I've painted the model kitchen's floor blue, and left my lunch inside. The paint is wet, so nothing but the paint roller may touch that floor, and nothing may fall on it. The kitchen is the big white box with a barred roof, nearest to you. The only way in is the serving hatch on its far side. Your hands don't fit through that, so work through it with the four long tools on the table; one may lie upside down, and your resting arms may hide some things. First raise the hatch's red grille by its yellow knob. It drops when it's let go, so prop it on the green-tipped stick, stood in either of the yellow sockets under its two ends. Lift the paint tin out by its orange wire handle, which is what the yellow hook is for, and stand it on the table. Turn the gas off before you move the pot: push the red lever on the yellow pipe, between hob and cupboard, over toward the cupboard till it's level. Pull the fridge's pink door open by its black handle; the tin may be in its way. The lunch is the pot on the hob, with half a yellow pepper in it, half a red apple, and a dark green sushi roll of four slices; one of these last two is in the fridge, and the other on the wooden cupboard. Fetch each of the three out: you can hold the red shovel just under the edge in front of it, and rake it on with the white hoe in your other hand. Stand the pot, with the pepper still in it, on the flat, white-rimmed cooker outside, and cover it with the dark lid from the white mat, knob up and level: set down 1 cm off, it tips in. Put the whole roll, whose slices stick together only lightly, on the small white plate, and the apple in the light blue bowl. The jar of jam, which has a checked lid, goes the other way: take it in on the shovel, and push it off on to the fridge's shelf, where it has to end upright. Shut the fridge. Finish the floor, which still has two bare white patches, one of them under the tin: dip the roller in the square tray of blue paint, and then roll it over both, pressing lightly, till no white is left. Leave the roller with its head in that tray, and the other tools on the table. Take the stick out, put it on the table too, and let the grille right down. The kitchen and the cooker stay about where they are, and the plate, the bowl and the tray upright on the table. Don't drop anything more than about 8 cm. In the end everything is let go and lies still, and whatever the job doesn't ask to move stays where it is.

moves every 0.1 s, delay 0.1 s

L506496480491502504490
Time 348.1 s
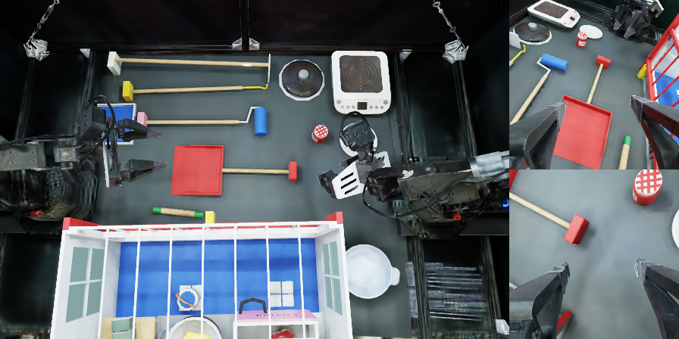C576 R548703299456583536584524548067 L456678305592533518528473408066

L512491461481505508490
L515483461479503507494
L512483476483503505500
L509484490485500504500
L509483490484502503500
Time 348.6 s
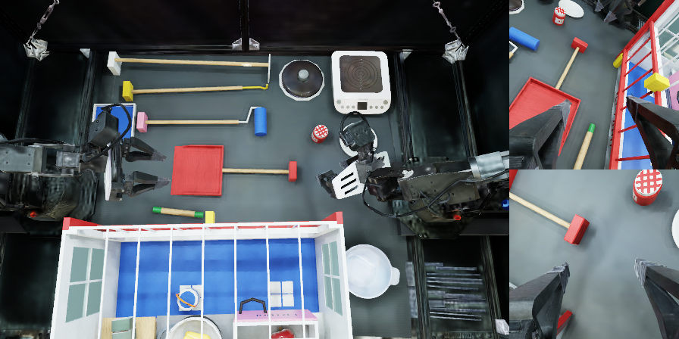C576 R548703299456583536584524548067 L460676293589545506528456414057

L513480487477503503500
L513481489479503501500
L517476485474505500500
L521480484468509499500
L518483489474508497500
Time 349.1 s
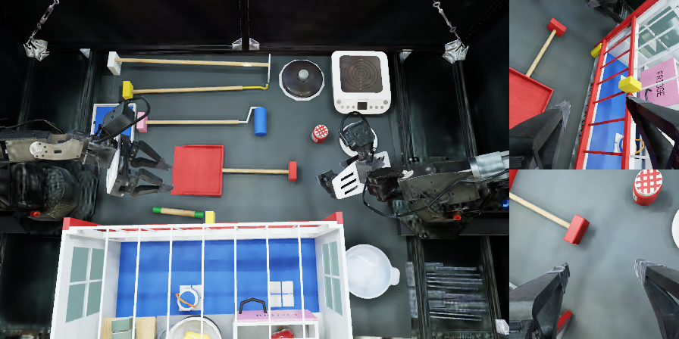C576 R548703299456583536584524548067 L464672287585550486524437427057

L522483491469509495500
L524494484460516493500
L525506481452521491500
L520511481455520492500
L515513480461518493500
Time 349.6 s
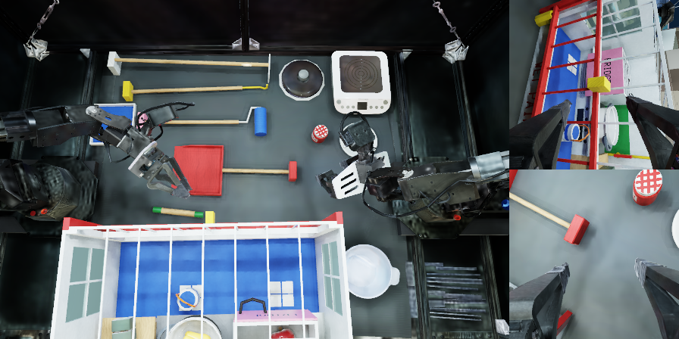C576 R548703299456583536584524548067 L473676279578527443509406467057

L511508488472512494500
L508502496481507495500
L505496500490503495500
L503493501495502495500
L502491502499501496500
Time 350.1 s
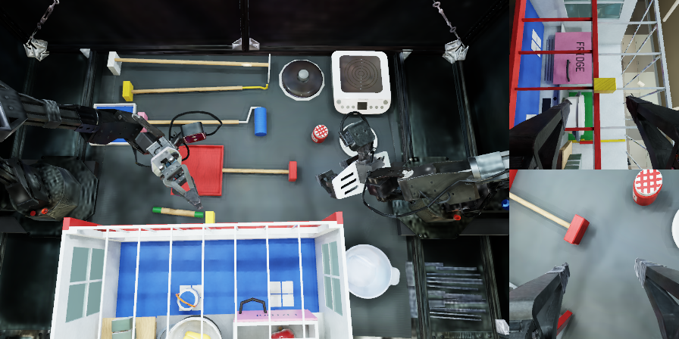C576 R548703299456583536584524548067 L477683274569502428504400500057

L501491502500500496500
L501491502500500497500
L501491501500500497500
L501491501500500497500
L500493501
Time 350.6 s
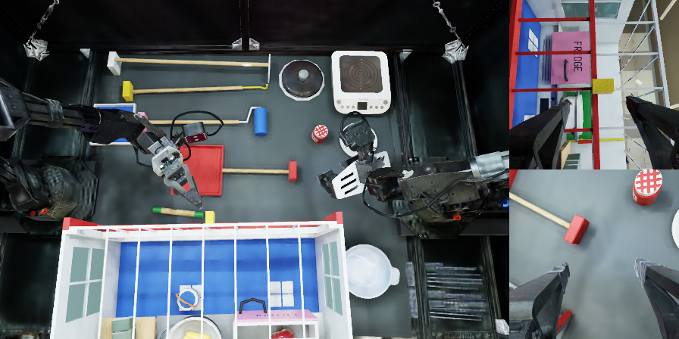C576 R548703299456583536584524548067 L477682274568501427502400501057

L500495501
L500497501
hold
hold
hold
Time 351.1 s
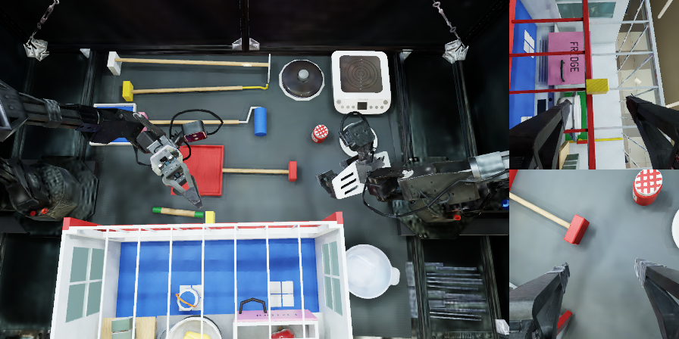C576 R548703299456583536584524548067 L477680274568500427501400501057

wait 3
L511500487
L523501474
L522501476500500500500
L516504486500499501500
L508505497
L503504496500500501500
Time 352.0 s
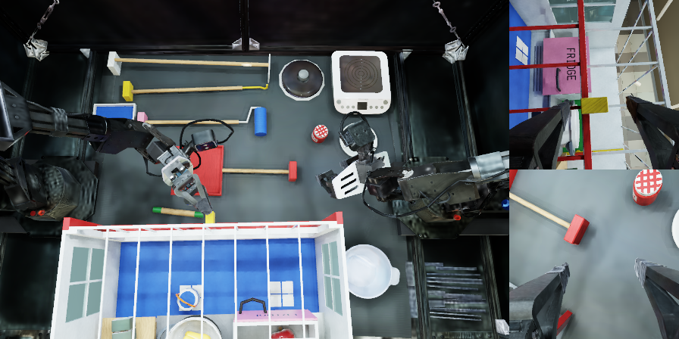C576 R548703299456583536584524548067 L484679269570499428500400501057

L500504495
L499505495
L500505496
L500505496
L500505496
L500505496
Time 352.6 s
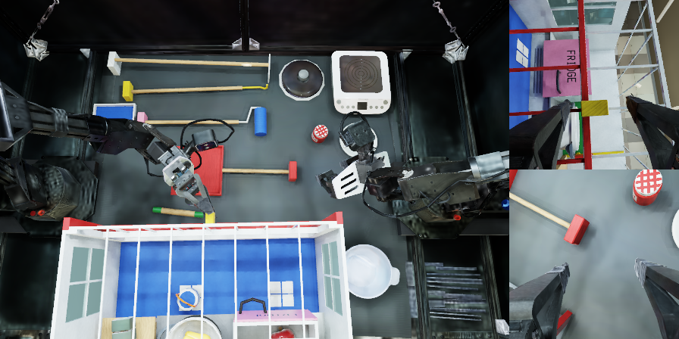C576 R548703299456583536584524548067 L484679269570499429500400501057

L500503497
L500502499
hold
hold
hold
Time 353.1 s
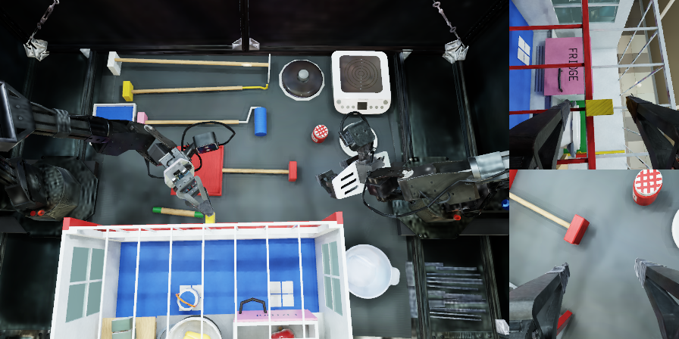C576 R548703299456583536584524548067 L484680268570500428501400501057

hold
R500500500500500500464 L500500500500500500463
R500500500500500500464 L500500500500500500463
R500500500500500500478 L500500500500500500478
R500500500500500500495 L500500500500500500493
L500500500500500500493
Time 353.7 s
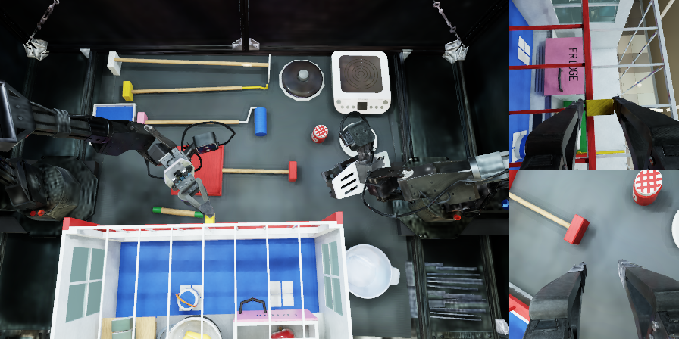C576 R548703299456583536584524548032 L484680268570500428501400501028

L500500500500500500493
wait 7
R470500499498491499500 L499474500
R439500498496483497500 L499449499
R412499495495477499500 L499437500
R403500490494475501500 L499441500
R405502486494475503500 L499445500
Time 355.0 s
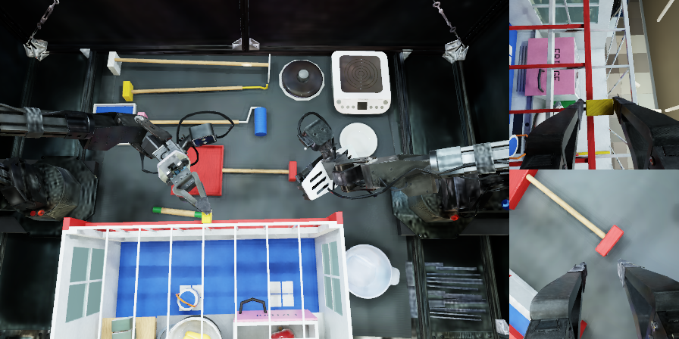C576 R528705297455587522572520566031 L484666268569500428501400501028

R409502486494477504500 L499447499
R412503487494479504500 L499454500
R412503489494479505500 L500459500
R415504484493478505500 L500472500
R417503479492478506500 L500482500
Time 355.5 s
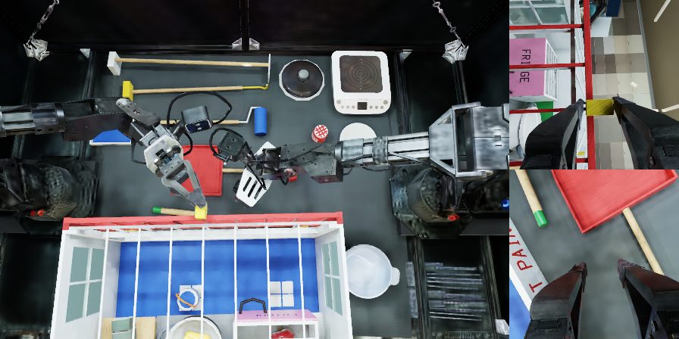C576 R492712291452588497541525588031 L484648268569500428501400501028

R429500472493480507500 L500490501
R440497469494483507500 L500493500
R457491477496488506500 L500494501
R470487484497492506500 L500494501
R479483491498496506500 L500494500
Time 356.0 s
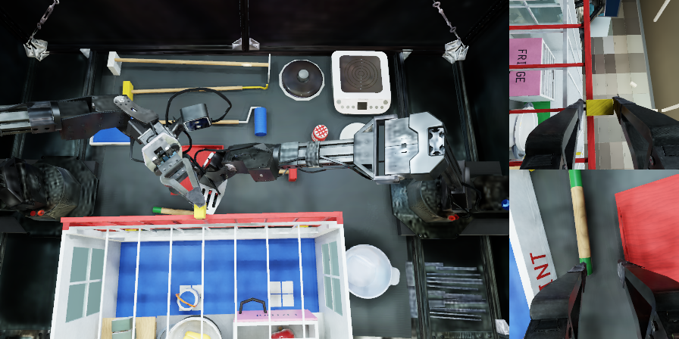C576 R469720282454586478516533593031 L484646268569500428501400501028

R484482494499498505500 L500494500
R489480495500499505500 L500494501
R492480497500499505500 L500494501
R492480497500499505500 L500495500
R492480497500500505500 L500496500
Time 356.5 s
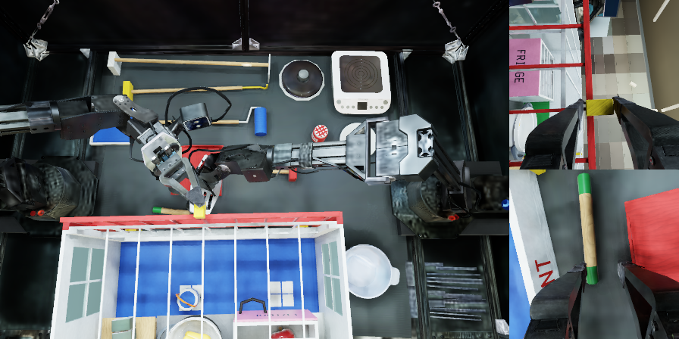C576 R467720281454585476514534593031 L484646268569500428501400501028

R492480497500500505500 L501498500
R492480497500500505500
R493480496500499505500
R493480497500499505500
R494481498500500504500
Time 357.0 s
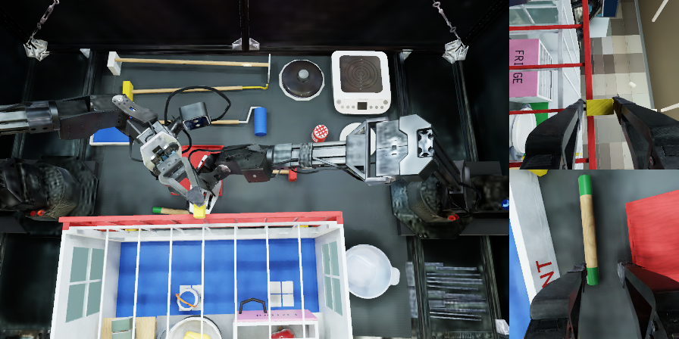C576 R466720281453585476513534593031 L484645268570499428500400501028

R495485499500500503500
R496490499
R498496500
hold
hold
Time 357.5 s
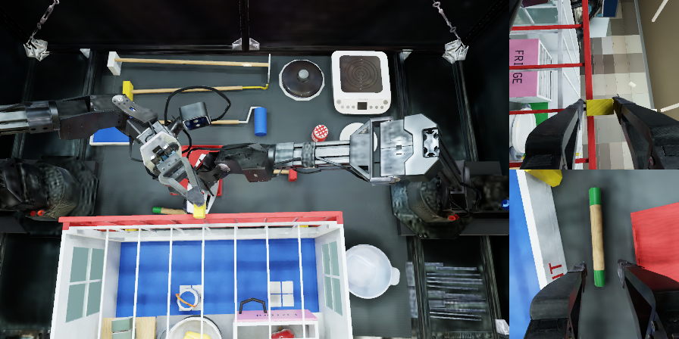C576 R465716280450583475512534593031 L484645268570499428500400501028

hold
R491516493
R482532485500499500500
R485538488
R493534493
R497520500
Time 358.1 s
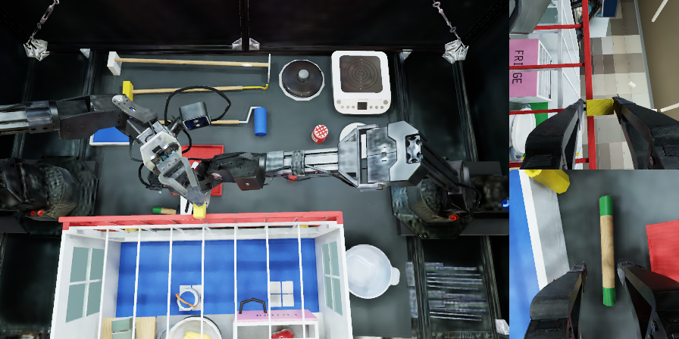C576 R460720277449582475510534593031 L484645268570499428500400501028

R501515503
R502514503
R503515503
R503515503
R503515503
R503515503
R502511503
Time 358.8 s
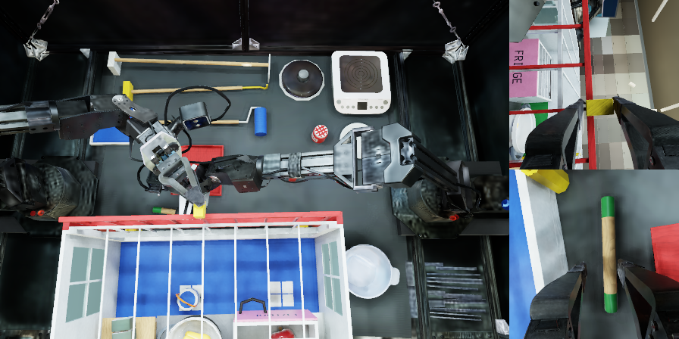C576 R459722276450583475510534593031 L484645268570499428500400501028

R502507502
R501504502
R501502502
R501502502
hold
R501501501
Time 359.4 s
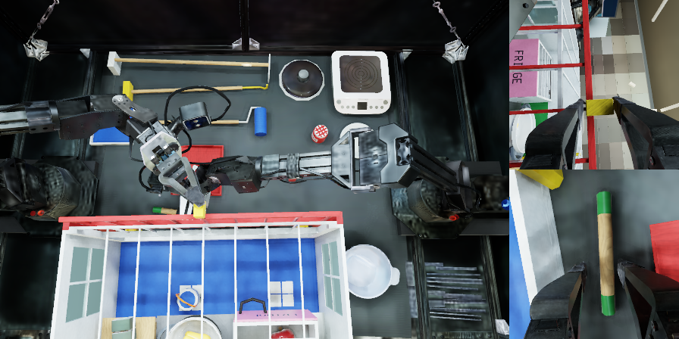C576 R459724276450583475510534593031 L484645268570499428500400501028

hold
hold
hold
R500500500500500500469
R500500500500500500469
R500500500500500500483
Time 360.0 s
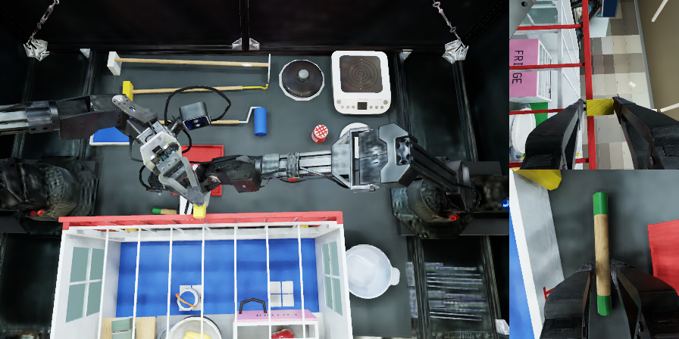C576 R459724276450583475511535593015 L484645268570499428500400501028

R501501500500500499488
R500500500500500500488
R501501500500499500488
R516484508
R531469516500500500490
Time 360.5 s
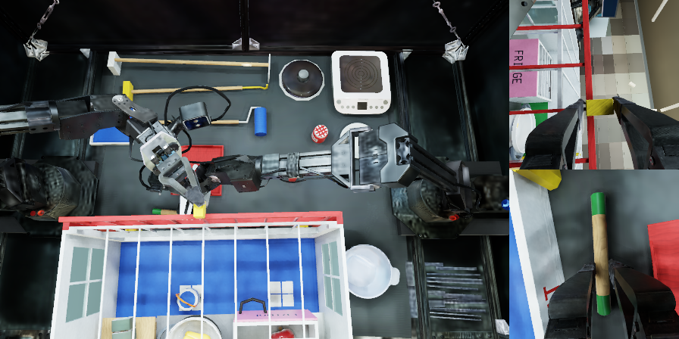C576 R460724276451583475511535593013 L484645268570499428500400501028

R543463518495505496490
R545461514490509494490
R548465505480516486490
R549468498471522480490
R549470496469523478490
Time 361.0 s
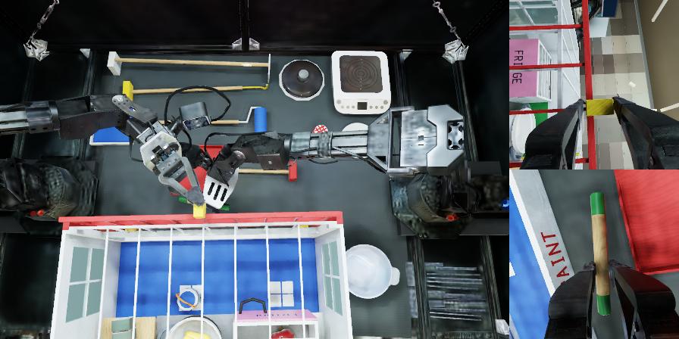C576 R479714281460585467530547583013 L484645268570499428500400501028

R549471497471522479490
R547473498472521479490
R545475498472520480490
R543478497472520479490
R543478496471520479490
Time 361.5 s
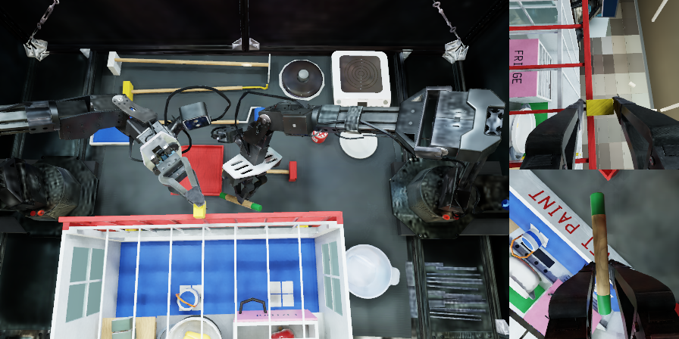C576 R500704281473577442572556541012 L484645268570499428500400501028

R542479494471520478490
R541478494472520478490
R541479494472520478490
R540479494472520478490
R540480493471520478490
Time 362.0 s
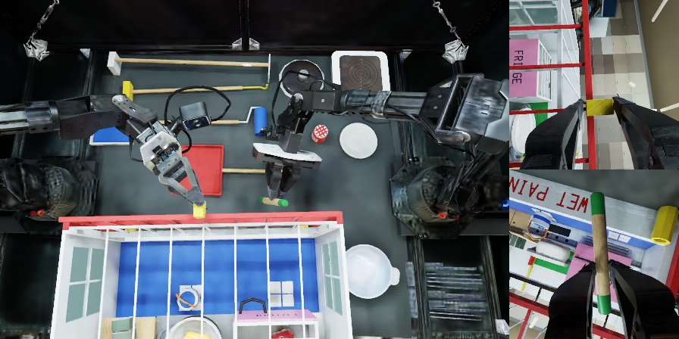C576 R517696279475556421594532493012 L484645268570499428500400502028

R539479492471520478490
R534483490475517481490
R529487487479513484490
R519495476486507490490
R512502465492503495490
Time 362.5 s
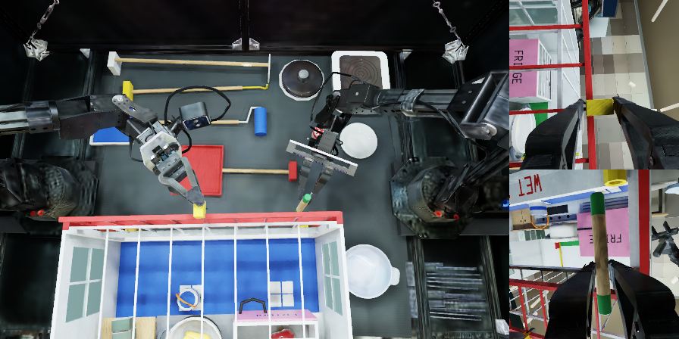C576 R531689277466535413593496462012 L484645268570499428500400502028

R505505472497501498490
R500504483500501500490
R500502494
R501500496499499501490
R503499495
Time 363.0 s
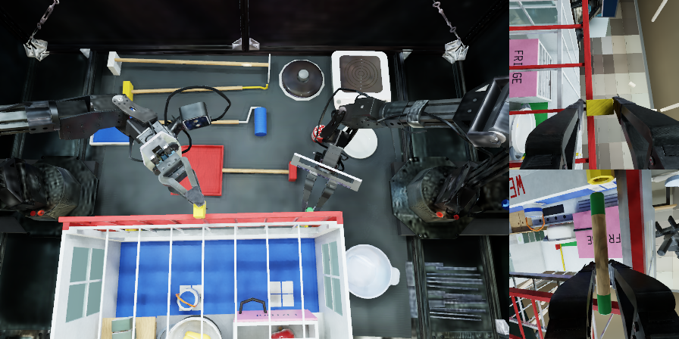C576 R532691270464534413591493459012 L484645268570499428500400502028

R502499496
R502500496
R502500496
R502500496
R502501497
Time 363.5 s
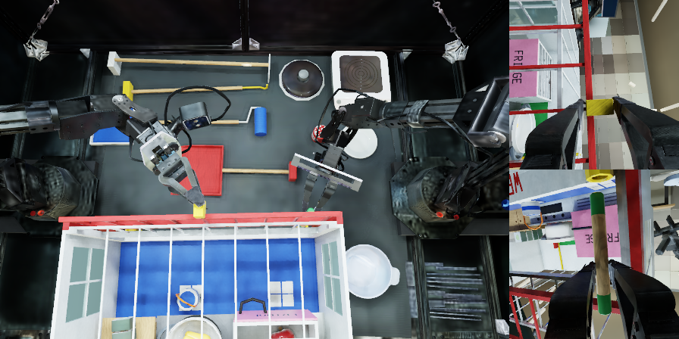C576 R532690270464533412592493460012 L484645268570499428500400502028

R501501498
R501502499
hold
hold
hold
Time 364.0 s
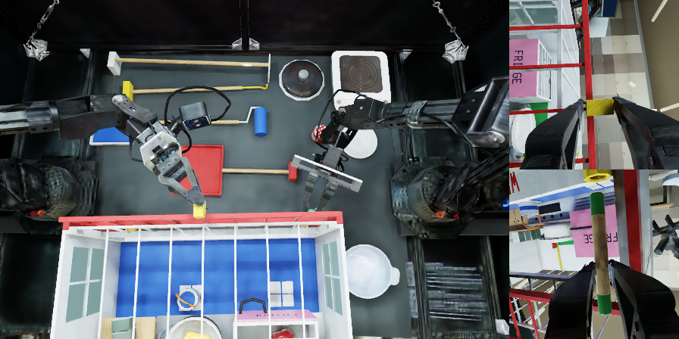C576 R532690269465532412592493461012 L484645268570499428500400502028

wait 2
R501505500502500498490
R502510500504500496490
R502512500503500496490
R501510500
R500508502
R501506504500501499490
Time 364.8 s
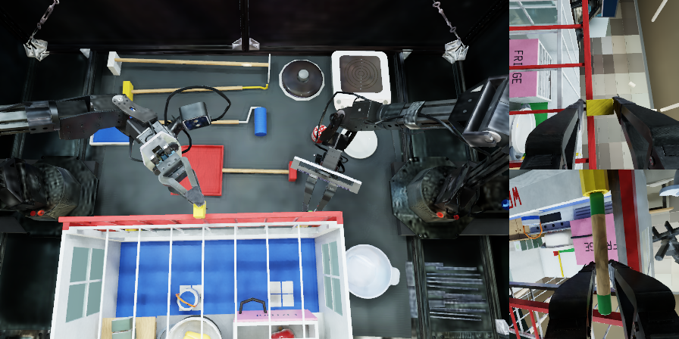C576 R533694269466536413591491461012 L484645268570499428500400502028

R500503505
R500502507
R501502501505500500490
R501502495510500500490
R500502493513500501490
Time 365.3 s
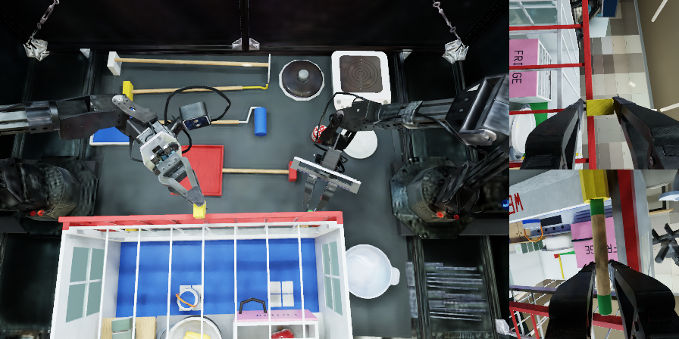C576 R533695269466538414591491460012 L484645268570499428500400502028

R500501493513501501490
R499501495510501501490
R500502497507501500490
R500501498503500500490
R500501498
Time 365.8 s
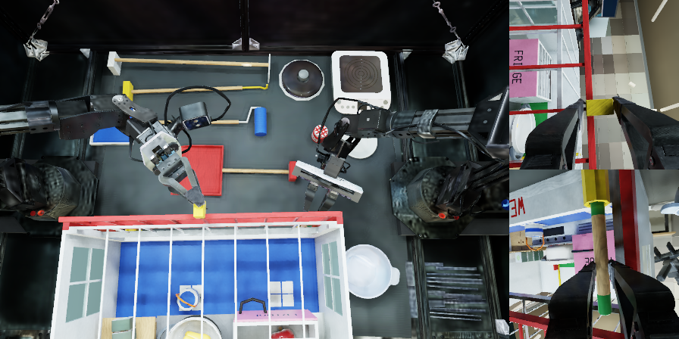C576 R533696267465548420591497459012 L484645268570499428500400502028

hold
R501501499
R501502499
hold
hold
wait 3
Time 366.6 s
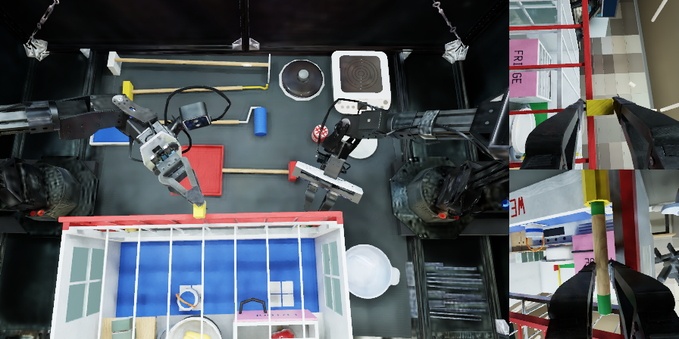C576 R533696266465549420591498459012 L484645268570499428500400502028

L500509500
L500518501
L499522500
L499523500
L499517500
L499512500501501502490
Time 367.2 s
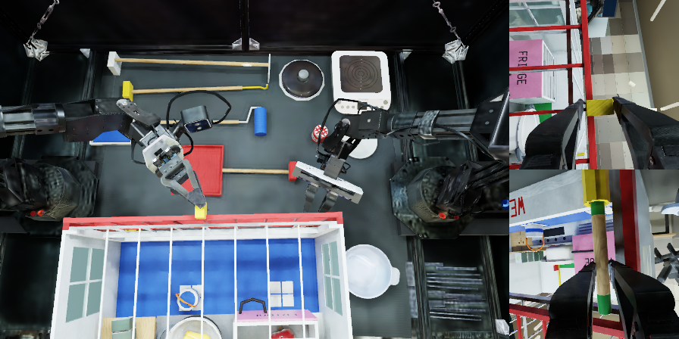C576 R533696266465549420591498459012 L484649268570498428499400502028

L499510500
L499509500
L499509500
L499509500
L499507501
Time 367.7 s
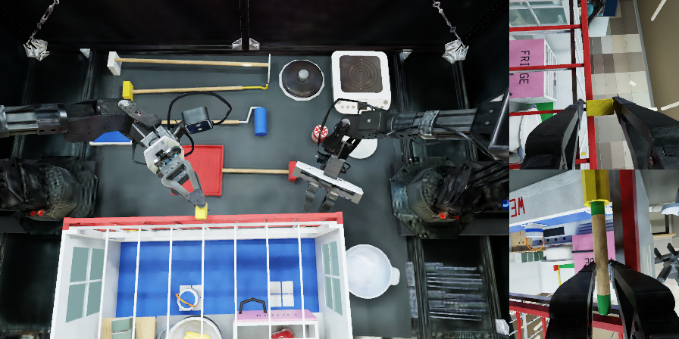C576 R533696266465549420591498459012 L484650268569498428499400501028

L499507500
L499507500
L499505500
L499504500
L500503500
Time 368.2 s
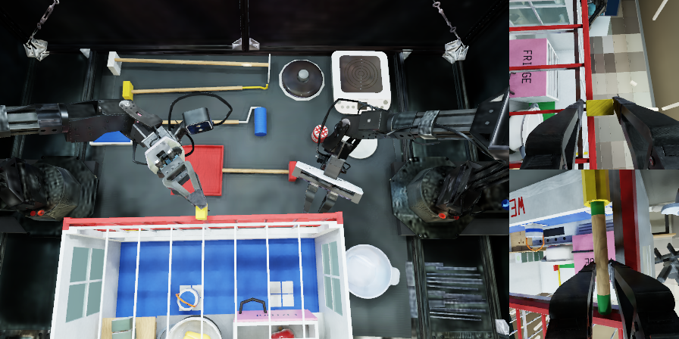C576 R533696266465549420591498459012 L484651268569499428500400501028

L499502500
hold
hold
R500501500501500500515 L499501500500500500525
R501501500501499500515 L499501500500500500525
R501500500500500500511 L500500500500500500517
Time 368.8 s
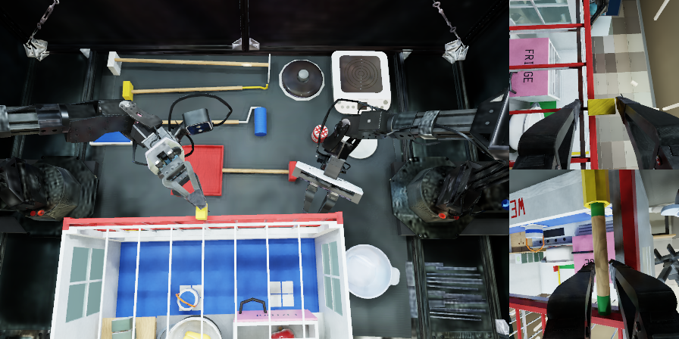C576 R533696266465549420591498459014 L484651268569500428500400501035

R503499497
R503499498 L500498500
R503498497
R503499498
R504499497
R504499497
R503499498
R503498498
R510489514 L482501523501498501500
R517481531 L464503546502497502500
R519474538 L459518560509489512500
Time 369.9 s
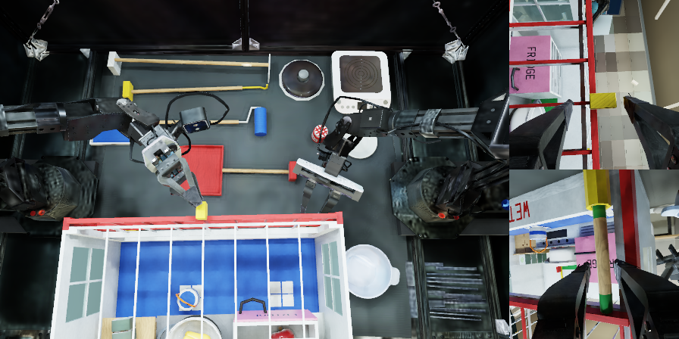C576 R534696269466550421591497458024 L480652271569501428501400500052

R515471539 L460533557516484522500
R510473534501500502500 L463545554523479530500
R507477529 L465551558527476534500
R502482523 L465551564527474533500
R500487519500502502500 L464549565526475531500
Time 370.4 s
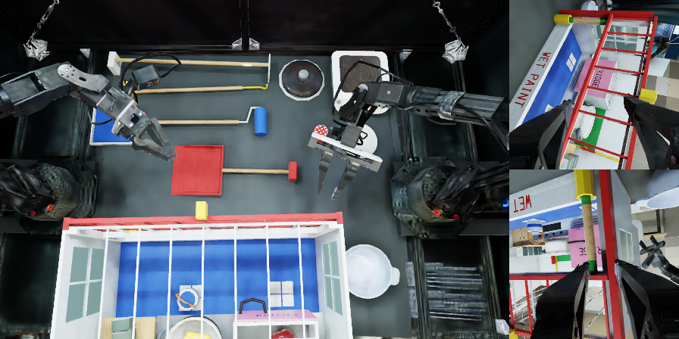C576 R542687281469550419592496462025 L463667298577546456541411480052

R498489515500502503500 L463547566525476529500
R497491514500503503500 L462545566525477529500
R495493512501503502500 L459545566525478528500
R494494510501503502500 L458544565524479527500
R494495509501503502500 L457544564523480526500
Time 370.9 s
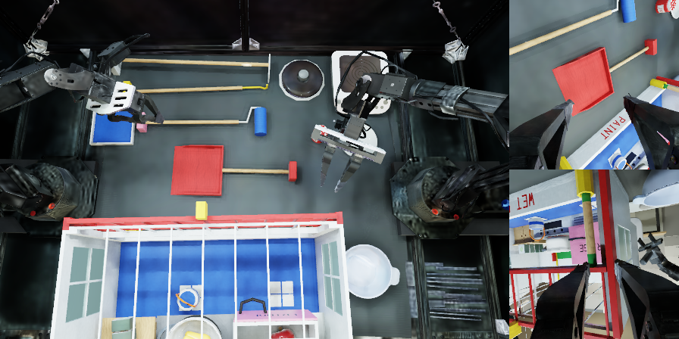C576 R543686284469550419592496462025 L446687325555584504582447479052

R494494509501503503500 L456544563522482526500
R494494509501503503500 L455543562521484525500
R494495508501503502500 L454542560519485524500
R496496507500503502500 L458535552516489520500
R497497504 L463529543513492517500
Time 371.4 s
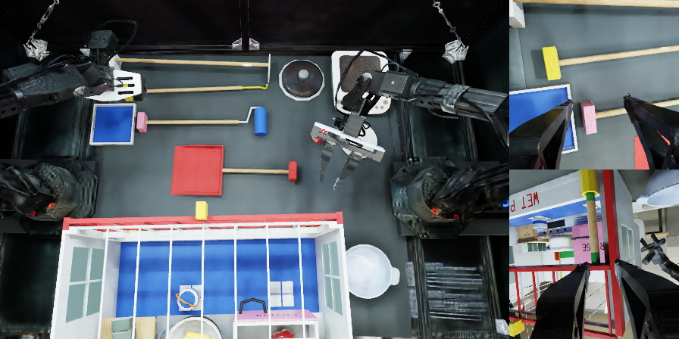C576 R542685285467550420592497460025 L427705351515591540599485498052

R499498502 L475519529509495512500
L484513517505498508500
L491507509503500505500
L493504506502500503500
L496502503
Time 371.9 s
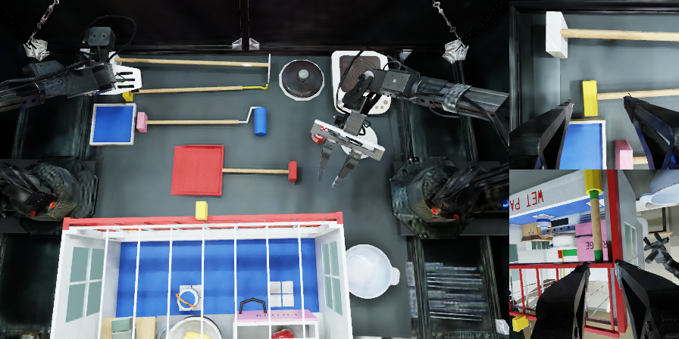C576 R542684286465549420591497459025 L418711361499587549600499504052

L497502501500500500500
L497502501
L497502501
L498501501
hold
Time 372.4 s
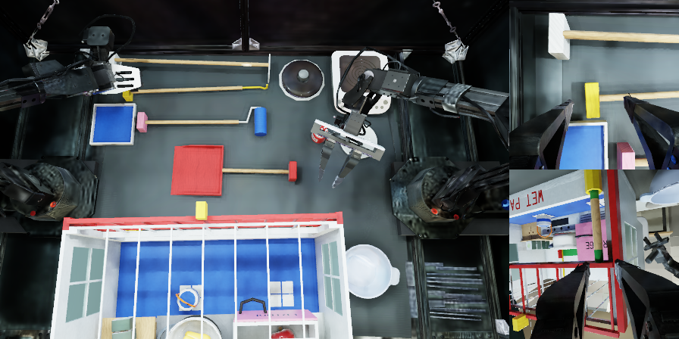C576 R542684286465549420591498459025 L418711361499587549600499505052

hold
hold
L496520508500499500493
L492539515499499501493
L495535512500500501495
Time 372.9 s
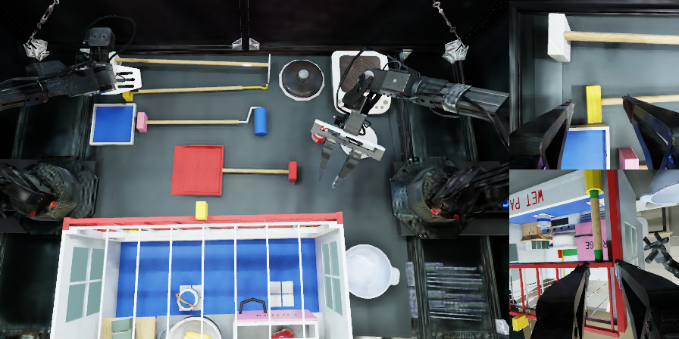C576 R542684286465549420591498459025 L417713362499587550600499505049

L500524505
L503510502
L501504501
hold
hold
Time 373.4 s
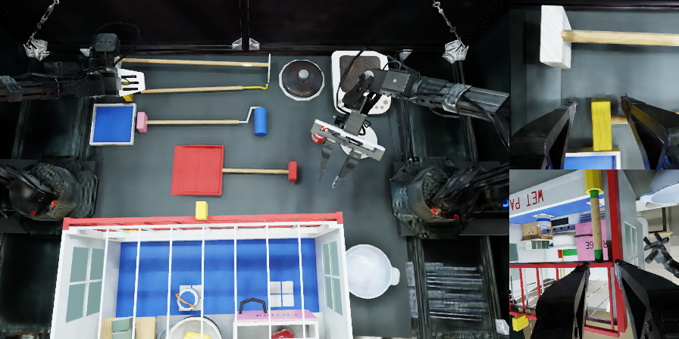C576 R542684286465549420591498459025 L416723366498587549600500505045

hold
hold
L500500499500499500460
L500500500500500500460
L501500500500500500471
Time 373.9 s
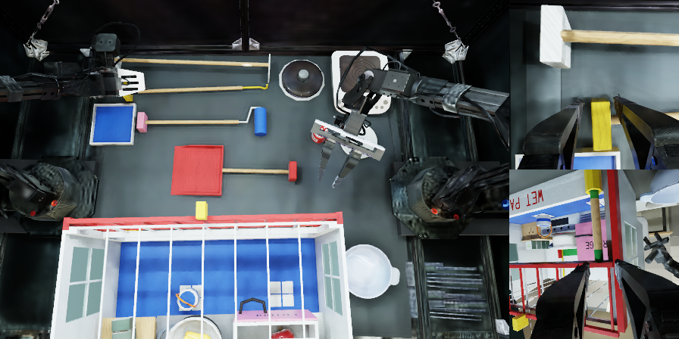C576 R542684286465549420591498459025 L416723365498587549600499505024

L500500500500500500484
L501500500500500500484
L501500500500500500484
L504477499500502500490
L507454498499503500490
L526450503501511500490
L545459506501518499490
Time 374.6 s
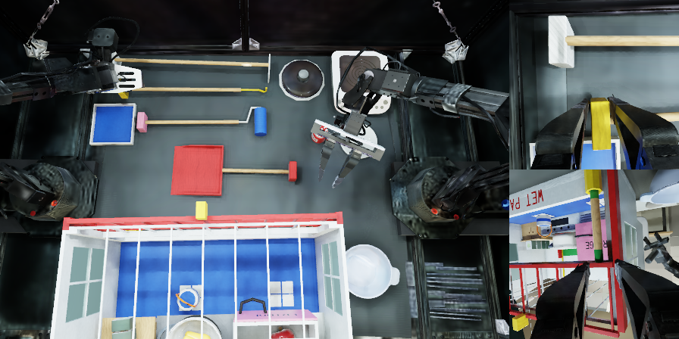C576 R542684286465549420591498459025 L416716365497588548600503501017

L564469509501528500490
L576472512502533500490
L579475512502534501490
L577474511502533501490
L577472509503533500490
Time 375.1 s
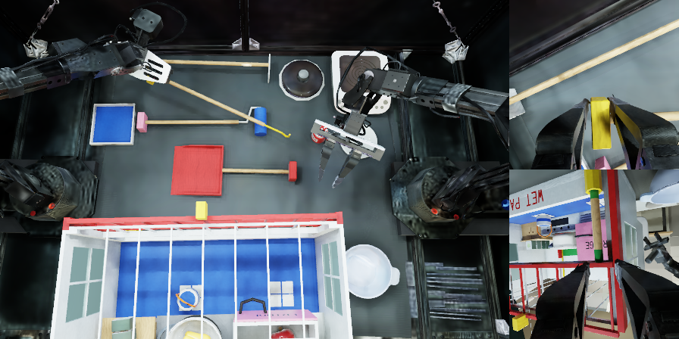C576 R542684286465549420591498459025 L443704369515588545589507456017

L577473507503533500490
L577472506503534499490
L578471504503534499490
L578470503503535498490
L578471501503536498490
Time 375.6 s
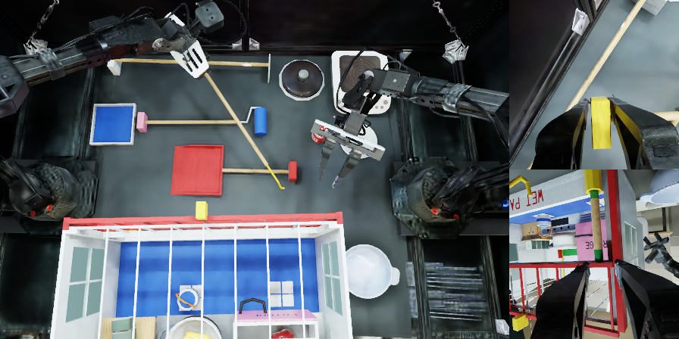C576 R542684286465549420591498459025 L475696372534588534552513416017

L578470497503537497490
L577469494503538497490
L576469483502538496490
L574469474502539495490
L566470460501536494490
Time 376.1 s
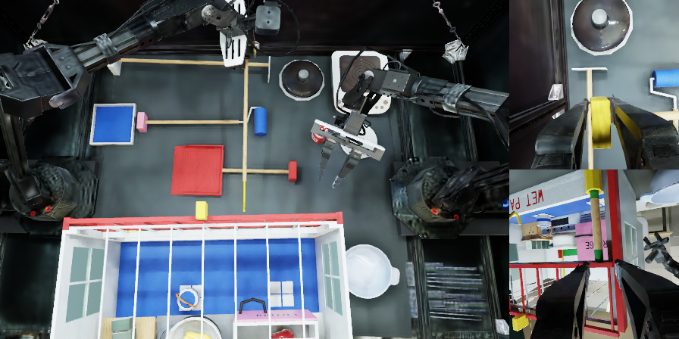C576 R542684286465549420591498459025 L507689370547588512495516402017

L559470449499532494490
L538471451500521495490
L521472458502512494490
L502470461504505493490
L489465459506501492490
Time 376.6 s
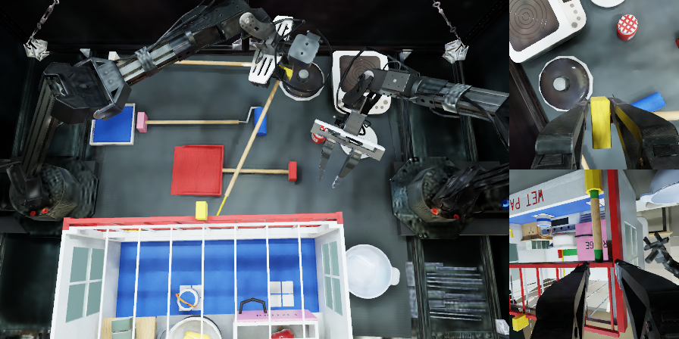C576 R542684286465549420591498459025 L525686351549587494460516410017

L482457450509500491490
L480456439510500491490
L481460441509500491490
L483466448508500492490
L485475461506499493490
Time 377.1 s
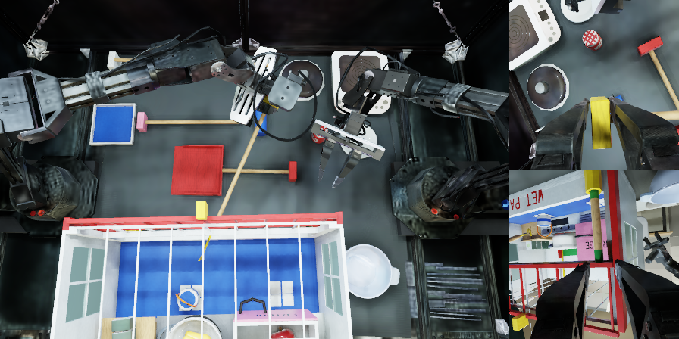C576 R542684286465549420591498459025 L517678328554584503461528412017

L486481469505499493490
L489484473505500494490
L491484474504500494490
L495484480503500495490
L498484489502500495490
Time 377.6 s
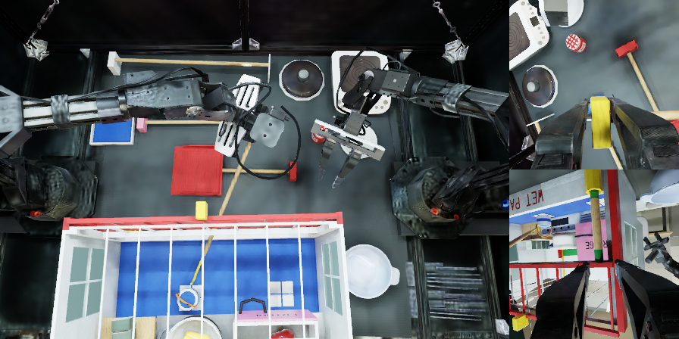C576 R542684286465549420591498459025 L511676315556582509463535414017

L501485495501500496490
L503484496500501496490
L503484497499500496490
L503484497500500496490
L503484498500500495490
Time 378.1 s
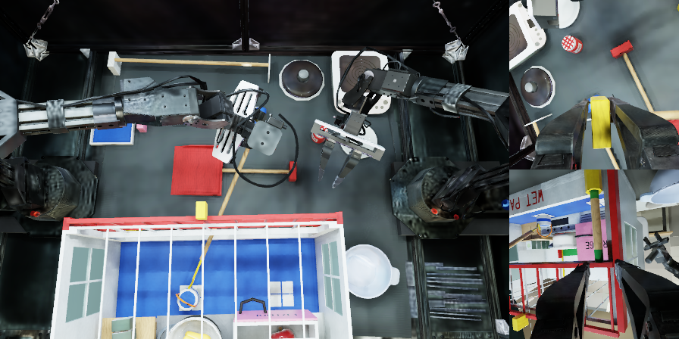C576 R542684286465549420591498459025 L510676313556582510463536414017

L503484497500500495490
L503484497500500495490
L503484497500500496490
L502487498500500497490
L502491499
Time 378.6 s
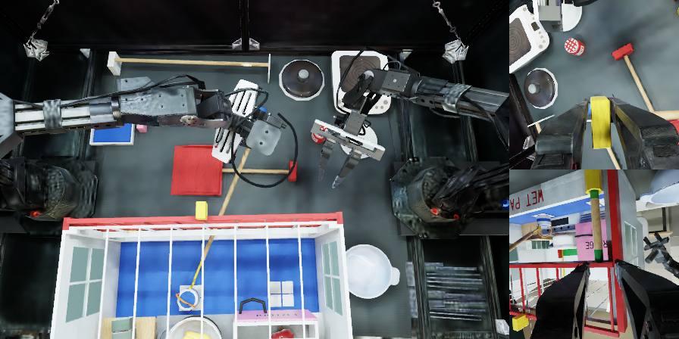C576 R542684286465549420591498459025 L510674313558581510463537415017

L502493500
L502496500
L501497500
L501498500
hold
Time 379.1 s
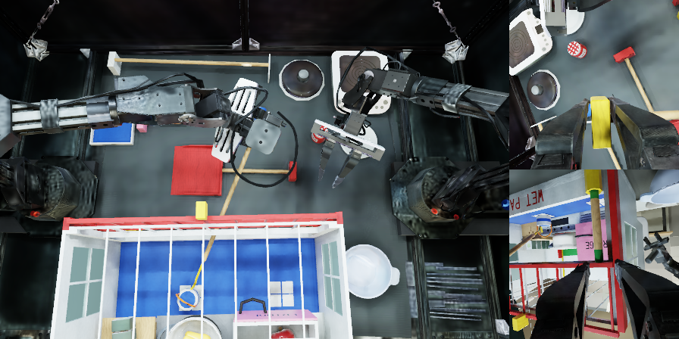C576 R542684286465549420591498459025 L511672313559580510464537415017

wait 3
L496499492500501500490
L492499484500501499490
L490500482
L491503484
L491505487
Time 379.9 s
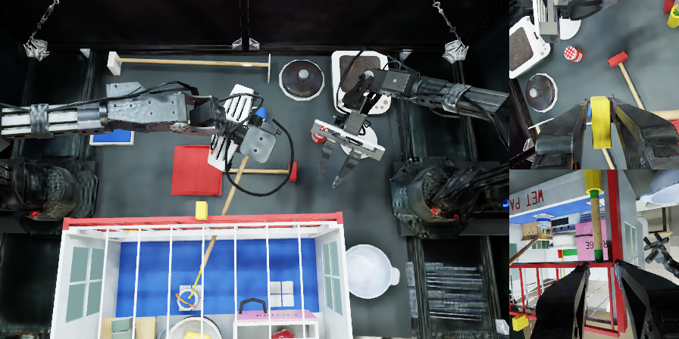C576 R542684286465549420591498459025 L509670308561579509464538415017

L491506489
L492506490
L493507492
L495506496
L497506500
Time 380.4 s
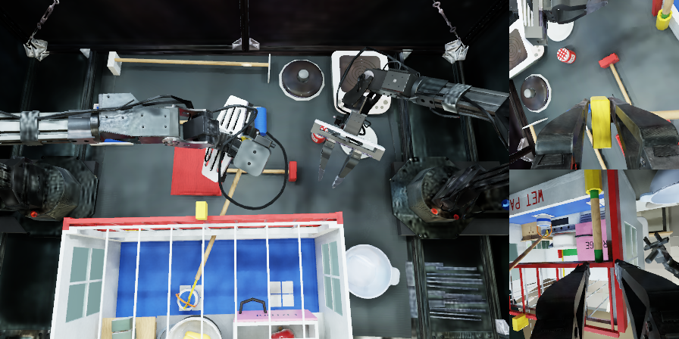C576 R542684286465549420591498459025 L507670303561579509464538415017

L498506502
L498506501
L498506501
L498506501
L498506501
L498505501
L499504501
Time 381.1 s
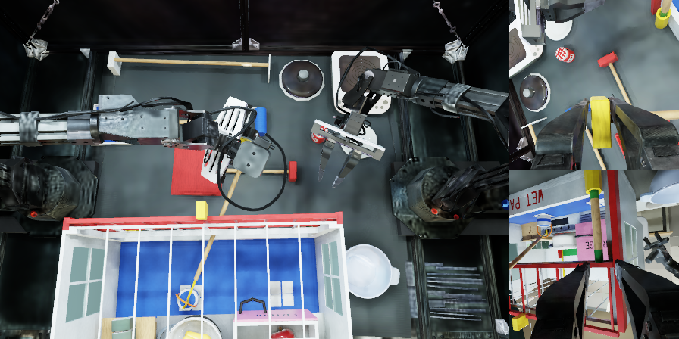C576 R542684286465549420591498459025 L507671303560579509464538415017

L500503501
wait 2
L502509507495500503490
L504518513491500505490
L505519516490499505490
L505515513490499504490
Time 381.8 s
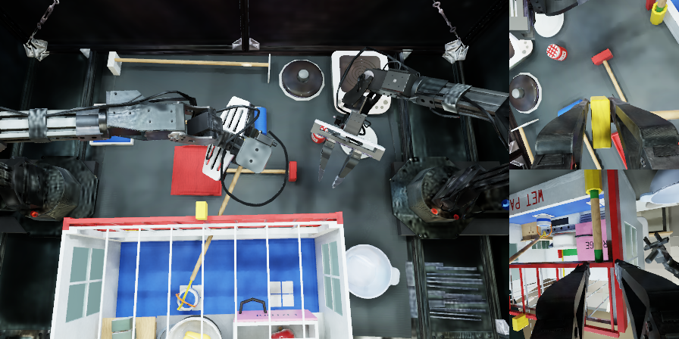C576 R542684286465549420591498459025 L507676305557582504461531413017

L506514509489500504490
L507516510487500504490
L502516514487498504490
L496514516488496504490
L487512521491495503490
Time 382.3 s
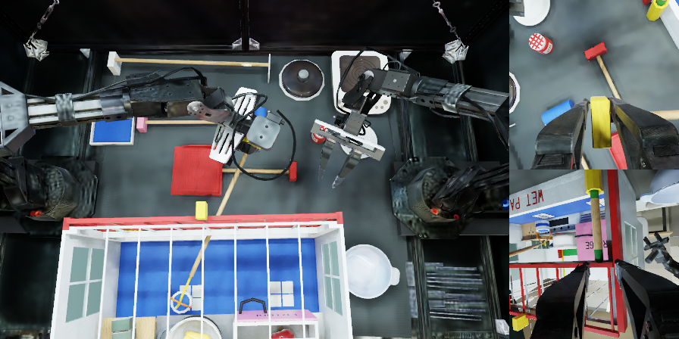C576 R542684286465549420591498459025 L507684310551586491461513409017

L481511523492494502490
L478512525493493502490
L477510524493493502490
L474504525495493501490
L471501528496492500490
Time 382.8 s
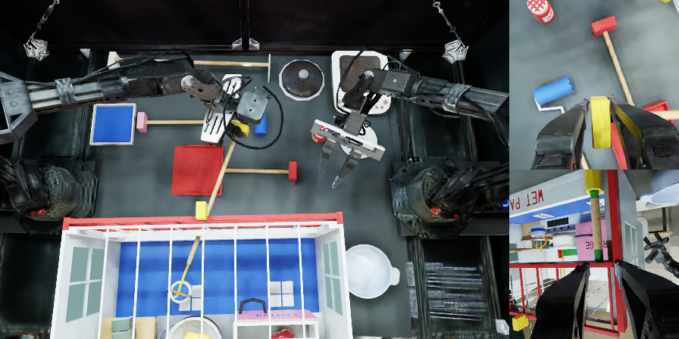C576 R542684286465549420591498459025 L500690319548587486469502405017

L467497532498492499490
L466494535499492499490
L466494534500492499490
L465495533499492499490
L465497532499492499490
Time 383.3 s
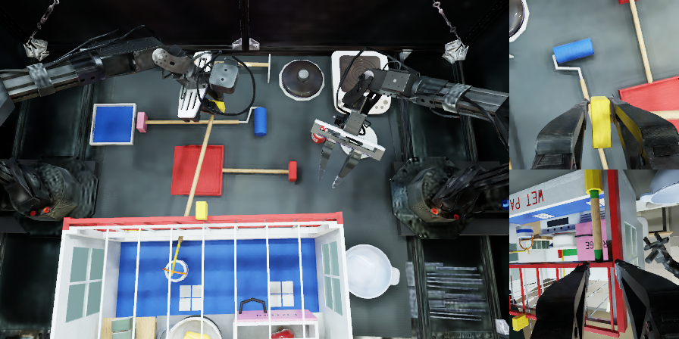C576 R542684286465549420591498459025 L484691335549587491481500402017

L465497532499492499490
L465497531499492499490
L464497530499492499490
L464496530500491499490
L463497530500491499490
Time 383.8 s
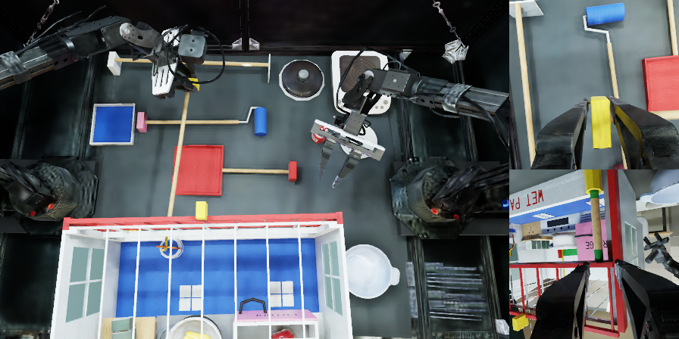C576 R542684286465549420591498459025 L469691350550586497494500400017

L464498529499492499490
L463498529499492499490
L463498528499492499490
L462498527499491499490
L462498525499492499490
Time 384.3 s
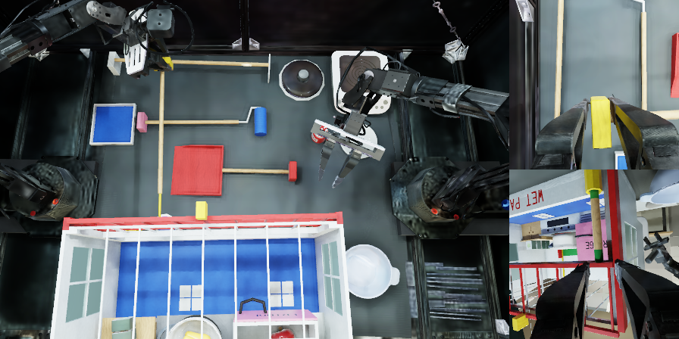C576 R542684286465549420591498459025 L454691362550586503506500400017

L461498524499493499490
L458500516499496499490
L456500510
L452501503500502499490
L451502497500504498490
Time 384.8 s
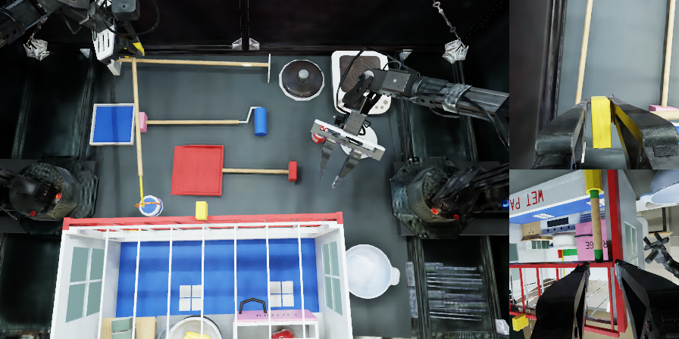C576 R542684286465549420591498459025 L433691372550586508514501401017

L462506495499504498490
L475509495498504499490
L487516496498502499490
L492524497
L495529498
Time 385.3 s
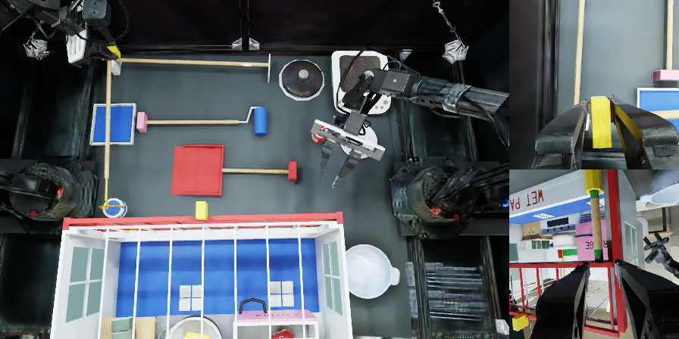C576 R542684286465549420591498459025 L420695372550586506508502400017

L499528499
L500519498
L499512499498498499490
L500505498
L500502498
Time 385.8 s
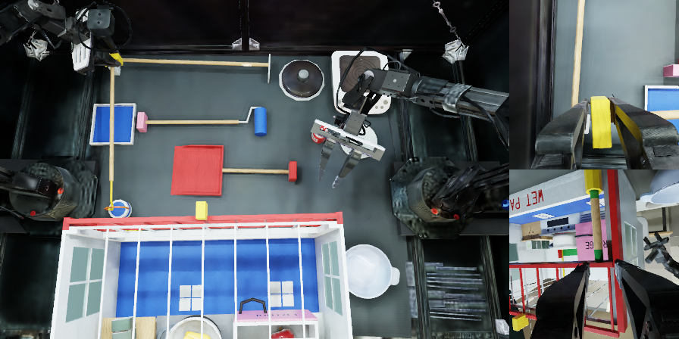C576 R542684286465549420591498459025 L418702372550586507509502400017

L500502497
L500502498
L500502498
L500502498
L500502498
L500502498
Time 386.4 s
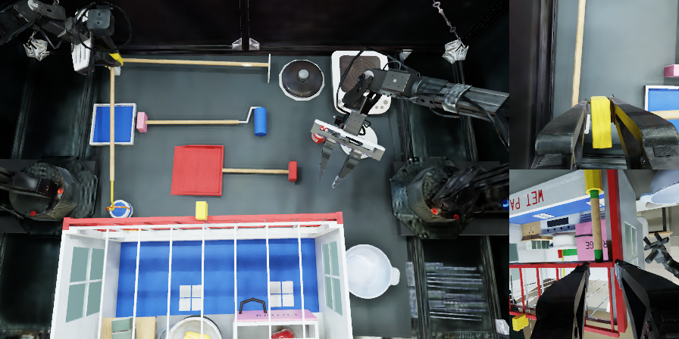C576 R542684286465549420591498459025 L418703372550586507510502400017

L500501499
hold
hold
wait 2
L500490499504500500490
L501479499508500501490
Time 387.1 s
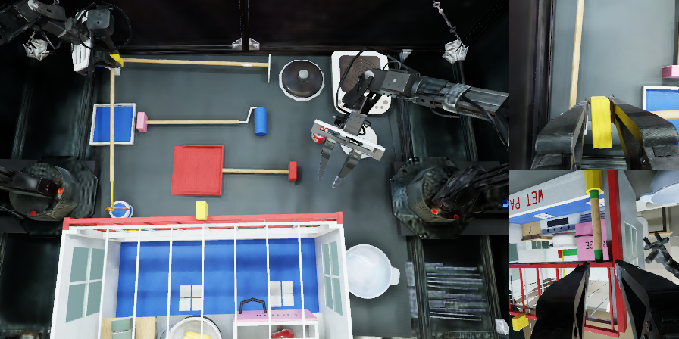C576 R542684286465549420591498459025 L418703372551586506510501401017

L501475498510500501490
L502477497509501501490
L503480496508501502490
L503481495508502502490
L503479493509501501490
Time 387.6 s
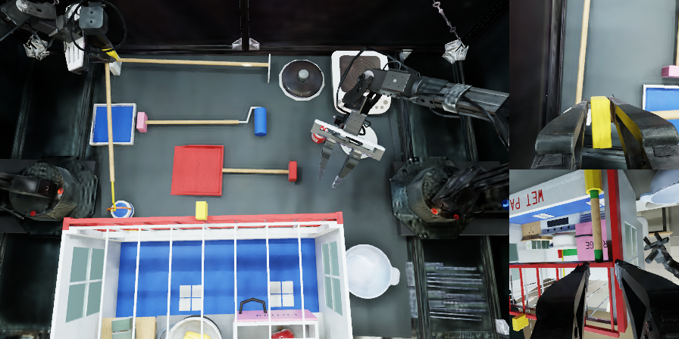C576 R542684286465549420591498459025 L418695371549586515511512401017

L502476493511501501490
L503475492511501501490
L503476492511501501490
L503478491510501501490
L503479490510501502490
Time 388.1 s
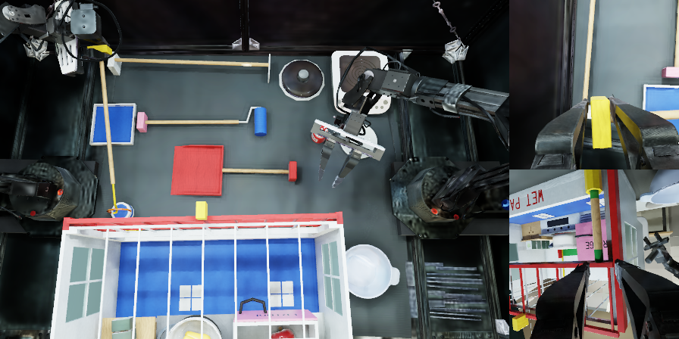C576 R542684286465549420591498459025 L418686368548584526511524404017

L503480490510501502490
L502481491509501501490
L500487500506500501490
L498493510504500501490
L499498520
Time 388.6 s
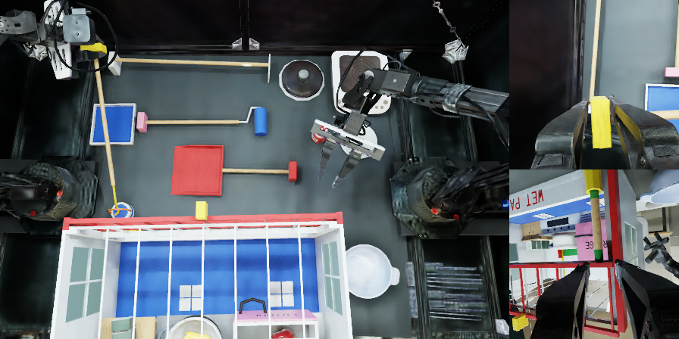C576 R542684286465549420591498459025 L418678365547581536510536407017

L500499527501501500490
L503499527500501500490
L507498524498501500490
L520503520493502499490
L531507518488503499490
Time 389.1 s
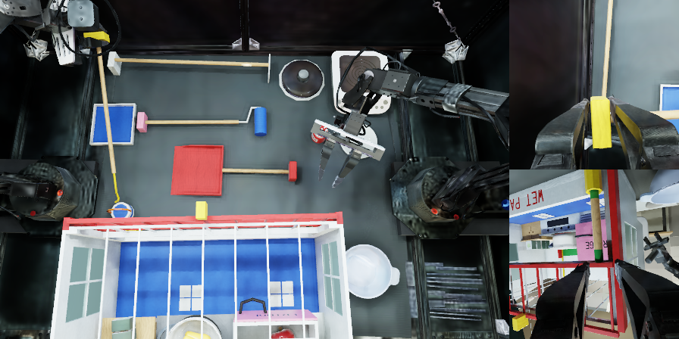C576 R542684286465549420591498459025 L419679374547582533509533406017

L538509512486503499490
L539509506488503499490
L545509494491503500490
L552509484493504500490
L560510478492505500490
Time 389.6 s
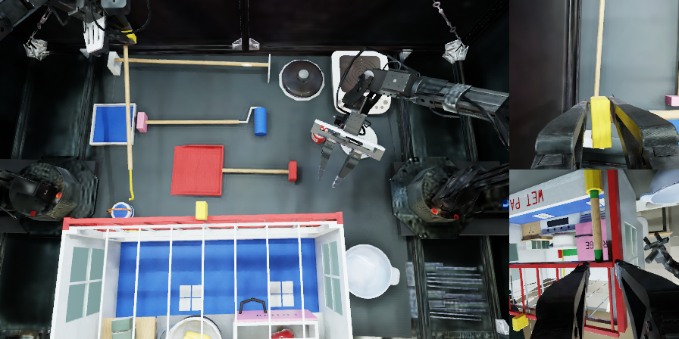C576 R542684286465549420591498459025 L432685376549586516509514401017

L562511478491504500490
L550509483493503499490
L538506487496502499490
L526502482498501499490
L520499474499502499490
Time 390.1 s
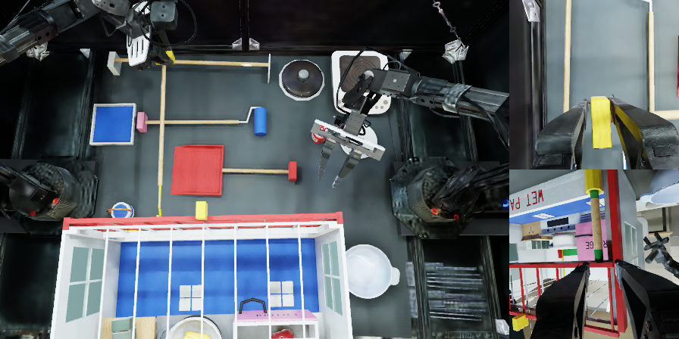C576 R542684286465549420591498459025 L455691366549587501505498400017

L513499457
L507497445501503499490
L503494435502502498490
L501495429501502499490
L499493430500501499490
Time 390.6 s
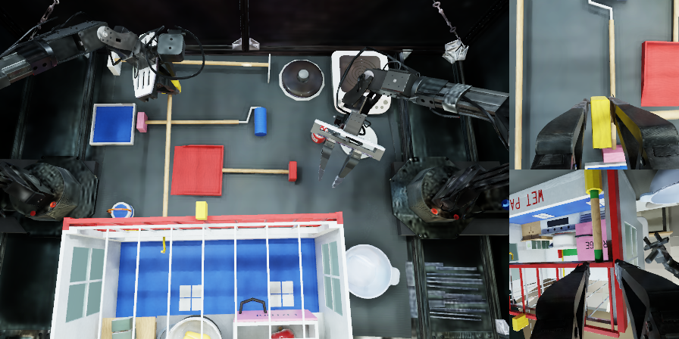C576 R542684286465549420591498459025 L459693348550587498504495400017

L498492432
L498492437500502499490
L499493440
L500496444
L501497447
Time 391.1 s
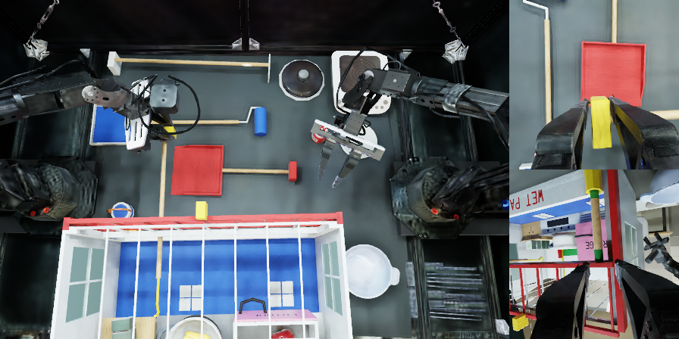C576 R542684286465549420591498459025 L458690315550586495505491400017

L501498447
L501497447502502499490
L502497452
L502498458503501499490
L502499474503501499490
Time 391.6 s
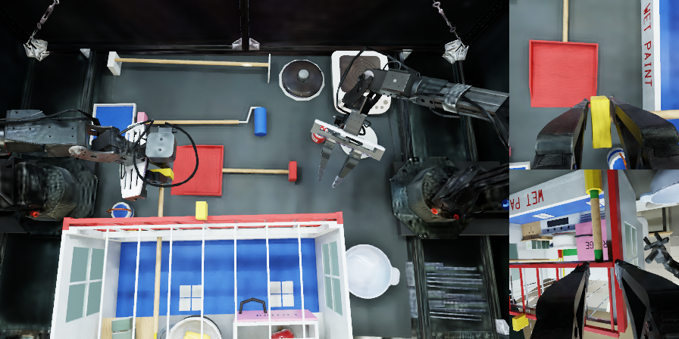C576 R542684286465549420591498459025 L459690292550587494506490401017

L503498487503502499490
L502498494503502499490
L503498492502504499490
L503498492502505499490
L503498496502503499490
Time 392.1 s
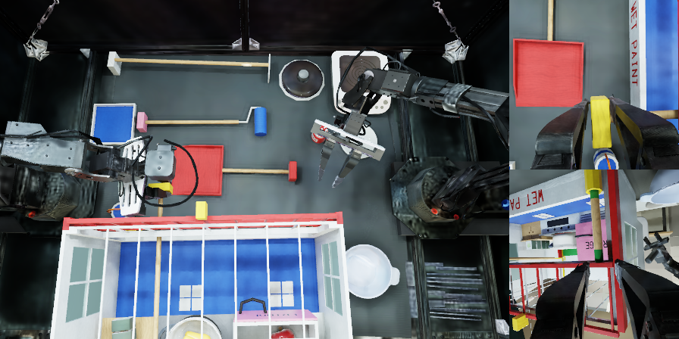C576 R542684286465549420591498459025 L459690286549587495506491401017

L503498499502502499490
L503498499
L503498499
L503498499
L504498499
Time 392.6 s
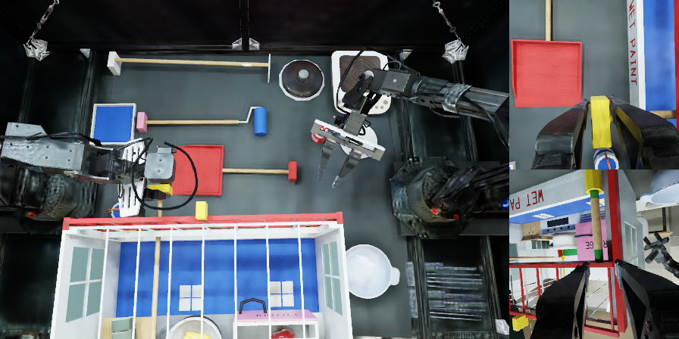C576 R542684286465549420591498459025 L458690285549587495504492400017

L503498500
L502498500
L502498500
L502499500
hold
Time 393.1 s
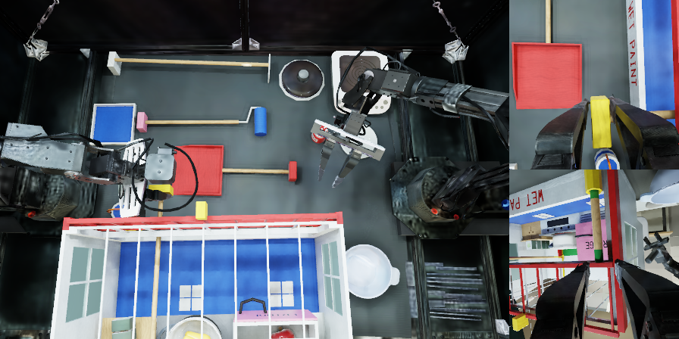C576 R542684286465549420591498459025 L459689285549587495503493400017

hold
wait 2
L487497500500500499490
L474494500
L469499500
L470506500
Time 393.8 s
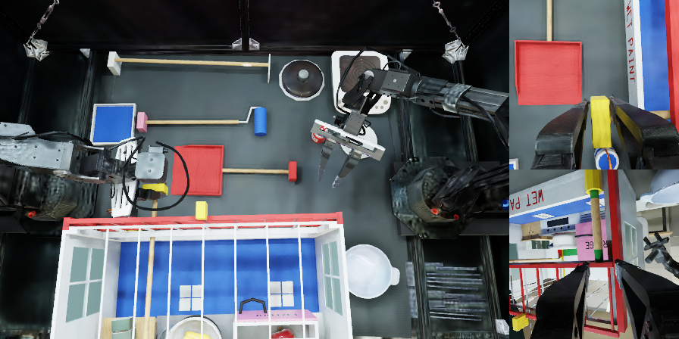C576 R542684286465549420591498459025 L456687285551586495503493400017

L473512499501501501490
L475516499502501501490
L481518499503501502490
L486520500504501502490
L492516502504501502490
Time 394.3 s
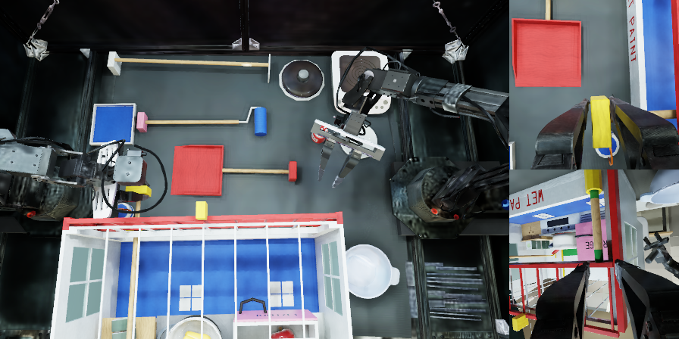C576 R542684286465549420591498459025 L446691284552586497504494400017

L496512503503500502490
L497507503
L497505502
L499501513499499501490
L502496524498499501490
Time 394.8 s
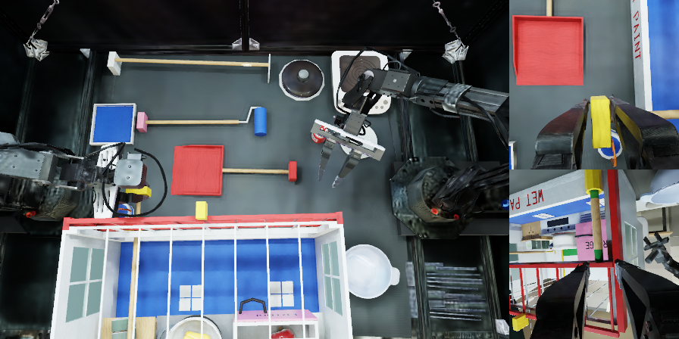C576 R542684286465549420591498459025 L446693285551586498503496400017

L507495533497498501490
L510496533496499500490
L513503545496499499490
L516508560496498499490
L519510560496498500490
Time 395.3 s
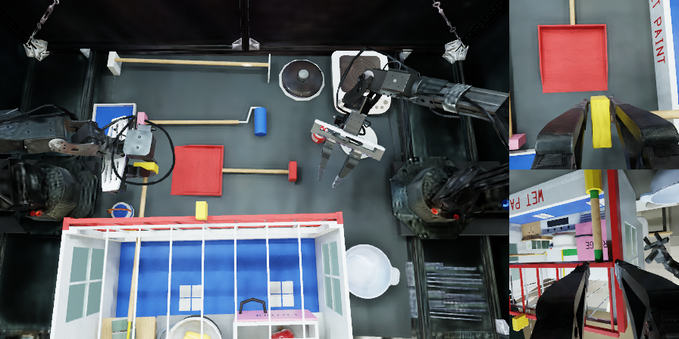C576 R542684286465549420591498459025 L450692301551586496500495400017

L521509550496500500490
L523508534497501500490
L524507527
L530509524500497500490
L537512525501496500490
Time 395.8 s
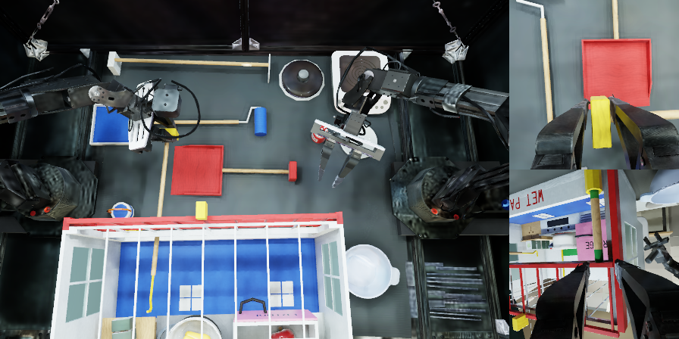C576 R542684286465549420591498459025 L460696320551586493500493400017

L548515530502495500490
L556518532503495500490
L558516525504496500490
L556514516503496499490
L552511507503496499490
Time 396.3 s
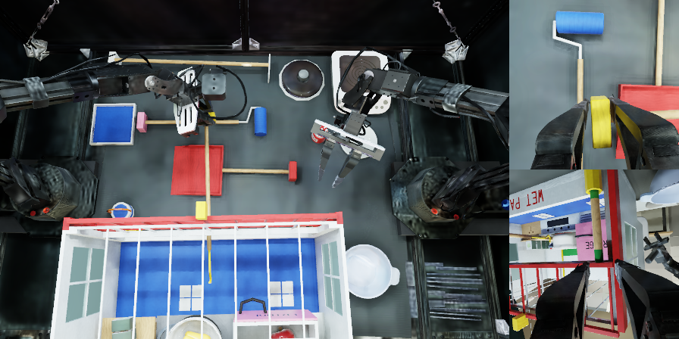C576 R542684286465549420591498459025 L482704333550587500508496400017

L548509503502496499490
L531504498502498499490
L517499495
L507494488
L503494482
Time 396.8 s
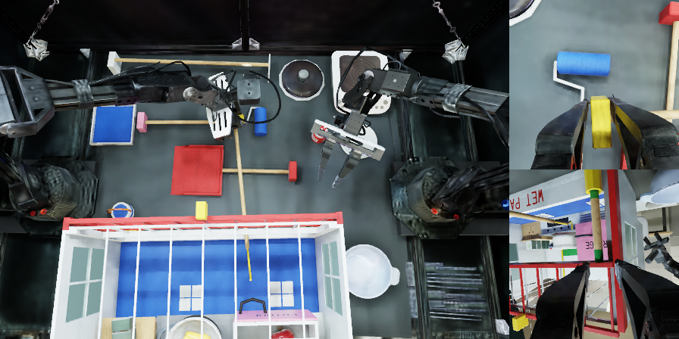C576 R542684286465549420591498459025 L497709333550587504512498401017

L501494485
L498493491
L496493497
L496492500
L497491500
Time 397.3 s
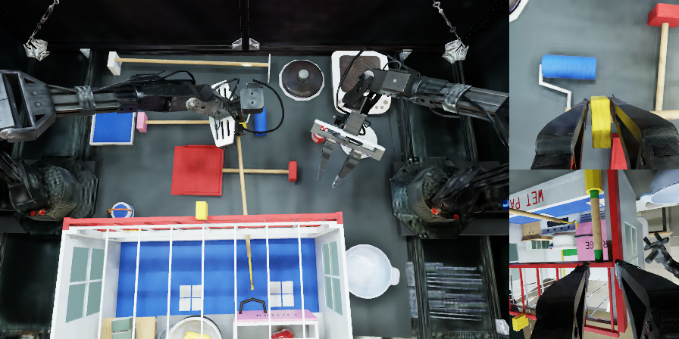C576 R542684286465549420591498459025 L498709329550587504511498401017

L496491500
L498492500
L498495501
hold
hold
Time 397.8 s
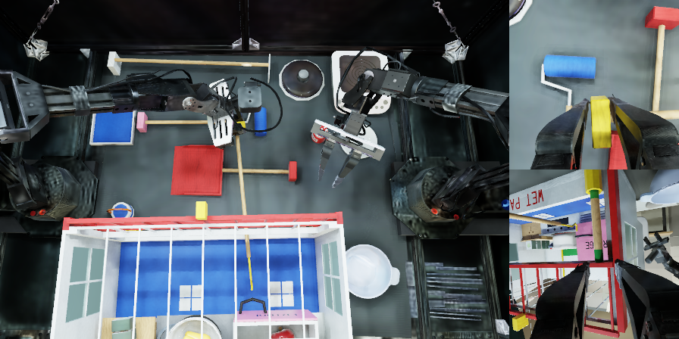C576 R542684286465549420591498459025 L498707329551586505511499401017

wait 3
L500501486501500501490
L501502471
L502501471500501501490
L503500479499501501490
L501500496497500500490
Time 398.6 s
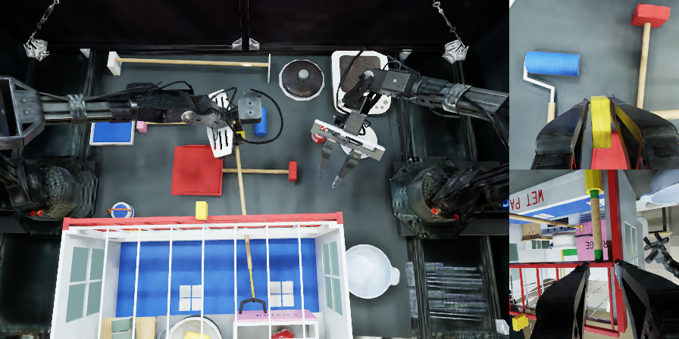C576 R542684286465549420591498459025 L497707322550587505513498401017

L500500506495500500490
L501500514497500500490
L504500519
L506502519
L505504519500499500490
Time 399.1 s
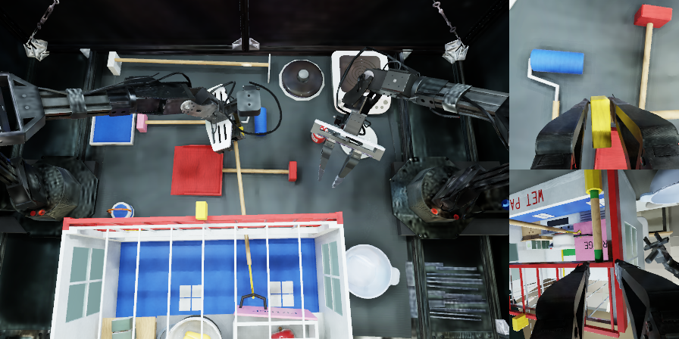C576 R542684286465549420591498459025 L497707324550587502513494401017

L505504524500497500490
L505504530500496501490
L507503532500495501490
L508503533501493500490
L510503526501492500490
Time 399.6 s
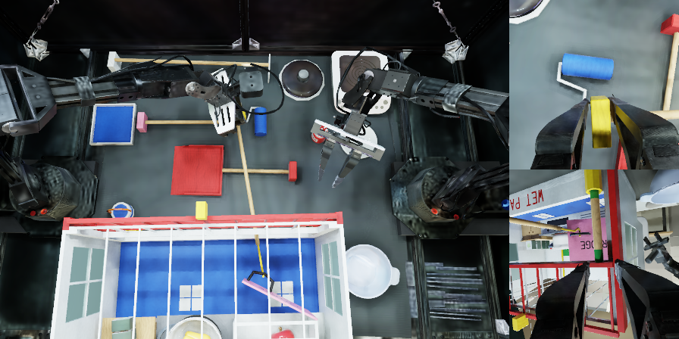C576 R542684286465549420591498459025 L498707336549587504519494402017

L512502521500491500490
L512503513500492500490
L510503508500493500490
L509502503501493500490
L509502500501493500490
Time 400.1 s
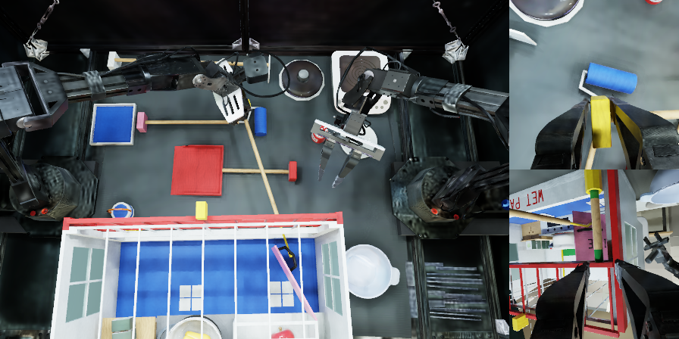C576 R542684286465549420591498459025 L500707343548587511532494405017

L510502497501494499490
L509502495501495499490
L507502497
L504503499
L501503498504501502490
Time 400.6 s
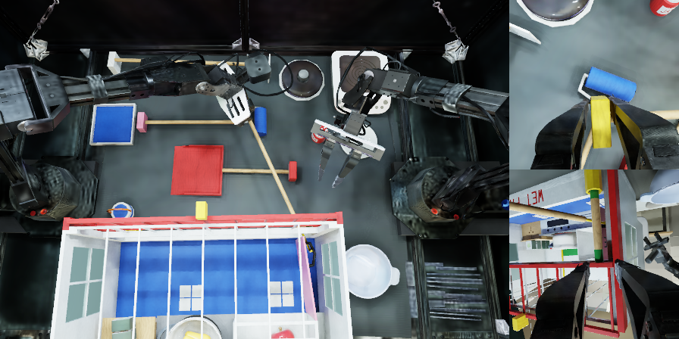C576 R542684286465549420591498459025 L502707343548587515540494409017

L499503497507502503490
L500502497506502502490
L503501498504502501490
L499498509
L495498518500500500490
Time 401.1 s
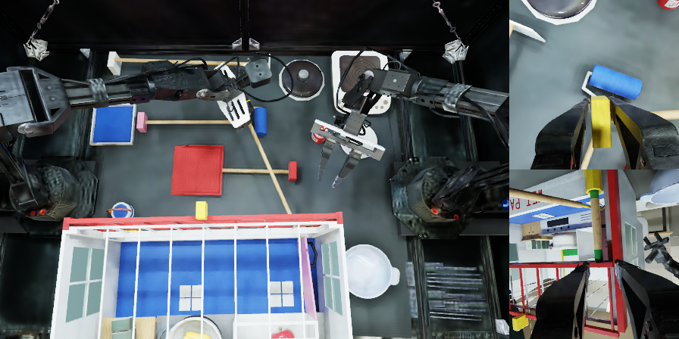C576 R542684286465549420591498459025 L501708343545587520540501408017

L494498523
L494497525501500499490
L492496525
L490496525
L483495528500498499490
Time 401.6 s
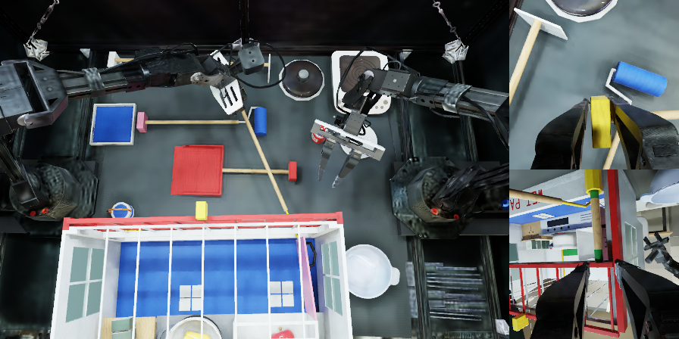C576 R542684286465549420591498459025 L497707351545587520539501408017

L477493529500497499490
L484494519
L492495508
L499497501
L501498501501500500490
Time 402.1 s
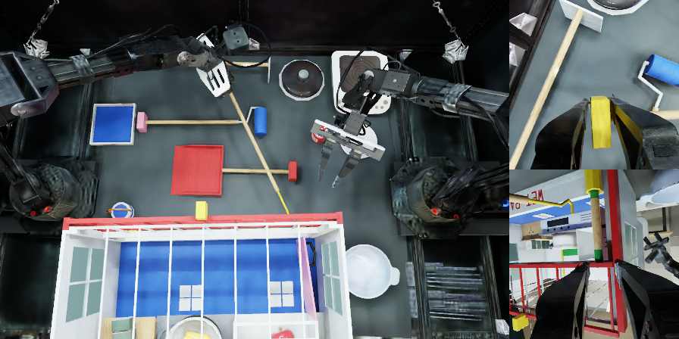C576 R542684286465549420591498459025 L489706361544587521543501410017

L501498501
L501498500
L502498499
L503498499
L503498499
L502498499
L502498499
L502498500
L502498500
L502498499
L502498499
L502498499
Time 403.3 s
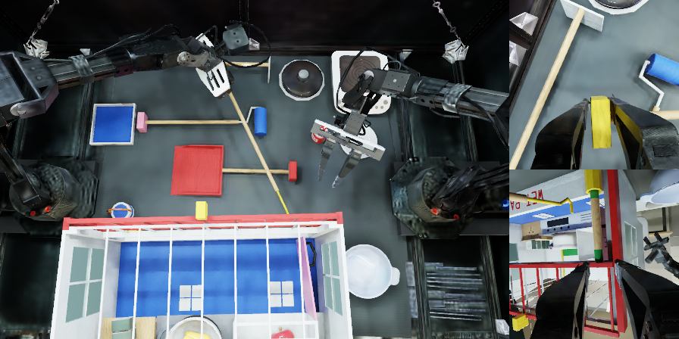C576 R542684286465549420591498459025 L489706361544587522543501410017

hold
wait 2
L470501507499487500490
L439503514499473500490
L419507516499466501490
L413511516499466502490
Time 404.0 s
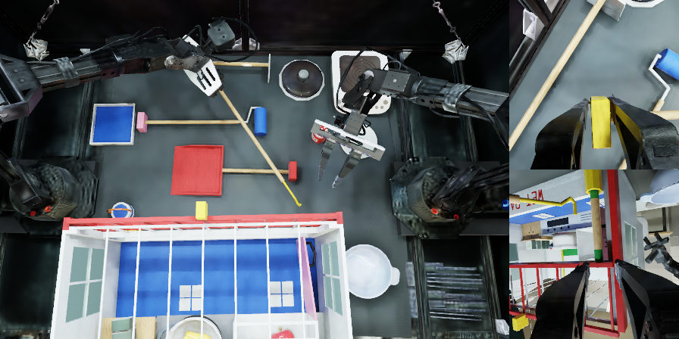C576 R542684286465549420591498459025 L478705363540587529560499420017

L416513512500469503490
L420513509500470503490
L422514508500471503490
L421515507500471503490
L423515506500471503490
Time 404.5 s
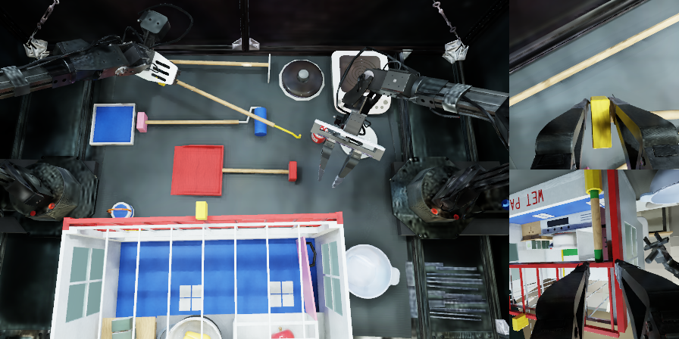C576 R542684286465549420591498459025 L444707368521587545592498461017

L424516504499472503490
L439516501499479503490
L452517499499484503490
L474529496498492503490
L488539495498498503490
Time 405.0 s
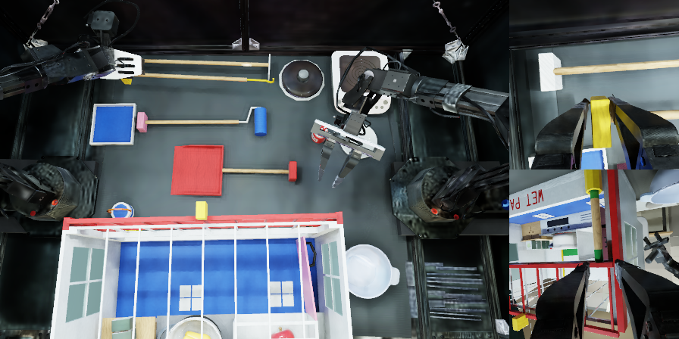C576 R542684286465549420591498459025 L419710371505586551600497496017

L493543495497502504490
L493540494496503504490
L492531494496502504490
L490523494496500504490
L489516494496500504490
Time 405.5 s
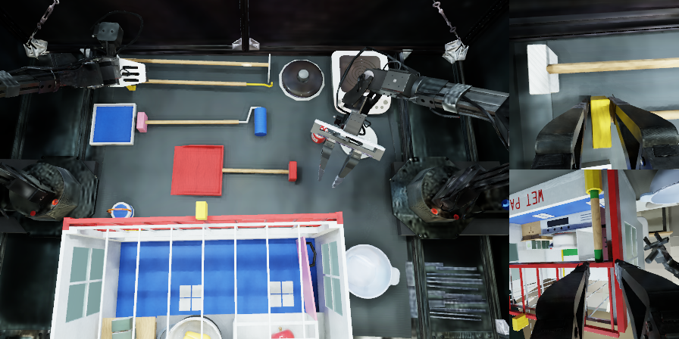C576 R542684286465549420591498459025 L419720371505585552600496496017

L489512494497500504490
L490512494497500504490
L491513493497500504490
L491513493496499503490
L492512493496499503490
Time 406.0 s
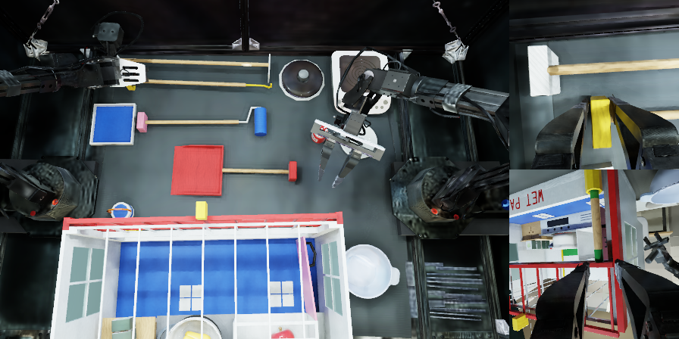C576 R542684286465549420591498459025 L419720372505585552600497496017

L491512493496500503490
L492511494497500503490
L494508496
L498504498
hold
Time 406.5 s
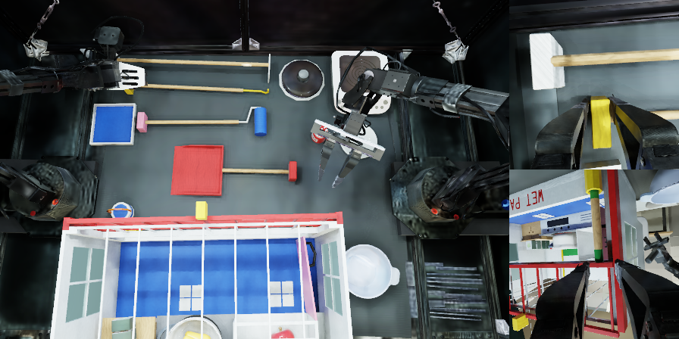C576 R542684286465549420591498459025 L417723370502587550600499496017

hold
hold
R495508504514496497518 L499500500500499500528
R489516508528493493518 L499500500500500500528
R483520513541489492510 L500500500500500500521
R480520518547488492500
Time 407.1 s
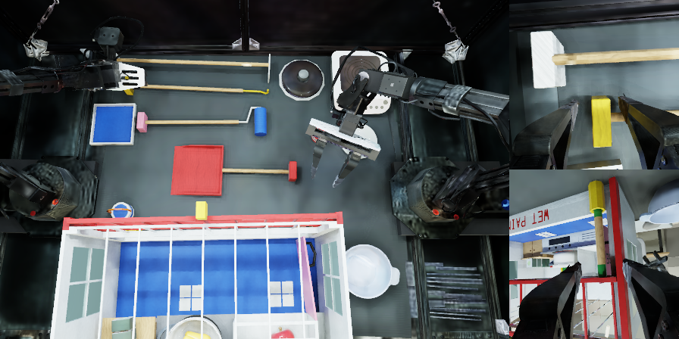C576 R540689288473566430593499463042 L417723370502587549600500497042

R479522524548489493500
R479522527548489494500
R480522527548489494500 L501478485
R480524526547487493500 L502456470499501499500
R483524525544487493500 L497454478502500499500
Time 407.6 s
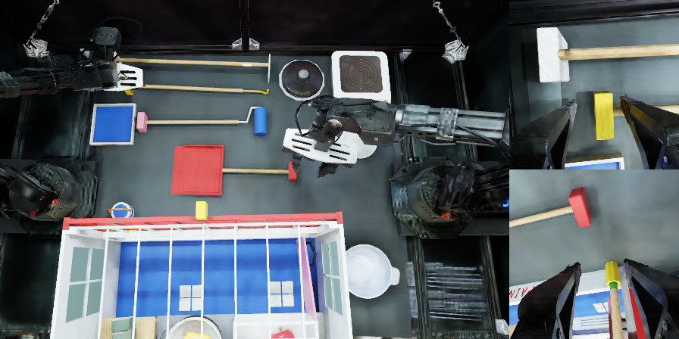C576 R533701297492599489598505478043 L416719367501587549600500497043

R485523525542488493500 L490466491505498499500
R489518522533490494500 L475485514511497499500
R492514518525492495500 L465495529515498499500
R494509511516494496500 L475499528513502499500
R495505505511495497500 L490499519509505500500
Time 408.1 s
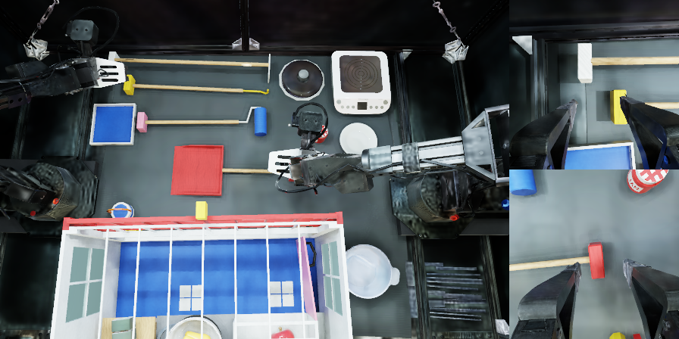C576 R530711305502593537600501492043 L408709369501580560600498500043

R496502501507496499500 L501501510504505501500
R495500499505496500500 L501502506501503501500
R496499498503497500500 L498501504
R496498498 L498500502500499500500
R497498498 L498499502
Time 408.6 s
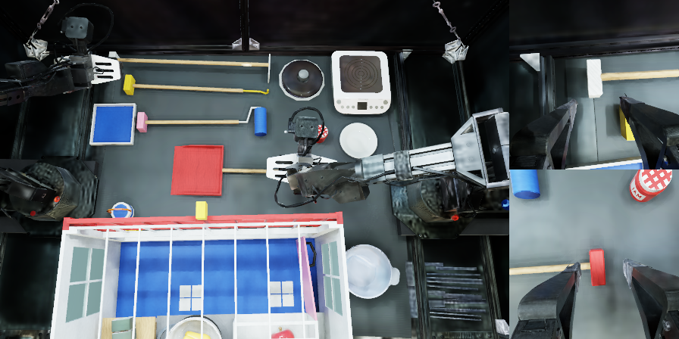C576 R530712305502590543600499496043 L406709373503577564600498497043

R496499499 L500499502
R496499499 L500499502
R496499500 L500499502
R496498500 L500499502
R496499500 L500499502
R497499500 L501498502
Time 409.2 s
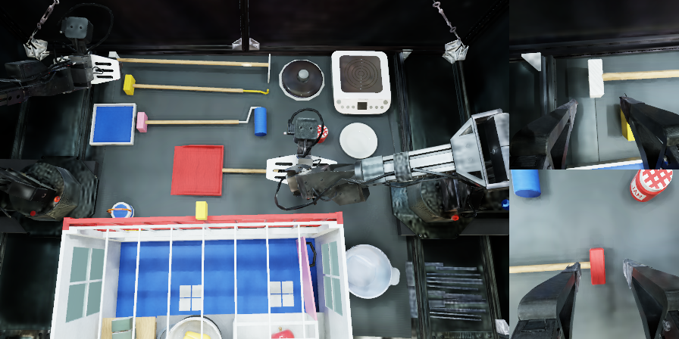C576 R530712305502590544600499497043 L406710373503577564600499497043

L501498502
L500498501
hold
hold
R499515506499500501500 L500516505
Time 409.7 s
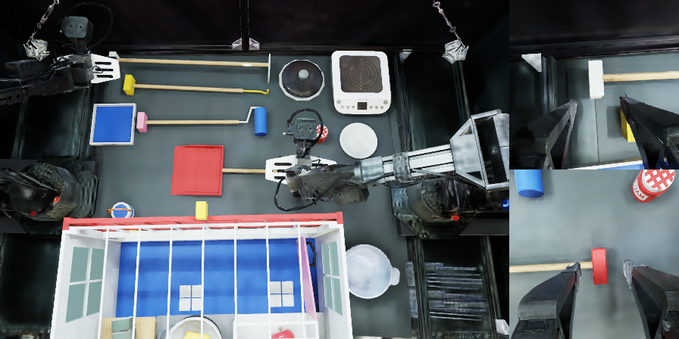C576 R529712305502589545600500497043 L406709373503577564600499497043

R500531512 L500532508
R502532511 L501535514
R506526509 L501531518500504503500
R506518505 L502519517501504503500
R507514505 L502510511501504503500
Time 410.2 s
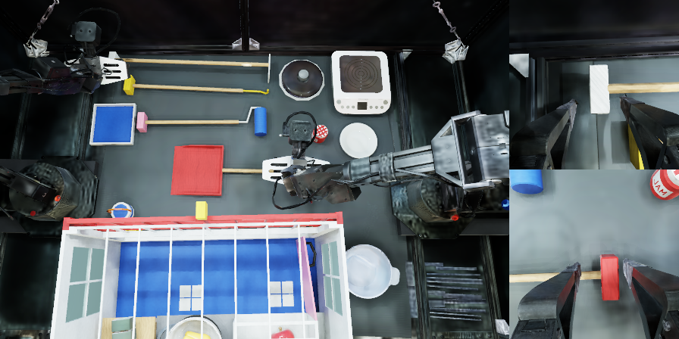C576 R527721307499590544600502498043 L406721379503577564600498499043

R508509505 L500503506
R508505505 L498500502
R508503505 L497499501
R508503504 L498499500
R508503504
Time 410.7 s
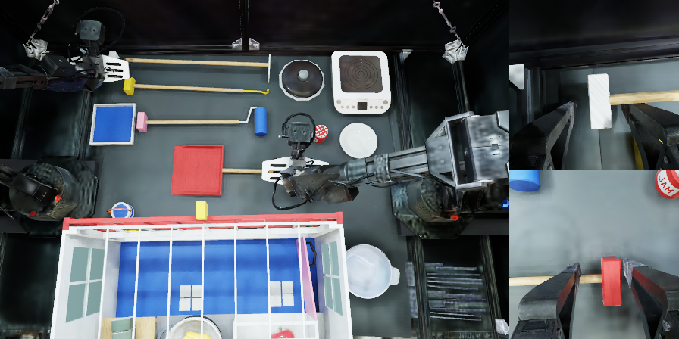C576 R527723307499590544600502498043 L406722381503577564600500496043

R508503504
R506502503
R503500502
hold
hold
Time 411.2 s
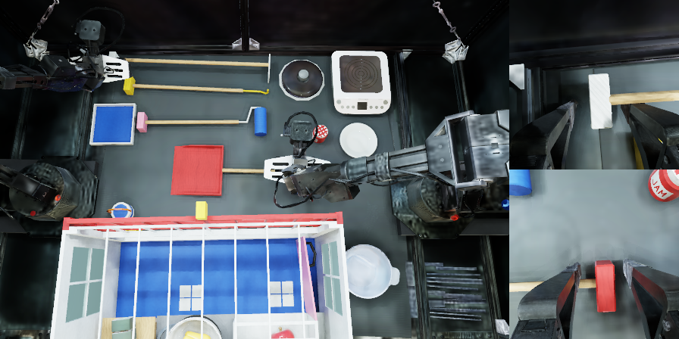C576 R529724308501590544600501497043 L406722381503577564600500496043

hold
R501500500499500500460 L500499499500499500460
R501500500499500500460 L500499500500499500460
R500499500499500500471 L500499499500500500472
R499499500500500500483 L501500499500501500484
R499499500500500501483 L501500499500500500484
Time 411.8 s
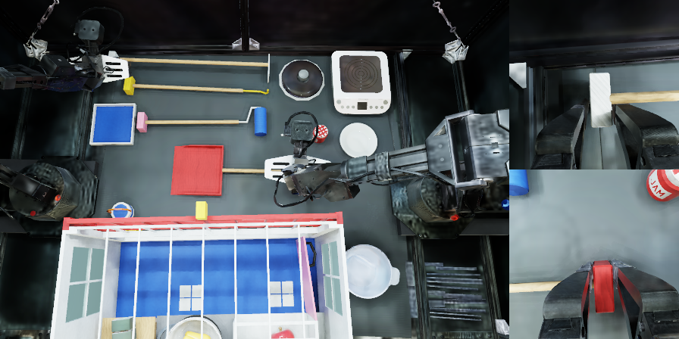C576 R529724308501590544600500497018 L406722381502577564600500497017

R499499500500500501483 L501501499500500500484
hold
hold
hold
hold
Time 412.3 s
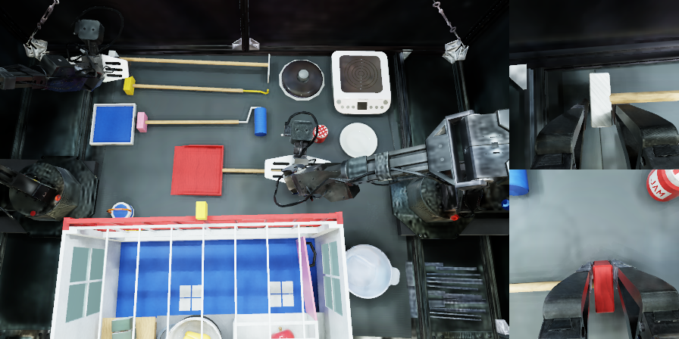C576 R529724308501590544600500497018 L406722381502576564600500497018

hold
hold
L501485498
L501469498
L504461498499502499490
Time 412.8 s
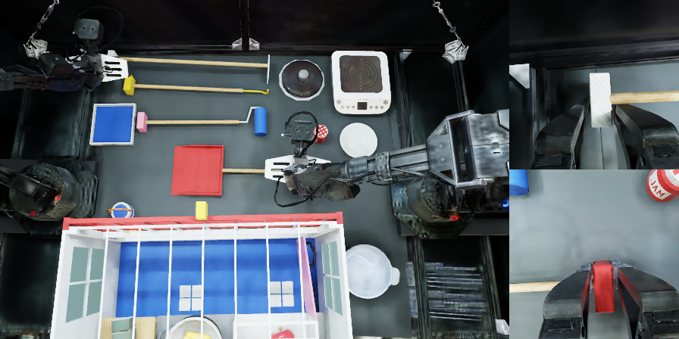C576 R529724308501590544600500497018 L405720380501577564600502496018

L508462499499501496490
L512468499498504496490
L515474497498508497490
L516479497498512498490
L514481497498513499490
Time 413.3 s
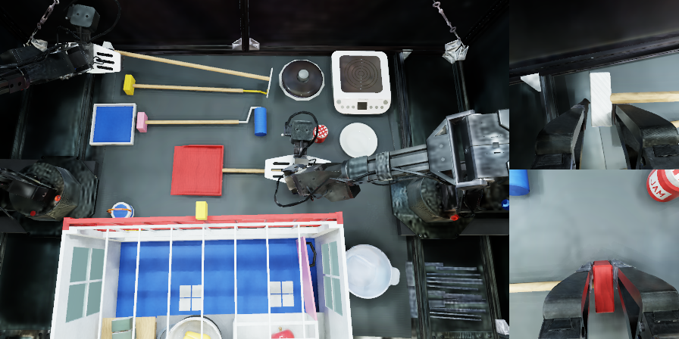C576 R529724308501590544600500497018 L408707378506579560599504484018

R498477503499499500490 L512483499498513498490
R498453506499497499490 L510483500498513498490
R489458526498487499490 L508484502499513497490
R481475542497477498490 L508485502499514497490
R475493554497468497490 L507485503500515496490
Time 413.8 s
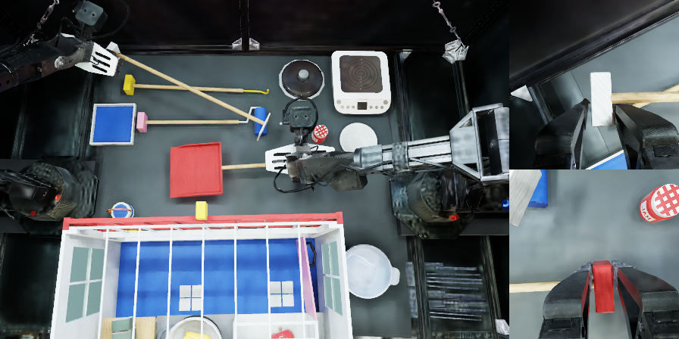C576 R528713313499591542599497510018 L412703374519583553590506458018

R470500556497463498490 L506485503500516495490
R469501550498463500490 L503486504500517493490
R472498547498468502490 L505487501500519493490
R476493547498473504490 L505491498500523492490
R480489549498476505490 L506494496501526492490
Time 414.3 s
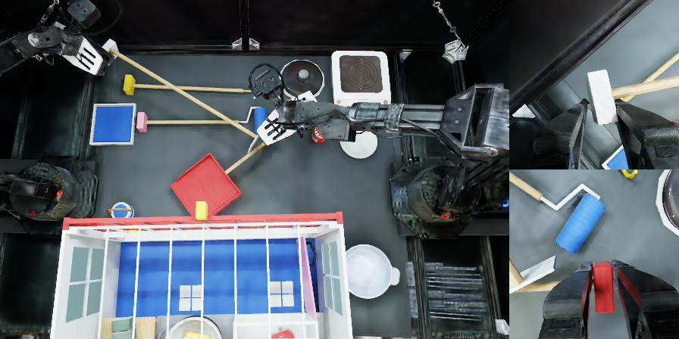C576 R519711333481593532576493565018 L412699374536582544576501435020

R482488548499478506490 L506501492500527491481
R484488545499478506490 L507503492500526490480
R481491531499474506490 L500502499500516492482
R479492522499471507490 L499501502500508494483
R479493509498470507490 L499501504500503497483
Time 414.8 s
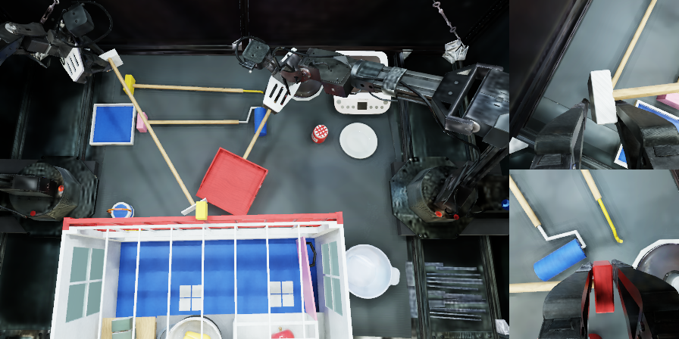C576 R514707351465592520541496591018 L414700369558578525545495411018

R479493499498471506490 L497500507500500498483
R481496481497479505490 L495499509
R483498468497486503490 L494498509501497499490
R484500454498492502490 L496498508501497499490
R485500443498495501490 L497497509
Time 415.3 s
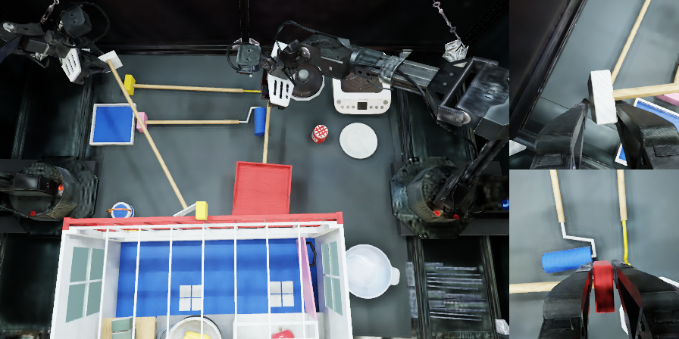C576 R509706348457590504508499600018 L413701369559577523544493410018

R485497439499497502490 L498498508
R487497441500498502490 L498498507
R495497452 L498498507
R501497462 L498498507
R505497464 L498498506
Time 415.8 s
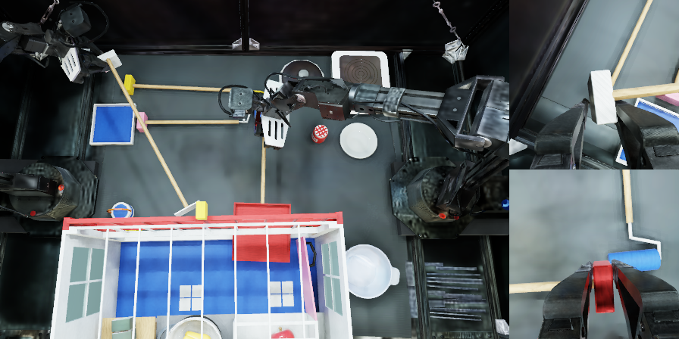C576 R506707324458591502504500600018 L412701370559577524545493411018

R507498460 L499499504
R506498456 L500499502
R505499455
R504499467
R503499476
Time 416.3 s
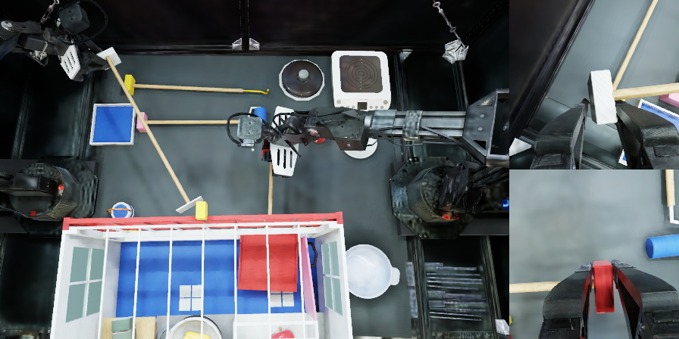C576 R510707309457590502505500600018 L412701371559576525546494411018

R501499485
R499499489
R497500491
R496500492
R496500493
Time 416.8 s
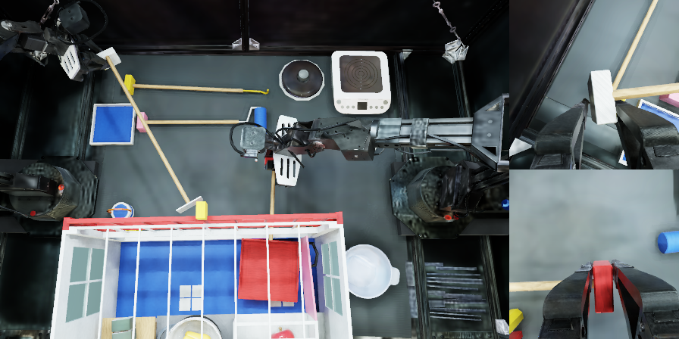C576 R511706305457590503505500600018 L412701371559576525546494411018

R497500494
R497500493
R497500493
R497500495
R498500498
hold
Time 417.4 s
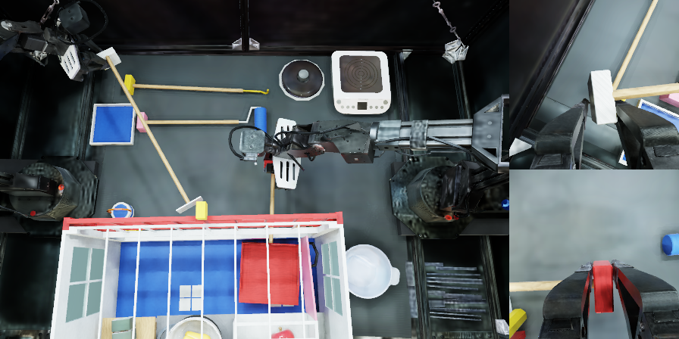C576 R511706303456590502504500600018 L412701371559576525546494411018

hold
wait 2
L532499498501503500490
L563498495501506500490
L576498496501506499490
L567500500500503499490
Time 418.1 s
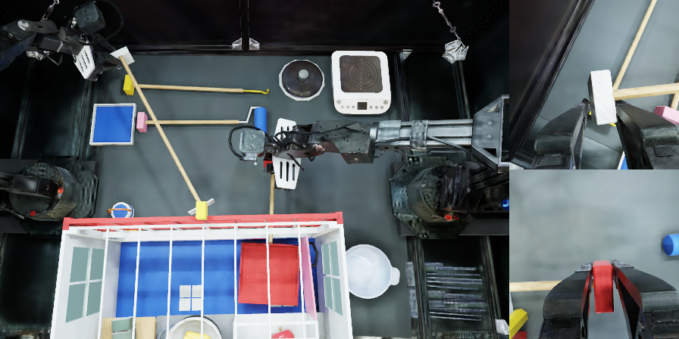C576 R511706303456590502504500600018 L425700370560576524542495409018

L557500504500501499490
L557500504500501499490
L560500501501503500490
L561500501501504500490
L549500501501503500490
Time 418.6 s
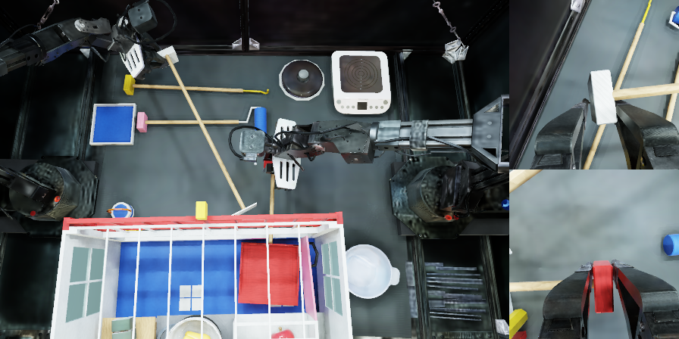C576 R511706303456590502504500600018 L452699371563575522539494408018

L537501501
L525500492501502500490
L521500481
L517499464500503500490
L510500451
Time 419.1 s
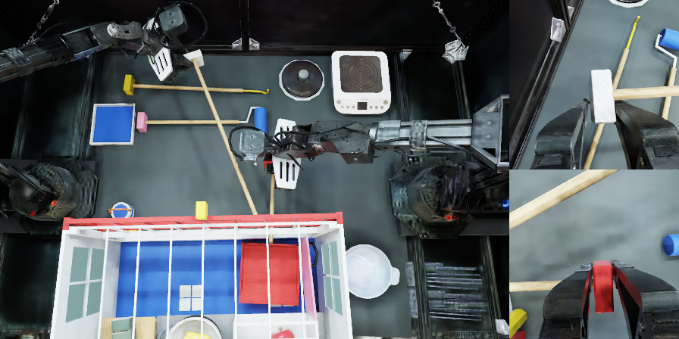C576 R511706303456590502504500600018 L467699367564574520535496406018

L510498442499503500490
L512500439
R502500507 L521504435497505500490
R503500513 L531506430495508500490
R504501519502503500490 L535509426494510500490
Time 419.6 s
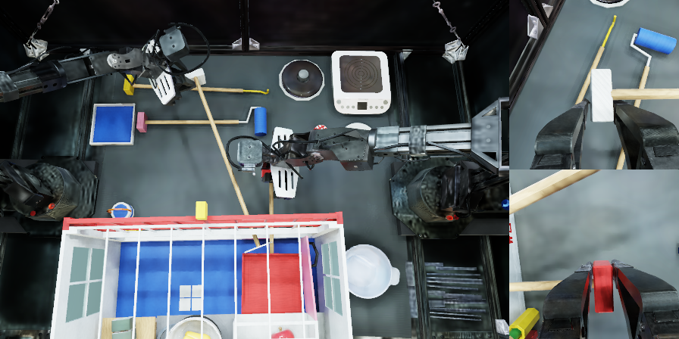C576 R509706297456590498500502600018 L468697355563573526539498408018

R505501525502505500490 L537510420493512500490
R507501526502505499490 L534511420492514501490
R507501526502505499490 L534511419492516502490
R507502526502505499490 L535511417492518502490
R507501526502505499490 L536510414493520502490
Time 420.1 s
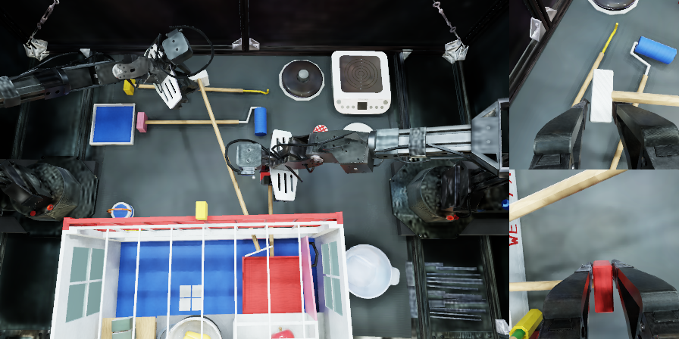C576 R509706296455589498499502600018 L470697354563571531546498411019

R508502526501505499490 L536510414493521502490
R508502526501505499490 L535511414492521502490
R507501526501506499490 L535511414492521502490
R508502527502506499490 L535511415492520502490
R509502526502506498490 L535511415492520502490
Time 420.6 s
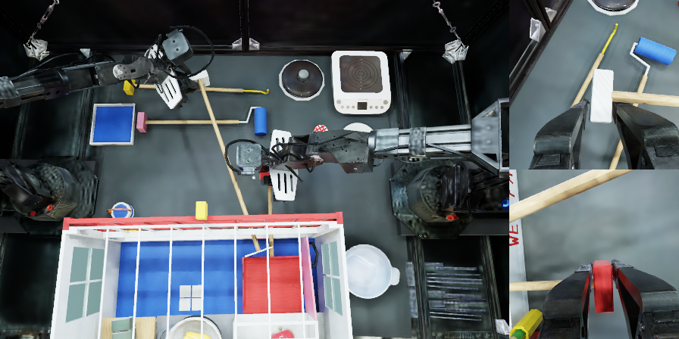C576 R508706296454589497498502600018 L470696354563571531546498411019

R508502527502506498490 L535511415492521502490
R509502527502506498490 L535511415492521502490
R508502527501506499490 L534511415493520502490
R508502526501506499490 L534511415492520502490
R508502527501506498490 L534511414492520502490
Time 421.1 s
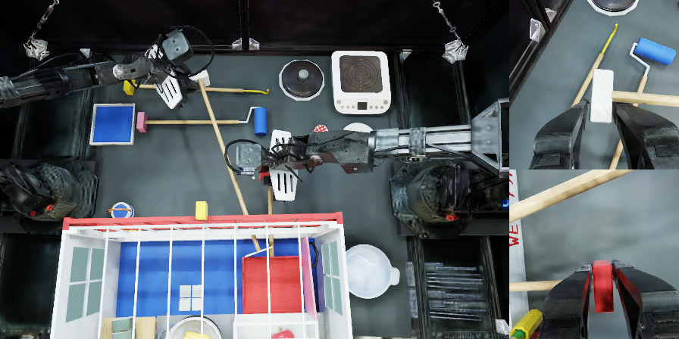C576 R508706296454589498498502600018 L470696354563571531546498411019

R509502527501506498490 L534511415492520502490
R508502527502506499490 L534511415492521502490
R508502527502506499490 L534511415492521502490
R509503526501506498490 L534511415492520502490
R509503526501506498490 L500500500500500500490
R509503527502506498490
R508502527502506499490 L499502499
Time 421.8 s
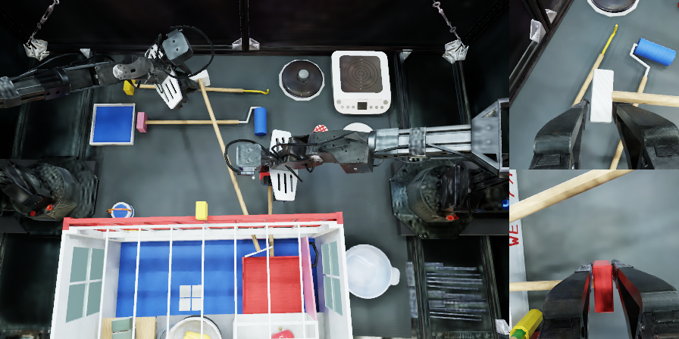C576 R509706296455589498499502600018 L470696355563571532546498411019

R507502522501505499490 L502502496
R506502519501504499490 L504502492
R505501514501503499490 L506503489498503500490
R505502512500503499490 L508503487498503500490
R505502512 L508503487498503501490
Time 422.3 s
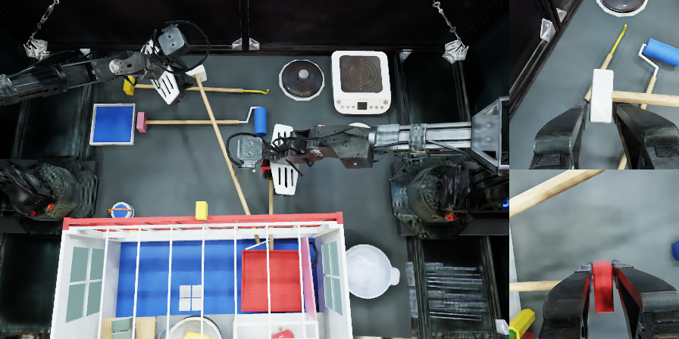C576 R509706299455589500501501600018 L468696357563570533547499412019

R505502513 L507503487498503501490
R504502512 L508503487498504501490
R504502511 L508503487498504500490
R504502511 L507504487498503500490
R504502511 L506504487498503501490
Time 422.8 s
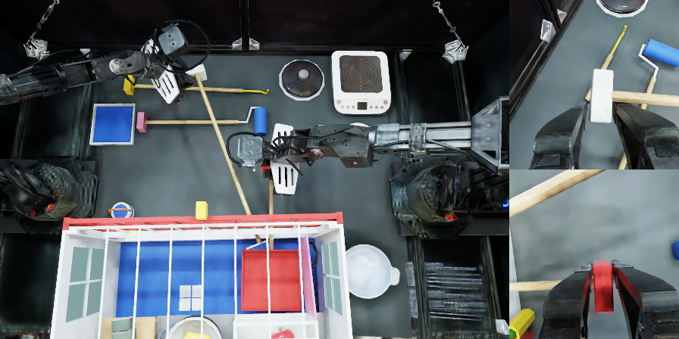C576 R510706299455590499501501600018 L468696358563570533547499412019

R504502511 L506504487498503501490
R504502511 L507504487498503501490
R504502511 L507504488498503500490
R504502511 L507504488498503500490
R504502511 L506503488498503500490
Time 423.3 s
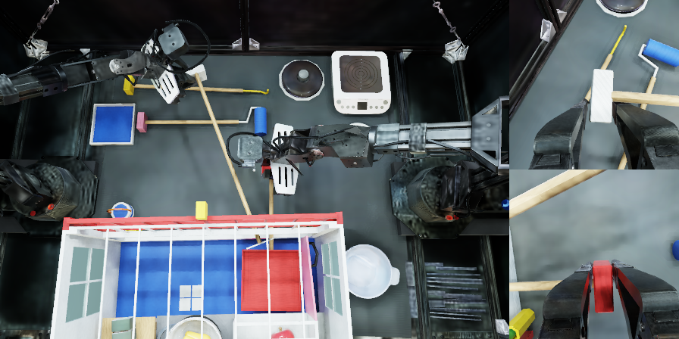C576 R510706299455590499501501600018 L468696358563570533547499412019

R504502512 L506504488498503501490
R504502512 L506504487498503501490
R504502512 L506503488500509501490
R504502512 L506503489502515501490
R504502512 L506504490500515501490
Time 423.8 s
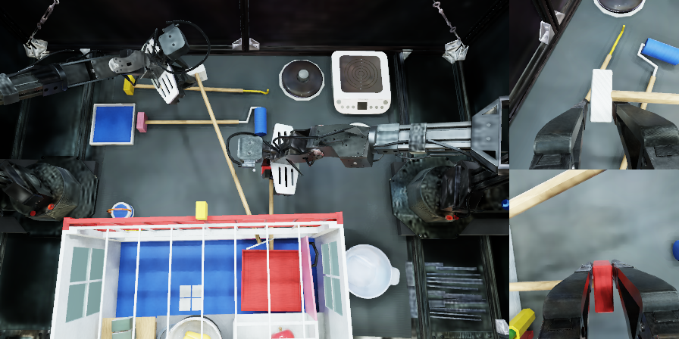C576 R510706299455590499501501600018 L469696357564570531543501410019

R504502512 L505504492498511501490
R504502512 L503504501498505501490
R504502512 L501504511498502501490
R504502512 L501507509495501502490
R504502510 L500508505492501502490
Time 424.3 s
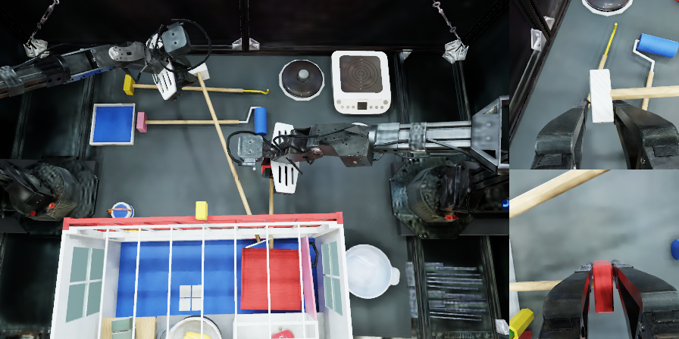C576 R510706301456590500502501600018 L470697359566571524534501406018

R503501504 L500507500493501501490
R502501502 L500504498495500500490
R502501502 L500502498
R502501502 L500501498
R501500502 L501500498
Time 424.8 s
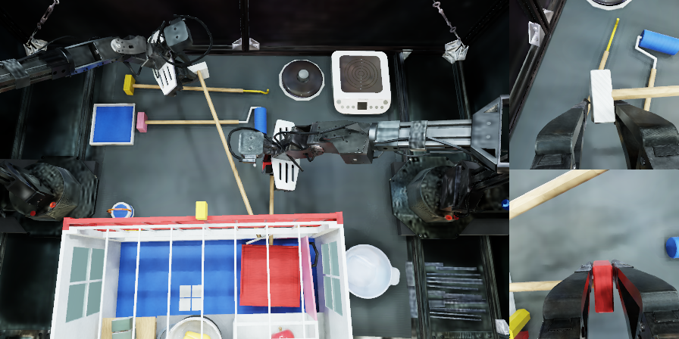C576 R510706302456590500503501600018 L469698361565573520533496406018

L501501497
L501501497
L501501497
L501501497
L501501498
L501501498
L501500498
L502500497
L502500497
hold
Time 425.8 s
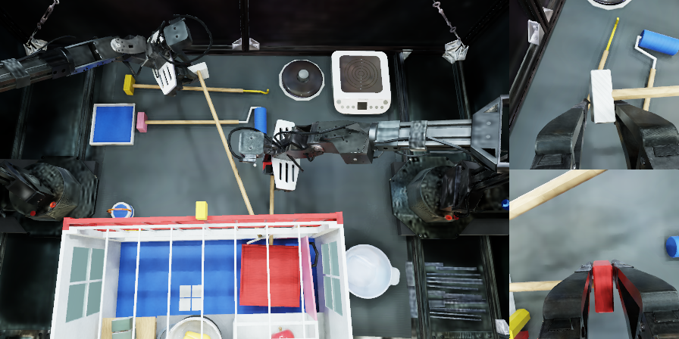C576 R510706302456590501503501600018 L469699360565573519534495406018

hold
hold
L502499499497502499490
L502497500494503497490
L501498500495502498490
hold
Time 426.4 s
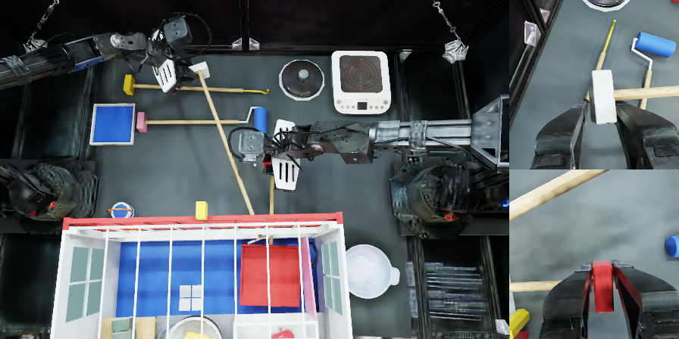C576 R511706303456590501504501600018 L470698359567573514532489406018

R499500495 L497499507
R497500483500496501490 L492498516504497500490
R497500483500496501490 L490498519504496500490
R498499488 L491498516504497500490
R499498495 L494499510
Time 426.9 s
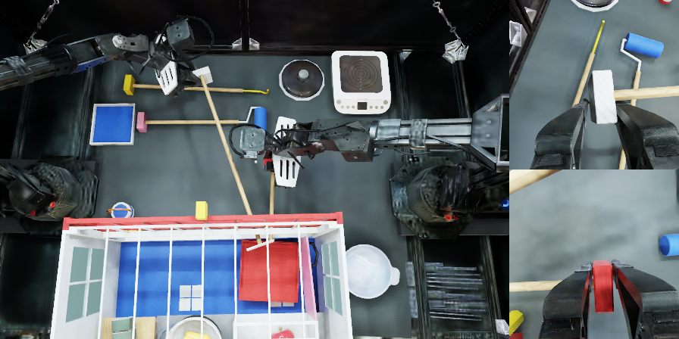C576 R511707304456590502504500600018 L471699358568573512531487406018

R500498498 L498499505
L499499502
hold
hold
hold
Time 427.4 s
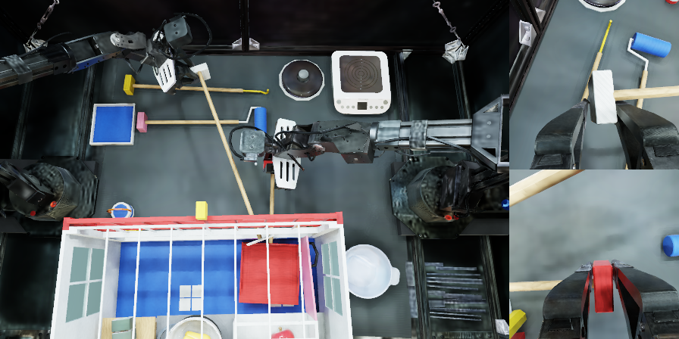C576 R511707303456590502504500600018 L470698360567573514531488406018

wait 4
L508500477497501500490
L516501453495502501490
L520503440496502501490
L519504439498502500490
L513505449
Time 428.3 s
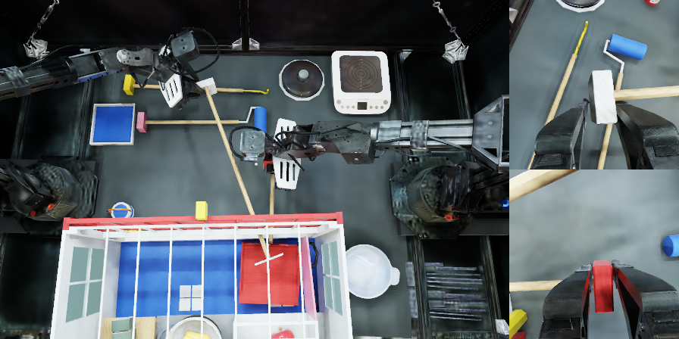C576 R511706303455589502504500600018 L475698347568573511531485406018

L510506455498499500490
L506505469
L503505481499499501490
L501504489
L500505490
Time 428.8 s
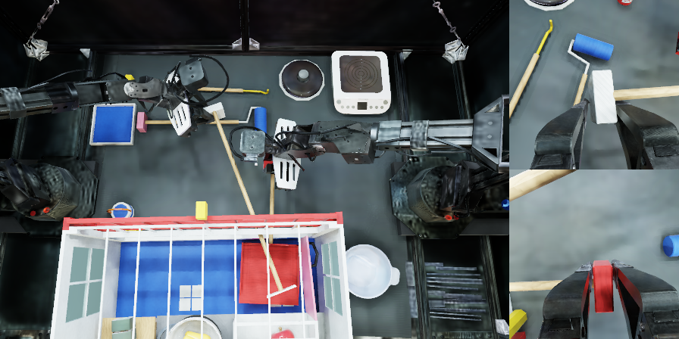C576 R511706303455589502504500600018 L480698333568572511532484407018

L500505490499502501490
L500504492
L499505494
L499505495
L499505495
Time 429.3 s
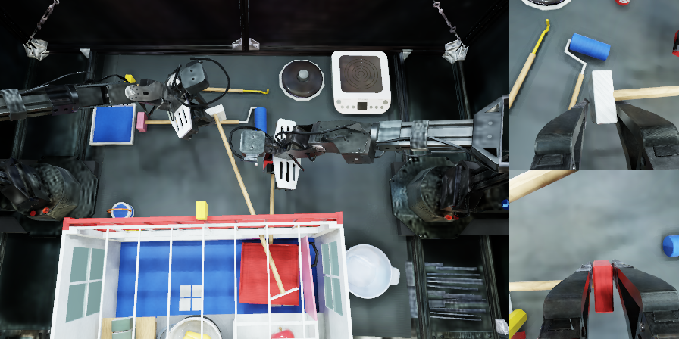C576 R511706303455589502504500600018 L481698332569572511532483407018

L499504495
L498505495
L498504496
L499504498
L499502499
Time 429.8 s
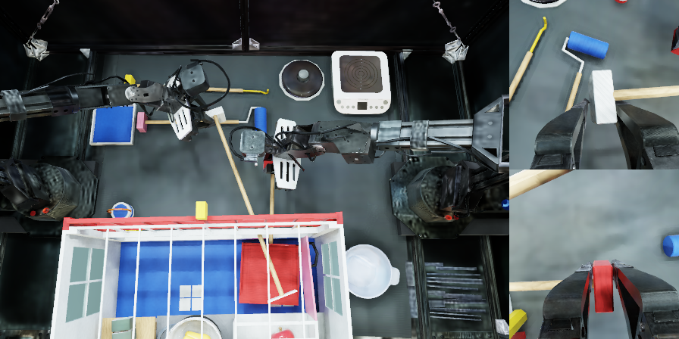C576 R511706303455589502504500600018 L480699331568572510532483407018

L499502499
hold
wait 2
R500499494499499500490 L504498482500502504490
R500499487498499501490 L507495464500503508490
R500499488 L510492457501505507490
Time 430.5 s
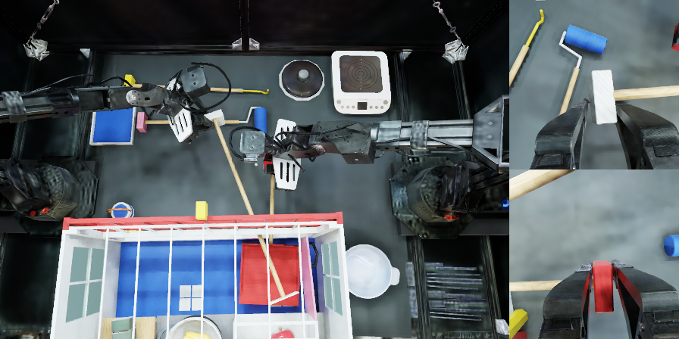C576 R511706302455589501503501600018 L480700327565575509533482407018

R500499492 L510487462504505504490
R500500498 L508488469504503501490
L509487469504502498490
L509489467503502498490
L508491465503502498490
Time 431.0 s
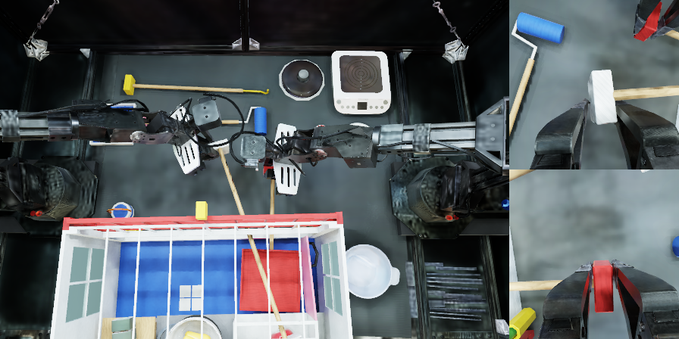C576 R511706299454589500503502600018 L483698309561579507530484406018

L506493470503502499490
L506494475503502499490
L504502489
L503508499
L502518503
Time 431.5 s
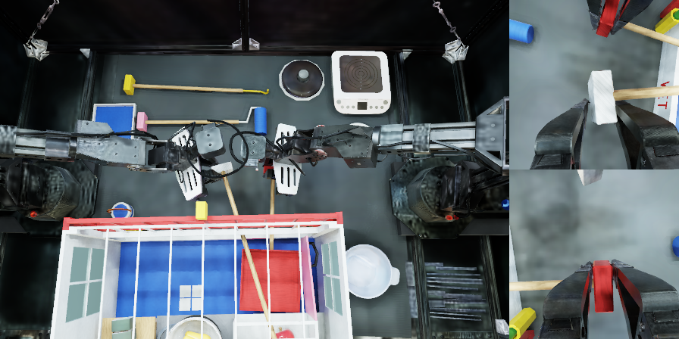C576 R511706299455589500503502600018 L486697297561579507528486405018

L500525502
L500517507
L499508513
L499502517
L498500517499499500490
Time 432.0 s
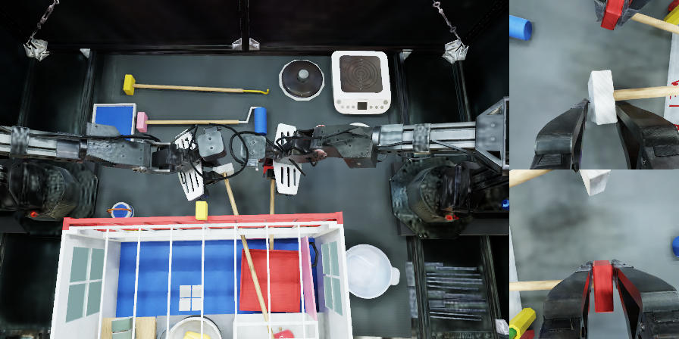C576 R511706299454589500503502600018 L486703299562578507527487404018

L494501518
L490501519
L489499520499497500490
L489497520499497499490
L490497519499497499490
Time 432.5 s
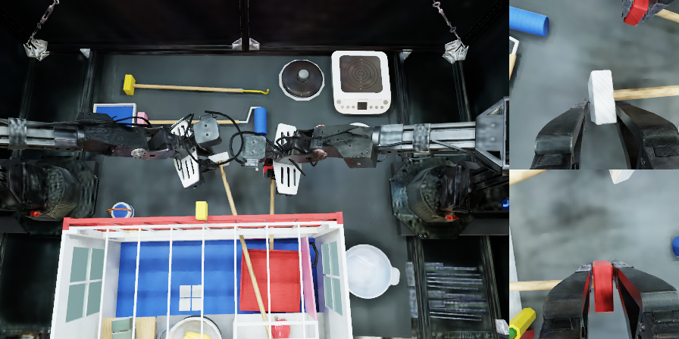C576 R511706299454589500503502600018 L483704305561579506526488404018

L490497520499497499490
L492497521499497499490
L493498522499497499490
L496498523499497499490
L497498523499497499490
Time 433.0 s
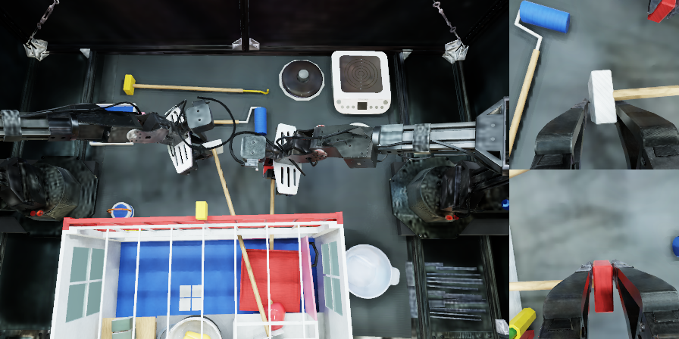C576 R511706299454589500503502600018 L479704313561579507527487405018

L498499523
L499499523499497499490
L500499524
L500498524
L500498523
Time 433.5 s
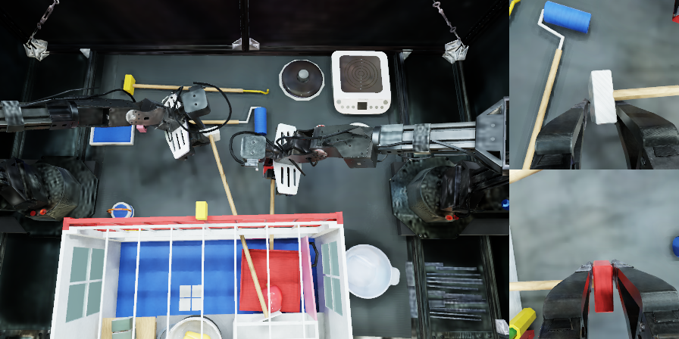C576 R511706299454589500503502600018 L477705322561579508528487405018

L500499521
L501498516500497500490
L501499511
L502498507
L502498505
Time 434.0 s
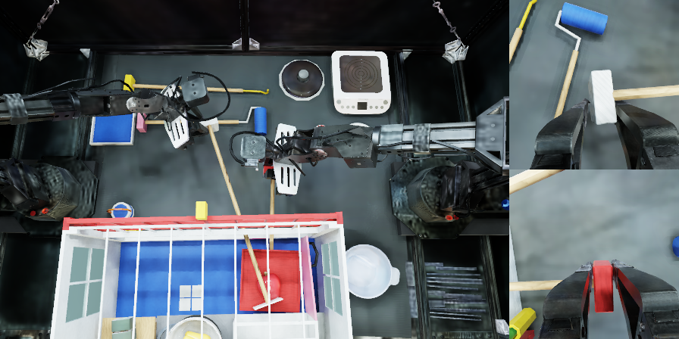C576 R511706299454589500503502600018 L476705328561579508530487405018

L502498506
L502498505
L502498506
L502498504
L501499503
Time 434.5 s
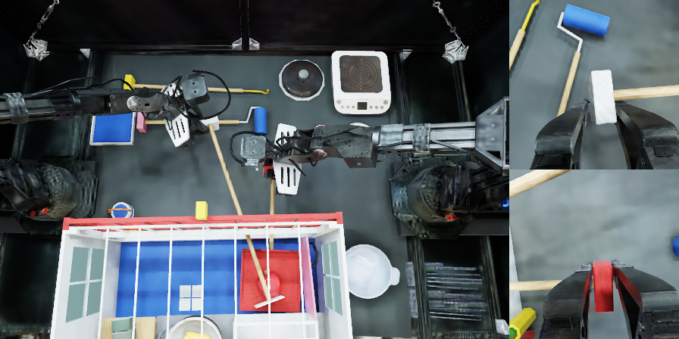C576 R511706299454589500503502600018 L476705329561579509530487406018

hold
hold
hold
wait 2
R501500516 L498499494502500496490
R501499532500501501490 L496497488503500492490
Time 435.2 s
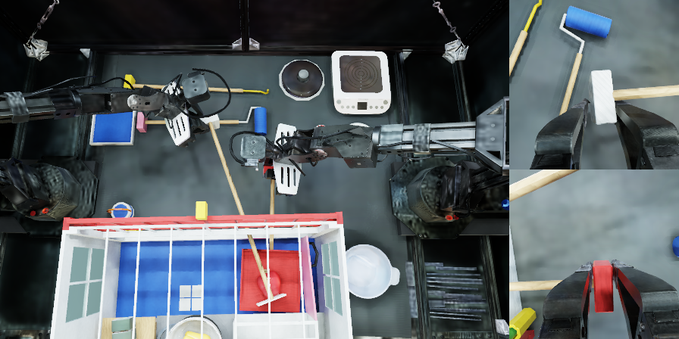C576 R511706300454589499503502600018 L476704329561578510531487406018

R503499545500503501490 L493497489502498493490
R503500549500504500490 L491496492500497495490
R502502544500503499490 L477495495499495498490
R501502540500503499490 L464494497498493499490
R505503541500504499490 L451493497498491499490
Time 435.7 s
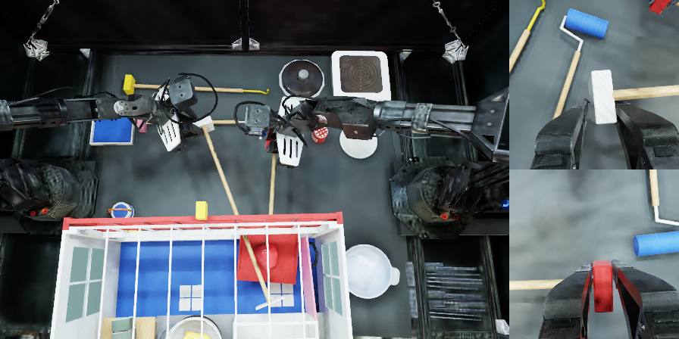C576 R512704316453588501506502600018 L472702327567573514534487407018

R510503546499506499490 L444494495498489500490
R516503550499508499490 L449496494499490500490
R520504551499509499490 L457498494500494501490
R520504549499509499490 L459501501500496501490
R519504548500509499490 L458502507499496501490
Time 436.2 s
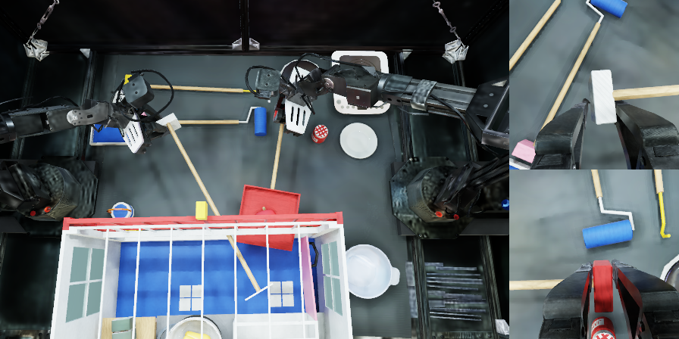C576 R517704334454588505514502599018 L453698326566572521546484412018

R513507541500510499490 L457504513499497501490
R508509534500512500490 L458504515500499500490
R504516518499517500490 L456505516499500500490
R503521506500522500490 L454506516498501500490
R509530494500521499490 L462506511497502500490
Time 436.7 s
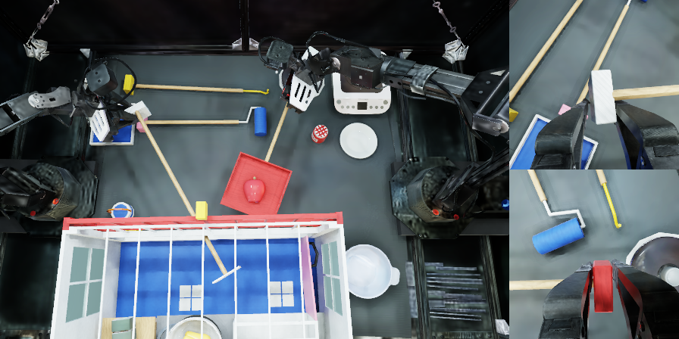C576 R523706350455588516538503593018 L433698334565572525547488413018

R514536486500518499490 L471507506497503500490
R513539493500508498490 L482506502497503500490
R508540502500500497490 L488504503
R504533502499497497490 L491502504498499500490
R503523500 L493502504
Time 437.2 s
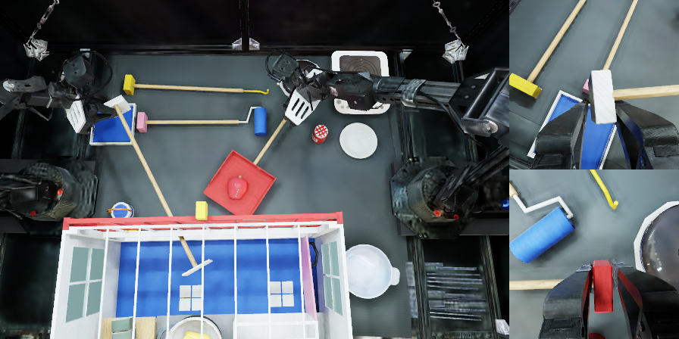C576 R525719347459588523553502585018 L421699338564573523546487412018

R503513499 L495501503499498500490
R504510499 L497501502
R504509499 L499501500
R504508499 L500501500
R504508499 L500502499
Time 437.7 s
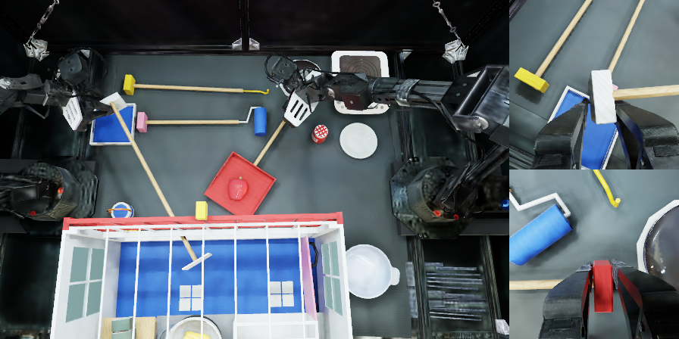C576 R525721348458588523553503585018 L419700340564573524548487413018

R504508499 L501502499
R503506500 L501502499
R502504500 L501501498
R502503500 L501501498
hold
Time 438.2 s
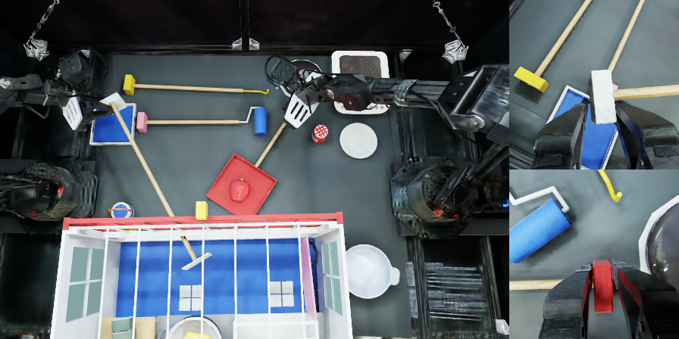C576 R526723347460589522552502585018 L419700339564573524548486413018

hold
hold
hold
R501500500500500500540
R501500500500500500540
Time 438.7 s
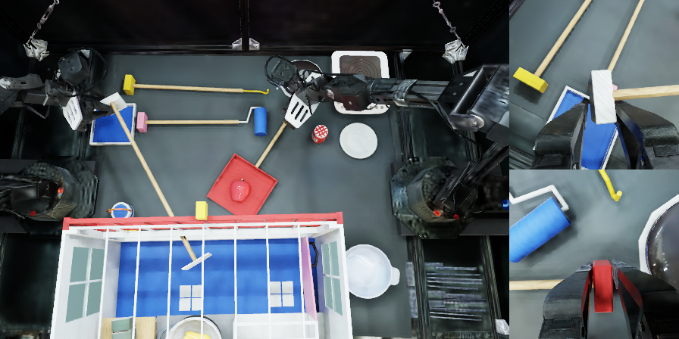C576 R526723347460589522552502585018 L419700339564573523548486413018

R500499500501500500540
R499499500501499500521
R499499500500500500507
hold
hold
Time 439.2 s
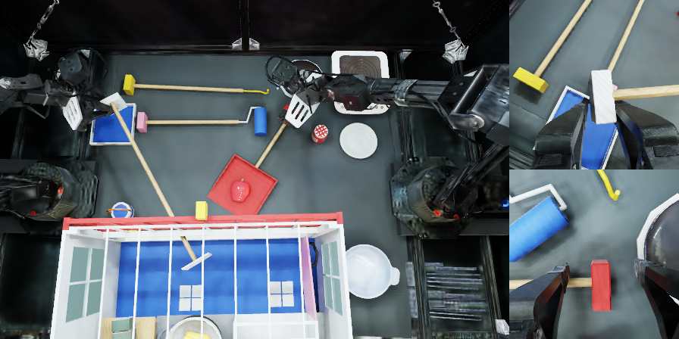C576 R526724347460589523552502585066 L419700339564573523548486413018

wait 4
R510476494
R521452488
R514452481498504500500
R505468479495508499500
R485490467490518496500
R467499458487526495500
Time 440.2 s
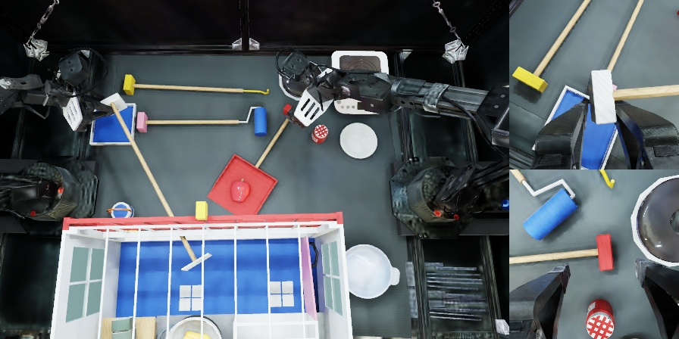C576 R531710341464591521562506579066 L419700339564573523548486413018

R458502451486533494500
R459504448485538492500
R458503442486541490500
R456503436486543489500
R457503435487541490500
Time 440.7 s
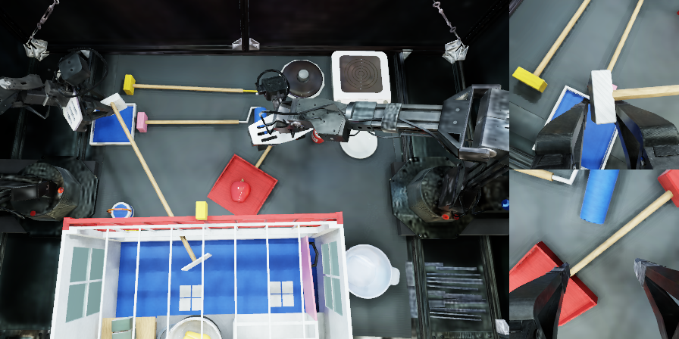C576 R515711320482597514594513531066 L419700339564573523548486413018

R459502438488539491500
R467500453491530494500
R475499466493521496500
R484498479496511498500
R490498486497506499500
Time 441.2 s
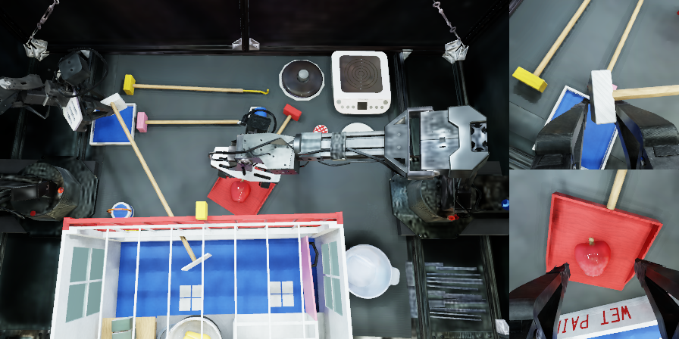C576 R498712294499600501596501473066 L419700339564573523548486413018

R495499490499501500500
R497498493
R498499495
R498498497
R499498498
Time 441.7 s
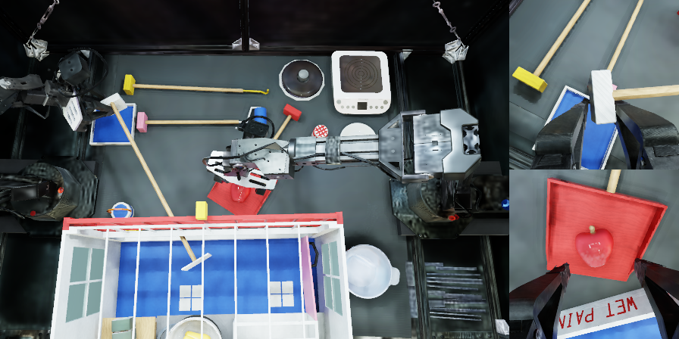C576 R497712291500600500595500469066 L419700339564573523548486413018

R499499499
R498498499
R498498499
R499499499
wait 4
R495510499500493500500
R491521497500487499500
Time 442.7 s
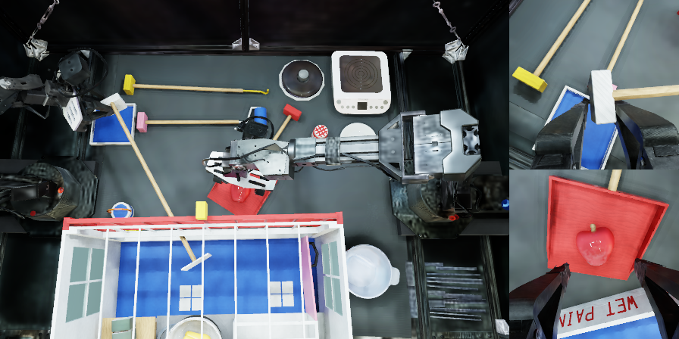C576 R496712291500600500596500471066 L419700339564573523548486413018

R494530498500491499500
R498533500500498500500
R500525501
R503518500
R504508500
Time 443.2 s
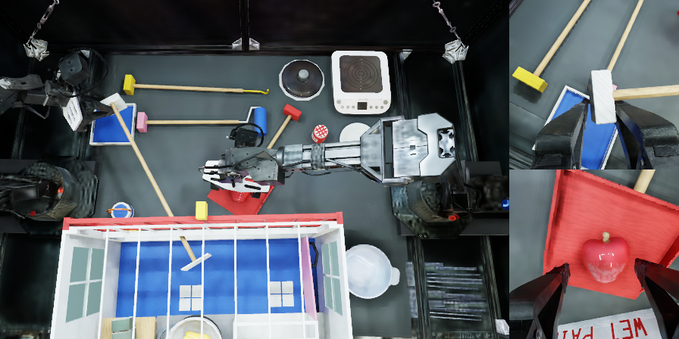C576 R494723290500600500598500479066 L419700339564573523548486413018

R505504500
R504503500
R504503500
R505502501
R505503500
R504503500
R503502500
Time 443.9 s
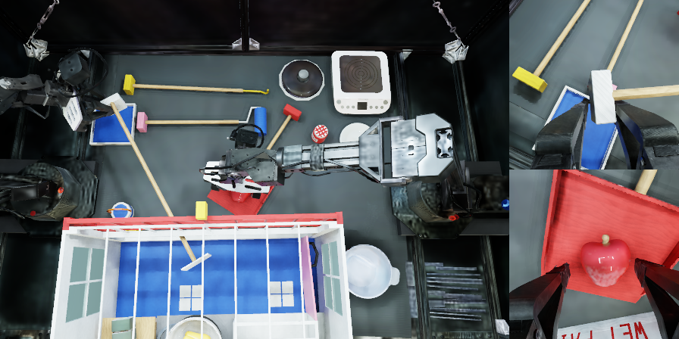C576 R494724290500600500598500479066 L419700339564573523548486413018

R502502500
hold
hold
hold
R501500500500500500473
R500499500500500500473
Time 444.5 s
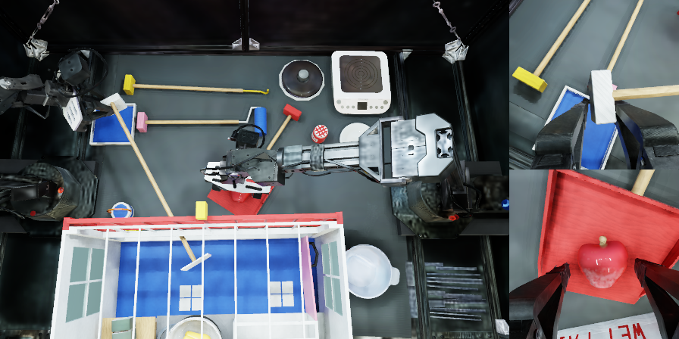C576 R495724290500600500598500479066 L419700339564573523548486413018

R500499500500500500484
R500499500500500500489
R500499500500500500489
R499499500500500500489
R503478500
R507457499
R525454496
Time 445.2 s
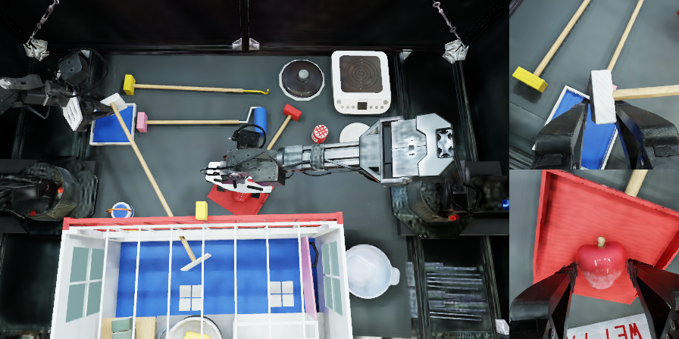C576 R496724290502600500598498479051 L419700339564573523548486413018

R542463493500501503490
R560478490500502502490
R569486488
R569489487500501502490
R567489488
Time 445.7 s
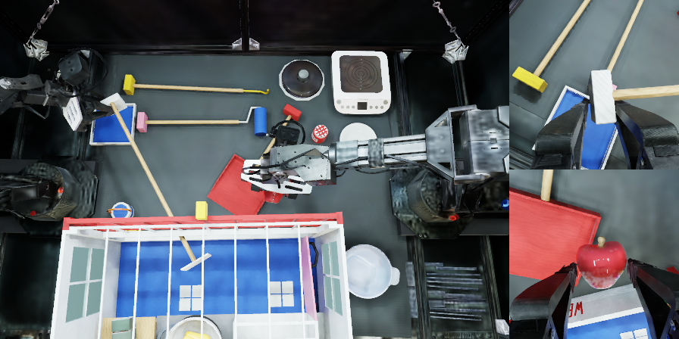C576 R519711287502600500597498477051 L419700339564573523548486413018

R566491488500501501490
R566492487
R565494485
R565495482
R563497475
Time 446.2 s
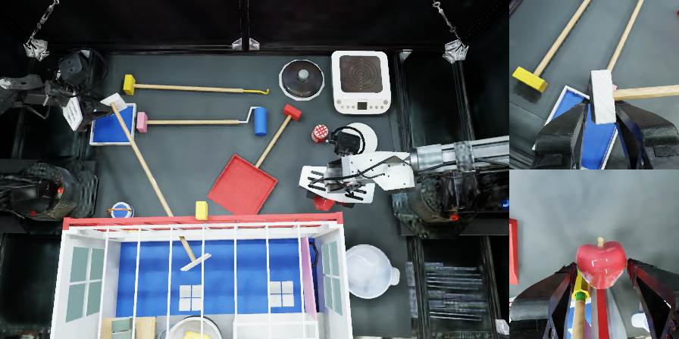C576 R548706282500600500597500475051 L419700339564573523548486413018

R562498470
R549498458500497499490
R537497449500495499490
R518499439500494498490
R505500435501495497490
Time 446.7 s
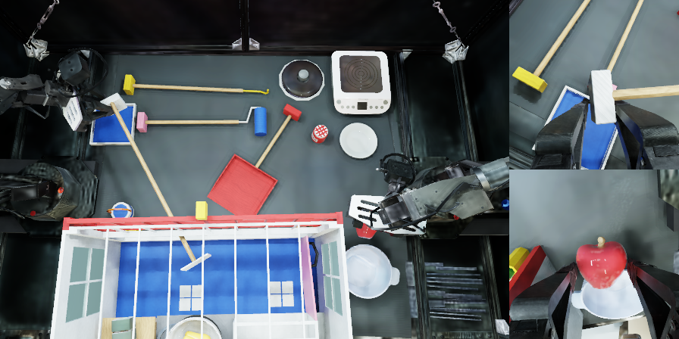C576 R569703264498600499597501476051 L419700339564573523548486413018

R493501441501497498490
R489502449
R491511471
R494519487
R498517496501499499490
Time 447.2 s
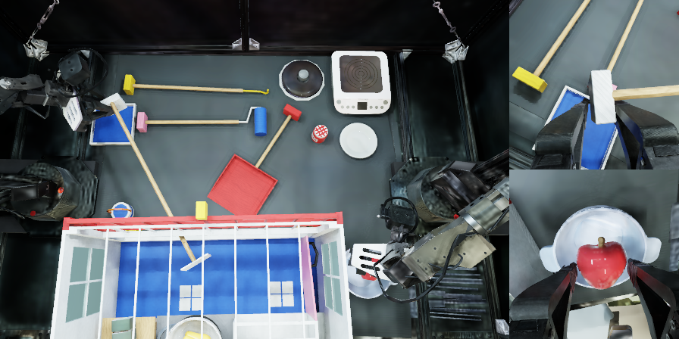C576 R568705243500600499598500479051 L419700339564573523548486413018

R503514500502498499490
R505509501502498498490
R505506500502498498490
R504504501
R503504500
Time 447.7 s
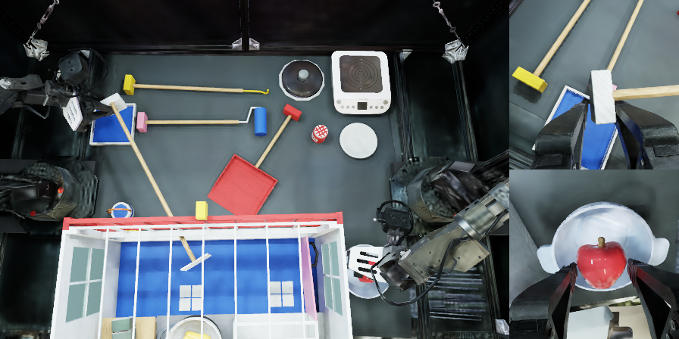C576 R568707242499600499598501480051 L419700339564573523548486413018

R503505501
R502504501
R502504501
R503505501
R502503501
R501502501
hold
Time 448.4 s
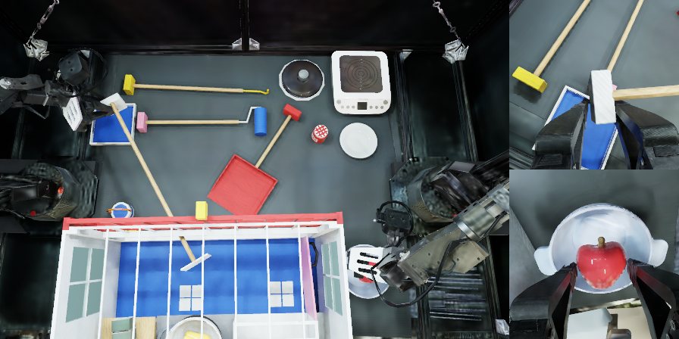C576 R568708242500600500598500481051 L419700339564573523548486413018

hold
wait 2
R500520500502499499490
R500540499503499498490
R499539499503500499490
R500529500
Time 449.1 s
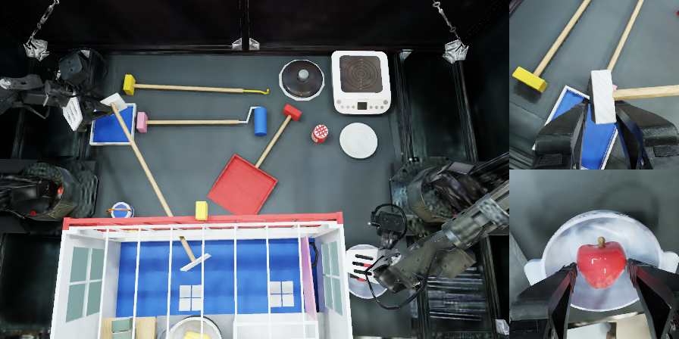C576 R568716242502600503598498482051 L419700339564573523548486413018

R500514500
R500505500
hold
hold
hold
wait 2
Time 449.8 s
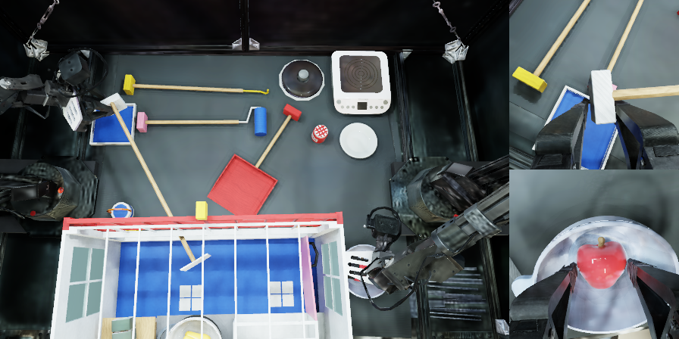C576 R568722242502600504598499482051 L419700339564573523548486413018

hold
hold
hold
R500500500500500500514
R500500500500499500513
R500500500500500500508
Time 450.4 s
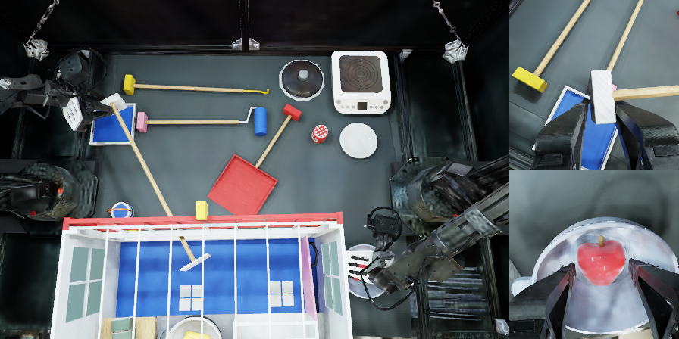C576 R568722242502600504598499481054 L419700339564573523548486413018

hold
hold
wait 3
R501473501
R501447501
R498444506500498501500
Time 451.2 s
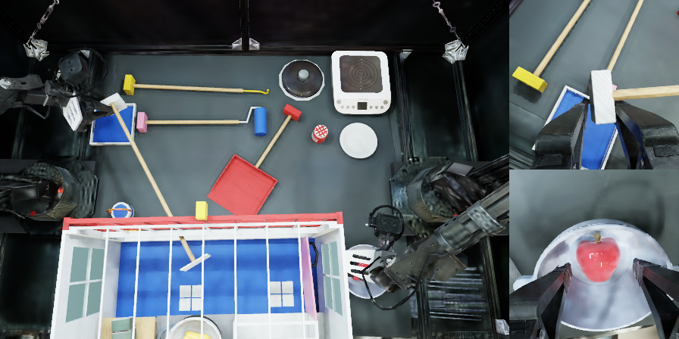C576 R569718243503600505598498481063 L419700339564573523548486413018

R495455511500496503500
R492478535503490505500
R489493555506485508500
R488505576510480509500
R486508585512477510500
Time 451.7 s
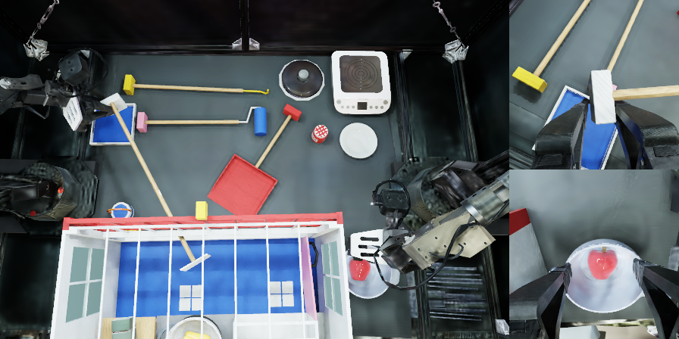C576 R568705254498600509600503494063 L419700339564573523548486413018

R481506585514476510500
R476503581515476510500
R469500577515476510500
R464499575515477510500
R462498575516478511500
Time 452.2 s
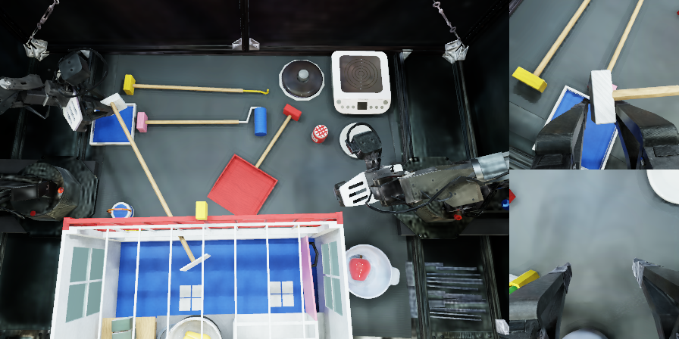C576 R558708293474593524590515540063 L419700339564573523548486413018

R462498574517477510500
R461499574518477511500
R459499575519478512500
R458501570520480513500
R458505565520483513500
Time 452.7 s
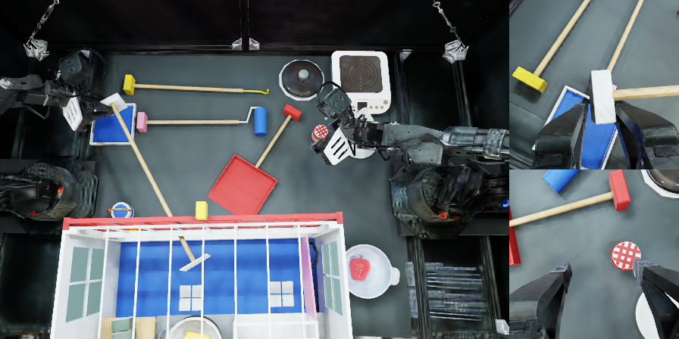C576 R542710325450580533565509575063 L419700339564573523548486413018

R465506546516488510500
R474504532511493508500
R484500522506498506500
R491496520504501505500
R497495516503502503500
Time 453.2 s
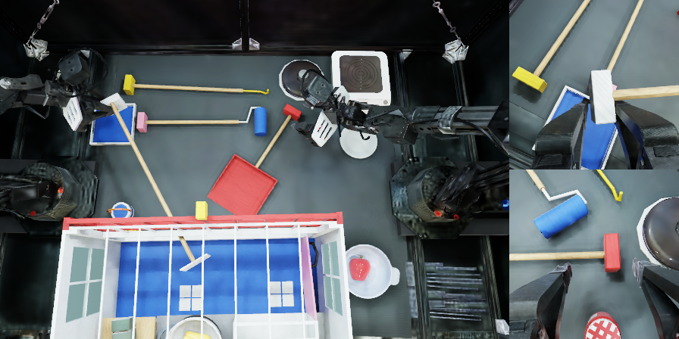C576 R532714339438569537552501586063 L419700339564573523548486413018

R499493513501503503500
R497493510501503503500
R497493509501502503500
R496493508502501502500
R496494507
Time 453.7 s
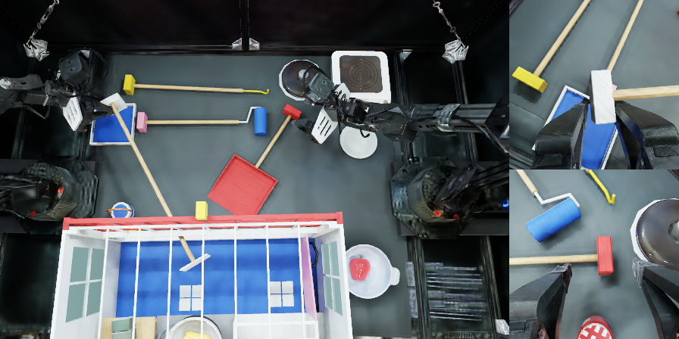C576 R533714341438568538553501585063 L419700339564573523548486413018

R496493508501501502500
R495493507501501503500
R497495506
R498496504
R499498502
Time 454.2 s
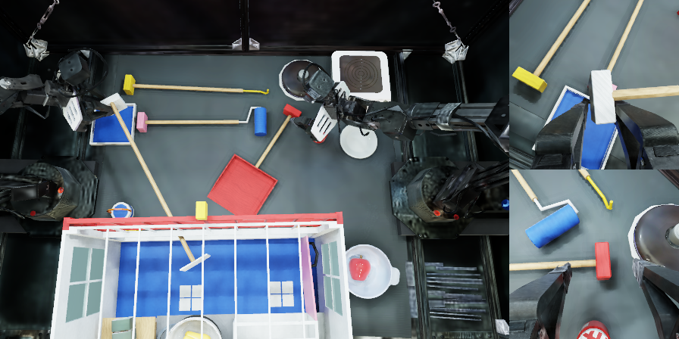C576 R532713343437567539554501584063 L419700339564573523548486413018

hold
hold
hold
hold
R490516508500500499481
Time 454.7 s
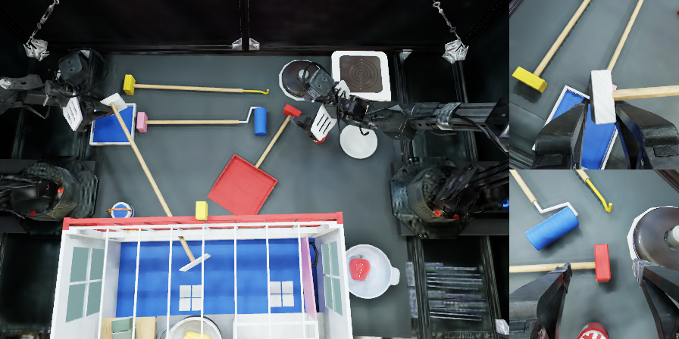C576 R532713343436566540554501584063 L419700339564573523548486413018

R480532515500500499481
R482530513500501500490
R488520507
R494509501
R496502499
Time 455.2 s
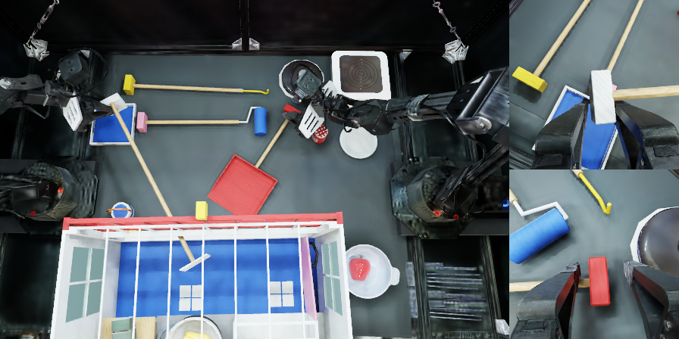C576 R527722348437567541555500584044 L419700339564573523548486413018

R498500497
R497500497
R498500496
R498500496
R498500497
R499500498
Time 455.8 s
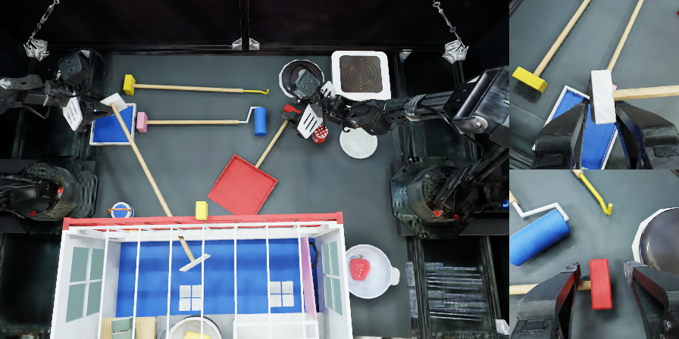C576 R526722348437566541555500584044 L419700339564573523548486413018

hold
hold
R500500500500500500460 L502507501497507499490
R500500500500500500460 L504514501493515497490
R500500500500500500471 L506516499491518497490
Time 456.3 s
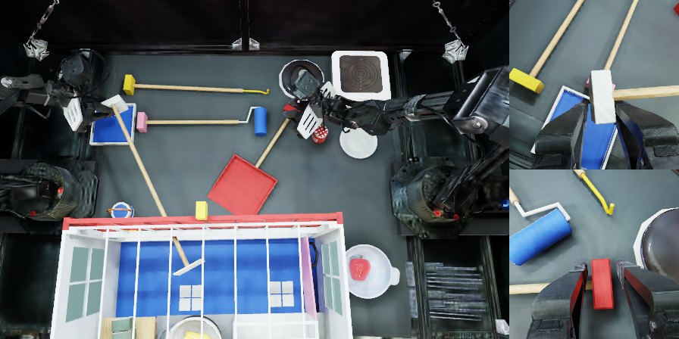C576 R526722348437566540554500584024 L420702339565574517542484411018

R500500500500500500483 L508515496492517497490
R500500500500500500483 L509514491493517497490
R500500500500500500483 L509514488493516498490
L508510488494513498490
L507508489496511499490
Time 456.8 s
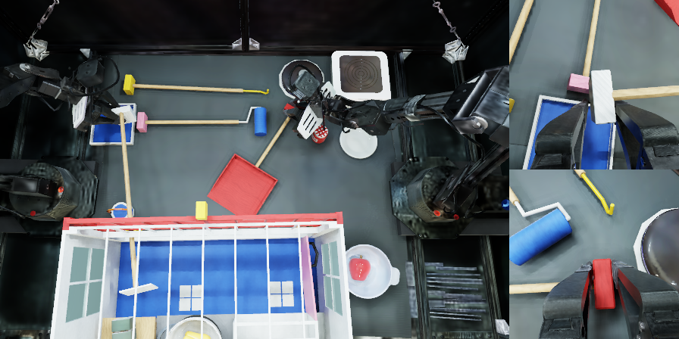C576 R526722348437566540554500584018 L423709336569572493520472406018

R497476501 L505504492498507499490
R495452502501500499490 L503502495499505499490
R472450506503498500490 L502501497499503499490
R453461510504496500490 L502501498
R434477509502493499490
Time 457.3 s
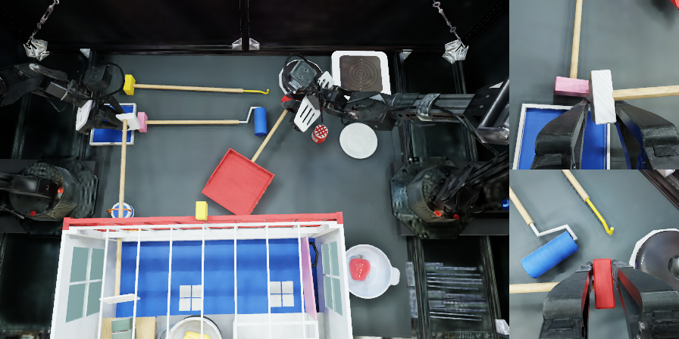C576 R521711349438567540553498585018 L425712332569571483511467406018

R424487508501491498490 L501498500
R430490508501491497490 L501498501
R451491506500494499490 L501498501
R451487508498494501490
R441485510498491502490
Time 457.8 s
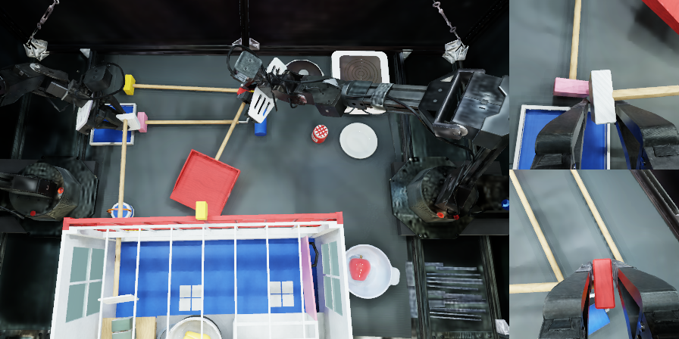C576 R493706352436569534541493591018 L425712332569571483510468406018

R430483509498488503490
R427482503496484504490
R428481499496482505490
R440483484495483506490
R452485469495486505490
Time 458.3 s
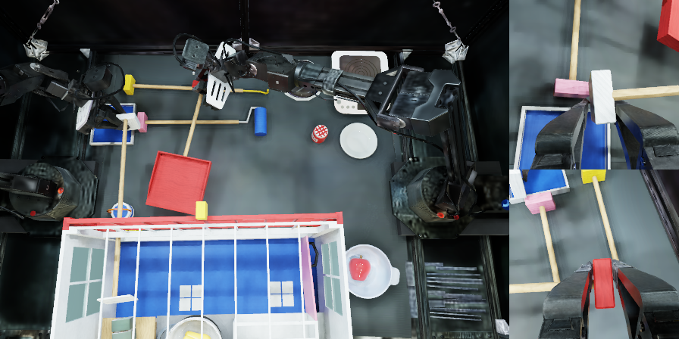C576 R467703354430569518521496598018 L425712332569570483509468406018

R469487457496491504490
R482488452498496503490
R489489445500498502490
R493487439
R491478439502498504490
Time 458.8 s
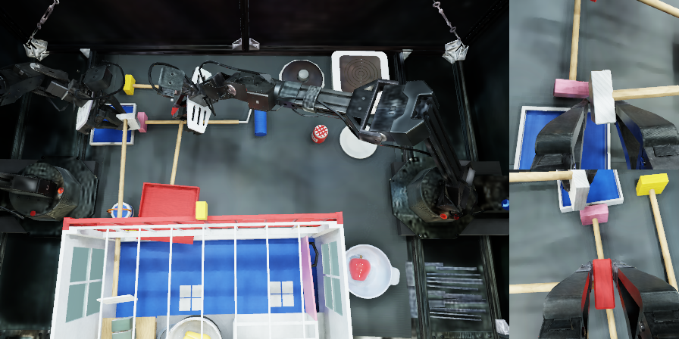C576 R454706334428569505509502600018 L425711332569570483509468406018

R490476442502497504490
R489478451501498504490
R488479459501499503490
R482479468501500503490
R475478474501500504490
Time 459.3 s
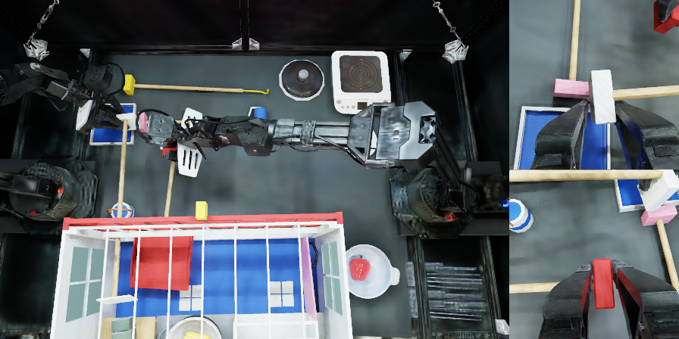C576 R451706311427569503506502600018 L425711332569570483509468406018

R472484481501500504490
R475490486
R482490492
R489487496
R494487498
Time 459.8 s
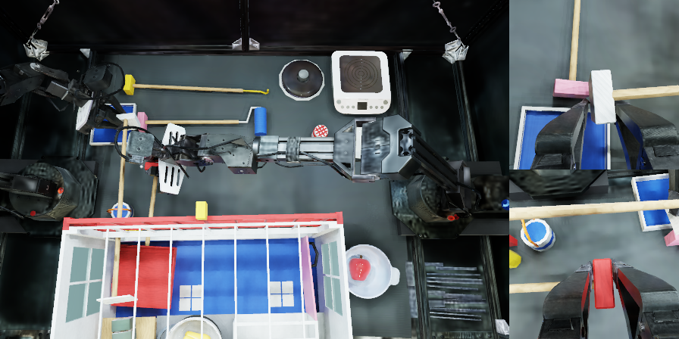C576 R441704301426568503505501600018 L425711332569570483509468406018

R497487499500500502490
R498487500
R498486500
R497486500
R497486500
R497486500
R497486500
R498487500
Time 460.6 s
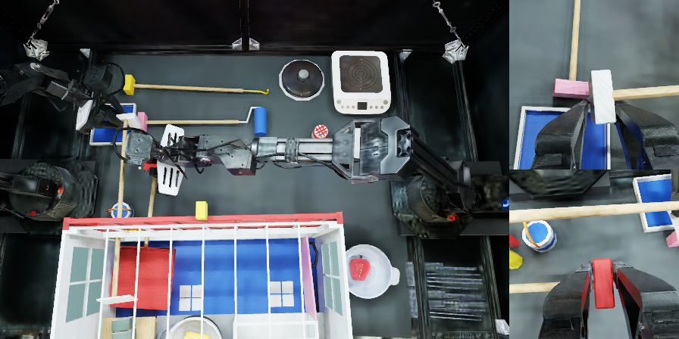C576 R441704301426568503505501600018 L425711332569570483509468406018

R498487500
R498489500
R499489500
R499490500
R499492500
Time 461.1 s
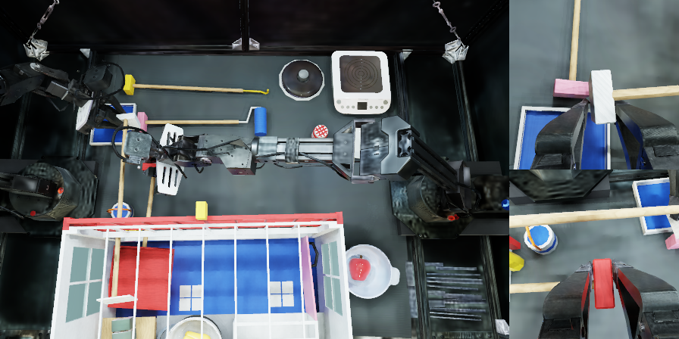C576 R440703301426567503505501600018 L425711332569570483509468406018

R500497500
hold
hold
hold
hold
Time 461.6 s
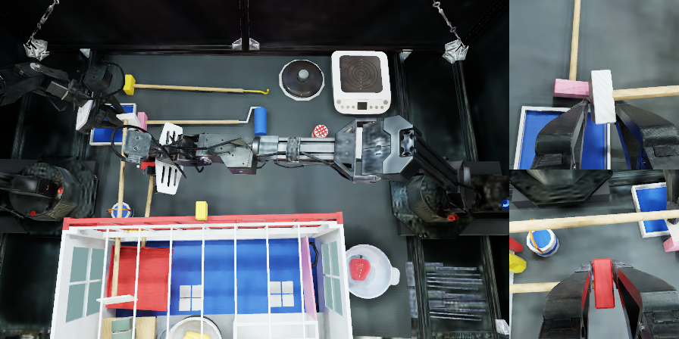C576 R440701301425566503505501600018 L425711332569570483509468406018

hold
R500500494 L504492479503501500490
R500500487501499498490 L507484458505502501490
R501501488 L507483452506503501490
R501502492 L505488457504502500490
L503491462503501500490
R500500502 L503491462502501501490
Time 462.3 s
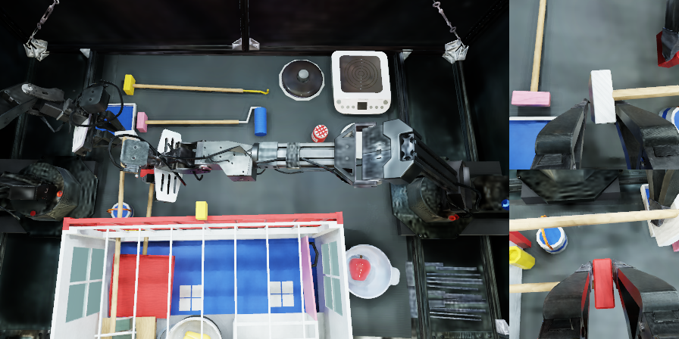C576 R440701297426567503503499600018 L428704317569572487507475403018

R500500503 L504491460503502501490
R500500503 L504491461503503501490
R500501503 L502495470502501501490
R500501503 L500498480501499501490
R500501503 L499501491503498502490
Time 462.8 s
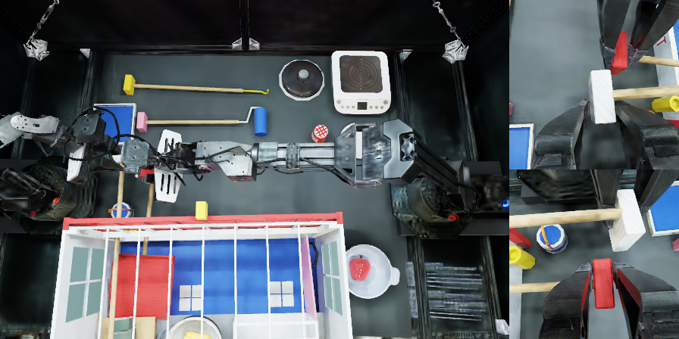C576 R440701297426567503504500600018 L430699302569572489505480402018

R500501503 L498503497504499502490
R500501503 L499504501507501502490
R500502502 L498505504507500502490
R500502500 L498504512504499502490
R500502499 L497504518500498501490
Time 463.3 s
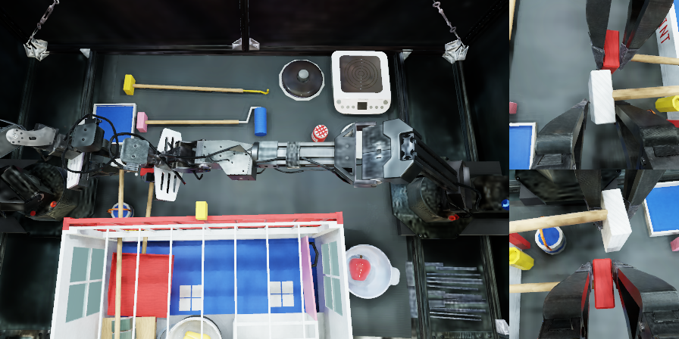C576 R440701297426567503504500600018 L430699301568573495505488401018

R501502499 L499504519498498501490
R501502499 L502501517498499500490
L503499517
L502499519
L501499521
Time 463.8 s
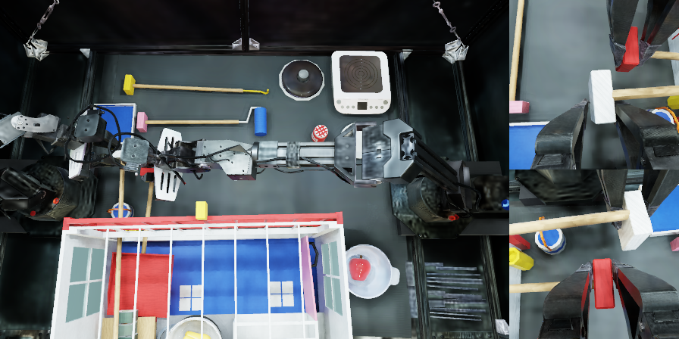C576 R440701297426567503504500600018 L430700306567574494504488401018

L501499521
L501499522
L501500522500498500490
L500501523
L499501525500497500490
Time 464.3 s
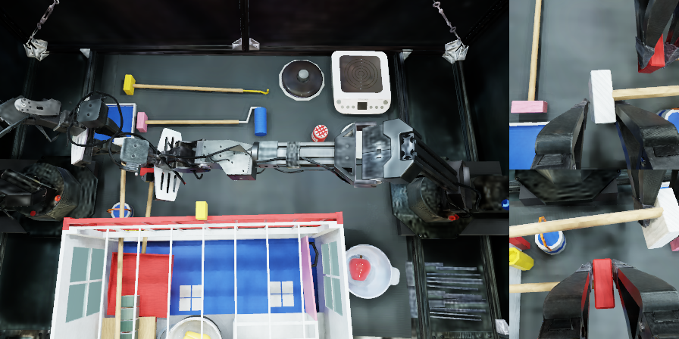C576 R440701297426567503504500600018 L430700315567574494505488401018

L498501525500497500490
L498501524
L498501523
L499500524500498500490
L499500520
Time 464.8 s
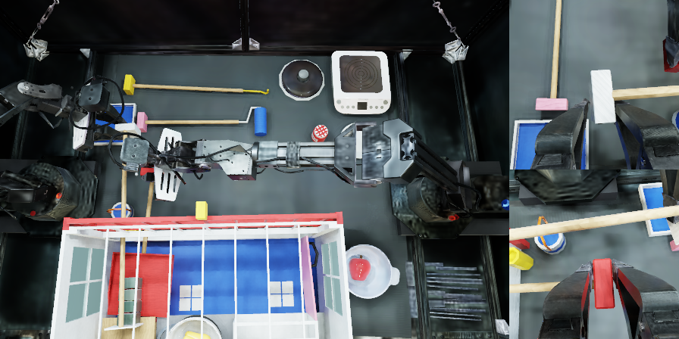C576 R440701297426567503504500600018 L429701323567574496507488401018

L499501516
L499500511
L499500506500498500490
L499500504
L499500504
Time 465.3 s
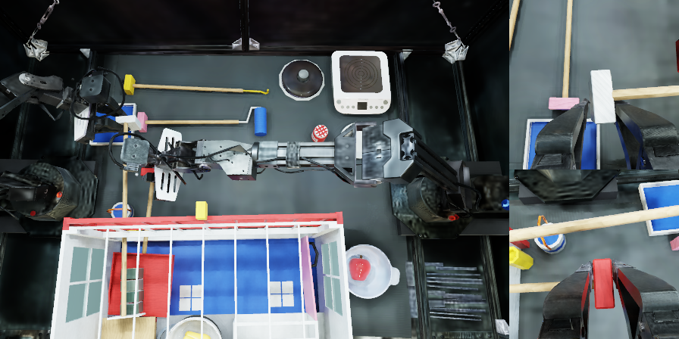C576 R440701297426568503504500600018 L429701327567574496507488401018

L499500504
L499500504
L499500504
L500500503
hold
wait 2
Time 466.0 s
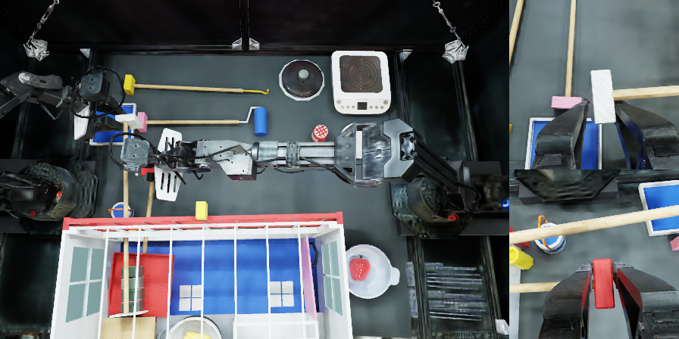C576 R440701297426567503504500600018 L429701328567574497509488401018

hold
R504499514499501500490 L491498495499497500490
R509499527 L482496489500495500490
R521496531500503500490 L477504490497493500490
R532492530500505501490 L478512492494492500490
R535491527500506501490 L475521493490490498490
R534493525500505501490 L473526490488489497490
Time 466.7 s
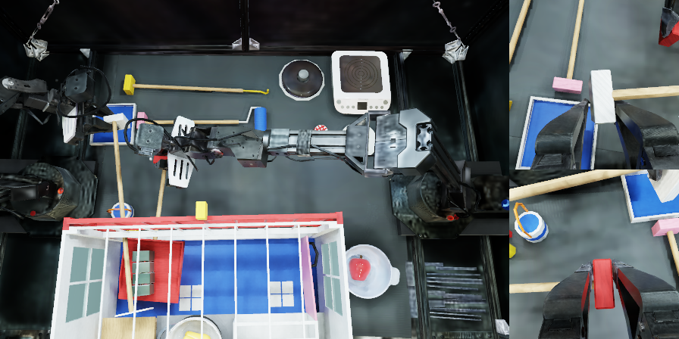C576 R448702306427568505507500600018 L421701328568573502519485403018

R531496536500505500490 L480523488490492498490
R529497547500506500490 L490516486492497498490
R524498553500508501490 L496511486495500499490
R521499552500507501490 L496508490496499499490
R520499548499506500490 L496505493497499500490
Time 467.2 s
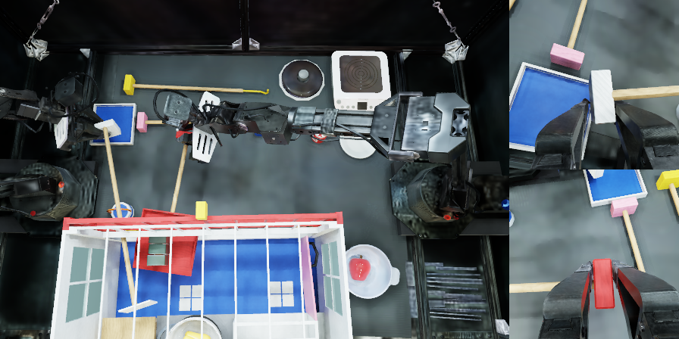C576 R460700322427568511515499599018 L414708326569572502529475407018

R520500547499506500490 L498504494
R522500548499507500490 L499503493
R524501547499507500490 L500503493
R530503542499510500490 L500502493
R536505537499513499490 L501502493
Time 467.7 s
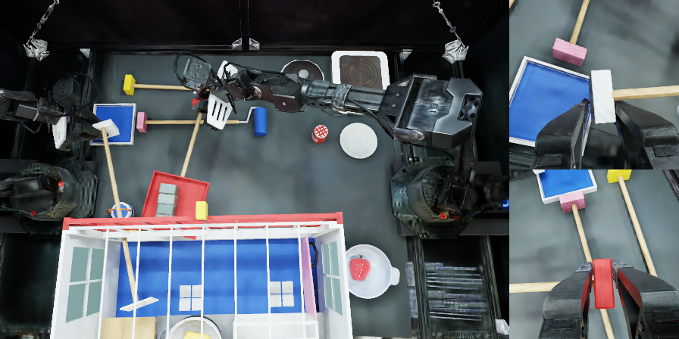C576 R469700342428567518524500597018 L413709326569572502530474408018

R544508523500515500490 L501502493
R549511510500514500490 L501502494
R553512500501512500490 L501502496
R556515495501510499490 L501501498
R557516496501507499490
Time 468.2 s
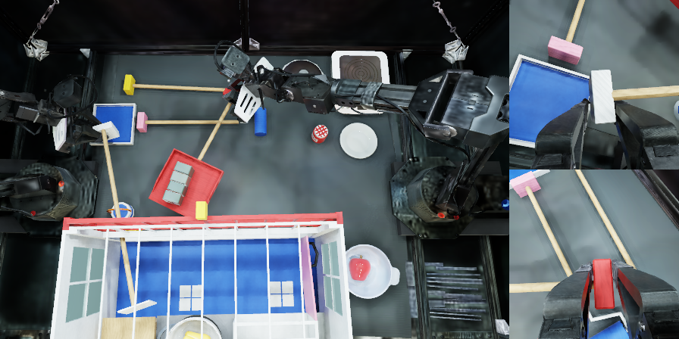C576 R489704348433567532544502590018 L413709325569572501529473408018

R557518500501506498490
R556518501500505498490
R556519501499505499490
R556519499499503499490
R555518498
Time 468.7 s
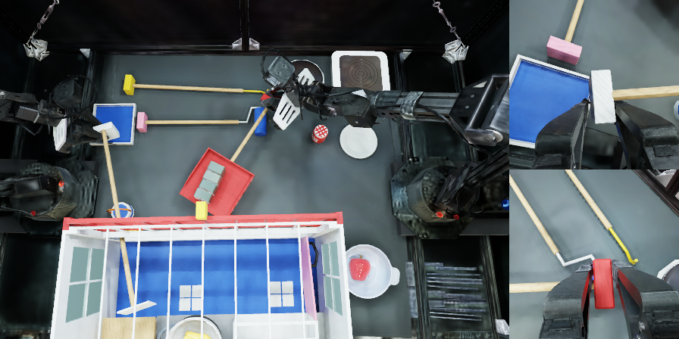C576 R512708347436566539553502585018 L413709324569572501529473408018

R543521496500498497490
R532525493500498497490
R515534495499499497490
R503540499499500497490
R502538501498501497490
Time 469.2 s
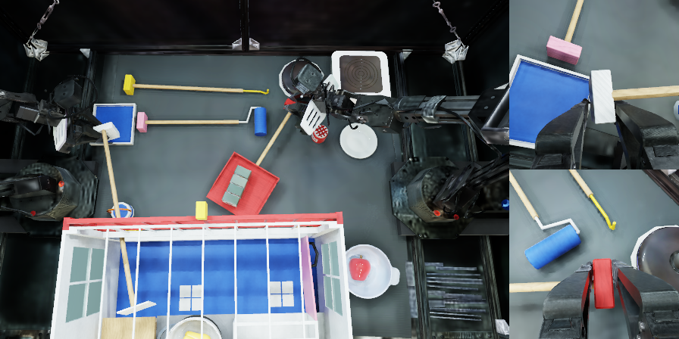C576 R525714347435565539551500586018 L413709324569572501529473408018

R504530501497502497490
R504520499497501497490
R504516498498500497490
R504514498498500497490
R504515498498500497490
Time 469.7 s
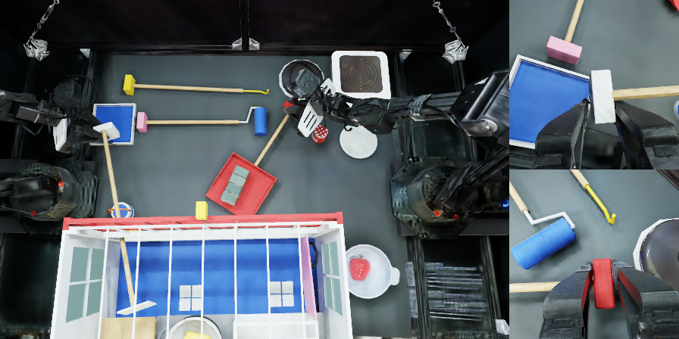C576 R525719348435565540553500585018 L413709325569572501529473408018

R504515498498499496490
R505515498498500496490
R505515498498500497490
R503511498498500497490
R502507499
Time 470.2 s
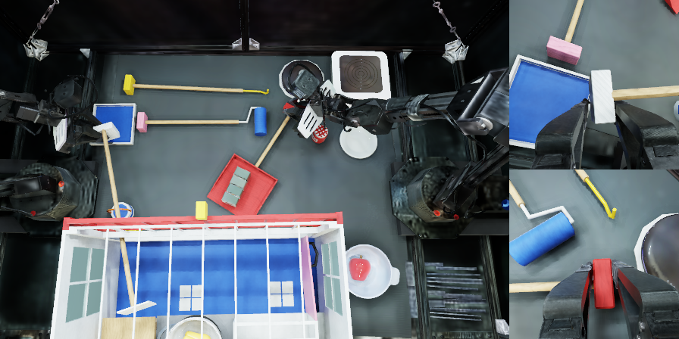C576 R525721347436566539553500585018 L413709325569572501529473408018

R502504500
R501502500
hold
hold
R501501501500500500540
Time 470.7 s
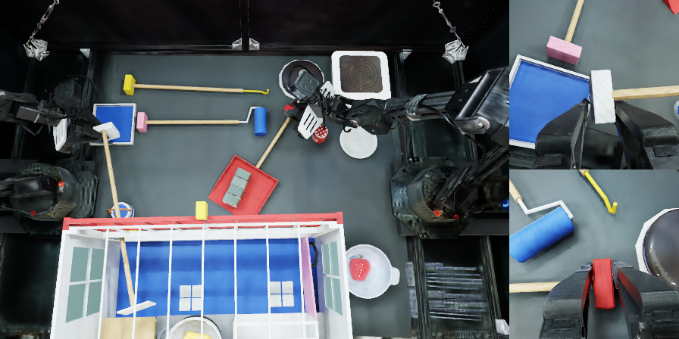C576 R526722347437567539553501585018 L413709325569572501529473408018

R501501501500500500540
R500500500500500500534
R499499500500500501514
hold
hold
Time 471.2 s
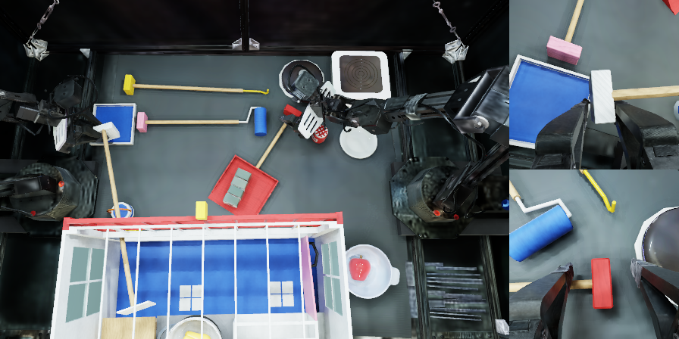C576 R526723347437568538553500585059 L413709325569572501529473408018

hold
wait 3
R517483489
R535466478
R528463476496504498500
R512473476492507496500
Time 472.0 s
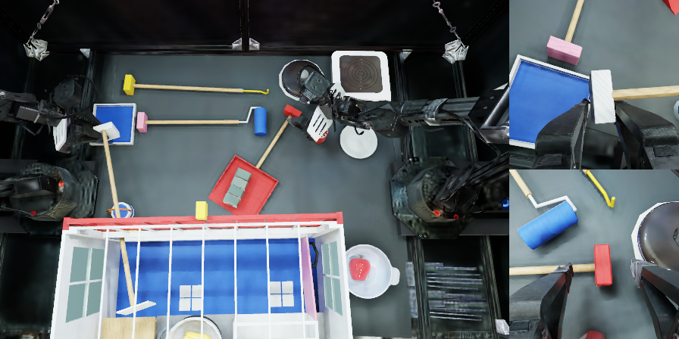C576 R532716343437568538554503584059 L413709325569572501529473408018

R486487469482517493500
R464492463474525491500
R453493457473534489500
R453498450472542487500
R454501446474544486500
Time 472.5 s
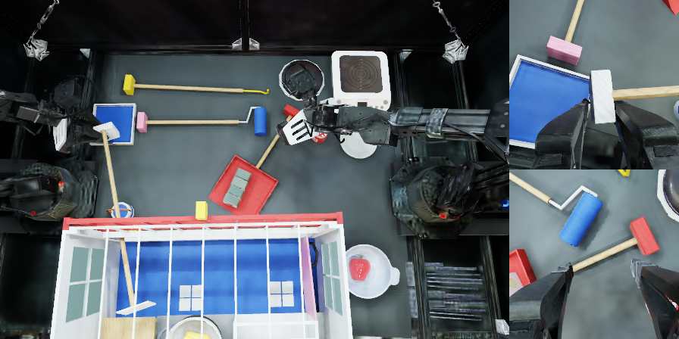C576 R522711328460586531584520551059 L413709325569572501529473408018

R454501444476544487500
R454500441477542488500
R454499438478540488500
R461496447482532490500
R468494456485526493500
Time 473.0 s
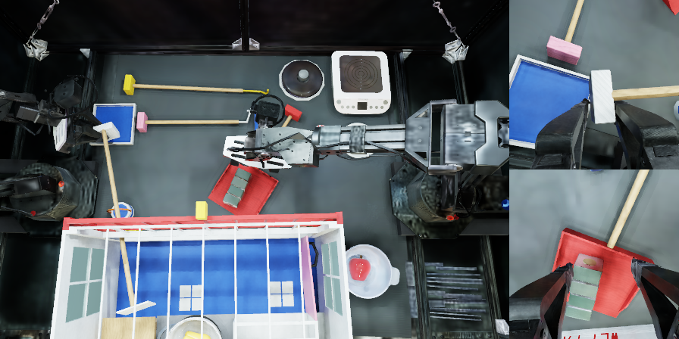C576 R502712303493599511597509478059 L413709325569572501529473408018

R478493471490516496500
R485493480494509498500
R492493487497504499500
R495493490
R498494493
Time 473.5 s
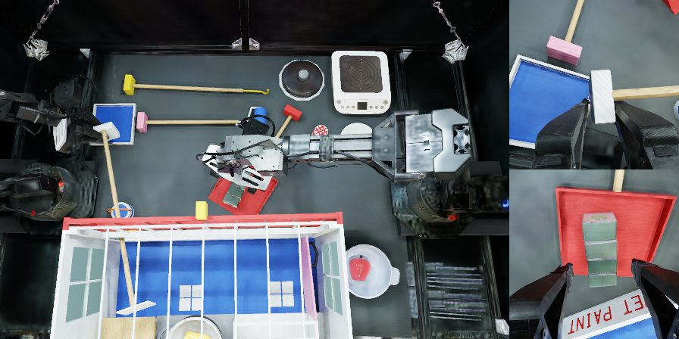C576 R494711293500600500590499457059 L413709325569572501529473408018

R499495496500498501500
R499495497
R500495497
R501495497
R501495498
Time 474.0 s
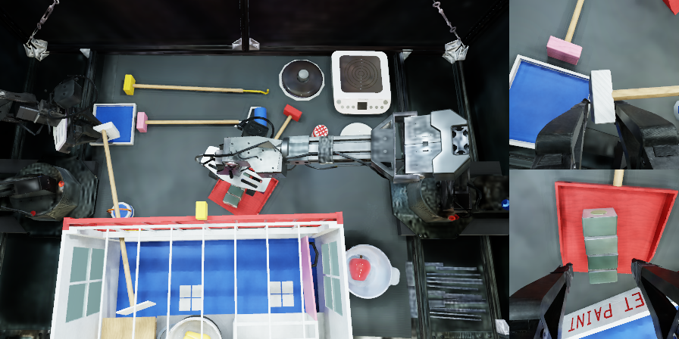C576 R493711292500600499590500457059 L413709325569572501529473408018

R500495498
R500495499
R500495500
R500495500
R499497500
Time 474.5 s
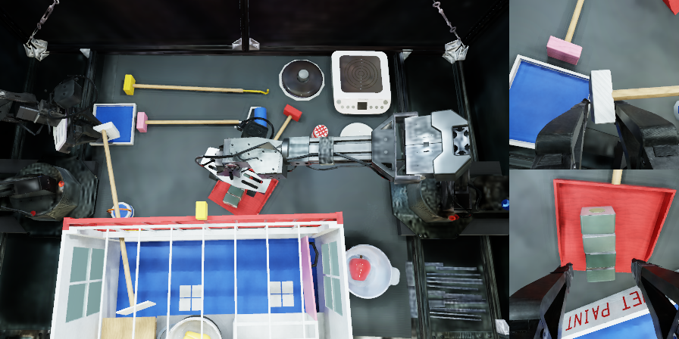C576 R493711291500600499591500458059 L413709325569572501529473408018

R500499500
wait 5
R500521500501499499500
R499541500
R500542500
R502536501
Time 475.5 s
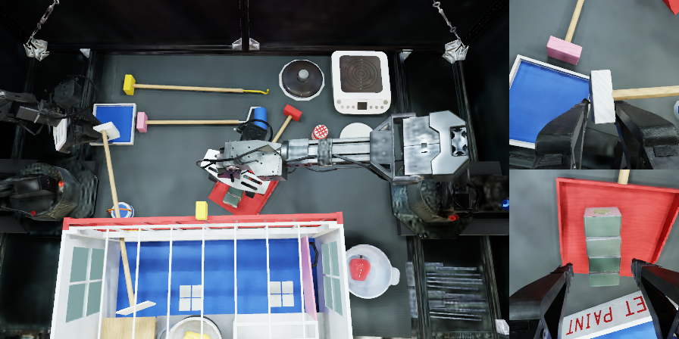C576 R492715291498600500591502459059 L413709325569572501529473408018

R503522501
R503516501
R503512501
R504511501
R504511501
R503511500
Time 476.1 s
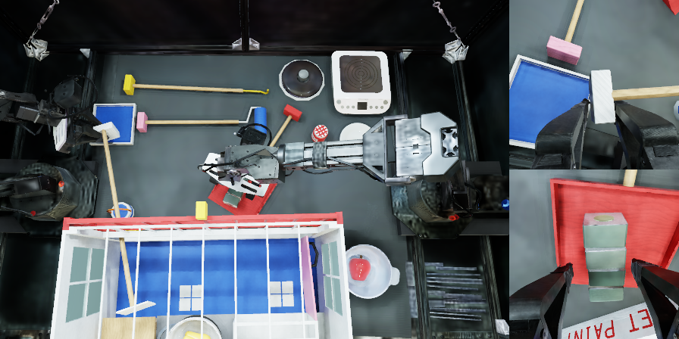C576 R492720291498600500591502459059 L413709325569572501529473408018

R502509501
R502505500
R501502501
hold
hold
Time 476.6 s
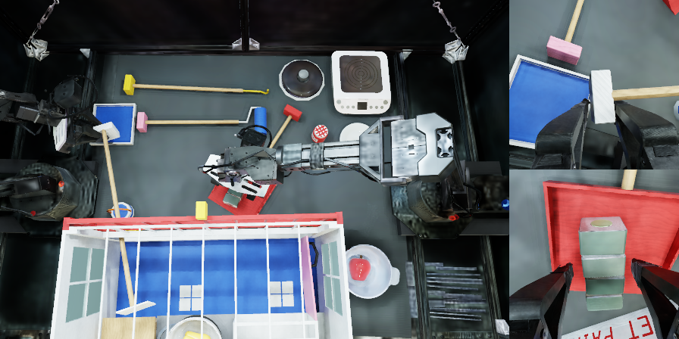C576 R493722291500600500591500459059 L413709325569572501529473408018

hold
R500501500500500500471
R500501500500500500471
R500500500500500500484
R500500500500500500493
R500500500500500500493
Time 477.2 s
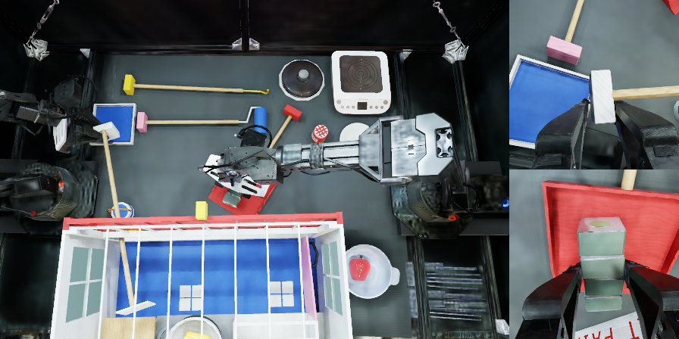C576 R493722291500600500591500459039 L413709325569572501529473408018

R500500500500500500493
R504479502
R507457504
R523454513
R534458523500500503490
R545474528500500503490
R548483527
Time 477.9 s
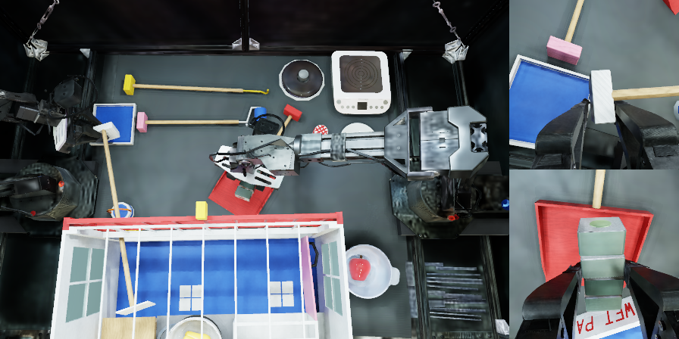C576 R501713294503600500592497461039 L413709325569572501529473408018

R547486524500500503490
R547486522500499502490
R547486521
R546487522
R547489522500500502490
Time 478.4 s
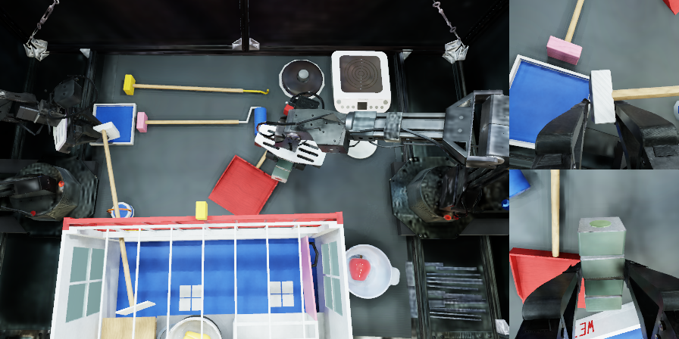C576 R523708304502600500593498463039 L413709325569572501529473408018

R547490522
R548493521
R549494520500501501490
R549498519
R549501518500500501490
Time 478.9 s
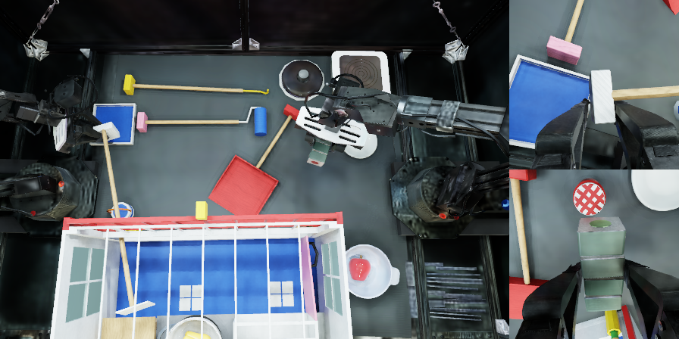C576 R546705314501600500594499465039 L413709325569572501529473408018

R548506518
R548509517
R547512515
R545514514500501500490
R527518507500500500490
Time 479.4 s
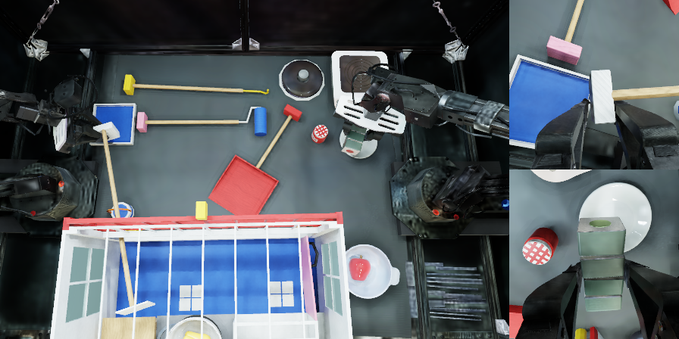C576 R568708322500600500594500467039 L413709325569572501529473408018

R510521502500499500490
R500517500500499500490
R498512501499501499490
R500507500
R500503501499502499490
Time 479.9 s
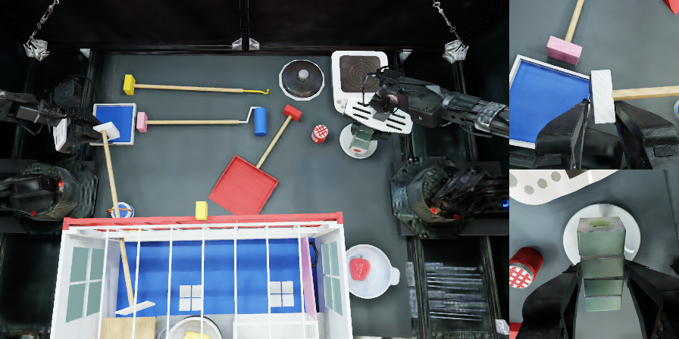C576 R572714324500600501594501467039 L413709325569572501529473408018

hold
hold
hold
hold
hold
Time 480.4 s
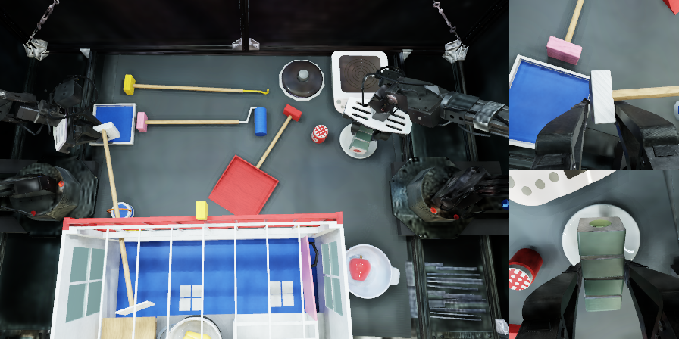C576 R572714324500600501594500466039 L413709325569572501529473408018

hold
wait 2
R499499501
R501510502504500502490
R502521503507500503490
R504519499505500501490
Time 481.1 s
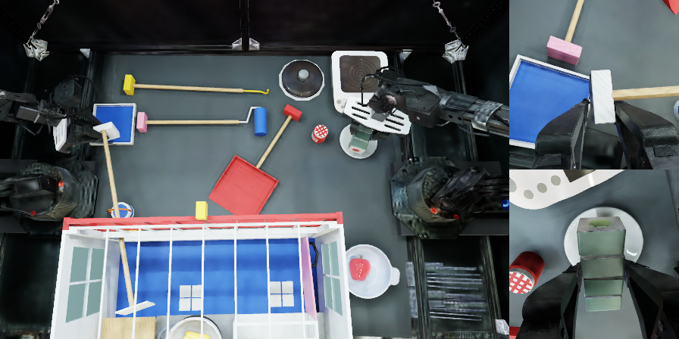C576 R572715325500600502594501465039 L413709325569572501529473408018

R504512496501500499490
R503506495
R503504496
R504503496
R504503496
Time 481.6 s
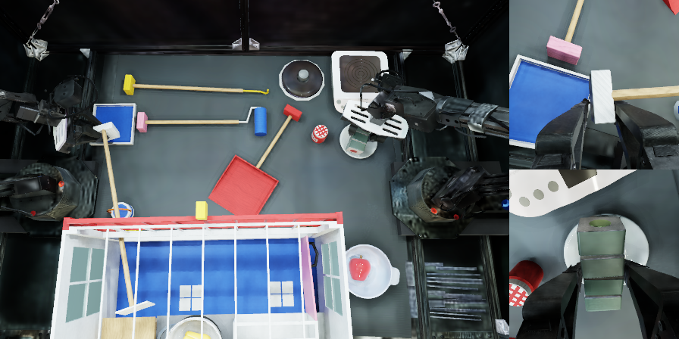C576 R572719325498600506593504464038 L413709325569572501529473408018

R504503496
R502502497
R501501498
hold
hold
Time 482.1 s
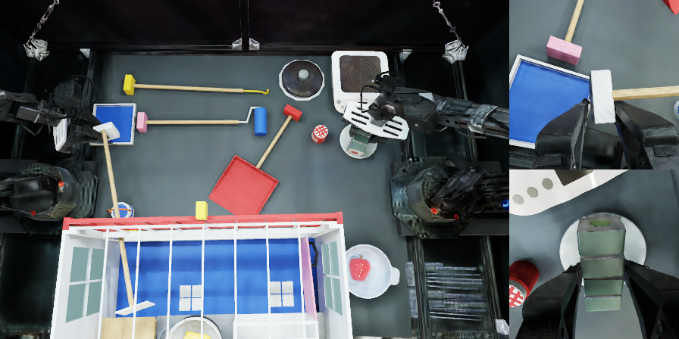C576 R573720325499600506593503464038 L413709325569572501529473408018

hold
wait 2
R500500500500499500520
R500500500499500500520
R500500500499500500514
hold
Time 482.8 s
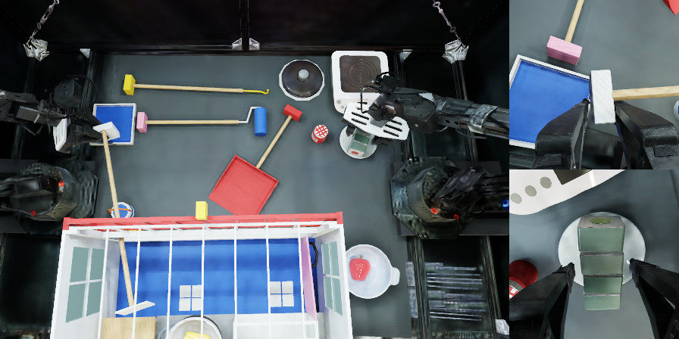C576 R573720324499600505594503465056 L413709325569572501529473408018

hold
hold
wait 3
R498475501
R496450501
R477454504500497501500
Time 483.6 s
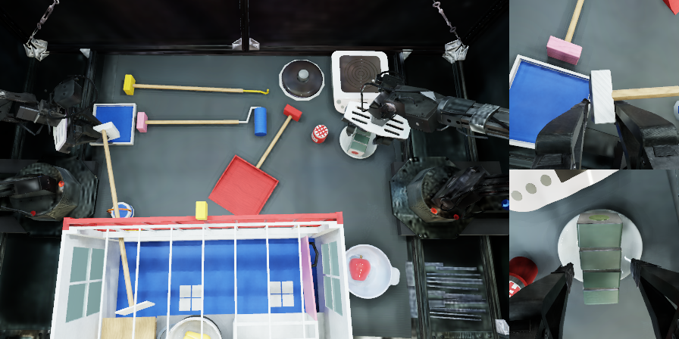C576 R573718324500600504594502465058 L413709325569572501529473408018

R461470505499495501500
R442492507498493500500
R431505509497494499500
R446507510498496500500
R465503509
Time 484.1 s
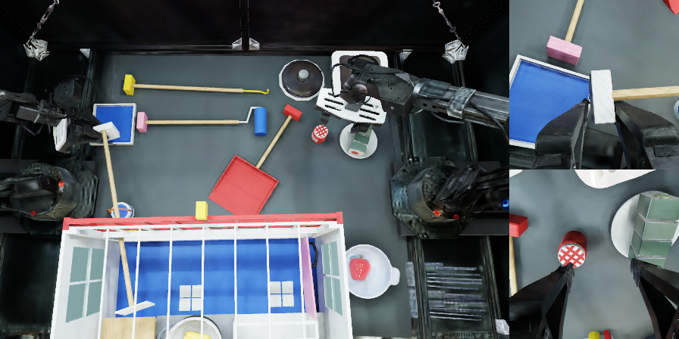C576 R554708327501600501596499471058 L413709325569572501529473408018

R482500506
R488498501500499501500
R493497498
R495496496
R496497497
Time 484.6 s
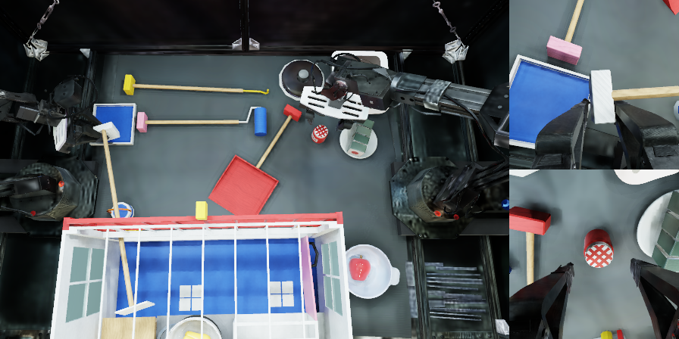C576 R548710329501600499596499472058 L413709325569572501529473408018

R496497498
R497497498
R497497499
R496496499
R497497499
R497497499
R499497500
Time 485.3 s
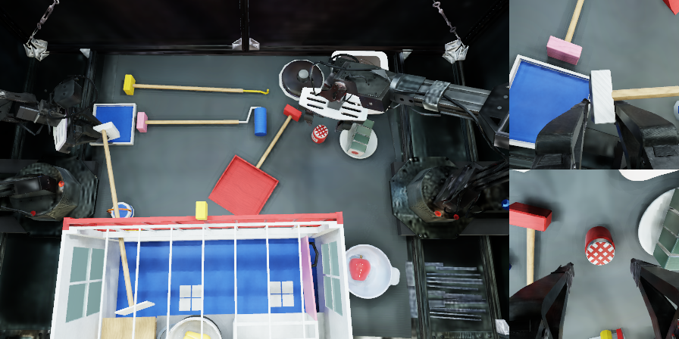C576 R547709328501600499596499473058 L413709325569572501529473408018

R499497501
R499497501
hold
hold
hold
hold
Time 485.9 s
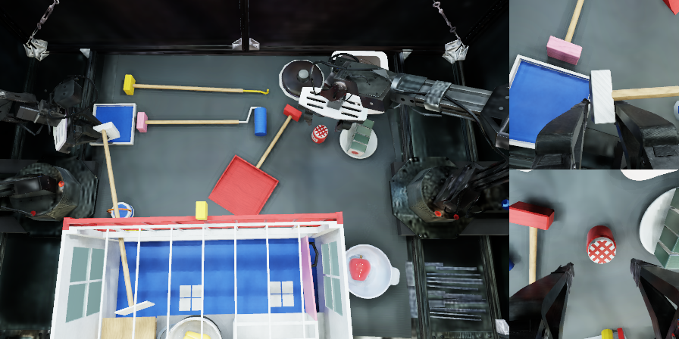C576 R547709328500600500596500473058 L413709325569572501529473408018

hold
R501520499
R502541497
R504542496
R506532495
R506519495
R506512495499500497500
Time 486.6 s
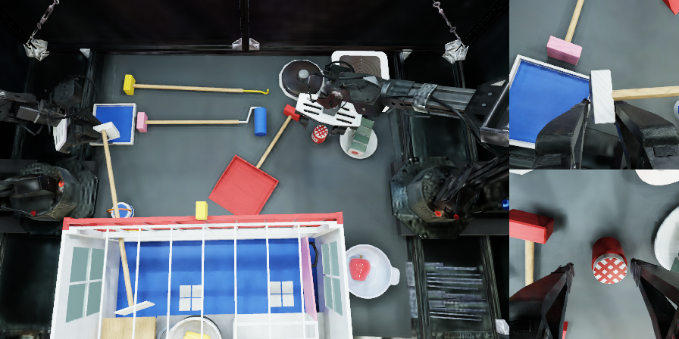C576 R545718329497600501596503473058 L413709325569572501529473408018

R506509495499500497500
R506509495499500497500
R507508496498500497500
R507508496498500497500
R506507497
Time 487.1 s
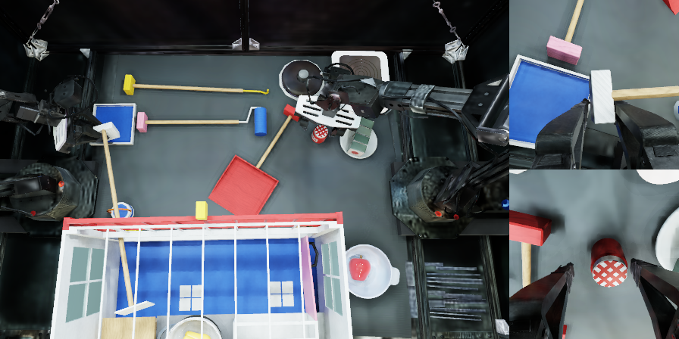C576 R546719328499600501596502473058 L413709325569572501529473408018

R504504498
R502502499
hold
hold
hold
R500500501500500500469
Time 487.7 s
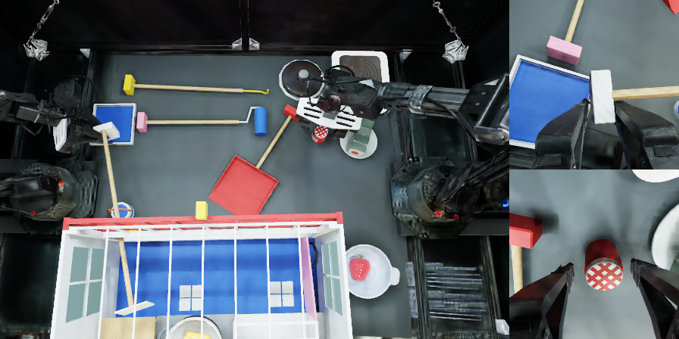C576 R547721328500600500596500473058 L413709325569572501529473408018

R500500500500499500469
R500500500500500500482
R500499500500500501490
R500499500500500501490
R500500500500500500490
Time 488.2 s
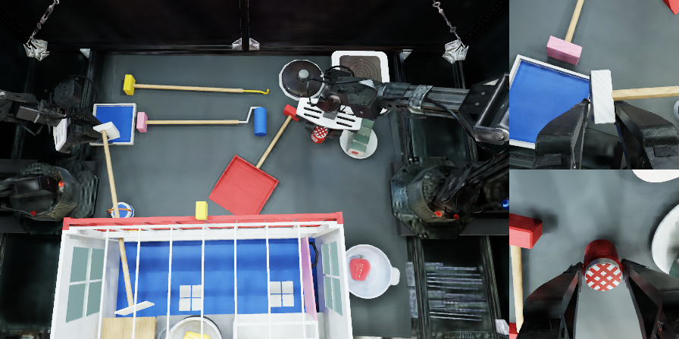C576 R547721328500600500596500473038 L413709325569572501529473408018

R496479497
R493458494
R472459482501498501490
R453471472501498502490
R441485463501498503490
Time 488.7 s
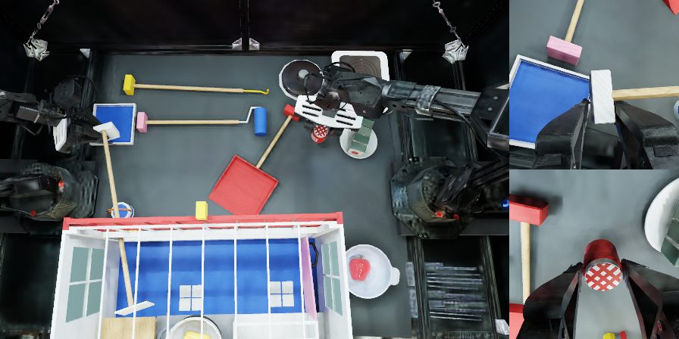C576 R543712324502600499596498473038 L413709325569572501529473408018

R438494462501500502490
R439496464
R441495465
R443493463
R443492461
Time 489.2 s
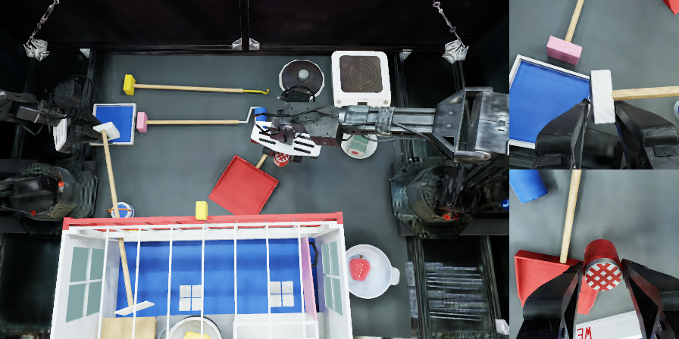C576 R518710307501600500596499473038 L413709325569572501529473408018

R443492459
R443493458
R452494466500501502490
R460494473
R477503488
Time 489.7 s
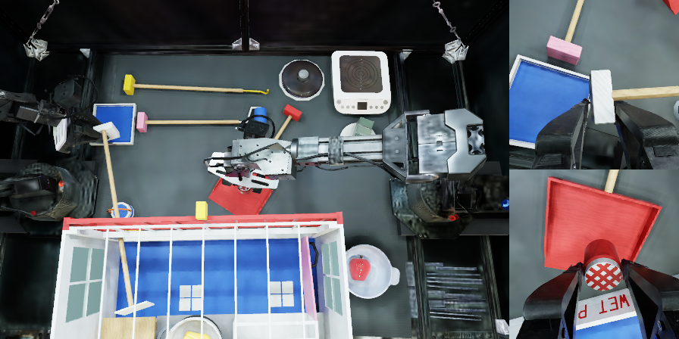C576 R497710290501600500596499473038 L413709325569572501529473408018

R490510497
R496506499
R499501497500499501490
R500497497
R499497499
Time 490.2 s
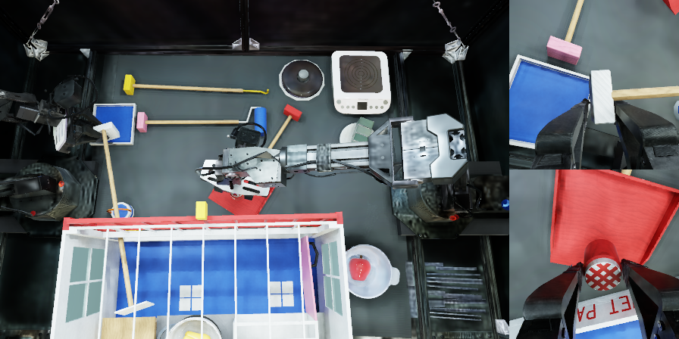C576 R494714288501600500596499473038 L413709325569572501529473408018

R499496499
R499496498
R499495498
R498495499
R499496499
R499497499
R498496499
R498496500
R498497500
R498497500
R498497500
R498510500
R497524499
R499522499
R503518499500501498490
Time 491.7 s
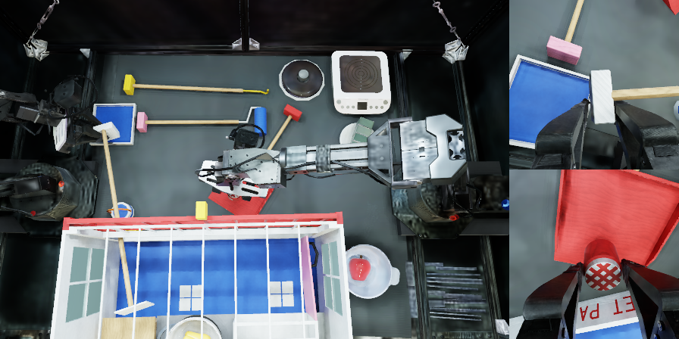C576 R492715287498600500596502473038 L413709325569572501529473408018

R505512500
R505512500500501497490
R506512500500501497490
R506512500500501497490
R506512500500501497490
R505509500
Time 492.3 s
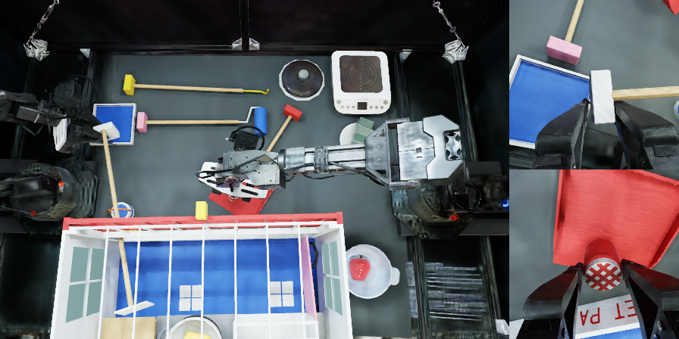C576 R492717287498600500596502473038 L413709325569572501529473408018

R503506500
R501503500
R501502500
hold
hold
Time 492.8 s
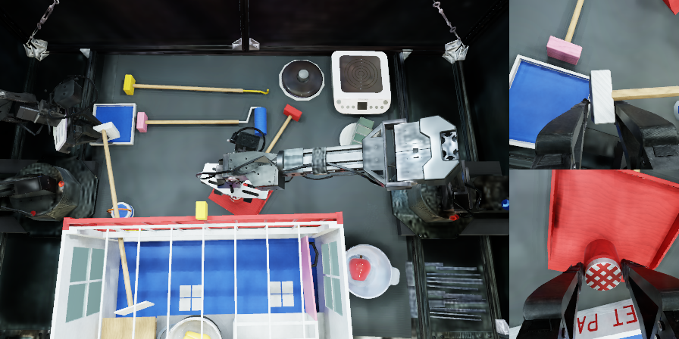C576 R493719287500600500596500473038 L413709325569572501529473408018

hold
R500500499500500500519
R500500500500500500519
R500500500500500500513
hold
hold
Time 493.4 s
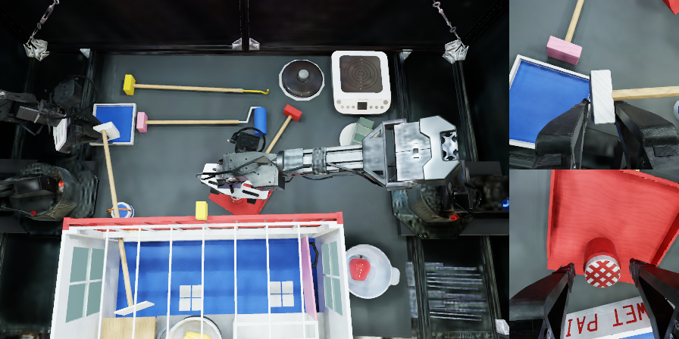C576 R493719287500600500596500473056 L413709325569572501529473408018

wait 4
R501476502501499500500
R503452504501498501500
R507452520504490504500
R511462535506482508500
R527484558511471511500
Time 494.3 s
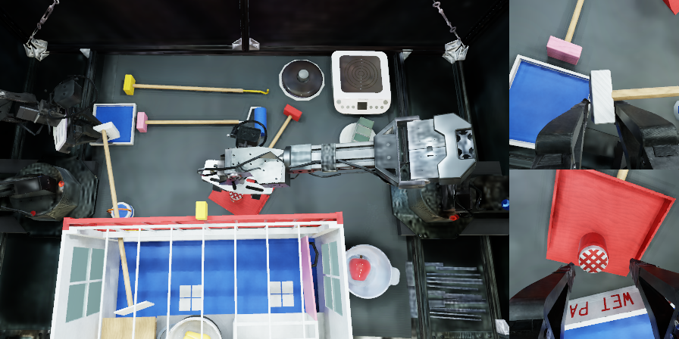C576 R496710289500600503598500482056 L413709325569572501529473408018

R540497576515463513500
R544500579517460514500
R543499575518460514500
R542498569519461513500
R542498567521463513500
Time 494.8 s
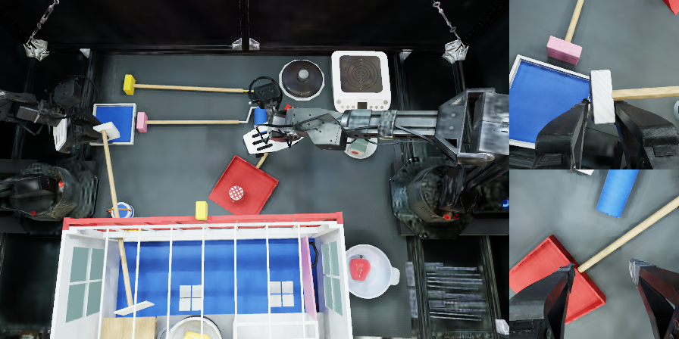C576 R514711319477596517589513544056 L413709325569572501529473408018

R537498558522468511500
R532499549521473510500
R520499532517480508500
R512499521513488506500
R506498513507495504500
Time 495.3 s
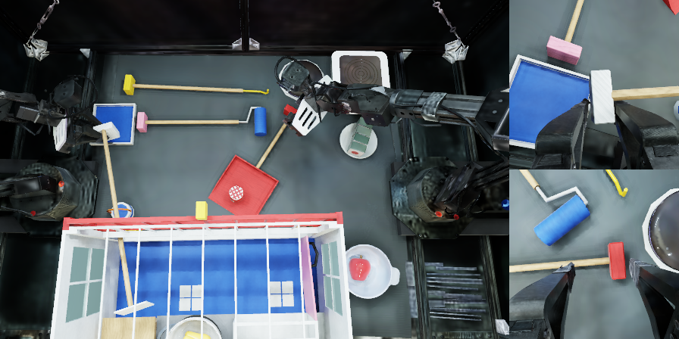C576 R528713341454584528555502584056 L413709325569572501529473408018

R504497510504499503500
R504496510501503502500
R504496510500504502500
R502496508500503502500
R501496506
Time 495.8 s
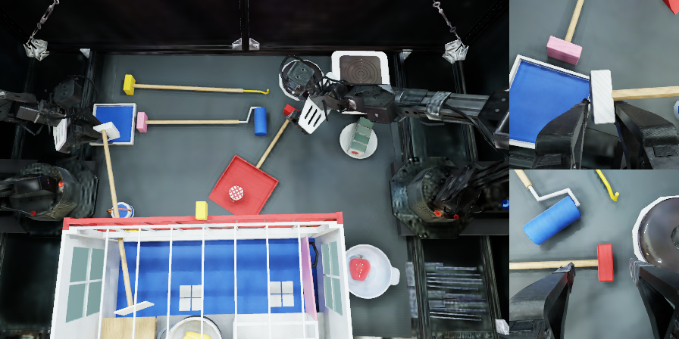C576 R530713343452582530552500585056 L413709325569572501529473408018

R500496505
R500496504
R500497504
R500497504
R500497503
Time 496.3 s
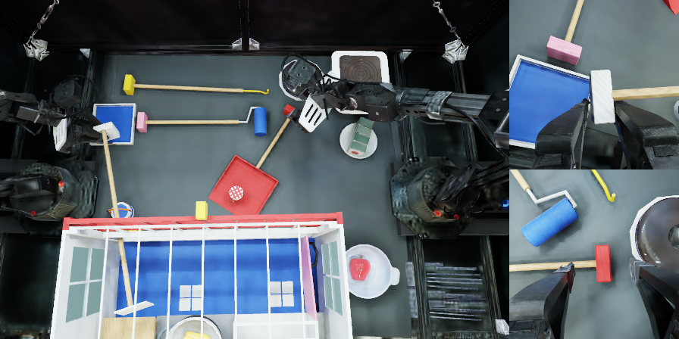C576 R530713344451582530553501585056 L413709325569572501529473408018

R500498502
hold
hold
hold
R492518505501500500488
R483535511501500500488
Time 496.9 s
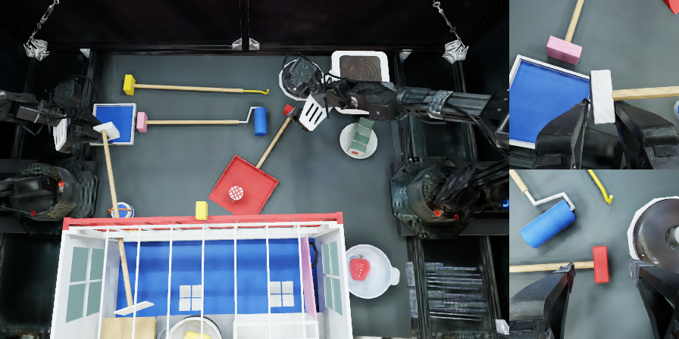C576 R530712344451582531554501584056 L413709325569572501529473408018

R485535509500500499493
R490524504
R494513499
R495508498
R495504498
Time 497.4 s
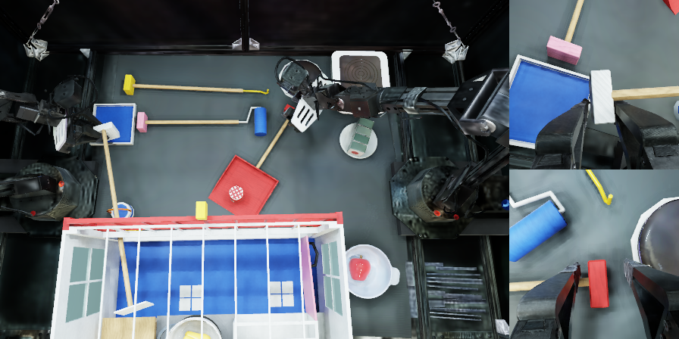C576 R527722348452582532554499584044 L413709325569572501529473408018

R495503497499498500500
R495503497
R496503497
R497503498
R499502498
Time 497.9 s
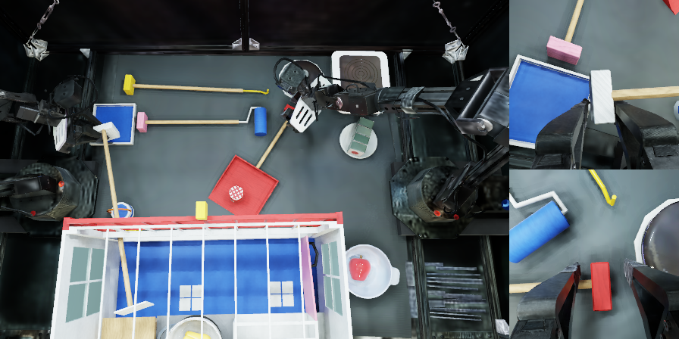C576 R526723348451582531554500584044 L413709325569572501529473408018

hold
hold
hold
hold
R500501500500500500460
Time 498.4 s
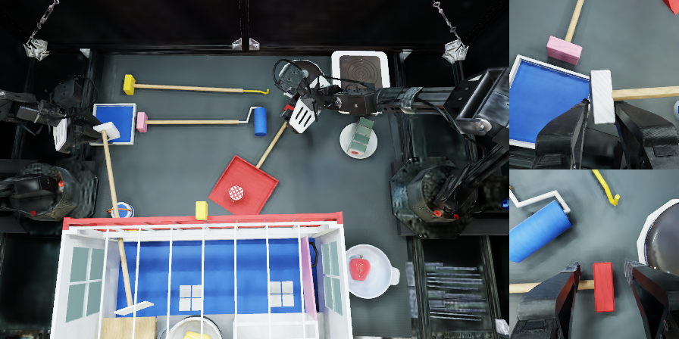C576 R526723347451582531553500585044 L413709325569572501529473408018

R500500500500500500460
R500500500500500500471
R500500500500500500483
R500500500501500500483
R500499500500500500483
hold
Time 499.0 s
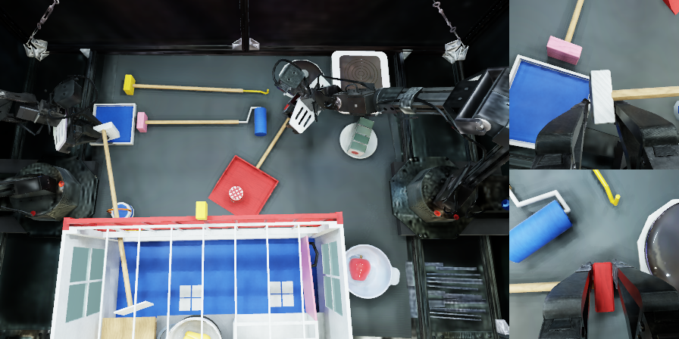C576 R526723347451582531553500585018 L413709325569572501529473408018

hold
hold
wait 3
R501485502
R501470503501501500490
R491454513502497500490
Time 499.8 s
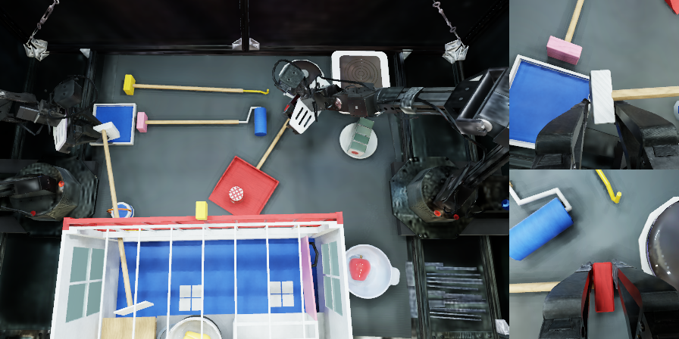C576 R526722346452583529553501585018 L413709325569572501529473408018

R482447523503493501490
R467460522502485503490
R456474517500479504490
R457486509499477503490
R464491505498477502490
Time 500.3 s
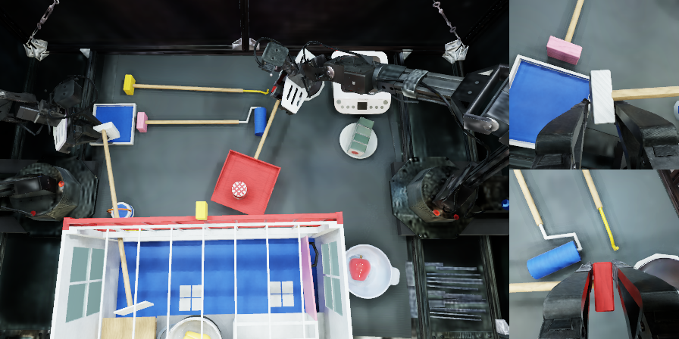C576 R514707352447582520531498595018 L413709325569572501529473408018

R474487500499480501490
R479482497499483501490
R482479483498488502490
R484480471497492502490
R486486458498495502490 L528494512502501500490
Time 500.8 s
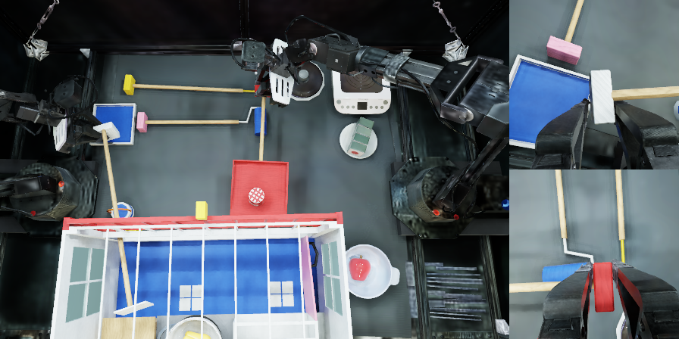C576 R505704350444583502503499600018 L413709325569572501529473408018

R487487450500496503490 L556488523504502500490
R490490448501497503490 L566485537507501501490
R493493450500497502490 L560484547507496501490
R497493455 L553484551507494501490
R501493459 L553484547507495501490
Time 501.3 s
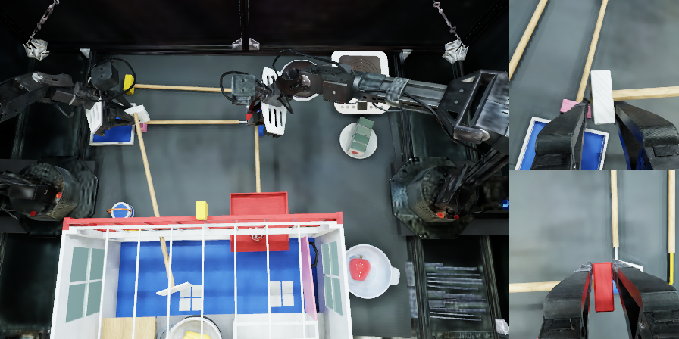C576 R500702331444583498497500600018 L432706334568573504529478407018

R504493461500499502490 L556484542507498501490
R506493461 L557484539507499501490
R507494459 L551486531506501501490
R507494459500499502490 L546486525505502500490
R506495465 L542490513504503500490
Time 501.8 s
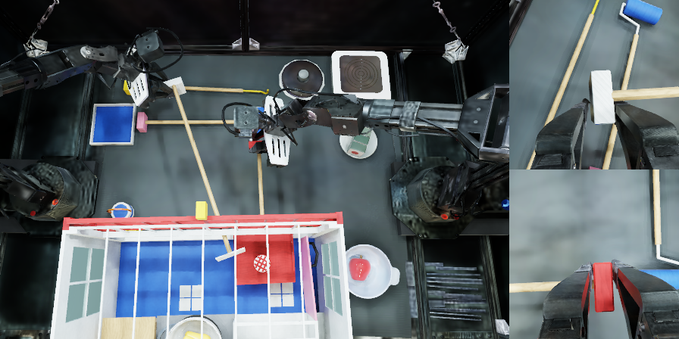C576 R502702312444582497495500600018 L457701352566575511533485407018

R505495473 L542492505504504499490
R503495484 L543493499503505499490
R502495491 L542494498502504499490
R501496495 L534493502503503499490
R500496496500500501490 L528492505503502498490
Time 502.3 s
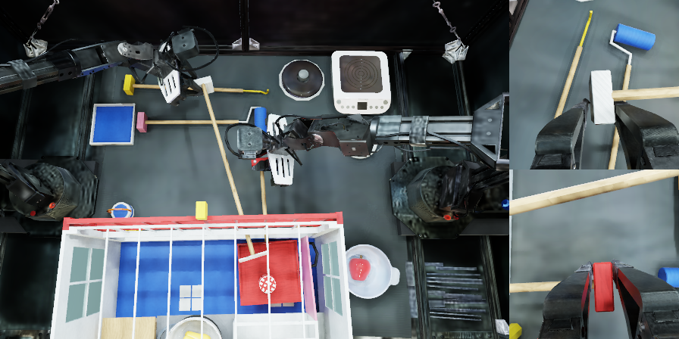C576 R503702303443582496493500600018 L474701352565575507527485405018

R500495497 L518490505503501498490
R500496497 L511490504503500498490
R500495497 L507490503503500498490
R500495497 L505490501502500498490
R500495498 L504489502502500498490
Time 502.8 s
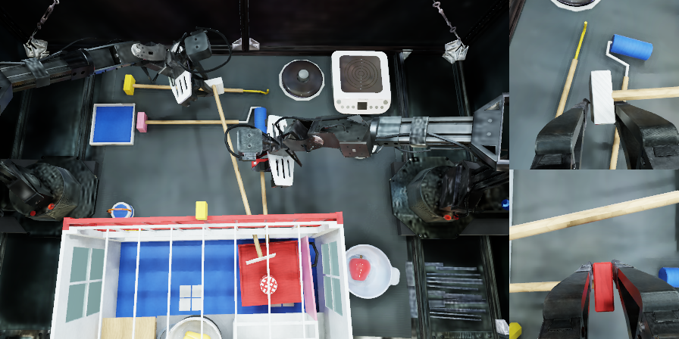C576 R503702303444582497493499600018 L479702352566575506525486404018

R500497498 L504490503502500498490
R501498499 L504489503503500498490
L504489503503500498490
L504490503
L504490503
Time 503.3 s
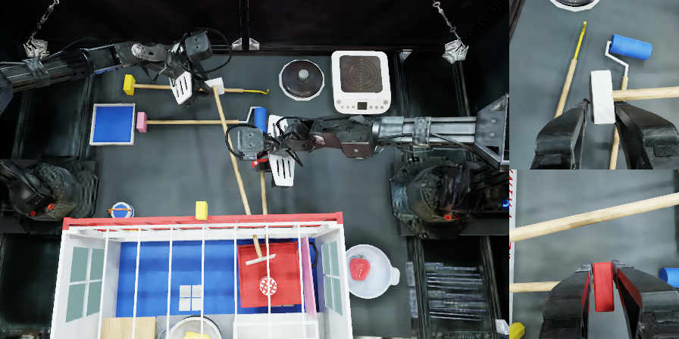C576 R503701302443582496493500600018 L479702352566575506525486404018

L502491503
L501493502
L501496501
L500497501
L500499500
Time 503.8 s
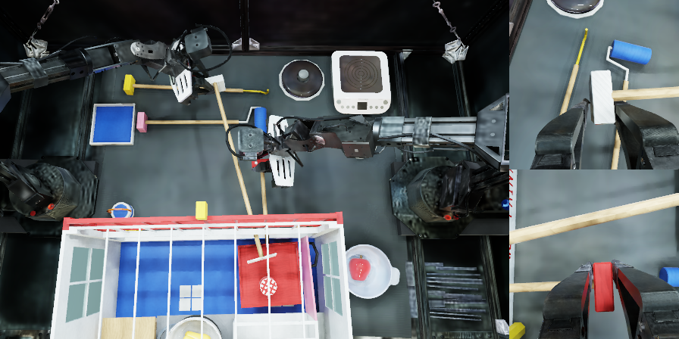C576 R504701302443582496493500600018 L480699352567574508525488404018

hold
hold
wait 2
R500499495
R501498491500499500490
R502497489 L507500488500502500490
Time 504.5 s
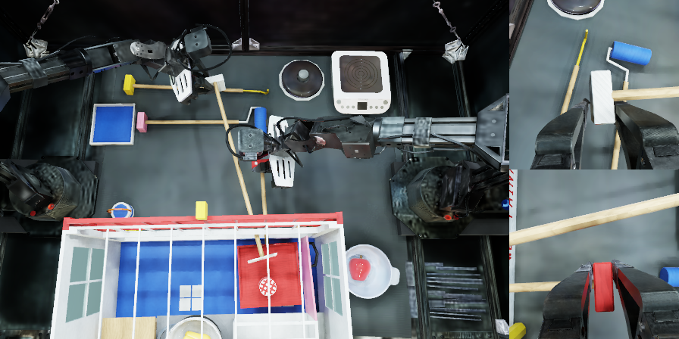C576 R504700301443582496493500600018 L480699353567574508525488404018

R501498490 L514499476501503500490
R501499491 L516499474501503501490
R501501491 L513500476501502502490
R501501491 L507504484
R500500491 L505507488
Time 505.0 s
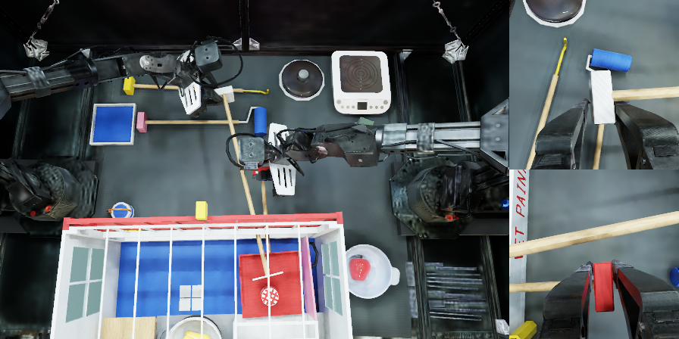C576 R504700297443582496492500600018 L486698344567574507522489403018

R500503493 L500514491
R500506495502500500490 L497520493
R500506497 L497517495
R500505499 L498514495498501502490
R500505501 L498510495
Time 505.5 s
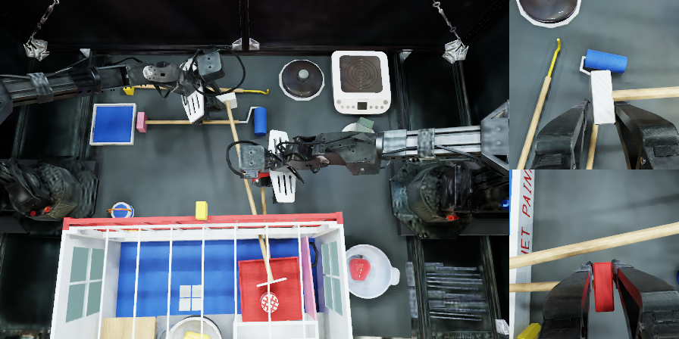C576 R504701294442581497492499600018 L487700341568573508522490403018

R501505501 L497510497
R501504501 L497510499
R501504501 L498509499
R501504501 L497509499
R500504501 L497509499
R500504501 L498508500
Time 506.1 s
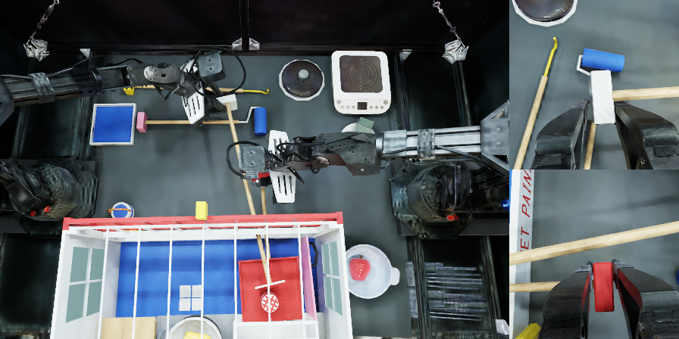C576 R504701294442581497492498600018 L487701340568573507521489403018

R500503501 L498505500
L498503499
L499502499
hold
hold
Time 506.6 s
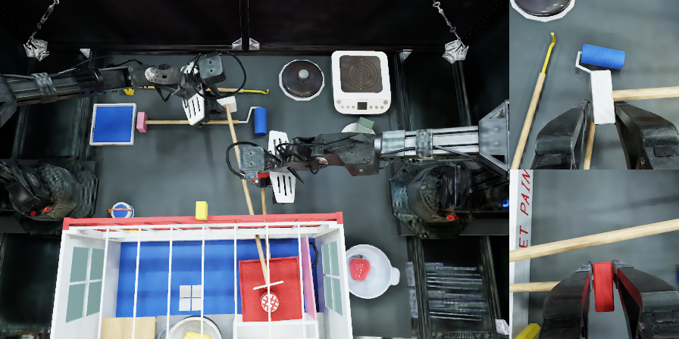C576 R504702294443582497492498600018 L487703340567574506521489403018

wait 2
L503501494502500500490
L506502489503501500490
L508501486
L507500488
L505500489
L504499488
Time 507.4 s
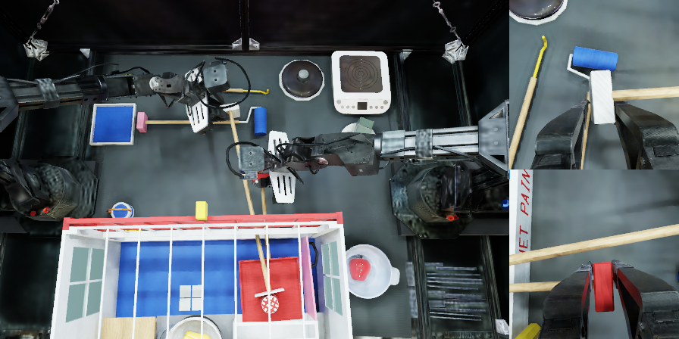C576 R504702294443582497492498600018 L489703336566574507520492402018

L504499485
L503499485500501499490
L504497485
L505495485
L505494485501501499490
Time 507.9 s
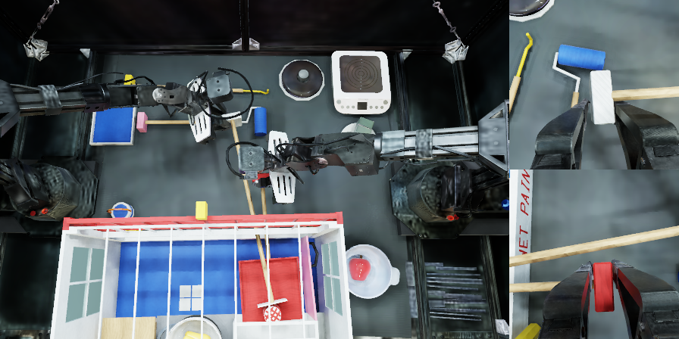C576 R504702294443582497492498600018 L490705331566575506520491402018

L505494485
L505493485
L504493486501501499490
L504493486
L505493486500501498490
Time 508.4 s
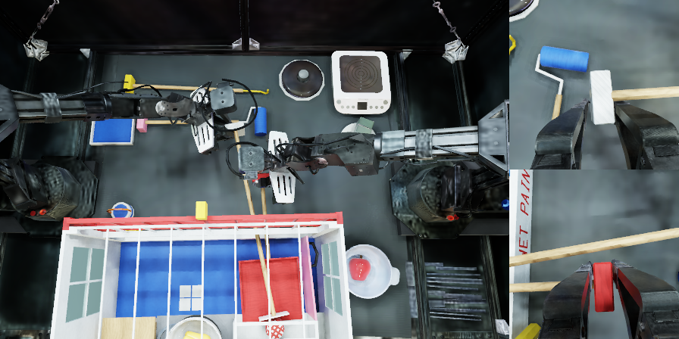C576 R504702294443582497492498600018 L492705325566575506519491402018

L505494485
L504494485
L504494487501501499490
L504493489
L503493493
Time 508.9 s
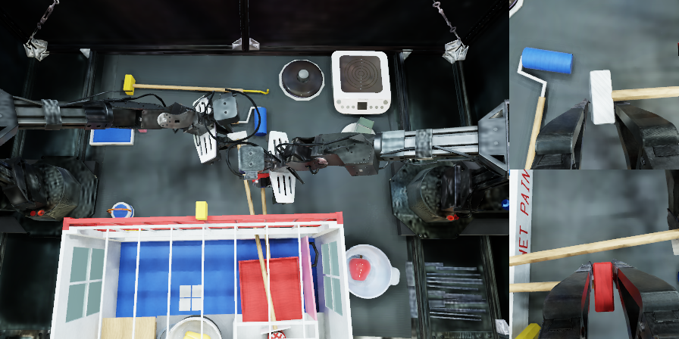C576 R504702294443582497492499600018 L494705319566575505518491402018

L502493496
L498492504
L493492510500498498490
R500499506498501500490 L482490520500496498490
R499498512497502500490 L473489530500494498490
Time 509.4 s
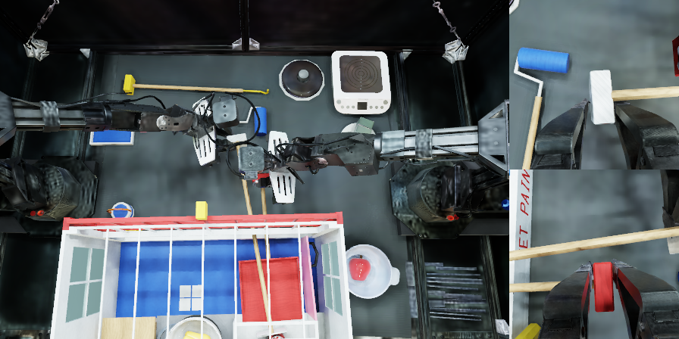C576 R504702294443582497492499600018 L493705318566575505517491402018

R501499522497503500490 L472490530500494498490
R502498530498504501490 L474491524499495499490
R498498526499504501490 L477495515498497499490
R495499520499503501490 L478498510497499498490
R483499510499502501490 L474505509495499497490
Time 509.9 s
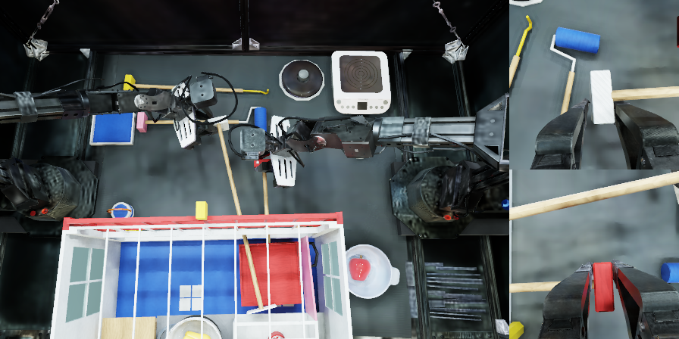C576 R505703303443582497495500600018 L482703328566575508522491403018

R475499505499503501490 L469509509492498496490
R458500501499505501490 L464512506490498496490
R443500498500506501490 L462513503488499496490
R439501497500506501490 L462514499488500496490
R440500499501505502490 L463513499489500496490
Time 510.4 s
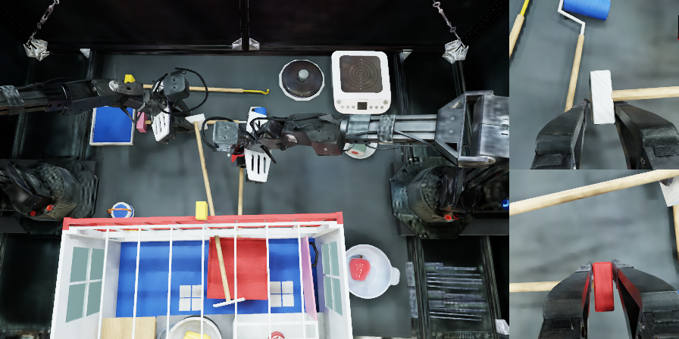C576 R489705306444583500503502600018 L466710331568573499520479404018

R451497501501504502490 L469513497490501498490
R460496500501503501490 L475512495491502499490
R476494493 L484509495494501499490
R488495486 L489507496496500500490
R496494486500499502490 L493504499497499500490
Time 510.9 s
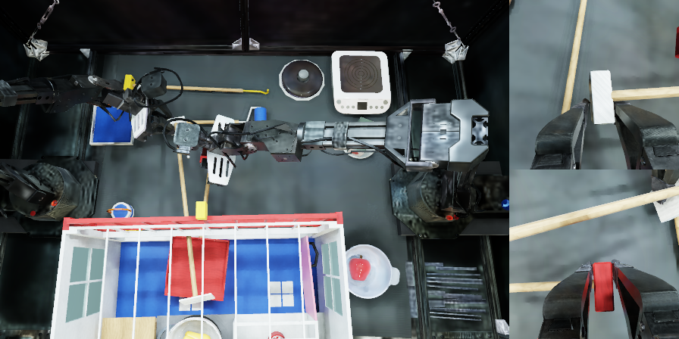C576 R473707306444583504509501600018 L455714331570570490518469407018

R498493490 L495502502
R499493494 L496502501
R500492497 L498501499
R500493497
R500492497
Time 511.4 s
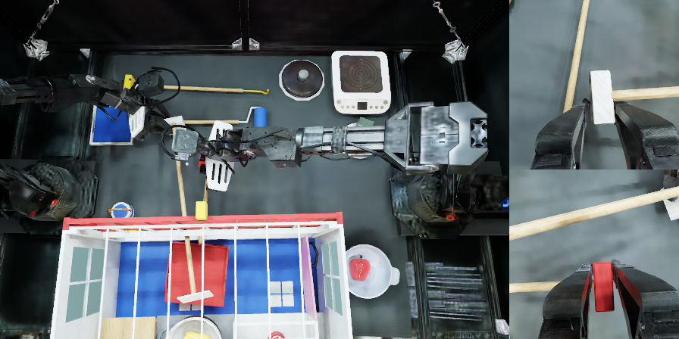C576 R472707303444583504508501600018 L454715331570570490519468407018

R500492497
R500492497
R500492497
R499492498
R499493499
R499495499
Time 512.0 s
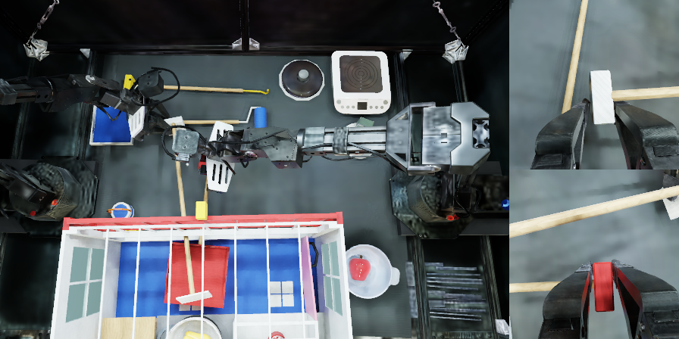C576 R472706302443582504508501600018 L454715331570570489518467407018

R500497500
hold
hold
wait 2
R500500493500499500490 L500490480502500501490
R500500487 L500481460504501502490
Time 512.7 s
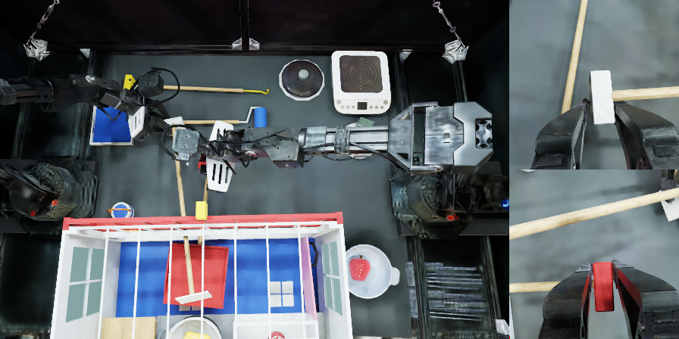C576 R472705302443582504508501600018 L453715330570571489519467408018

R501501487 L501477454506501501490
R500501491 L499480461506500500490
R500501496 L497484467505498500490
R500502495 L497485467504498500490
R500502496 L498486465504499500490
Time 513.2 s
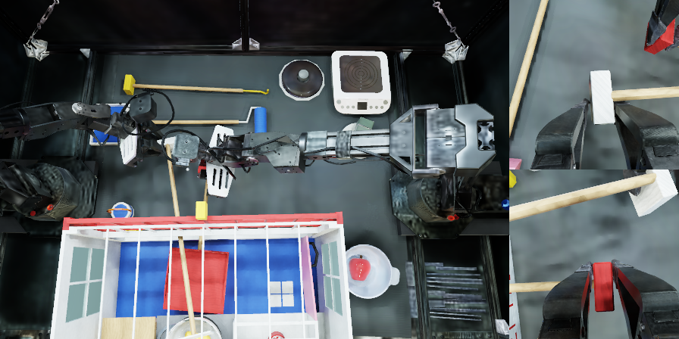C576 R472705300442582503508501600018 L453708315569572494521473406018

R500502496 L499486466504500500490
R500502496 L499486469505500500490
R500502496 L500486472506500500490
R500502496 L500489478506500500490
R500502496 L500491483506501500490
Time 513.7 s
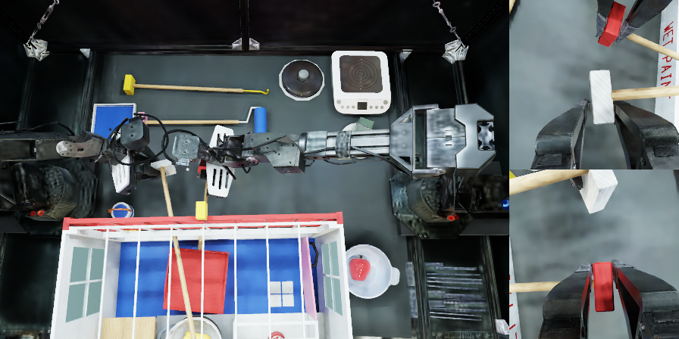C576 R472705299442582504508501600018 L451701298568573499525475406018

R500502496 L501493487506502500490
R500502496 L502493488506502499490
R500502496 L503493493507503500490
R500502496 L503493499508503500490
R500502496 L504492502510503500490
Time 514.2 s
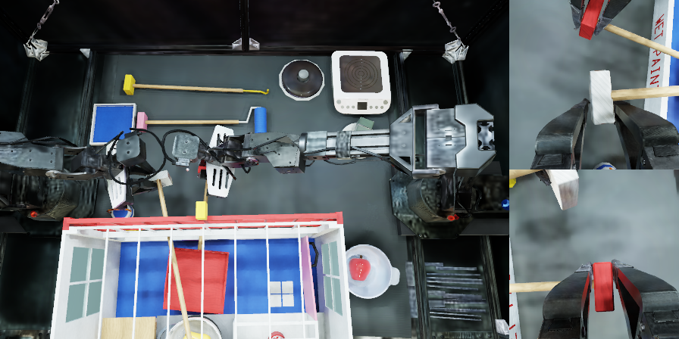C576 R472705300442582504508501600018 L450700292566575503526481405018

R500501496 L507488501511502499490
R500501497 L508488505508502499490
R500501497 L507491511505502499490
R500501497 L507492515501501497490
R500501497 L509492514499501496490
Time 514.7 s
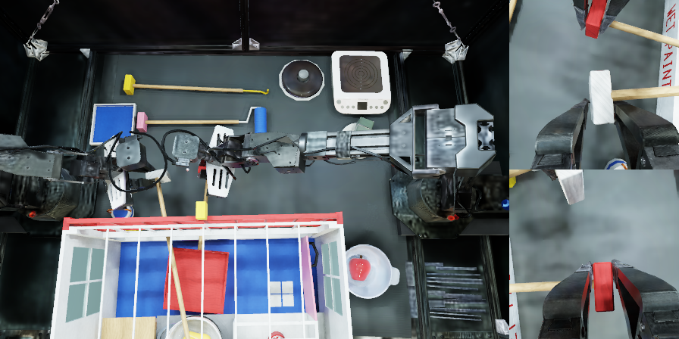C576 R472705299442582504508501600018 L449699295563577509524492403018

R500501497 L510492515498500496490
R500501497 L510492517498499497490
R500501497 L510493519498499497490
R500501497 L510493519498499497490
R500501498 L509493520498498497490
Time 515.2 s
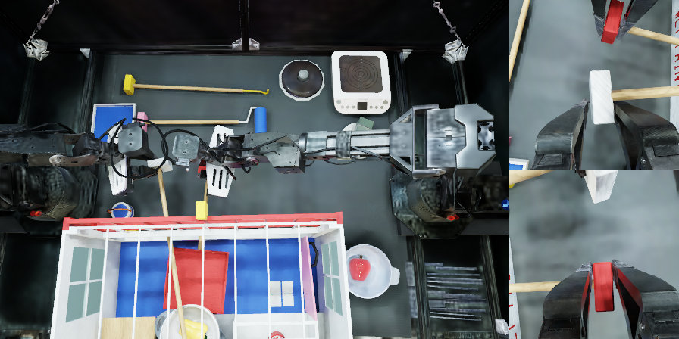C576 R472705299442582504508501600018 L450699301564576507520492402018

R500501498 L509493521499498497490
R500501498 L508494522499498497490
R500501498 L508494523499498498490
R500501498 L508494524499498498490
R500501498 L508494524500498498490
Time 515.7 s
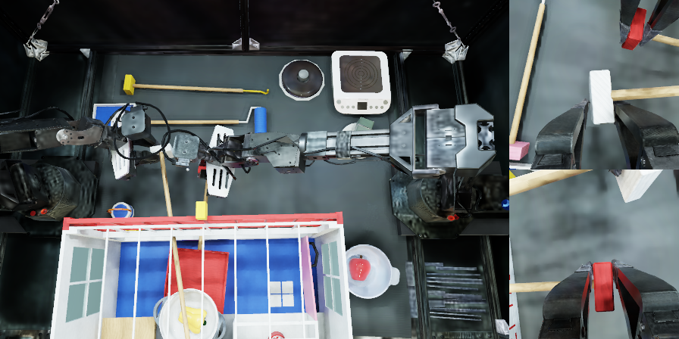C576 R472705299442582504508501600018 L451699310565576505519491402018

R500501498 L507495524500498498490
R500501498 L507495524
R500501498 L506495524
R500501498 L506495524
R500501498 L507495525
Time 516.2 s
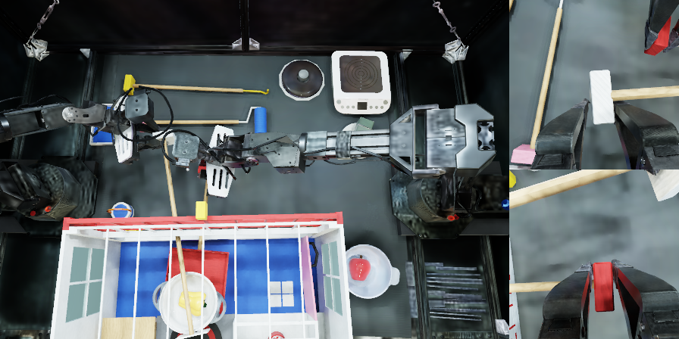C576 R472705299442582504508501600018 L452699318565576505519490402018

R500501498 L507495525
R500501498 L506495520
R500501498 L506495516500499498490
R500500504 L505495510
R501500510 L504494508
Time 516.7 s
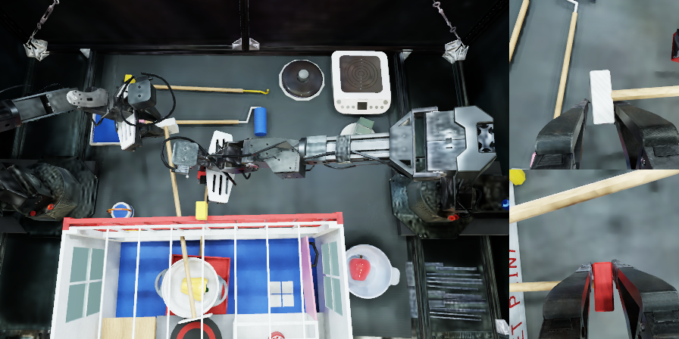C576 R472705296443582502505501600018 L452700325565576505519490402018

R501500510 L504495506
R501500510 L504494506
R501500509 L504495506
R501500509 L504495506
R500499509 L503496504
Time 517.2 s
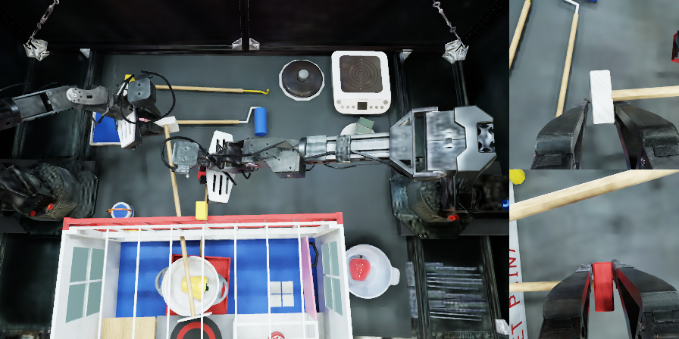C576 R472706296443582502506501600018 L453699326566575505519490402018

R500500507 L502497503
R500499507 L501499502
R500499507
R500499506
R499499504
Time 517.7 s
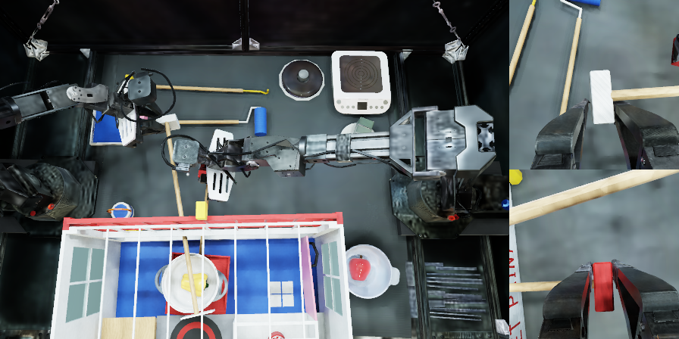C576 R473706297443582503507501600018 L453698327566575506520490402018

hold
hold
hold
R494499513 L482498493500495500490
R489499526500500501490 L463498488501489500490
R496497538500502501490 L453498484501487501490
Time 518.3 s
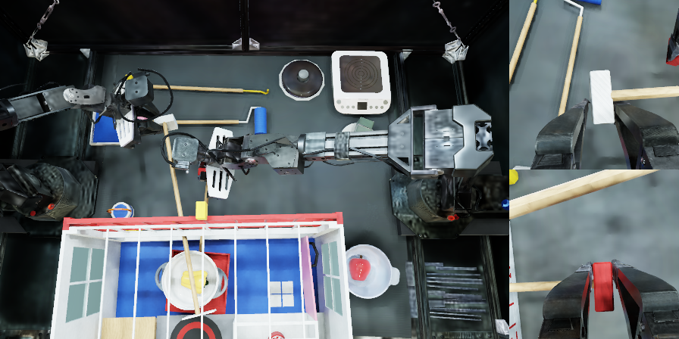C576 R472706300443582503506501600018 L450697326566574508523490403018

R505495541500504501490 L452500483501489501490
R510494539500504501490 L451503487501490501490
R512495535500503501490 L448507491500489502490
R515494535500503501490 L455508494499491502490
R517491536500504501490 L463507493499494502490
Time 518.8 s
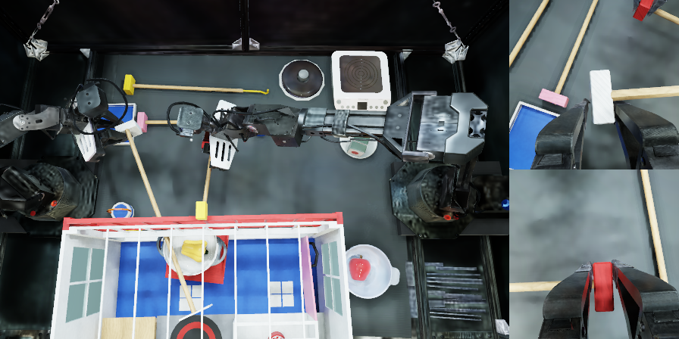C576 R474707317444582505510501599018 L429695321564574522540492409018

R522489540500506502490 L476507492
R527488543500508502490 L485506492498501501490
R528489543500508502490 L492506493498501501490
R528489543500508502490 L493505496
R528490541501508502490 L496504498498499500490
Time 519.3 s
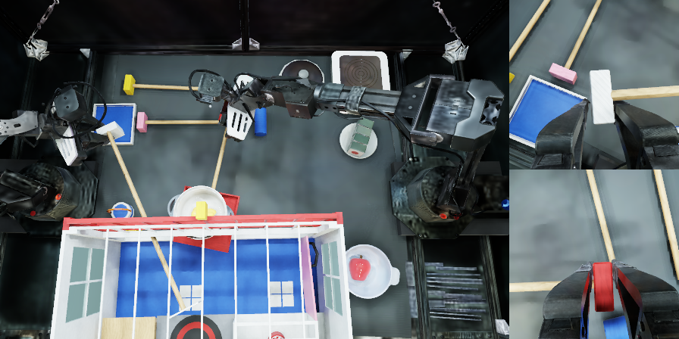C576 R485708335445583510520501598018 L421696320562574525544493410018

R529491539501508502490 L496505500497498500490
R535494533501510502490 L498505499
R541497528500512502490 L499506498
R544500509501512502490 L500505497
R546502494501511502490 L499505497
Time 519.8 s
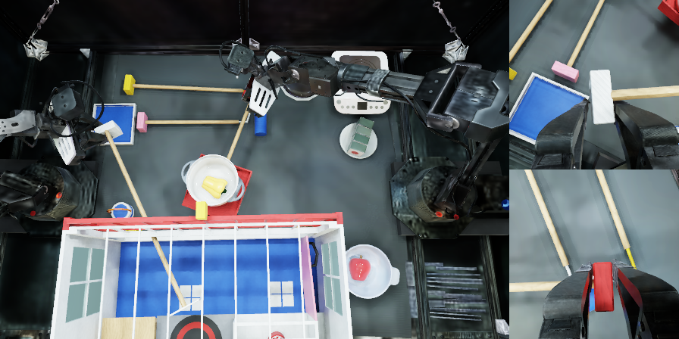C576 R500709350447582519535501594018 L420696320562574526545492411018

R551503490501510501490 L500505497
R555504493500510501490 L500505497
R553509496500511501490 L500505497
R548514495500510500490 L500503498
R527523494501505500490 L500502499
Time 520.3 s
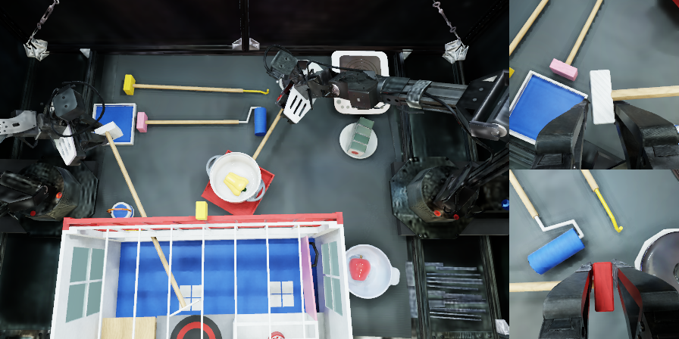C576 R522713348450582528550501587018 L419697320562575524545491411018

R509530495
R501527498
R500524498
R501517497
R501512496
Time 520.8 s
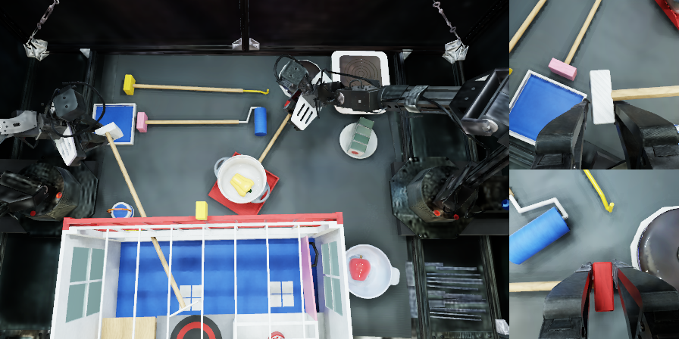C576 R526721349450581531552499585018 L420697320562575524545491411018

R501509495
R501506495
R501505495
R501506494
R501506494
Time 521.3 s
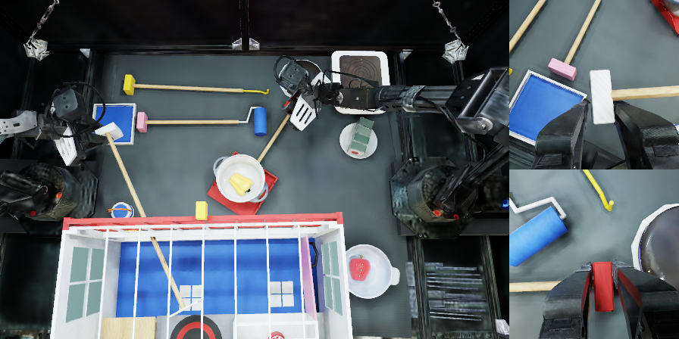C576 R526722349450581531553500585018 L420697320562575524545491411018

R501504495
R501503496
R501502497
hold
hold
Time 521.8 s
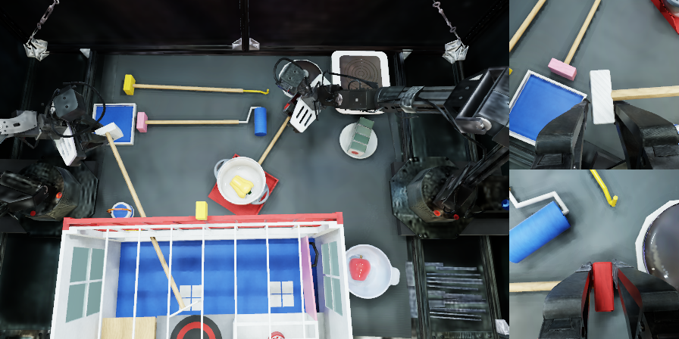C576 R526723348450581530553500585018 L420697320562575524545491411018

hold
hold
R500500500500500500525
R500500500500500500525
R500500500500499500519
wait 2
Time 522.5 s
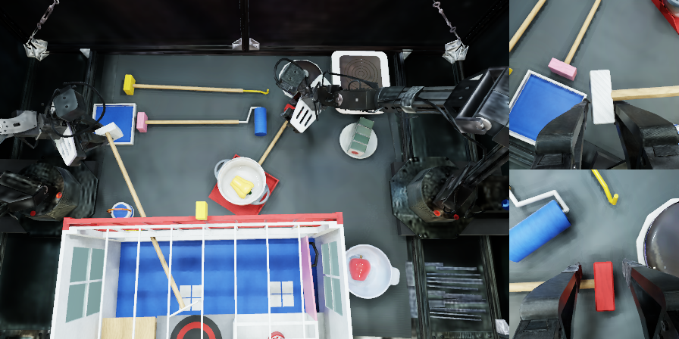C576 R526723347450582530553501585041 L419697320562575524545491411018

hold
hold
hold
hold
R510484495
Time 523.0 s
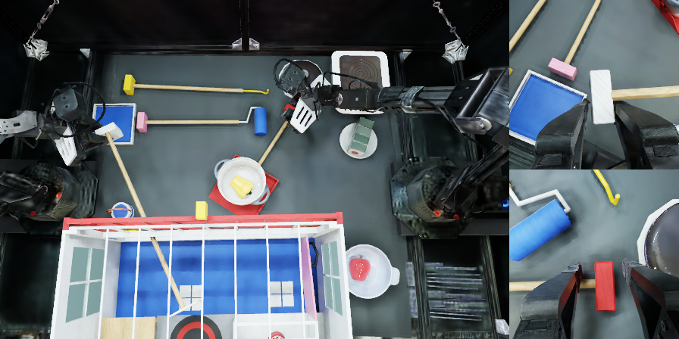C576 R526723347450582529552501585041 L419697320562575524545491411018

R512482495
R521466493502500500500
R517466486499500498500
R510466481496498497500
R486480464487496491500
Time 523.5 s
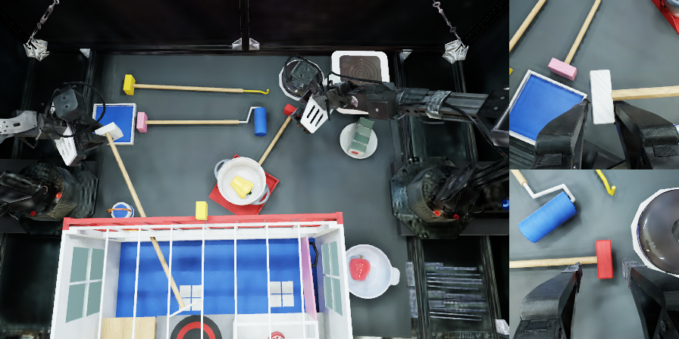C576 R532714342452583527553503584041 L419697320562575524545491411018

R463486450480496486500
R449487440476498482500
R447487437475500479500
R454486448479501481500
R461488458482502485500
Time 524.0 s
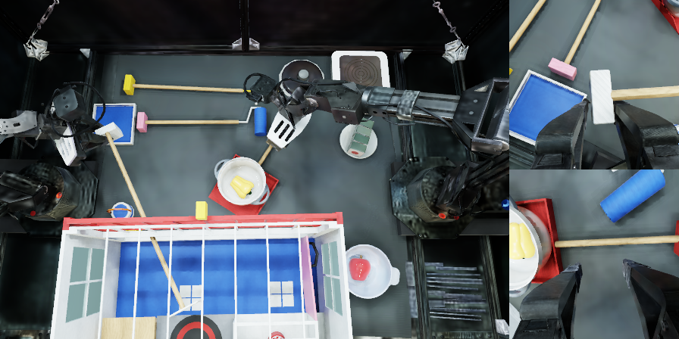C576 R517708318475597496556518581041 L419697320562575524545491411018

R471491473488502491500
R480493483493501496500
R486495489497500499500
R489495492
R492495495
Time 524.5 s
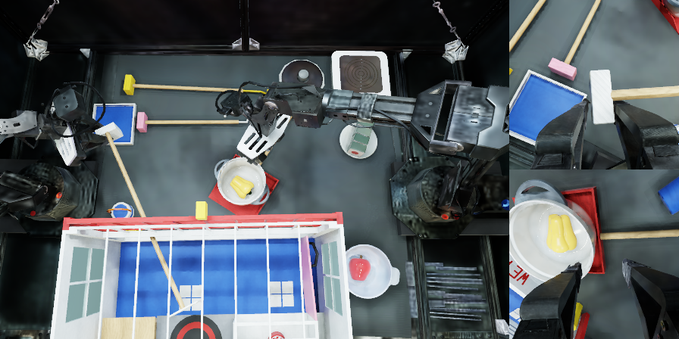C576 R508707308487598482560522577041 L419697320562575524545491411018

R495495498500499502500
R496495500
R495495500
R496495500
R496495500
R496495501
R497495501
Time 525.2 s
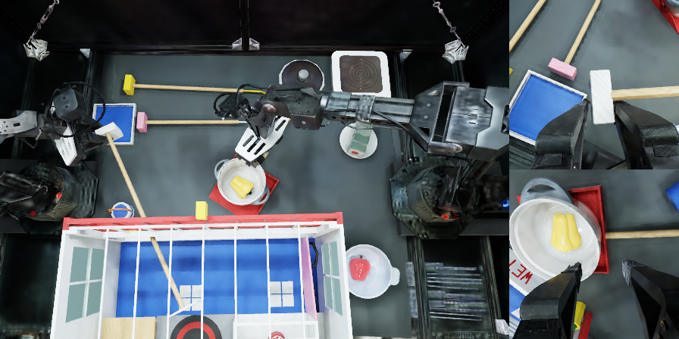C576 R508707307487597482559522577041 L419697320562575524545491411018

R498496500
R499498500
hold
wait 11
R496519497500500500494
R493538493500500499494
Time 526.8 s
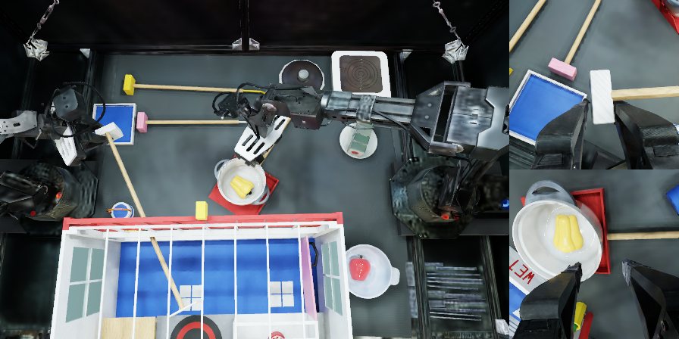C576 R507706307486597482559523578041 L419697320562575524545491411018

R495539492
R502533494499500496500
R505521498499501497500
R507516498499501496500
R507513498499501496500
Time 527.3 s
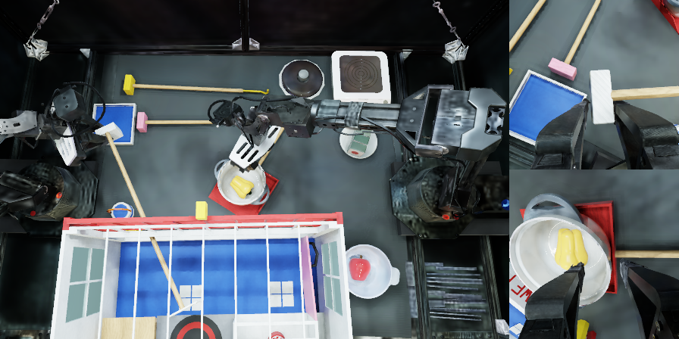C576 R503713305483597483558523578036 L419697320562575524545491411018

R507513498499500496500
R507513498499500496500
R507513499498501496500
R507513499498501496500
R506509499
R504506499
R502503499
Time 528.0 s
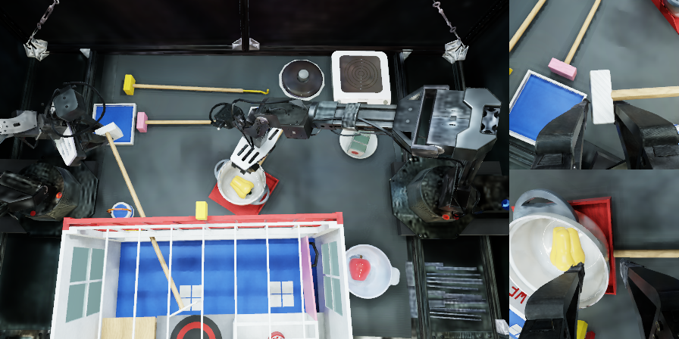C576 R504716305486597482558523578036 L419697320562575524545491411018

hold
hold
hold
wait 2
R500500501500500500464
R500500501500500500464
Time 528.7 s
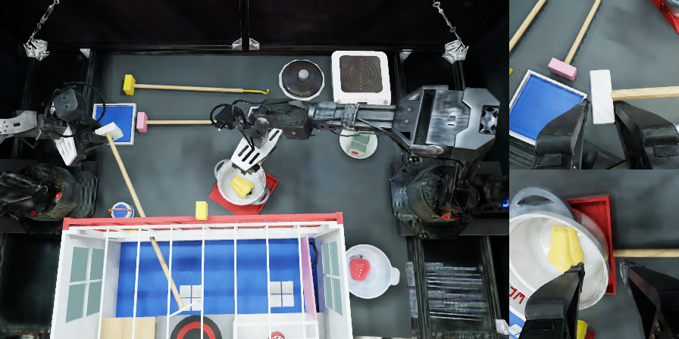C576 R505716304487597482559523578029 L419697320562575524545491411018

R500500501501500500479
R500500501501500500494
R500500501501500500494
R500500501500500500494
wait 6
R504480504500502500494
R508461508500504500494
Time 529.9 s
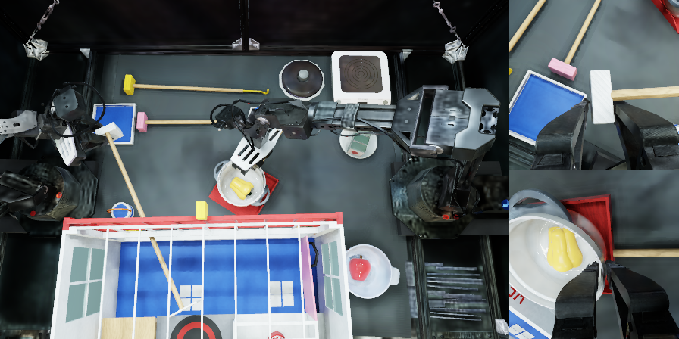C576 R505716304487597482559523577006 L419697320562575524545491411018

R520455520501511502494
R528456529501518504495
R537471532501522503495
R540483531500522502495
R539488529500520502495 L524500517501503500490
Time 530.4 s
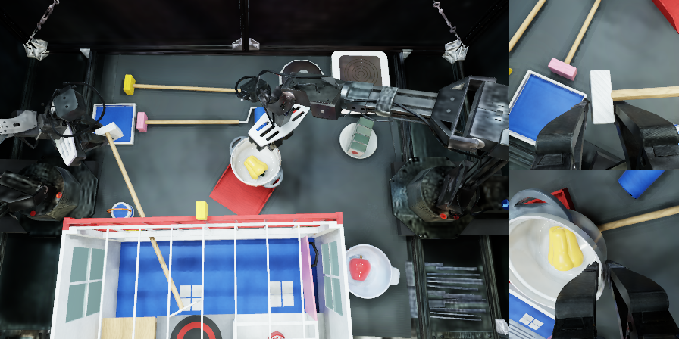C576 R517704314485598485575521563006 L419697320562575524545491411018

R539490528500520502495 L549501534501507501490
R539490528500521502495 L559499548502507501490
R539491529500521502495 L555498556502503500490
R540492529501521502495 L552495555502502499490
R540492529501521502495 L553493549502505498490
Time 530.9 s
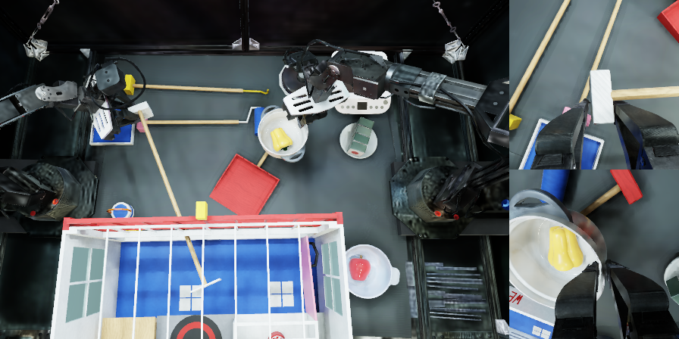C576 R535702328481598491591521537006 L438699336562576519539491408018

R540493528500521501495 L555492543502507498490
R540493529500521501495 L555492541502507499490
R541494528500521501495 L556491540503507499490
R541494527500522501495 L555490539503507499490
R542495527501522501495 L553490533502507499490
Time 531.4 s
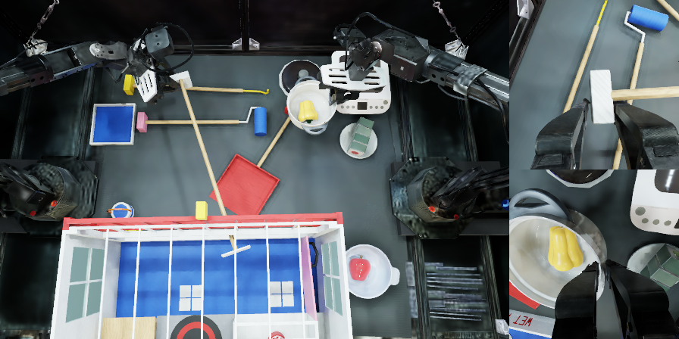C576 R553700341479598498597522506006 L461699356563576514531492405018

R542495527501521501495 L551490528502507499490
R542495527500521501495 L551489525503507499490
R543496526500522501495 L551488525503506498490
R543496525500522501495 L548487523503506498490
R543496525500522501495 L544486521502505498490
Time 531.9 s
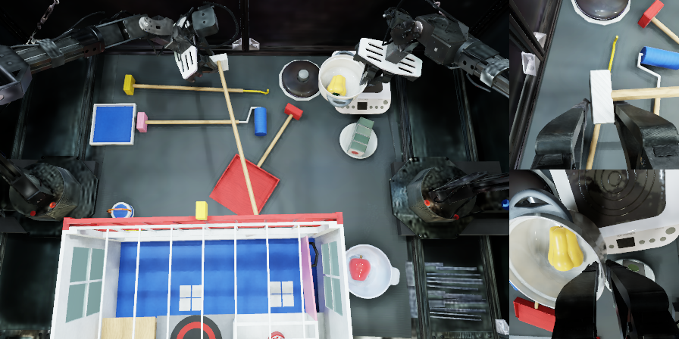C576 R573699354479598505594522473006 L483700368564576508522492403018

R538497523501520501495 L539485509502505498490
R534498521501517501495 L536483499503504498490
R518506514501510501495 L531483491503504498490
R505514508500504501495 L527482489503503498490
R498515504 L517482494503502498490
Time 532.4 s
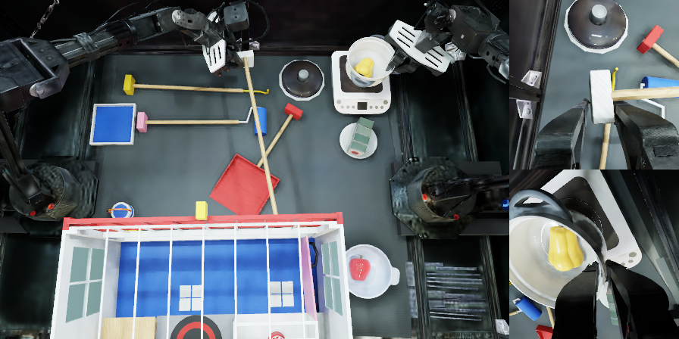C576 R587699362481598511585522452006 L497700370564576504517491402018

R497513500 L509483499503501497490
R498507499 L504483501503500497490
R498502499 L503482501503500497490
R499502499 L503482501503500497490
R499502499 L502482501503500497490
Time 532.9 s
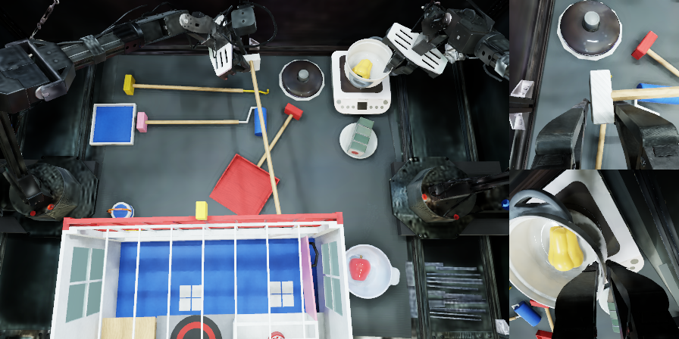C576 R587702363481597511584522451006 L501700368564576503515492402018

R499502500 L502482501503500497490
R499502500 L502482501503500498490
R499502500 L501482501502500498490
L502483500502501498490
L502485500502500498490
L502488501
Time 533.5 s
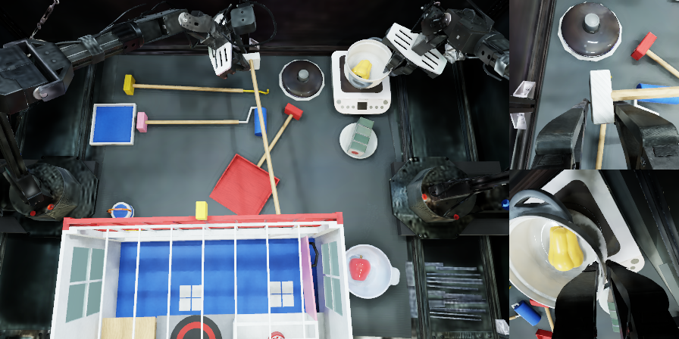C576 R587703363480597511584523451006 L501698368565576504515492401018

L501492501
L501497501
hold
hold
hold
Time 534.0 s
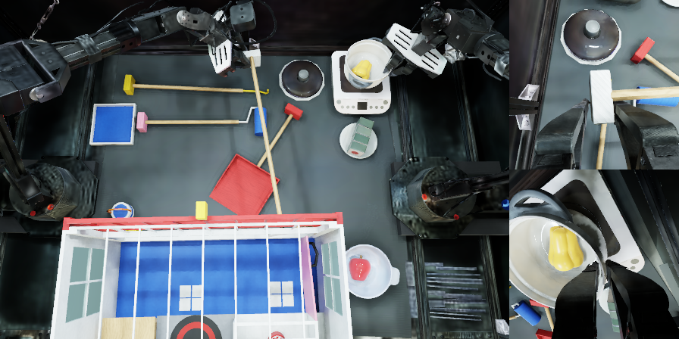C576 R587703363480597511584523451006 L502696368566575505515494401018

hold
R500509502501501502495 L512499497
R500518503501501504495 L523499493500501499490
R500518501501501502495 L522503492
R500513499 L514510493
R499507498 L503511494
R499504497 L497511493498499501490
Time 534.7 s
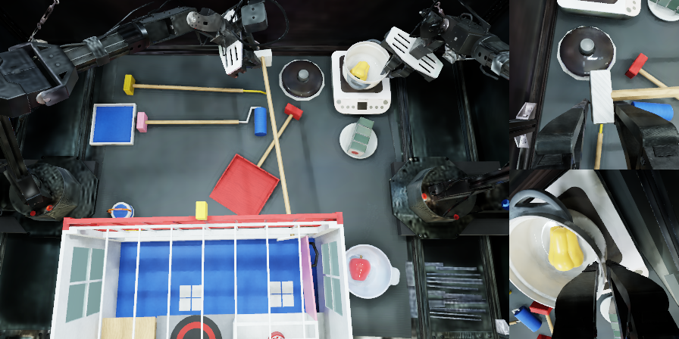C576 R587708364478597513583526450006 L508692366567574506513496401018

R500503497 L490511494498498502490
R499502498 L484509495
R499501498 L483506494
L484507492498501501490
L484506492
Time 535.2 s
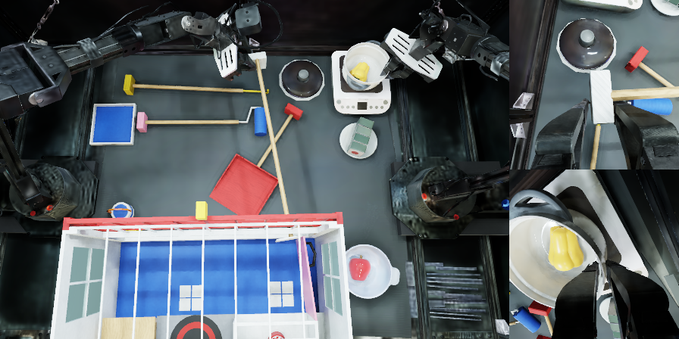C576 R587708364478597512583526450006 L504694365567574507516495401018

L484506491
L485506491
L485506490
L485507489
L485507488
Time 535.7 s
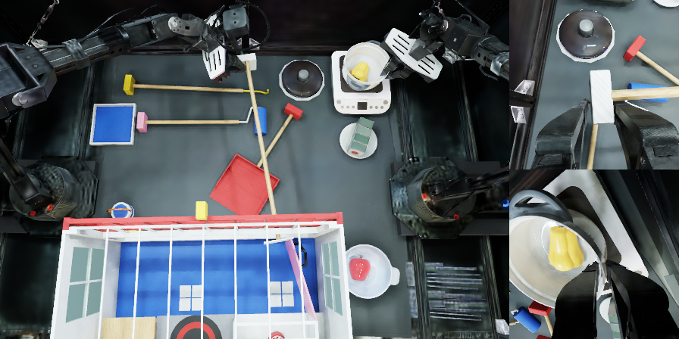C576 R587708364478597512583526450006 L498694364567574507516495401018

L485507488
L485508488
L483508485
L480508483
L490509477498503501490
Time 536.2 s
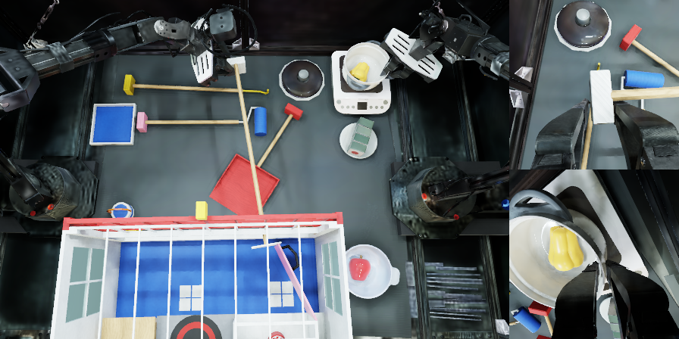C576 R587708364478597513583526450006 L492693361567574507516496401018

L502508472497505501490
L512509462497506502490
L518508454497508502490
L512508455498506502490
L503509460498503502490
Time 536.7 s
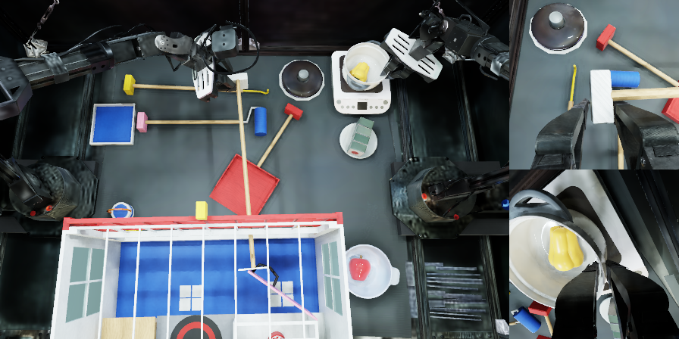C576 R587708364478597513583526450006 L495693349568574502508495400018

L496509463
L494509462
L495510467498500502490
L497510473498501502490
L499511481498501502490
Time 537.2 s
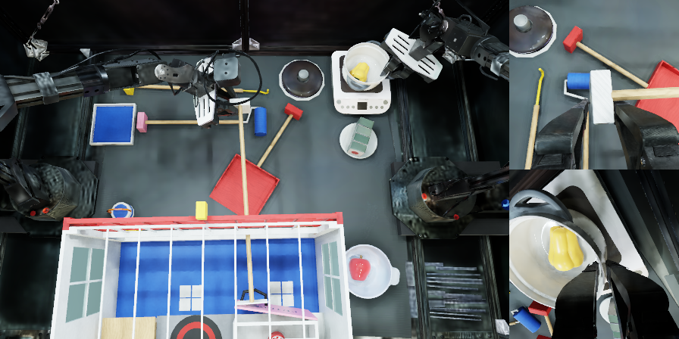C576 R587708364478597513583526450006 L496692334568573501506495400018

L500511486498501503490
L501511488498501503490
L501510488498501503490
L500510492
L498509498
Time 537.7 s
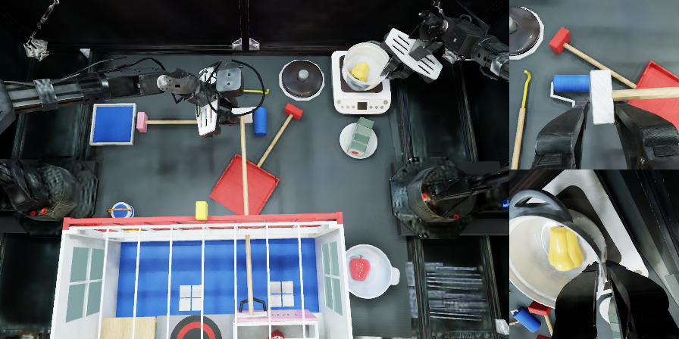C576 R587708364478597513583526450006 L497693329568574499505494400018

L492510509499499502490
L487510520499498502490
L481510529499497502490
L478511534498497502490
L483511521
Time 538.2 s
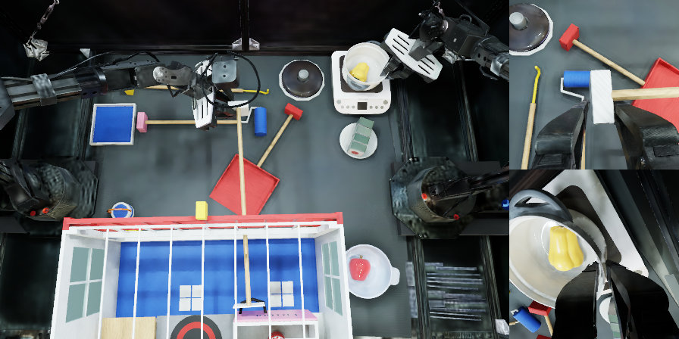C576 R587708364478597513583526450006 L494693335568574500506495400018

L490511509498500502490
L495511501
L495511501498500502490
L495512502
L495512502498499502490
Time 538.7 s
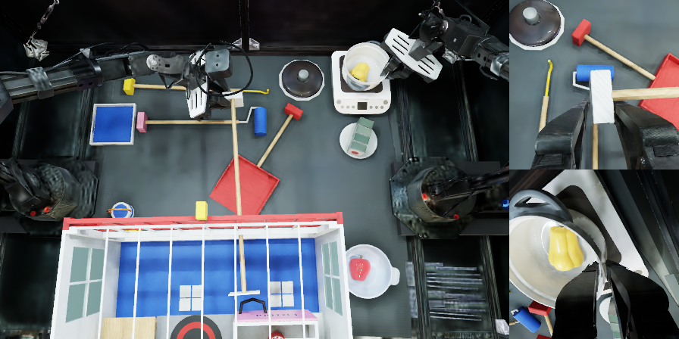C576 R587708364478597512583526450006 L492693339568573501507495400018

L495512502498499503490
L495512502498499503490
L495512502498499503490
L495511502
L496511501
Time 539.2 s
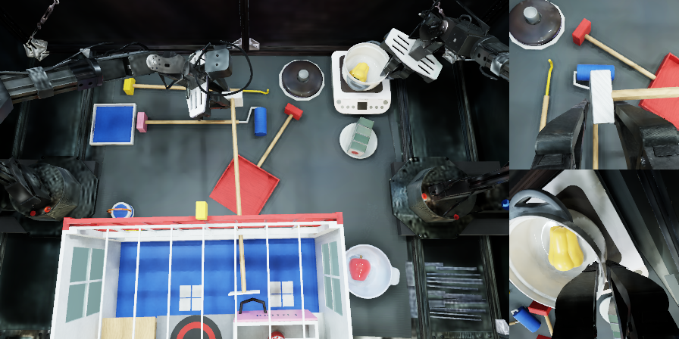C576 R587708363478597512583526450006 L491693340568573501507495400018

L497510500
L497507500
L498504499
L499502499
hold
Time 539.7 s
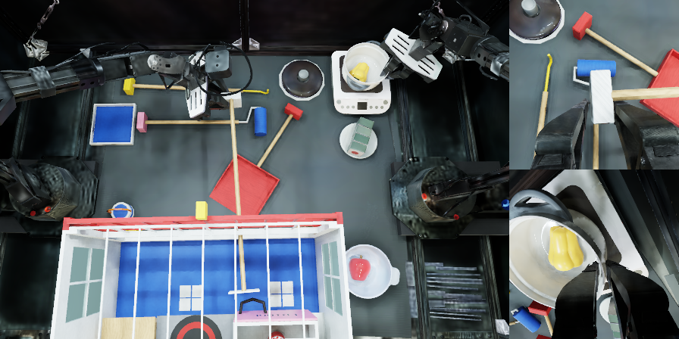C576 R587708363478597512583526450006 L490695340566575500507493400018

hold
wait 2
R500500501500500500540 L481501527500496500490
R500500500500500500540 L461502553501493500490
R501500501500500500532 L453501565501492500490
R503500502500501500512 L455500559500493499490
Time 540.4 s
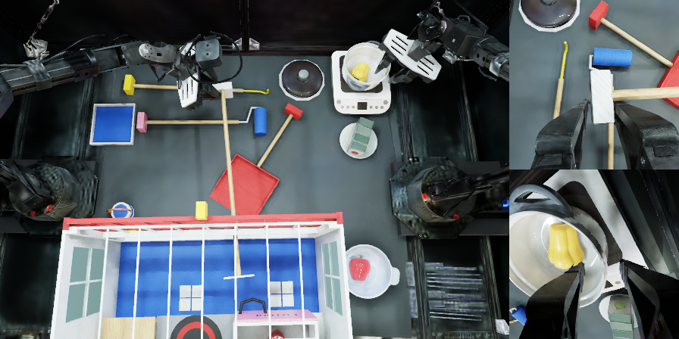C576 R586708363478597512584525451040 L482696350566575503512494401018

R503500502 L463500549500496499490
R502500502 L467498548501496499490
R502500502 L475496541501496499490
R502500502 L481496533501496500490
R502500502 L482494524501491501490
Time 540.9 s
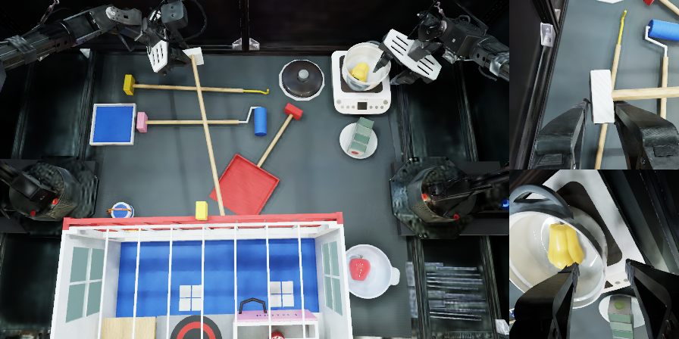C576 R587708363478597512584525451047 L466698370565576508520493402018

L480493518502486503490
L471490513503473504490
L462487507504464505490
R500489501 L458488506506463504490
R500479500 L457492505507467504490
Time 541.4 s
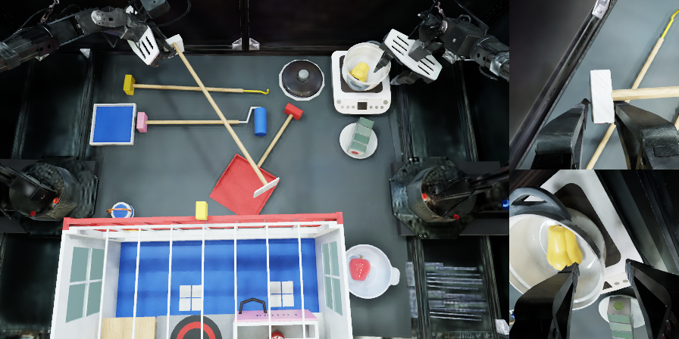C576 R587709363478597511583525451047 L451697378552580531558494419018

R496466501 L458497504506472503490
R492458501501501500500 L460499504506475502490
R480464503500503498500 L461501503506477501490
R468474503499504497500 L461501503506478500490
R451487504497508496500 L459503504506480500490
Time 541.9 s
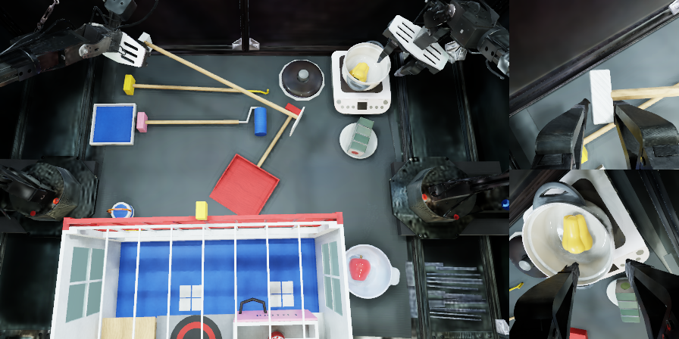C576 R584697363480597510581523445047 L432699378530580553590496456018

R442498506495512495500 L458505505506481500490
R438502507494514494500 L459508506505482500490
R438502509494516493500 L460511506505483500490
R444507509495515493500 L462515506504486501490
R447511508496514493500 L465518506504488502490
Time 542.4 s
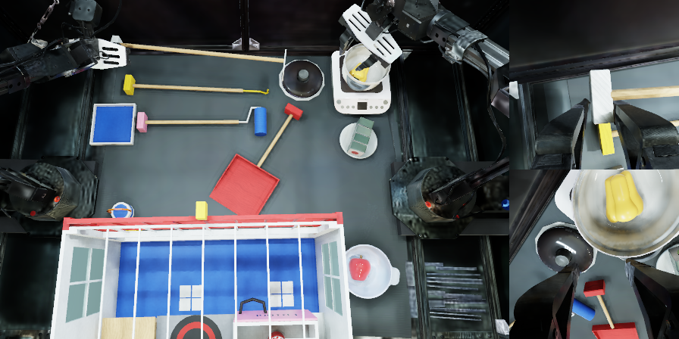C576 R559697367490599505566511425047 L413703379512576564599493489018

R453519507497512494500 L477524505503494503490
R457524506497510495500 L488528504502500505490
R466520505498507496500 L498530502501505505490
R474513503499505497500 L502530501500507504490
R482505502500503498500 L504528498499507503490
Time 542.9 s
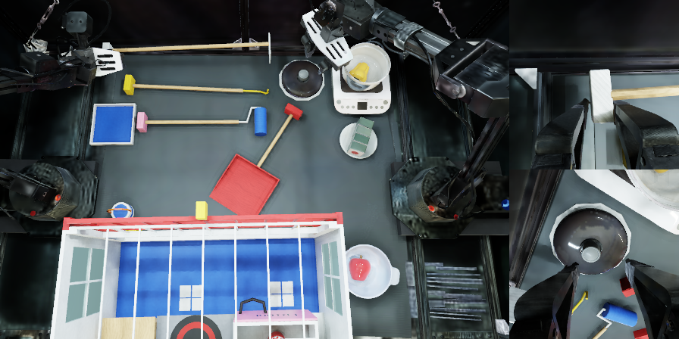C576 R541707370498600500551501414047 L406714380505575566600493501018

R486501500 L503523498500506502490
R490499499 L501516499500504503490
R492497498500500500500 L497509501501503504490
R494496497 L497504501501502503490
R496494497 L497501501
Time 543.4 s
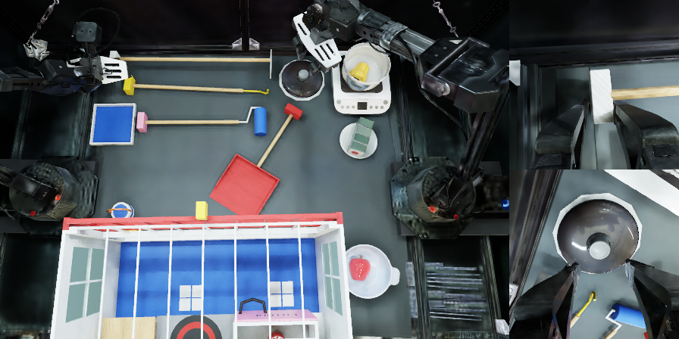C576 R537710371500600499549499413047 L407722380507575565600494496018

R496494497 L498501500
R496494498 L498501500
R496494498 L498501500
R496494498 L498501500
R496494498 L498501499
R497496499
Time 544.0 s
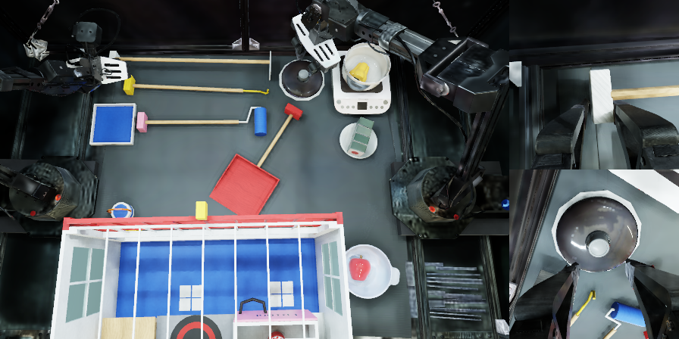C576 R537709370500600499549499413047 L406722380507575566600495496018

R499496500
R500496501
R501496501
R500496501
R500497501
hold
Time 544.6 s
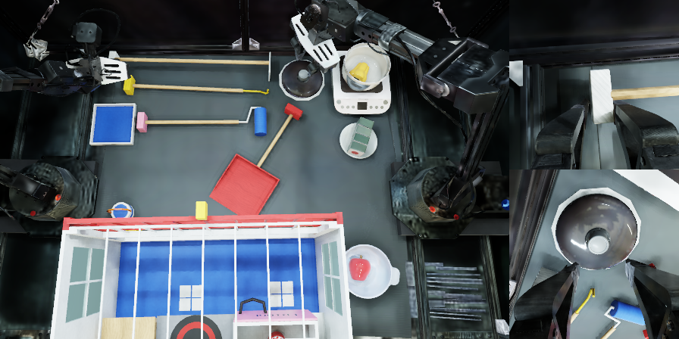C576 R536709370500600499549499413047 L406722380506575566600495496018

hold
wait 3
R501516501 L500500501500500500526
R501531502 L501500501500499500526
R503536500500499499500 L500500500500499500520
R505536498498499497500
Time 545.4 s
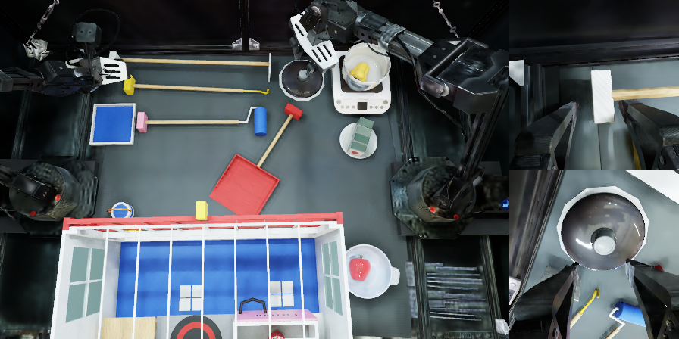C576 R535711371498600502549502413047 L406722380506575566600496496040

R505528497498499497500
R505524496497499497500
R505520495497499497500 L500484485
R505517495497499498500 L500470471500501500500
R505515495498499498500 L502473474
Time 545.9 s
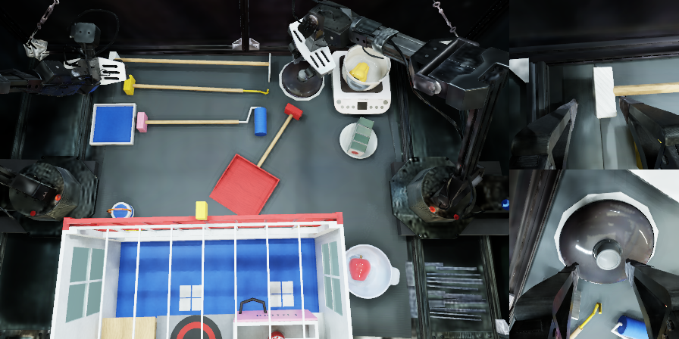C576 R535717372499600502549502413047 L405721379505575566600497496042

R504513495498500498500 L501478487499498496500
R505512495497500498500 L498479498498497497500
R505512495497499498500 L500475500499497497500
R503509496 L503472501499497496500
R503506497 L511478494499498496500
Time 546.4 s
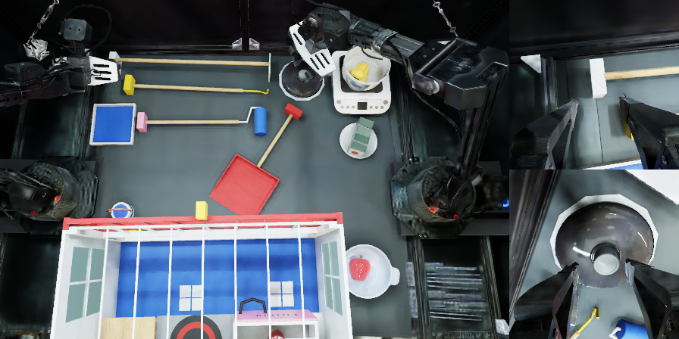C576 R536719371499600501550502413047 L405710373506576565600498493042

R502503499 L518485486498498497500
L533499464495499499500
L543507445492500501500
L543513434490498502500
L536514432488496503500
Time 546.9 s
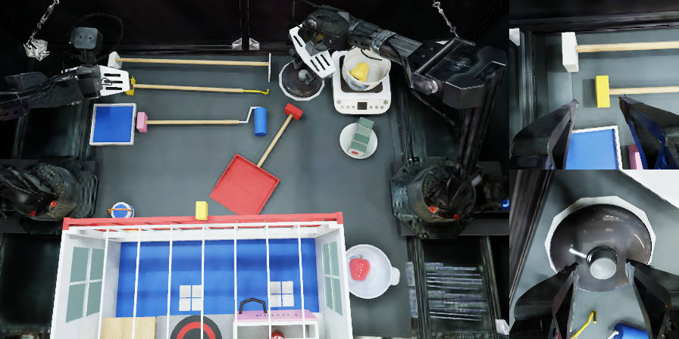C576 R536720370500600500550500414047 L416707359504581559600497497042

L524511448490495502500
L518509464493494501500
L515504481496496500500
L513502488498500500500
L511500492499502499500
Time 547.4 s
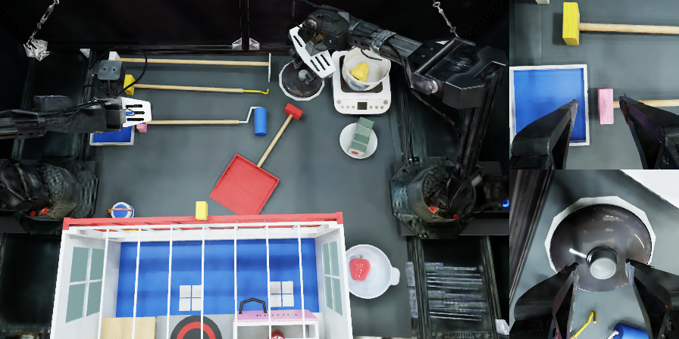C576 R536720370500600500550500414047 L425711340498587549600500504042

L511499494500503499500
L509499497
L506500499
L505500501
L504499501
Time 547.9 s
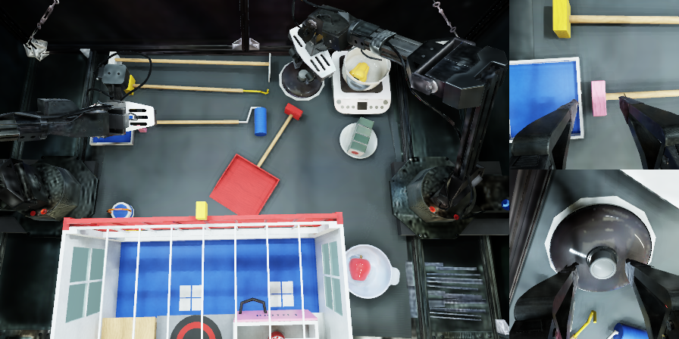C576 R536720370500600500550500414047 L427711338499588548600500501042

L504499501
L505499501
L504499501
L503500500
L501500500
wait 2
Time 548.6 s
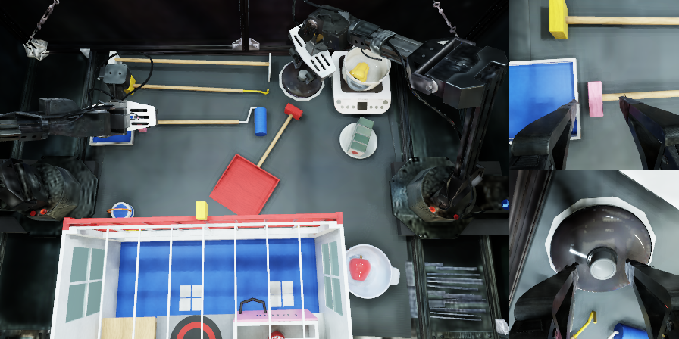C576 R536720370500600500550500414047 L428711338500588548600500501042

hold
R499499500500500500465 L500514507500500500491
R499499500500500500465 L499529514499500500491
R499500500500500500478 L497530513499500500495
R499500500500500500486 L496524508
R499500500500500500486 L495517502
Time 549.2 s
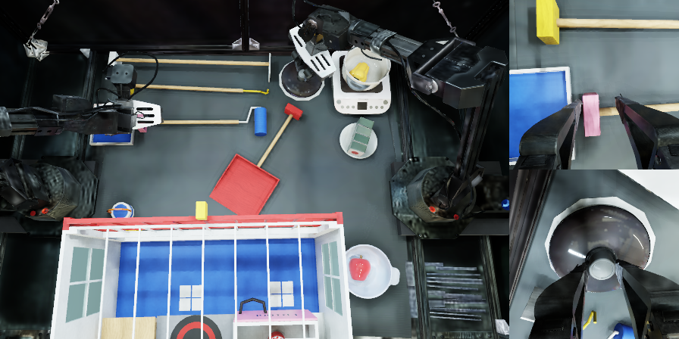C576 R536720370500600500550500414027 L430718342501588548600498501034

R500500501500501500486 L494514501
L492510500
L492506501
R500478499 L492503500
R501456499 L493502499
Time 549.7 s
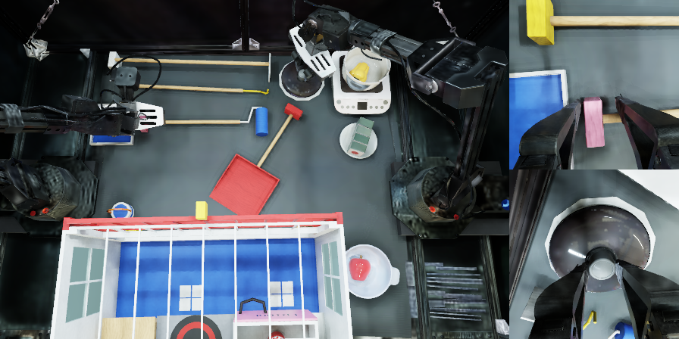C576 R537720370501600499550499414027 L430722343502588548600498499034

R501439497 L493502499
R501431496503500503490 L493502499
R509432495503500503490 L495501499
R516433496502501503490 L497500499
R534453501
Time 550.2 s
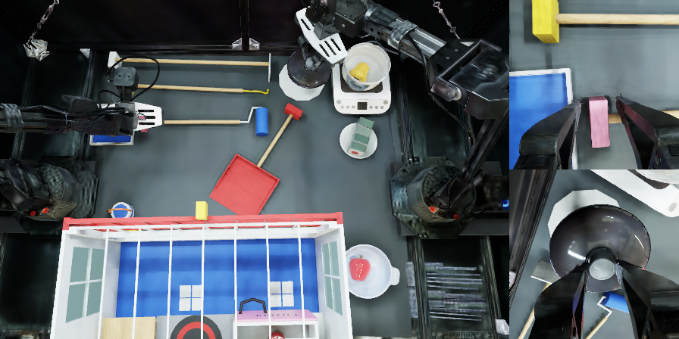C576 R539699367501600498550498414027 L429723343501588548600499501034

R550472505
R561490505
R565500502
R560496498
R555491497
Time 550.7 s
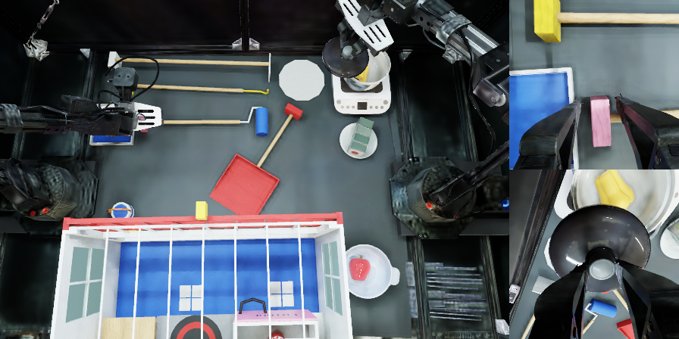C576 R562691369500600499550499413027 L429723342500588548600499501034

R538497496501499500490
R522504496
R506512497
R499514499
R500509500501500500490
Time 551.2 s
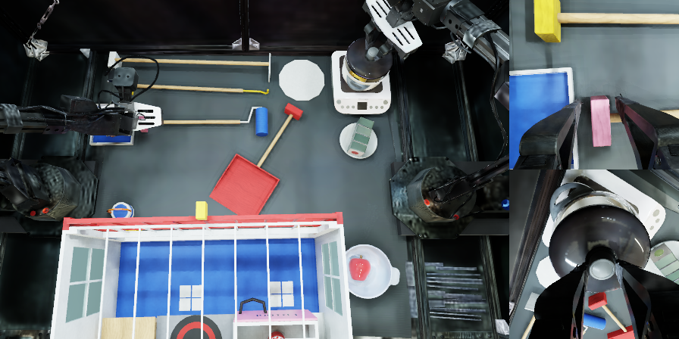C576 R575692369500600500550500413027 L429723342501588548600499501034

R502505500500501500490
R502504499
R501503499
R501503499
R501503499
R501503499
R502503499
R501502499
hold
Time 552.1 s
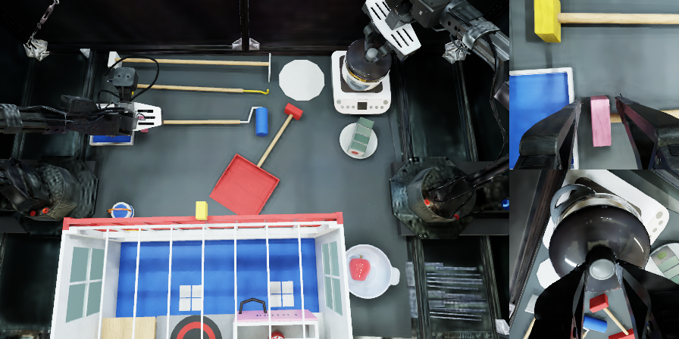C576 R575693369500600500549501413027 L429723342501588548600499501034

hold
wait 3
R500507497500500499490 L499501500500499500467
R500514495500500498490 L500500501500499500467
R500513496 L500500500500500500482
R499508498 L500500500500499500484
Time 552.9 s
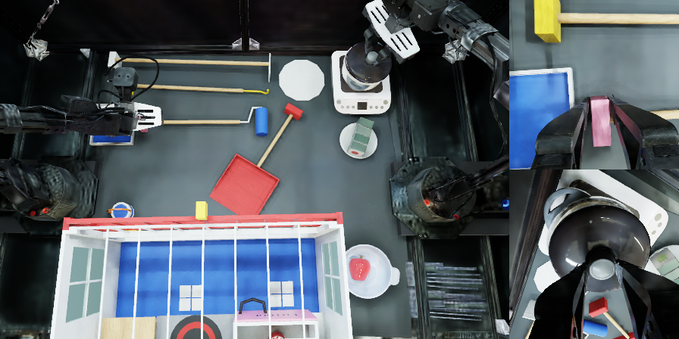C576 R576696368501600500548500412027 L429722342501588548600499501017

R498503499 L500501500500499500484
R498501499 L500500500500500500484
R497501499
R497501499
R497503499 L496478499
R497505499 L493455498
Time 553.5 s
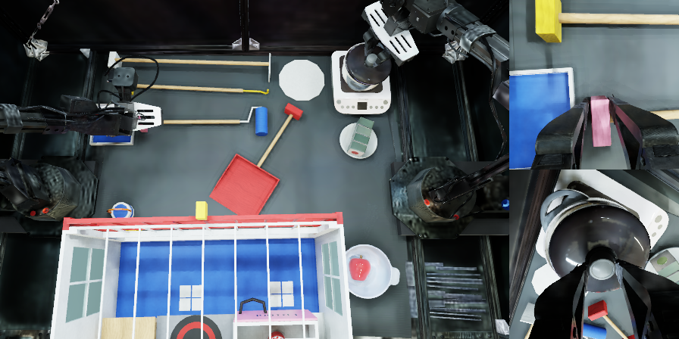C576 R576697368501600500548499412027 L428722342500588548600499501017

R498506499 L478459501500498499490
R498507499 L464475502500496499490
R498508499 L446493500500496500490
R498508499 L435502497
R498507498 L435502496
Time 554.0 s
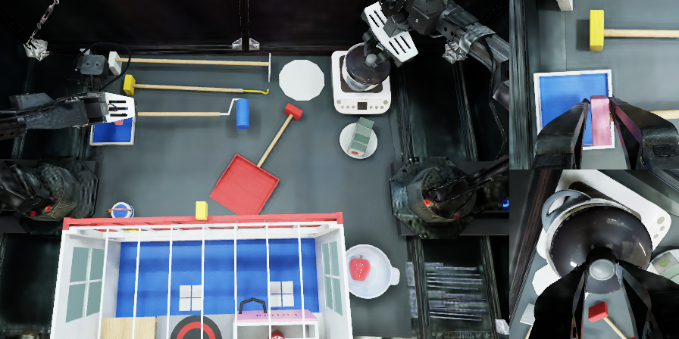C576 R576698368501600501548500413027 L413710342498588548600501502017

R498507498 L439500496500500500490
R498506497 L444499497
R498506497 L447499498500499500490
R498505498 L455499499500499499490
R498505498 L463499500
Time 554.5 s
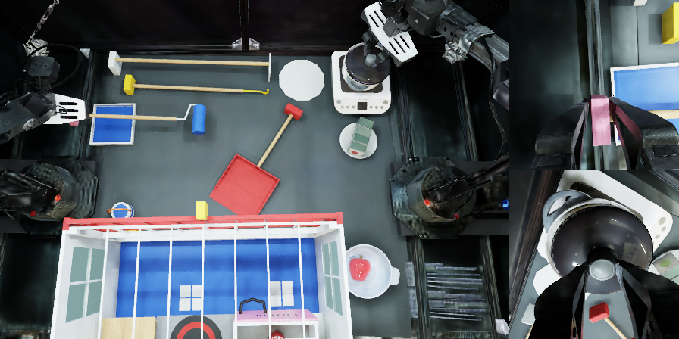C576 R576698369501600501548501413027 L386709341497587549600504499017

R498506497 L467499501
R498506497 L467499501
R498505498 L465499501501497498490
R498505498 L463498503501497498490
R498506497 L458497504501496498490
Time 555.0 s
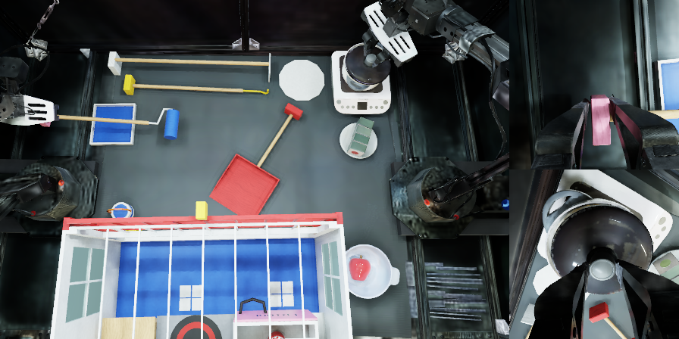C576 R576698369501600501548501413027 L369709340497587548600505497017

R498506497 L453496504502496498490
R498505498 L445496504502496498490
R498505498 L439495505502497498490
R498506497 L437496505501497498490
R499506497 L439496506
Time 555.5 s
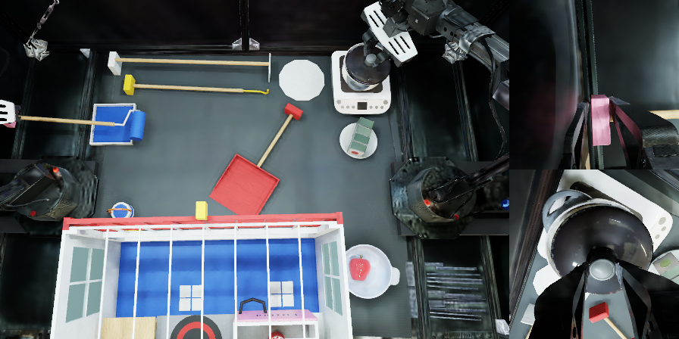C576 R576698369501600501548501413027 L346709340496588548600505498017

R498506497 L444496506
R498505498 L448496506501498500490
R498505498 L465503505501498502490
R498506497 L480510505502499504490
R498506497 L493517503501498505490
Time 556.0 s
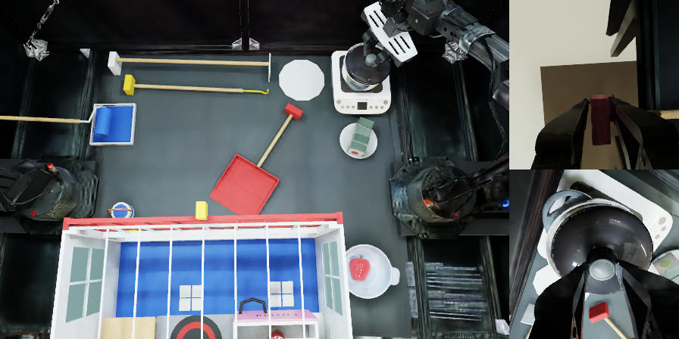C576 R576698369501600501548501413027 L326709340495588547600506499017

R498506497 L501522500501497505490
R498505498 L514514499501498502490
R498505498 L522504500
R498506497 L522498501
R499506497 L521498501501499500490
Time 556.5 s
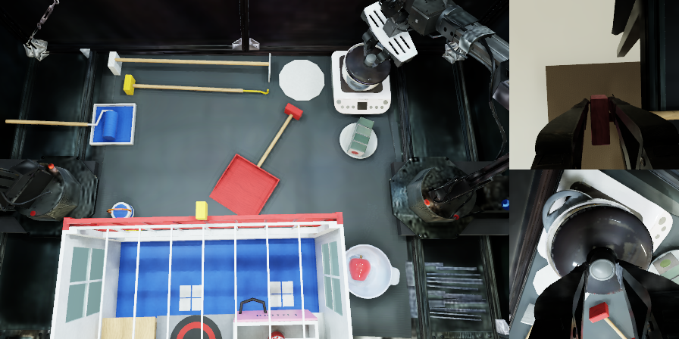C576 R576698369501600501548501413027 L329714340490587548599510502017

R498506497 L514499501
R498506497 L509500500
R498505498 L495500500500498500490
R498505497 L484500500
R498506497 L477499502500499500490
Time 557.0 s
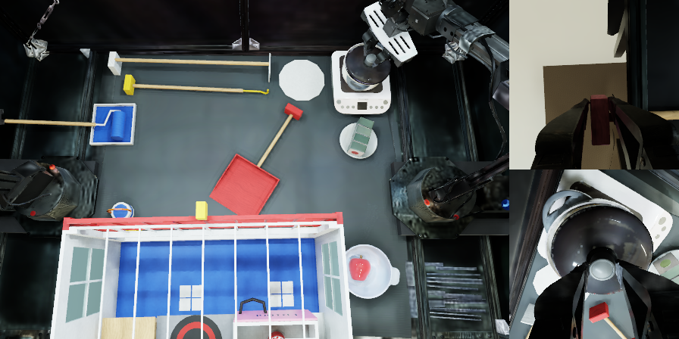C576 R576698369501600501548501413027 L333714339490587547599510502017

R498506497 L475499504
R498505498 L480493505501501500490
R498505498 L485486505
R498506497 L494468503
R499506497 L501452501500499501490
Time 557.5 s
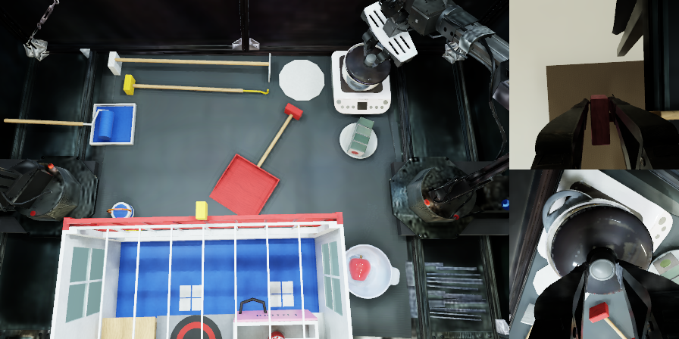C576 R576698369501600501548501413027 L327711340491588547600509501017

R498506497 L517459507500505502490
R498506497 L532474515500511501490
R498506497 L555490521500518499490
R498505498 L571499522499521498490
R498505498 L576502519499521497490
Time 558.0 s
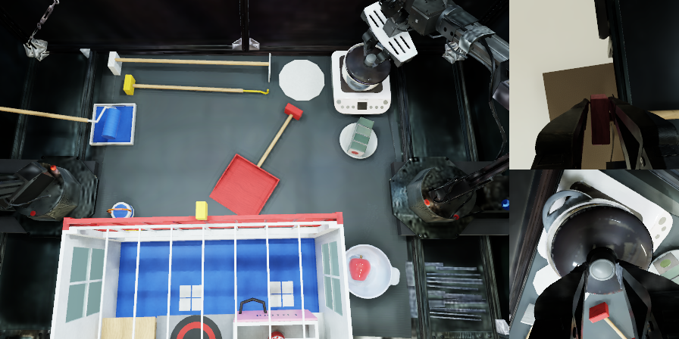C576 R576698369501600502548501413027 L340700344498588547599509488017

R498506497 L572501517499519497490
R498506496 L569499515499518497490
R498506497 L570499515499519497490
R498505498 L572498515500520498490
R498505498 L572497514500520498490
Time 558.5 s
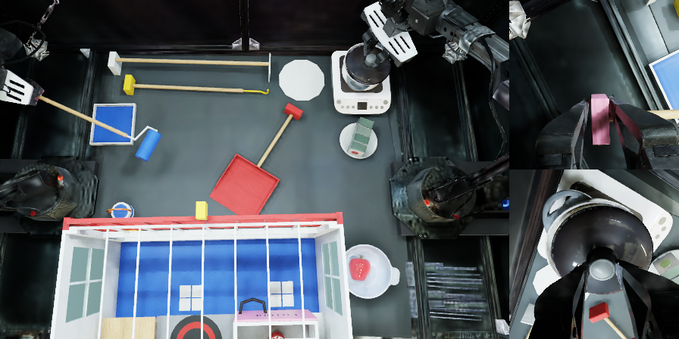C576 R576698369501600502548501413027 L372700351516589542591504459017

R498506497 L572496513500520498490
R499506497 L572495514501519498490
R498506497 L573493514501518498490
R498506497 L574492514501518498490
R498506497 L575493512501518498490
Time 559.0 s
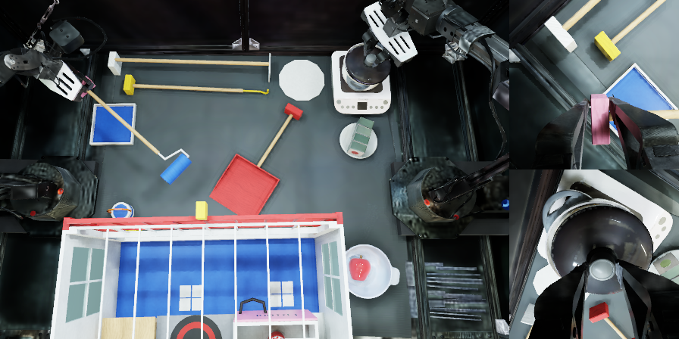C576 R576698369501600502548501413027 L404699355529590533575500434017

R498505498 L575493511502518498490
R498505498 L576493509502517498490
R498506497 L577492508502516498490
R499506497 L578492505503516499490
R498506497 L579492504503516499490
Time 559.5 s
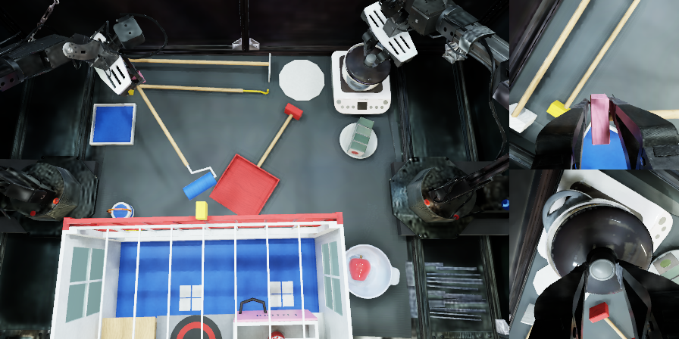C576 R576698369501600502548501413027 L433698358537589525556500417017

R498506497 L579492502503516498490
R498506497 L579491501503515498490
R498506497 L579491499503514498490
R498505498 L579491498504514498490
R498505498 L579491496504515498490
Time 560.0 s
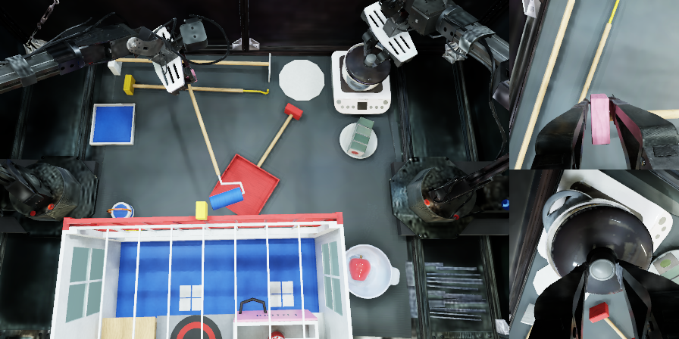C576 R576698369501600502548501413027 L469697358542589517533503406017

R498506497 L579491494504514498490
R499506497 L579491492504514498490
R498506497 L579490490505514497490
R498506497 L574489487505513497490
R498506497 L569489486504512497490
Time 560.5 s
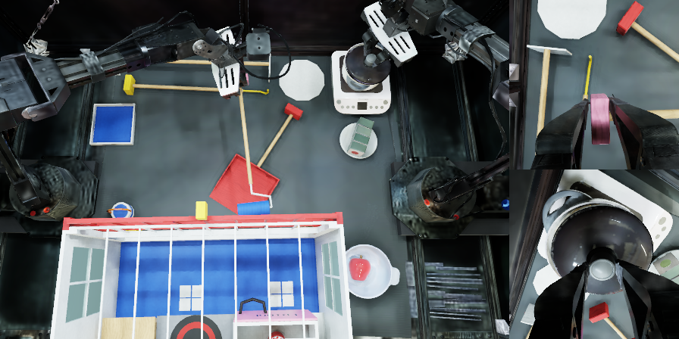C576 R576698369501600502548501413027 L502697355544589512512507401017

R498506497 L545487490503508497490
R498505498 L523487495502503496490
R498505498 L510486499502501496490
R498506497 L507486502502500496490
R499506497 L507487501501500496490
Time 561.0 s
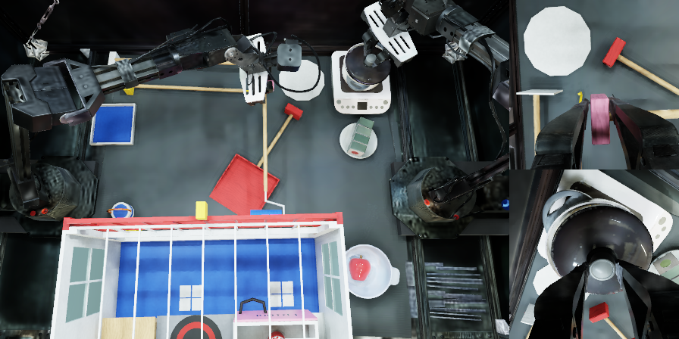C576 R576699369501600502548501413027 L515698352545589510503509400017

R498506497 L507487501501500496490
R498506497 L505489500501500497490
R498506497 L504491500
R498506497 L503492499
R498505498 L502493500
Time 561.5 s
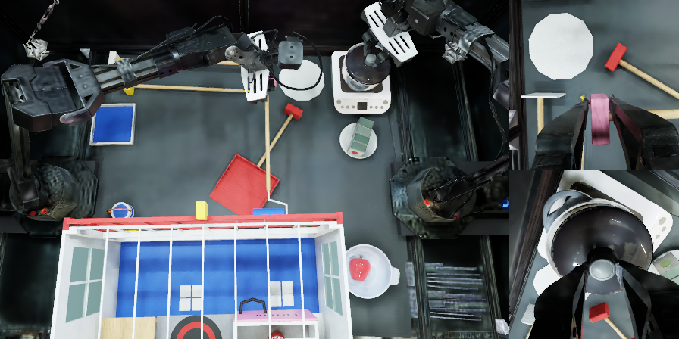C576 R576699369501600502548501412027 L516696352547588511503510401017

R498505498 L501495499
R498506497 L501495499
R499506497 L500496500
R498506497 L500497499
R498506497 L500498500
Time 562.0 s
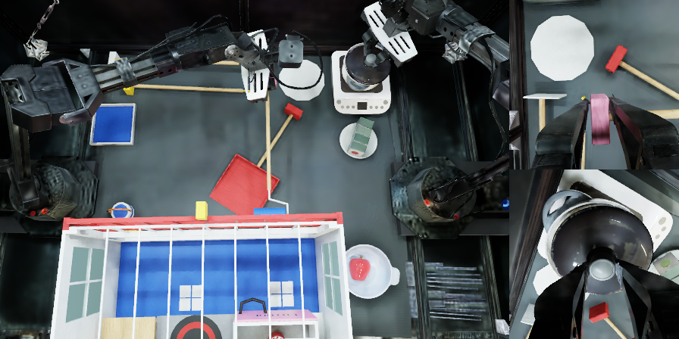C576 R576699369501600502548501412027 L516695353547588511504510401017

R498506497
R498506497
R498505498
R498505498 L502499489
R498506497 L505499478501501500490
R499506497 L504499458
R498506497 L500501443502502501490
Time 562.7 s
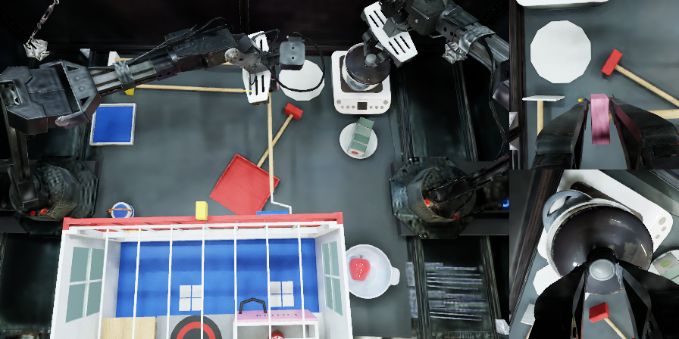C576 R576699369501600502548501412027 L517693349548587512504511401017

R498506497 L498503439503501502490
R498506497 L497504440504501503490
R498506497 L497511452505500506490
R498505498 L498513463507499507490
R498505498 L497514478506498507490
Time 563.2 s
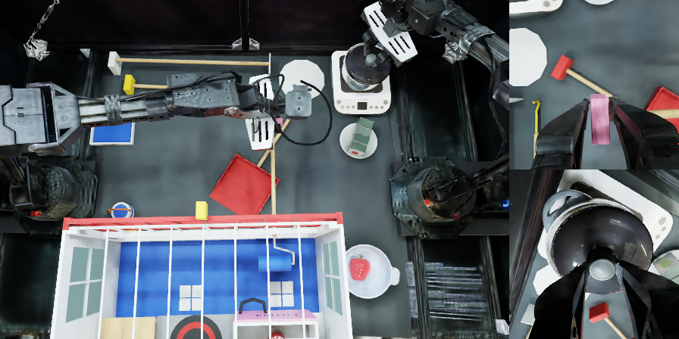C576 R576699369501600502548501412027 L519692323547587516504516401017

R498506497 L497515488504499506490
R499506497 L497515494502500505490
R498506497 L499514494501501504490
R498506497 L499514495500501503490
R498506497 L500513497500501503490
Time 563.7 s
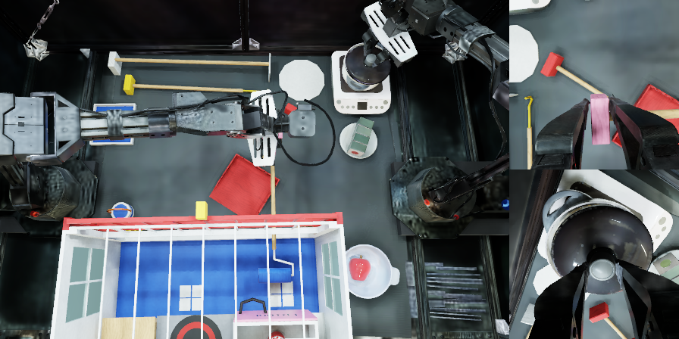C576 R576699369501600502548501412027 L519692318544588520504520402017

R498506497 L499513499500500503490
R498505498 L499513500500500503490
R498505498 L499513501
R498506497 L499513500
R499506497 L499511500
R498506497 L499507500
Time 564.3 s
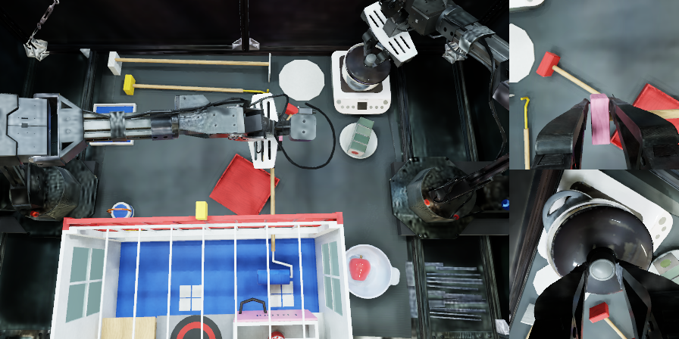C576 R576699369501600502548501412027 L519694317542588519503520402017

R498506497 L499503501
R498506497
R498506497
R498505498
R498505498
R498506497
R499503497 L500499488507500500490
R498499498 L499497475514500499490
R498501500 L498500474513501500490
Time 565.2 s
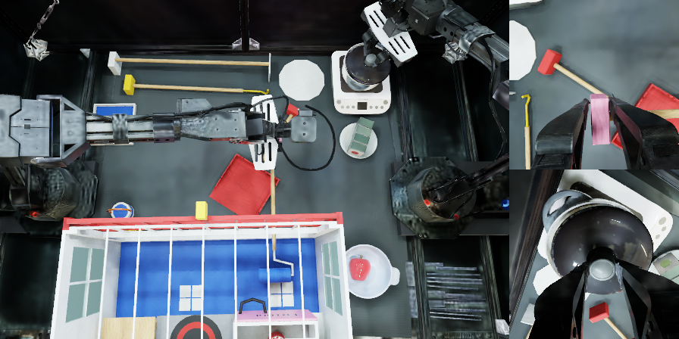C576 R576699369501600502548501412027 L518695316541588524505525403017

R498501503 L499498480508501500490
R497502503 L497503488502501500490
R497502503 L496508489498500501490
R497503502 L497511483497501501490
R497503501 L499512477497502500490
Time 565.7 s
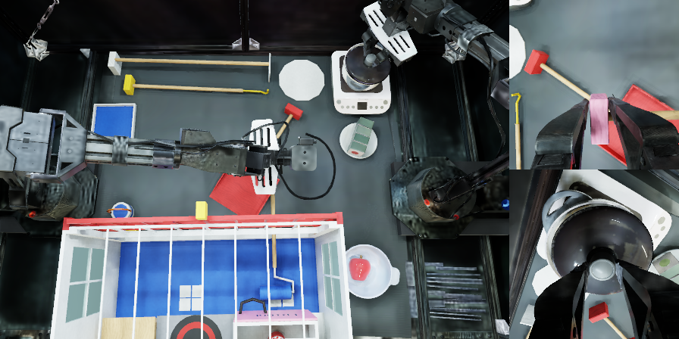C576 R576699369502600500548499412027 L518697308541586529505530405018

R497505501 L499512480
R498507500 L499510485498501501490
R498506500 L500507495498500500490
R498506500 L503505500498500499490
R498505500 L517502500497502494490
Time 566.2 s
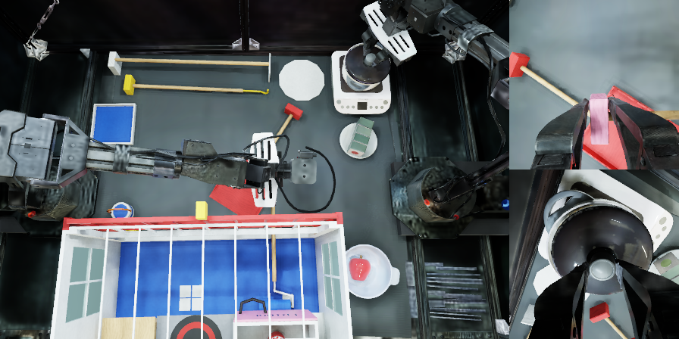C576 R575699369501600501548500412027 L519700300542587525504526404018

R499506499 L529500500496503489490
R499506499 L531497501500503488490
R499506499 L526495500506502490490
R498505499 L512491512507501495490
R498505499 L502487524507500499490
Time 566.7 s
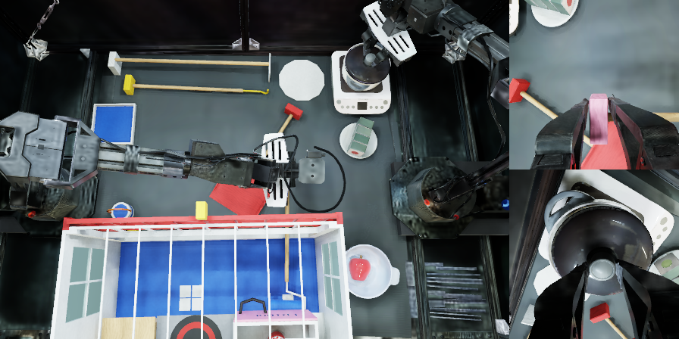C576 R575699369501600501548500412027 L528700300553581524504526403018

R498505499 L499485527506500500490
R499505499 L499482529507500500490
R498505499 L500480527507501500490
R498505499 L500479526507501499490
R498505499 L499487530499501499490
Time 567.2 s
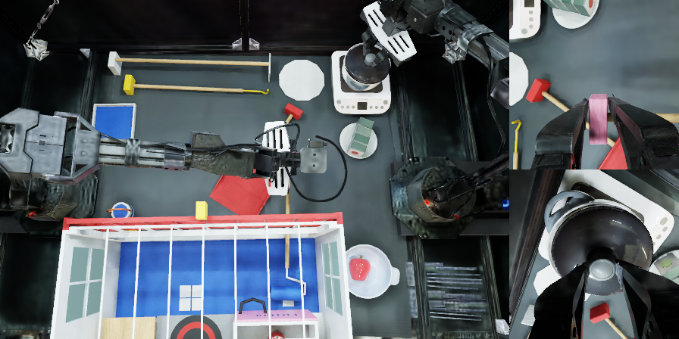C576 R575699369501600501548500412027 L528698308552580529505531405018

R498505499 L499495535491501498490
R498505499 L497499524488500498490
R499505499 L496499511488499498490
R499505499 L477498497494500500490
R498505499 L458496492498500501490
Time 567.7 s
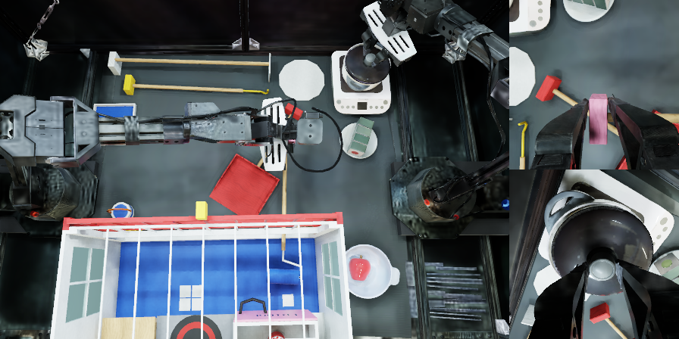C576 R575699369501600501548500412027 L526699317552583520503522402018

R498505499 L442492497501499501490
R498505499 L436491501501498501490
R498505499 L436494500501499502490
R498505499 L437497500500499503490
R499505499 L438498501500498503490
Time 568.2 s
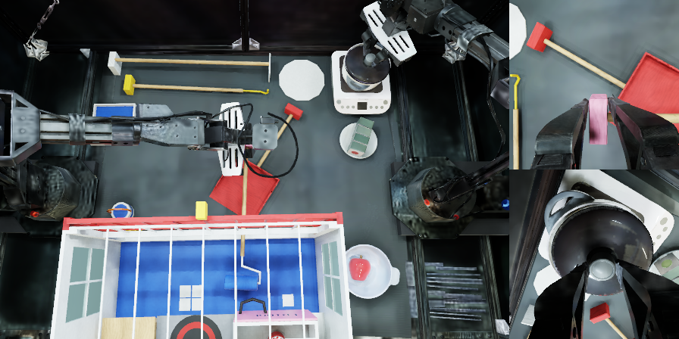C576 R575699369501600501548500412027 L501698315548585520502522402018

R498505499 L439500501500498503490
R498505499 L439501500500498503490
R498505499 L439502500500498504490
R498505499 L442502500500499504490
R498505499 L445503500500499504490
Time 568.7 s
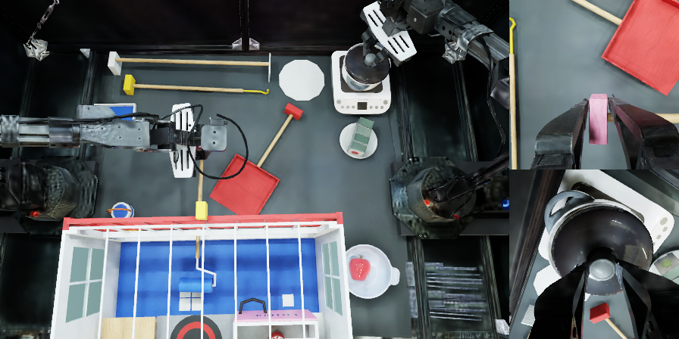C576 R575699369501600501548500412027 L476698314544587521503522402018

R499505499 L464502496502500503490
R498505499 L481500494504500502490
R498505498 L495495487510501501490
R498505498 L503490482515501500490
R498505498 L501498485510501501490
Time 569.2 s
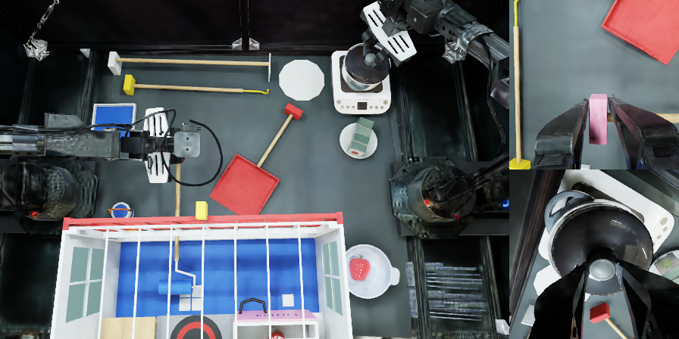C576 R575699369501600501548500412027 L465695311542586528505529404018

R499505499 L497508490503500502490
R498505498 L496515490498499502490
R498505498 L496519482496500503490
R499505499 L498519477496501503490
R499505499 L498518477497501503490
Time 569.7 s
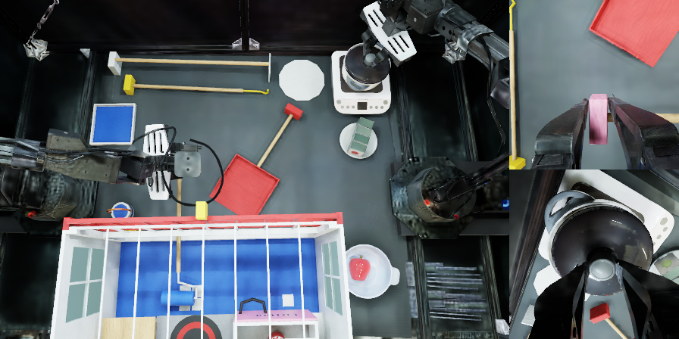C576 R575699369501600501548500412027 L466697304542585530505531405018

R498505498 L497515485
R498505498 L496512492
R499505499 L503509500498500499490
R498505498 L510507504496500497490
R498505498 L520506500497502493490
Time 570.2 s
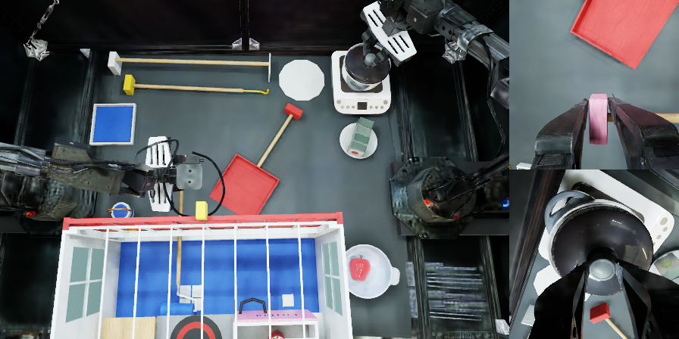C576 R575699369501600501548500412027 L467699299544586527504528404018

R499505499 L528504494498504491490
R499505499 L524502499502503492490
R498505498 L518499504504500494490
R498505498 L508495514506499498490
R499505499 L500492523507500501490
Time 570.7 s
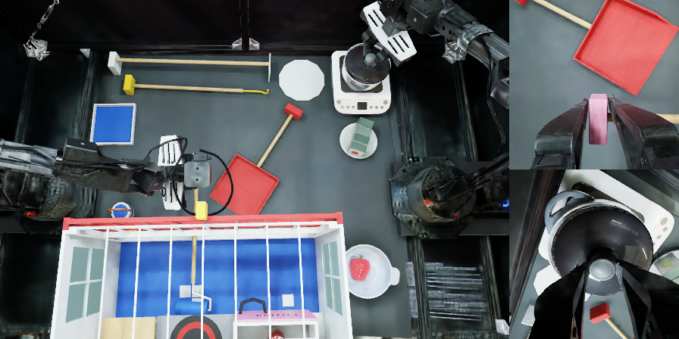C576 R575699369501600501548500412027 L476699300554580526505528404018

R498505498 L498491525506500502490
R498505498 L498490524506500502490
R499505499 L499491522505501501490
R499505499 L499491522504501501490
R498505498 L499496523498500500490
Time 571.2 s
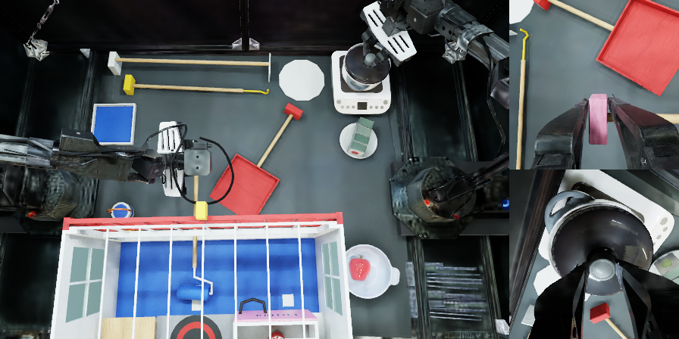C576 R575699369501600501548500412027 L475695308554578532505535406018

R498505498 L500501522491500500490
R499505499 L501502513490500500490
R498505498 L503501503491500499490
R498505498 L503502499495500500490
R498505498 L501502503498498500490
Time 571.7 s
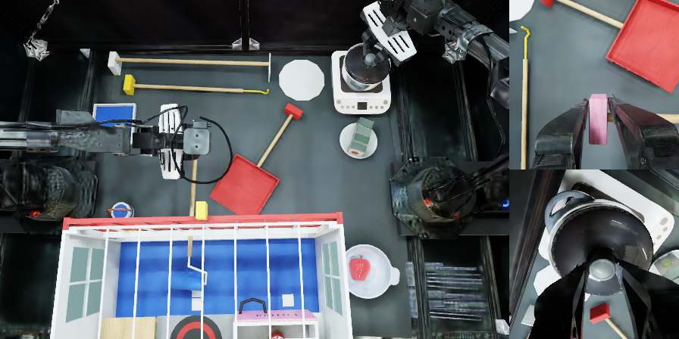C576 R575699369501600501548500412027 L475694314554581525502528404018

R499505499 L500502506
R499505499 L500502505
R498505498 L500502504
R498505498 L500502503
R498505498 L500502503
R498505498 L500502503
R498505498 L501502502
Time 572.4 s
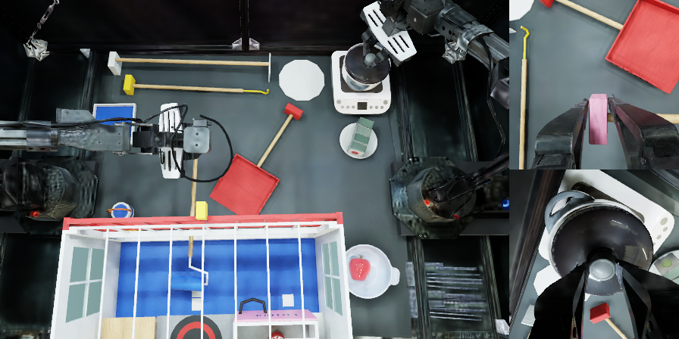C576 R575699369501600501548500412027 L475694314554581524503526404018

R498505498 L500502502
R498505498
R498505498
R498505498
R498505498
R499505499
R499503500 L480504499502495508490
R499501502 L460508498504490517490
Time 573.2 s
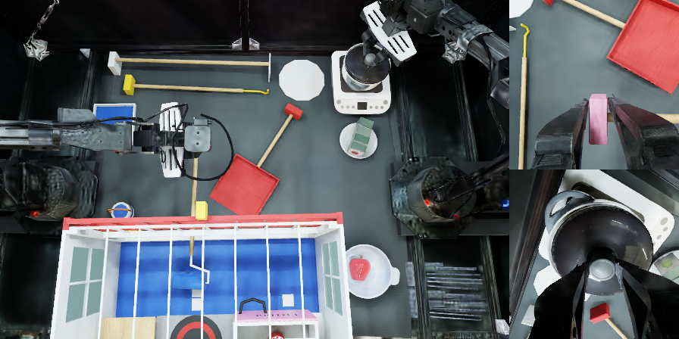C576 R575699369501600501548500412027 L475695315553581524504526404018

R499501503 L470501490509494512490
R499502505 L489494482512501504490
R499502505 L499495482511503500490
R499502505 L498499485509501500490
R499503504 L495507485503500501490
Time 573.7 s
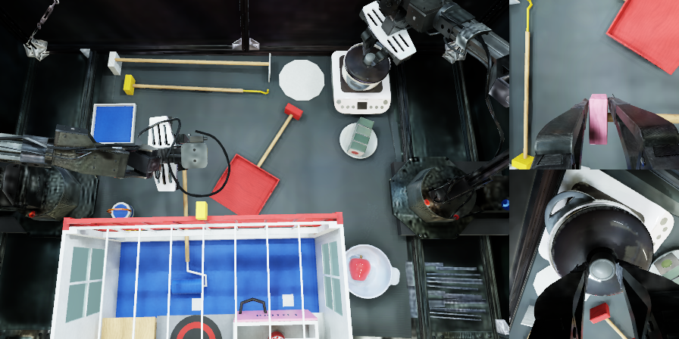C576 R575699370502600500549499413027 L468695310542583537509537407018

R499504502 L495515483498501502490
R499504502 L495517480497502503490
R500505502 L495517477498503503490
R500505502 L495514480499503502490
R499504502 L495512486500502502490
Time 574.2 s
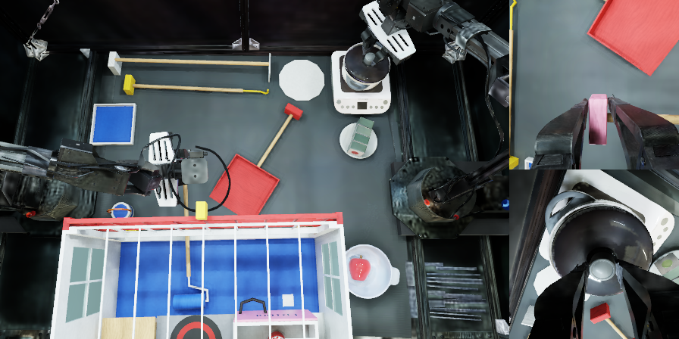C576 R575699370502600500549499413027 L468698302542584534510533406018

R500505501 L494508496501502503490
R500505501 L494505502503502503490
R500504501 L494498513505502503490
R500504501 L494492523507502503490
R500504501 L495489526508502503490
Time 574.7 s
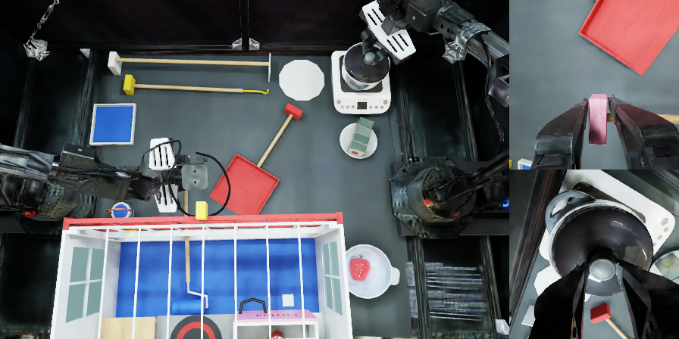C576 R575699370501600500549500413027 L468700300542584534510533406018

R500504501 L496488523508503502490
R500504501 L497489521507503502490
R500504501 L497490523506502501490
R500504501 L497498528497501500490
R500504501 L497505531489500499490
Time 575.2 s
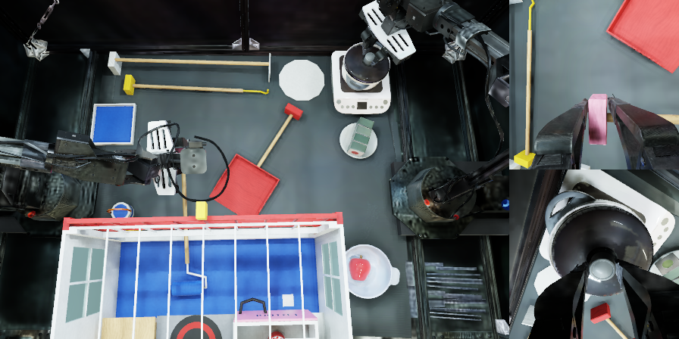C576 R575699370501600500549500413027 L467696311541583539508539408018

R500504501 L504506516488500499490
R500504501 L512505497491502499490
R500504501 L534504488496504500490
R500504501 L551501492500502500490
R500504501 L559500499501500500490
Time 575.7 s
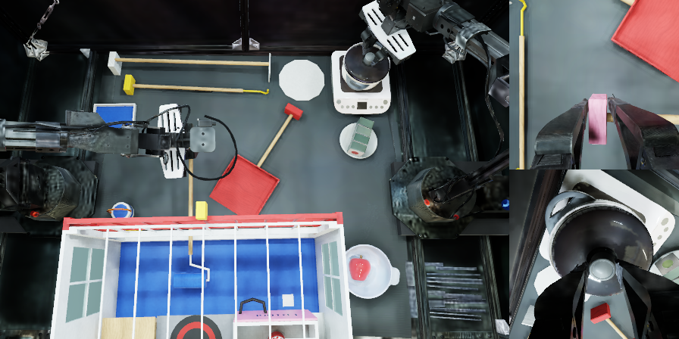C576 R575699370501600500549500413027 L474698316541586528507528404018

R500504501 L560499503501499500490
R500504501 L559498503
R500504501 L559498500
R500504501 L559496498
R500504501 L559496496
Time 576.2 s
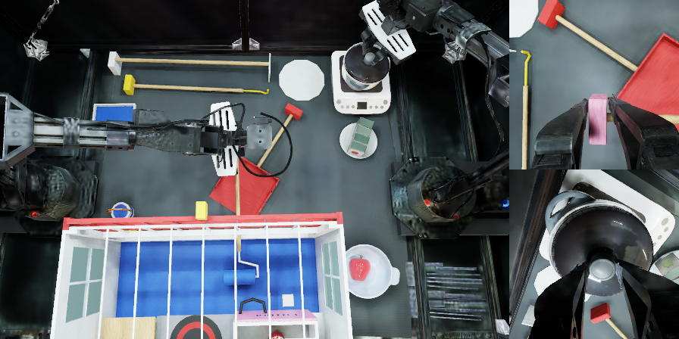C576 R575699370501600500549500413027 L500699318540587530509529405018

R500504501 L554495495
R500504501 L548494495501501500490
R500504501 L530490491504502500490
R500504501 L516486487507502499490
R500504501 L505480481512502498490
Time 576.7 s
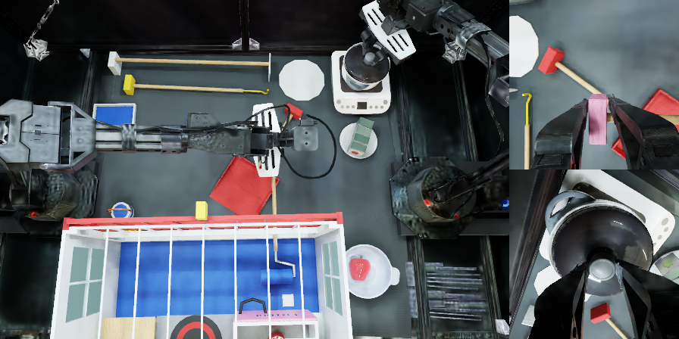C576 R575699370501600500549500413027 L519700318539587531508530405018

R500504501 L500478478516502498490
R500504501 L498488479509502499490
R500504501 L496498484502501500490
R500504501 L495504486498501501490
R500504501 L496506480498502500490
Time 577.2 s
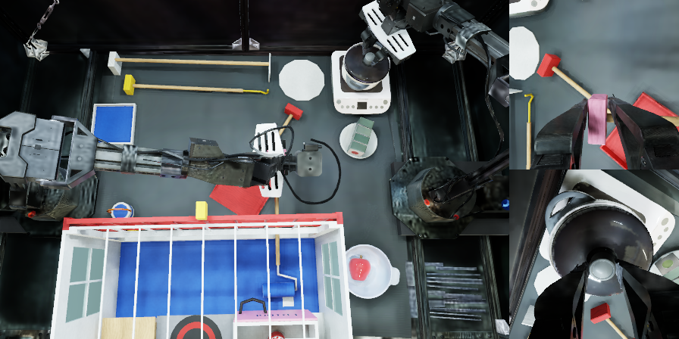C576 R575699370501600500549500413027 L521697309540583539509540409018

R500504501 L497508477497502500490
R500504501 L498508475498502500490
R500504501 L497505483
R500504501 L497502490
R500504501 L497496504
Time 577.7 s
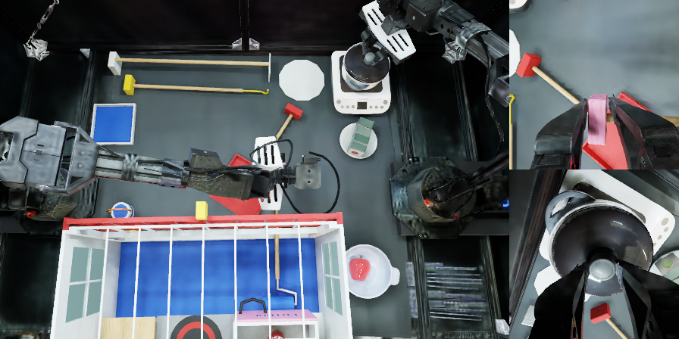C576 R575699370501600500549500413027 L521701302541584536508536407018

R500504501 L496491514504501501490
R500504501 L496486520506501501490
R500504501 L497483523507502501490
R500504501 L498479523508502500490
R500504501 L499476523508502500490
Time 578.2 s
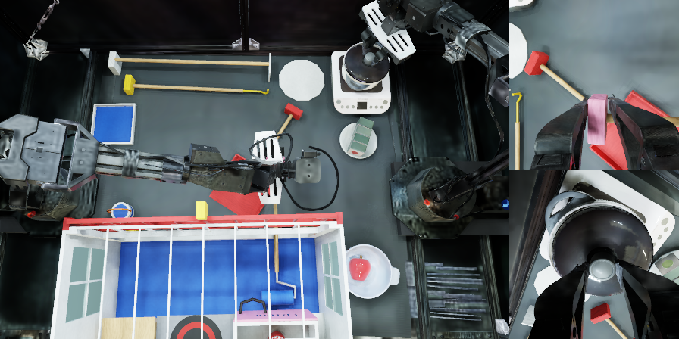C576 R575699370501600500549500413027 L520700307540583538509538408018

R500504501 L498478524505502500490
R500504501 L498480527501502499490
R500504501 L498484522495501499490
R500504501 L500486514491501497490
R500504501 L501485505493500496490
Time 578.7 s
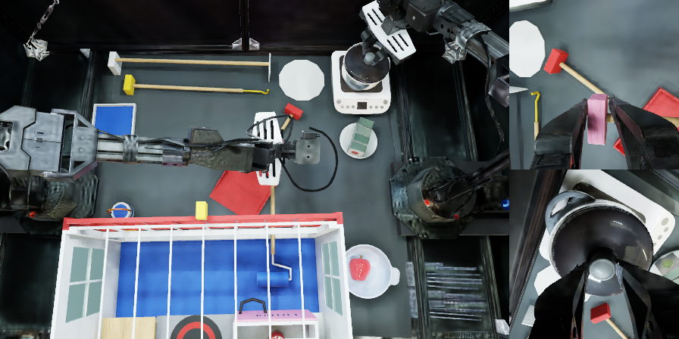C576 R575699370501600500549500413027 L519699316538585537506538408018

R500504501 L502483502498500496490
R500504501 L502481499500501496490
R500504501 L502481498501501497490
R500504501 L502481498501501497490
R500504501 L501482498501501497490
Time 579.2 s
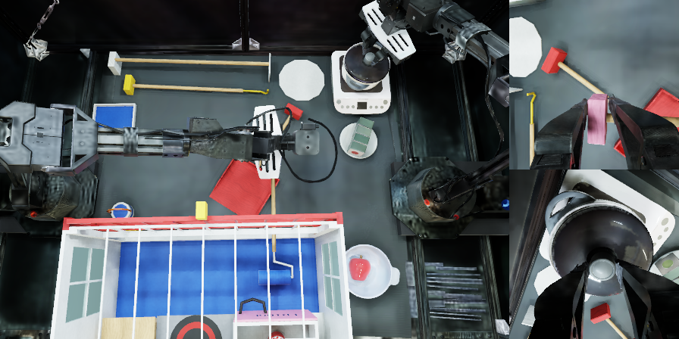C576 R575699370501600500549500413027 L519699317538586534507534406018

R500504501 L501485498
R500504501 L501491498
R500504501 L500497499
R500504501
R500504501
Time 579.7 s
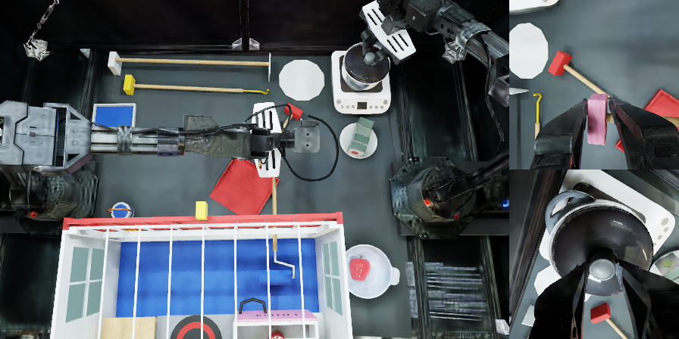C576 R575699370501600500549500413027 L520695317541585534508534406018

R500504501
R500504501
R500504501
R500504501
R499501500504500498490 L493496532498499496490
R499497499507500497490 L485492563496499492490
R500496498508499496490 L487498580494499493490
R500495498507499497490 L492507579493499496490
R501494500506499498490 L501514555493502499490
R502494502504500498490 L510520537493504501490
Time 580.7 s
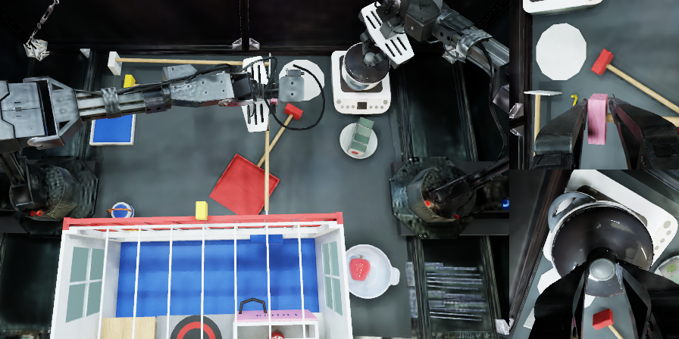C576 R575699370505600508548505413027 L516691340548582530507531405018

R502495503 L506520527494506502490
R500495502501499500490 L499518524496507503490
R500495502 L490516518497516504490
R500495502 L484517512498524505490
R500496502 L482518500497529505490
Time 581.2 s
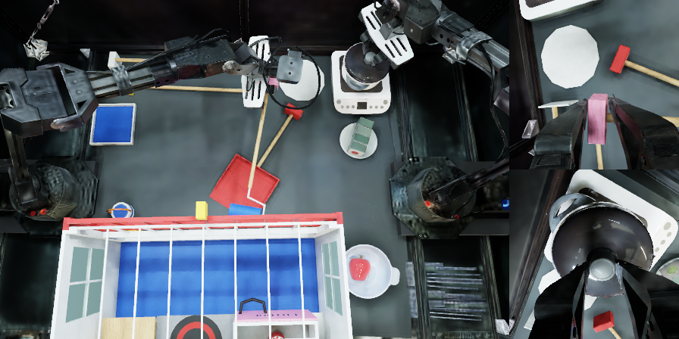C576 R575698370506599510548506413027 L517695352550585517486528405018

R499496502 L479520489495530505490
R500496502 L477521481493531505490
R500496502 L475519479493531505490
R499496502 L473518479493531504490
R500497502 L471519479493531503490
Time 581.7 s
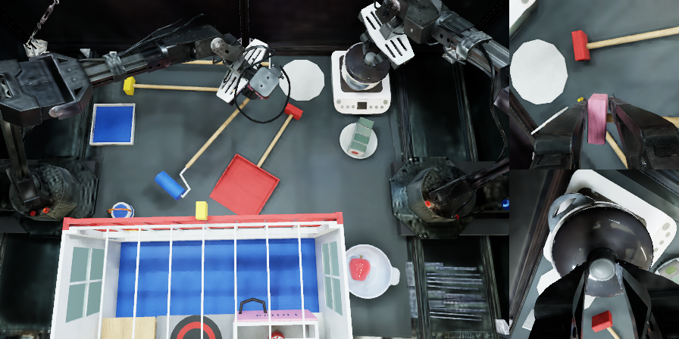C576 R575698370507599510549505413027 L509700347546588490438524425018

R500497502 L469519479492532503490
R500498501 L468519478492534503490
R500498501 L467521477492535503490
L465526476491536504490
L469527479492530504490
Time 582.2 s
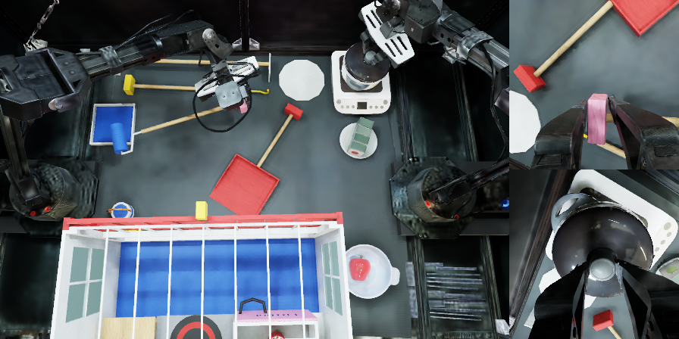C576 R575697370506599510549506413027 L497704338532588465407521470018

L473526482492524504490
L483536490494512504490
L489546496495502504490
L493544499496497504490
L495536499496496503490
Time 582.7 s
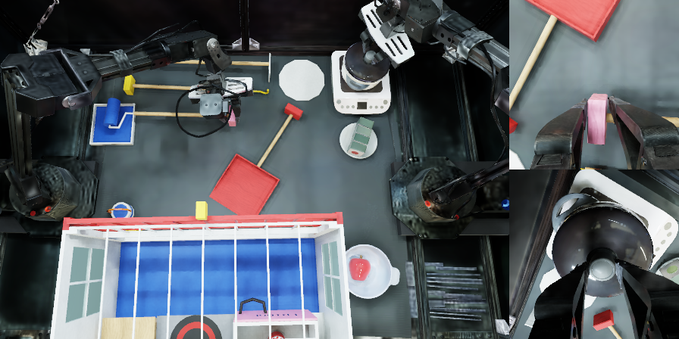C576 R575697370506599511549506413027 L491715333519587455402519495018

L495524497496497503490
L495517497496498503490
L495513496496498503490
L494512496496499503490
L495512496496499502490
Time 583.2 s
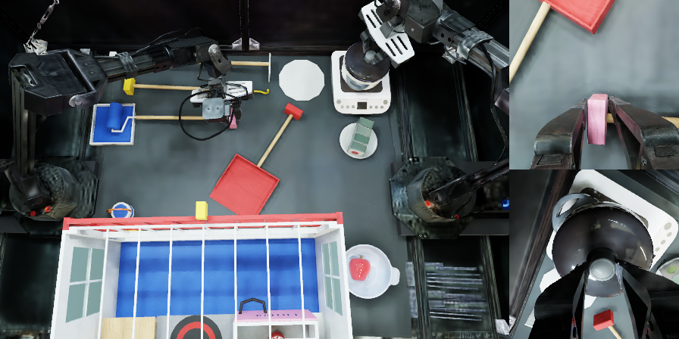C576 R575697370506599511549506413027 L491719334520588456402519493018

L495512496496498502490
L496509497497498502490
L498505498
L499503498
L499503498
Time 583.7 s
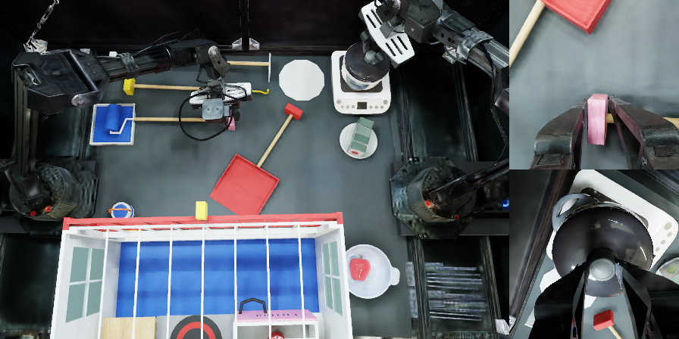C576 R575697370506599511549506413027 L490721334519587454402517492018

L499503498
L499503498
L498503498
L498503499
L499503498
L499503498
L499503499
L499502499
L499503499
R501503500501500499490 L498503499
R501506499502501497490 L499503499
R500508498 L499503499
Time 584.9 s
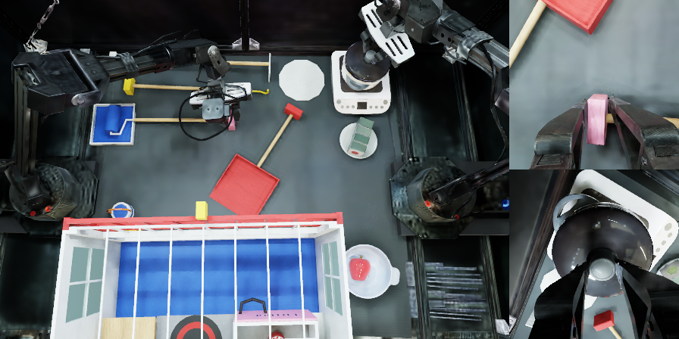C576 R575697371507599512549507413027 L490721334519586454402517491018

R499509496 L499502499
R499509496 L498503499
R499511495498499499490 L498503499
R499509495 L498502499
R500508495 L498503499
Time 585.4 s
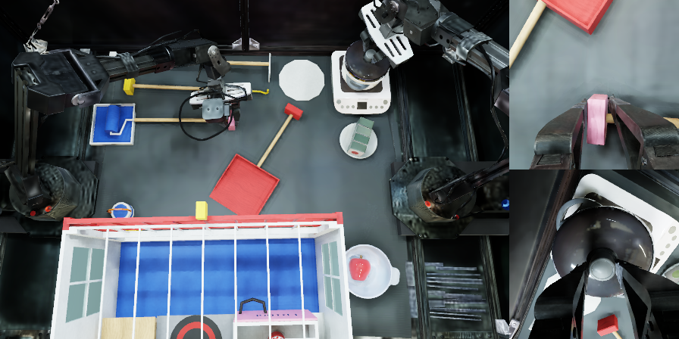C576 R575698372508599514548509413027 L490721334519586454402517491018

R499508494 L499503499
R499508494 L499503499
R500508495 L499502499
R499508494497499499490 L499502499
R499508494497499499490 L499502499
R500507496 L498502499
R500506496 L498502499
R500506496 L499502499
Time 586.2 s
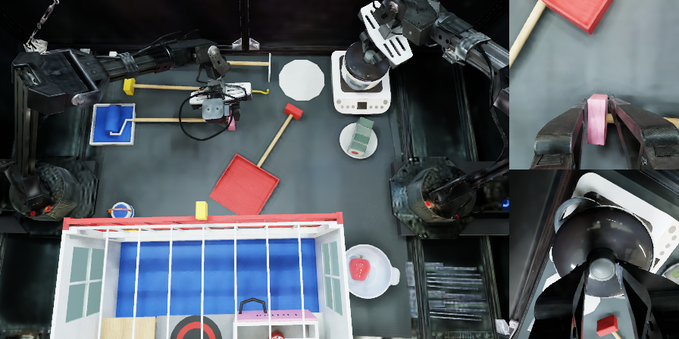C576 R575699371508599513548508413027 L490722334519586454402517491018

R500505497
R500504498 L499502499
R500504498 L499502499
R500504498 L499502499
R500504498 L499502499
R500504498 L499502499
R500504498 L499502499
R500504498 L499502499
R500504498 L499502499
R500504498 L499502499
R499504495 L499502499
R499503492 L499502499
R499503493 L499502499
R500502494 L499502499
R500502497 L499502499
R500503498 L499502499
R499502499 L499502499
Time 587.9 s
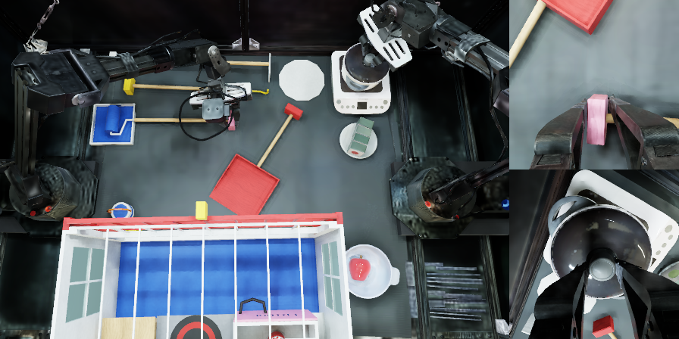C576 R575700370509599512549507413027 L490722334519586454402517491018

R499502498 L499502499
R499502498 L499502499
R499502498 L499502499
R499502498 L499502499
R499502498 L499502499
R499502498 L499502499
R499502498 L499502499
R499502498 L499502499
R499502498 L499502499
R499502498 L499502499
R499502498 L499502499
R499501498 L499502499
R499502498 L499502499
R499502498 L499502499
R499501498500500500519 L499502499500501501525
R499502498500500500519 L499502499500501501525
R499500500500500501513 L499501500500501500519
L500496501
L501496501
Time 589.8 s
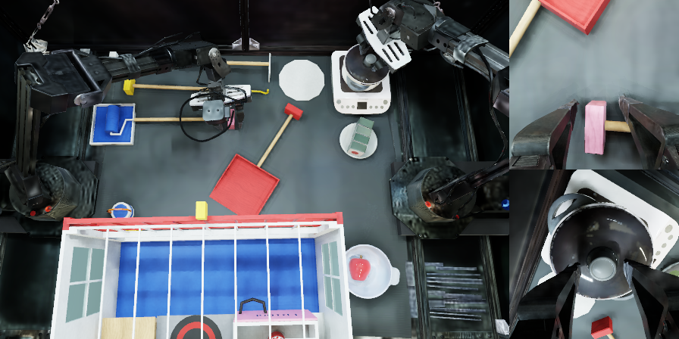C576 R575701369509599512549506413044 L489723333518586453402515491042

L501496501
L501496501
L501496501
L501497501
L502496501
L501497501
R499479498 L495473515
R498458496499499500500 L489450528
R490457486497495504500 L490447523498496502500
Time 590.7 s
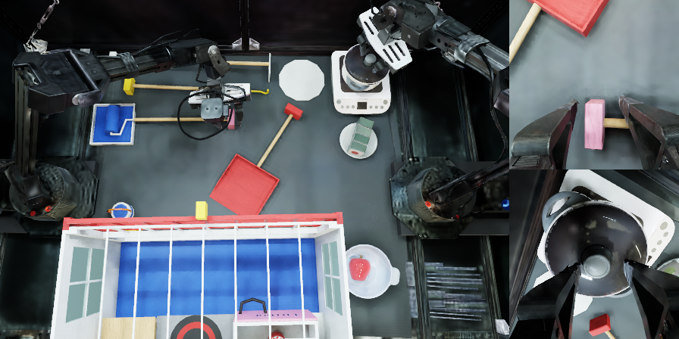C576 R575700368508599510549505413044 L489721333517586452402516492042

R483469476494493507500 L491457509495493504500
R472486456488488512500 L493466479485486510500
R465497439483485515500 L493468457476480515500
R464502430480484517500 L491460443468473521500
R465501428479484517500 L488454435463470525500
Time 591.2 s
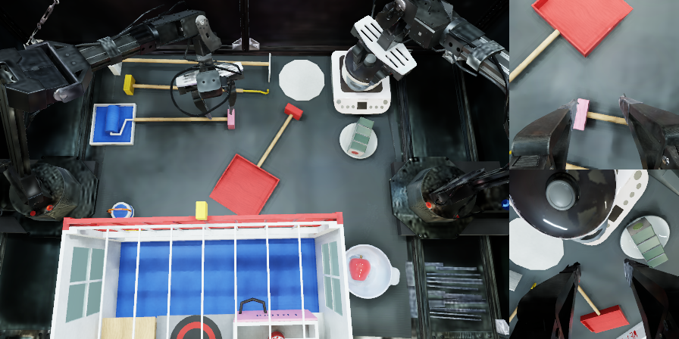C576 R566691349494599490562496422044 L484701330517577439405497470042

R466500429478485516500 L490451436462471525500
R467500430478485516500 L492452439462472523500
R468500430478485516500 L494453443463472523500
R469500429478485516500 L496452444463472523500
R469500429478485516500 L497452446463473524500
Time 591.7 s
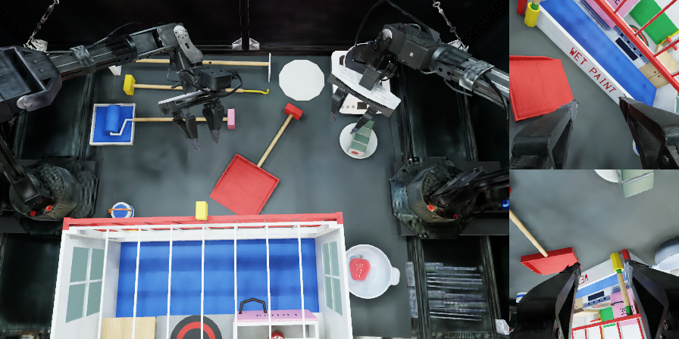C576 R552692318478586454581490442044 L479680304529542414438440450042

R470501429477485515500 L498453447463473524500
R471501429477485514500 L498455450463474524500
R473501429477485514500 L497456453463474524500
R477500441480488512500 L498464463468477520500
R481500452483491510500 L499471471473480517500
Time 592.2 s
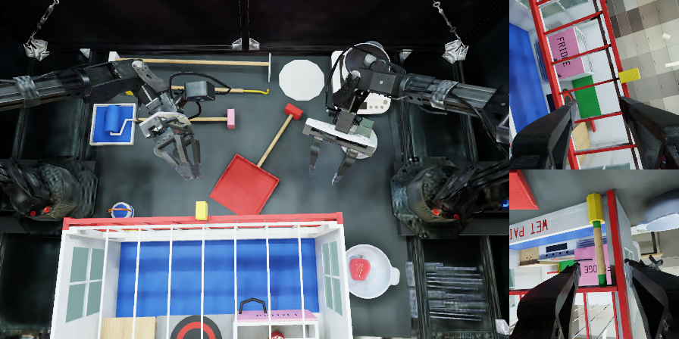C576 R540692287475560424594496466044 L477659282556509417485403479042

R486500469488495506500 L501482483481486512500
R491500479492497504500 L503490491487490508500
R495500486495497502500 L504497496492494505500
R498499489497498501500 L504501498495497504500
R500500493 L503505498498500503500
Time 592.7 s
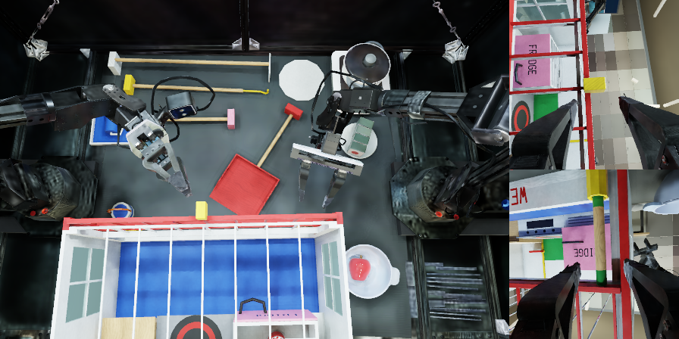C576 R535691276477546415597500474044 L476650275569499427499400500042

R500500496499498500500 L503507499
R500500497 L503507500
R500500497 L503507500
L503506500
L503507500
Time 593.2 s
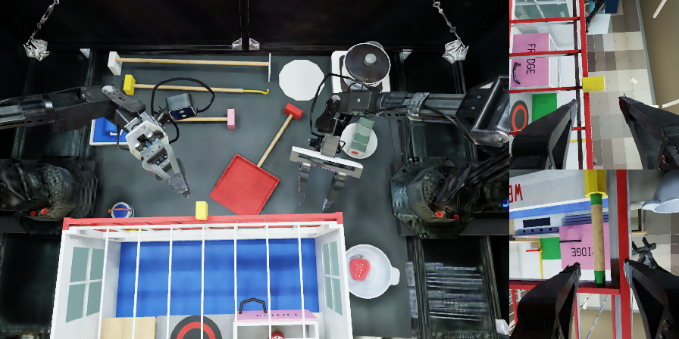C576 R535691275478546414597500475044 L476650274568500427499400500042

L503506501
L502504501
L501503500
L501502501
hold
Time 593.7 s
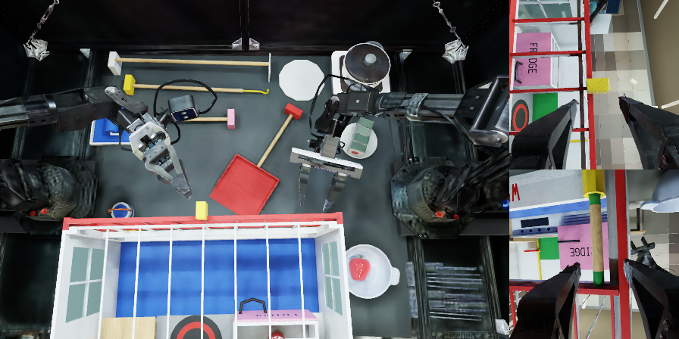C576 R536692274479545413597499476044 L477651274568500427501400501042

hold
hold
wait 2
R500500501500501500481
R500500501500501500481
R500500500500500500489
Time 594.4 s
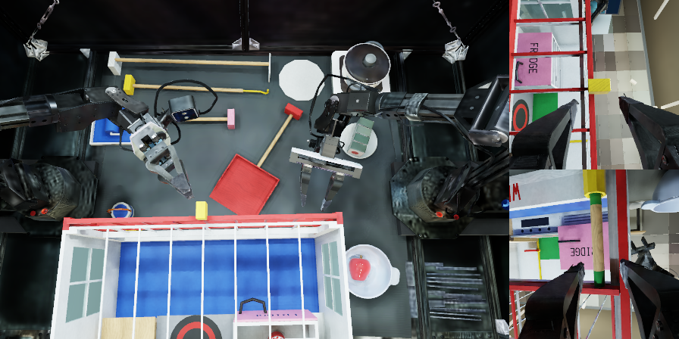C576 R535691274479545414597500476031 L477652274568500427501400501042

hold
hold
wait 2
R498504489 L509499489
R495509479501499500500 L519499478500501499500
R495512475 L519499480501500498500
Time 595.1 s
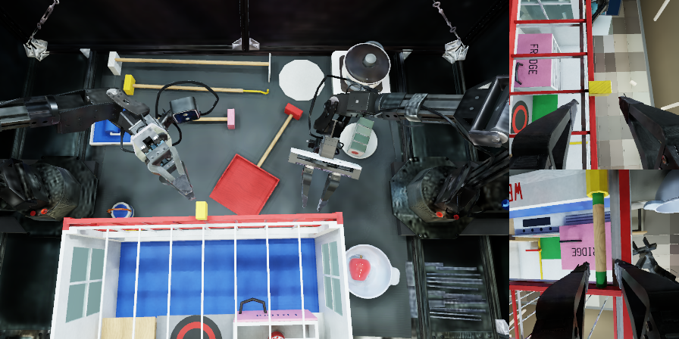C576 R534692273478546414597501475025 L478652273569500427502400502042

R495512479500500499500 L516498489
R496509488 L512497499
R498507492 L508497500
R501504495 L504496498
R504502496 L501496497
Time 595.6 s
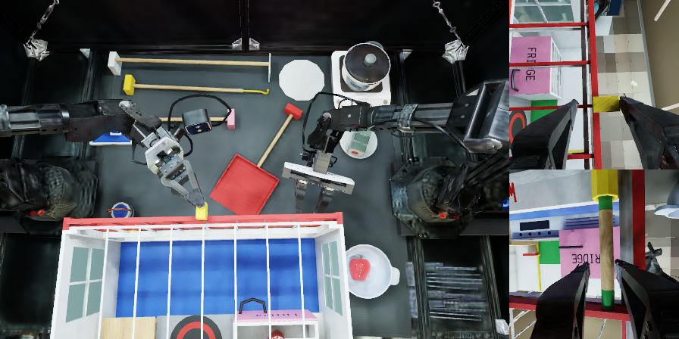C576 R531695267478546414597501476025 L483653268569500428501400501042

R505501496 L501496499
R504501497 L501496499
R503501497 L501496499
R503501498 L501496500
R503500497 L500496500
R503500498 L500496500
R503500498 L500497500
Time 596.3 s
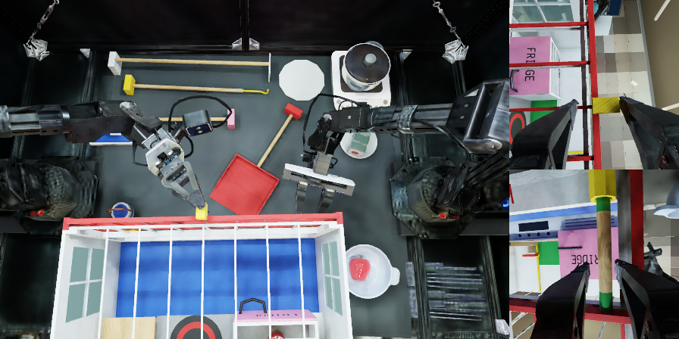C576 R532695266478546414597501475025 L484653268569500428501400501042

R502500499 L500498499
hold
hold
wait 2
R500499500500500500475 L500499500500500500478
R500499500500499500475 L500499501500500500478
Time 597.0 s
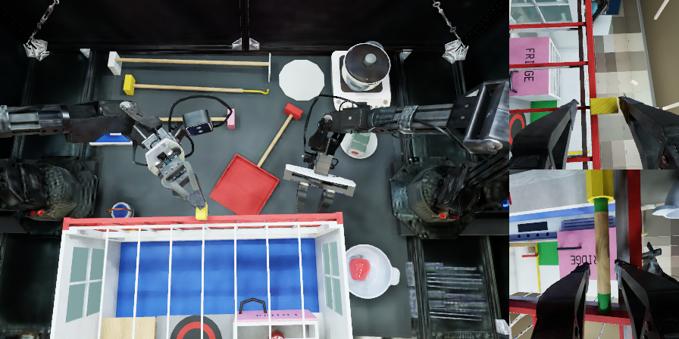C576 R532696266478546414597500475019 L484652268569500427500400501037

R500500500500499500487 L500500501500500500488
R500500500500500500487 L500503501500500501493
R499500500500500500487 L500503500500501501493
L500503500500501501493
L500503500
L500503500
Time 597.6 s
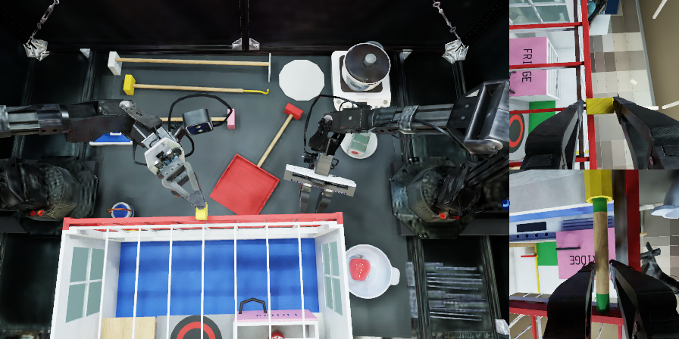C576 R533696266479546414597500476014 L484651268569499427499400501028

L500502500
L500502499
L500491500
L500479500
L500477500
L500479500
L500486500
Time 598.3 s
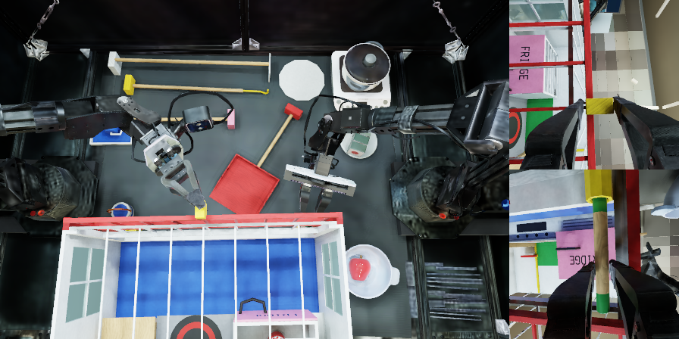C576 R533696266479546414597500476014 L484648268568501426502400500028

L500490500
R500492500 L500491500
R500483501 L500491500
R500484515 L500491500
R500490529500501501490 L500492500
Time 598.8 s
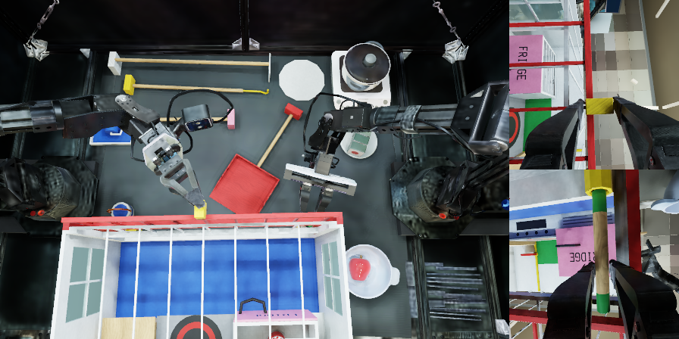C576 R533693266479546414597500477014 L484647268568501426502400500028

R500499539502500503490 L500494501
R501504540504498504490 L500496500
R505512524511489512490 L500498500
R509519509517482520490
R511524507522479525490
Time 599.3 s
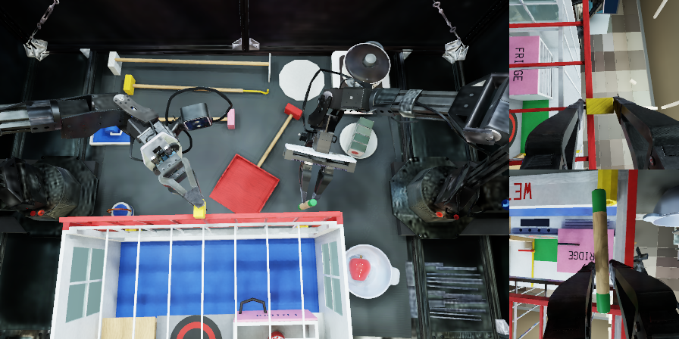C576 R534693277482551416598513487014 L484645268568500427501400501028

R511525510525479527490
R512523509525479527490
R512522506524479526490
R512521503524479524490 L500501500
R512520503524479524490 L500502501
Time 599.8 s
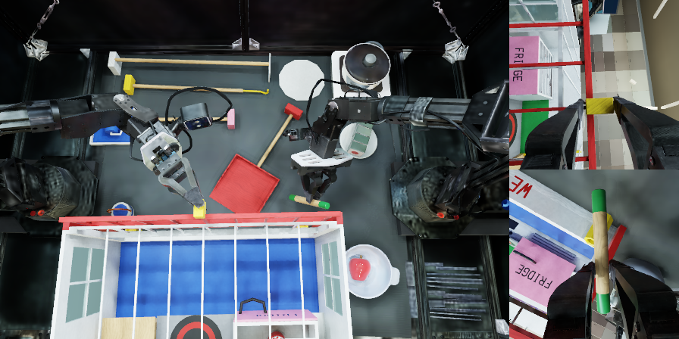C576 R538704280482572433581550531014 L484645268568500427501400501028

R511518504524479524490 L500516500
R510516505525479524490 L500530500
R510516505525479524490 L500544501
R510516504525479523490 L500548500
R510514505525479522490 L499549500
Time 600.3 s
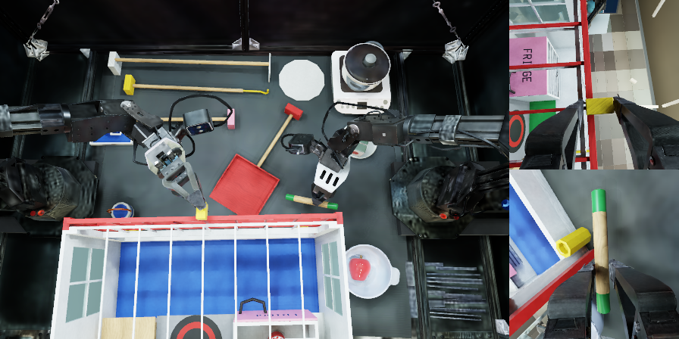C576 R542711281471584455540554574014 L484653268568498427498400501028

R509511506526479522490 L500548500
R509509506524482519490 L500547500
R508508505521485516490 L499547500
R508520505513492509490 L500540500
R507532505507497503490 L500534501
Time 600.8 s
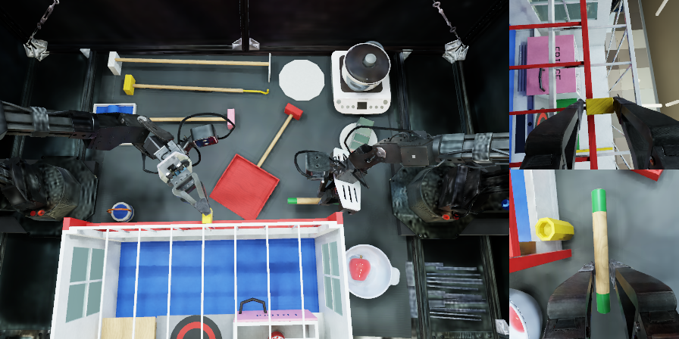C576 R544715283454585473498529596014 L484671268568499426498400500028

R506533503501502498490 L499525500
R505529500497505496490 L499520500
R505520498497504497490 L499516500499499502490
R505514499498503497490 L500514500
R506508499499501497490 L500510500
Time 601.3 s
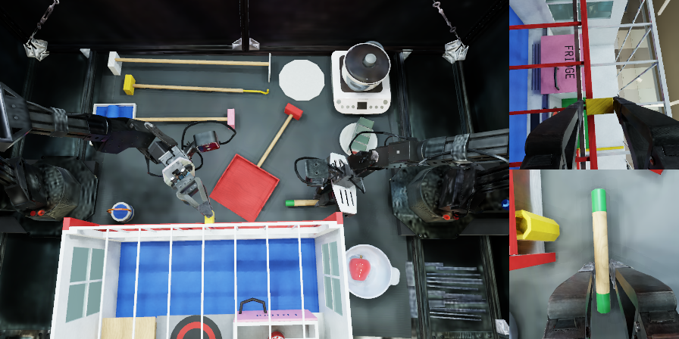C576 R543724284452584475497527596014 L484678268568499426499400500028

R507505500 L499506500
R507505500 L500504500
R506505500 L500505500
R505504500 L500505500
R505504501 L500505500
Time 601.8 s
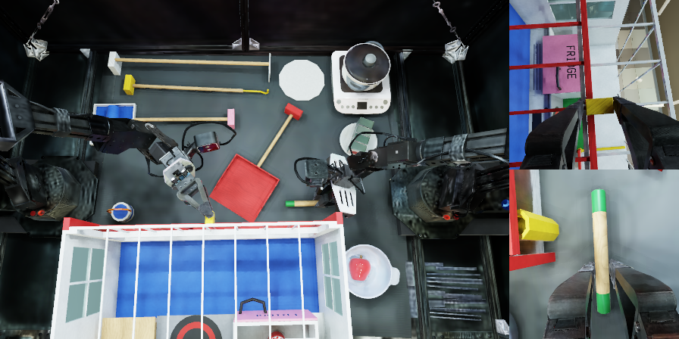C576 R543724283453584475497527596014 L484679268568499426499400500028

R505504501 L500505500
R505504501 L500505500
R505504501 L500505500
R505504500 L500505500
R503503500 L500505500
R503503500 L500505500
R503502500 L500504500
R503503500 L500504500
R502503500 L500505500
R503503500 L500505500
R503502500 L500505500
R503502500 L500504500
R503503500 L500505500
R503503500 L500505500
R503503500499500499521 L500504500499499502525
R503503500500501499521 L500505500499499502525
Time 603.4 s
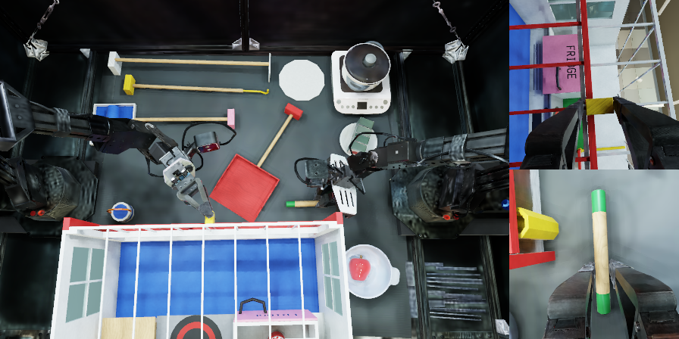C576 R544725283453585475497527596016 L484679268568499427498400500032

R502501500500501500515 L498505499499500502517
R500501502 L497505499
R500501503 L497505499
R500501503 L497503499
R500501503 L498502499
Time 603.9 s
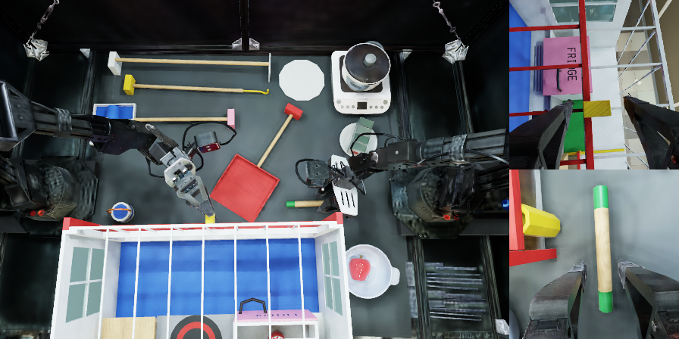C576 R545725283454585474497528596032 L484680268569499427499400501052

R500501503 L498501500
R500501503
R500501503
R500501503
R511483511501502499500 L483500521500499500500
R513482512 L483501521
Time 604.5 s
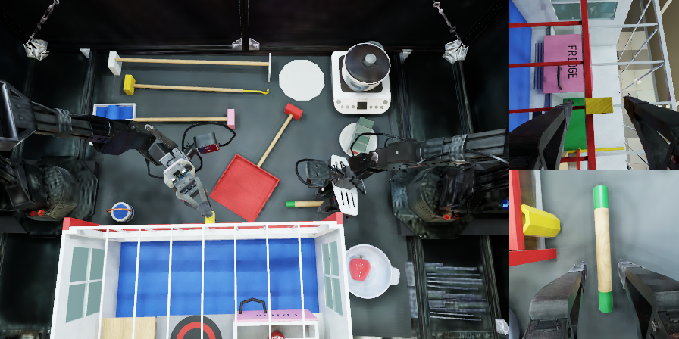C576 R545725283454585474498528596032 L483681268568499426500400501052

R520466519503501500500 L473498539500496500500
R520462513502499500500 L470496530501500499500
R518459510502497502500 L470496524501502499500
R509471504501496502500 L480496512
R499480503501497503500 L489497505
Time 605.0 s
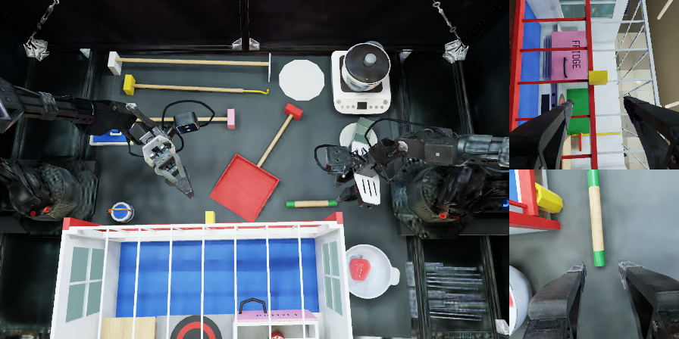C576 R554713287456586475500528596033 L472681280569500427501400501052

R493487505501500503500 L496497505
R491490506501502504500 L499497507501498499500
R490492507501502504500 L501497507
R491492506500502503500 L501497505
R491493505500501503500 L501497503
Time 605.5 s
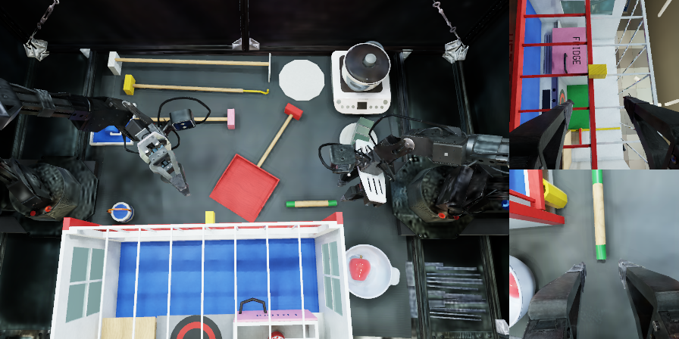C576 R556710287457586474498528596033 L470681281568500426501400501052

R491492504501501503500 L501497503
R491493504501501503500 L501497503
R494494503 L501497503
R496496502 L501498502
R497497501 L501499502
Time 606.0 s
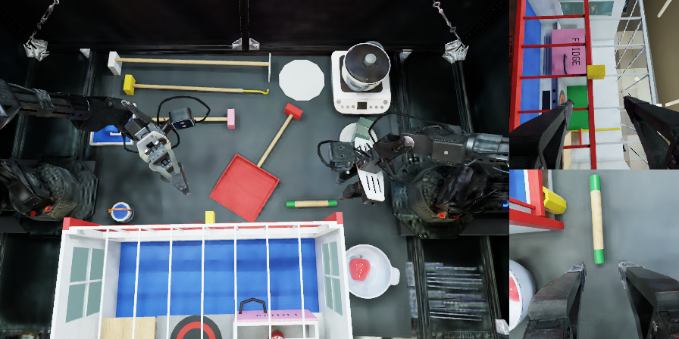C576 R554709288455585474498528596033 L470681282568500427500400501052

R498498501
hold
hold
hold
hold
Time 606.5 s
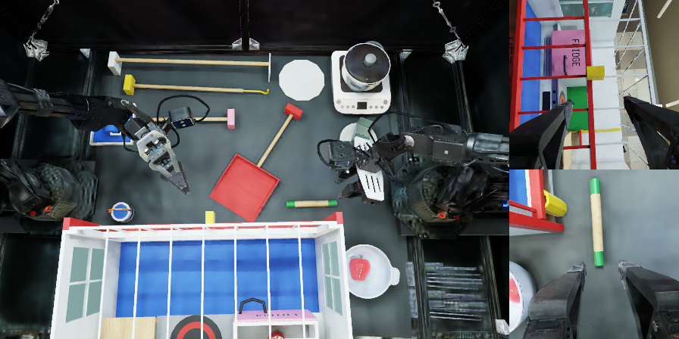C576 R554709288454585475498528596033 L470681282568500427500400501052

hold
hold
hold
hold
hold
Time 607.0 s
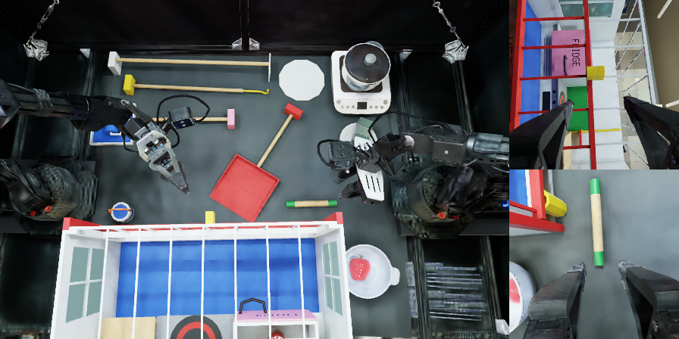C576 R554709288454585475498528596033 L470681282568500427500400501052

hold
hold
hold
hold
hold
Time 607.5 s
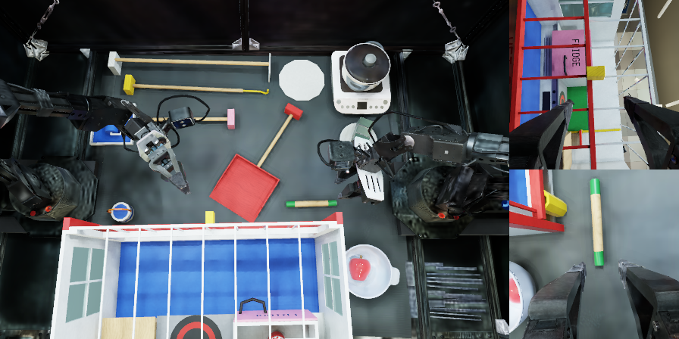C576 R554709288454585475498528596033 L470681282568500427500400501052

done
